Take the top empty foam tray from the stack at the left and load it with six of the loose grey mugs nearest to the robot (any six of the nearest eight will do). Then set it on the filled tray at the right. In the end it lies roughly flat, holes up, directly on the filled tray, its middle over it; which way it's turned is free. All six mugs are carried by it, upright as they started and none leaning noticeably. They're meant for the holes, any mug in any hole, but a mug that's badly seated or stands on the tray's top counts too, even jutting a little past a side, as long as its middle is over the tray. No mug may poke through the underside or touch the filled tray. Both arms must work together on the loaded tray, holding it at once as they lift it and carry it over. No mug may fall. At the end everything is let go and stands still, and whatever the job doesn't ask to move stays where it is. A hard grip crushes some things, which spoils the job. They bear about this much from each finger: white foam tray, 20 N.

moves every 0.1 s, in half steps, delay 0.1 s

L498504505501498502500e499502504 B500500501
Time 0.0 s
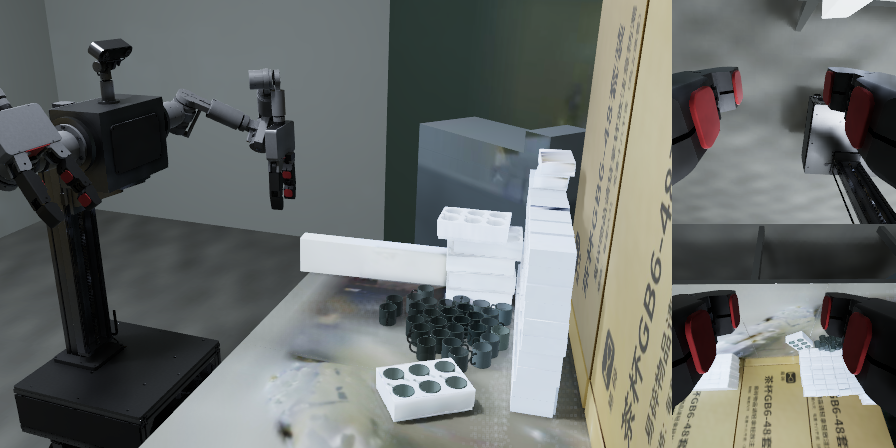C520 R334637635555581481536497593106e219584639 L447695833503600500466501406106e429631879 E500532

L495510515499496504500e495506515
L485520529497490510500e486512533
L476528547497484514500e478516550
L471534561496478518500e470518564
L465536574495474521500e461516576
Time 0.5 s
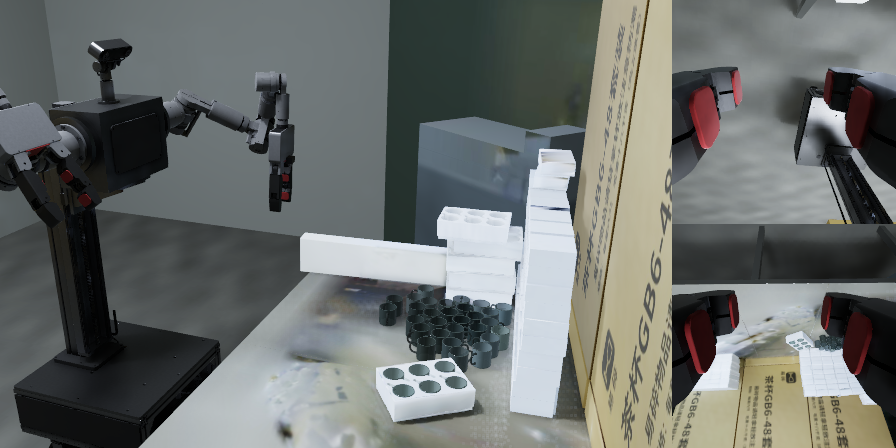C520 R334637635555581481536497593106e219584639 L443700840493600498476496403106e425634887 E500532

L458534585495470521500e451512583
L458528591497466520500e443502589
L461516599496464518500e435488591
L466504606497462514500e426474590
L475490609501462508500e424456585
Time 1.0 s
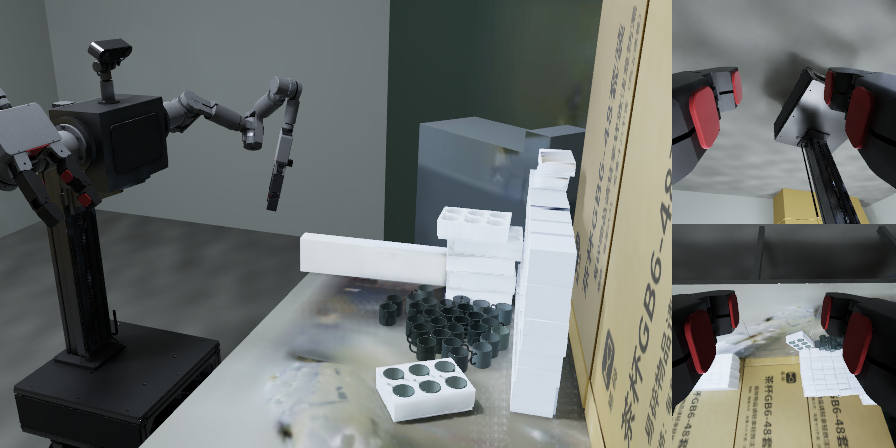C520 R334637635555581481536497593106e219584639 L432707864477597489508490401106e411633909 E500532

L484476610503464503500e424438574
L498456607506466498500e429422562
L510438600508472493500e437406544
L527422586510478488500e448394527
L541412566513486483500e462388507
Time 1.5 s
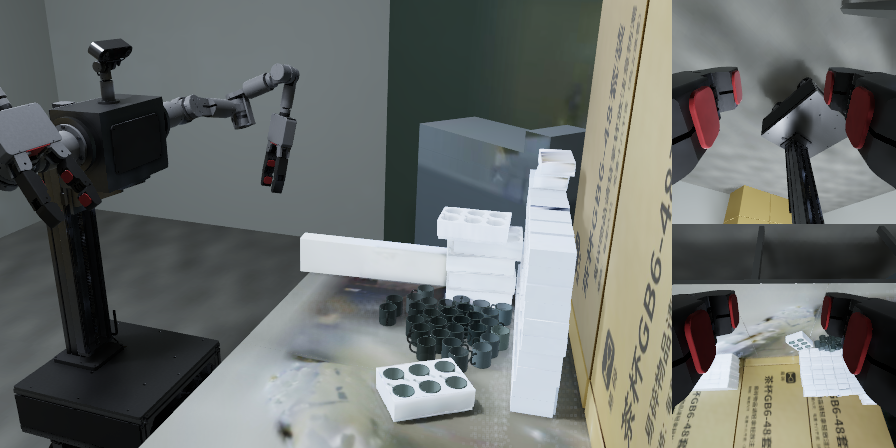C520 R334637635555581481536497593106e219584639 L431696892482597486539494408106e393614925 E500532

L555400542514494480500e476384487
L568396512514504480500e493380468
L572398483516512479500e508388451
L575406448515520482500e521400438
L574420415512526485500e533414425
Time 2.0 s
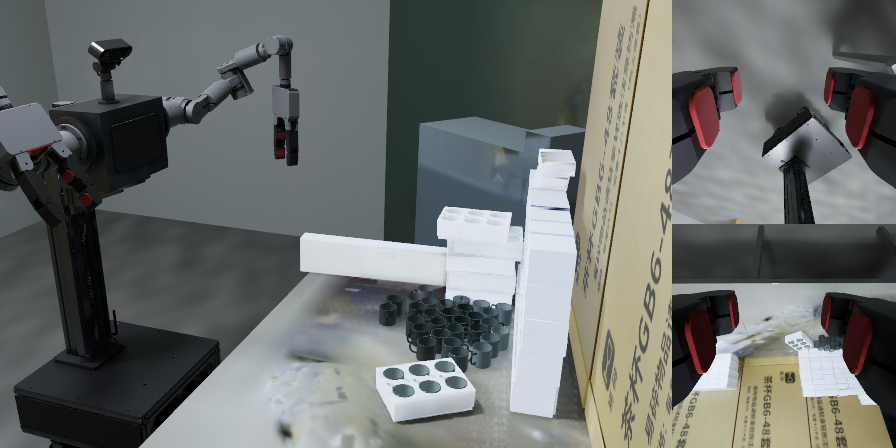C520 R335637635555581481536497593106e220584638 L447669897500600498538498408106e388585920 E500532

L564438393509530488500e539428418
L550460372506534492500e539446418
L536476362504536494500e542458415
L521492361504534499500e542470420
L506502366501532502500e537482425
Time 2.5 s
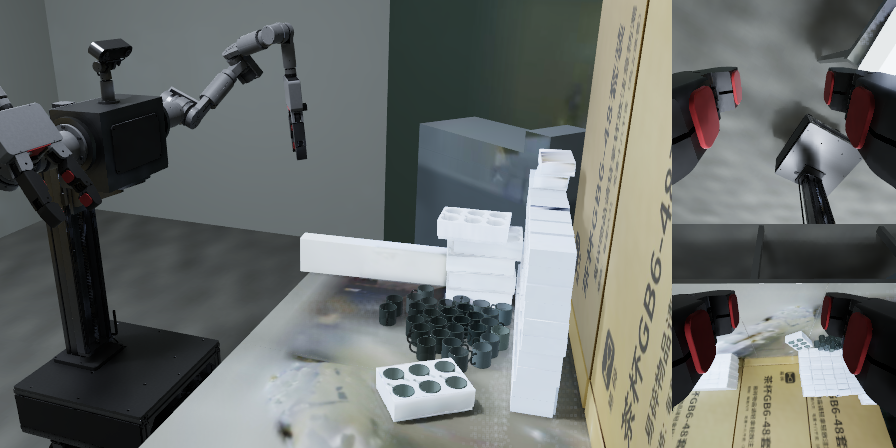C520 R334637635555581481536497593106e219584638 L461657865509600502510501400106e398569899 E500532

L497508382501528502500e531488436
L491512403499522503500e523494450
L489512432499516503500e517498464
L492506460501510502500e510500480
L498500488e504500492
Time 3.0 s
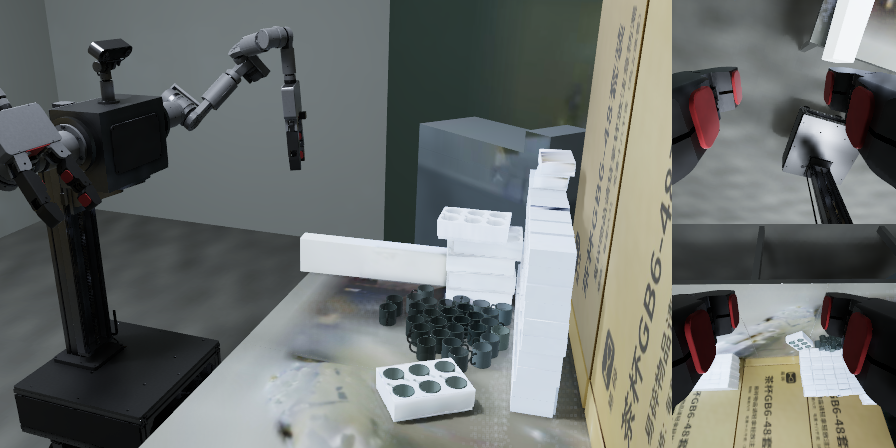C520 R334637635555581481536497593106e219584639 L460659838507600499489500401106e406566885 E500532

L500498500
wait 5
B505498499
B509496498
B514494497
B517493496
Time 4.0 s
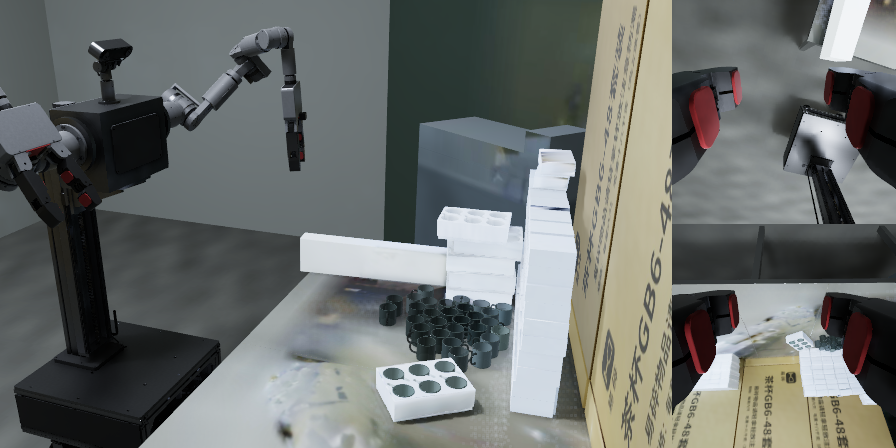C520 R334637635555581481536497593106e219584638 L461660836507600499488500401106e408566882 E500532

B518492496
B519492496
B519492495
B519492495
B519492495
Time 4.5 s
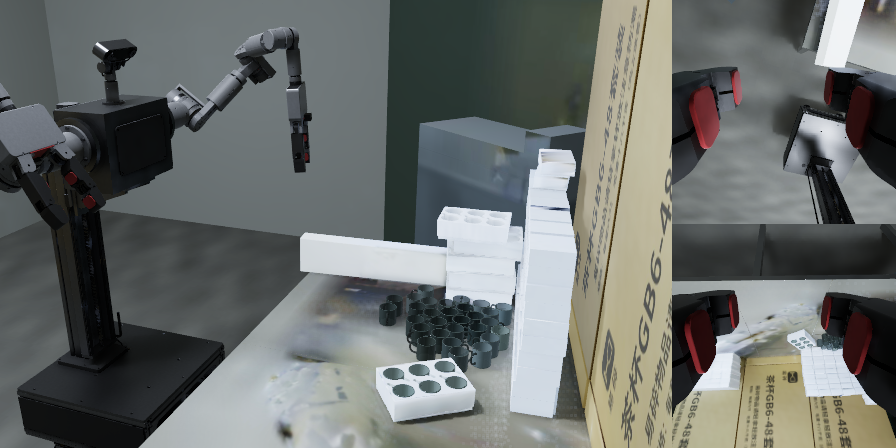C520 R338637631555581481537497593106e223584635 L466660832507600499487500401106e413566878 E500532

B519492495
B519492495
B519491495
B518491495
B518491495
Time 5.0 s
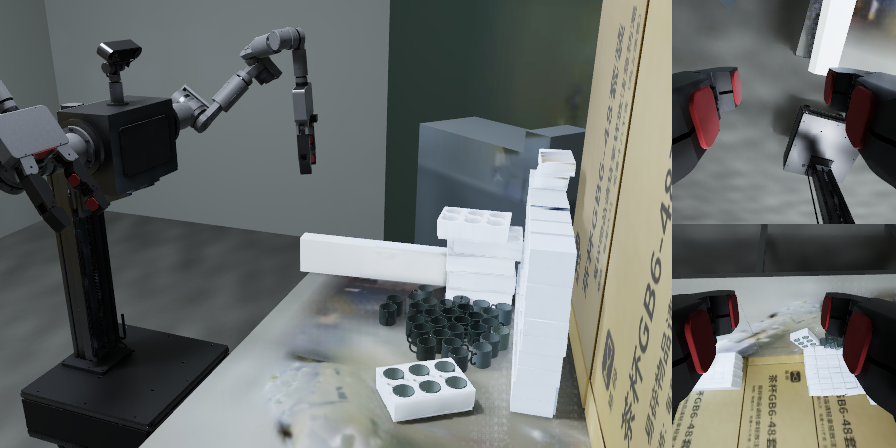C520 R342637626555581480538497592106e227584632 L471660826507600499486500401106e419566873 E500532

B518492495
B519492495
B519492495
B519492495
B519492495
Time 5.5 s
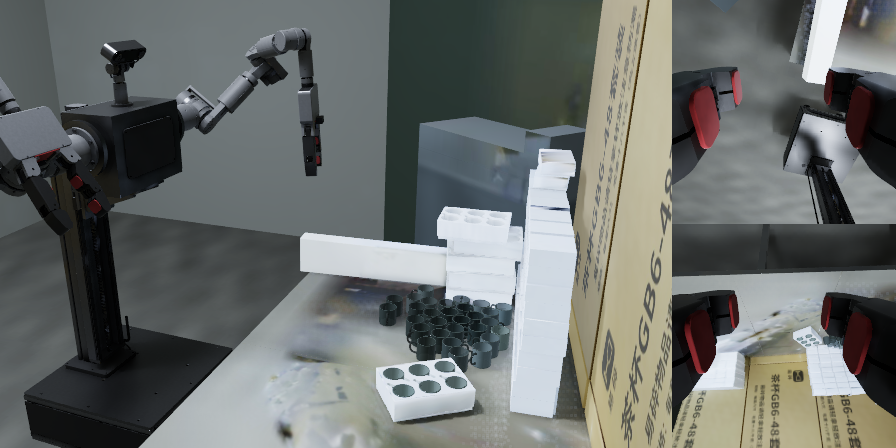C520 R345637622554581479539497592106e230584629 L477660820507600499485500401106e425566868 E500532

B519492495
B519492495
B519491495
B519491494
B519491495
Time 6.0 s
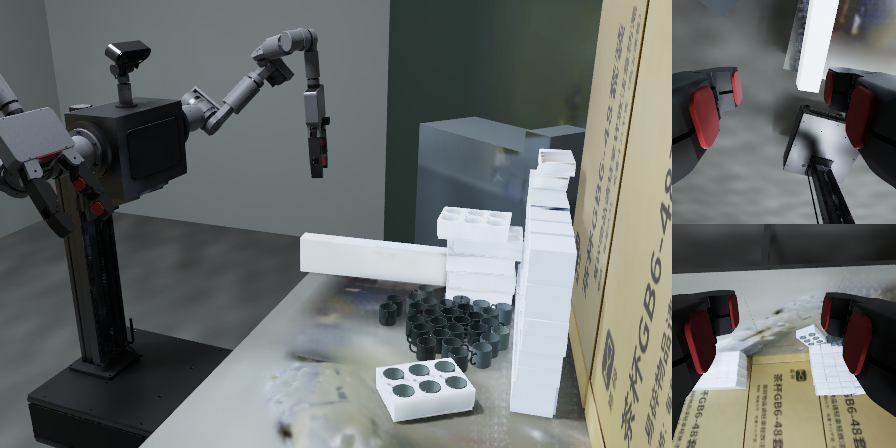C520 R348637617554581479540497592106e233584626 L482660814507600499484500401106e431566862 E500532

B519492495
B519492495
B518492495
B518492495
B518492495
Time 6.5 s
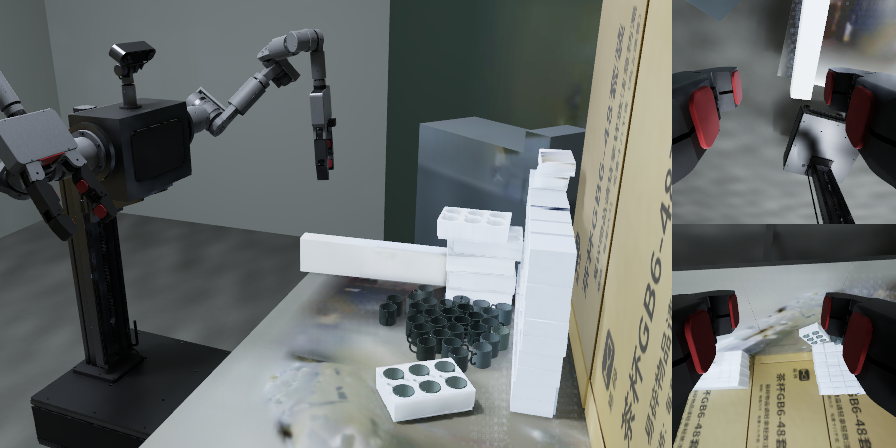C520 R351637613554581478541497591106e236584622 L488660808506600499483500402106e437566857 E500532

B519492494
B519492495
B519492495
B519491495
B519491495
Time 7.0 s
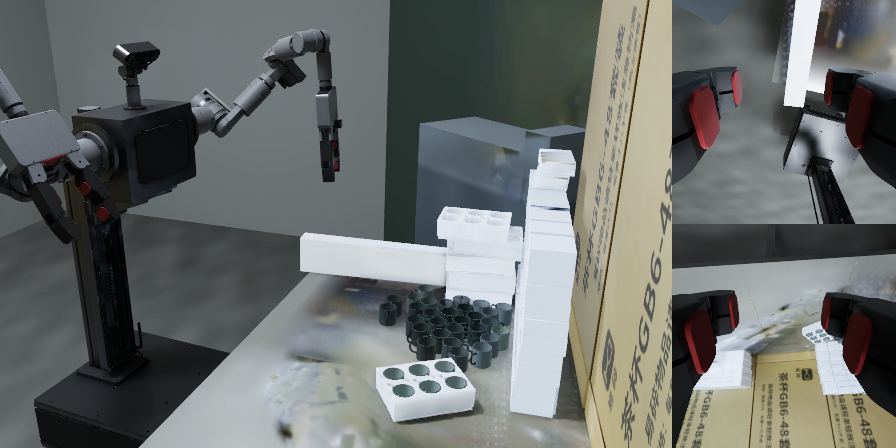C520 R354637608554581478542497591106e239584619 L493660801506600499481500402106e442566851 E500532

B519491495
B519492494
B519492495
B519492495
B519492495
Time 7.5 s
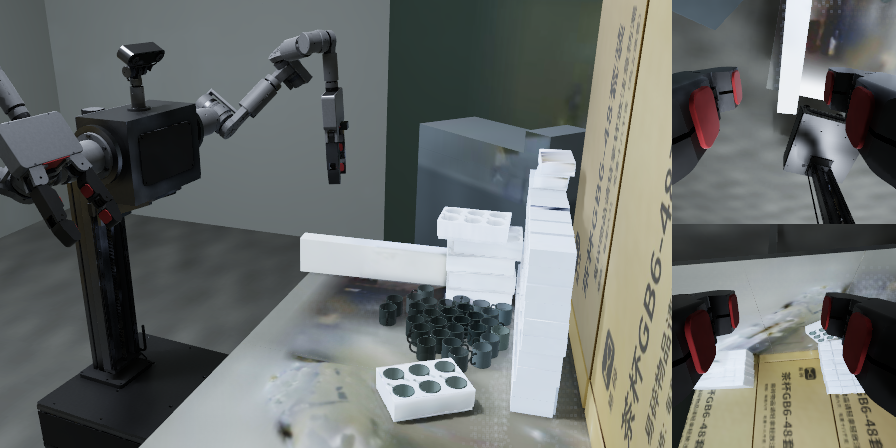C520 R357637604553581477543497590106e242584616 L498660795506600499480500402106e448566845 E500532

B519492495
B519492495
B519492495
B519492495
B518492495
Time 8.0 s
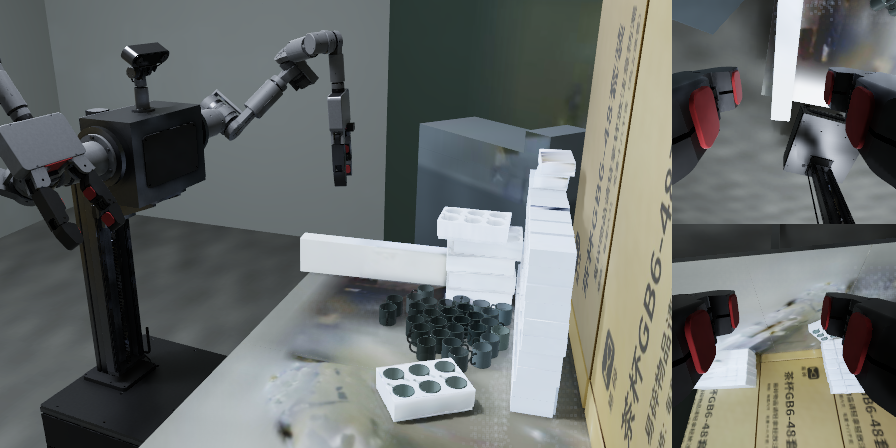C520 R360637599553581476544497590106e245584612 L503660789506600499479500402106e454566840 E500532

B518491495
B518491494
B519491494
B519492495
B519492495
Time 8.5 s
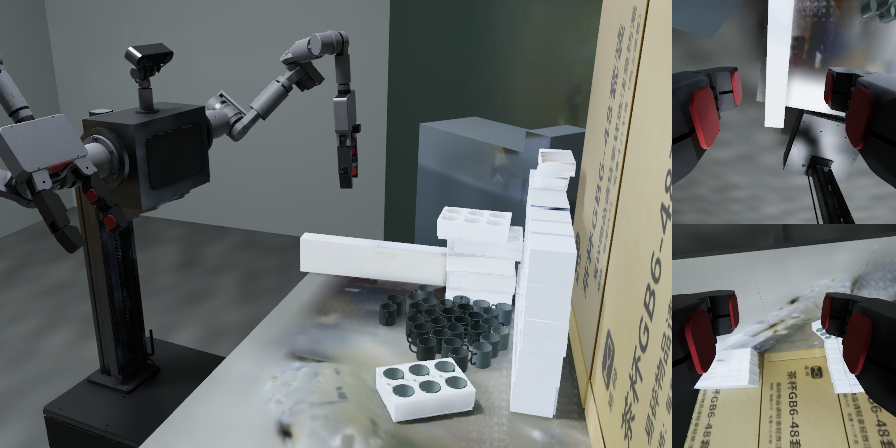C520 R362637594553581476545497589106e248584609 L508660782506600499478500402106e459566834 E500532

B519492495
B519492495
B519492495
B519492495
B519492495
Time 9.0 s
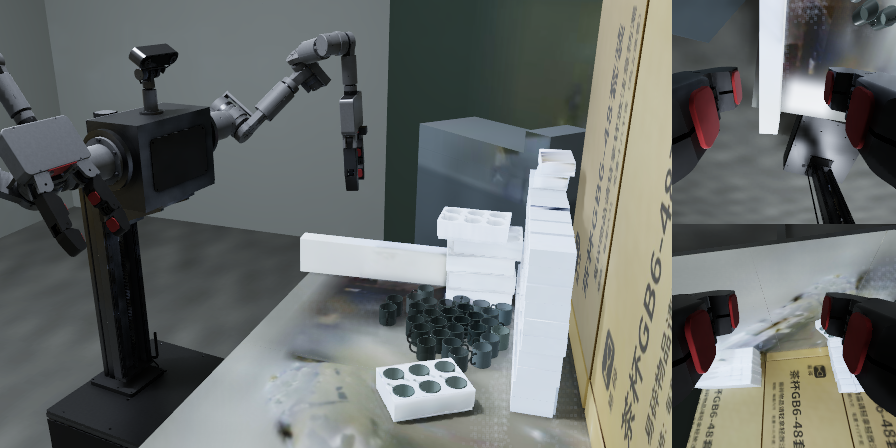C520 R365637590552581475546497589106e251584606 L513660776506600499477500403106e465566828 E500532

B519492495
B519492495
B519492495
B519492495
B519492495
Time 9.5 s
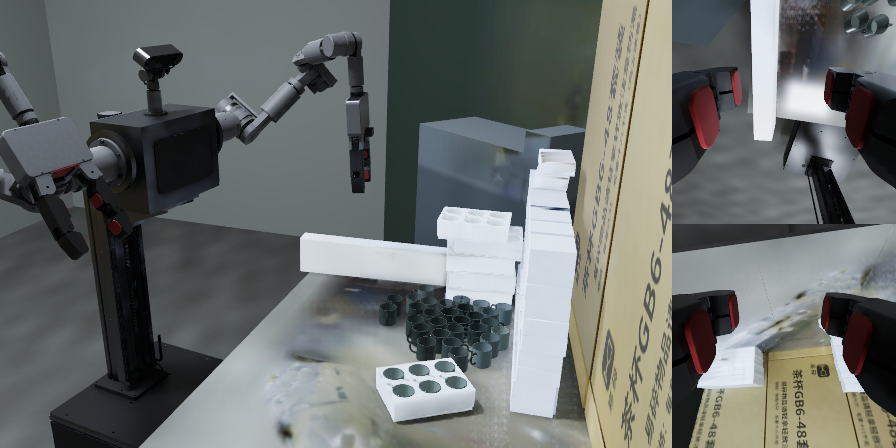C520 R368637585552581475547497588106e254584602 L518660770506600499476500403106e470566822 E500532

B519492494
B519491494
B519491495
B519491495
B519492495
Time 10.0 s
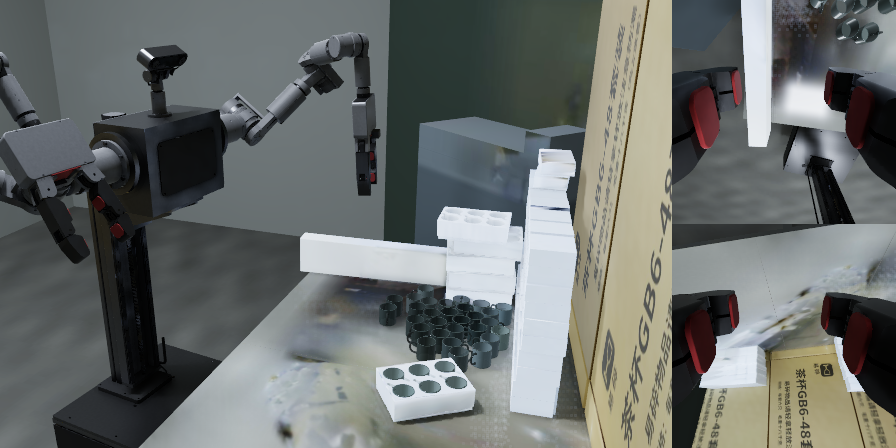C520 R370637580552581474548497587106e257584599 L522660763506600499475500403106e476566816 E500532

B519492495
B519492495
B519492495
B519492495
B519492495
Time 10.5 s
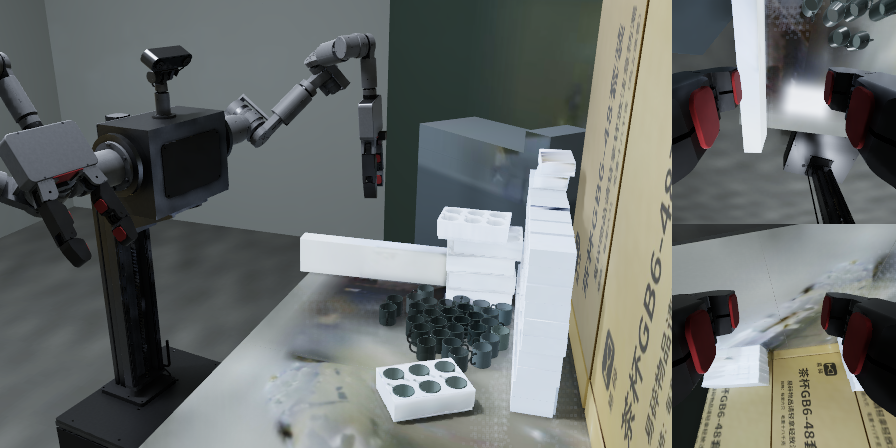C520 R373637575552581473549497587106e260584595 L527660756506600499474500404106e481566810 E500532

B519492495
B518492495
B518492495
B518492495
B519492495
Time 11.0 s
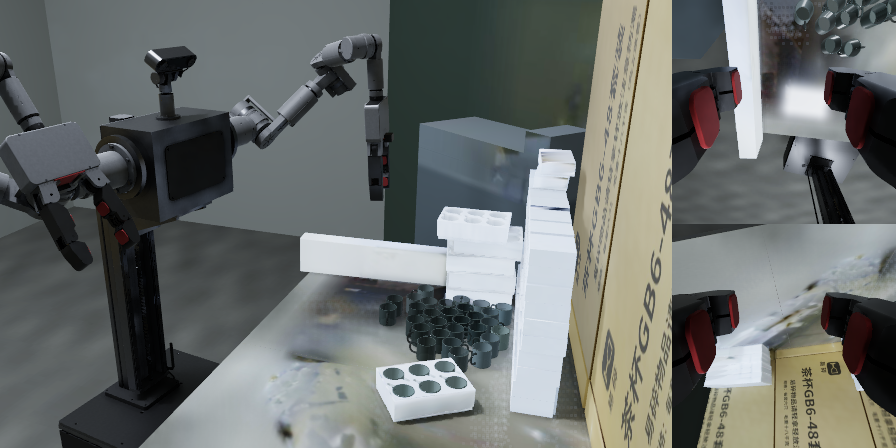C520 R376637570551581473550497586106e263584592 L532660750506600498473500404106e486566804 E500532

B519492494
B519492494
B519492495
B519492495
B519492495
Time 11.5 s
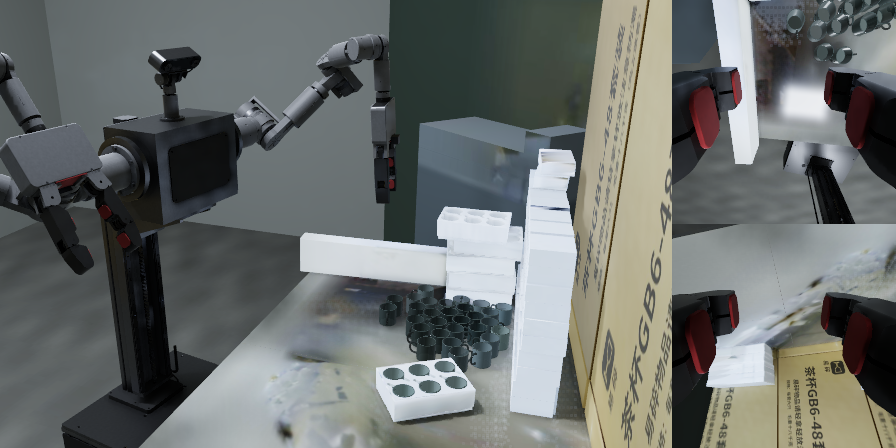C520 R378637566551581472551497586106e265584588 L536660743506600498471500404106e491566798 E500532

B519492495
B519492495
B519492495
B519492495
B519492495
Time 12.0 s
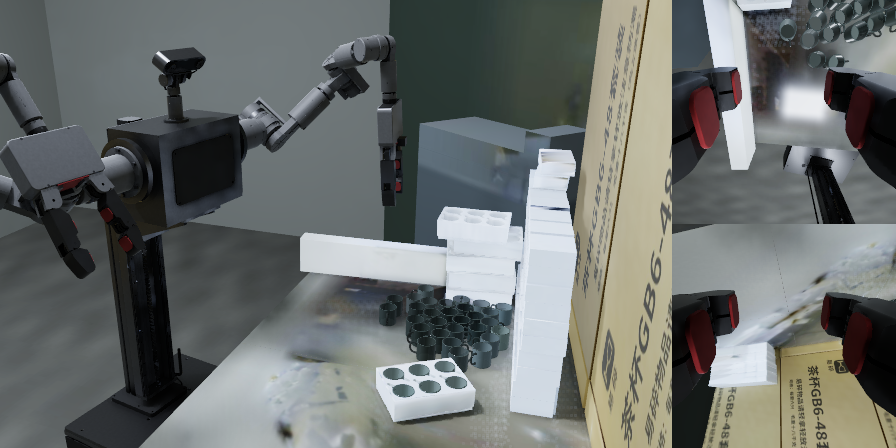C520 R381637561551581472552497585106e268584585 L541660737506600498470500405106e496566792 E500532

B519491495
B519491494
B519492495
B519492495
B519492495
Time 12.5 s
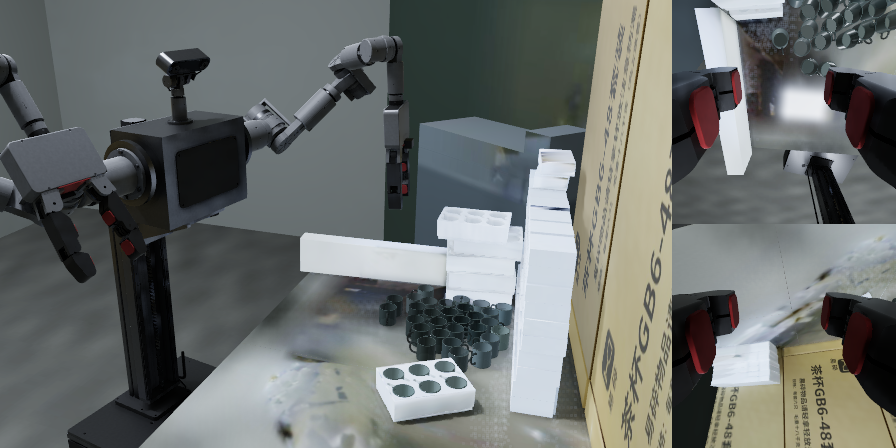C520 R383637556550581471553497585106e271584581 L545660730506600498469500405106e501566785 E500532

B519492495
B519492495
B519492495
B519492494
B519492495
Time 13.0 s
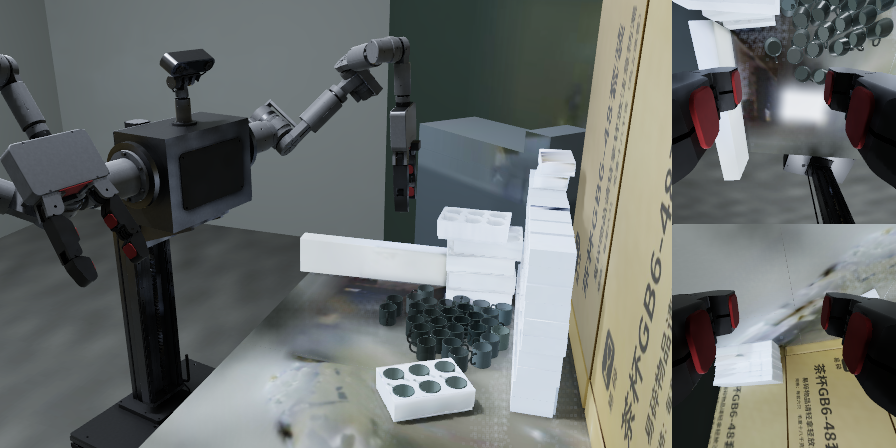C520 R385637551550581470554497584106e273584577 L549660723506600498468500405106e506566779 E500532

B519492495
B519492495
B519492495
B519492495
B519492495
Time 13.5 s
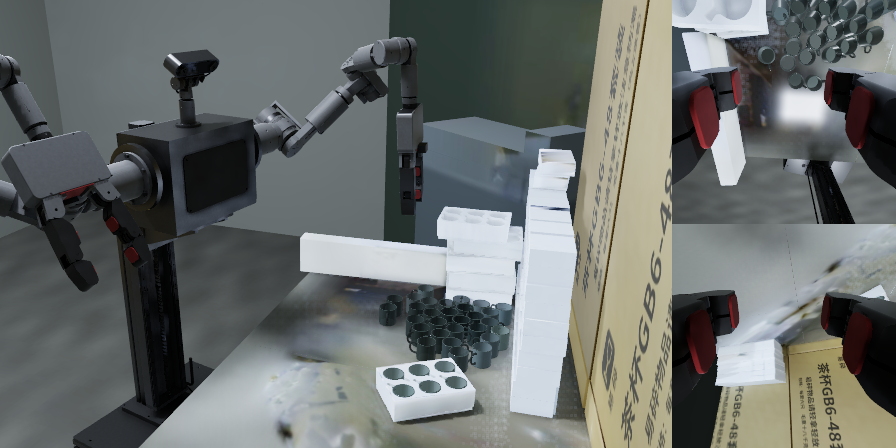C520 R388637546550581470555497583106e276584574 L554660716506600498467500406106e511566773 E500532

B519492495
B519492494
B519492495
B519492495
B519492495
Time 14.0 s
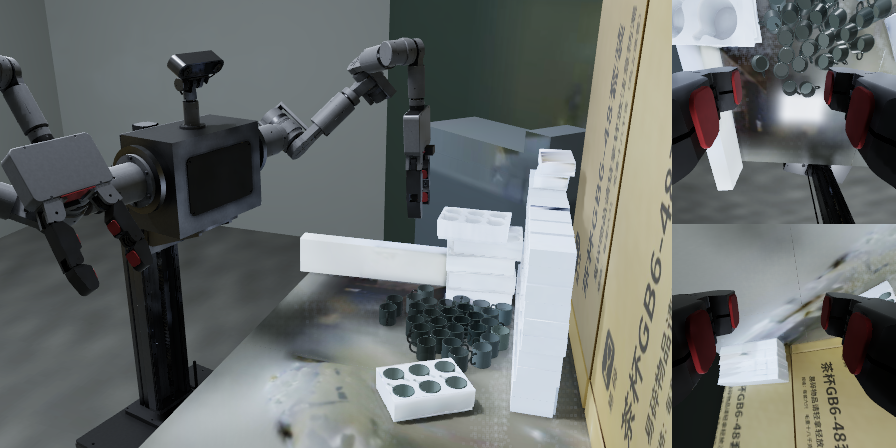C520 R390637541549581469556497583106e278584570 L558660709506600498466500406106e516566766 E500532

B519492495
B519492495
B519492495
B519492494
B519492494
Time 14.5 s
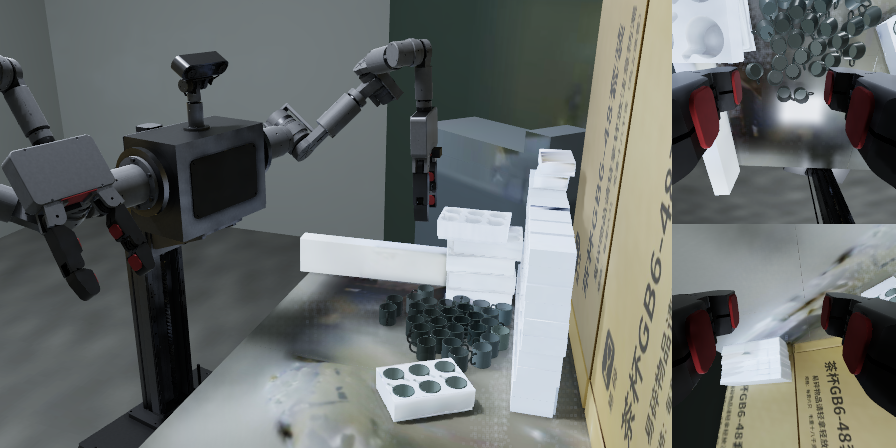C520 R392637536549581469557497582106e281584566 L562660702506600498465500406106e521566760 E500532

B514493496
B510495498
B505497498
hold
hold
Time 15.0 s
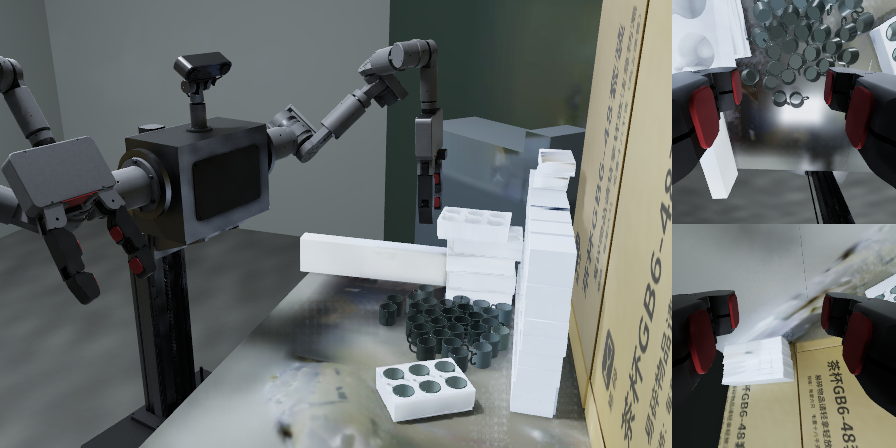C520 R393637532549581468558497582106e282584564 L565660698506600498464500407106e524567755 E500532

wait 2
L513498501499500498500e504506502
L545492503497502495500e513516501
L582486515496506493500e521528496
L603488535497504492500e529538493
L606498554e532546493
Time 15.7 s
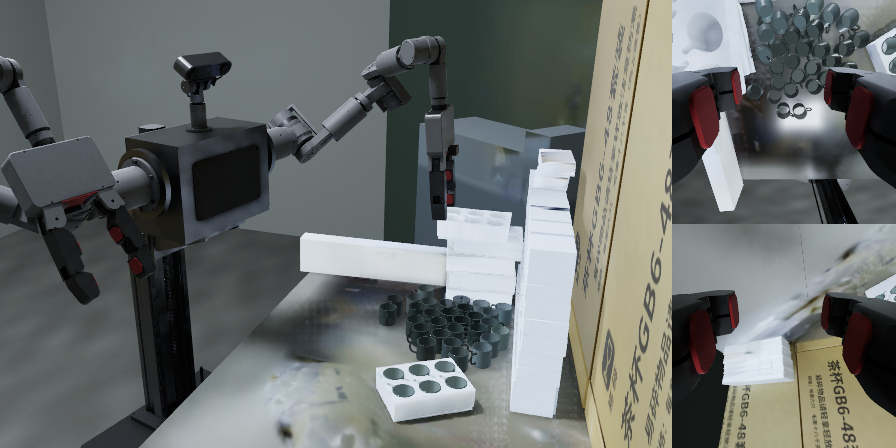C520 R393637532549581468558497582106e282584564 L577657699510599495461499408106e527570755 E500532

L593510575e532548493
L570520580501496502500e526546499
L546526573502496503500e520538501
L524520551e513524501
L506508520e504510499
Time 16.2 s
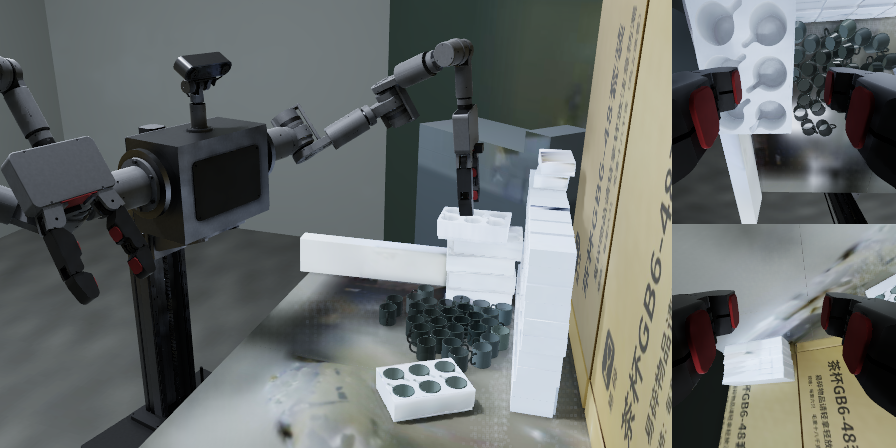C520 R393637532549581468558497581106e282584564 L597660717511599496463500407106e534581753 E500532

L501502504
hold
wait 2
L506510506
L512518511
L512520514
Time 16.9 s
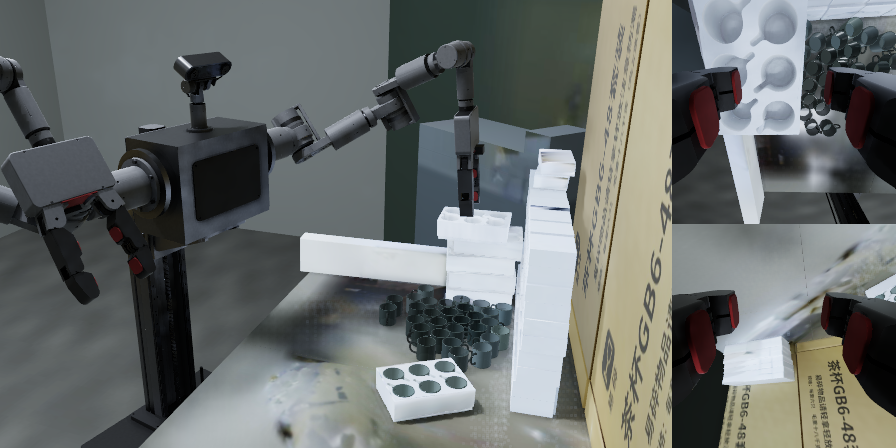C520 R393637532549581468558497581106e282584564 L597662719510599496463500407106e535583754 E500532

L513520513501500502500
L512520511e506510494
L508522509
L502522503
L501520502
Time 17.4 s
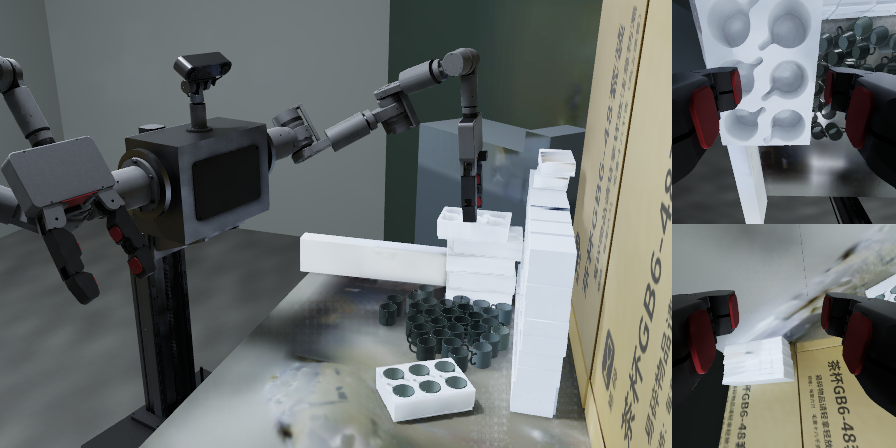C520 R393637532549581468558497581106e282584564 L600668722509600497462501407106e536586755 E500532

L500520500
L500520500
L500520500
L500518500
L501512502
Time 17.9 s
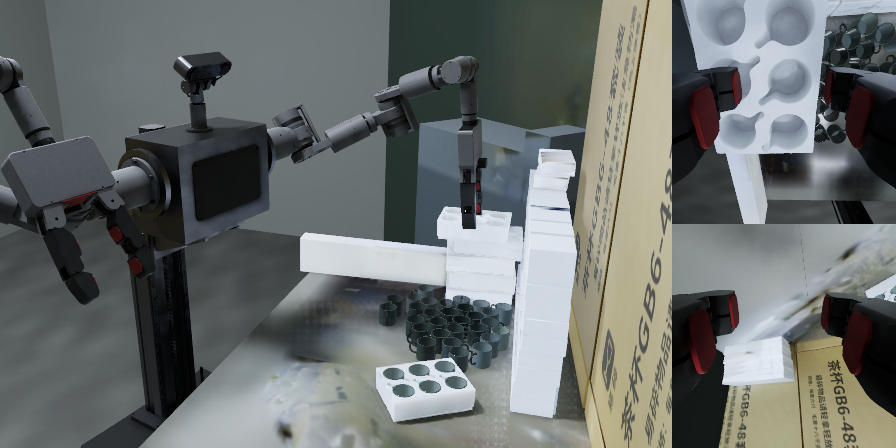C520 R393637532549581468558497581106e282584564 L600673722509600497462501407106e536588758 E500532

L501504502498500501495
L500500500498500501495
L500500500500498500495
L500500500500500500495
L500500500500500500495
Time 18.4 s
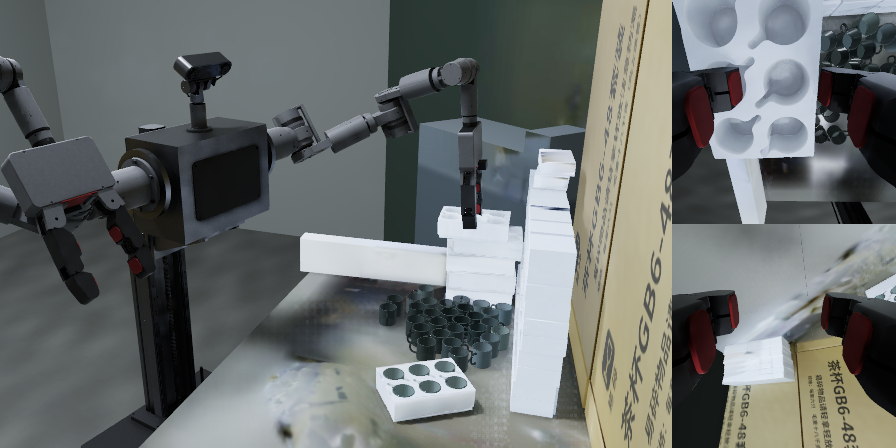C520 R393637532549581468558497581106e282584564 L600674722509600496463500407093e537589758 E500532

L500500500500500500495
L500500500500500500495
L500500500500500500495
L500500500500500500495
L500500500500500500495
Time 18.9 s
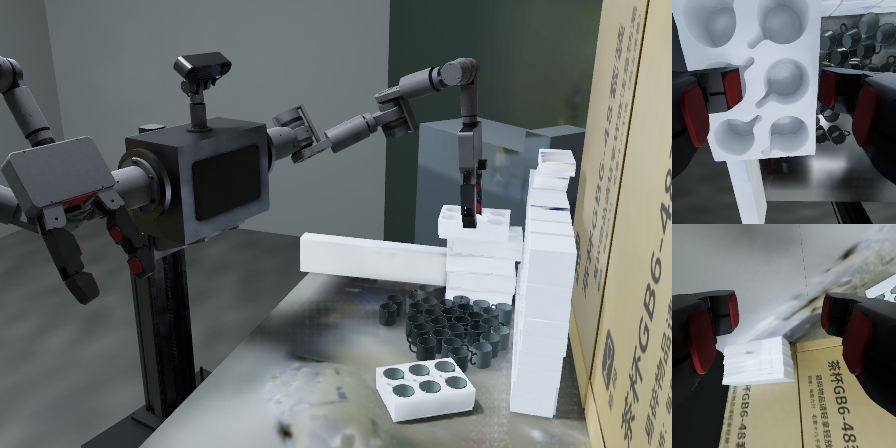C520 R393637532549581468558497581106e282584564 L600674722509600496463500407078e537589758 E500532

L500500500500500500495
L500500500500500500495
L500500500500500500495
L497490499500500500507
L494478502
L494472502
L493472500
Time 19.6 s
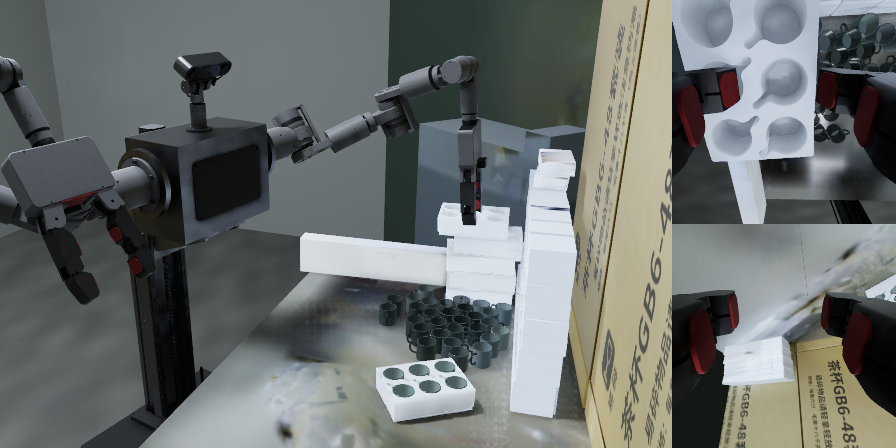C520 R393637532549581468558497581106e282584564 L600672723509600496463500407074e536588758 E500532

L493472500
L496478501
L497490499
hold
hold
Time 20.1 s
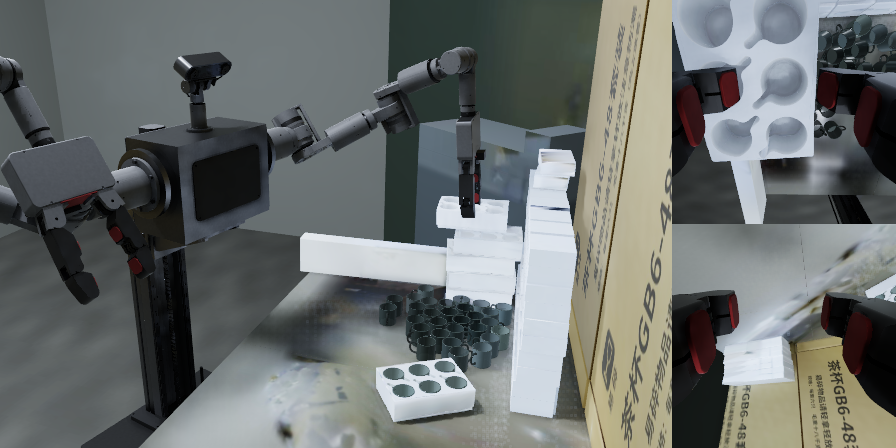C520 R393637532549581468558497581106e282584564 L599666723509599496463500407074e535585756 E500532

hold
L498500487502506499500e499498496
L491500451501526497500e501498487
L476500403501552494500e502496477
L454504362501574494500e502494463
L425510334504592495500e501492451
L391518322504606495500e499492445
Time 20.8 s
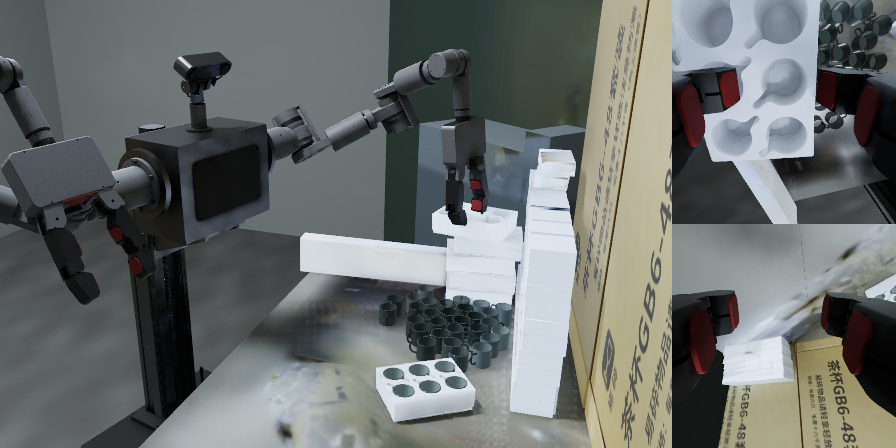C520 R393637532549581468558497582106e282584564 L591667700511599493427503432074e535584751 E500532

L355528322502616496500e498494446
L323538339503620498500e497496442
L298544368504618499500e495498438
L289548403504616502500e492498438
L291548440505608504500e491500443
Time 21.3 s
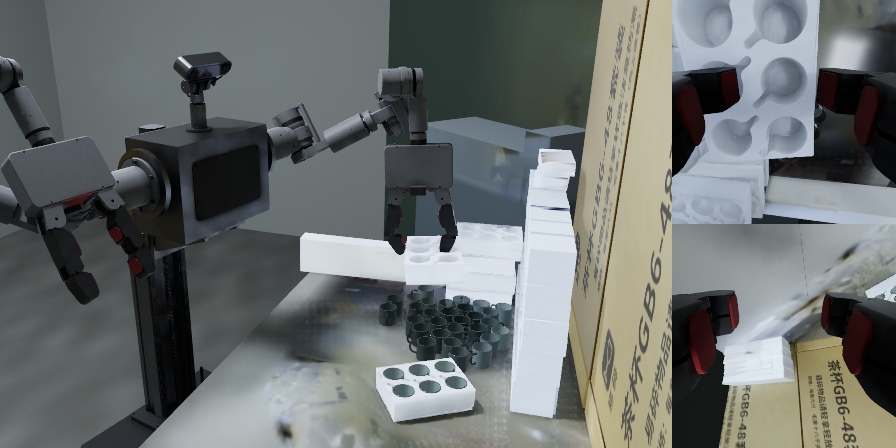C520 R393637532549581468558497581106e282584564 L547675658502599488406506534074e535583736 E500532

L308546472506594506500e492500448
L339540497504580507500e491502458
L380530511503558505500e494502473
L430516511502532503500e496502483
L475506502501512502500e498500494
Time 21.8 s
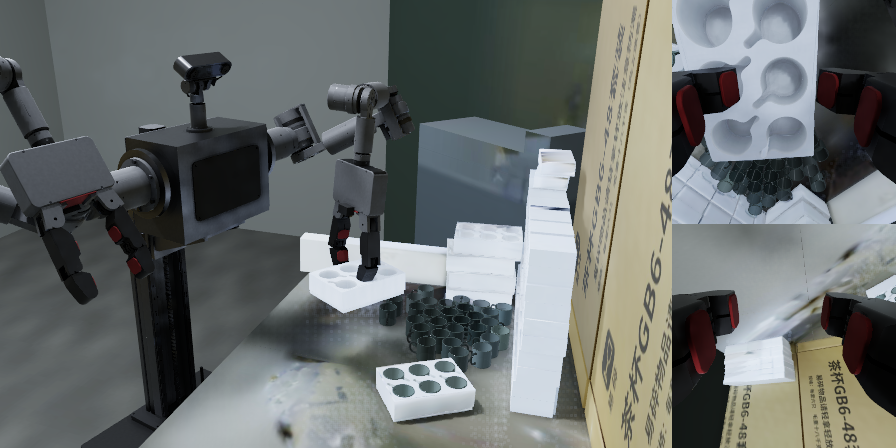C520 R392637532548581468558497581106e282584564 L505685653491599495453500588074e533583724 E500532

L497502499
hold
hold
hold
L508524497499498498500e506512501
L522588490501496497500e518544495
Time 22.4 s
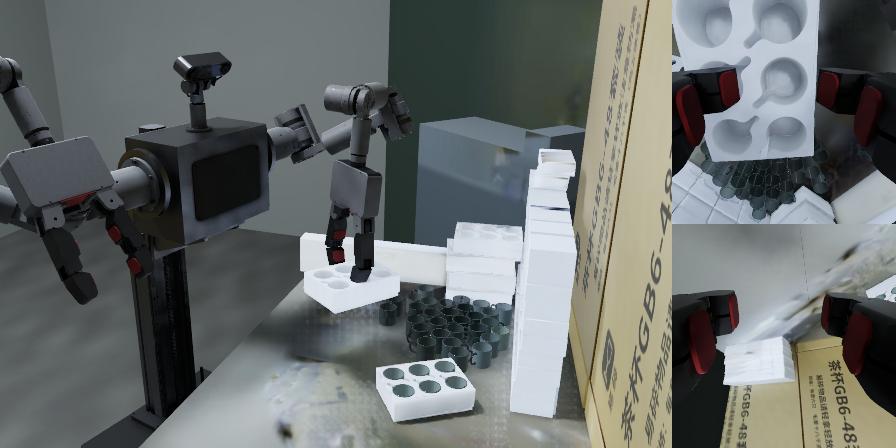C520 R392637532548581468558497581106e282584564 L503687653490599495456500590074e534585723 E500532

L525656490501496497500e527580487
L508686497e529600490
L482668505499504503500e522594493
L473612511499506503500e512566497
L483546507e504526499
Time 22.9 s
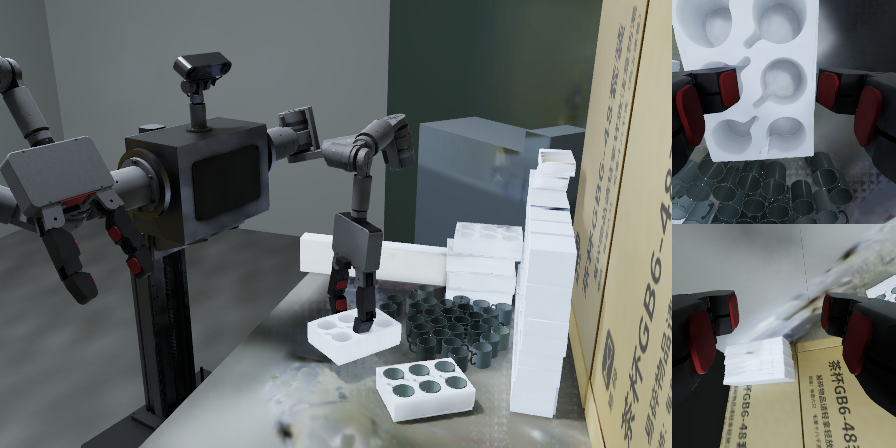C520 R392637532548581468558497581106e282584564 L504725654491599496456500590074e539603721 E500532

L496508501
hold
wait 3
L499508498
L501514497
L502516496
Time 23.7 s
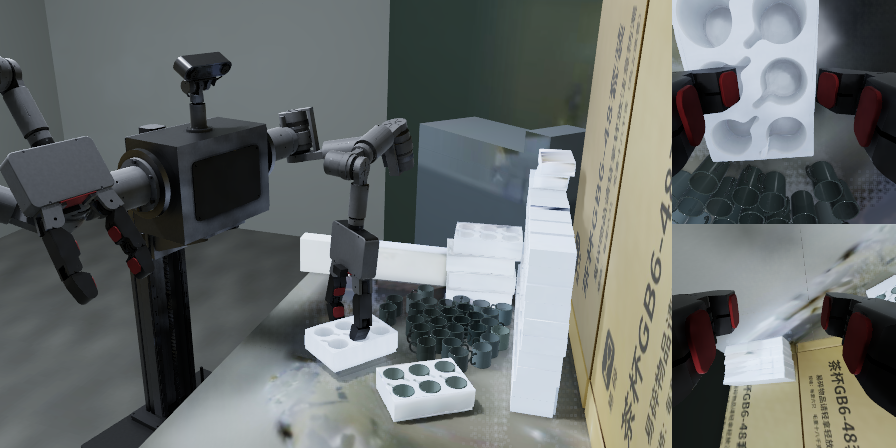C520 R392637532548581468558497581106e282584564 L503729653491599495457501590074e539606721 E500532

L500518500499500503500
L499518498
L499518498
L500510500500500500540
L502502499500500500540
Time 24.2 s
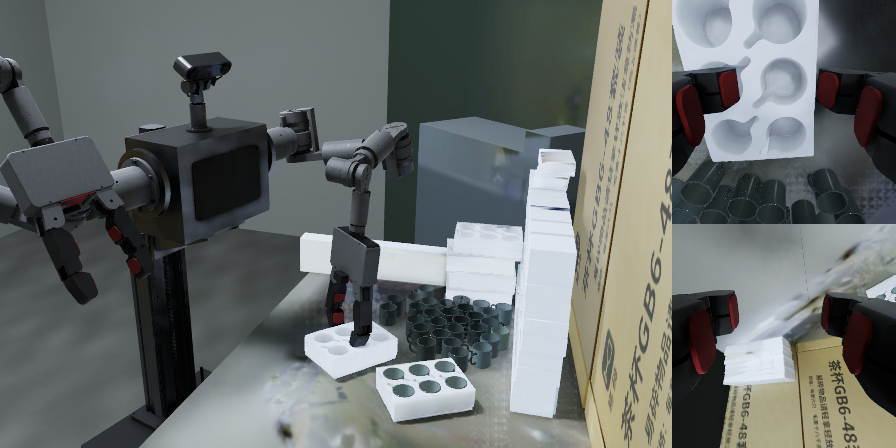C520 R392637532548581468558497581106e282584564 L503733653490599495456500590078e539609721 E500532

L500500500500500500524
L498500501500500500506
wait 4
L502500496
L504500495
L504502495
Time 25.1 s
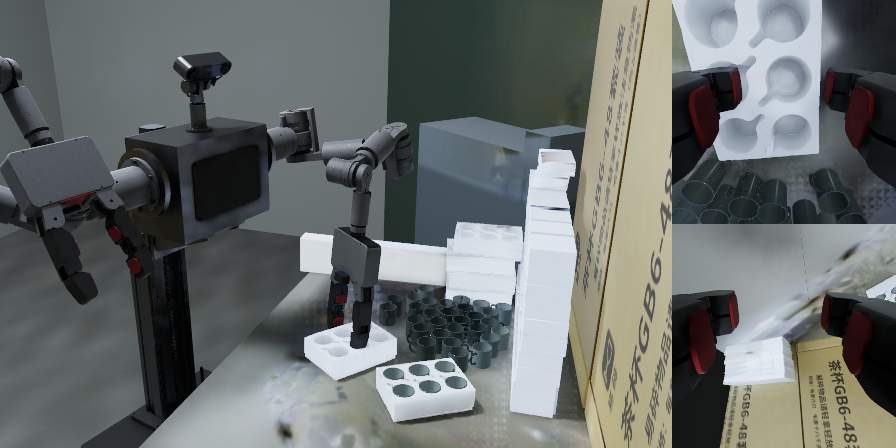C520 R392637532548581468558497581106e282584564 L504733653490599494456501590106e539609721 E500532

L503502493
L502492496
L502486499e501504502
L501486504e502506503
L503482501
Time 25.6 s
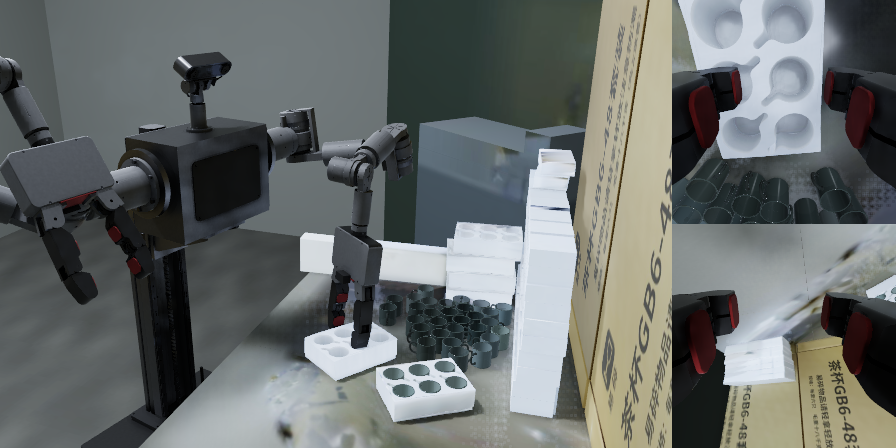C520 R392637532548581468558497581106e282584564 L504732651490599494456501590106e539609720 E500532

L503478501
L502474503
L503472501
L503472501
L504472502
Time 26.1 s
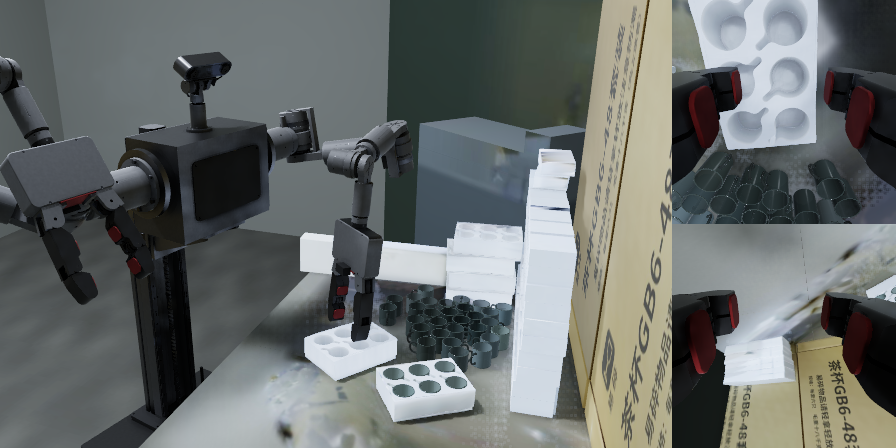C520 R392637532548581468558497581106e282584564 L504726652490599495456500590106e539607721 E500532

L504472502
L501484502
hold
hold
hold
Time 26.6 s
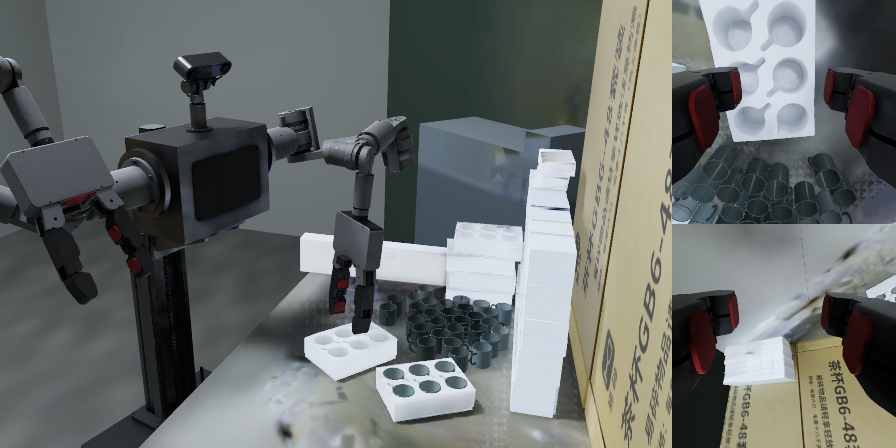C520 R392637532548581468558497581106e282584564 L505721652490599494456501590106e539604723 E500532

hold
L512500511502494499500e501498509
L545502537502482496500e510498537
L579504570506466494500e515498572
L597504601507454493500e516500598
L598504620507448493500e511502616
L585504626506446494500e501504620
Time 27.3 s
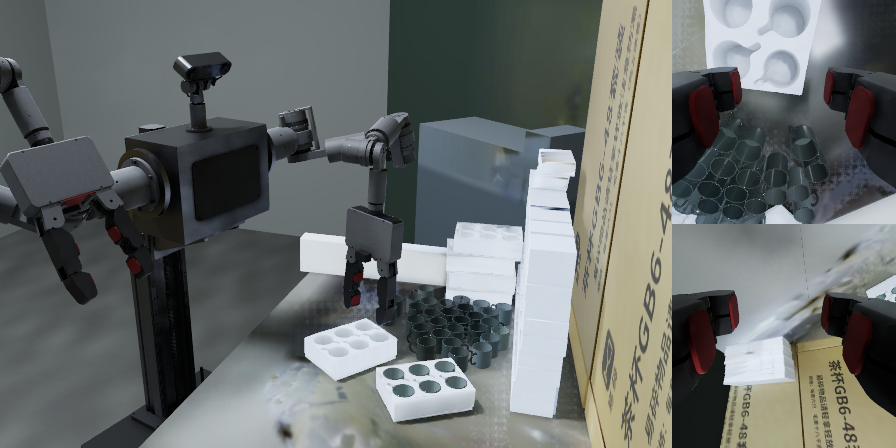C520 R392637532548581468558497581106e282584564 L521722669495600497433499575106e542604738 E500532

L565506618504450495500e493508611
L544504593504460495500e489508587
L524502556503476498500e491506552
L509502520500492500500e496502522
L502500503
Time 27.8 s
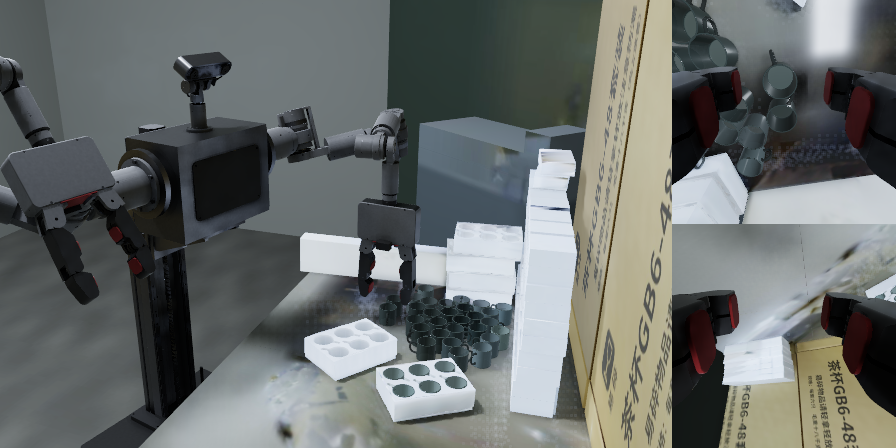C520 R393637532549581468558497581106e282584564 L534723694499600500412499547106e540605760 E500532

hold
hold
hold
L503512501500500500492
L506522501500500500492
L507524500500500500490
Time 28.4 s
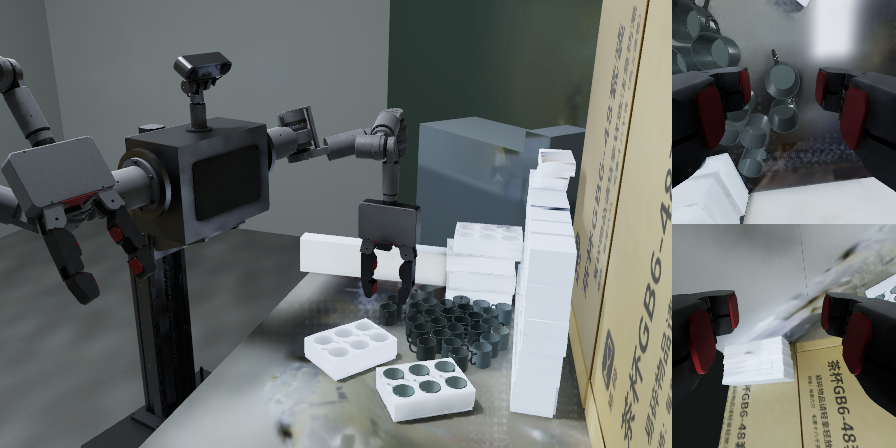C520 R393637532549581468558497582106e282584564 L534724694500600500412500547093e540606761 E500532

L506524501500500500492
L503526501500500500506e503532501
L500528500e502536499
L498524501500500500518
L500522500
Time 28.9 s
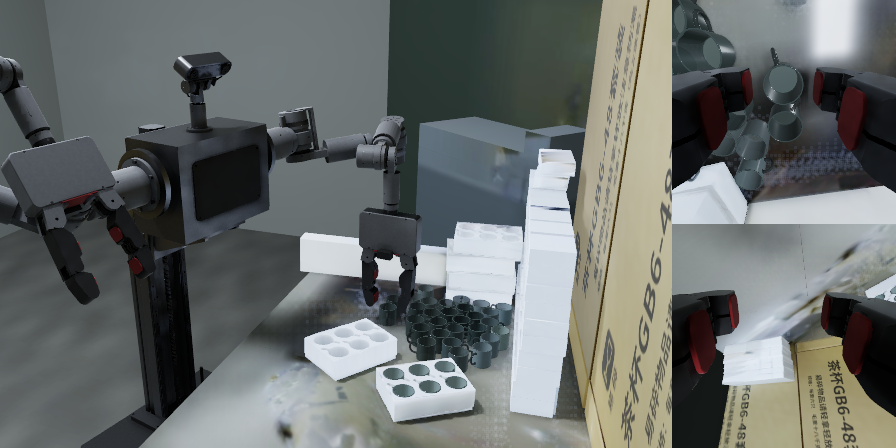C520 R393637532549581468558497582106e282584564 L535731694499600500412500548083e541612762 E500532

L503526501500500500505
L500522500500500500515
L500510500502500499484e501518497
L500502500500498500484e500516500
L500500500500498500484
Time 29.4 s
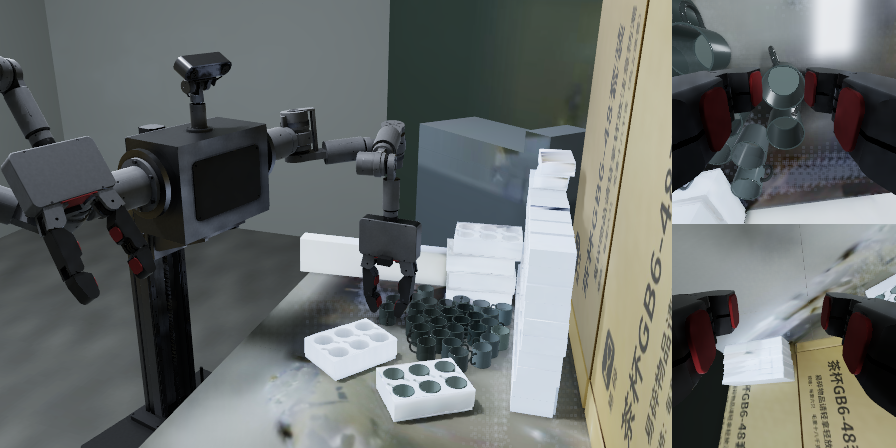C520 R393637532549581468558497581106e282584564 L535736694500600500412500547056e541615761 E500532

L500500500500500500484
L500500500500500500484
L500500500500500500488
L500500500500500500487
L500500500500500500488
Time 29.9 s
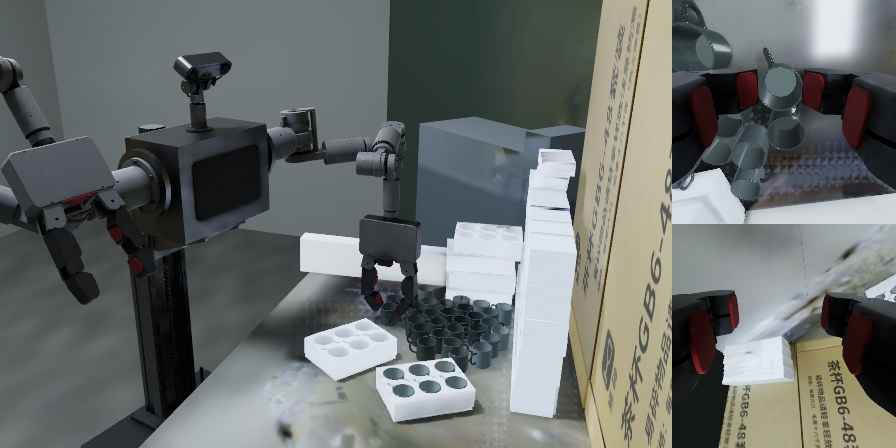C520 R393637532549581468558497581106e282584564 L535736694500600500412500547031e541616761 E500532

L500500500500500500489
L500500500500500500493
L500500500500500500493
L500488500500500500493
L500476500
L500472500
L500472500
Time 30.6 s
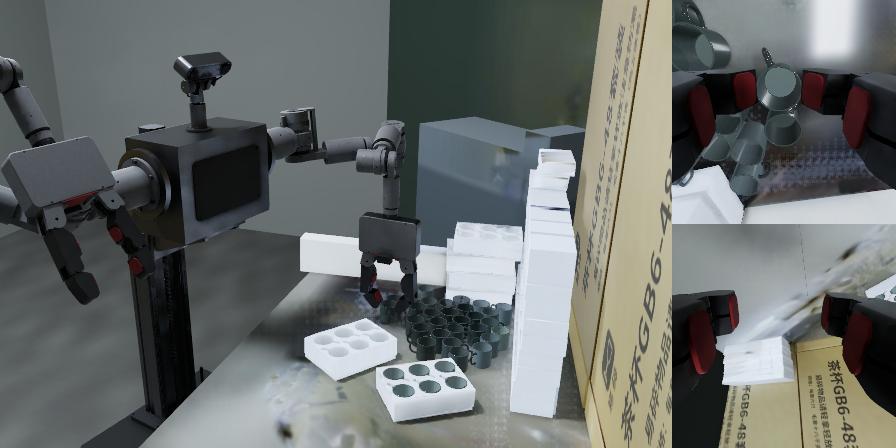C520 R393637532549581468558497581106e282584564 L535733694499600500411499546029e541615762 E500532

L500472500e499504503
L500472500e499506503
L500476500
L500476500
L500474500
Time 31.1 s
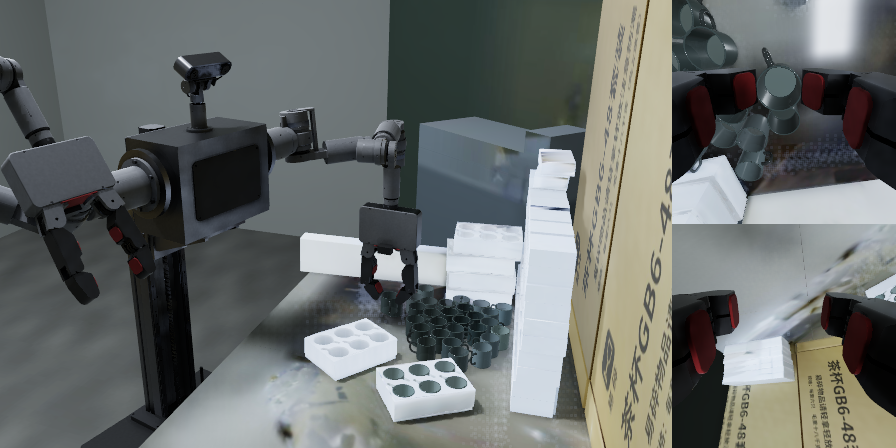C520 R393637532549581468558497581106e282584564 L535726694499600500411499546029e541614762 E500532

L500472500
L500472500e502504499
L500472500e501506497
L499472498
L500476500
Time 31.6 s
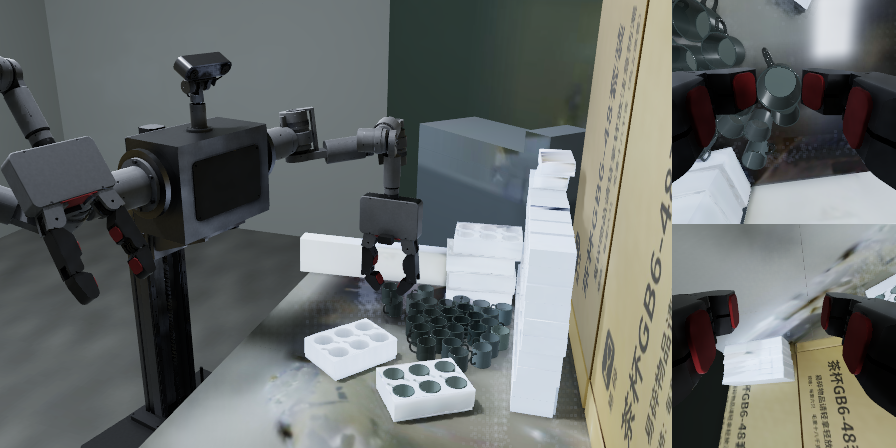C520 R393637532549581468558497581106e282584564 L535719694499600500411500546029e541613762 E500532

L500488500500534500490
L500498500500568500490
L500500500500576500490
L500500500500576500490e502518499
L500500500500542500490e502518499
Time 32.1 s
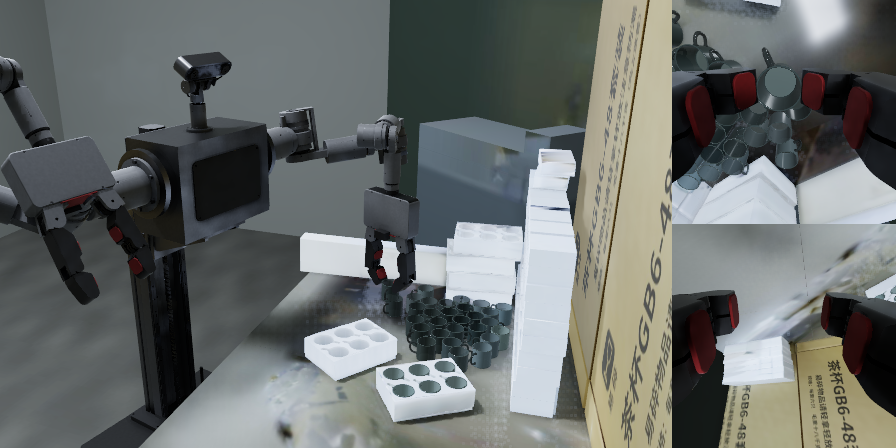C520 R393637532549581468558497581106e282584564 L535716694499600500442500581029e541612762 E500532

L498502501500510500490
hold
hold
hold
L498500494500502500490e502498492
L493498476501512502490e505494475
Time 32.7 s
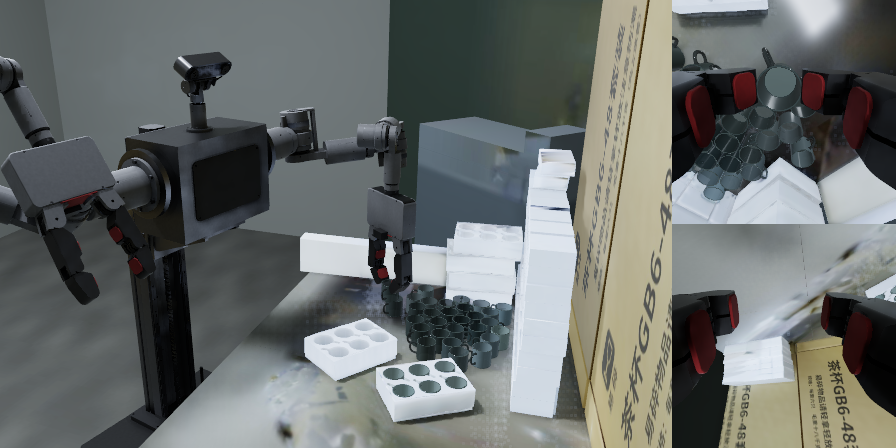C520 R393637532549581468558497581106e282584564 L535716694499600500452500588029e541614760 E500532

L485498452499526503490e508490451
L477498429498540504490e509488434
L466496412498548504490e506482412
L455496400499556503490e501478396
L448498393499562503490e493476385
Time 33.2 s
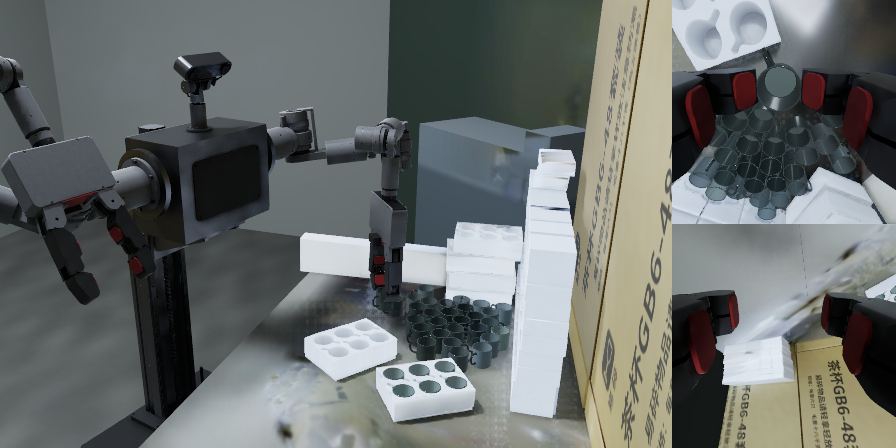C520 R393637532549581468558497582106e282584564 L529716677497600500483500599028e542611745 E500532

L440498389498564504490e482474382
L434498390498564501490e472474382
L430500395497564499490e461476384
L427502402497562499490e454478391
L431504414499556498490e450482404
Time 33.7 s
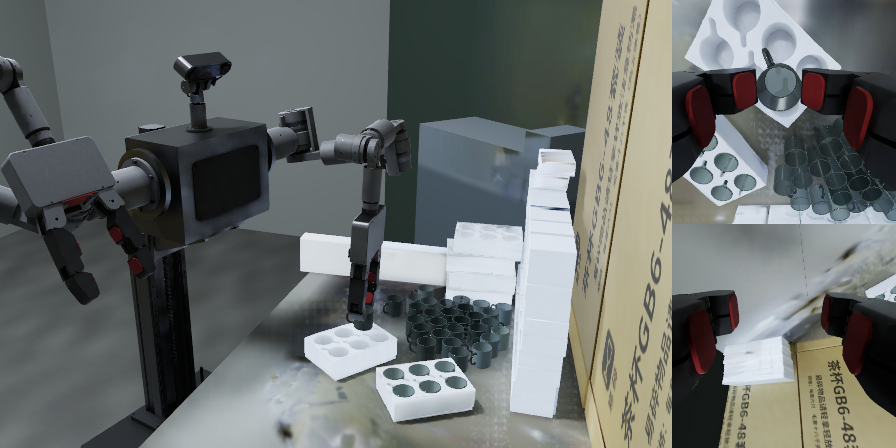C520 R393637532549581468558497581106e282584564 L513715648495600500541502591028e536605715 E500532

L436504425499548498490e448484415
L447504442499540498490e455488436
L457504457499530498490e464492454
L476502475499518498490e479496476
L490502492500508500490e492498491
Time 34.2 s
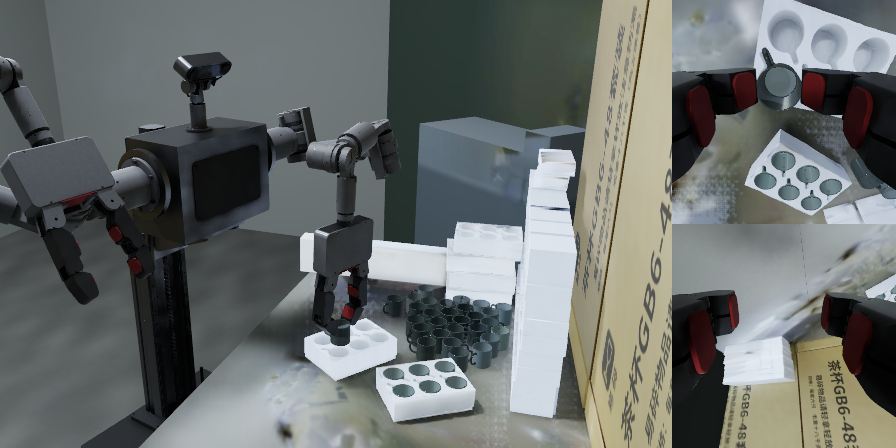C520 R393637532549581468558497581106e282584564 L498716632497600501572502570028e525601696 E500532

hold
hold
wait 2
L502500496
L503500493500498500490
L503500493
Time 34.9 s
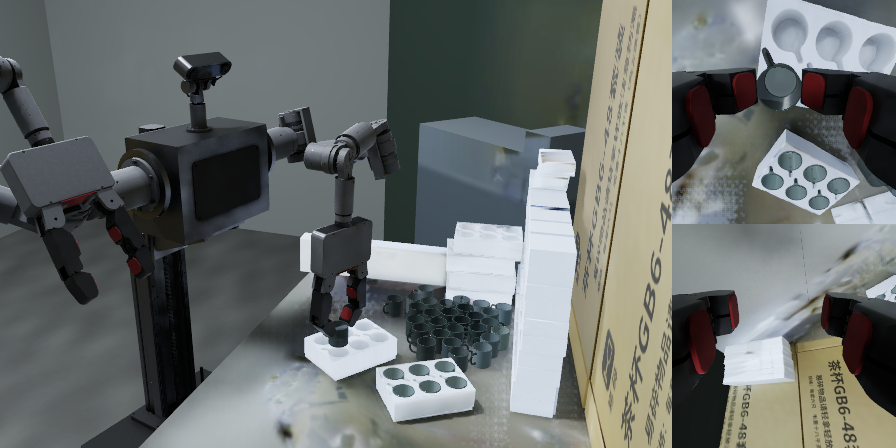C520 R393637532549581468558497581106e282584564 L498717631497600501573502568028e524601695 E500532

L503502493500498500490
L501502494
hold
L500502500
L500504500
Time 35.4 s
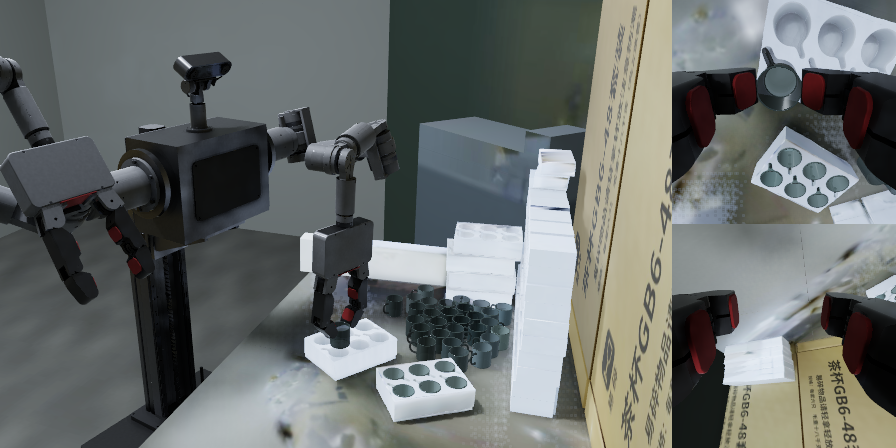C520 R393637532549581468558497581106e282584564 L499717629497600500572502569028e523601694 E500532

L500504500
L500506500
L500506500
L500504500
L500504500
L500506500
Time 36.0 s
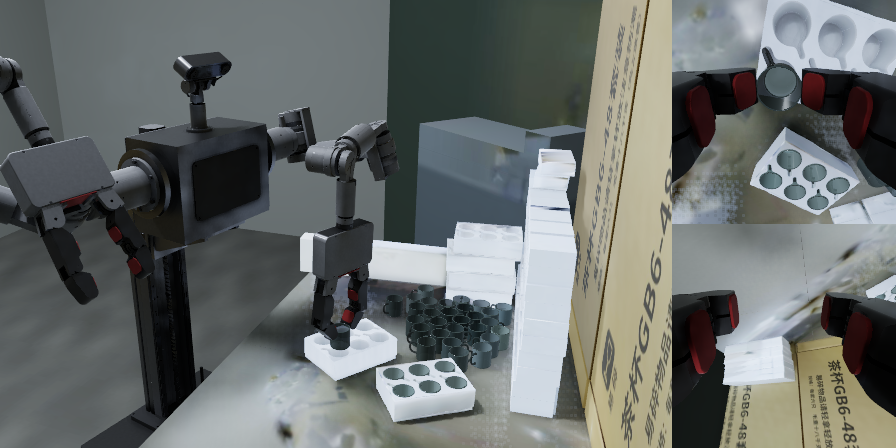C520 R393637532549581468558497581106e282584564 L499718629497600500572502569028e523602694 E500532

L500506500
L500504500
L500504500
hold
hold
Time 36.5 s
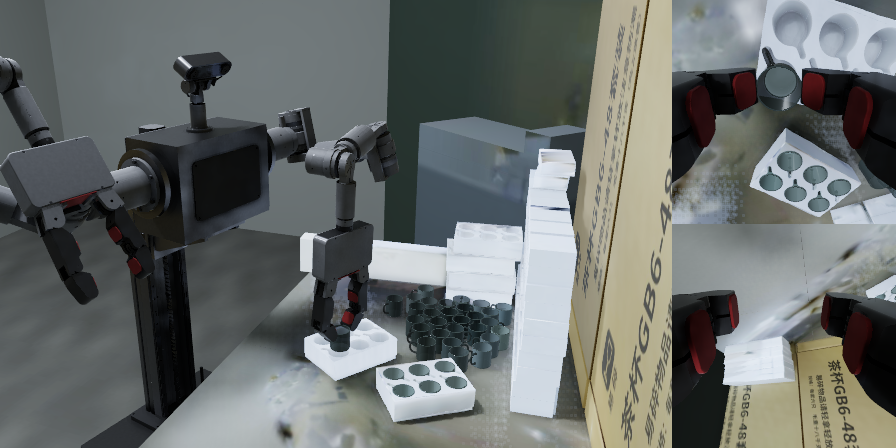C520 R393637532549581468558497581106e282584564 L499719629497600500572502569028e523603694 E500532

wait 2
L497500499
L494502502
L497504502
L498506501
L500506500
L499506498
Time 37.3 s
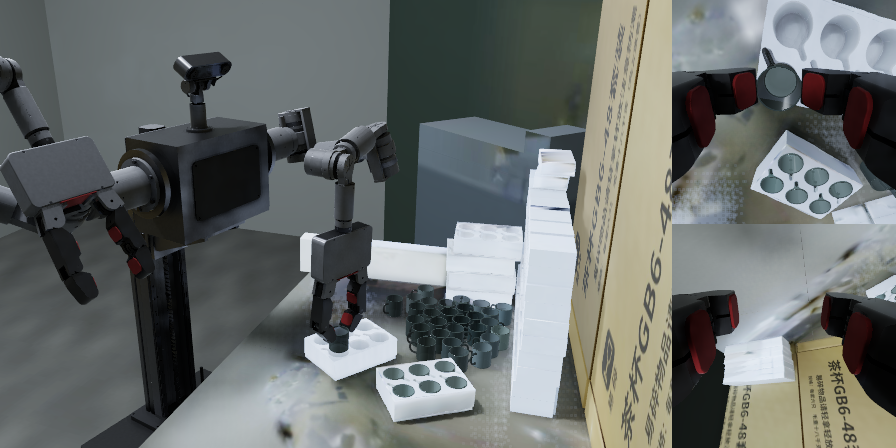C520 R393637532549581468558497581106e282584564 L498720630497600500572502569028e523603694 E500532

L499504498
hold
L500504500
L500504500
L500504500
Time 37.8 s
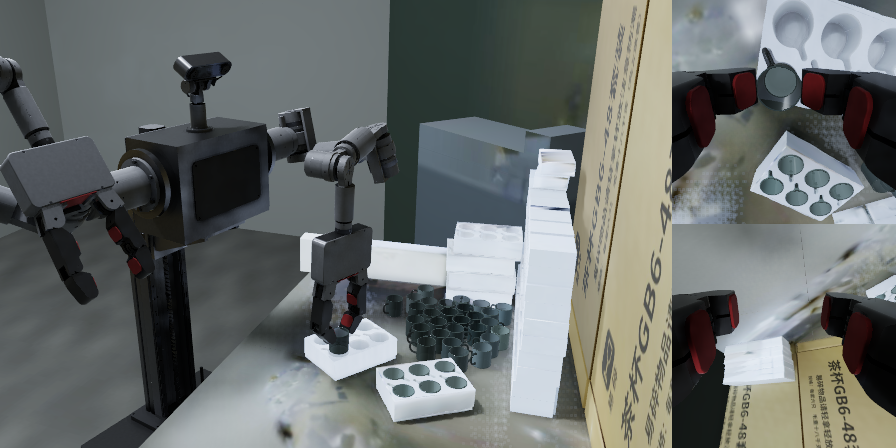C520 R393637532549581468558497581106e282584564 L498721630497600501572502569028e523604694 E500532

L500504500
hold
L500504500
L500506500
L500506500
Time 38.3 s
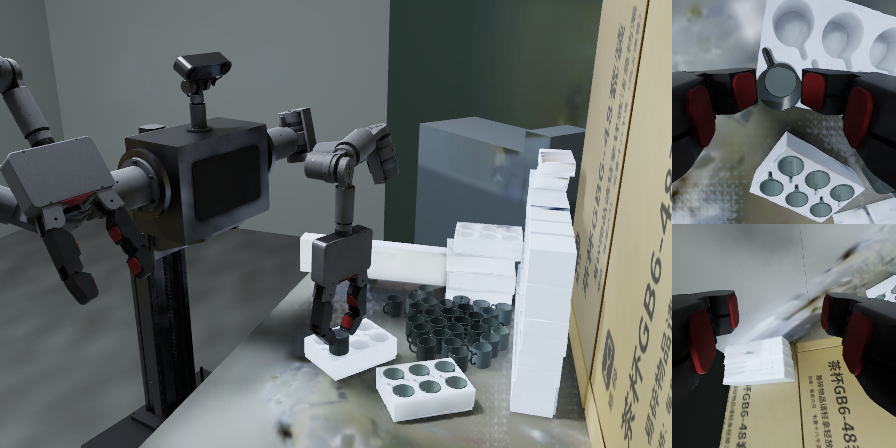C520 R393637532549581468558497581106e282584564 L498722630497600500572502569028e523604694 E500532

L500504500
hold
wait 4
L500512500
L500522500500498500490
L498518501
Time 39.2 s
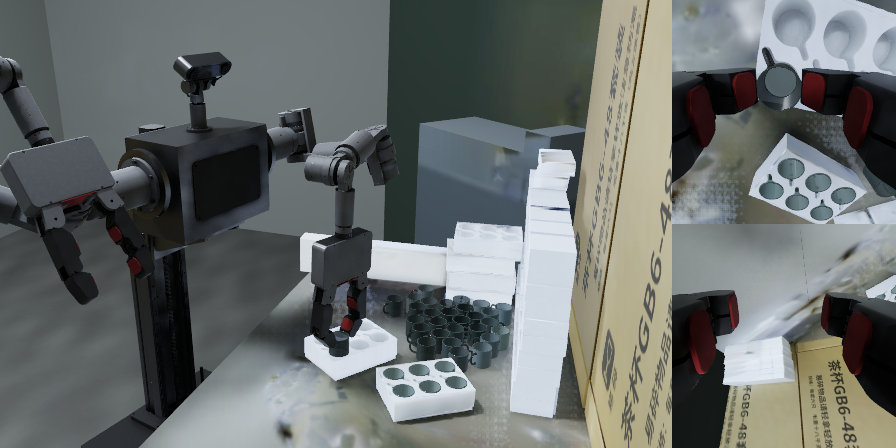C520 R393637532549581468558497581106e282584564 L498724630497600500572502569028e524605693 E500532

L498516501
L500518500
L500516500
L500510500
L500504500500500500540
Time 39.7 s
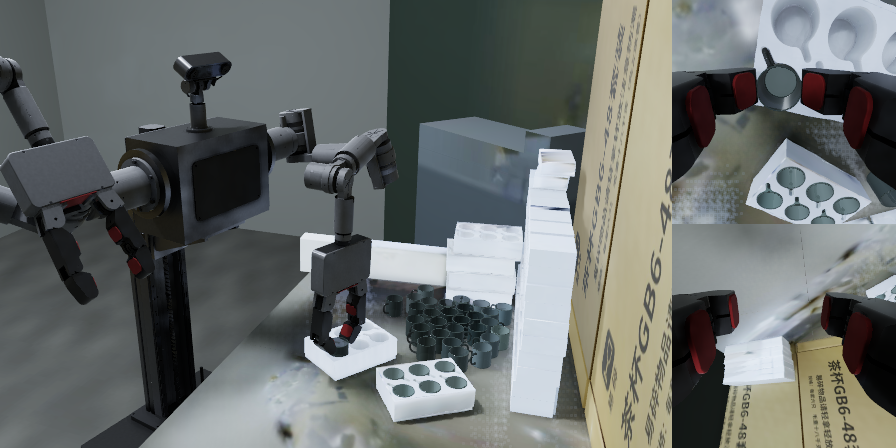C520 R393637532549581468558497581106e282584564 L498729630497600501572502569028e524608693 E500532

L500500500500500500540
L500498500500500500540
L500496500500500500540
L500496500500500500540
L500496500500500500515
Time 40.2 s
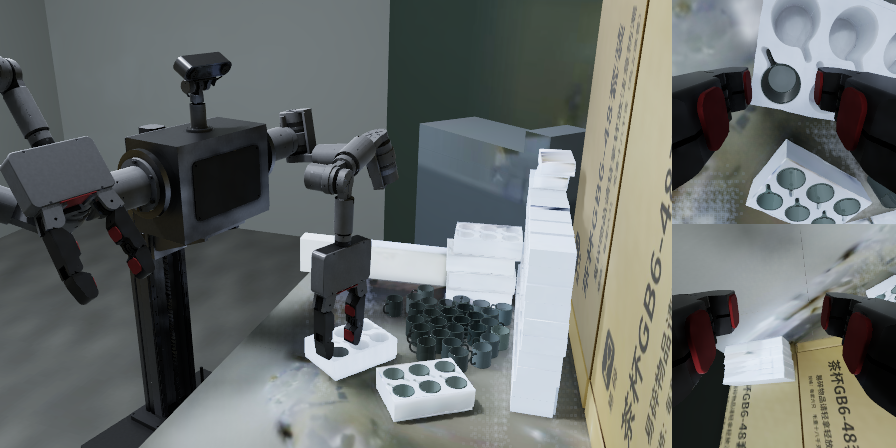C520 R393637532549581468558497581106e282584564 L498729630497600500572502569100e524608693 E500532

L500496500
L500496500
L500486500
L500474500
L500470500
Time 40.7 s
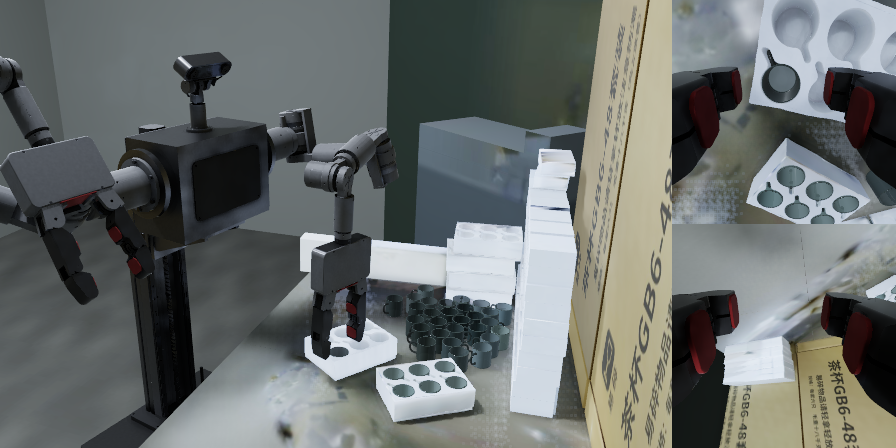C520 R393637532549581468558497581106e282584564 L498727630497600501572502569106e524607693 E500532

L501474502
L501486502
hold
hold
hold
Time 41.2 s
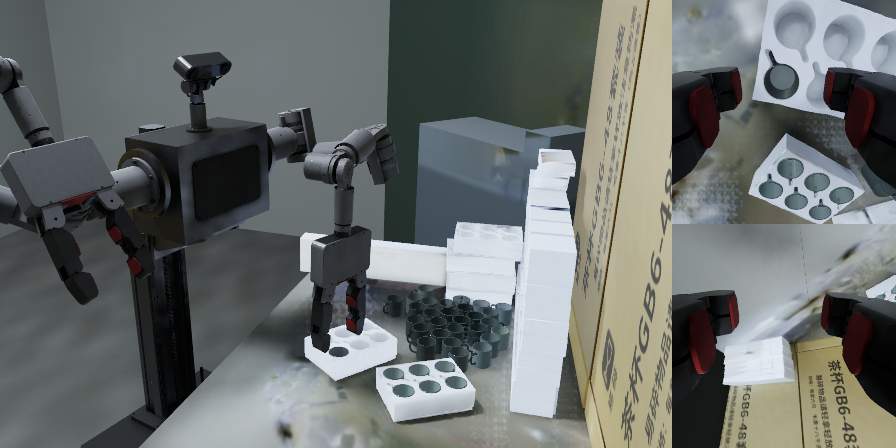C520 R393637532549581468558497581106e282584564 L498722630497600501572502570106e524604694 E500532

L507500503500498500500e503498505
L527498515501492497500e515498519
L554496534501484497500e530496538
L577496554501476497500e543494560
L594494572501470497500e550496577
L600494587501466497500e551496593
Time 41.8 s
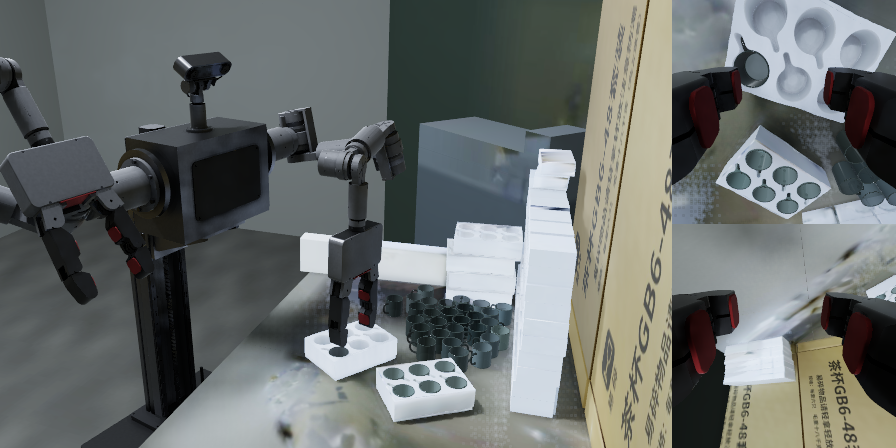C520 R392637532548581468558497581106e282584564 L510721638498600500562501579106e530603704 E500532

L603496602502462496500e548498607
L597496615501460497500e542500619
L585498626501458497500e534504632
L572500632501456497500e523508637
L558504632499458498500e509510639
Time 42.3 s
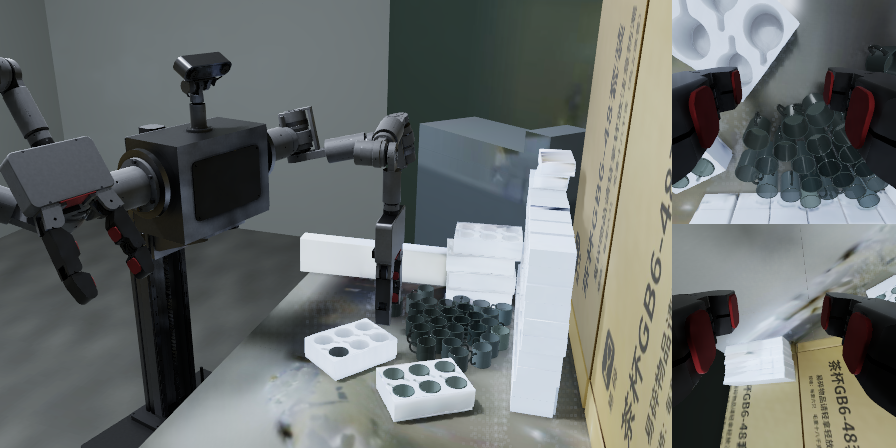C520 R392637532548581468558497581106e282584564 L535721668501600502530498596106e541604734 E500532

L540506627498458501500e496514638
L525506619498460501500e486518625
L513506605498464501500e478518614
L502508588498470501500e474516597
L497508570498476501500e473514578
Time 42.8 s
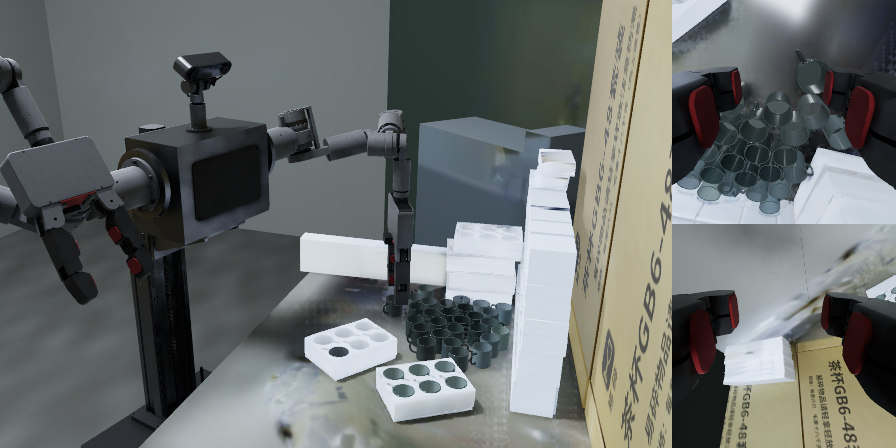C520 R392637532548581468558497581106e282584564 L542722699500600501495499600106e539607765 E500532

L494504548498482501500e478512556
L496502527497490499500e486508533
L499502510e493502514
hold
hold
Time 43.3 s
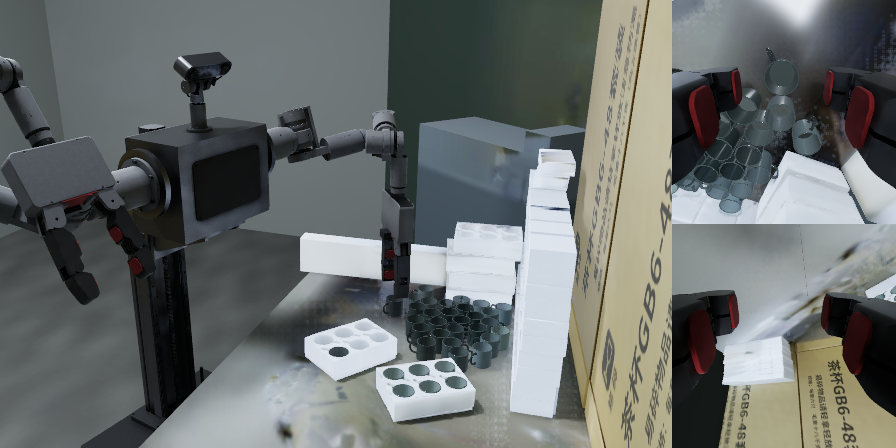C520 R393637532549581468558497581106e282584564 L541723710499600500483500599106e535609778 E500532

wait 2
L500510500501498502492
L502520499501498502492
L503524498500500500490
L502526499500500500492
L500526500500500500506
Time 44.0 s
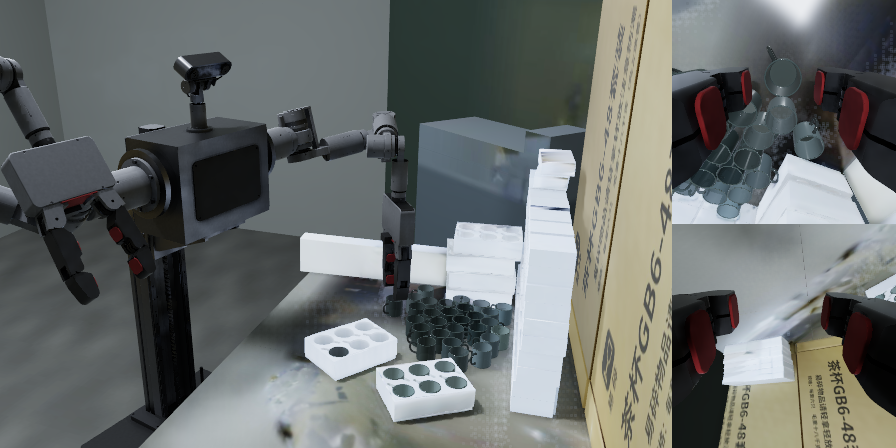C520 R393637532549581468558497581106e282584564 L542727709499600500483500598087e535611777 E500532

L500528500e502530499
L500520500500500500519e500530500
L495524503
L498528501
L500522500500500500515
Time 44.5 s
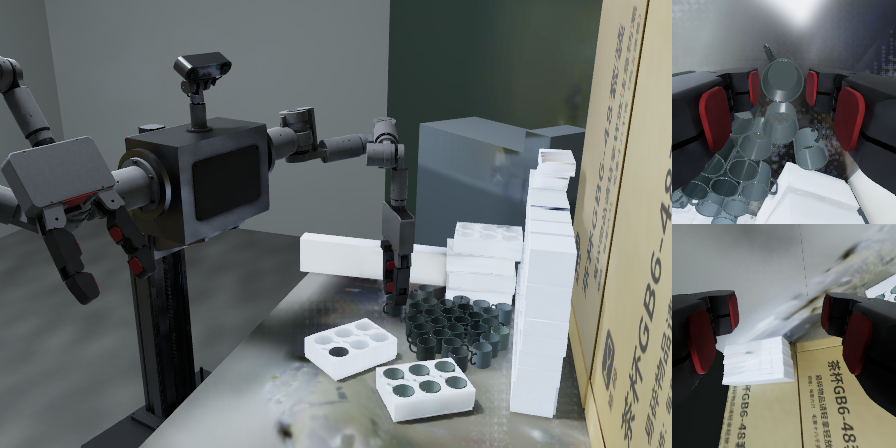C520 R393637532549581468558497581106e282584564 L542733709499600500483500599076e535616777 E500532

L500508500500500500484
L500502500500500500484
L500500500500500500484
L498498501500500500484e500510500
L499500498500500500484e501512497
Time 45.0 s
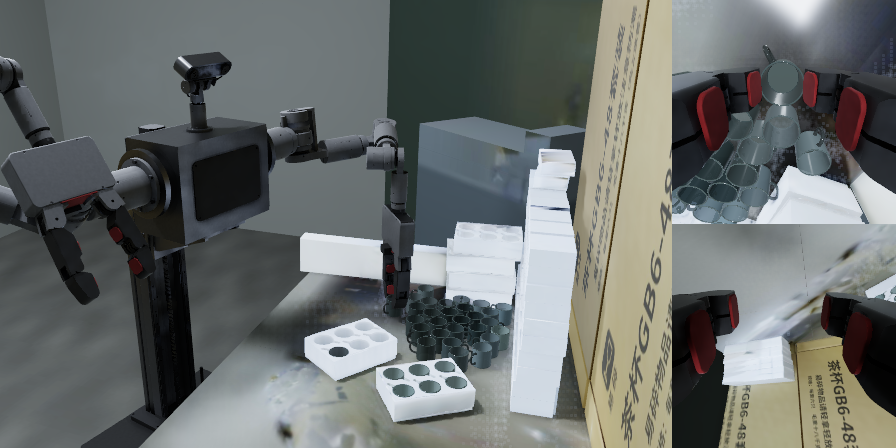C520 R393637532549581468558497581106e282584564 L542735709499600500483500598043e535617777 E500532

L499500503501498502486
L499498503500500500490
L500500500500500500489
L502500499500500500493
L500500500500500500493
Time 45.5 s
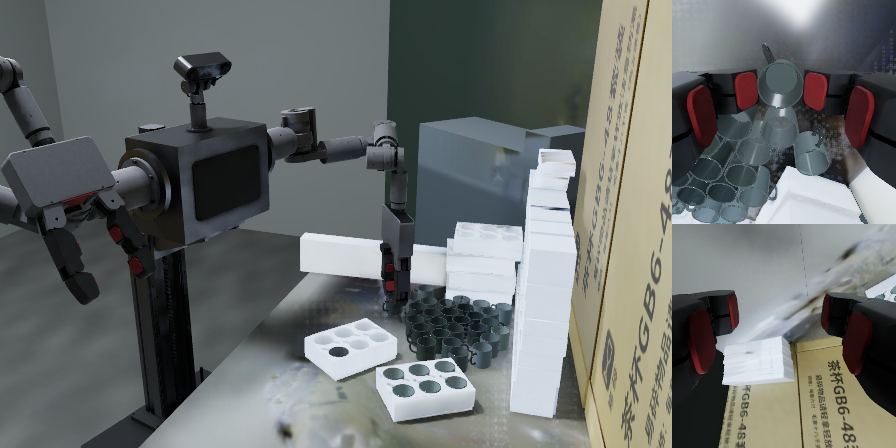C520 R393637532549581468558497581106e282584564 L541735709499600500482500598029e535618777 E500532

L500488500500500500493
L500476500
L500472500
L500472500
L500472500
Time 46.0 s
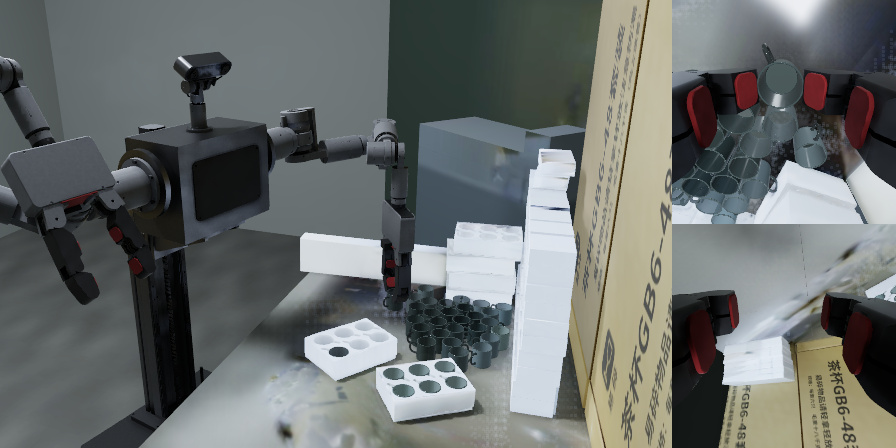C520 R393637532549581468558497581106e282584564 L542731709499600500482500598029e535616777 E500532

L500472500
L500476500e502510496
L500476500e502512496
L501474497
L500472500
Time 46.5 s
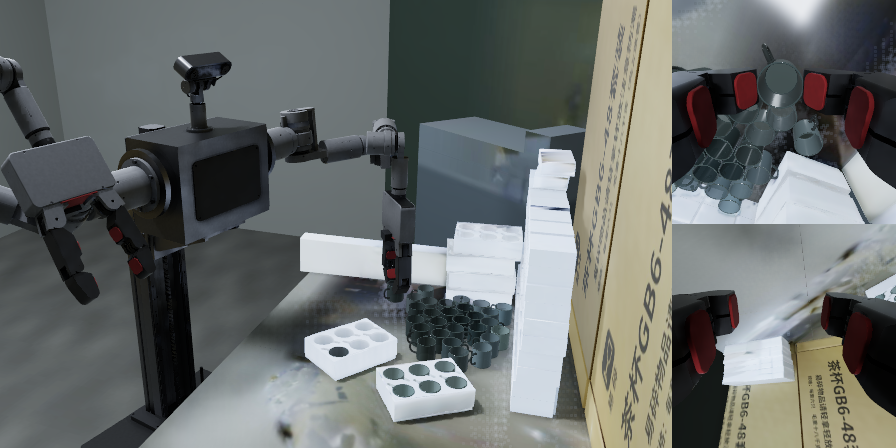C520 R393637532549581468558497581106e282584564 L541724709499600500482500598028e535616777 E500532

L500472500
L500472500
L500472500
L500476500e503506493
L500488500e503512493
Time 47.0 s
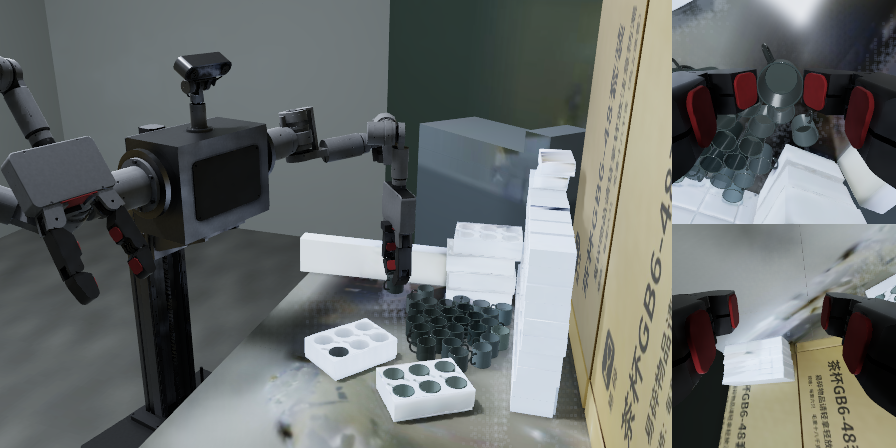C520 R393637532549581468558497581106e282584564 L542716709499600500482500598028e535614777 E500532

hold
hold
hold
hold
L499500488500504500490e505498489
L495502460499518503490e514494464
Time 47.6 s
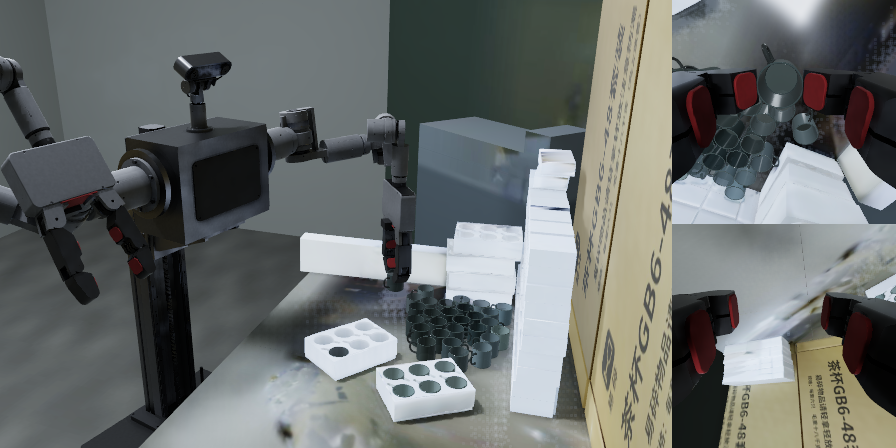C520 R393637532549581468558497581106e282584564 L541715709499600500483500599028e536614774 E500532

L490502427498534504490e524486436
L485500395498546504490e528480409
L477502376498556504490e528474383
L468502362497564502490e518470368
L463504359496566501490e504470362
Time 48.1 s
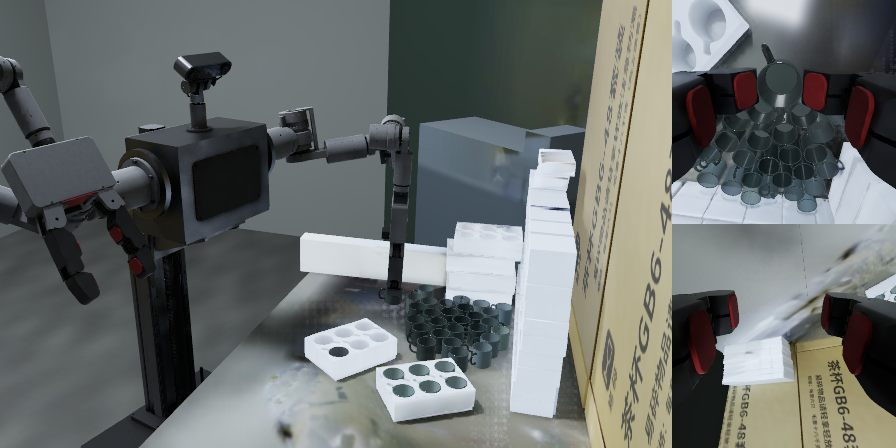C520 R393637532549581468558497582106e282584564 L538716685496600499522502598028e541610754 E500532

L461504365497564499490e492470366
L461506377498558497490e481472374
L463506397498548497490e475478394
L469504422498536497490e475484420
L480502453501524497490e483490449
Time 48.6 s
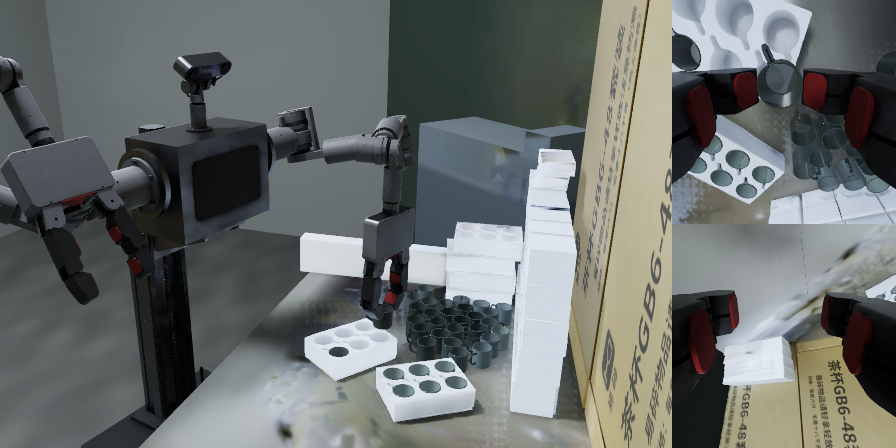C520 R393637532549581468558497581106e282584564 L528717652497600498568503573028e539604723 E500532

L493500483502508499490e493498478
L495500496
hold
hold
hold
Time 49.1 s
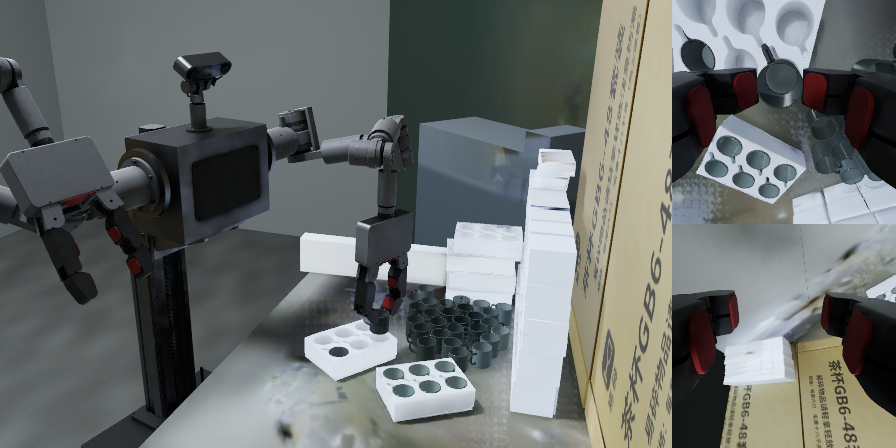C520 R392637532548581468558497581106e282584564 L526717648498600499574502568028e537602716 E500532

L500500500
L502500499500496500490
L502502499
L500504500
L500506500
L500506500
L500504500
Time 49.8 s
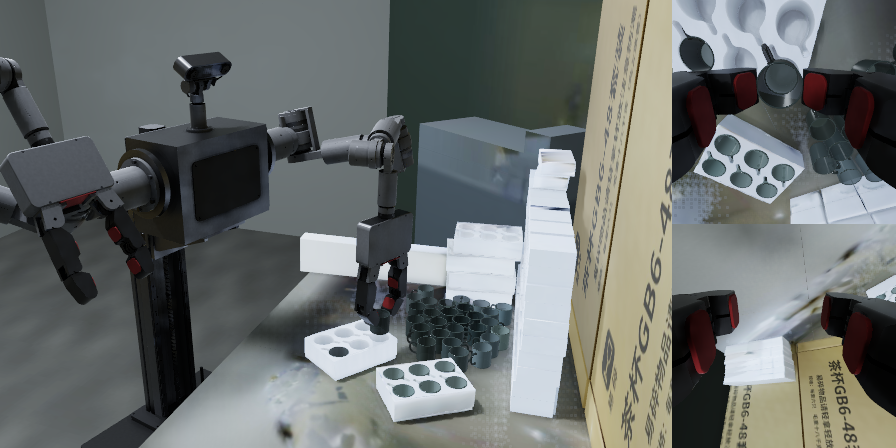C520 R392637532548581468558497581106e282584564 L527718648498600499572502569028e537603716 E500532

L502504499
L500504500
L500504500
L502504499
L500506500
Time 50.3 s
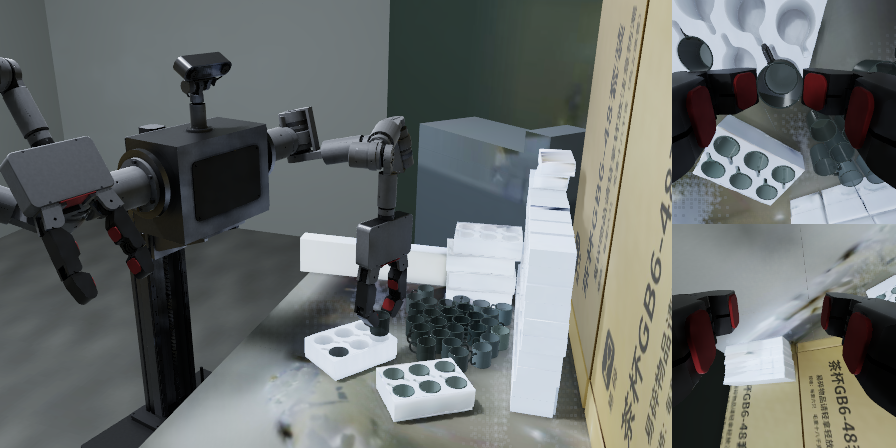C520 R392637532548581468558497581106e282584564 L527719648498600499572502569027e537603716 E500532

hold
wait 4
L504500502
L503502505
L502506503
L500508500
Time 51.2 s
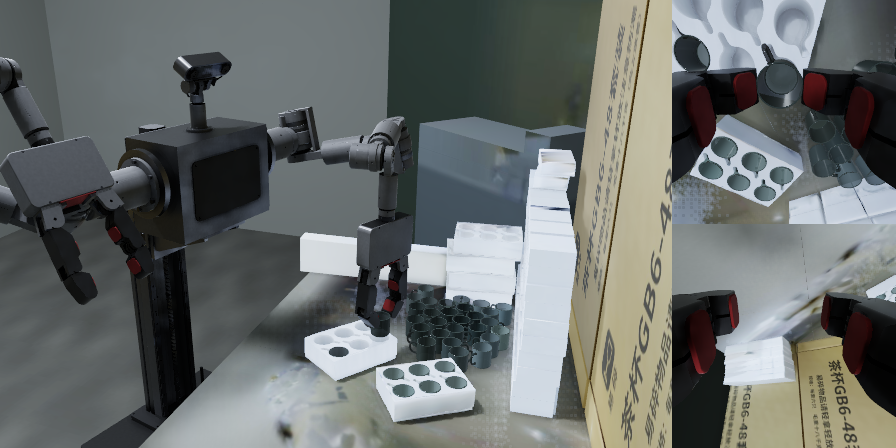C520 R392637532548581468558497581106e282584564 L527720648498600499572502569027e537604717 E500532

L500506500
L500504500
L500504500
L499504498
L500504500
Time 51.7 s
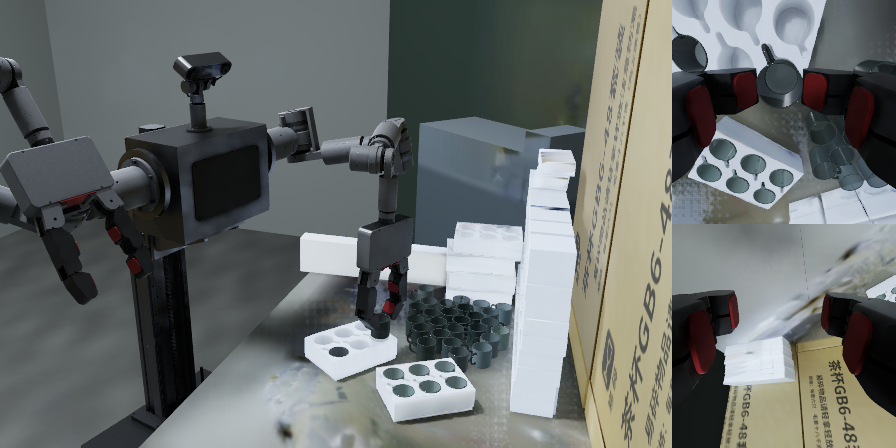C520 R392637532548581468558497581106e282584564 L527721648498600499572502569027e538605717 E500532

L500504500
L500504500
L500506500
hold
L500502500
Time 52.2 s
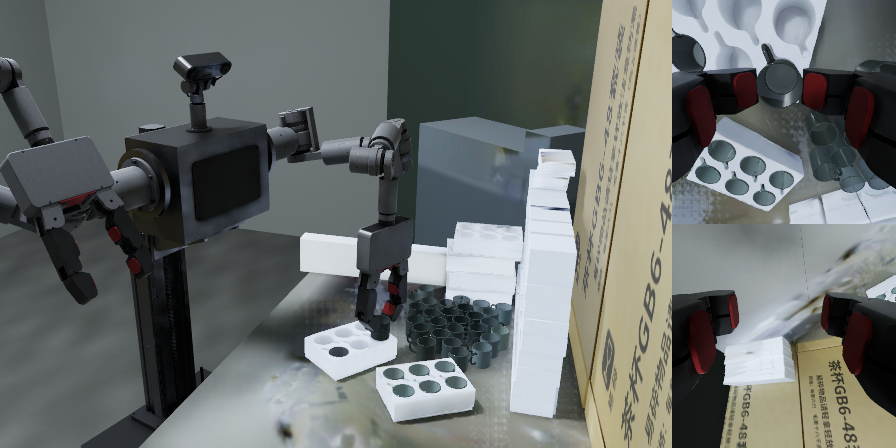C520 R392637532548581468558497581106e282584564 L527722648498600499572502569027e538605717 E500532

L500504500
L500506500
L500504500
hold
hold
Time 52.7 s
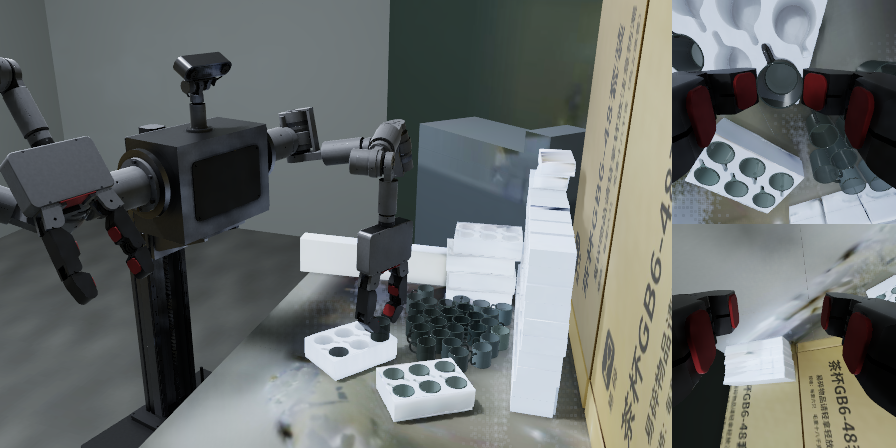C520 R392637532548581468558497581106e282584564 L527723648498600499572502569027e538606716 E500532

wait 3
L499512498
L500520500
L500516500
L497514499
L500516500
L500516500
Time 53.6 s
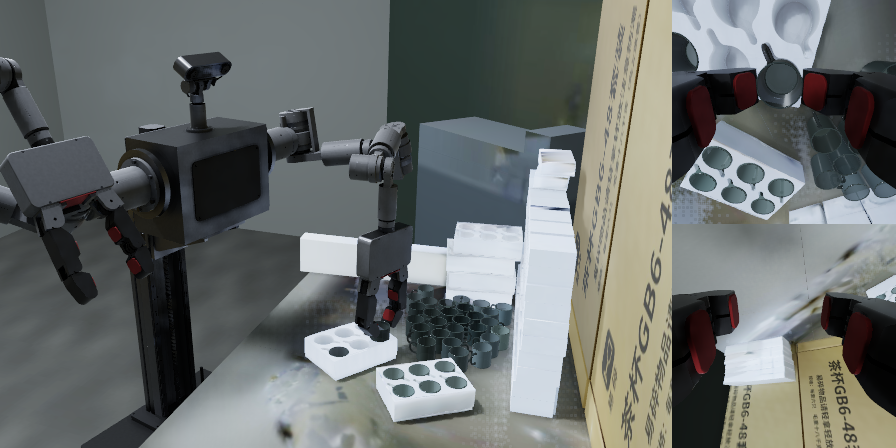C520 R392637532548581468558497581106e282584564 L527727648498600499572502569027e538608716 E500532

L499508498
L500502500500502500540
L500498500500502500540
L500496500500500500540
L500496500500500500540
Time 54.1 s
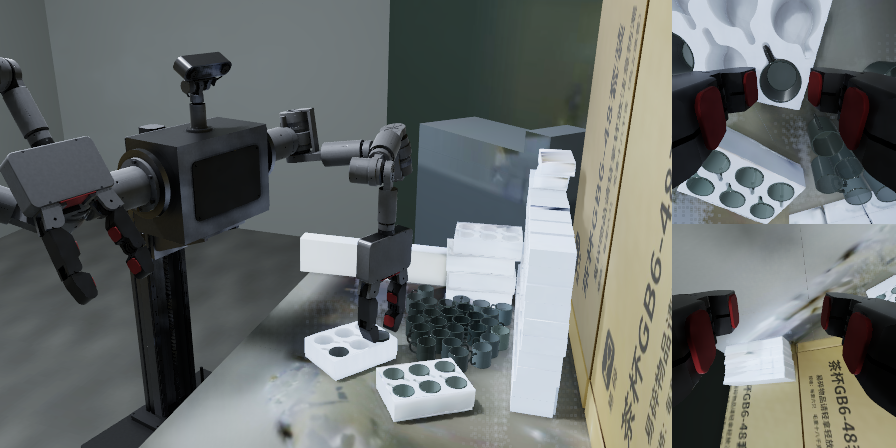C520 R392637532548581468558497581106e282584564 L527729648498600499572502569064e538609716 E500532

L500498500500500500540
L500498500500500500516
L500496500500500500506
L500494500
L500484500
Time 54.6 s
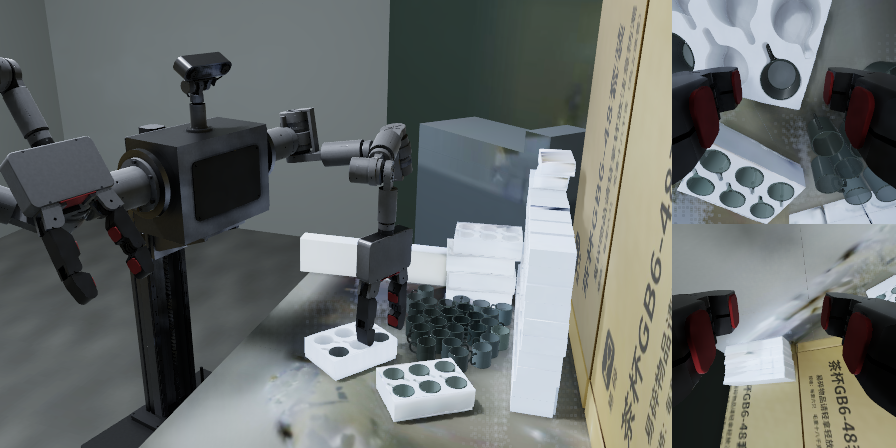C520 R392637532548581468558497581106e282584564 L527729648498600499572502569106e538608716 E500532

L500474500
L500472500
L498474501
L500486500
L500496500
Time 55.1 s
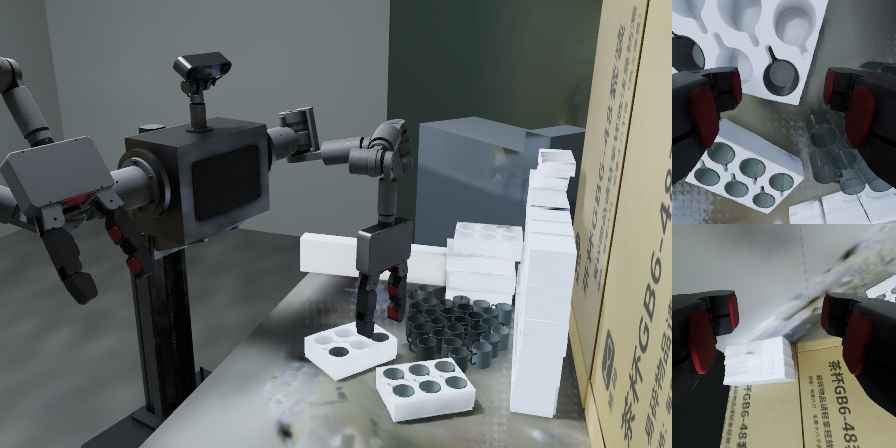C520 R392637532548581468558497581106e282584564 L527723648498600499572502569106e538605717 E500532

hold
hold
L510498508500496500500e503500512
L536496524499486498500e511498531
L564494548501472497500e517498554
L590492572501456497500e520498576
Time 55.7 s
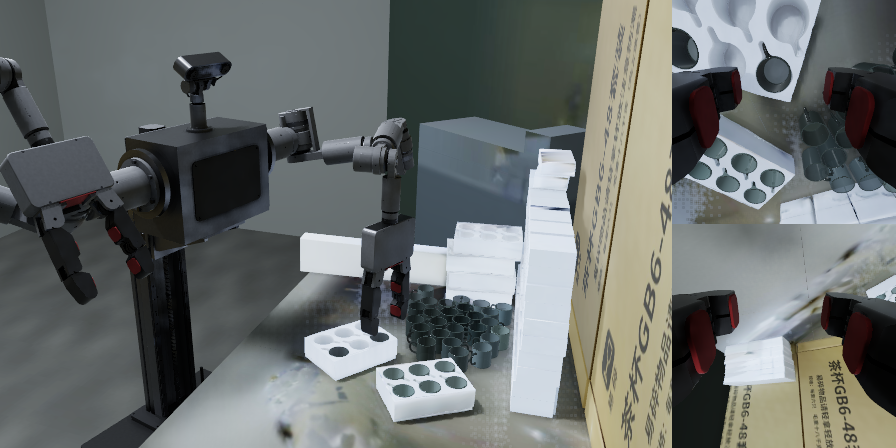C520 R392637532548581468558497581106e282584564 L531722651498600499567502574106e539605722 E500532

L605492598499446496500e520498597
L608492620499440496500e514498614
L606494639501434497500e505502622
L592498650502430499500e496508626
L574502655500428500500e484512627
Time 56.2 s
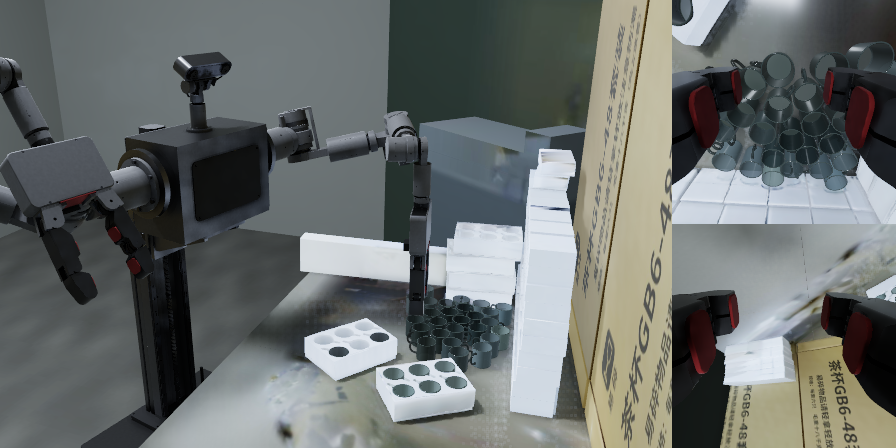C520 R392637532548581468558497581106e282584564 L558720681502600500519500598106e542605749 E500532

L554504652498432501500e474514626
L534508639498438501500e467518612
L519510625498444501500e462520598
L508510601499454503500e465516577
L501510577499464503500e470514556
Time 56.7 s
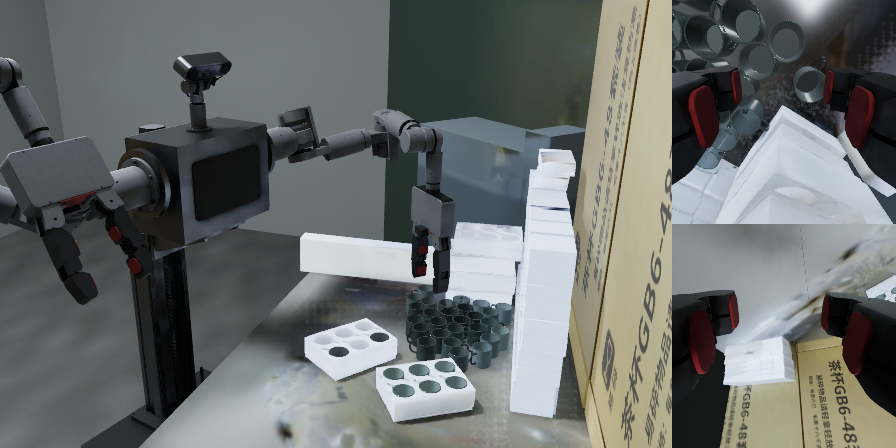C520 R392637532548581468558497581106e282584564 L569722718501600500462500593106e535609777 E500532

L499506544498480501500e480508535
L498502516498494501500e493502514
hold
hold
hold
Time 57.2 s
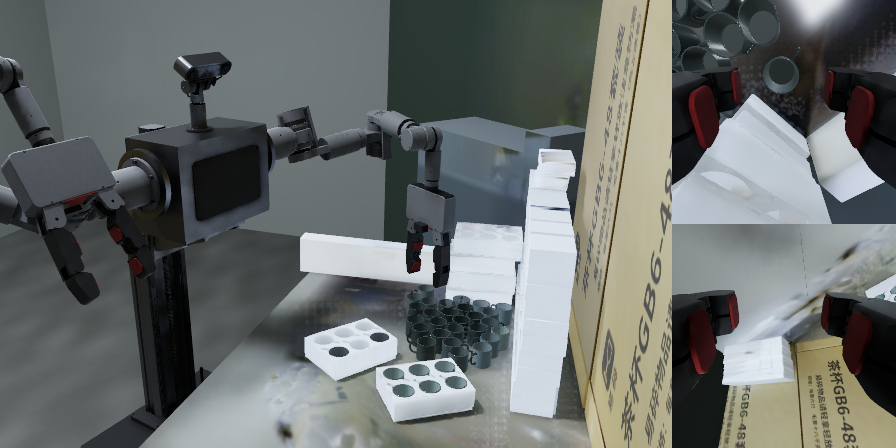C520 R393637532549581468558497582106e282584564 L568724728499600500450500586106e531611785 E500532

hold
L501510497500500500492
L499520496500500500492
L499524496502498499490
L499526498502498499492
L500526500500500500506
L500526500
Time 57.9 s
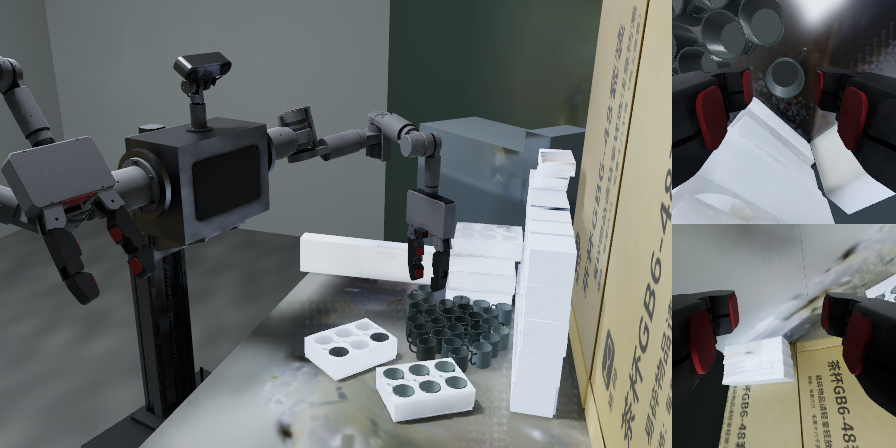C520 R393637532549581468558497581106e282584564 L568728727500600500449500586074e531612784 E500532

L500520500500500500518
L500522500
L500526500
L500520500500500500508
L500508500500500500484
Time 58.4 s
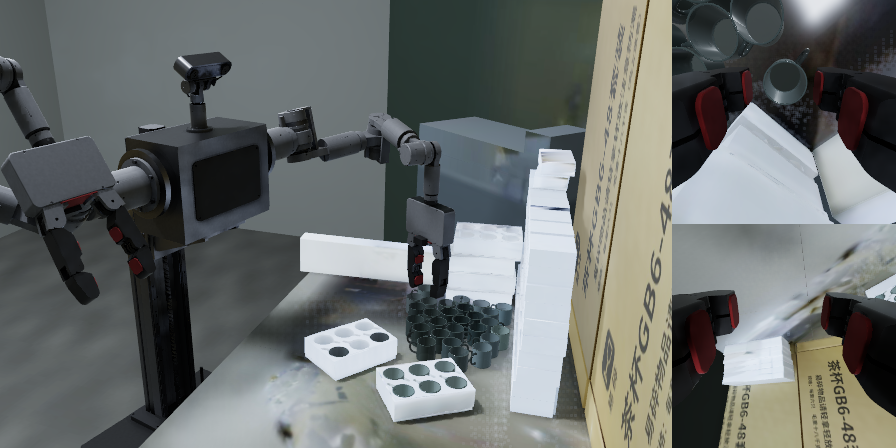C520 R393637532549581468558497581106e282584564 L569734727500600500450500586082e532613784 E500532

L502502499500500500484
L501502502500500500484
L501500502500500500484
L500500500500500500484
L500500500500500500489
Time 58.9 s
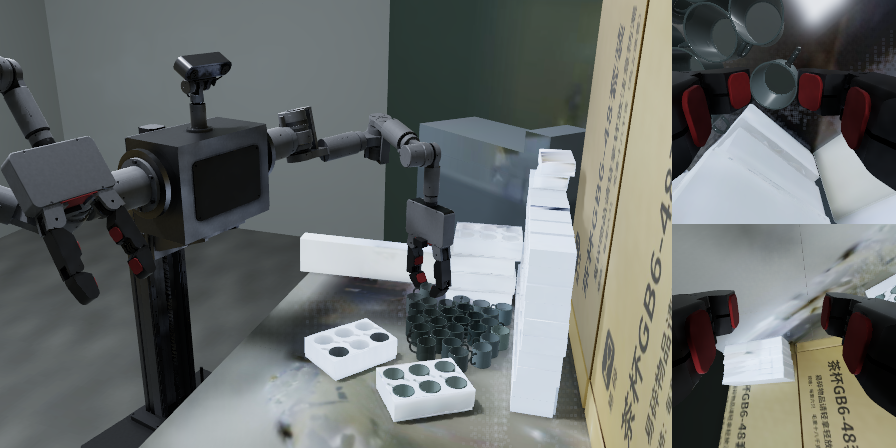C520 R393637532549581468558497581106e282584564 L568735726500600500450500587027e532614784 E500532

L500500500500500500491
L500500500500500500495
L500500500500500500495
L500488500500500500495
L500476500
L498472501
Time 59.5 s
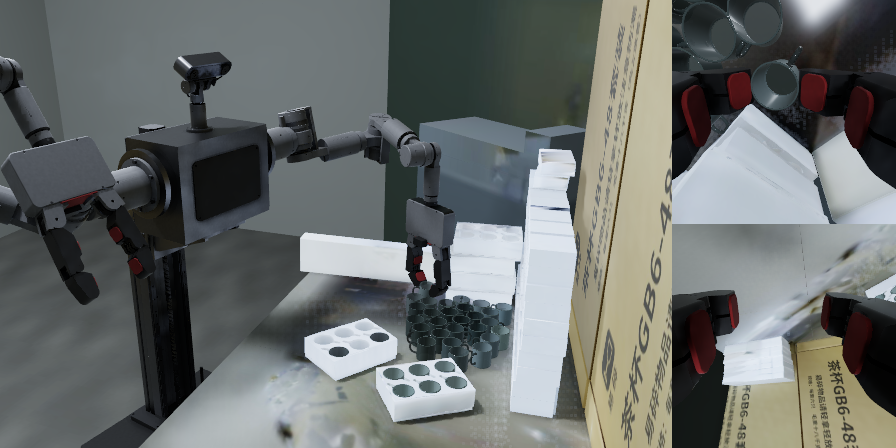C520 R393637532549581468558497581106e282584564 L568734727500600501450499586024e532613784 E500532

L500472500
L500472500
L500472500
L500476500
L500476500
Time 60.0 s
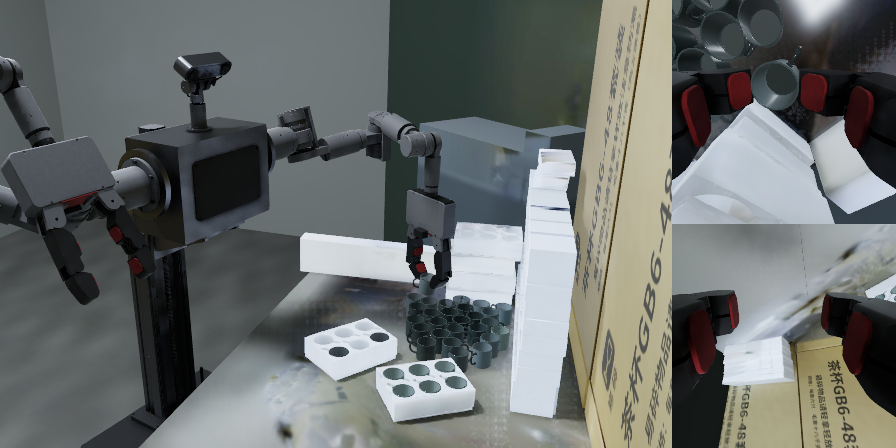C520 R393637532549581468558497581106e282584564 L568727727500600500450500586024e531611784 E500532

L500474500
L499472498
L499472498
L500472500
L500472500
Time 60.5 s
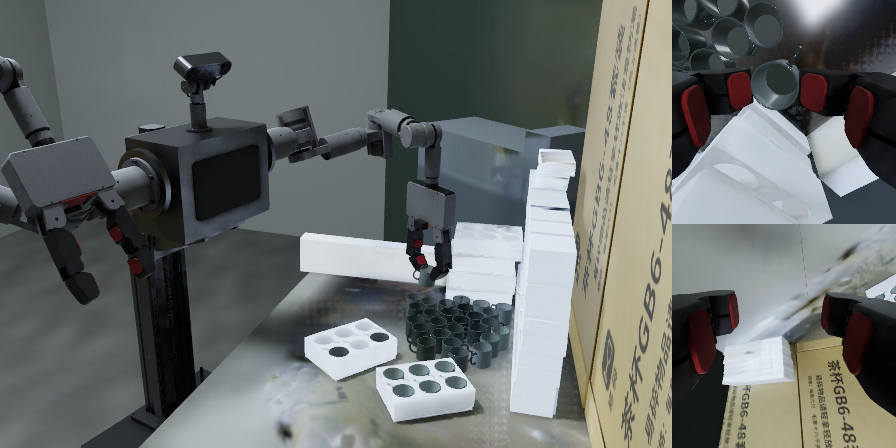C520 R393637532549581468558497581106e282584564 L568720727500600500450500586024e531610784 E500532

L500476500
L500488500
hold
hold
hold
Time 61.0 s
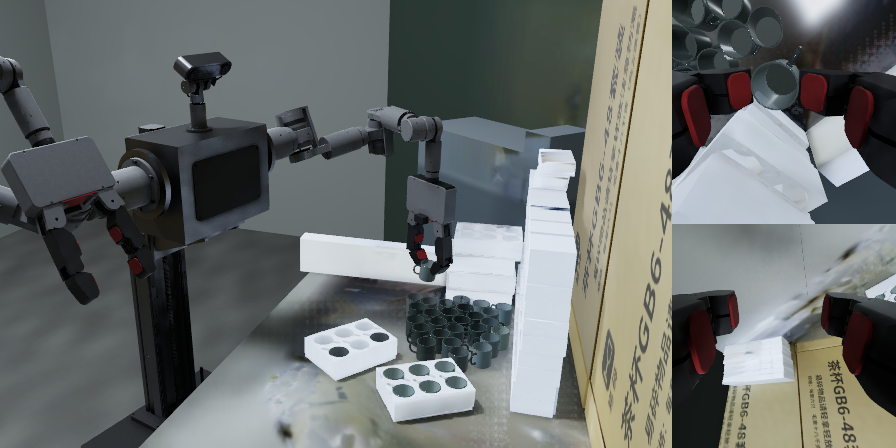C520 R393637532549581468558497581106e282584564 L568716727500600500450500586024e532608783 E500532

L501500490e503498493
L505496461499502496490e512492478
L505492425499506491490e522484457
L501490389499508488490e529478432
L488492359498510487490e534476410
L468494334496514486490e531474395
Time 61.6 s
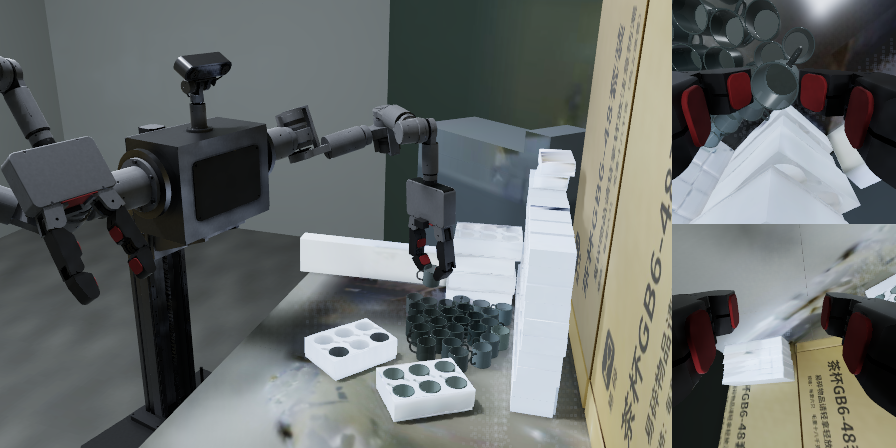C520 R393637532549581468558497582106e282584564 L569714709506600500453503588024e536604772 E500532

L440498324492516488490e524474385
L410502322490516492490e516478379
L385508327489518495490e506482371
L362516344492518498490e495486374
L350520369491518501490e486490382
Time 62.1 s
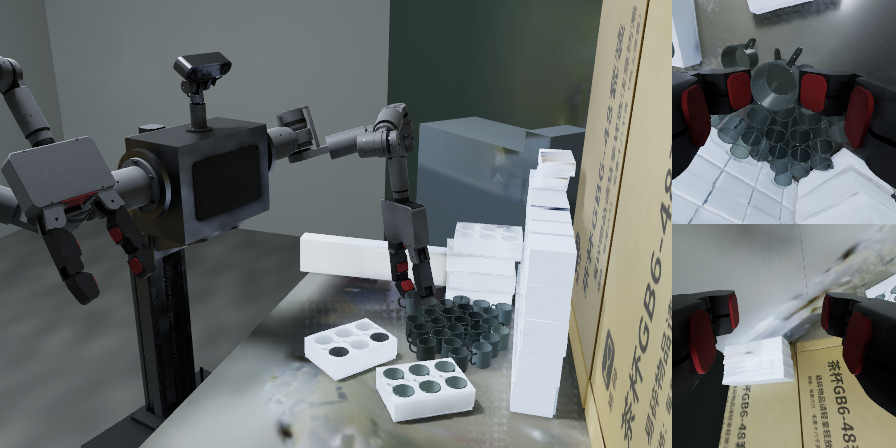C520 R393637532549581468558497581106e282584564 L547715663514599490467514593024e541599742 E500532

L350520398492516503490e481494400
L366518426494514506490e479498415
L396516452496512505490e480498438
L437510475498506504490e487500463
L477502491e494500485
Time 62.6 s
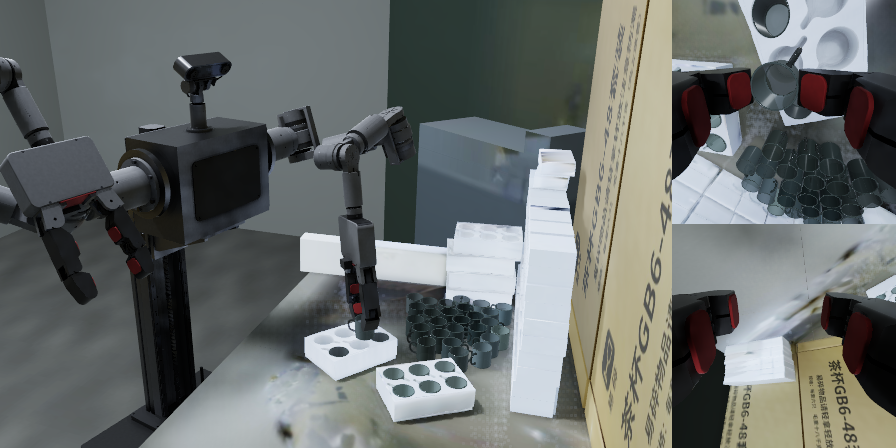C520 R392637532548581468558497581106e282584564 L513719640508598483479518596024e537597719 E500532

L494500499
L499500498
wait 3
L503500501502508503490
L504502499503516508490
L500504500502510506490
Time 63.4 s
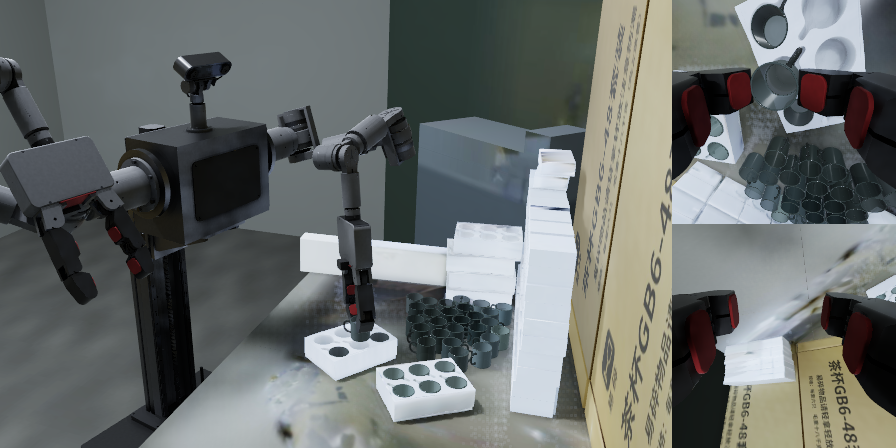C520 R392637532548581468558497581106e282584564 L512719640505598484483517597024e536598718 E500532

L500504500
L500504500
L498506501
L500506500e504516502
L500504500e505518504
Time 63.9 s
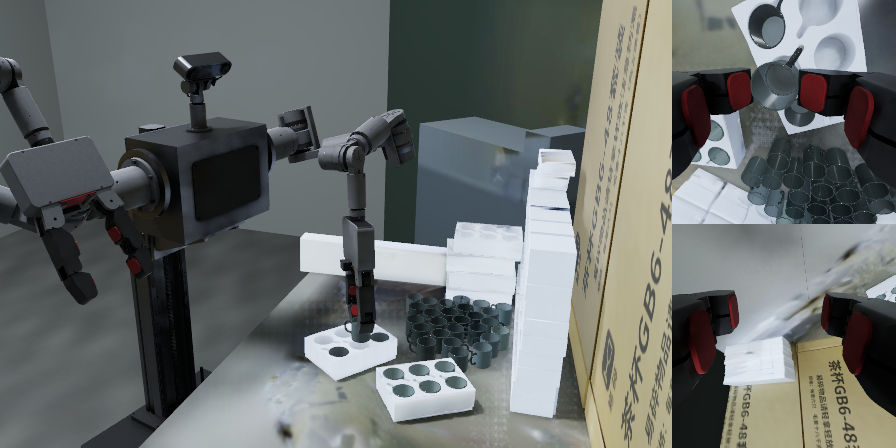C520 R392637532548581468558497581106e282584564 L512720640503599484485516597023e537599719 E500532

L500504500
L500506500
L500506500
L500504500
hold
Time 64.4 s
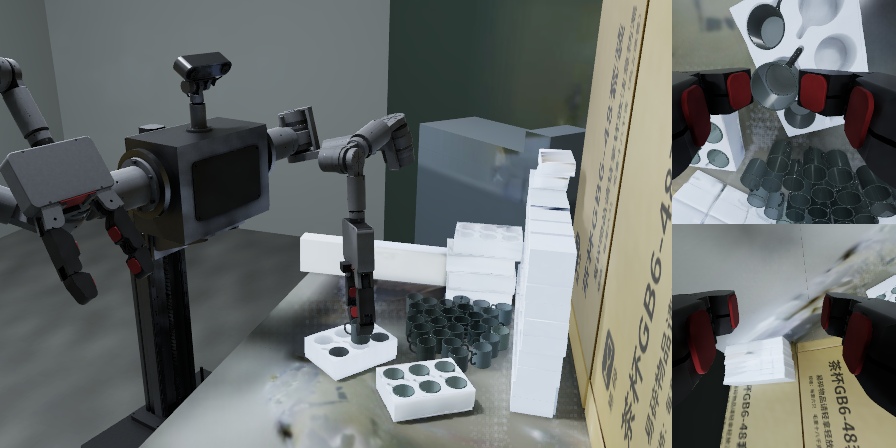C520 R392637532548581468558497581106e282584564 L512722640503599484485516597023e538602719 E500532

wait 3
L497502499
hold
L499504498
L499506498
L498508501
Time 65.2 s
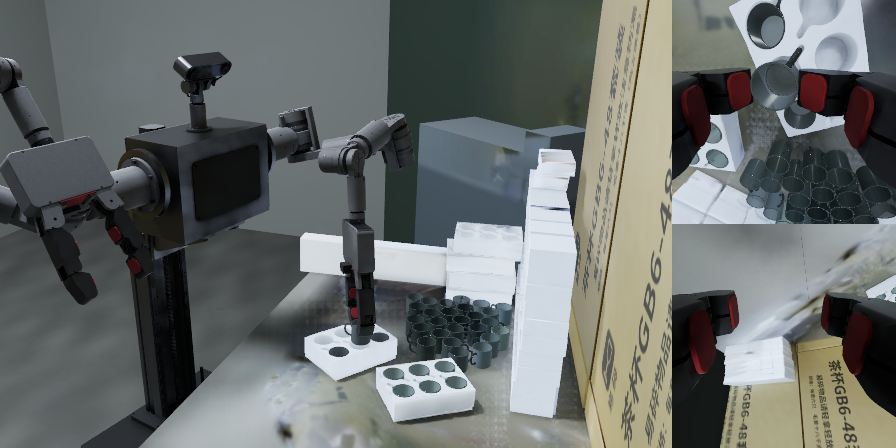C520 R392637532548581468558497581106e282584564 L512722640503599484485516597023e538602719 E500532

L498506501
L499506498
L500504500e504518502
L500504500e505520504
L500506500
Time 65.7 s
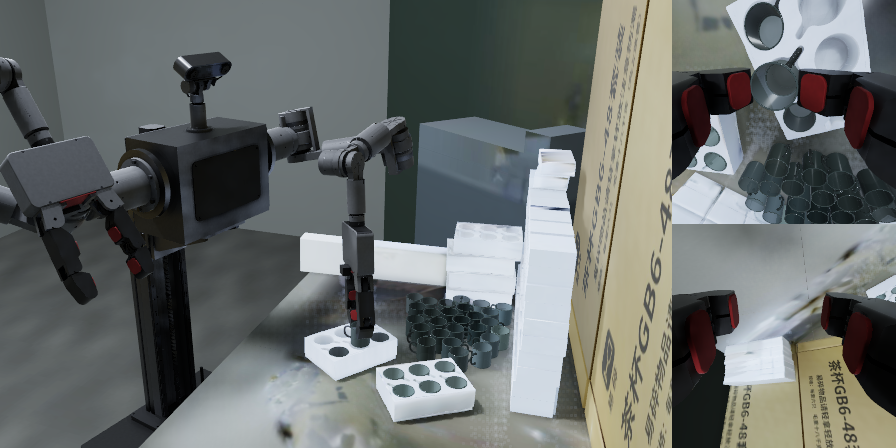C520 R392637532548581468558497581106e282584564 L512724640503599484485516597023e538604719 E500532

L500506500
L500506500
hold
L499502498
L500504500
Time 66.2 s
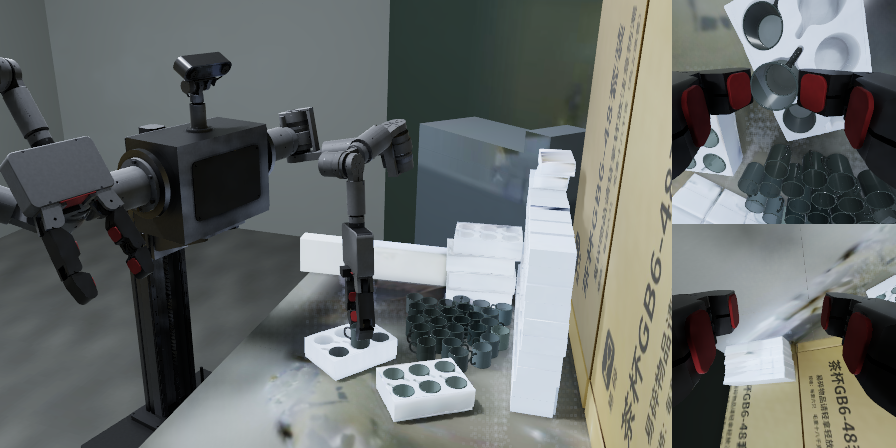C520 R392637532548581468558497581106e282584564 L512725640503599484485516597023e538606718 E500532

L498506501
L498506501e502516503
L500504500500500500493e502518503
L500502500500500500495
L500502500500500500495
hold
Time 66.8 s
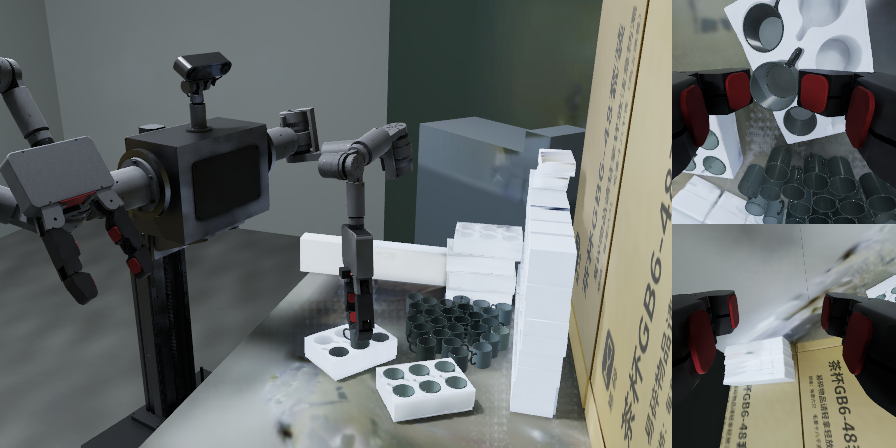C520 R392637532548581468558497581106e282584564 L511726639503599483485517597020e539608719 E500532

hold
L500488500497502502492
L500476500494502506492
L501474502494502509492
L501476502496502508492
L499490503
L498502501
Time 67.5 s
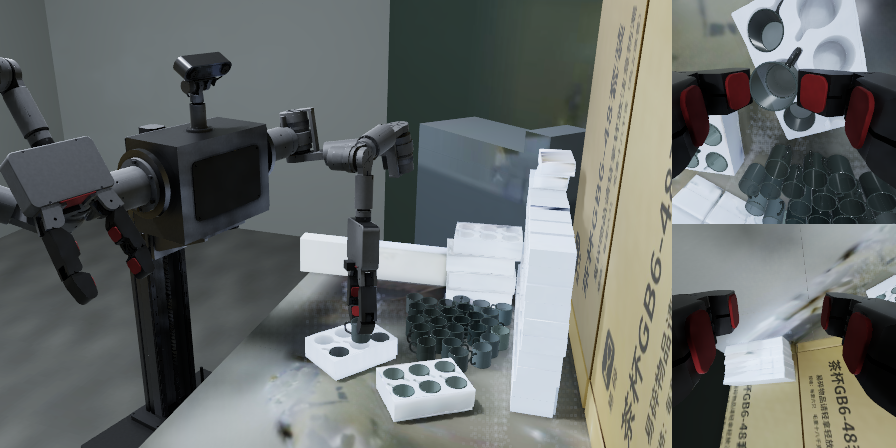C520 R392637532548581468558497581106e282584564 L512721640498598480485519597021e541609725 E500532

L500504500e502516503
L500504500e502518503
L498506501
L500506500
L500506500
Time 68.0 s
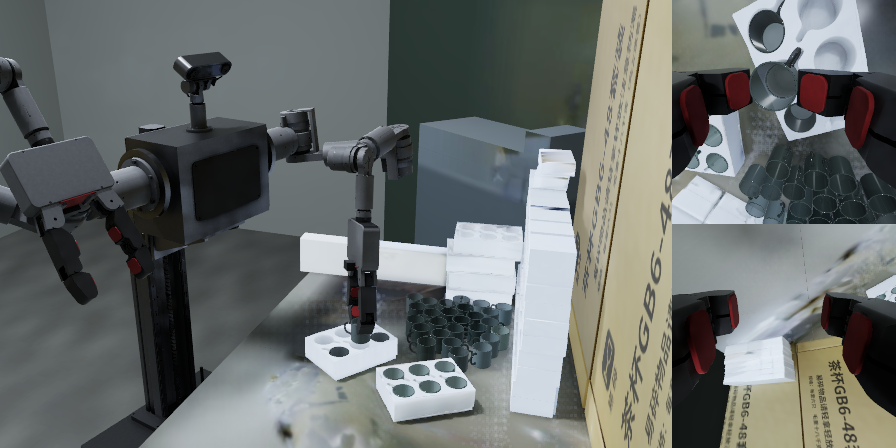C520 R392637532548581468558497581106e282584564 L512722640497598480485520597021e541611726 E500532

L500506500
L500506500
L499504498
hold
Le502510503
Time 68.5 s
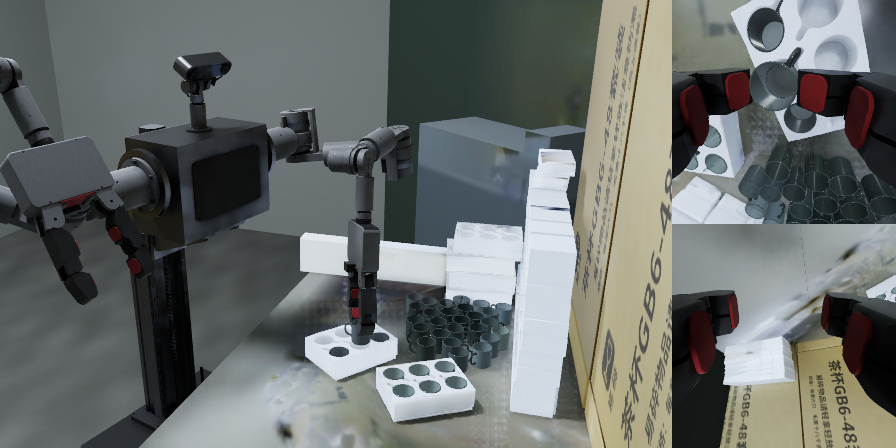C520 R392637532548581468558497581106e282584564 L512723640497598480485520597021e541611726 E500532

Le502510503
hold
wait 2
L497500499
L496498498
L499500498
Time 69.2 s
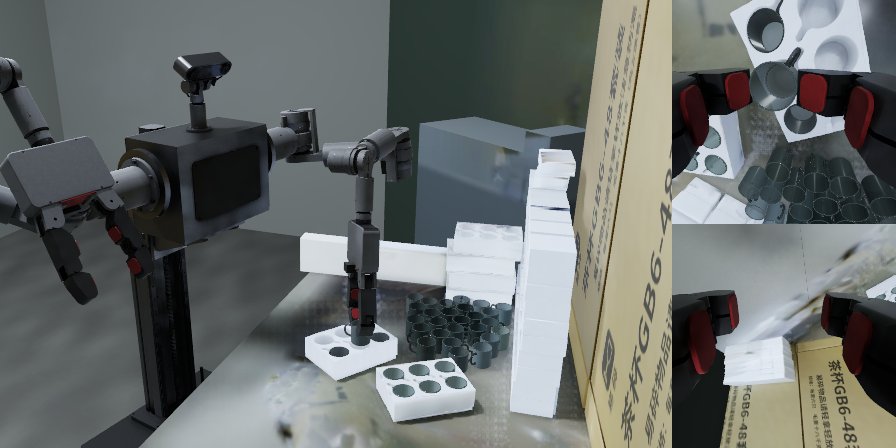C520 R392637532548581468558497581106e282584564 L512723640497598480485520597021e541612726 E500532

L498504501
L500506500
L500506500
L499504498e501516502
L499504498e501518502
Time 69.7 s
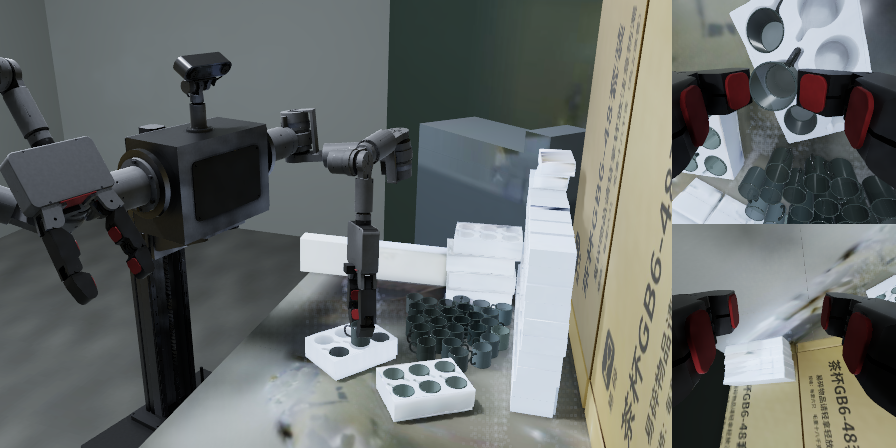C520 R392637532548581468558497581106e282584564 L512724640497598480485520597021e541613725 E500532

L498506501
L498506501
L500504500
L500502500
L500504500
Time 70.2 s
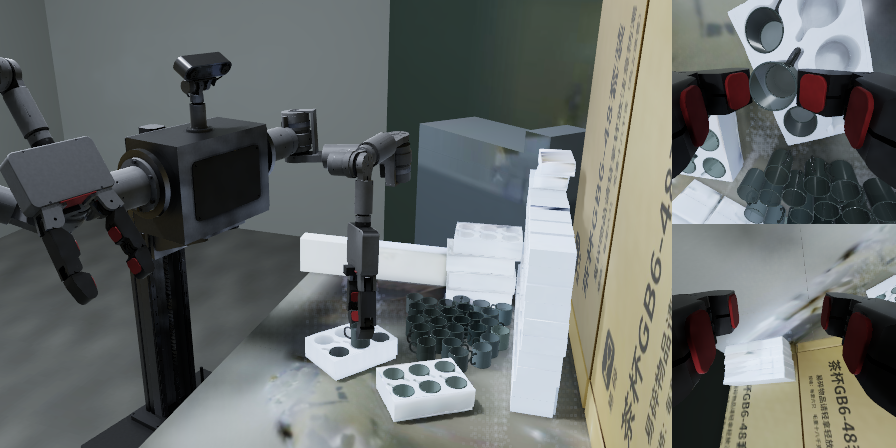C520 R392637532548581468558497581106e282584564 L512725640497598480485520597021e541616725 E500532

L500504500
L500504500
L500506500e501518504
Le501518504
hold
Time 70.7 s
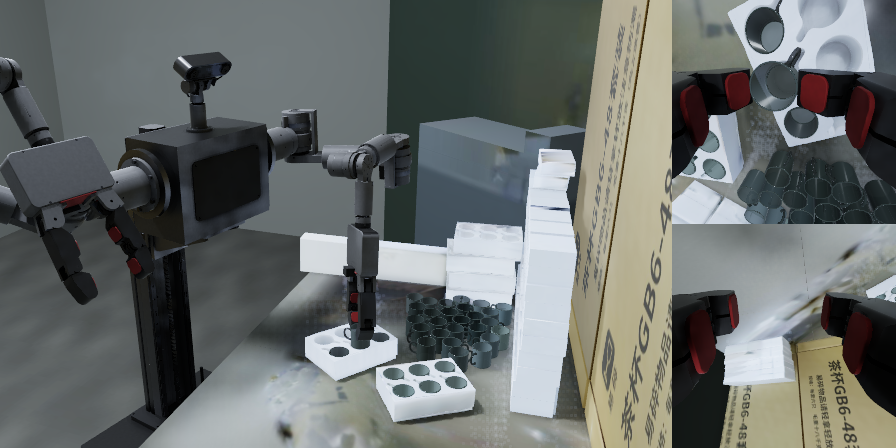C520 R392637532548581468558497581106e282584564 L512726639497598479486520597020e541617726 E500532

hold
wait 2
L499488503499500503494
L499476503498502504494
L499474503499502506493
L500476500499502506493
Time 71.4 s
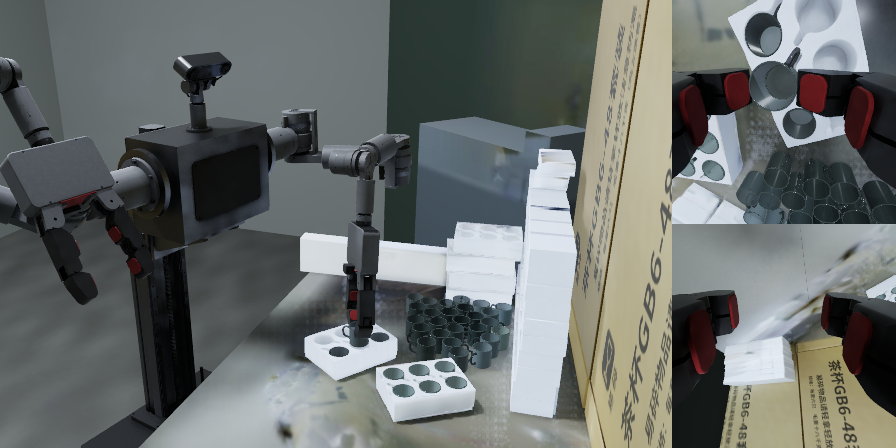C520 R392637532548581468558497581106e282584564 L511724640495598479486520597020e541618727 E500532

L500490500
L501502502
L500504500
L498504501
L498504501
L500506500e500516500
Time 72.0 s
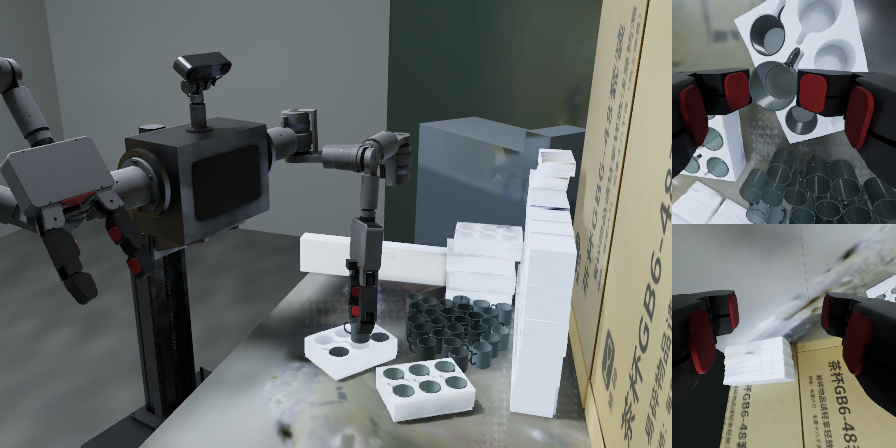C520 R392637532548581468558497581106e282584564 L512721640493597479486520597020e542617728 E500532

L500506500e500518500
L498506501
L499504498
L499504498
hold
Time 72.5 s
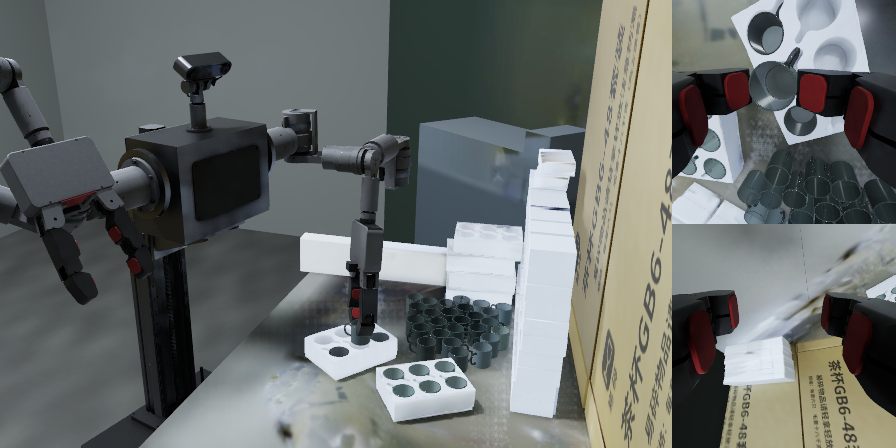C520 R392637532548581468558497581106e282584564 L512723640493597479486520597020e542619729 E500532

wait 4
L498498501
L496498501
L497502499
L500506500
L500506500
L500504500
L500504500
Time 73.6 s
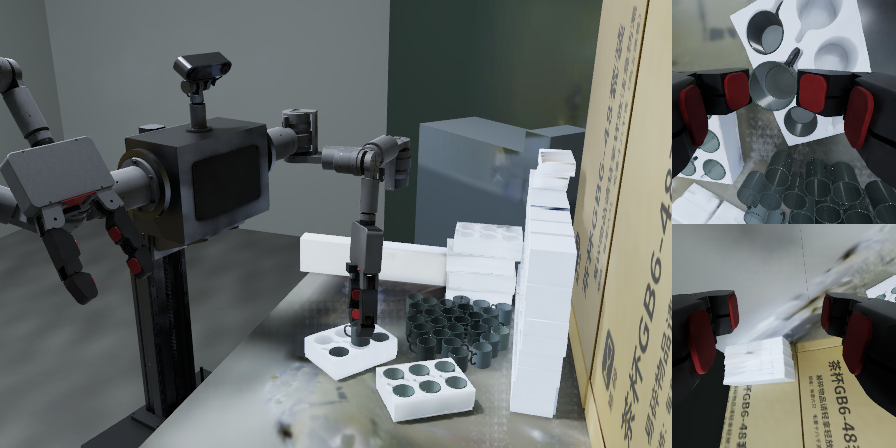C520 R392637532548581468558497581106e282584564 L512724640493597479486520597020e542620728 E500532

hold
L498502501
L498504501e499516503
L500504500e499518503
L501506502
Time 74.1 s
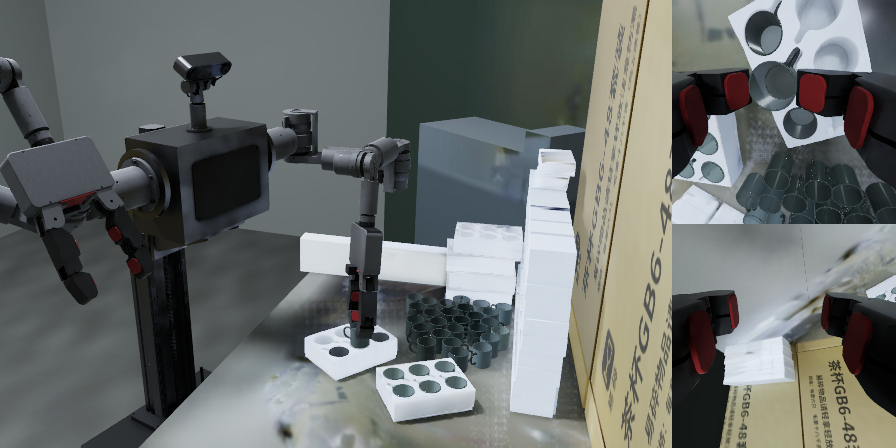C520 R392637532548581468558497581106e282584564 L511725640493597479486520597021e541622728 E500532

hold
L500504500
L500504500
L500504500
L500504500
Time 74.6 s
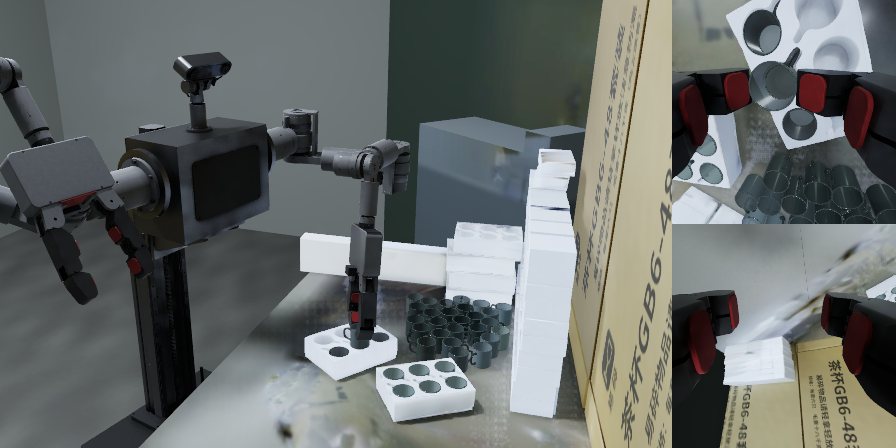C520 R392637532548581468558497581106e282584564 L512726640493597479486520597021e541623728 E500532

hold
hold
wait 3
L498506501
L501510502
L501506502500500500540
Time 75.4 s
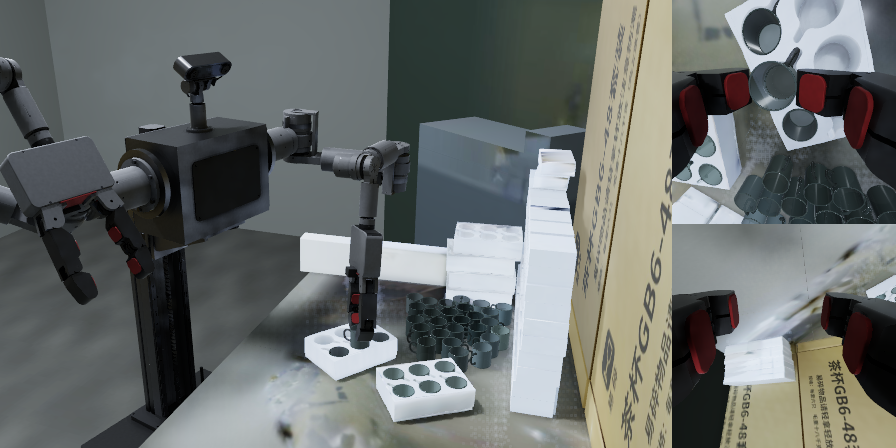C520 R392637532548581468558497581106e282584564 L512727640493597479486520597021e541624728 E500532

L500500500500500500540
L500498500500500500540
L500498500500500500540
L500494500500500500540
L497492499500500500525
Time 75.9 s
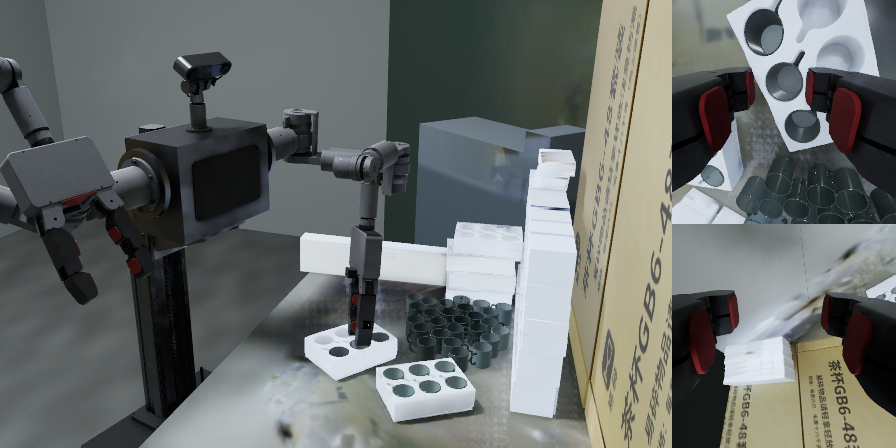C520 R392637532548581468558497581106e282584564 L512727639493597478487521597088e541624728 E500532

L499492503500500500512
L501490502e500506500
L501480502e499502498
L501474502
L498474501
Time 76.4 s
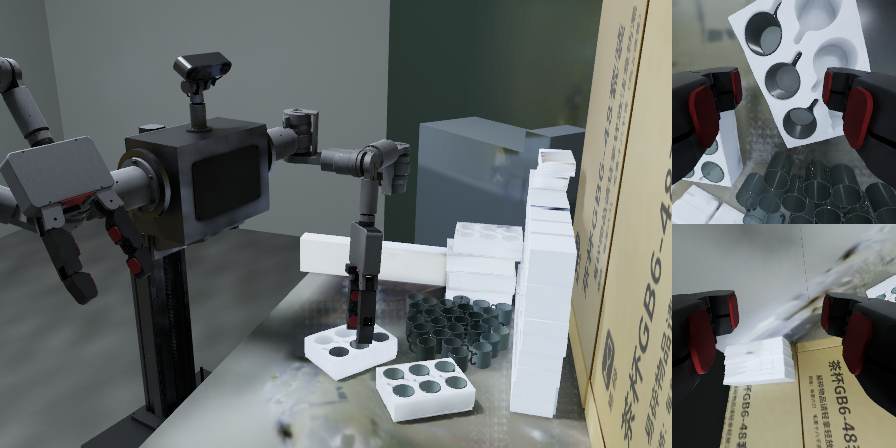C520 R392637532548581468558497581106e282584564 L511724640493597478486521597106e541624729 E500532

L500474500
L501486502
hold
hold
hold
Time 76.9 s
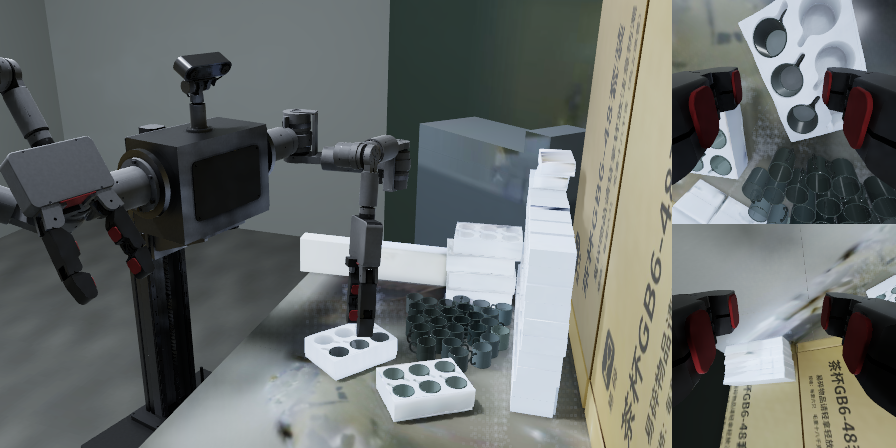C520 R392637532548581468558497581106e282584564 L511719640493597478486521597106e542621729 E500532

hold
L504500502500498500500e500498500
L514502510503490501500e502496506
L526504521506480501500e503492512
L540504531506472501500e506488523
L554504541506464501500e505486533
L561504551508454502500e506486537
L566506559508448502500e504484541
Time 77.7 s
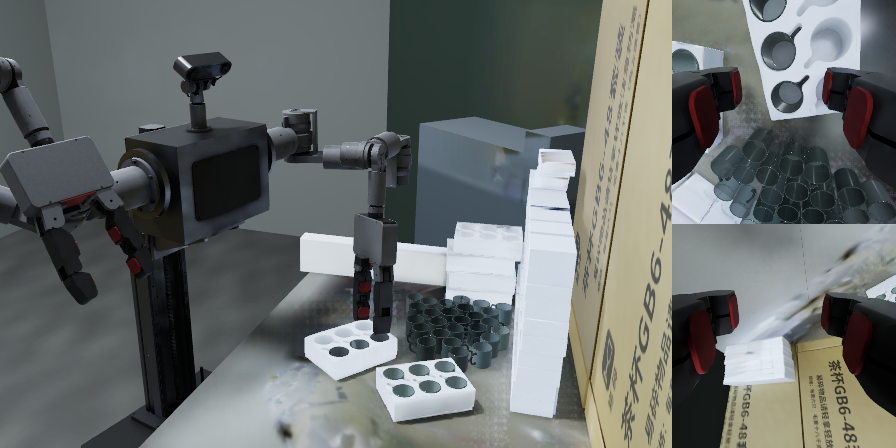C520 R392637532548581468558497581106e282584564 L521721647497598482462516591106e542619734 E500532

L570506568507442503500e505482550
L570502576507438503500e503480554
L570502578507434503500e499480552
L566502583507430503500e497482553
L561500587507428503500e496484555
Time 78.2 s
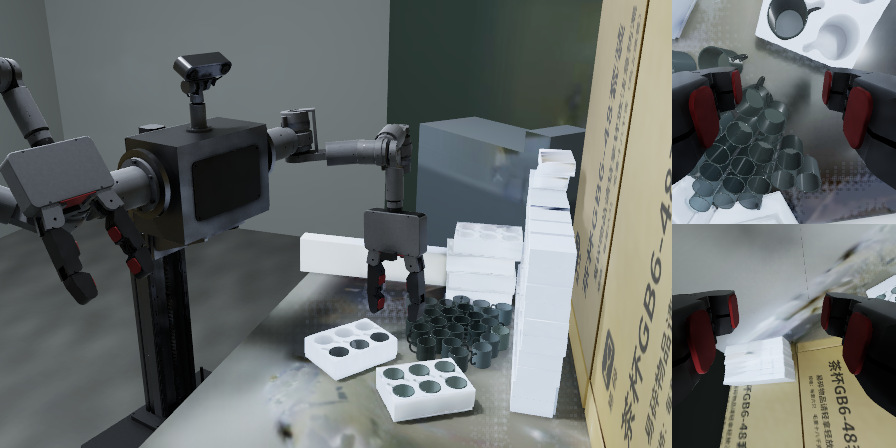C520 R392637532548581468558497581106e282584564 L540722667503599489418509556106e543614747 E500532

L555500588505428504500e493484558
L548500588503428505500e490486560
L538500585503428505500e488488557
L532502582502432503500e487490552
L524502578502436503500e486494551
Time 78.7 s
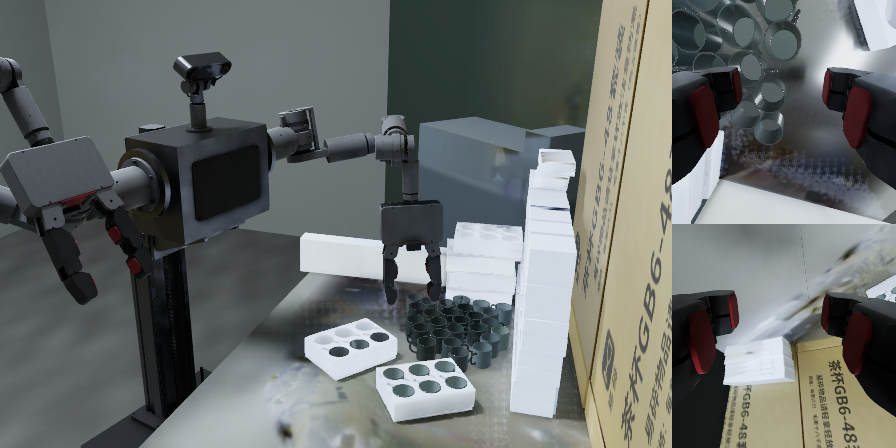C520 R392637532548581468558497581106e282584564 L553722690504600496400504492106e541610762 E500532

L517502571502438503500e485496546
L511502563501444504500e485496542
L507502553501452504500e486498536
L503502544501458504500e489500529
L502502535499466503500e490500524
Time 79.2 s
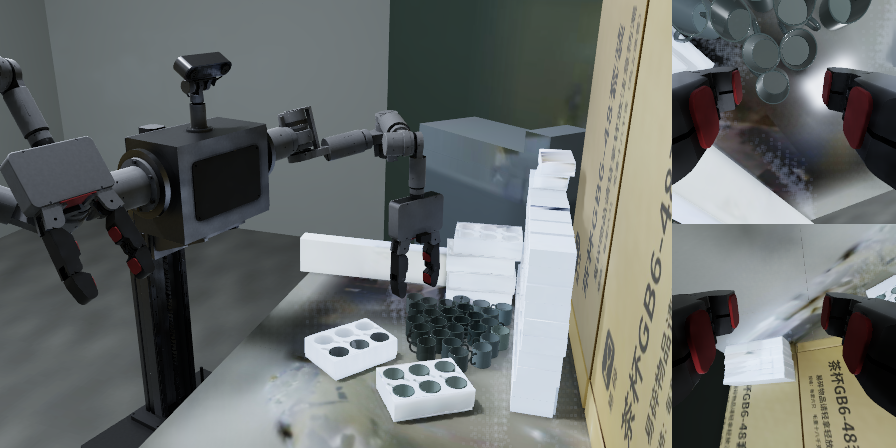C520 R392637532548581468558497581106e282584564 L556723707501600499418501443106e537609773 E500532

L501500526501476502500e492500517
L500500514501486502500e497500507
L501500504e498500504
hold
hold
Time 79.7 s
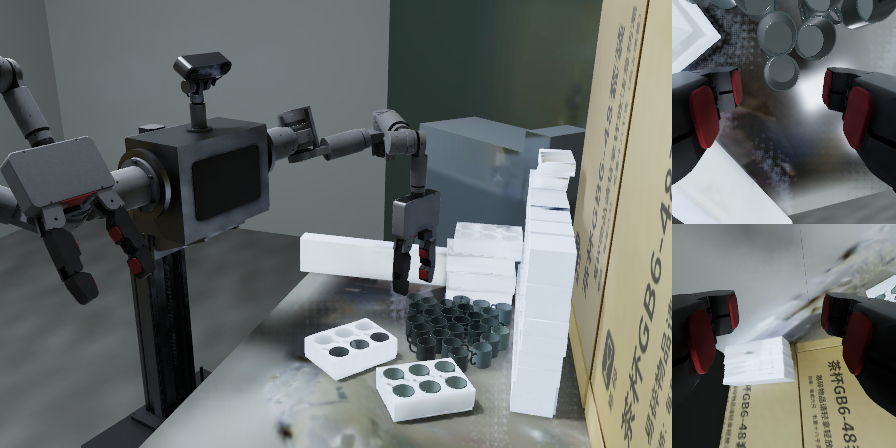C520 R393637532549581468558497581106e282584564 L556723713500600500427500431106e535609777 E500532

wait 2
L498512501500500500492
L498522504500500500492
L499524503500500500489
L499524503499500498491
L499526503499500498506
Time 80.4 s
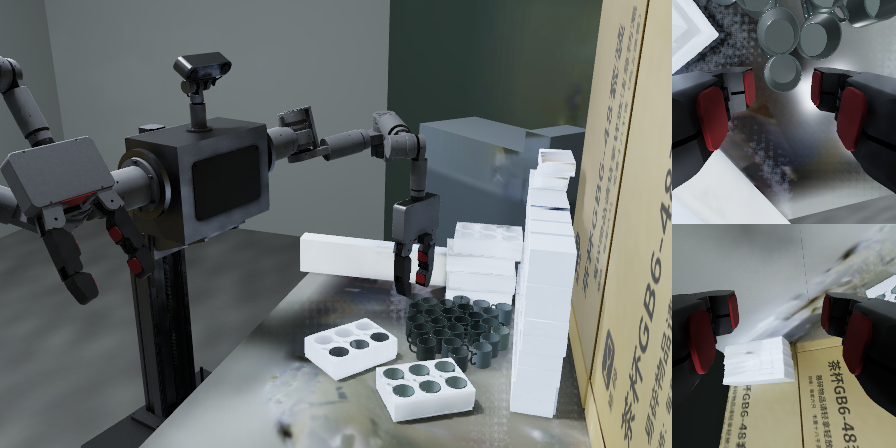C520 R393637532549581468558497581106e282584564 L556727713500600500428500431082e535610777 E500532

L501528502
L500522500500500500510
L500522500
L500526500
L500520500500500500511e501520497
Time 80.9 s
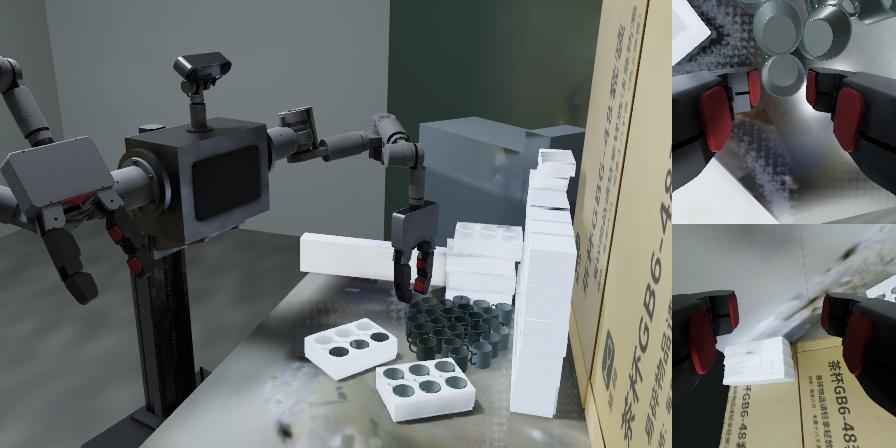C520 R393637532549581468558497581106e282584564 L556734713500600499428500431075e535613778 E500532

L500508500500500500484e502516499
L500502500501502502484
L501502502501502502484
L500500500500500500484
L500500500500500500484
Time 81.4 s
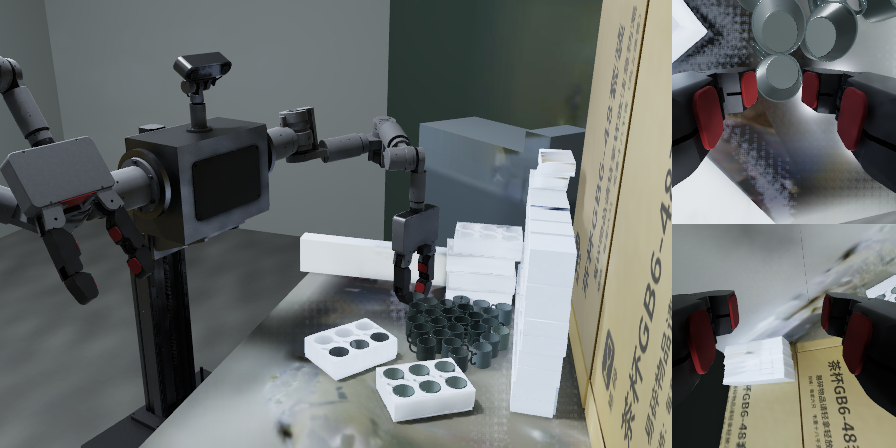C520 R393637532549581468558497581106e282584564 L556736713500600500428500431042e535615778 E500532

L500500500500500500484
L500500500500500500484
L500500500500500500485
L500500500500500500487
L500500500500500500488
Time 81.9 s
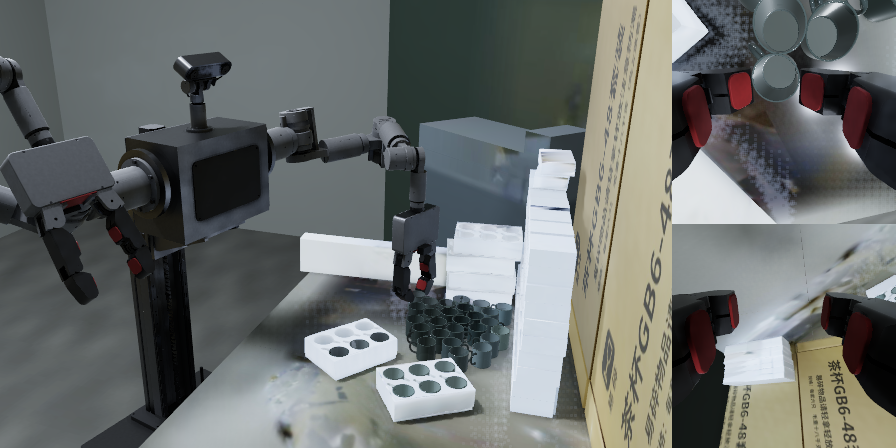C520 R393637532549581468558497581106e282584564 L557735714500600500428500431030e535615778 E500532

L500500500500500500492
L500500500500500500492
L500488500500500500492
L500476500
L498472501
L500472500
L500472500
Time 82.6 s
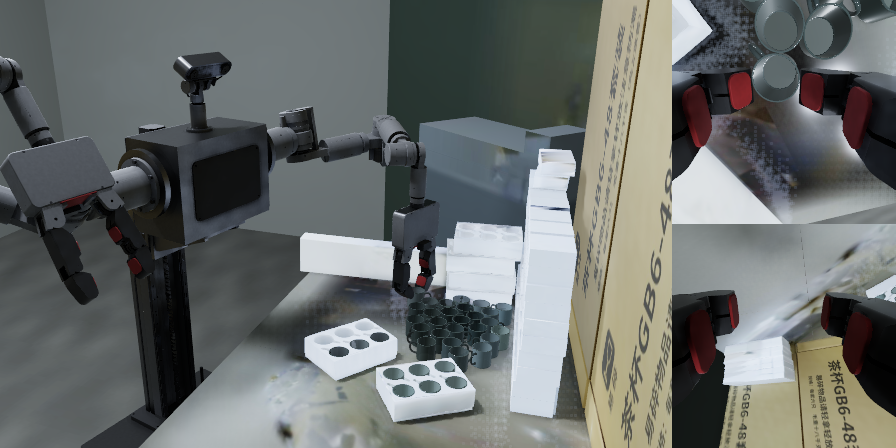C520 R393637532549581468558497581106e282584564 L556731714500600500428500431030e535614778 E500532

L500472500
L500478500
L500476500
L500472500e498504501
L500472500e498504501
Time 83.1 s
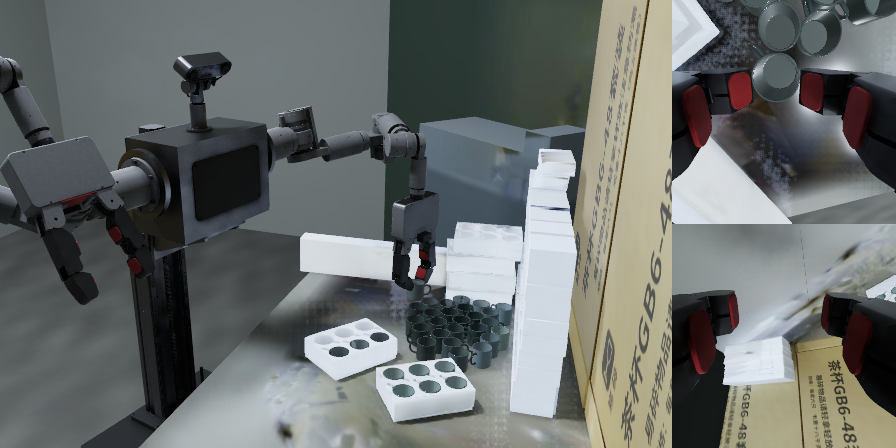C520 R393637532549581468558497581106e282584564 L556724714500600500428499431030e535612778 E500532

L499472498
L498472501
L500472500
L502478499
L500490500
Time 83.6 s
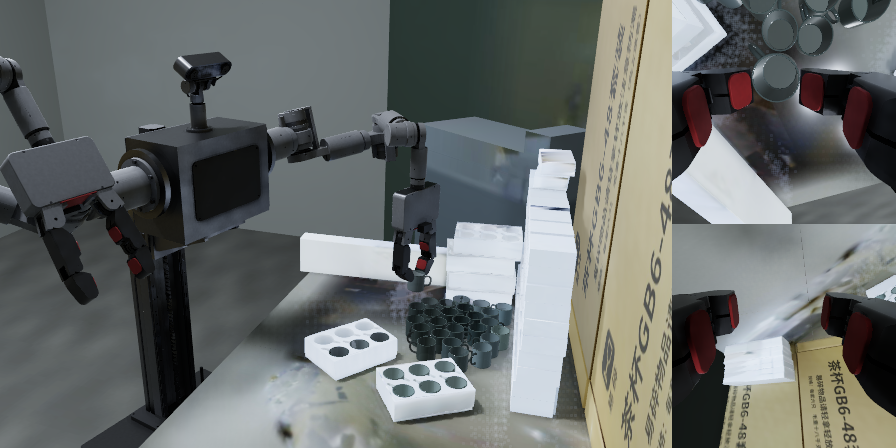C520 R393637532549581468558497581106e282584564 L556717714499600500428499431030e535611778 E500532

hold
hold
hold
L499498491e503498493
L493496464499504498490e510492476
L482492430498510497490e520484451
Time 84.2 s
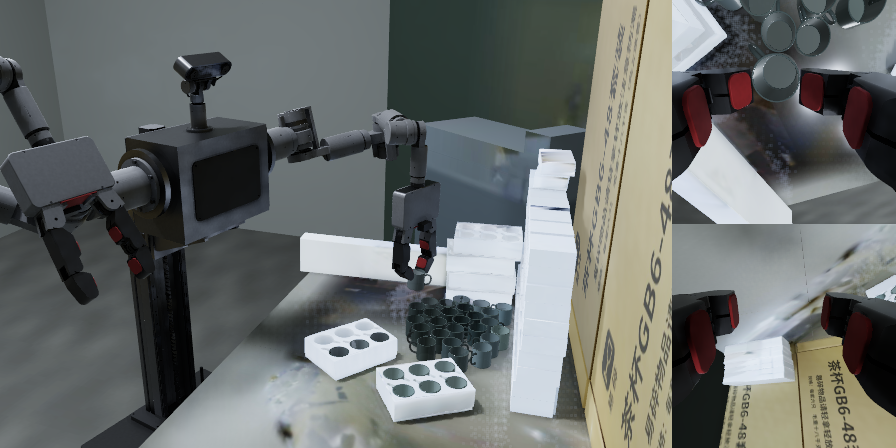C520 R393637532549581468558497581106e282584564 L555716712500600500427500431030e536609775 E500532

L468490401498514497490e526476425
L452488381499518496490e527470403
L432490370499522496490e523466384
L413494370499522498490e513466376
L396498377501522497490e501466367
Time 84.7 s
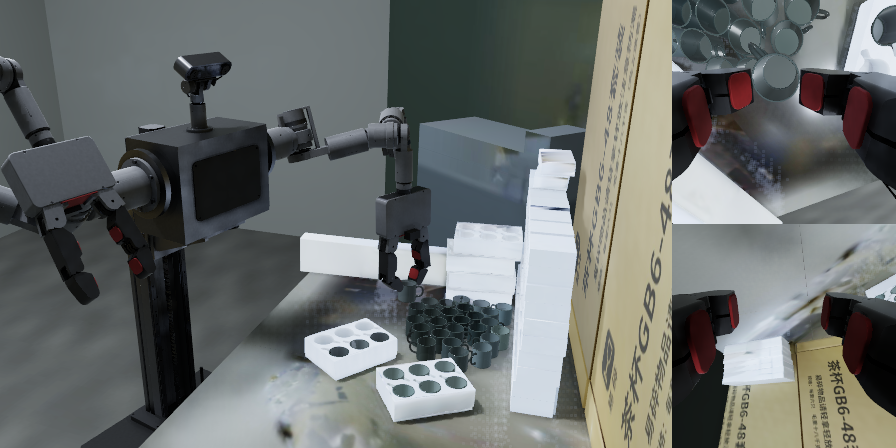C520 R393637532549581468558497582106e282584564 L543713684503600498418501443030e540603753 E500532

L382504391503522498490e487466362
L378510411503522498490e476468370
L380514431503520498490e466474381
L390514451503516498490e461478399
L405516470504514499490e462484415
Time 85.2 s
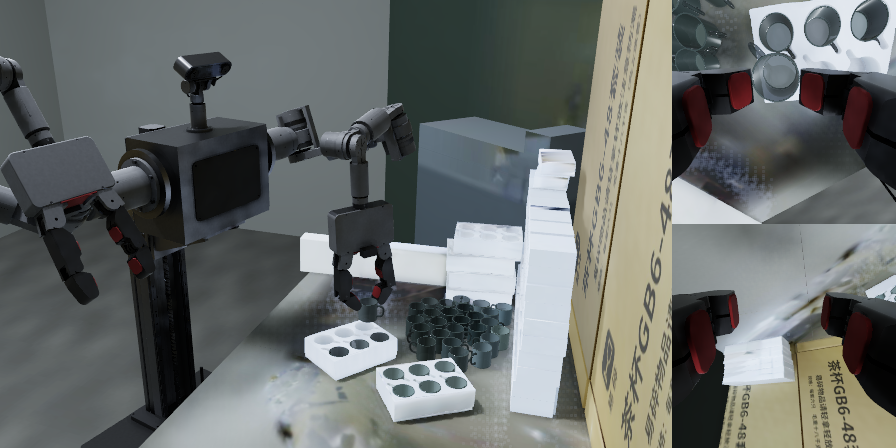C520 R393637532549581468558497581106e282584564 L513715659505600500409504459030e536595721 E500532

L430514482504512499490e467490436
L458510492503506498490e479496461
L484504498e492498484
hold
hold
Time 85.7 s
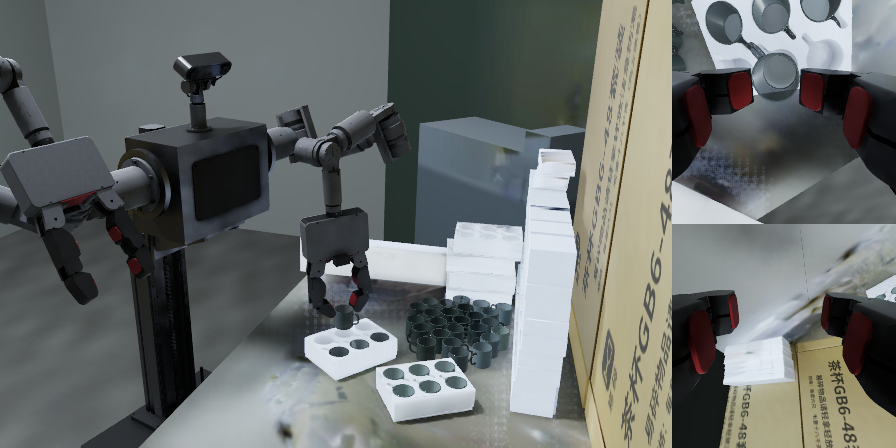C520 R393637532548581468558497581106e282584564 L499718655505600502406506466030e530593707 E500532

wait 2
L501500497498492501490
L498500494498486501490
L498502494500486500490
L501502497500492500490
L500502500
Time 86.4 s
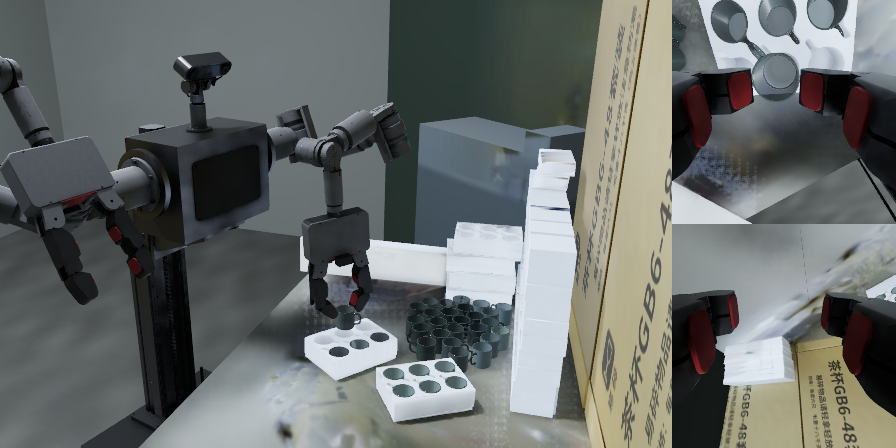C520 R393637532548581468558497581106e282584564 L500718655506600502409506458030e530593707 E500532

L500504500
L500504500
L500504500
L499506498
L500506500
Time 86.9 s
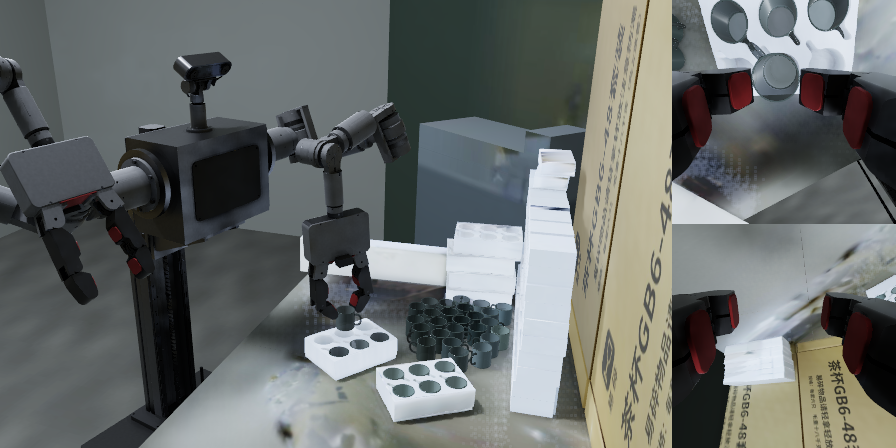C520 R393637532548581468558497581106e282584564 L500718654506600502410506458030e530593707 E500532

L500504500
L500504500e504516499
L500506500e504518499
L498506501
hold
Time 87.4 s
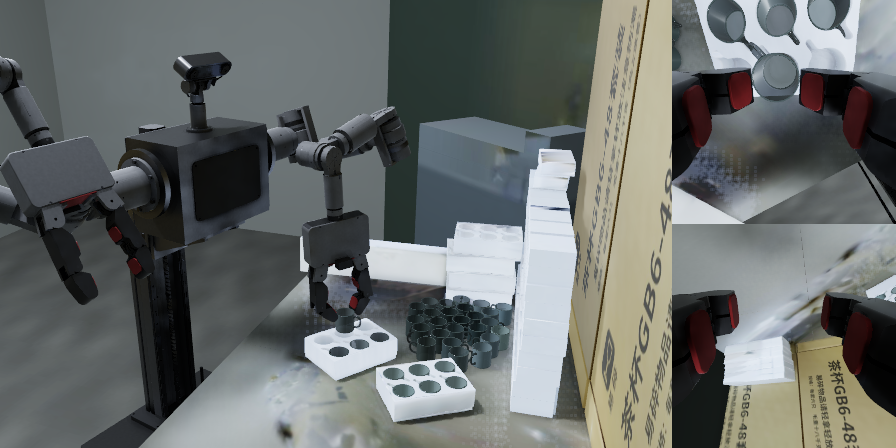C520 R393637532548581468558497581106e282584564 L500720654505600502410506458030e531595707 E500532

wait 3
L498500501
L496502501
L497504502
L498506501
L500506500
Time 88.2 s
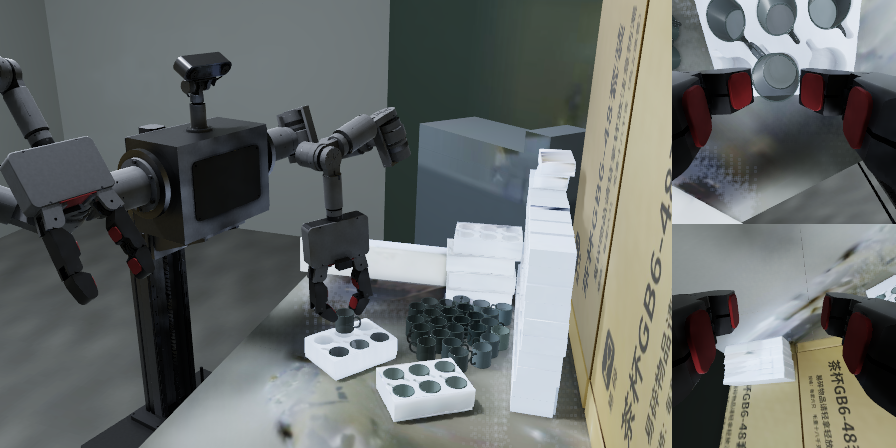C520 R393637532548581468558497581106e282584564 L499721654506600502410506457030e531596707 E500532

L500506500
L500504500
hold
L500502500
L500504500e504516499
L500506500e504516499
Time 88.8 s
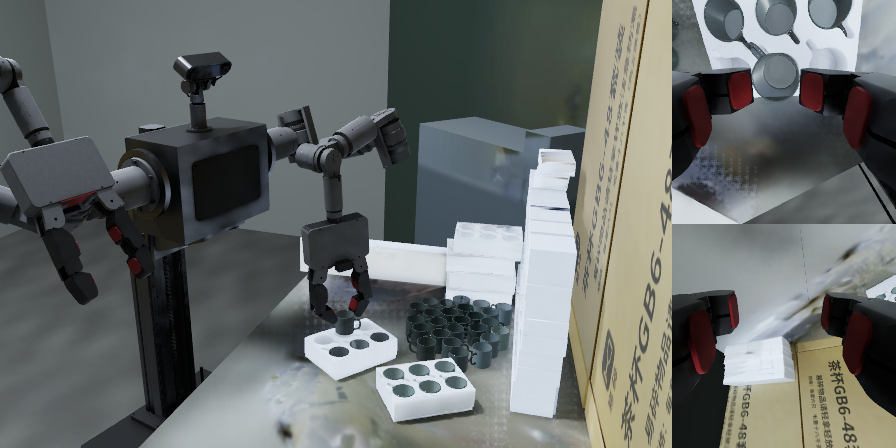C520 R393637532548581468558497581106e282584564 L499722654505600502410506457029e531596707 E500532

L500506500
L500504500
L500504500
L500504500
L500504500
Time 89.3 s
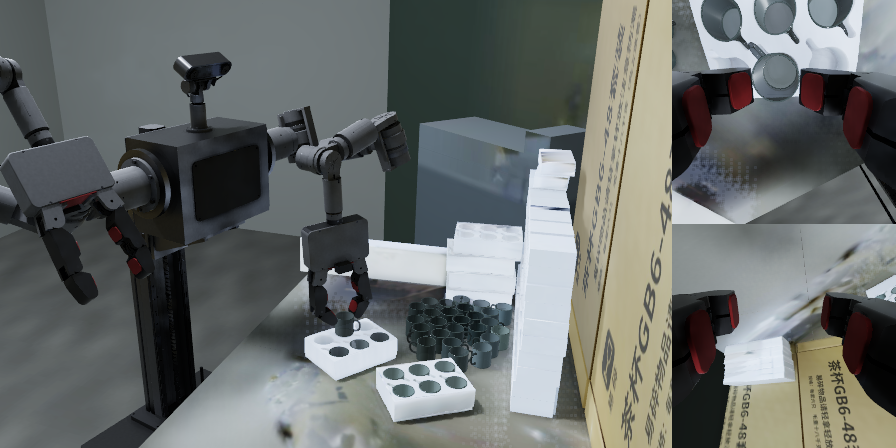C520 R393637532548581468558497581106e282584564 L499723654506600502410506458029e531599706 E500532

L500506500
hold
hold
Le503510501
Le503510501
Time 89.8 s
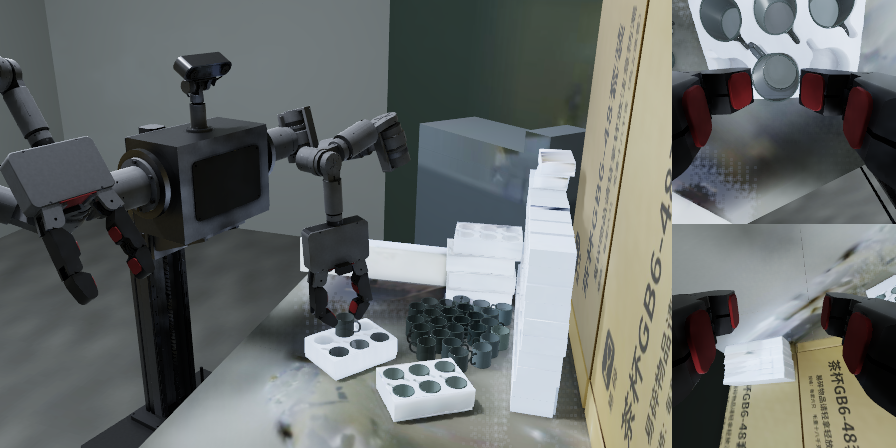C520 R393637532548581468558497581106e282584564 L499724654505600502410506457029e531599706 E500532

hold
hold
hold
L500508500
L500518500
L500512500
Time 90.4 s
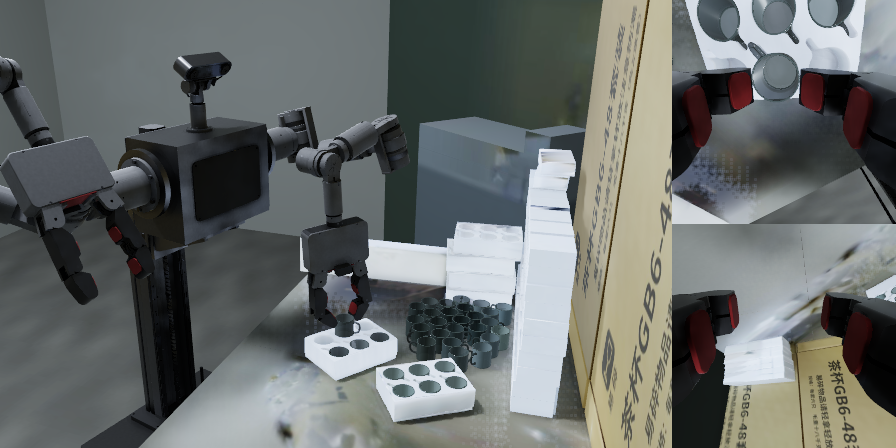C520 R393637532548581468558497581106e282584564 L499725654506600502410506458029e532601706 E500532

L500510500
L500514500
L500514500
L500506500500500500540
L500498500500500500540
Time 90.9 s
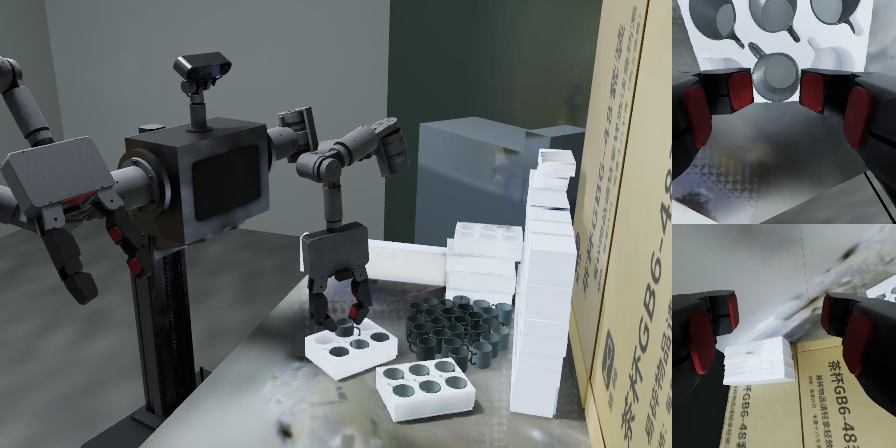C520 R393637532548581468558497581106e282584564 L499728655506600502410506458030e532603706 E500532

L500496500500500500540
L500496500500500500540e503514501
L500496500500500500537e503514501
L500496500500500500514
L500496500
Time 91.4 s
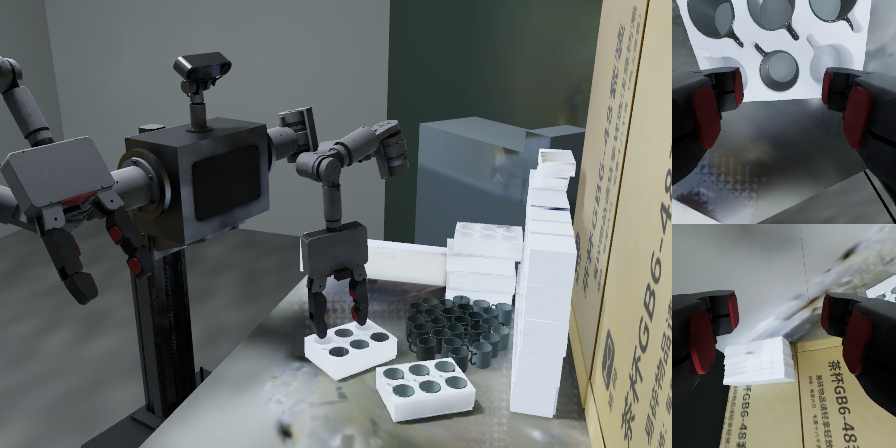C520 R393637532548581468558497581106e282584564 L499728655505600502409506458106e532604706 E500532

L500494500
L500484500
L500474500
L500472500
L500474500
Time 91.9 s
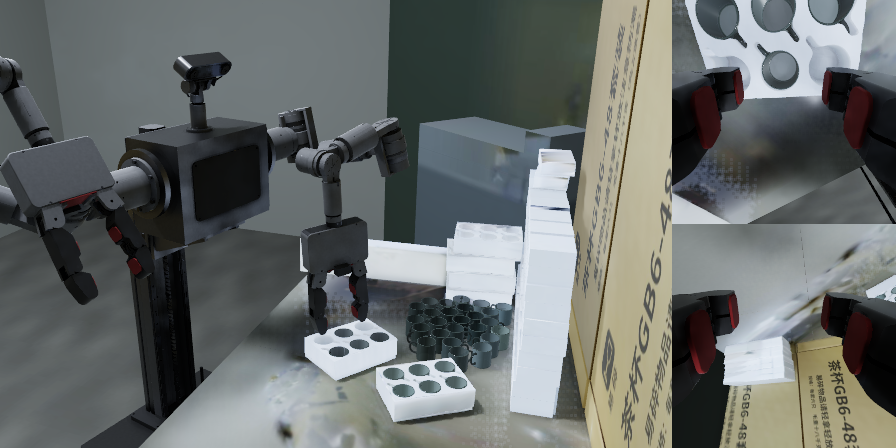C520 R393637532548581468558497581106e282584564 L499724655505600502410506457106e532602706 E500532

L500486500
Le503508501
Le503510501
hold
hold
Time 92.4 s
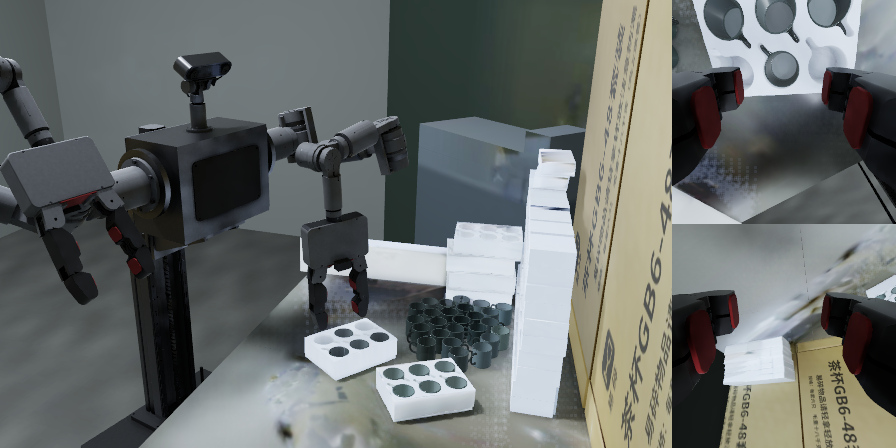C520 R393637532548581468558497581106e282584564 L499721655505600502410506457106e532601707 E500532

hold
L506500498500494500500e502502503
L524500496498474501500e507502510
L546502493498448504500e513504523
L567502491499426506500e516506530
L582504493497410507500e517506537
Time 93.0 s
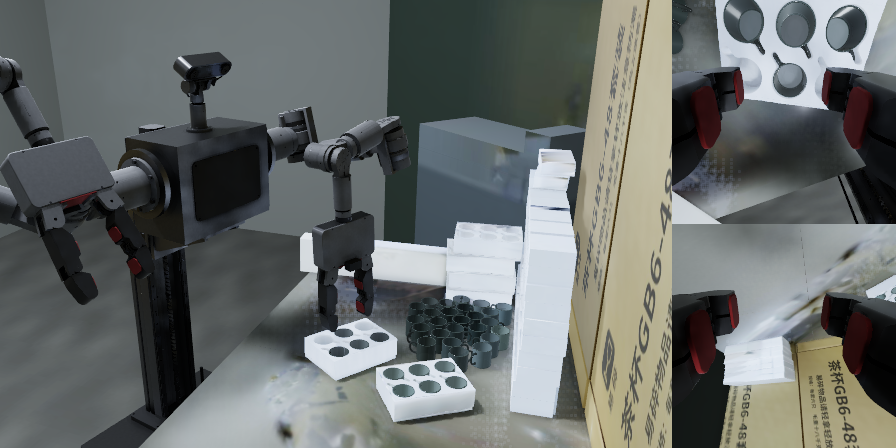C520 R392637532548581468558497581106e282584564 L506721653503600502424504435106e534602710 E500532

L594504497497402507500e520506544
L605504502497398507500e519508545
L606504511497400507500e517508547
L602504516497406507500e515508543
L587504518499420506500e513508537
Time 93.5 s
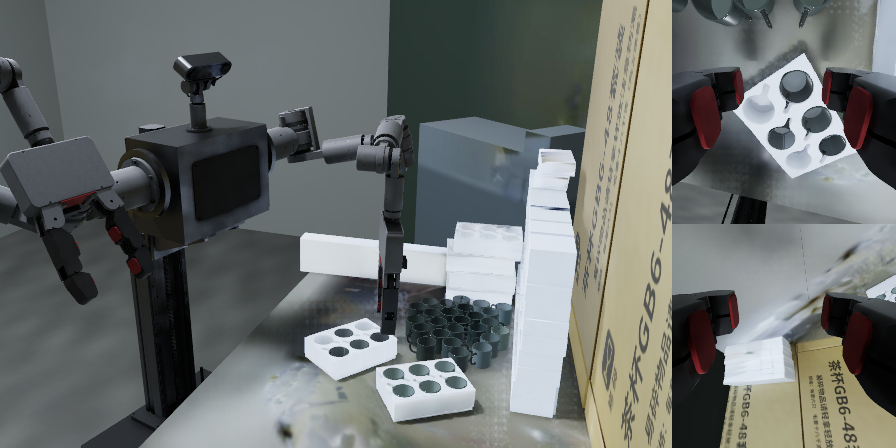C520 R392637532548581468558497581106e282584564 L533722653496600499506500400106e539604721 E500532

L567504517499438506500e509506528
L541502514499464503500e505504518
L515500504500488500500e502502506
hold
hold
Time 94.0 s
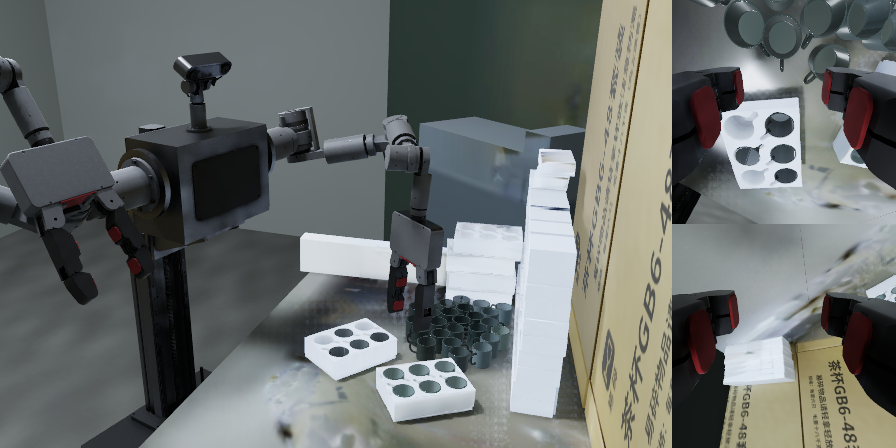C520 R392637532548581468558497581106e282584564 L546723657494600497544500410106e540605727 E500532

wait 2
L498506501500500500492
L498512501498500501492
L498514501499502503484
L498514501501502502484
L498514501500502500485
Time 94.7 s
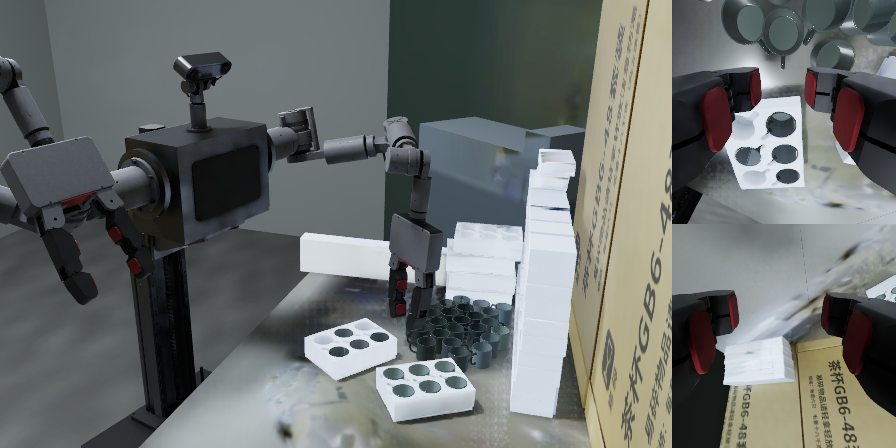C520 R392637532548581468558497581106e282584564 L545725657493600496543500410071e541606727 E500532

L500514500500500500484
L500514500500500500488
L498516501500502500484
L498520501500502500508
L500526500500500500487
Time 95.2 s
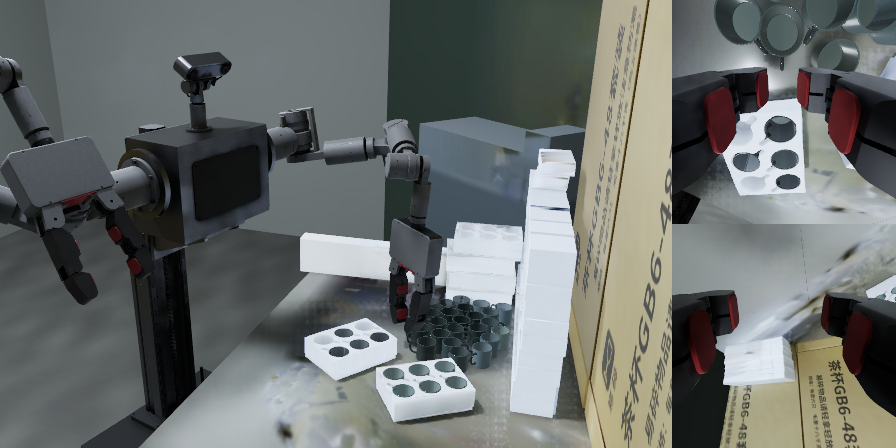C520 R392637532548581468558497581106e282584564 L545729656493600496543500410034e541608726 E500532

L500520500500500500506
L500520500500500500511
L500524500500500500508
L500518500
L500520500
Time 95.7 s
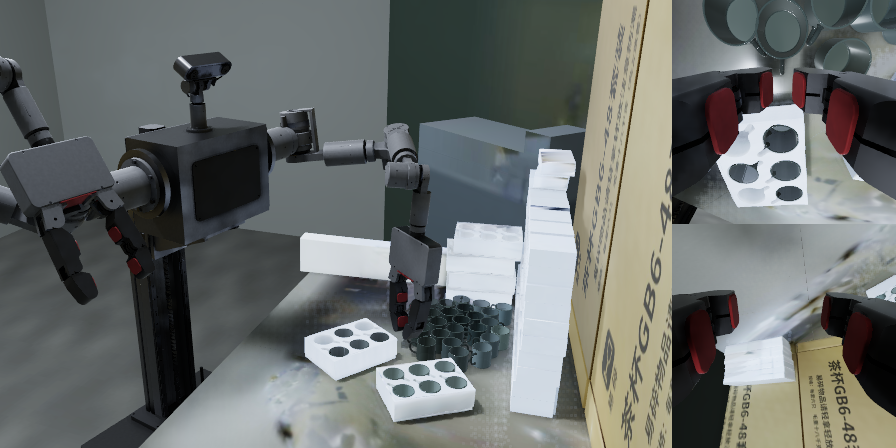C520 R392637532548581468558497581106e282584564 L545734657493600497542500409023e541611726 E500532

L500526500500500500511
L498520501500500500518
L500506500500500500484
L500500500500500500484
L500500500500500500491
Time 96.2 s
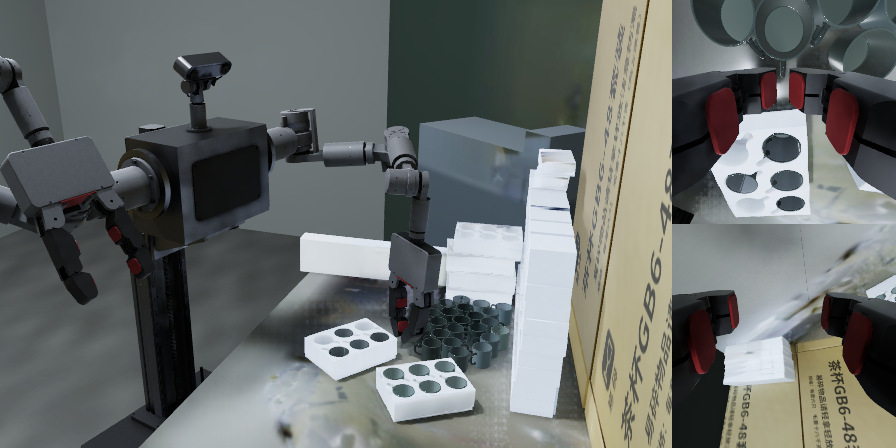C520 R392637532548581468558497581106e282584564 L545739657493600497542500409019e541613726 E500532

L500500500500500500489
hold
hold
hold
hold
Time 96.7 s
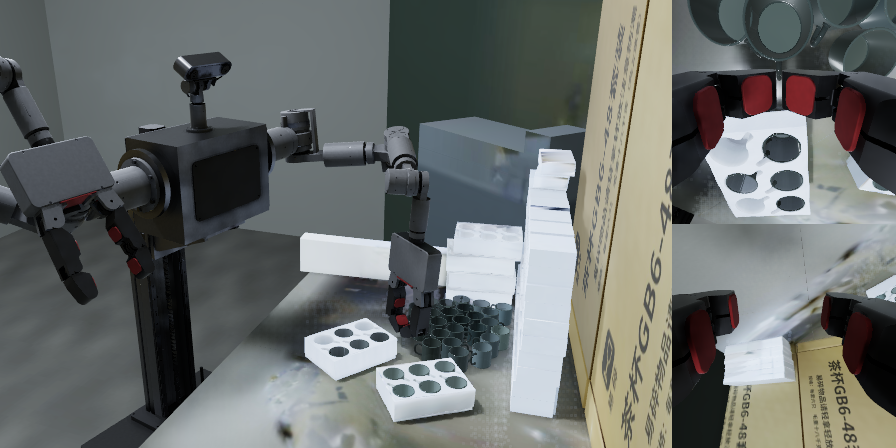C520 R392637532548581468558497581106e282584564 L545739657493600497542500409002e541613726 E500532

L500488500
L500476500
L501474502
L500472500
L500472500
L500472500
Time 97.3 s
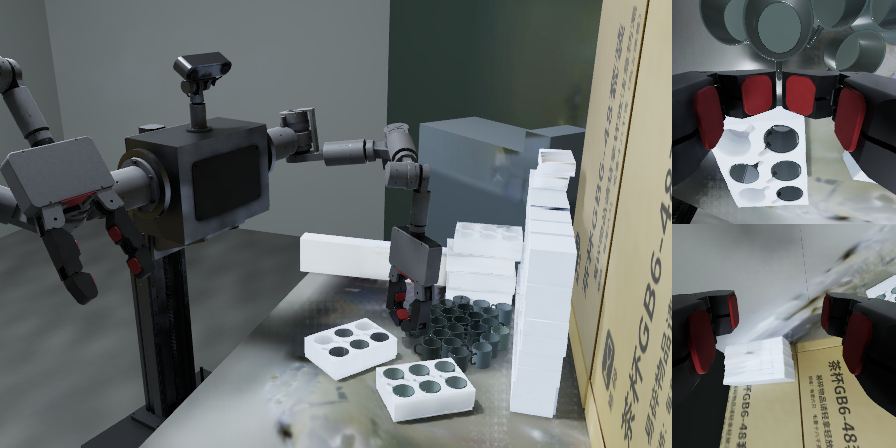C520 R392637532548581468558497581106e282584564 L545733657493600497542500409002e541610726 E500532

L500476500
L500476500
L500474500
L500472500
L500472500
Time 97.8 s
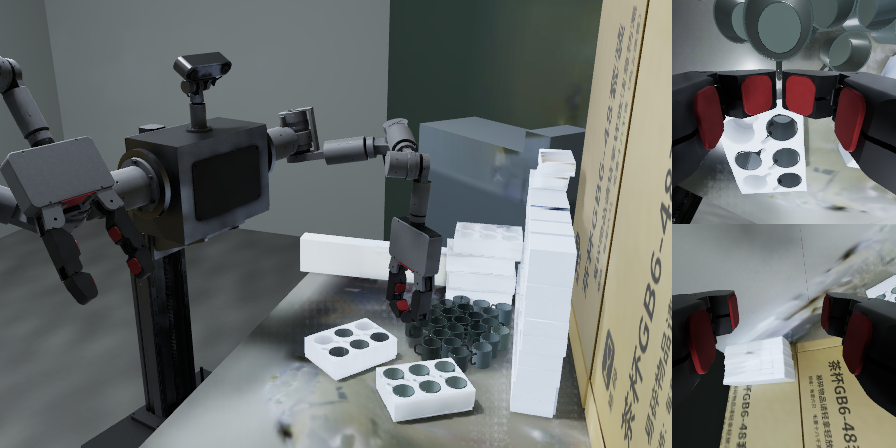C520 R392637532548581468558497581106e282584564 L545726657493600497542500409002e541607727 E500532

L500472500
L500472500
L500476500
L500488500496544498500
L500498500493588497500
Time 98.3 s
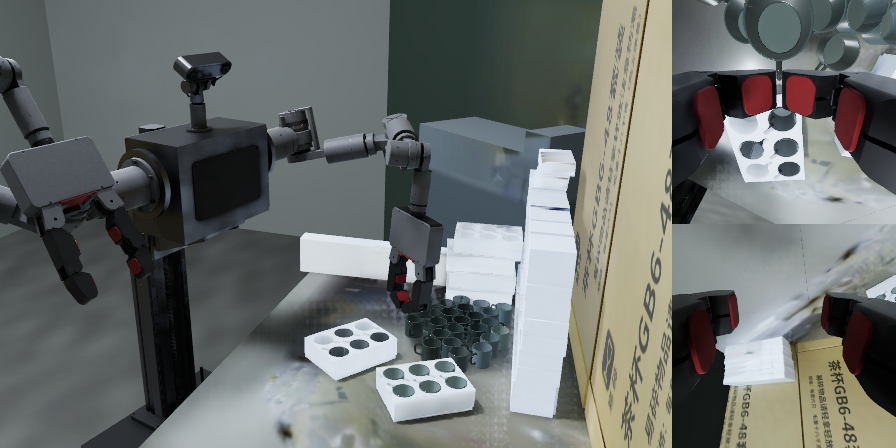C520 R392637532548581468558497581106e282584564 L545719657493600496536499407002e540604727 E500532

L501500502493600497500
L498500501495600496500
L501502502494600494500
L500500500493600497500
L500500500493600497500
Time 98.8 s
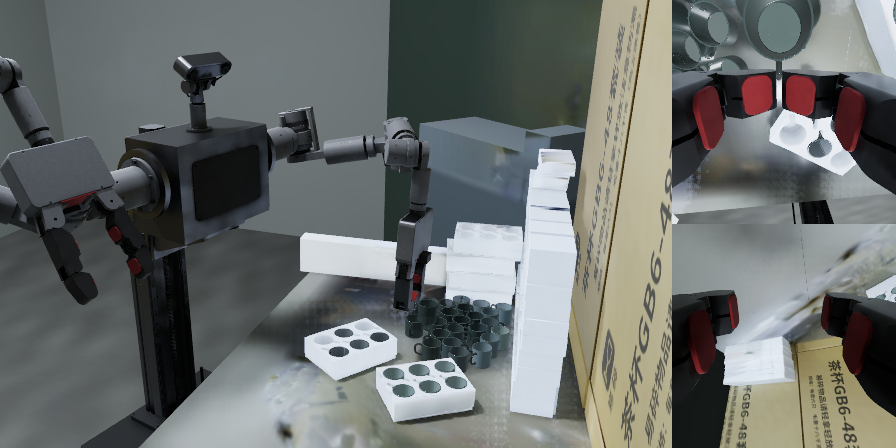C520 R392637532548581468558497581106e282584564 L545719657493600496447493415002e541606727 E500532

L500502500493600497500
L501500502493600497500
L498500501493600497500
L500500500492600496500
L500500500492600496500
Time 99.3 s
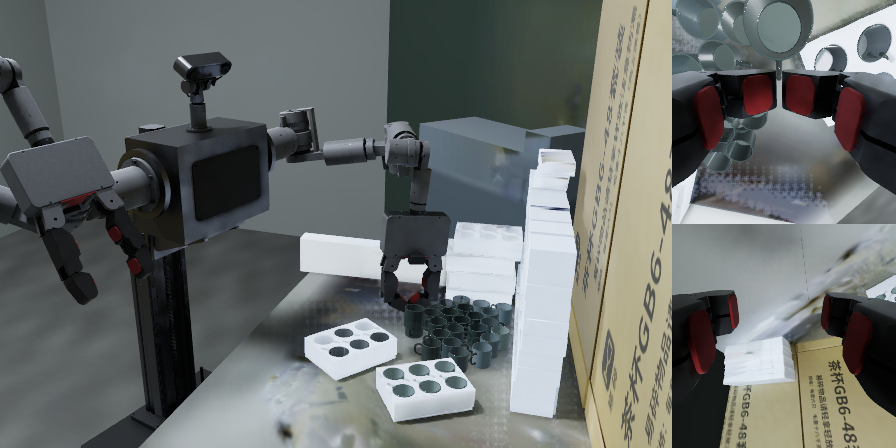C520 R392637532548581468558497581106e282584564 L545719657493600496400493495002e541609728 E500532

L500500500496556498500
L501500502500512500500
hold
hold
hold
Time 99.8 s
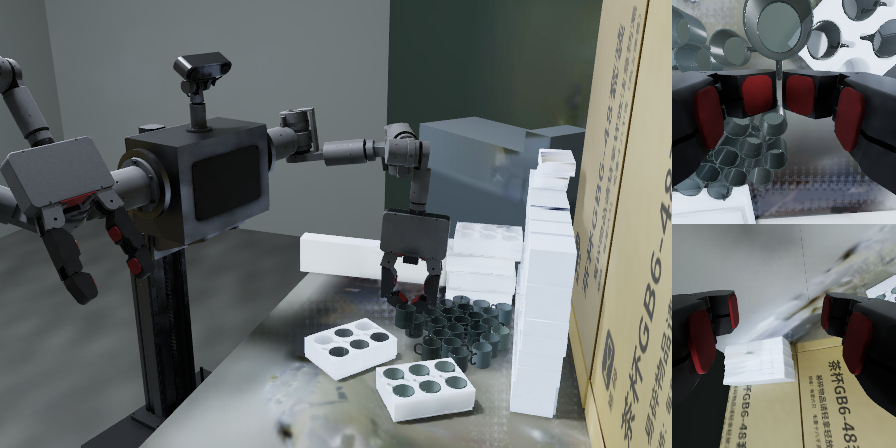C520 R392637532548581468558497581106e282584564 L545719657493600496405494529002e541610728 E500532

hold
L495500496499504498500e499498496
L484500484498518497500e497496488
L472500473499538496500e493492476
L455500462498554494500e490488463
L441500455497566492500e489484462
L433500454497576492500e484482455
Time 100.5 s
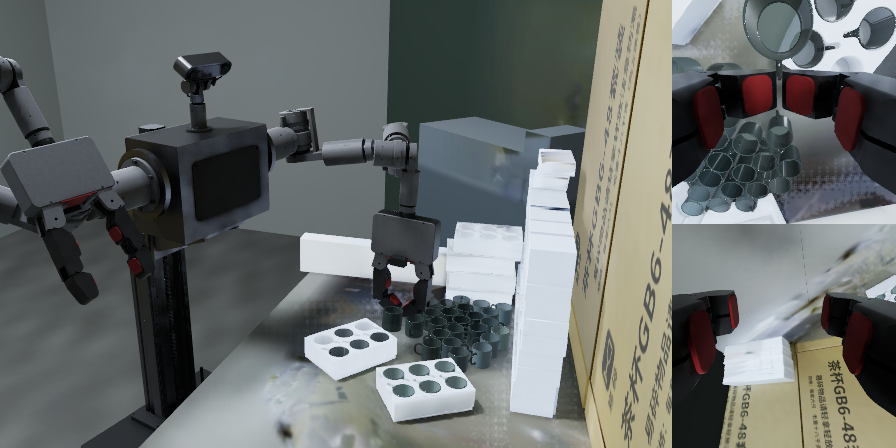C520 R393637532549581468558497581106e282584564 L538719651496600497418498557002e540608723 E500532

L425502456499582491500e480480453
L418506461499586491500e477480451
L417510469499588491500e476480453
L418510478502584492500e473480453
L422512487504578492500e472482454
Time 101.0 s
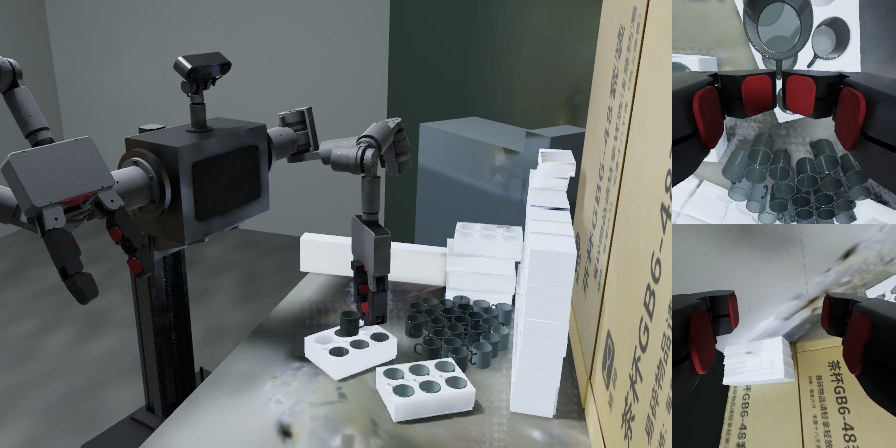C520 R393637532549581468558497581106e282584564 L516721641501600497483503598002e534603711 E500532

L433512494503570493500e474484462
L444512499504558495500e478486471
L460508501502542496500e482490476
L477506501501524497500e492494488
L492502498502510499500e497500495
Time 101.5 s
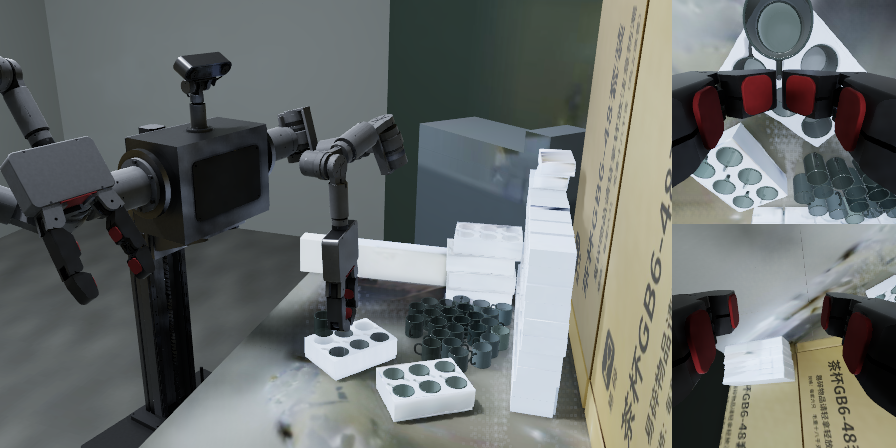C520 R393637532549581468558497581106e282584564 L501723640504600498536501593002e529600702 E500532

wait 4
L501502502
L502502503
L501502502
L500504500
L500506500
L500506500
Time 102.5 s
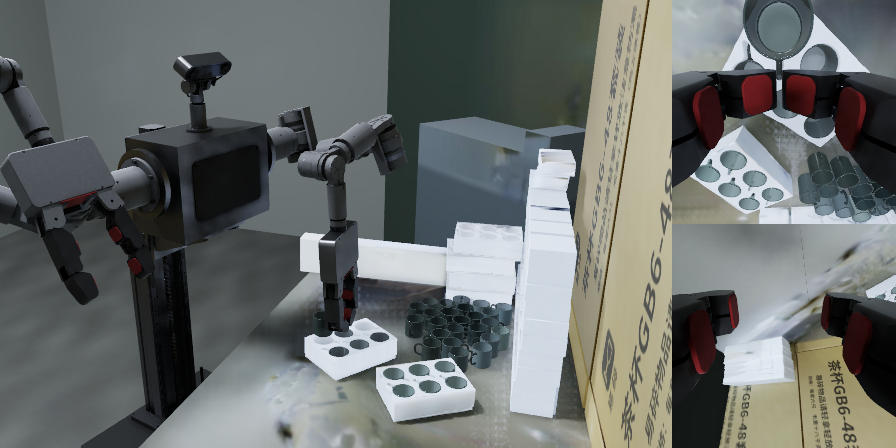C520 R393637532549581468558497581106e282584564 L501724640505600498538500592002e528600701 E500532

L500504500
L500504500
L500506500
L500506500
L500506500
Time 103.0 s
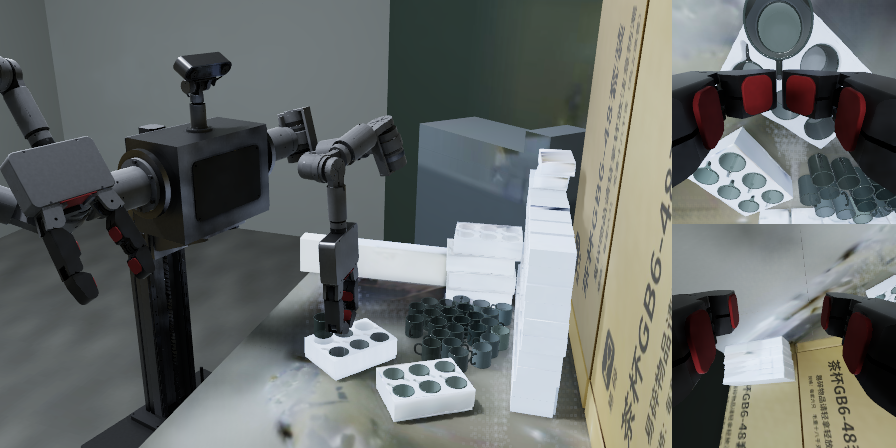C520 R393637532549581468558497581106e282584564 L501725640505600498539500592002e528600701 E500532

L500504500
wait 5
L500502500
hold
L500504500
L500508500
L500508500
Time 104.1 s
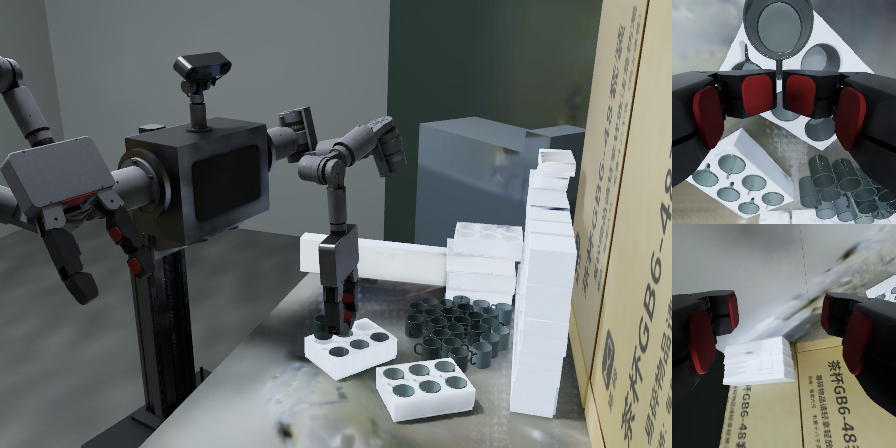C520 R393637532549581468558497581106e282584564 L501727640505600498539500592002e528601701 E500532

L500506500
L500506500
L500506500
L500506500
hold
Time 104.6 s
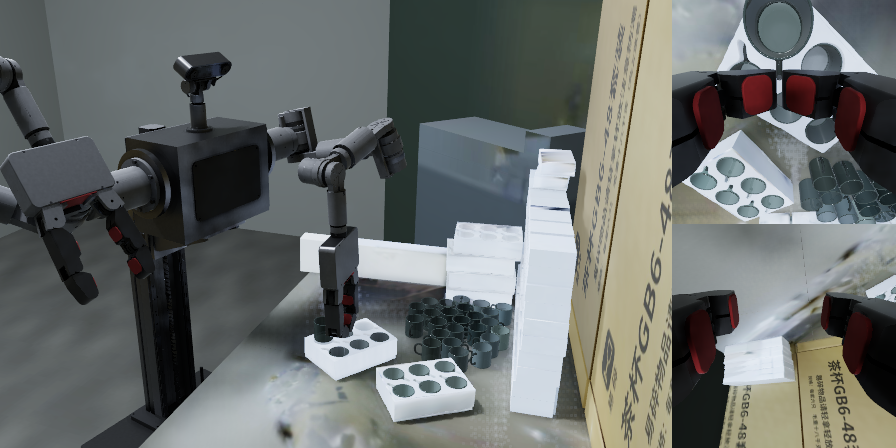C520 R393637532549581468558497581106e282584564 L501728640505600498539500592002e528602700 E500532

L500504500
L500504500
L500504500
L500504500
L500504500
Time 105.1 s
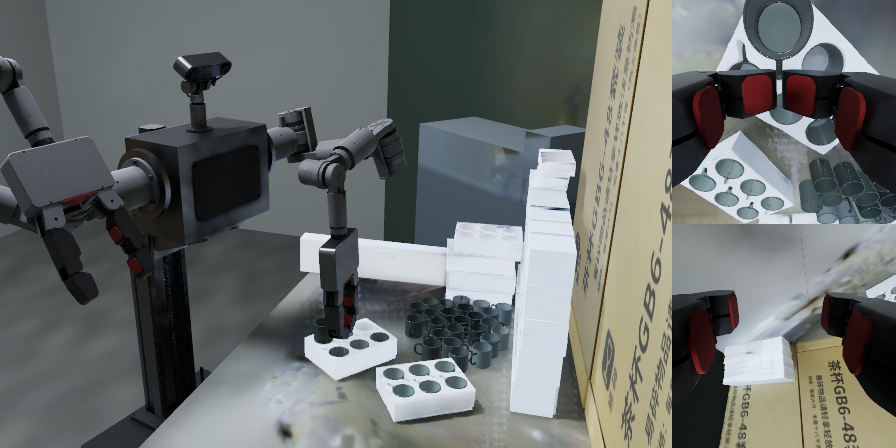C520 R393637532549581468558497581106e282584564 L502729640505600498539500592002e528603700 E500532

L500504500
L500504500
L500506500
L500506500
hold
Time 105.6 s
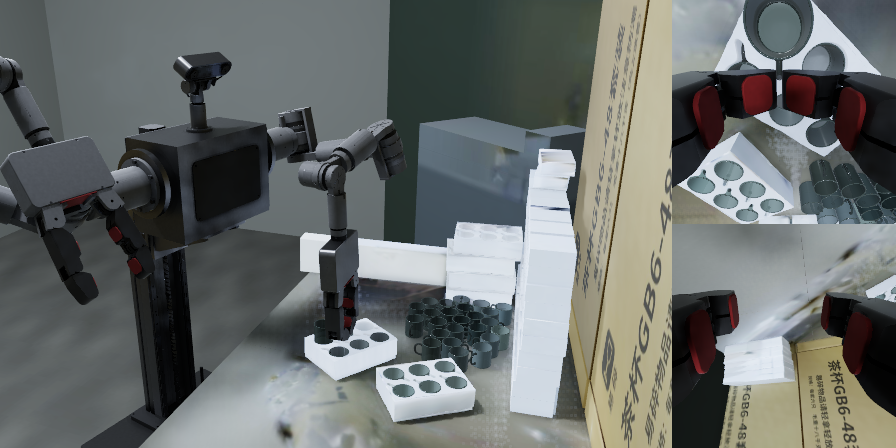C520 R393637532549581468558497581106e282584564 L502730640505600498539500592002e528603700 E500532

hold
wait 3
L500504500
L500506500498498501500
L500498500498498501505
L500492500500500500505
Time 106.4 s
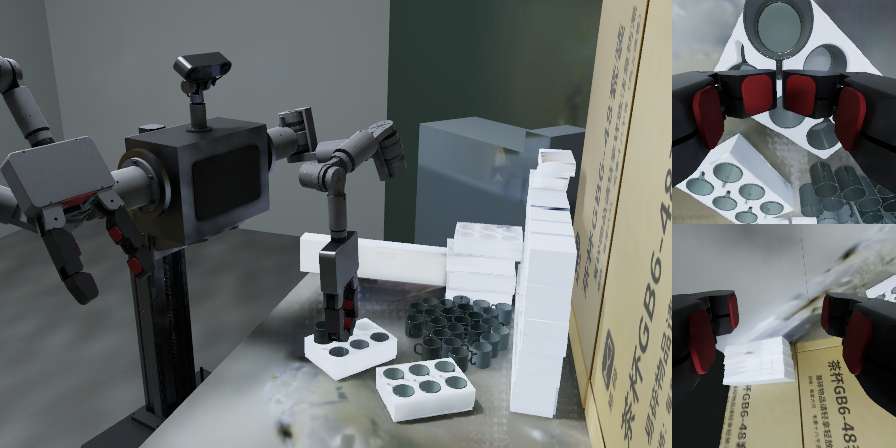C520 R393637532549581468558497581106e282584564 L501731640505600498538500592002e529604701 E500532

L500490500500500500540
L500490500500500500540
L501492502500500500540
L501496502500500500540
L500498500500500500540
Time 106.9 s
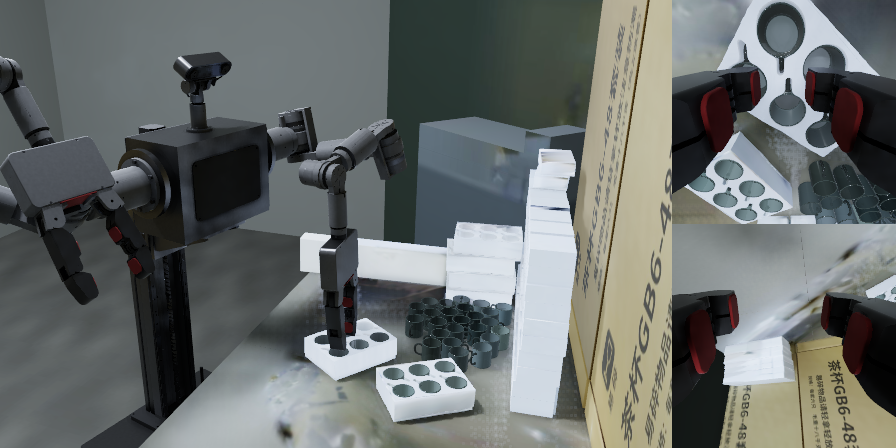C520 R393637532549581468558497581106e282584564 L501729640504600497538501593075e529603701 E500532

L500498500502500499527
L500496500502500499508
L498494501
L500484500
L500476500
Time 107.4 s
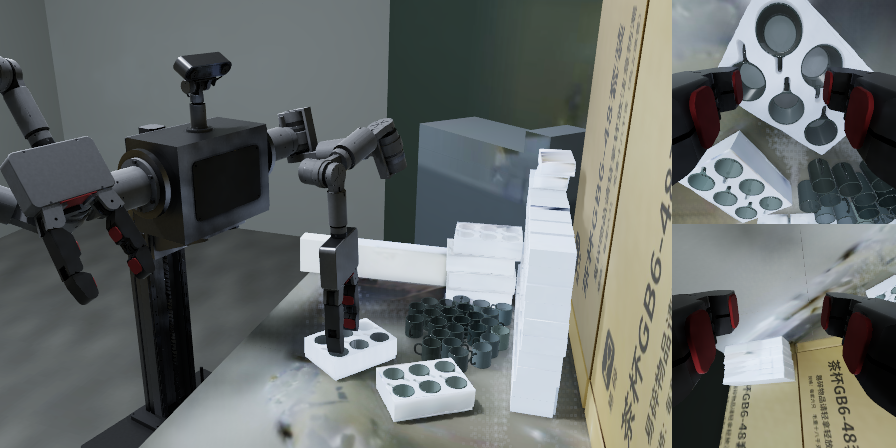C520 R393637532549581468558497581106e282584564 L501728640505600498538500593106e529602701 E500532

L500472500
L501474502
L501486502
hold
hold
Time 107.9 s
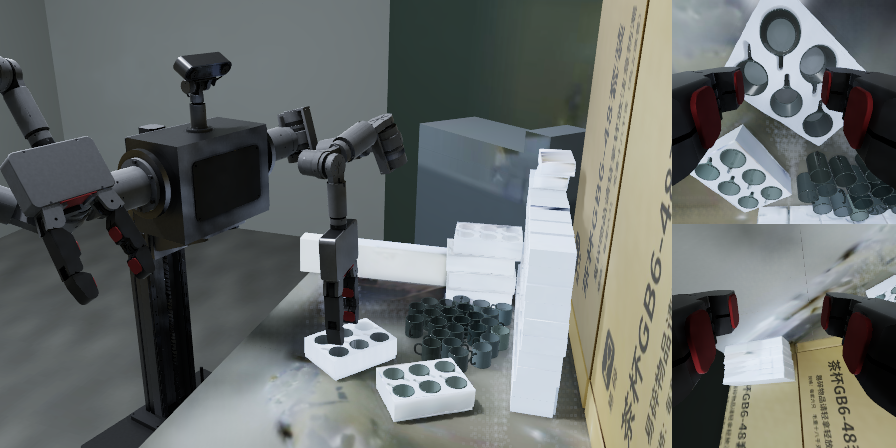C520 R393637532549581468558497581106e282584564 L501723640505600498538500593106e529599702 E500532

hold
L517498503498492501500e508502512
L559496516498474501500e526504538
L608494536499452503500e541508569
L645496561498434504500e550512599
L657500589498424504500e549516619
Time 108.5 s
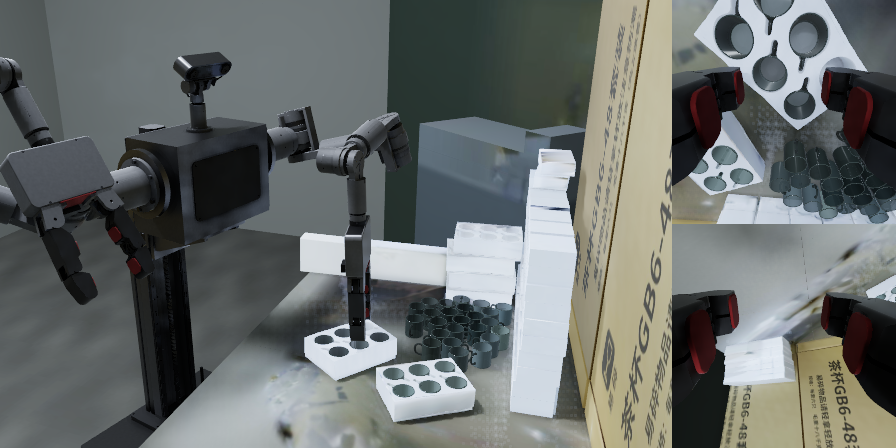C520 R392637532548581468558497581106e282584564 L517721645504600498514502599106e534600712 E500532

L649504609499422506500e540520623
L628508618502426506500e528520616
L595510605502442506500e515518594
L553508568501464504500e507512560
L518504527501486502500e501504523
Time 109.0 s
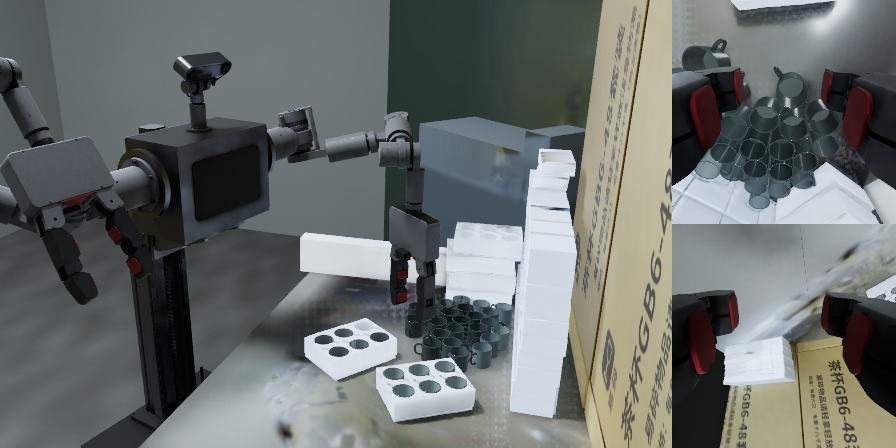C520 R393637532548581468558497581106e282584564 L551723672500600500453500588106e542604739 E500532

L502500503
hold
hold
hold
L502512503497500499492
L506522506497500499492
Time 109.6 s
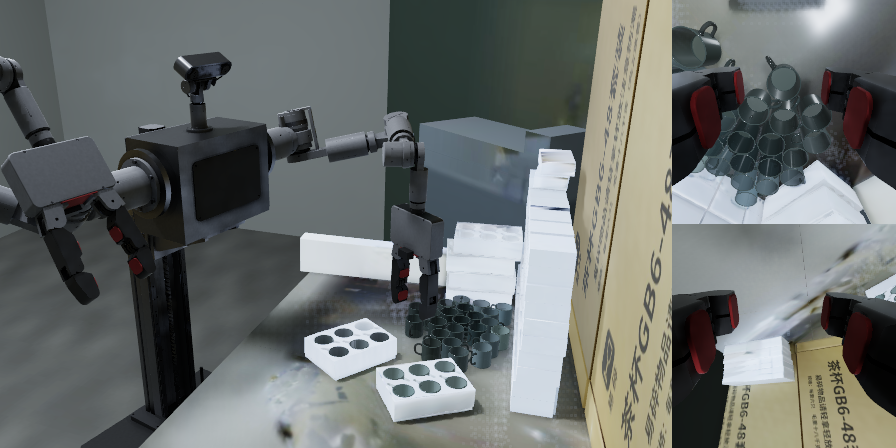C520 R393637532549581468558497582106e282584564 L551723675500600500450500587100e542605742 E500532

L506524506500500500486
L504524507500500500495
L504526502500500500520
L503526501
L500522500500500500509
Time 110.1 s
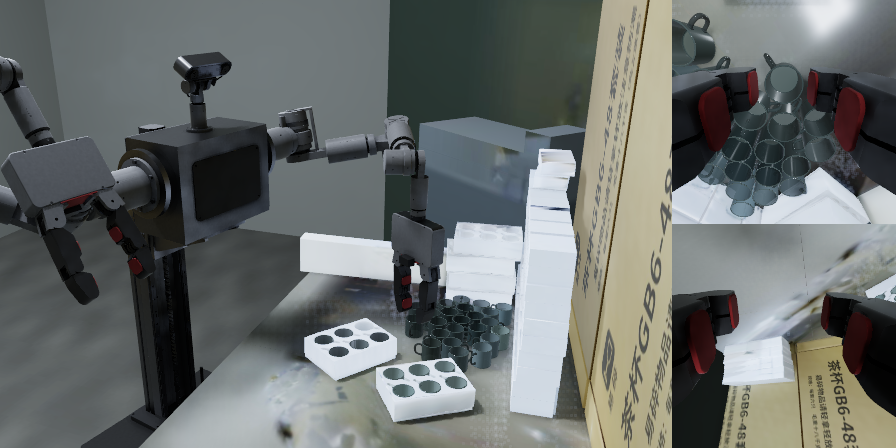C520 R393637532549581468558497581106e282584564 L552730676500600499450500586074e543608743 E500532

L500522500500500500510
L500526500
L500522500500500500506
L500510500500500500484
L502502499500500500484
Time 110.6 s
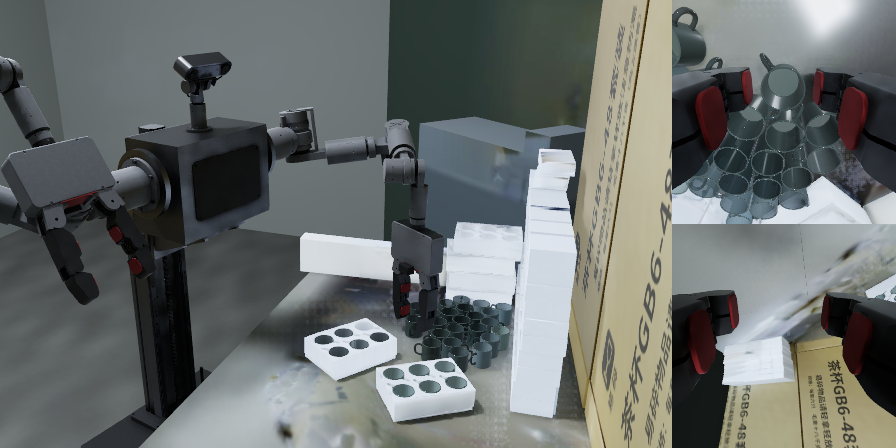C520 R393637532549581468558497581106e282584564 L552735676499600499450500587071e543611743 E500532

L500500500500500500484
L500500500500500500484
L500500500500500500484
L500500500500500500492
L500500500500500500484
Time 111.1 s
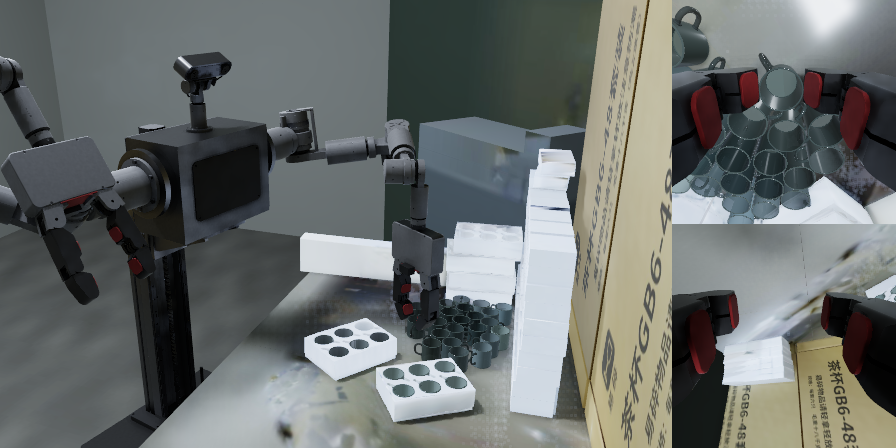C520 R393637532549581468558497581106e282584564 L553735675500600499450501587040e543611743 E500532

L500500500500500500485
L500500500500500500488
L500500500500500500489
L500500500500500500493
L500500500500500500493
L500488500500500500493
L500476500
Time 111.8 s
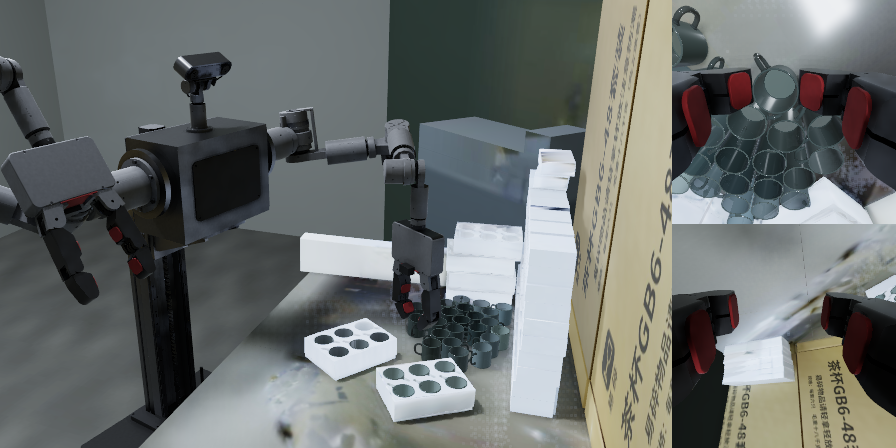C520 R393637532549581468558497581106e282584564 L553735676500600499450500587028e543611743 E500532

L499472503
L500470500
L500472500
L500472500
L500476500
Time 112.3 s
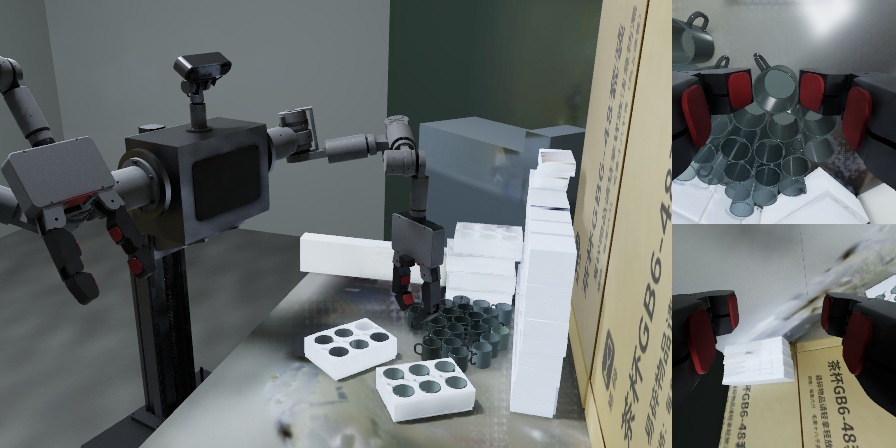C520 R393637532549581468558497581106e282584564 L553729676499600500450500586028e542608743 E500532

L500476500
L500474500
L500472500
L500472500
L500472500
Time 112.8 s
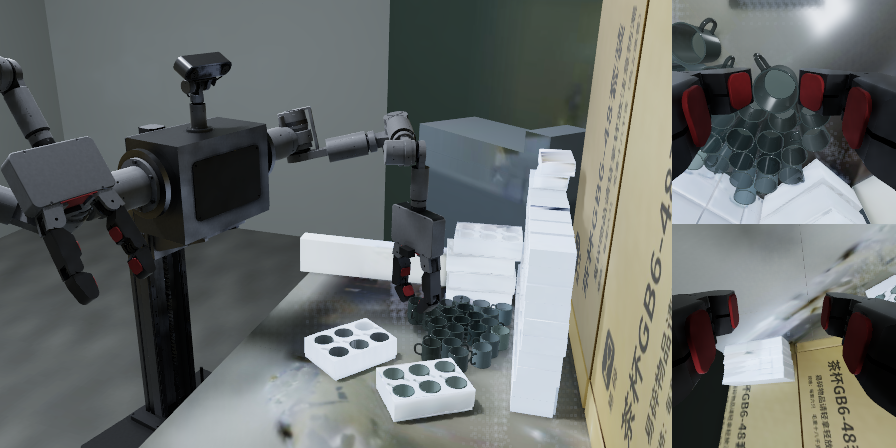C520 R393637532549581468558497581106e282584564 L552722676499600500450500586028e542605744 E500532

L500472500
L500476500
L500488500500456500490
L500498500500414500490
L502500499500402500490
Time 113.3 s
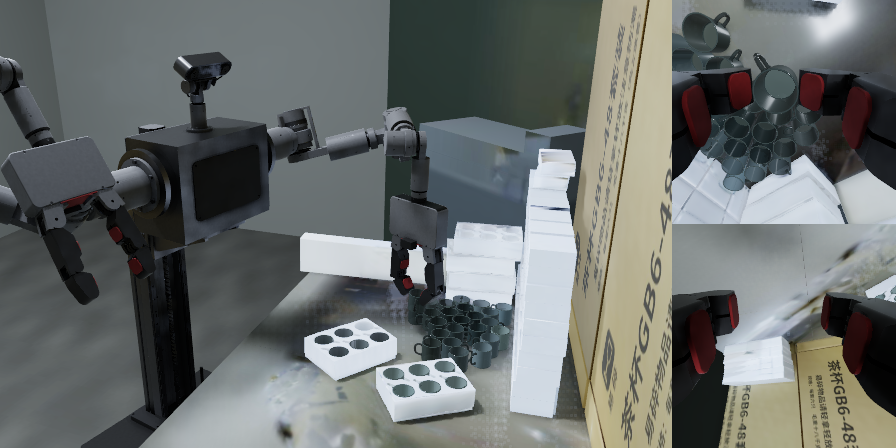C520 R393637532549581468558497581106e282584564 L553716676500600499432500573028e541601744 E500532

L500500500500402500490
L499500498500402500490
L499500498498402501490
L500500500498444501490
L500498500500488500490
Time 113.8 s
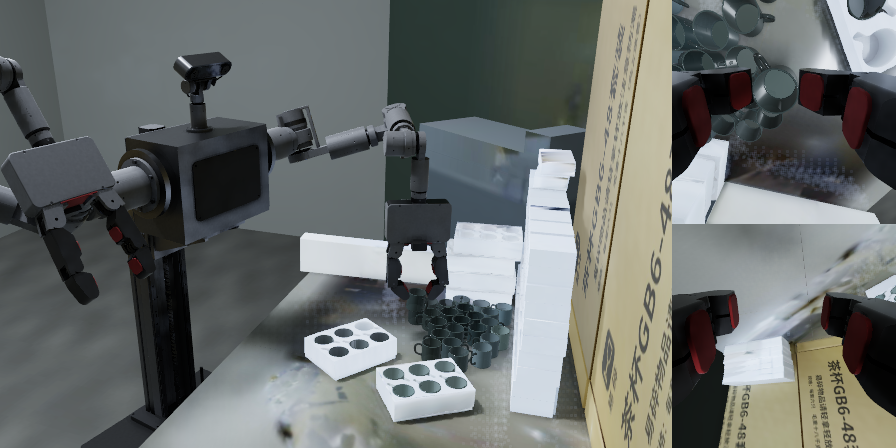C520 R393637532549581468558497581106e282584564 L552716676500600499400500495028e541599743 E500532

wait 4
L498500497e501500497
L490500492500494500490e499498491
L477500484502488499490e498496482
L466500477502486499490e498496472
L458502473502482496490e496494469
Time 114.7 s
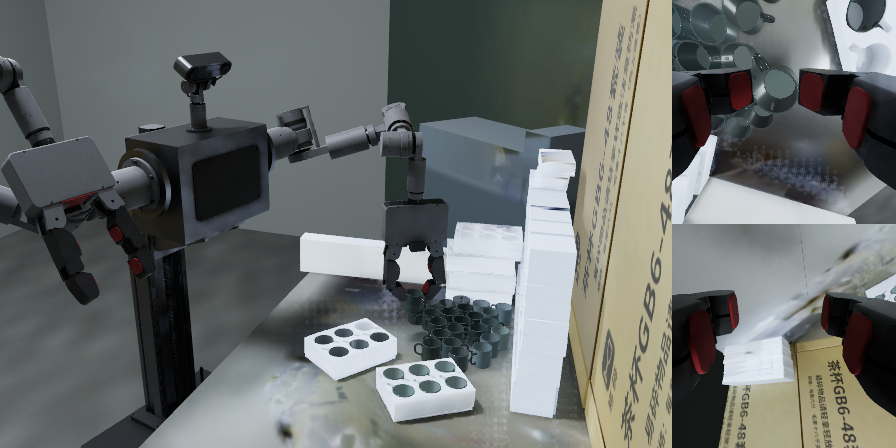C520 R393637532549581468558497581106e282584564 L549716674500600500401500486028e541598740 E500532

L451502470502478496490e494492463
L445500467501478497490e494492458
L440502471501478497490e491492458
L438504472502476496490e491494453
L437504475501476494490e488494453
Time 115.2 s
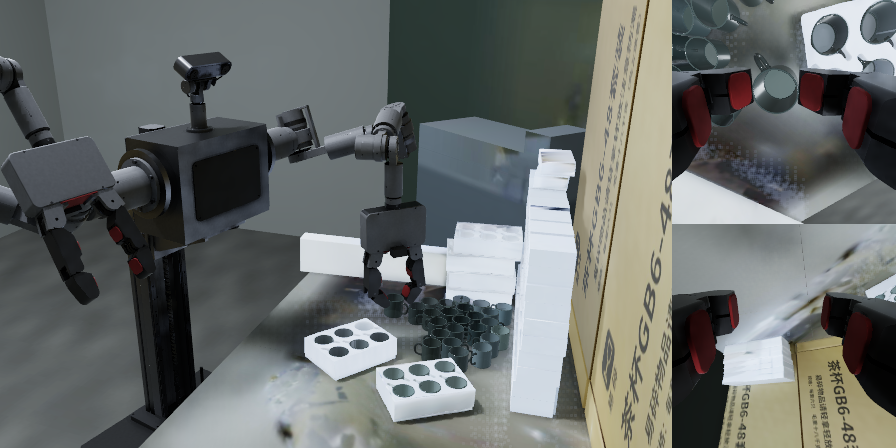C520 R393637532549581468558497582106e282584564 L535717666503600502406503466028e539596731 E500532

L439504481499476496490e488494460
L444504485501478497490e487494463
L452504489501482497490e488496465
L459504493501486497490e491498472
L471504496501488497490e493498478
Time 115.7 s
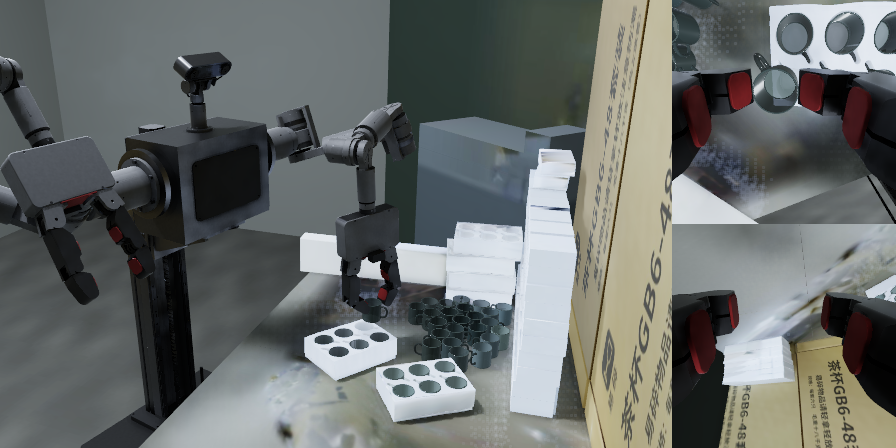C520 R393637532549581468558497581106e282584564 L520718661505600503415506448028e536595720 E500532

L483502497499492498490e494498487
L494500499e498498497
hold
hold
hold
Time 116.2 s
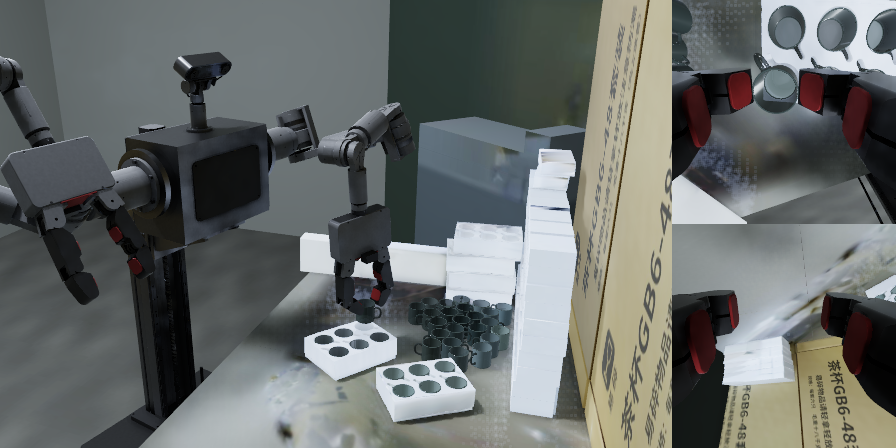C520 R393637532549581468558497581106e282584564 L516718661506600504417507445028e535594718 E500532

hold
L497500499502498499490
L495500496503496498490
L493500497503496498490
L496502498
L500504500
L500504500
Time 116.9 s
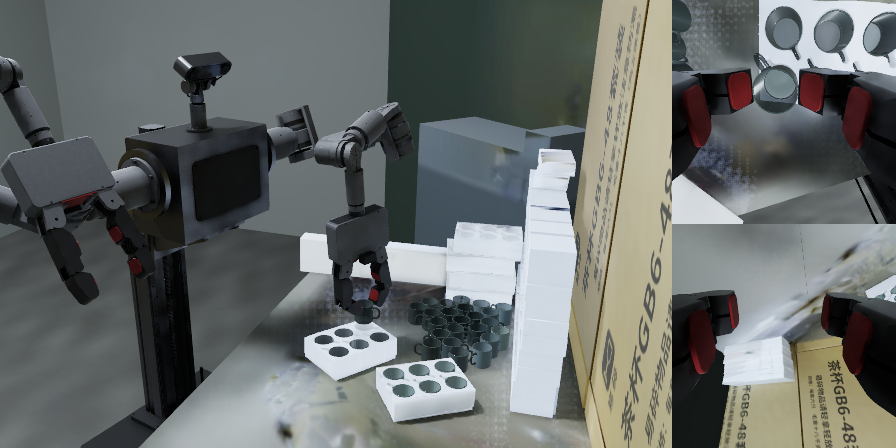C520 R393637532549581468558497581106e282584564 L515718660507600505418509443027e534594715 E500532

L500504500
L500504500
L500506500
L500506500
L499504498
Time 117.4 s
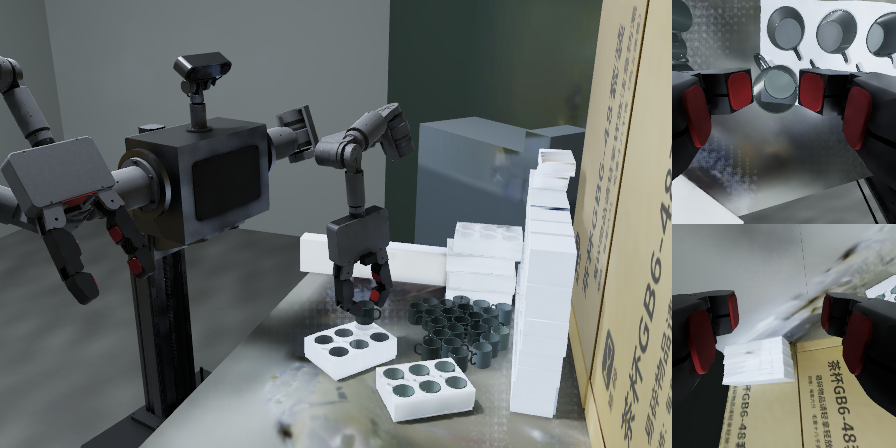C520 R393637532549581468558497581106e282584564 L516719660508600505419509443027e534594715 E500532

L499504498
L500504500
hold
hold
Le502510496
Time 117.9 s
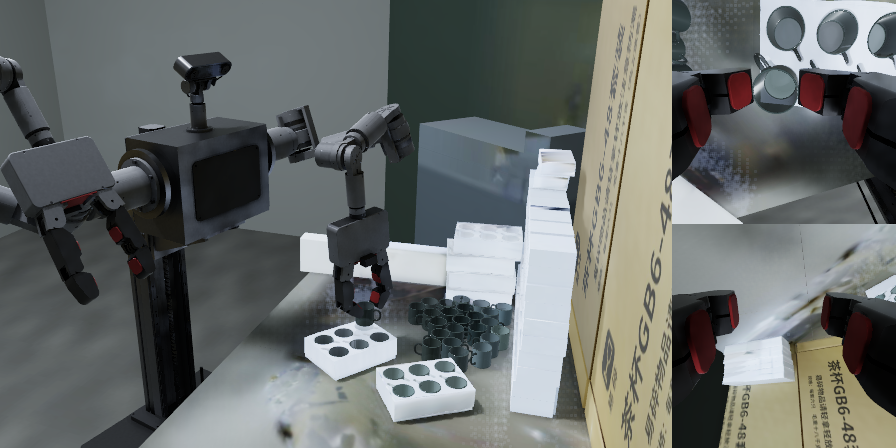C520 R393637532549581468558497581106e282584564 L516720660508600505419509443027e534595715 E500532

Le502510496
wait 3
L501500502
hold
L501504502
L501506502
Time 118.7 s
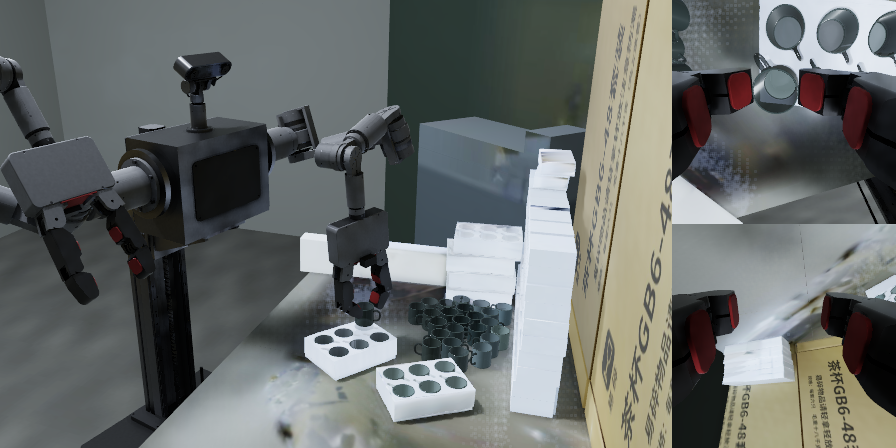C520 R393637532549581468558497581106e282584564 L516720660508600505419509443027e534596715 E500532

L500506500
L500506500
L500506500
hold
L500502500
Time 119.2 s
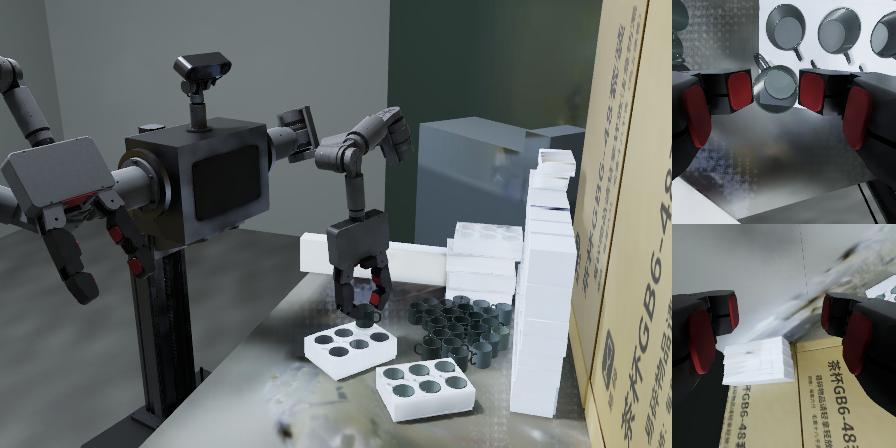C520 R393637532549581468558497581106e282584564 L516721660508600505419509443027e535597714 E500532

L500504500
L501504502
L500504500
L500504500
L500504500
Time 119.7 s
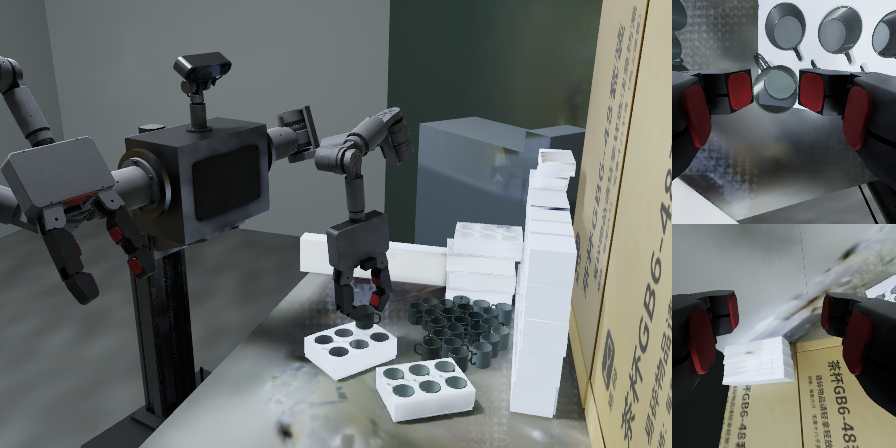C520 R393637532549581468558497581106e282584564 L516722660508600505419509443027e535597714 E500532

L500504500e503514498
L500504500e504516499
L502504499500500500490
L501504502500500500491
L501502502500500500492
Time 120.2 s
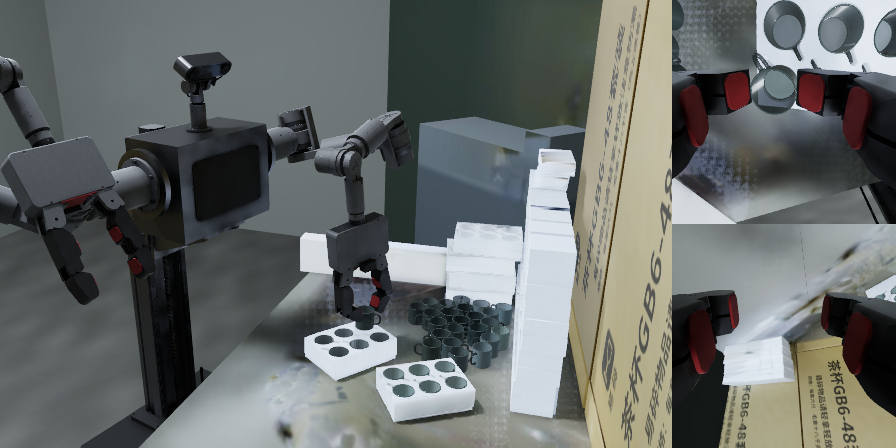C520 R393637532549581468558497581106e282584564 L516724660508600505418509443023e535599714 E500532

L500500500500500500495
L500500500500500500495
hold
L500488500502500496491
L497476499506498494491
L498472501506498494491
L498476501506498494491
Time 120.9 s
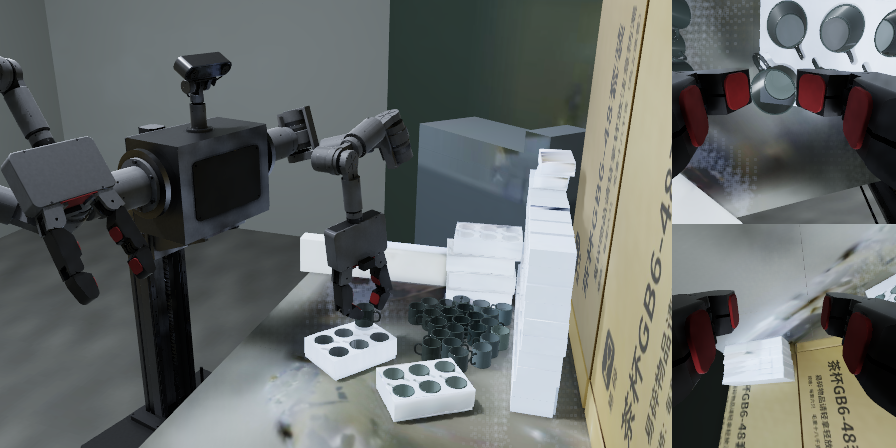C520 R393637532549581468558497581106e282584564 L515721660510599508419513442022e533598712 E500532

L500490500
L500502500
L500504500
L500504500
L500504500
L500506500
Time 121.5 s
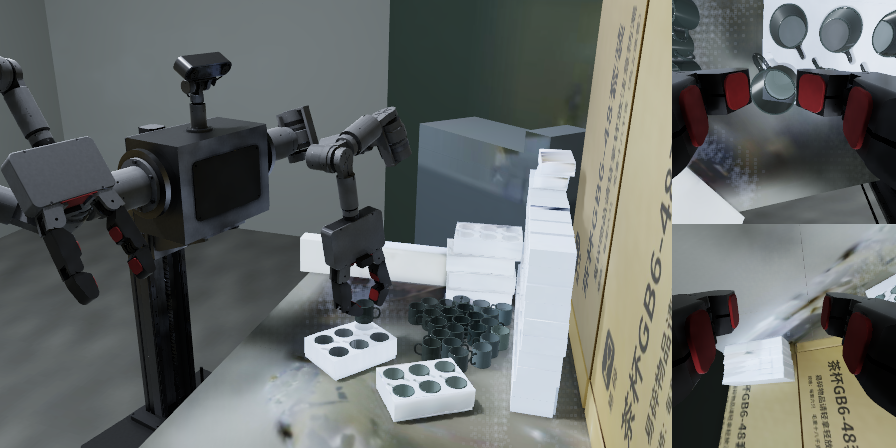C520 R393637532549581468558497581106e282584564 L515719660513599510420516442022e531596708 E500532

L500506500
L500504500
L500504500
L500504500
hold
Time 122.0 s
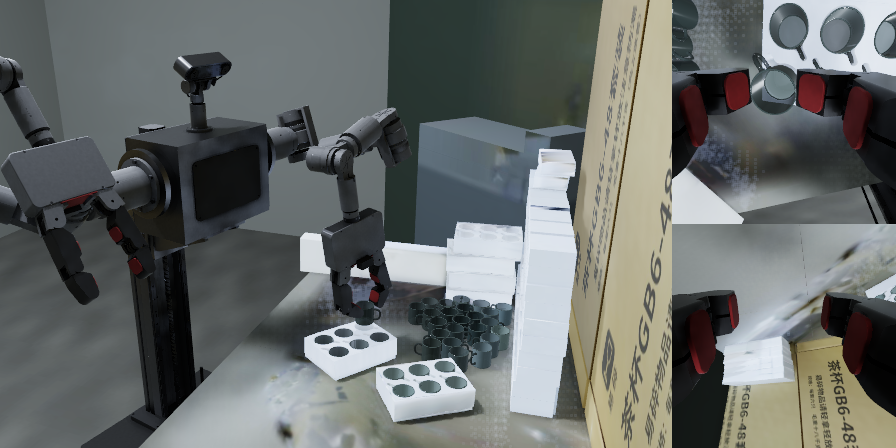C520 R393637532549581468558497581106e282584564 L515720660513599510420516442022e531597708 E500532

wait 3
L500502500
hold
L500504500
L500508500
L500506500
L500506500
L500506500
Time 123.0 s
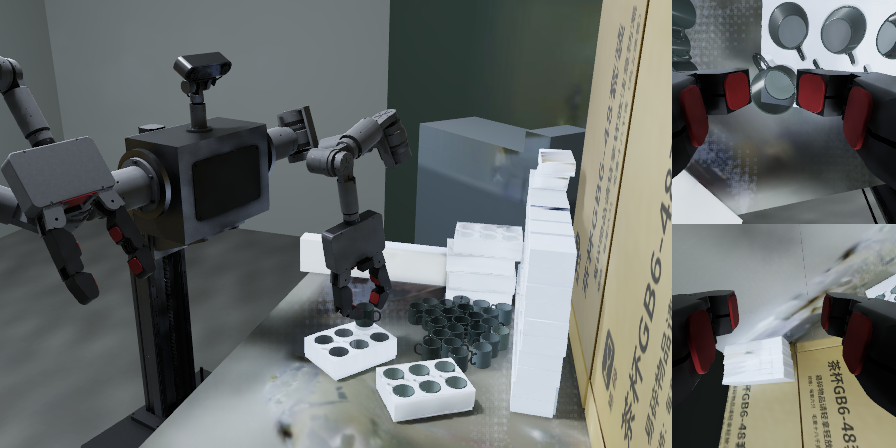C520 R393637532549581468558497581106e282584564 L516722660513599510420516442022e532597708 E500532

L498506501
L498504501
L500504500
L500506500
L500506500
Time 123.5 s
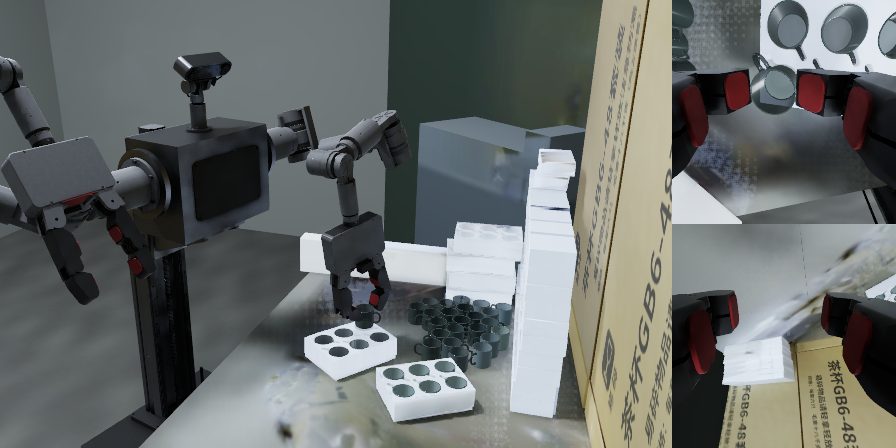C520 R393637532549581468558497581106e282584564 L515723660513599510420516442022e532598708 E500532

L500504500
hold
L500504500
L500506500
L500506500
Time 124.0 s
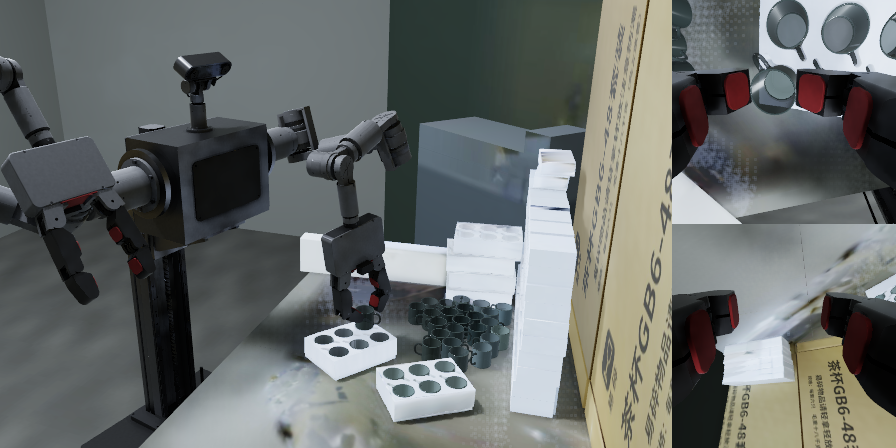C520 R393637532549581468558497581106e282584564 L515724660513599510420516442022e532599708 E500532

L500506500
hold
hold
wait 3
L500510500
L500518500
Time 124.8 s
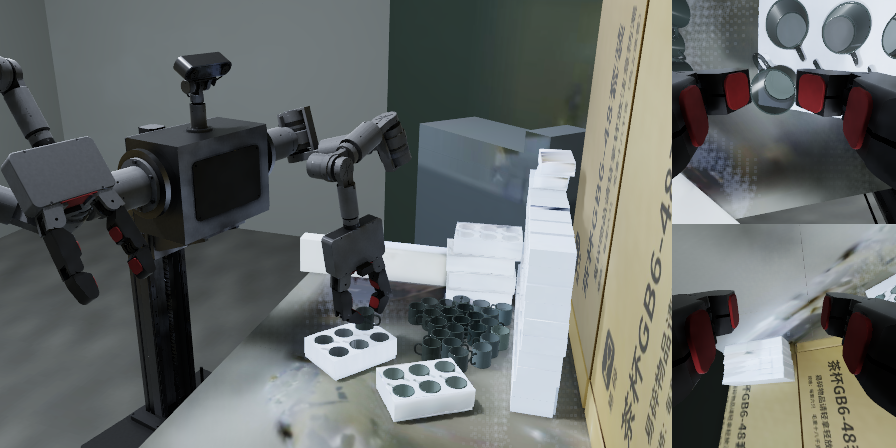C520 R393637532549581468558497581106e282584564 L516725660513599510420516442022e532599708 E500532

L498518501
L500510500
L499502498500500500540
L499498498498500501540
L500498500500500500540
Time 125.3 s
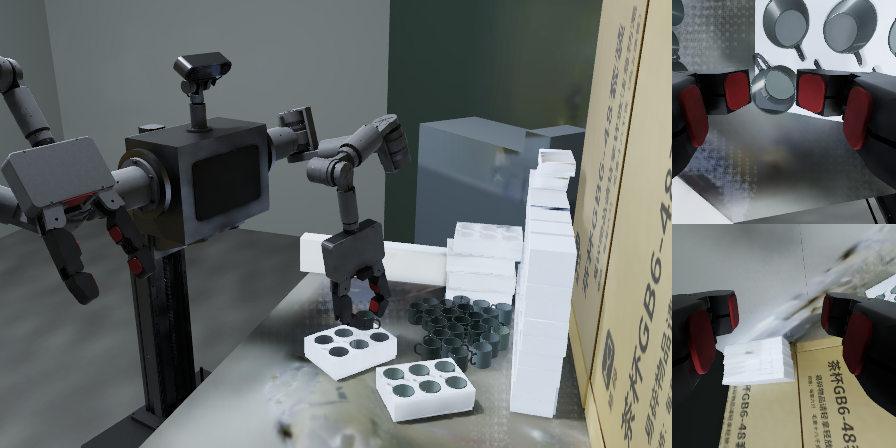C520 R393637532549581468558497581106e282584564 L515728660513599509420516442039e532601707 E500532

L501498502500500500540
L501494502500500500540
L499492498500502500525
L499492498500500500514
L497490499500500500505
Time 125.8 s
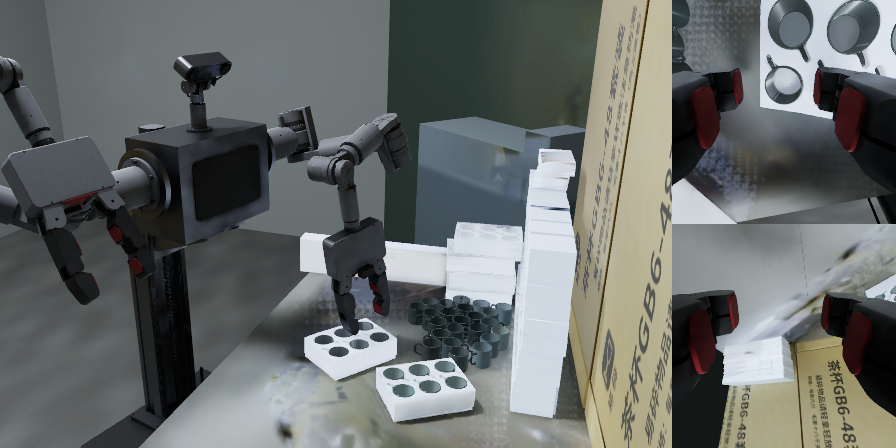C520 R393637532549581468558497582106e282584564 L516727661513599510420516442103e532600708 E500532

L500482500
L498476501
L500472500
L500474500
L500486500
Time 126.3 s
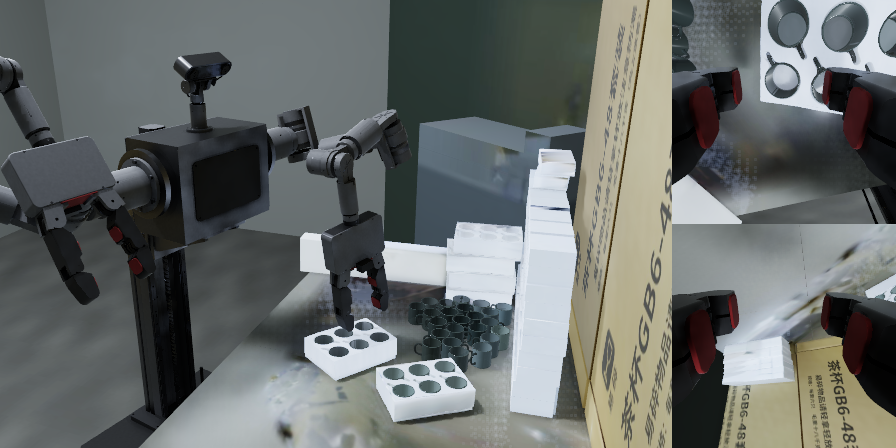C520 R393637532549581468558497582106e282584564 L515722661512599509420516442106e532598709 E500532

L500496500
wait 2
B502500506
B503500511
B504501517
B504501517
B504501521
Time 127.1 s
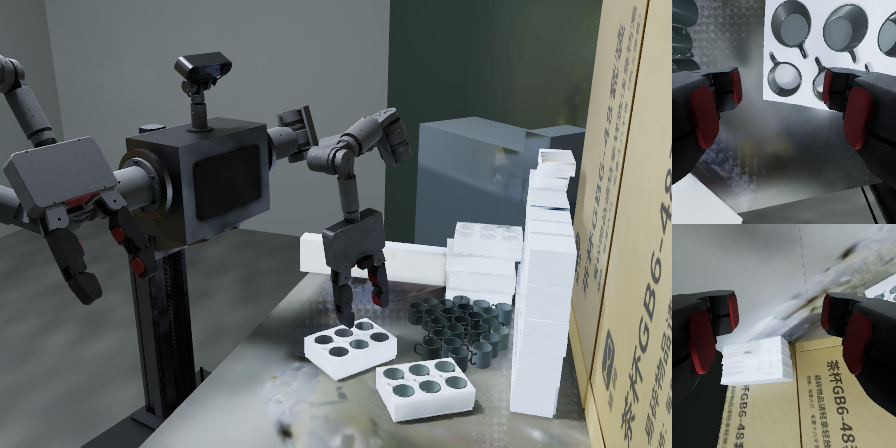C520 R395637532549581469557497582106e284584562 L516721662512599510421516441106e532597710 E500532

B504501522
B504502522
B504502522
B504502522
B504502522
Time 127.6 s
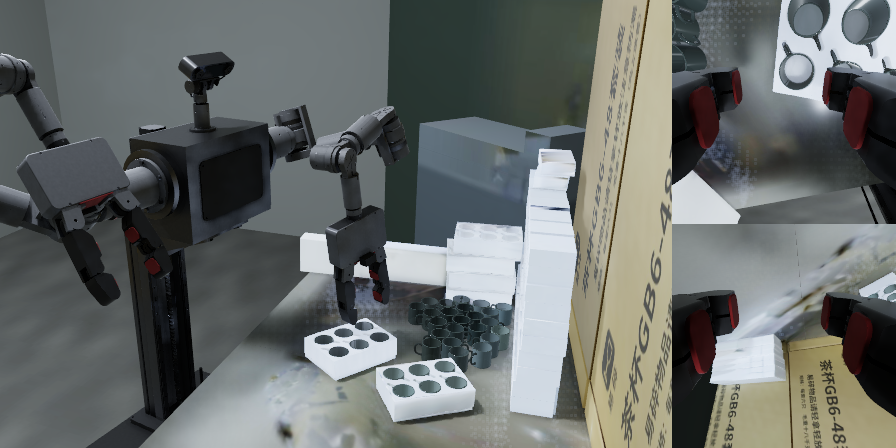C520 R403637532550581471553497585106e290584557 L517721667512599510424516437106e531597716 E500532

B504503522
B504503522
B504503522
B504503522
B504503522
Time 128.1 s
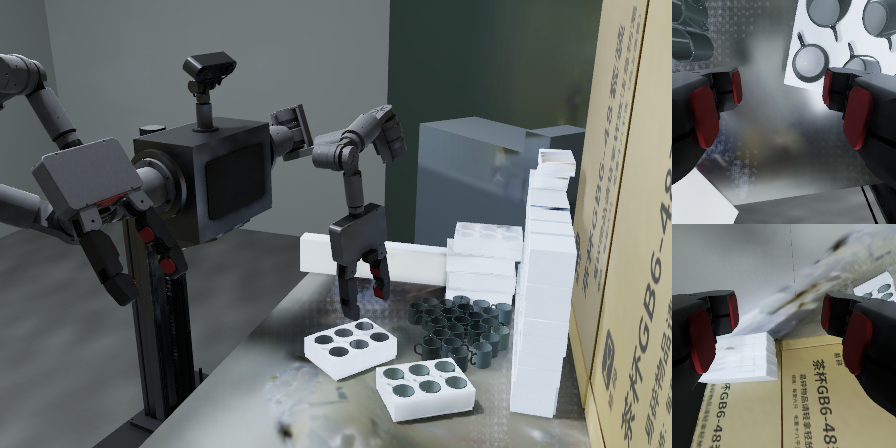C520 R411637532552581474549497587106e297584552 L518721673511599511427516434106e530597722 E500532

B504503522
B504503522
B504503522
B504504522
B504504522
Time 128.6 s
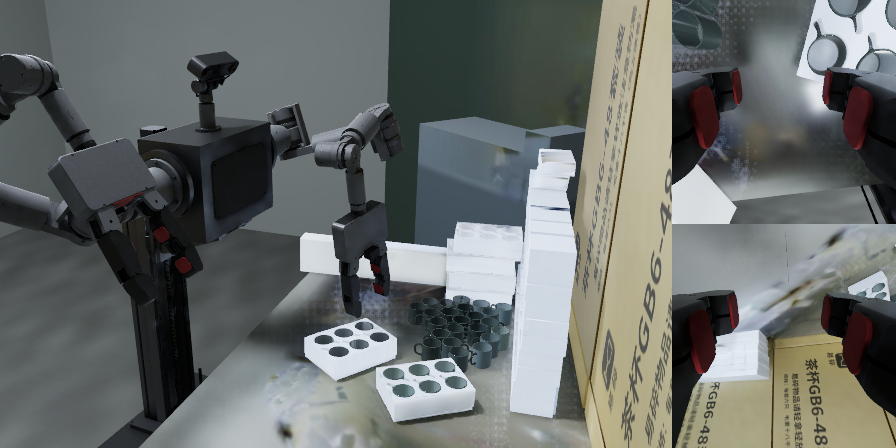C520 R419637533553581476545497589106e304584547 L519721678511599511430516430106e528597729 E500532

B504504522
B504503522
B504503522
B503503517
B502502511
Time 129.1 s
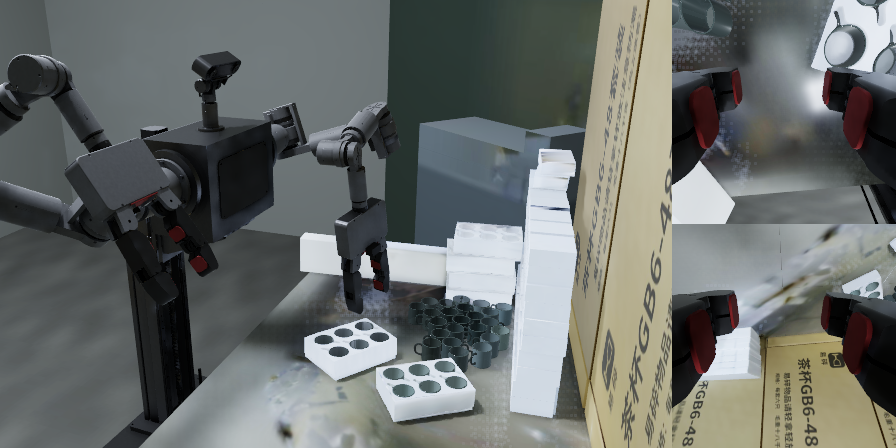C520 R426637534554581479540497592106e311584543 L520721684510599512434516427106e526597735 E500532

B502502506
hold
hold
hold
hold
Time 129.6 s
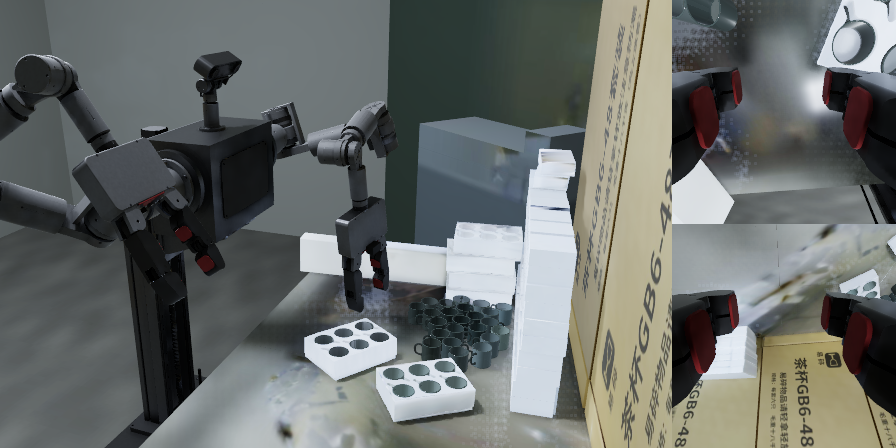C520 R429637535554581480539497592106e314584541 L520721687510599512435516426106e526597737 E500532

hold
L499500498499502503500e501502502
L497504493497512503500e503504507
L492508486496524506500e504506509
L491508478495536508500e506508515
L490510474492544507500e507510519
L489510470490548508500e507510525
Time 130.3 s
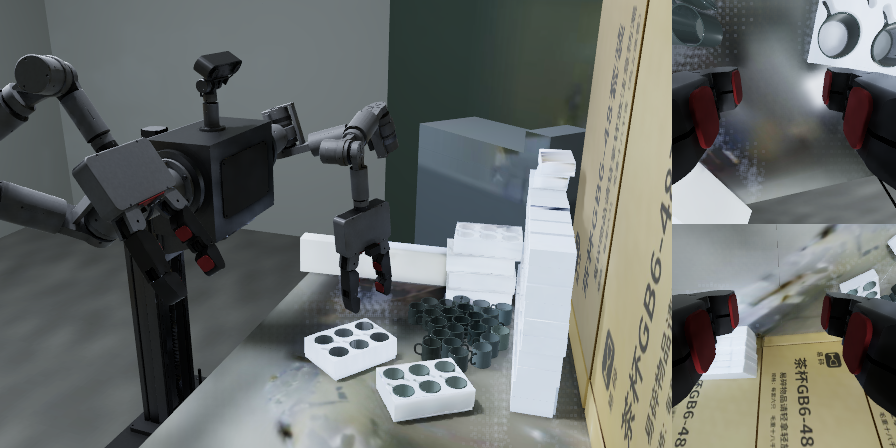C520 R429637535554581480539497592106e314584541 L519722683508599507420510441106e526598740 E500532

L488508468490550508500e507512525
L488508468490552506500e508512527
L489506470489550504500e506512528
L489504472489546504500e506510528
L491502478490538502500e505508524
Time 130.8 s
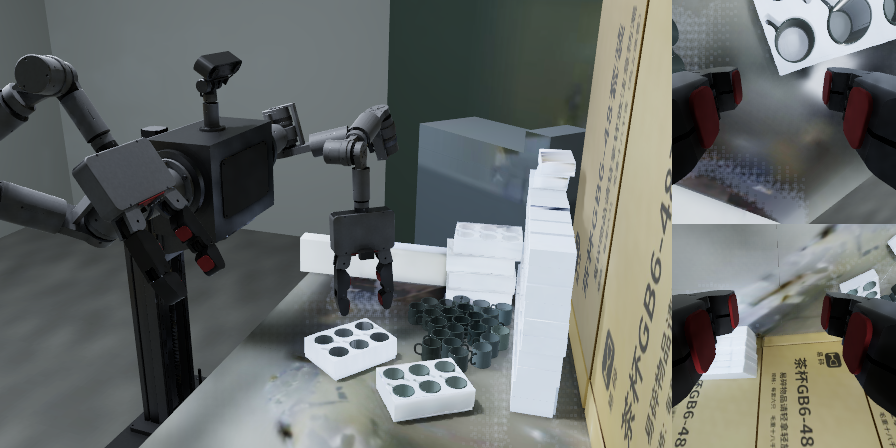C520 R429637535554581480539497592106e314584541 L516724675502600495402502483106e528601745 E500532

L494502483492528501500e503506518
L496500489496516500500e502504512
L499500496498506501500e501502504
hold
hold
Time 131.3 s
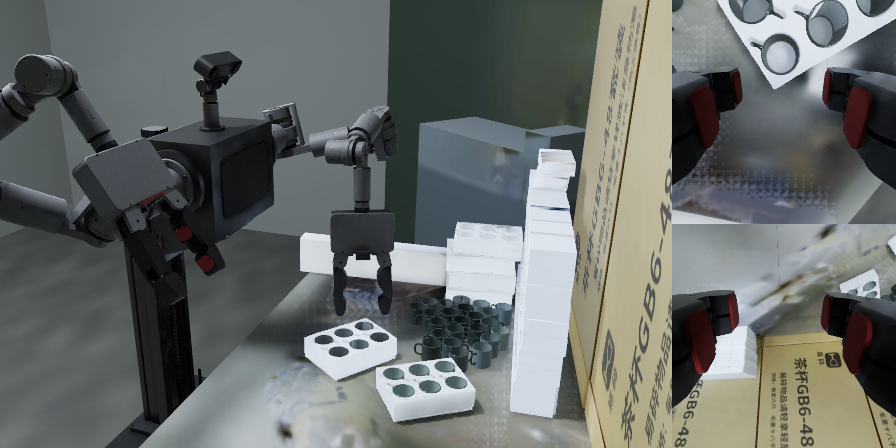C520 R429637535554581480539497592106e314584541 L515724672500599490400501501106e529602749 E500532

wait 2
R502500499e501498502
R503496497503504501500e504488505
R506492493504510500500e509474507
R511488489505516502500e515462511
R518486485508520503500e523448515
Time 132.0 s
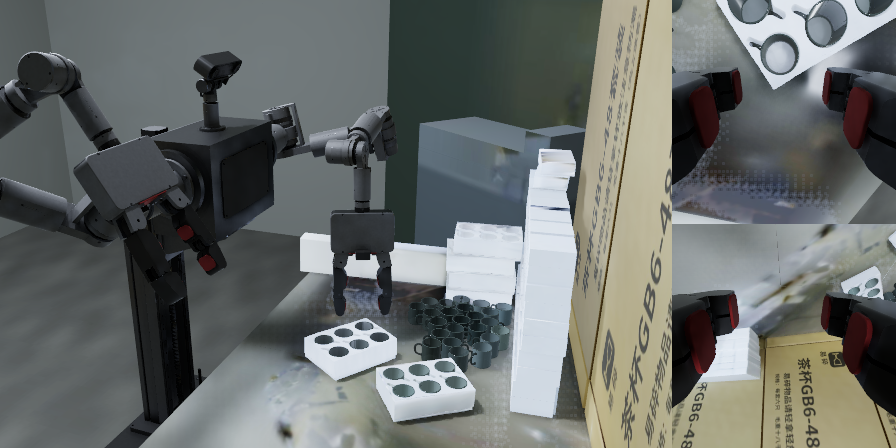C520 R430636534553582479543496590106e316580542 L515724672500599490400500501106e529602749 E500532

R523484482508522503500e530440516
R530484482508524503500e539434517
R537484479508528503500e550426519
R544488481508530505500e565420520
R555490481506530504500e578420519
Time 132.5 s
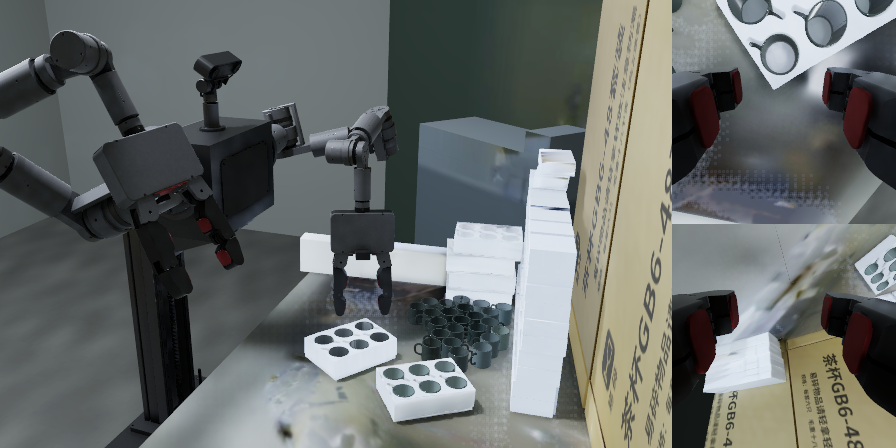C520 R438632529545585474563491577106e327563546 L515724672500599490400500501106e529602749 E500532

R566496483506530504500e590422517
R576506490507528506500e606424515
R584518495507526506500e621430513
R592530505506526504500e629442512
R601544517506524504500e642454512
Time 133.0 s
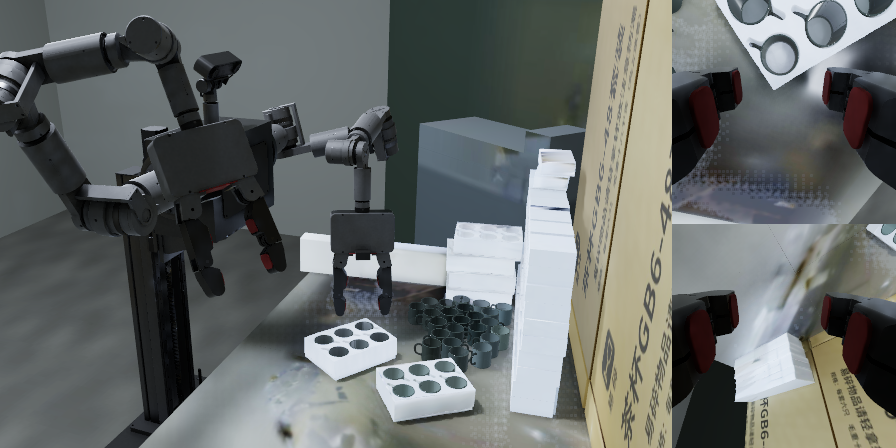C520 R457633526534589468582490557106e354544551 L515724672500599490400500501106e529602749 E500532

R605562528508522505500e654468509
R605580543509520507500e658484510
R602596559511518506500e661500511
R597612574513516506500e658518510
R588626588516516507500e654534509
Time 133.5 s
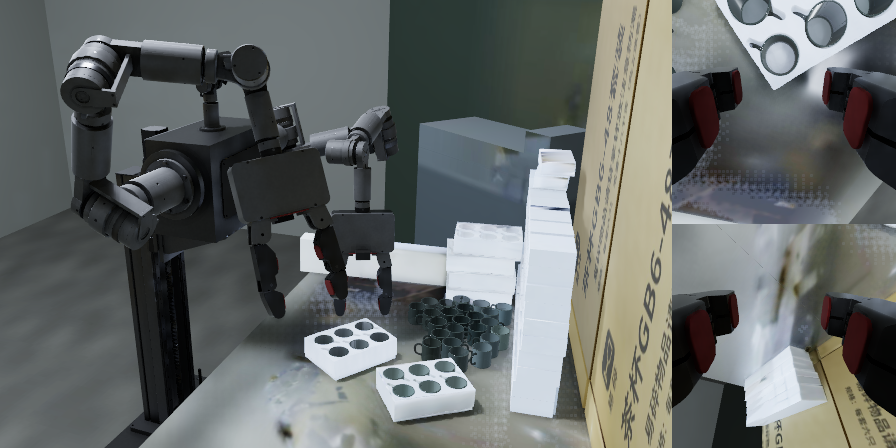C520 R485652537524592470592489539106e394539554 L515724672500599490400500501106e529602749 E500532

R575634604518514508500e646548512
R561640618520514507500e636560514
R543640629521514509500e622568517
R530636634521514509500e610576519
R515630638523514510500e597580518
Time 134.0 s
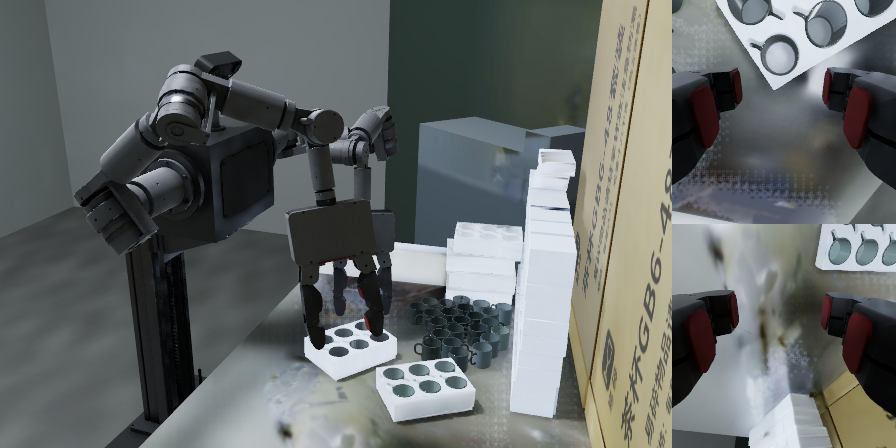C520 R503687567514598484597490523106e429553557 L515724672500599490400500501106e529602749 E500532

R498620638523514510500e583578520
R487608634521514511500e569576523
R486592625519514510500e558572523
R478580616517512511500e547566521
R478562599514510509500e534554517
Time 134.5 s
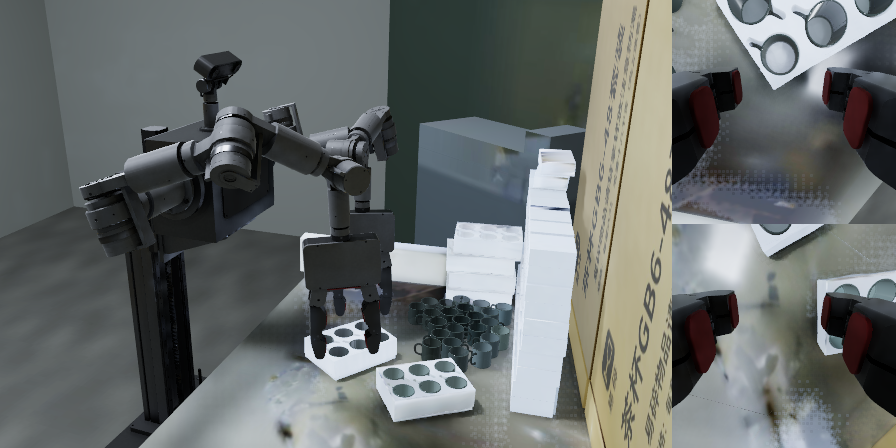C520 R502715602505600502600495509106e448572562 L515724672500599490400500501106e529602749 E500532

R479546579511508506500e525544514
R486532557508506505500e516530509
R491518531506504504500e508518505
R494508513e503506501
hold
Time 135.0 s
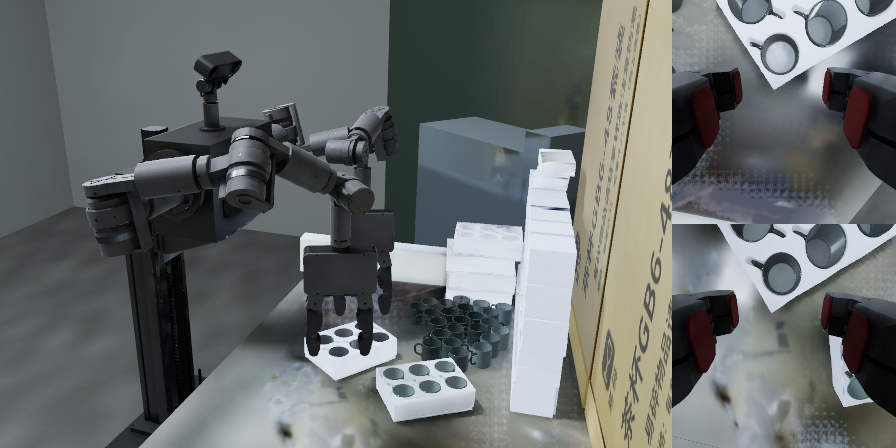C520 R498724618500599511600500502106e454582565 L515724672500599490400500501106e529602749 E500532

hold
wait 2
R502512499 L499510503
R502524499 L498522505
R500528500499500498500 L498528505
R500524500 L498524505499498498500
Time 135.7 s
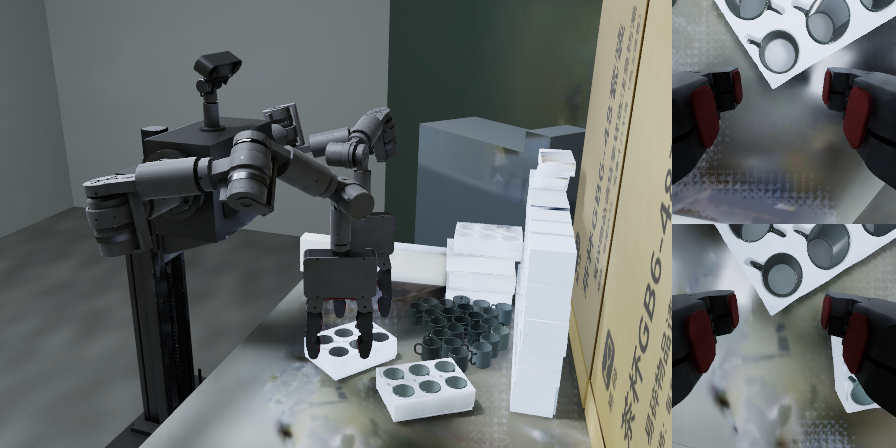C520 R498727619500599511600500502106e455584565 L514727673500599490400500501106e529604749 E500532

R500522500 L499522503
R499526498 L500526500
R499520498 L502520499e503528501
R501520502 L500520500e503530501
R503526503 L497526499
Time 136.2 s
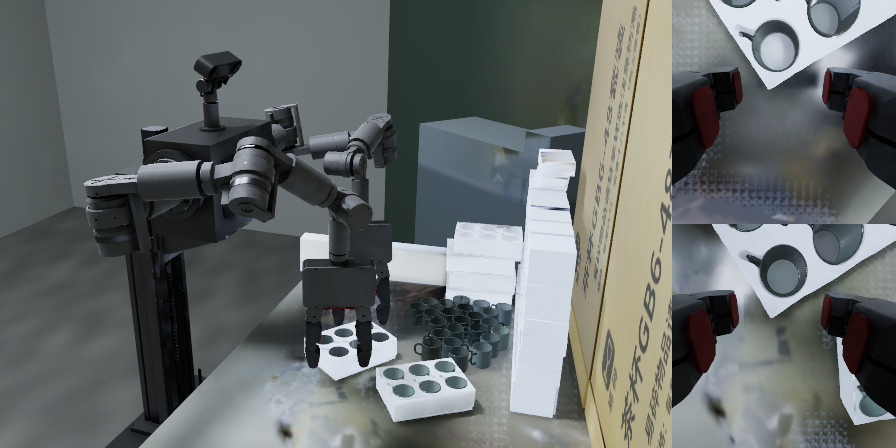C520 R498733619500599511600499502106e456587566 L513733673501599489400501501106e530608749 E500532

R501518502e508520493 L499516498
R501510504e506516493 L499510496
R503510503 L498510494
R503510507 L497510493
R503510507 L496510491
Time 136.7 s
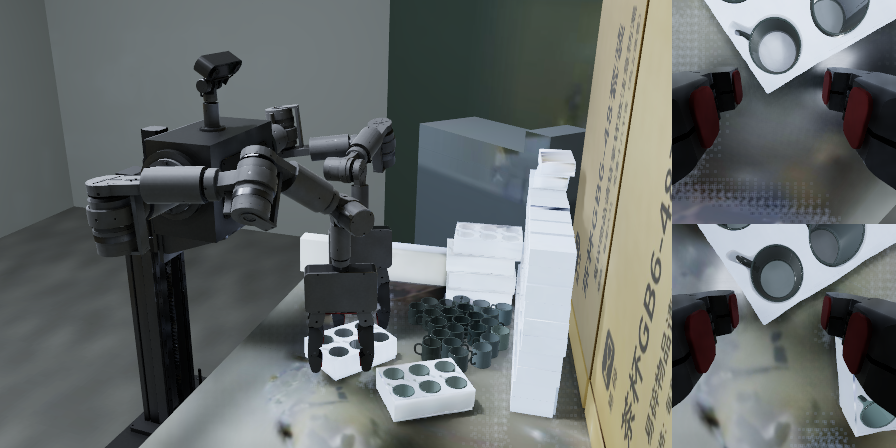C520 R499737620501599511600499502106e457591566 L514737672501599489400501501106e530612748 E500532

R503510507 L496508491e500520494
R504508509 L495508493e500522494
R502504506500500500495 L497506497501500502495
R500502500500500500495 L499502498501500502495
R500500500500500500492 L500500500500500500492
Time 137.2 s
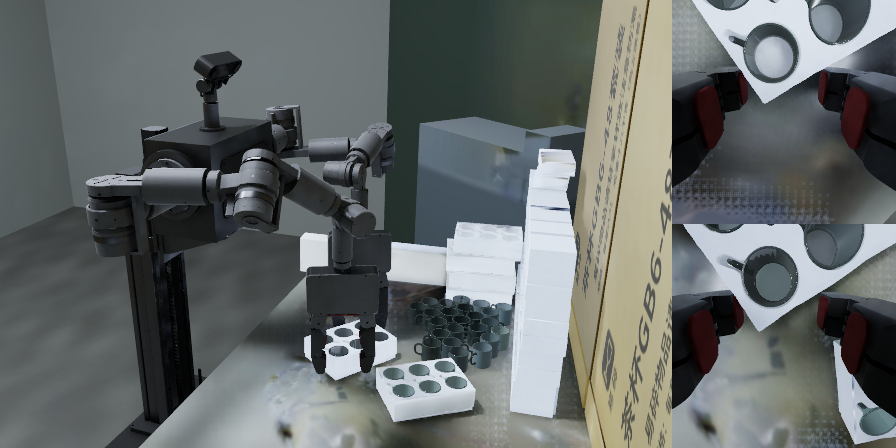C520 R501739621501599511600498501099e458593568 L513739671500599490400500500096e530615747 E500532

R500500500500500500492 L500500500500500500492
R500500500500500500492 L500500500500500500492
R501500502500500500492 L499500498500500500495
R501500502500498500492 L499500498500500500492
R499500503500500500492 L500498496498498501492
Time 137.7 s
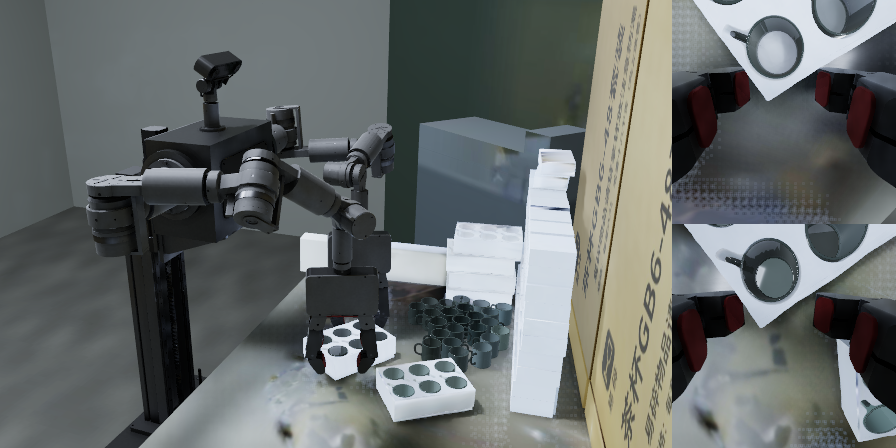C520 R500739620501600510600499501071e458593568 L512740672500600491400500501070e530615747 E500532

R500500500500500500492 L500500500500498500492
R501500502500498500492 L500500500500500500492
R501500502500498500492 L500500500500500500495
R500500500500500500492 L499500498500500500492
R500500500500500500495 L499500498500500500492
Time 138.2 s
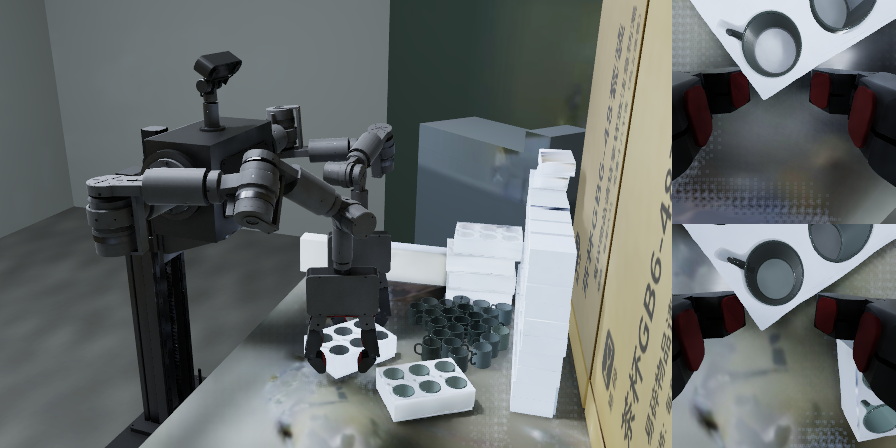C520 R500739620501600510600499501058e458593568 L512740672500600491400500501053e530615747 E500532

R501500502500500500495 L502500499500500500495
R501500502502498499506 L502500499500498500495
R501490502 L499490498500498500506
R500480500 L499480498
R500474500 L502474499
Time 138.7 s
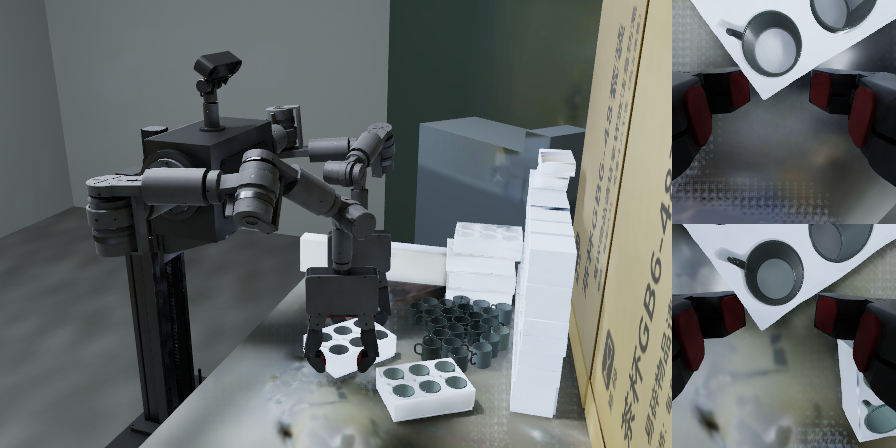C520 R500739620501599510600499501058e458592567 L512739672500600491400500501052e530614746 E500532

R501472502 L502472499
R501472502 L500472500
R501472502e498492490 L499472498
R498472501e498494490 L501472497
R500484500 L502484499e500504506
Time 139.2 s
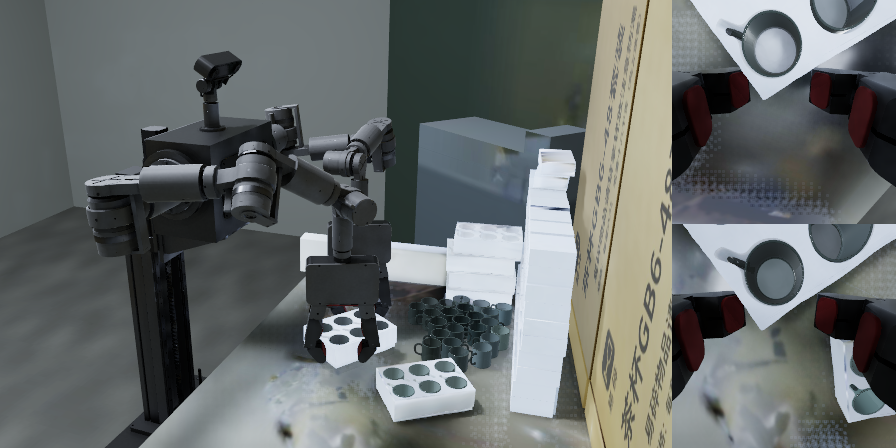C520 R500731620501599510600499501058e457588566 L512731672500600491400500501052e530610747 E500532

R500482500 L500484500e500506506
R500474500 L500476500
R501472502 L501472497
R501482502 L501482497
R500482500 L500482500
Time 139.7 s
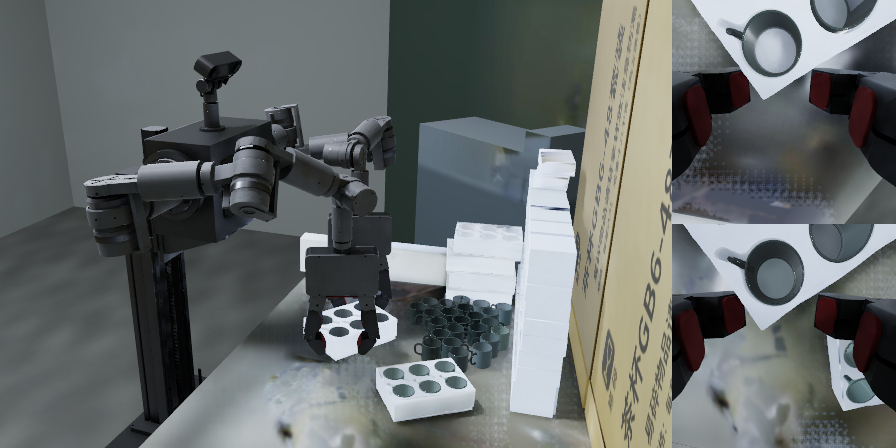C520 R500725620501599510600499501058e456585565 L512726672500600491400500501051e530608748 E500532

R499476503 L500476500
R499472503 L501472497499500498506
R501482502 L499482498
R501494502 L499494498e501508504
Le501510504
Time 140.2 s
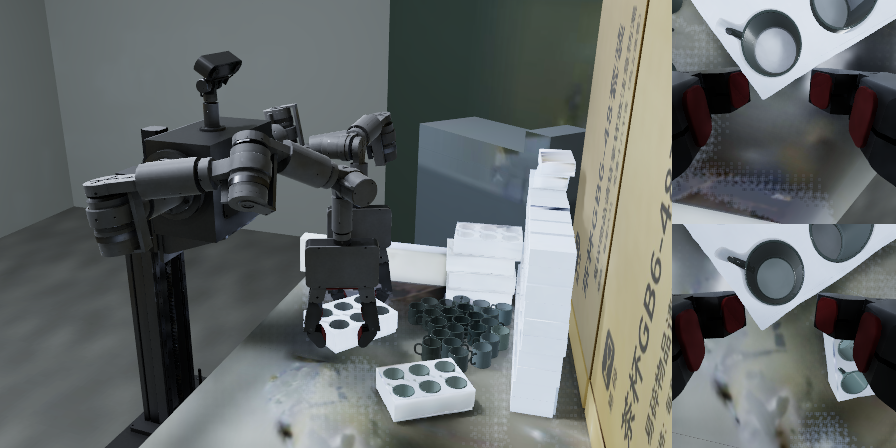C520 R500720620501599510600499501058e454583565 L512721672500600491400500501050e529606748 E500532

hold
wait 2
B505501499
B510500497
B515499495
B518499494
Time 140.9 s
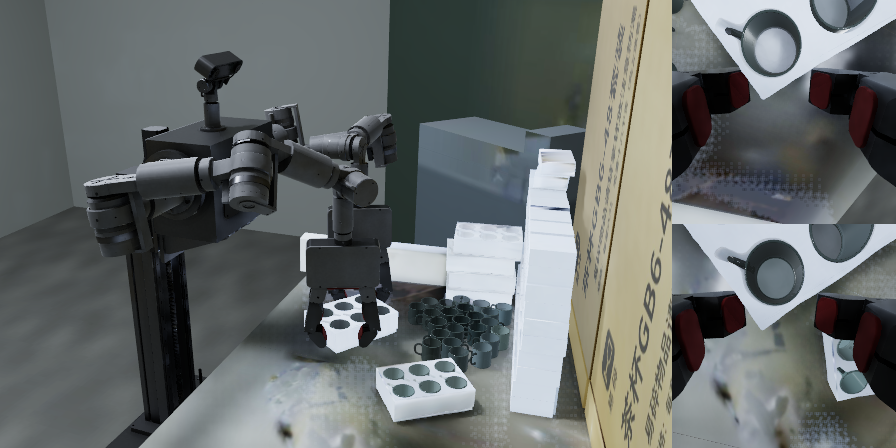C520 R501720619501599510600499501058e455583564 L513721672500600491400500501050e531607747 E500532

B519498494
B519497493
B519497493
B519496493
B520496493
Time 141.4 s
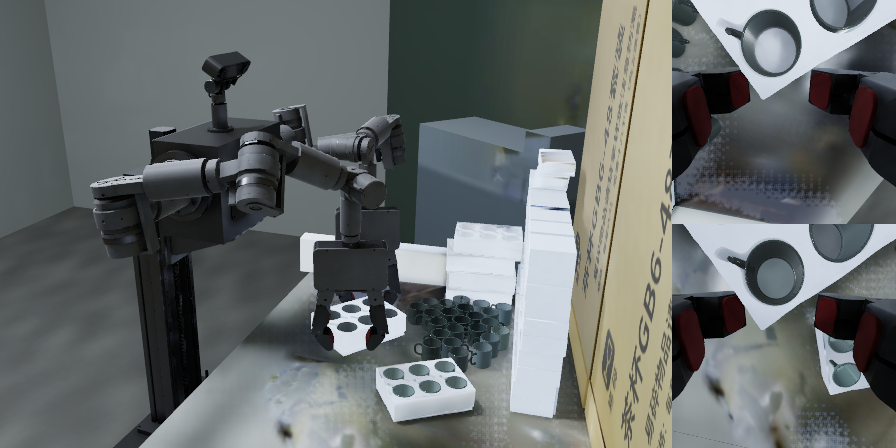C520 R505720616501599510600499499058e459583561 L518721668500600491400500502050e537607743 E500532

B520496493
B520496494
B520496493
B519496493
B519496493
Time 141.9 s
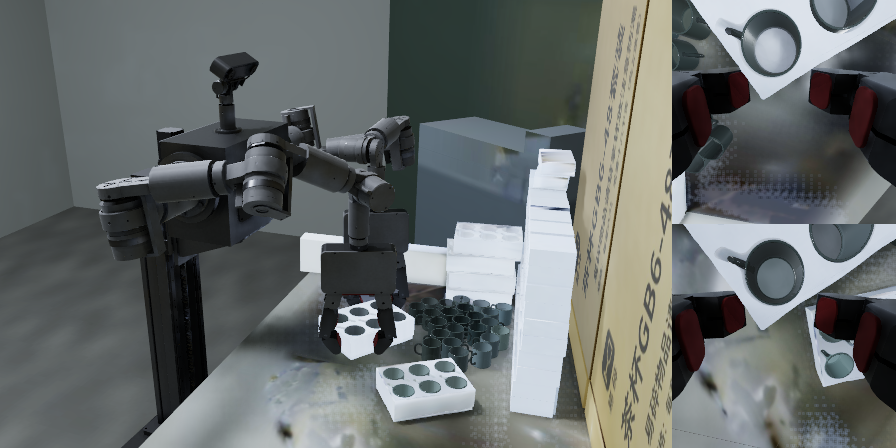C520 R510720611501599510600499498058e463583557 L524721663500600491400500504050e543607738 E500532

B519496493
B519496493
B520496493
B520497493
B520497493
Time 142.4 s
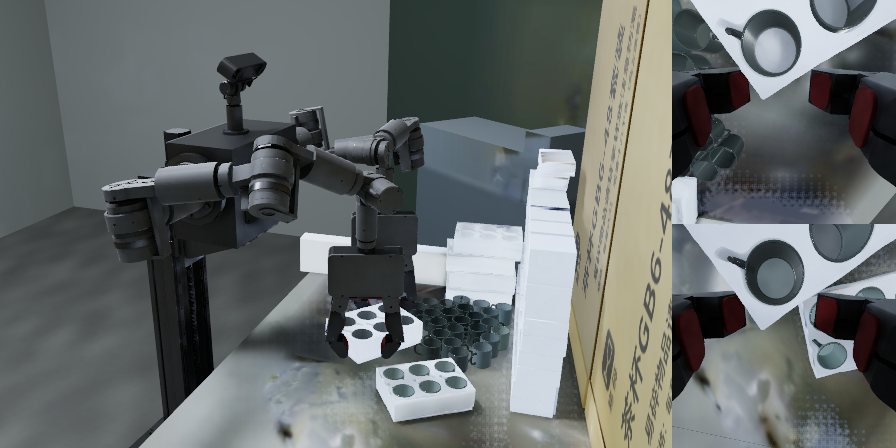C520 R515720606501599510600499496057e466583554 L529721658500600491400500505050e550607733 E500532

B520497493
B520496493
B519496493
B519496493
B519496494
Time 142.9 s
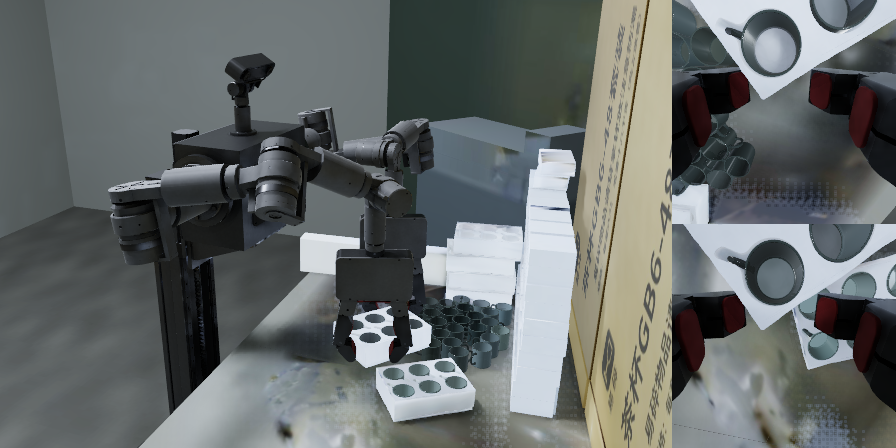C520 R519720602501599510600499495057e470583550 L534721653500600491400500507050e556607728 E500532

B519496494
B520496493
B520496493
B520496493
B520496493
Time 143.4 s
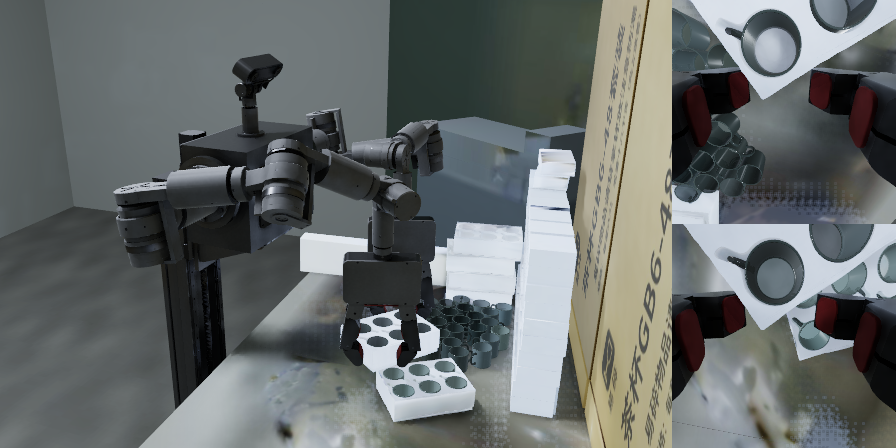C520 R523720597501599510600499493057e474583546 L540721648500600491400500508050e562607722 E500532

B520496493
B515497495
B510498497
B505498498
hold
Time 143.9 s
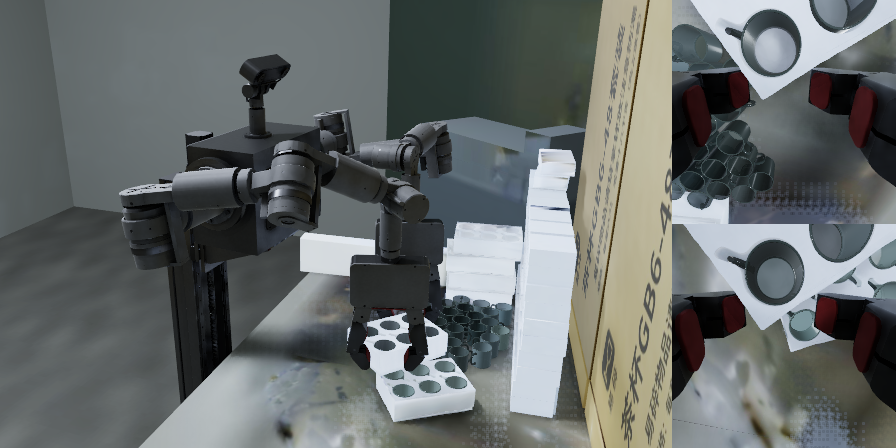C520 R527720593502599510600499492057e477583542 L544721644500600491400500510050e568607718 E500532

hold
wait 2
R507500492 L508500489
R514500482 L514500480
R516500479 L516500474
R511500486 L511500481
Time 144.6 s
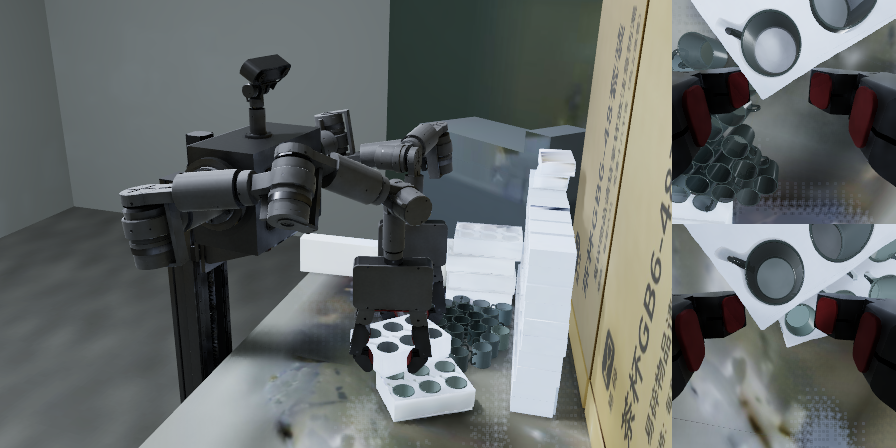C520 R529720590502599510600499492057e477583541 L546721641500600491401501510050e568607716 E500532

R511500486 L512502483
R513502480 L514502478
R516502479 L514500475
R513500485 L511500481
R511500486 L512500483
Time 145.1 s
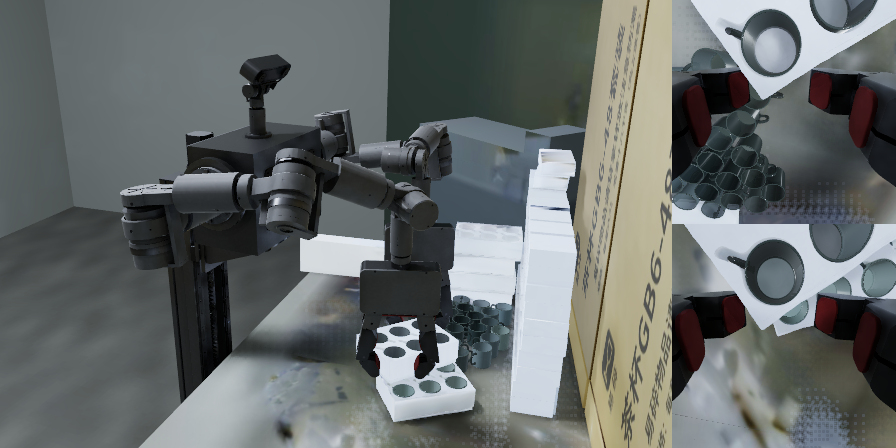C520 R533721585502599510600499492057e477585539 L550721636500600491401501510050e567607712 E500532

R513500480 L514500478498498501506
R516500479 L514502475
R511502486 L511502481
R509502487 L510500484
R513500485 L511500481
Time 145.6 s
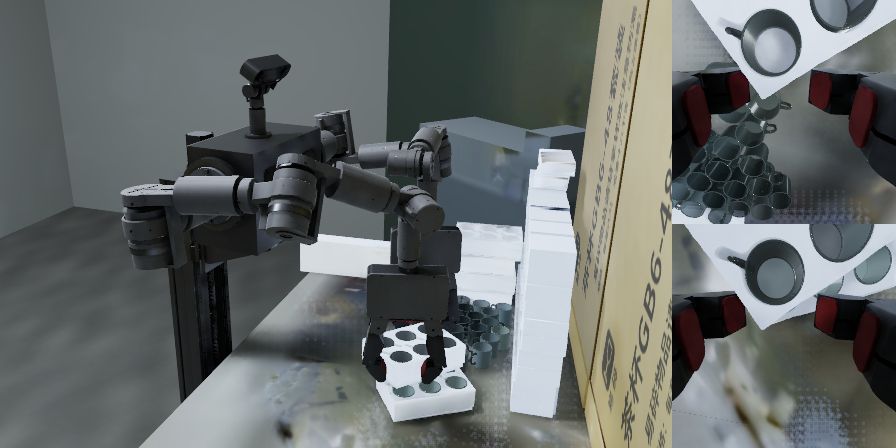C520 R536721580502599510600499492057e478587538 L553721631499600490400500510049e566607709 E500532

R512500483 L513500480
R509500487 L511500481
R507500492 L506500486
R507502492 L505502488
R506504490 L507504488
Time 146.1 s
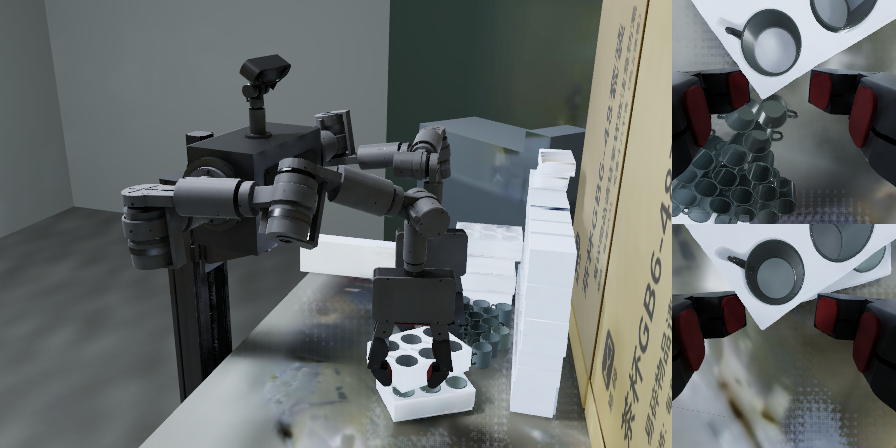C520 R539721576502599510600499492057e479589537 L556721627499600490400500510049e564608706 E500532

R506504490 L507504488
R505504493 L505504488
R504504494 L506504490
R505502496 L505502491
R504504498 L502504495
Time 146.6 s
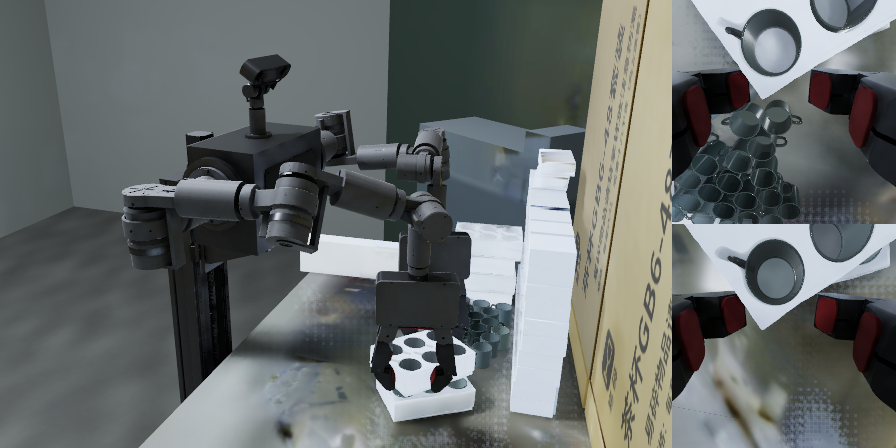C520 R541722574502599510600499491057e479591537 L558722625499600490400500510049e564608704 E500532

R500508500 L501508497
R498508501 L499508498
R501506502 L499506498
R501506502 L501506497
R501506502 L501506497
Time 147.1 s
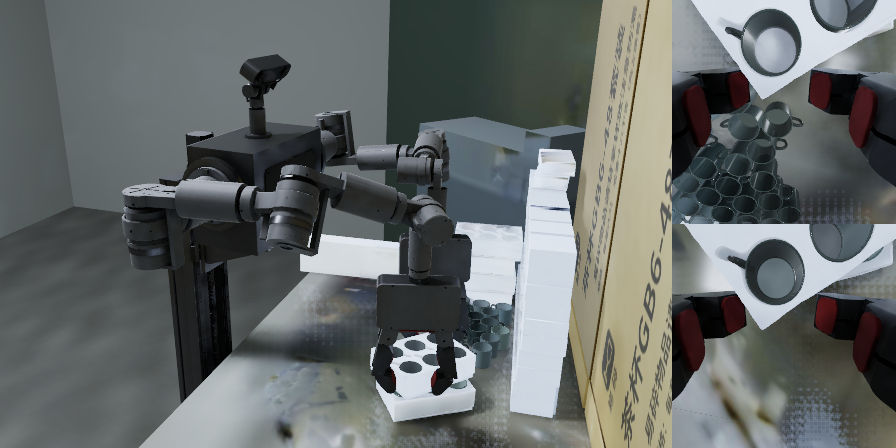C520 R541724573502599510600499492057e479592536 L558724625499600490400500510049e564609703 E500532

R499504503 L499504498
R499504503 L499502498
R500504500 L501504497
R500504500 L501504497
R499504503 L499504498
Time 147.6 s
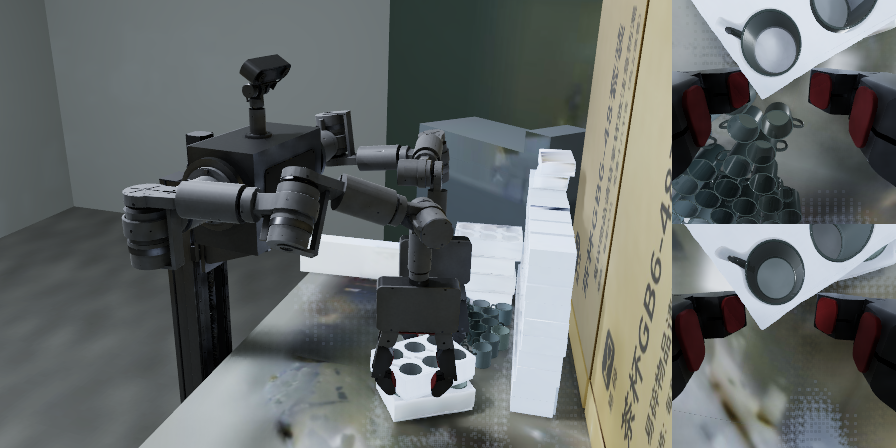C520 R541725573502599510600499492057e480593537 L558725625499600490400500510049e564610703 E500532

R499504503 L499504498
R501504502500500500506 L501504497
R501504502 L501504497
R499506503 L499506498
R499506503 L499506498
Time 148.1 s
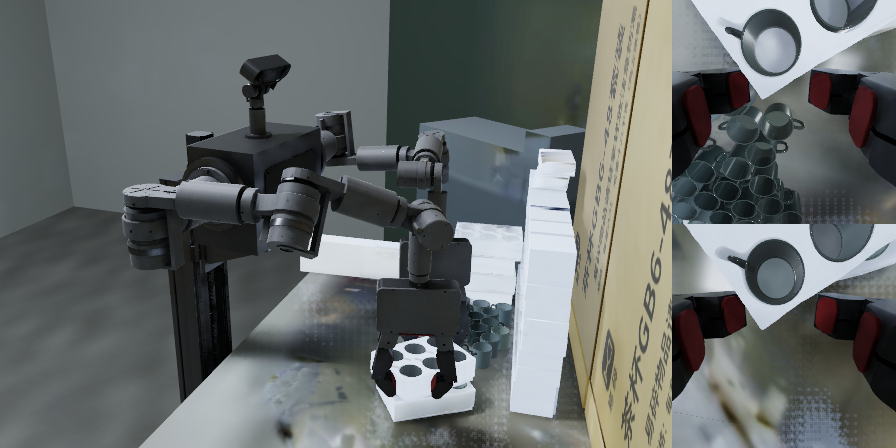C520 R541726573502599510600499491057e480593537 L558726625499600490400500510049e564611703 E500532

hold
hold
L501500497500500500506
hold
hold
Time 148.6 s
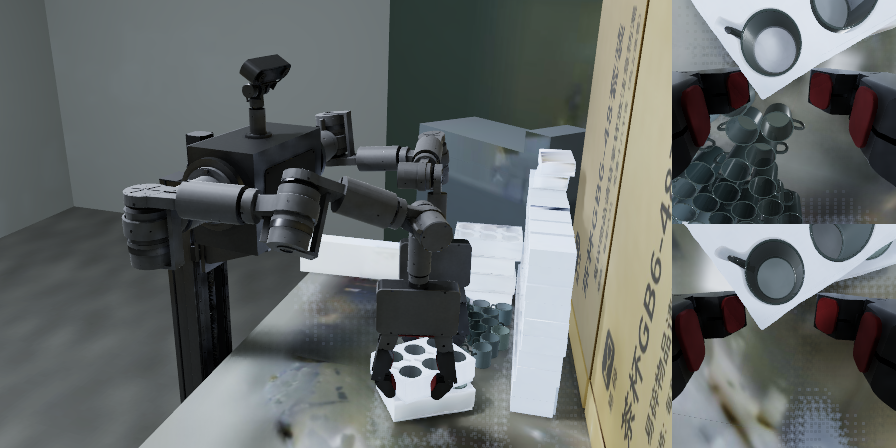C520 R541727573502599510600499491056e480594537 L558727625499600490400500510048e564611703 E500532

hold
hold
R501500502500498500540 L499500498500498500540
R501500502500498500540 L499498498500498500540
R499500503500498500540 L501498497500500500540
R499500498500500500529 L501502502500500500535
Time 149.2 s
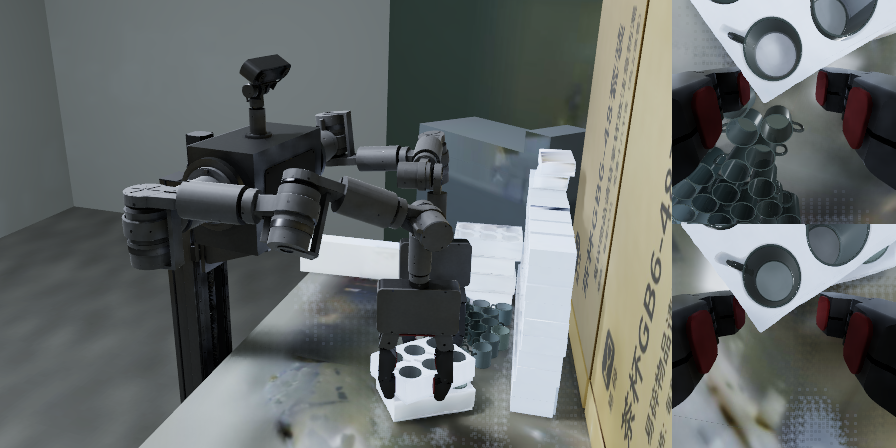C520 R541726574502599510600499492093e480594537 L558726624500599490400501509086e563611702 E500532

R500500500500500500510 L497500499500500500519
hold
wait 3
R499494489 L501494511
R498488479 L503490521
R498480483 L502482517
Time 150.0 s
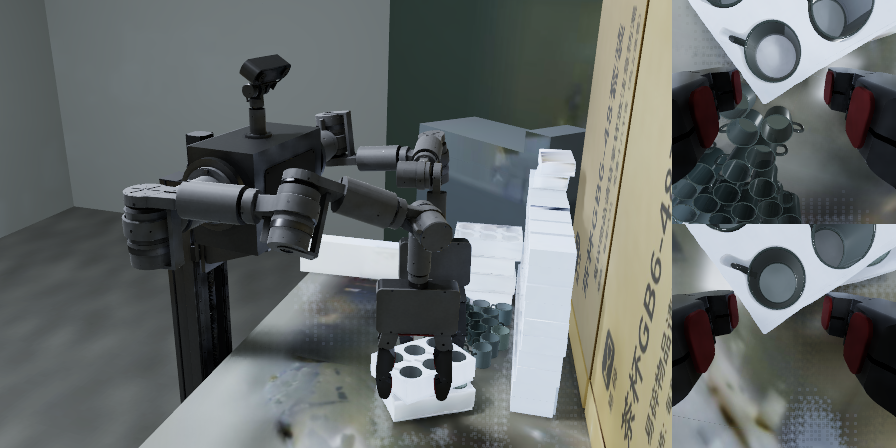C520 R541726574502599511600499493106e480593536 L558726624500599489400501510106e564610703 E500532

R501474488 L503474510
R498474492 L501472506
R499472494 L499472507
R500472491 L499472507
R500484496 L502484504
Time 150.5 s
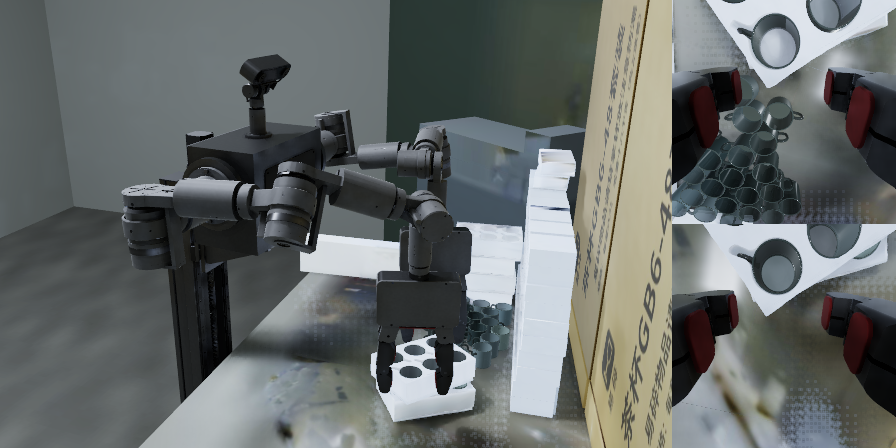C520 R540719571502599511600499493106e478590535 L558719627500599489400501510106e564607706 E500532

R499484498 L502484504
R498476496 L500476504
R500472496 L500472504
R500472496 L500472504
R500472496 L502472504
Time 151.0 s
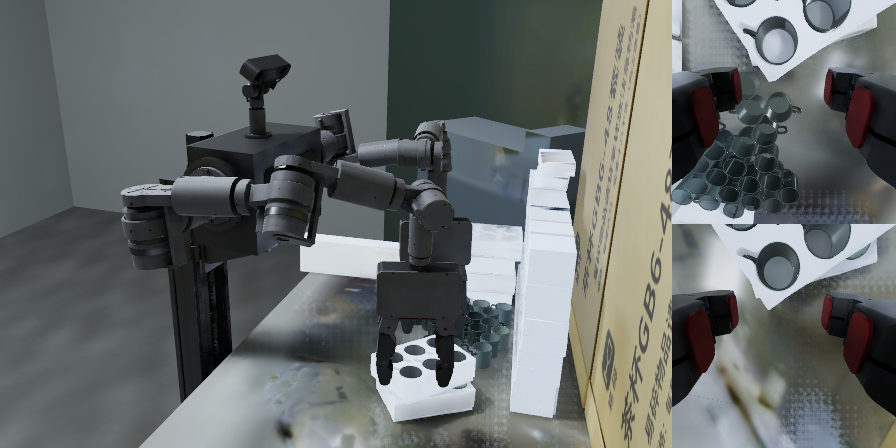C520 R540714570502599511600499493106e477587534 L558713628500599489400501509106e564604707 E500532

R500472496 L502472504
R500476496 L500476504
R499488498 L499488503
hold
hold
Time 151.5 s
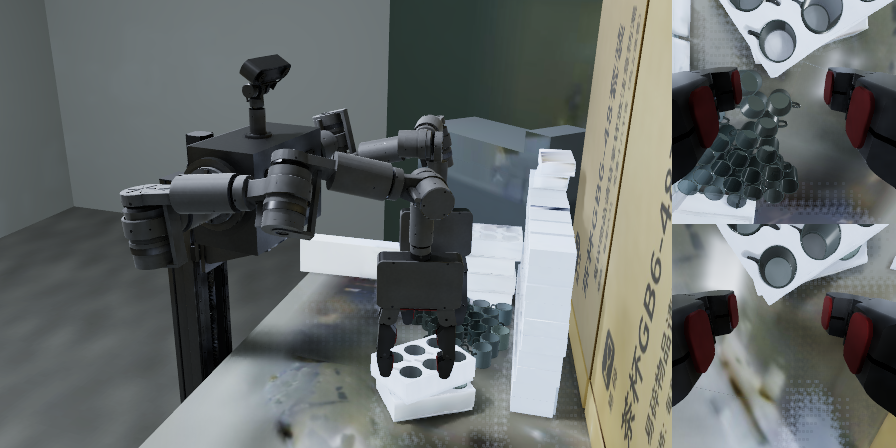C520 R540708569502599511600499493106e476584534 L558708629500599489400501509106e564601708 E500532

hold
hold
hold
hold
hold
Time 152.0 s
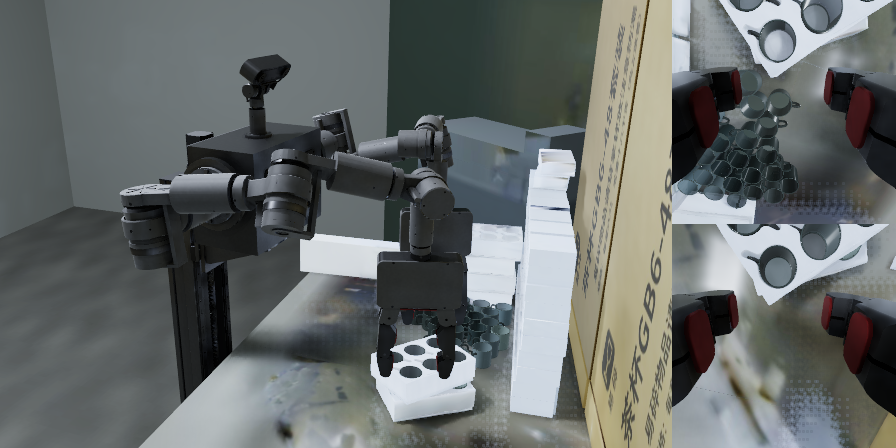C520 R540708569502599511600499493106e476584534 L558708629500599490400501509106e564601708 E500532

hold
hold
hold
hold
hold
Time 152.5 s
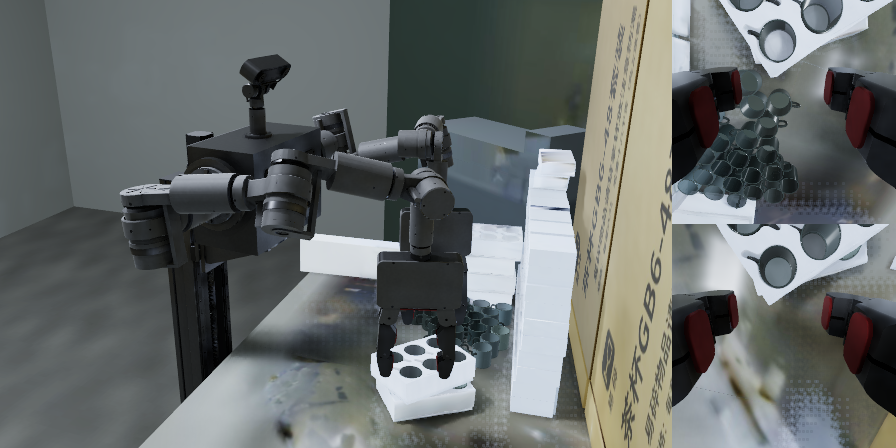C520 R540708569502599511600499493106e476584534 L558708629500599490400501509106e564601708 E500532

hold
hold
hold
hold
hold
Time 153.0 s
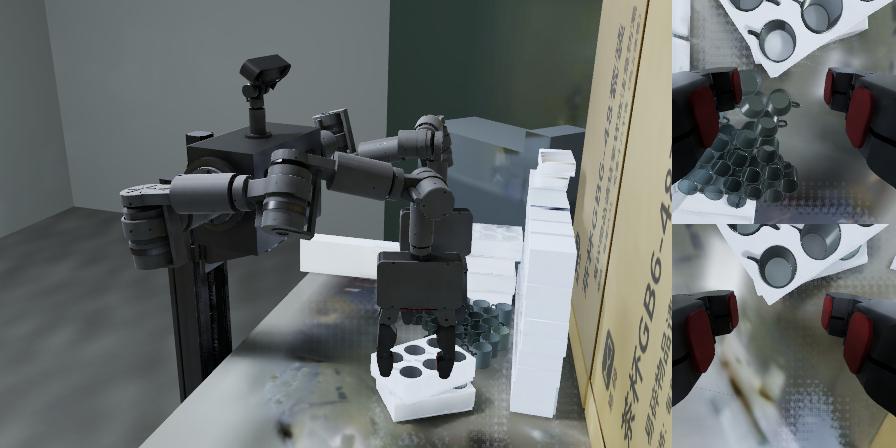C520 R540708569502599511600499493106e476584534 L558708629500599490400501509106e564601708 E500532

done
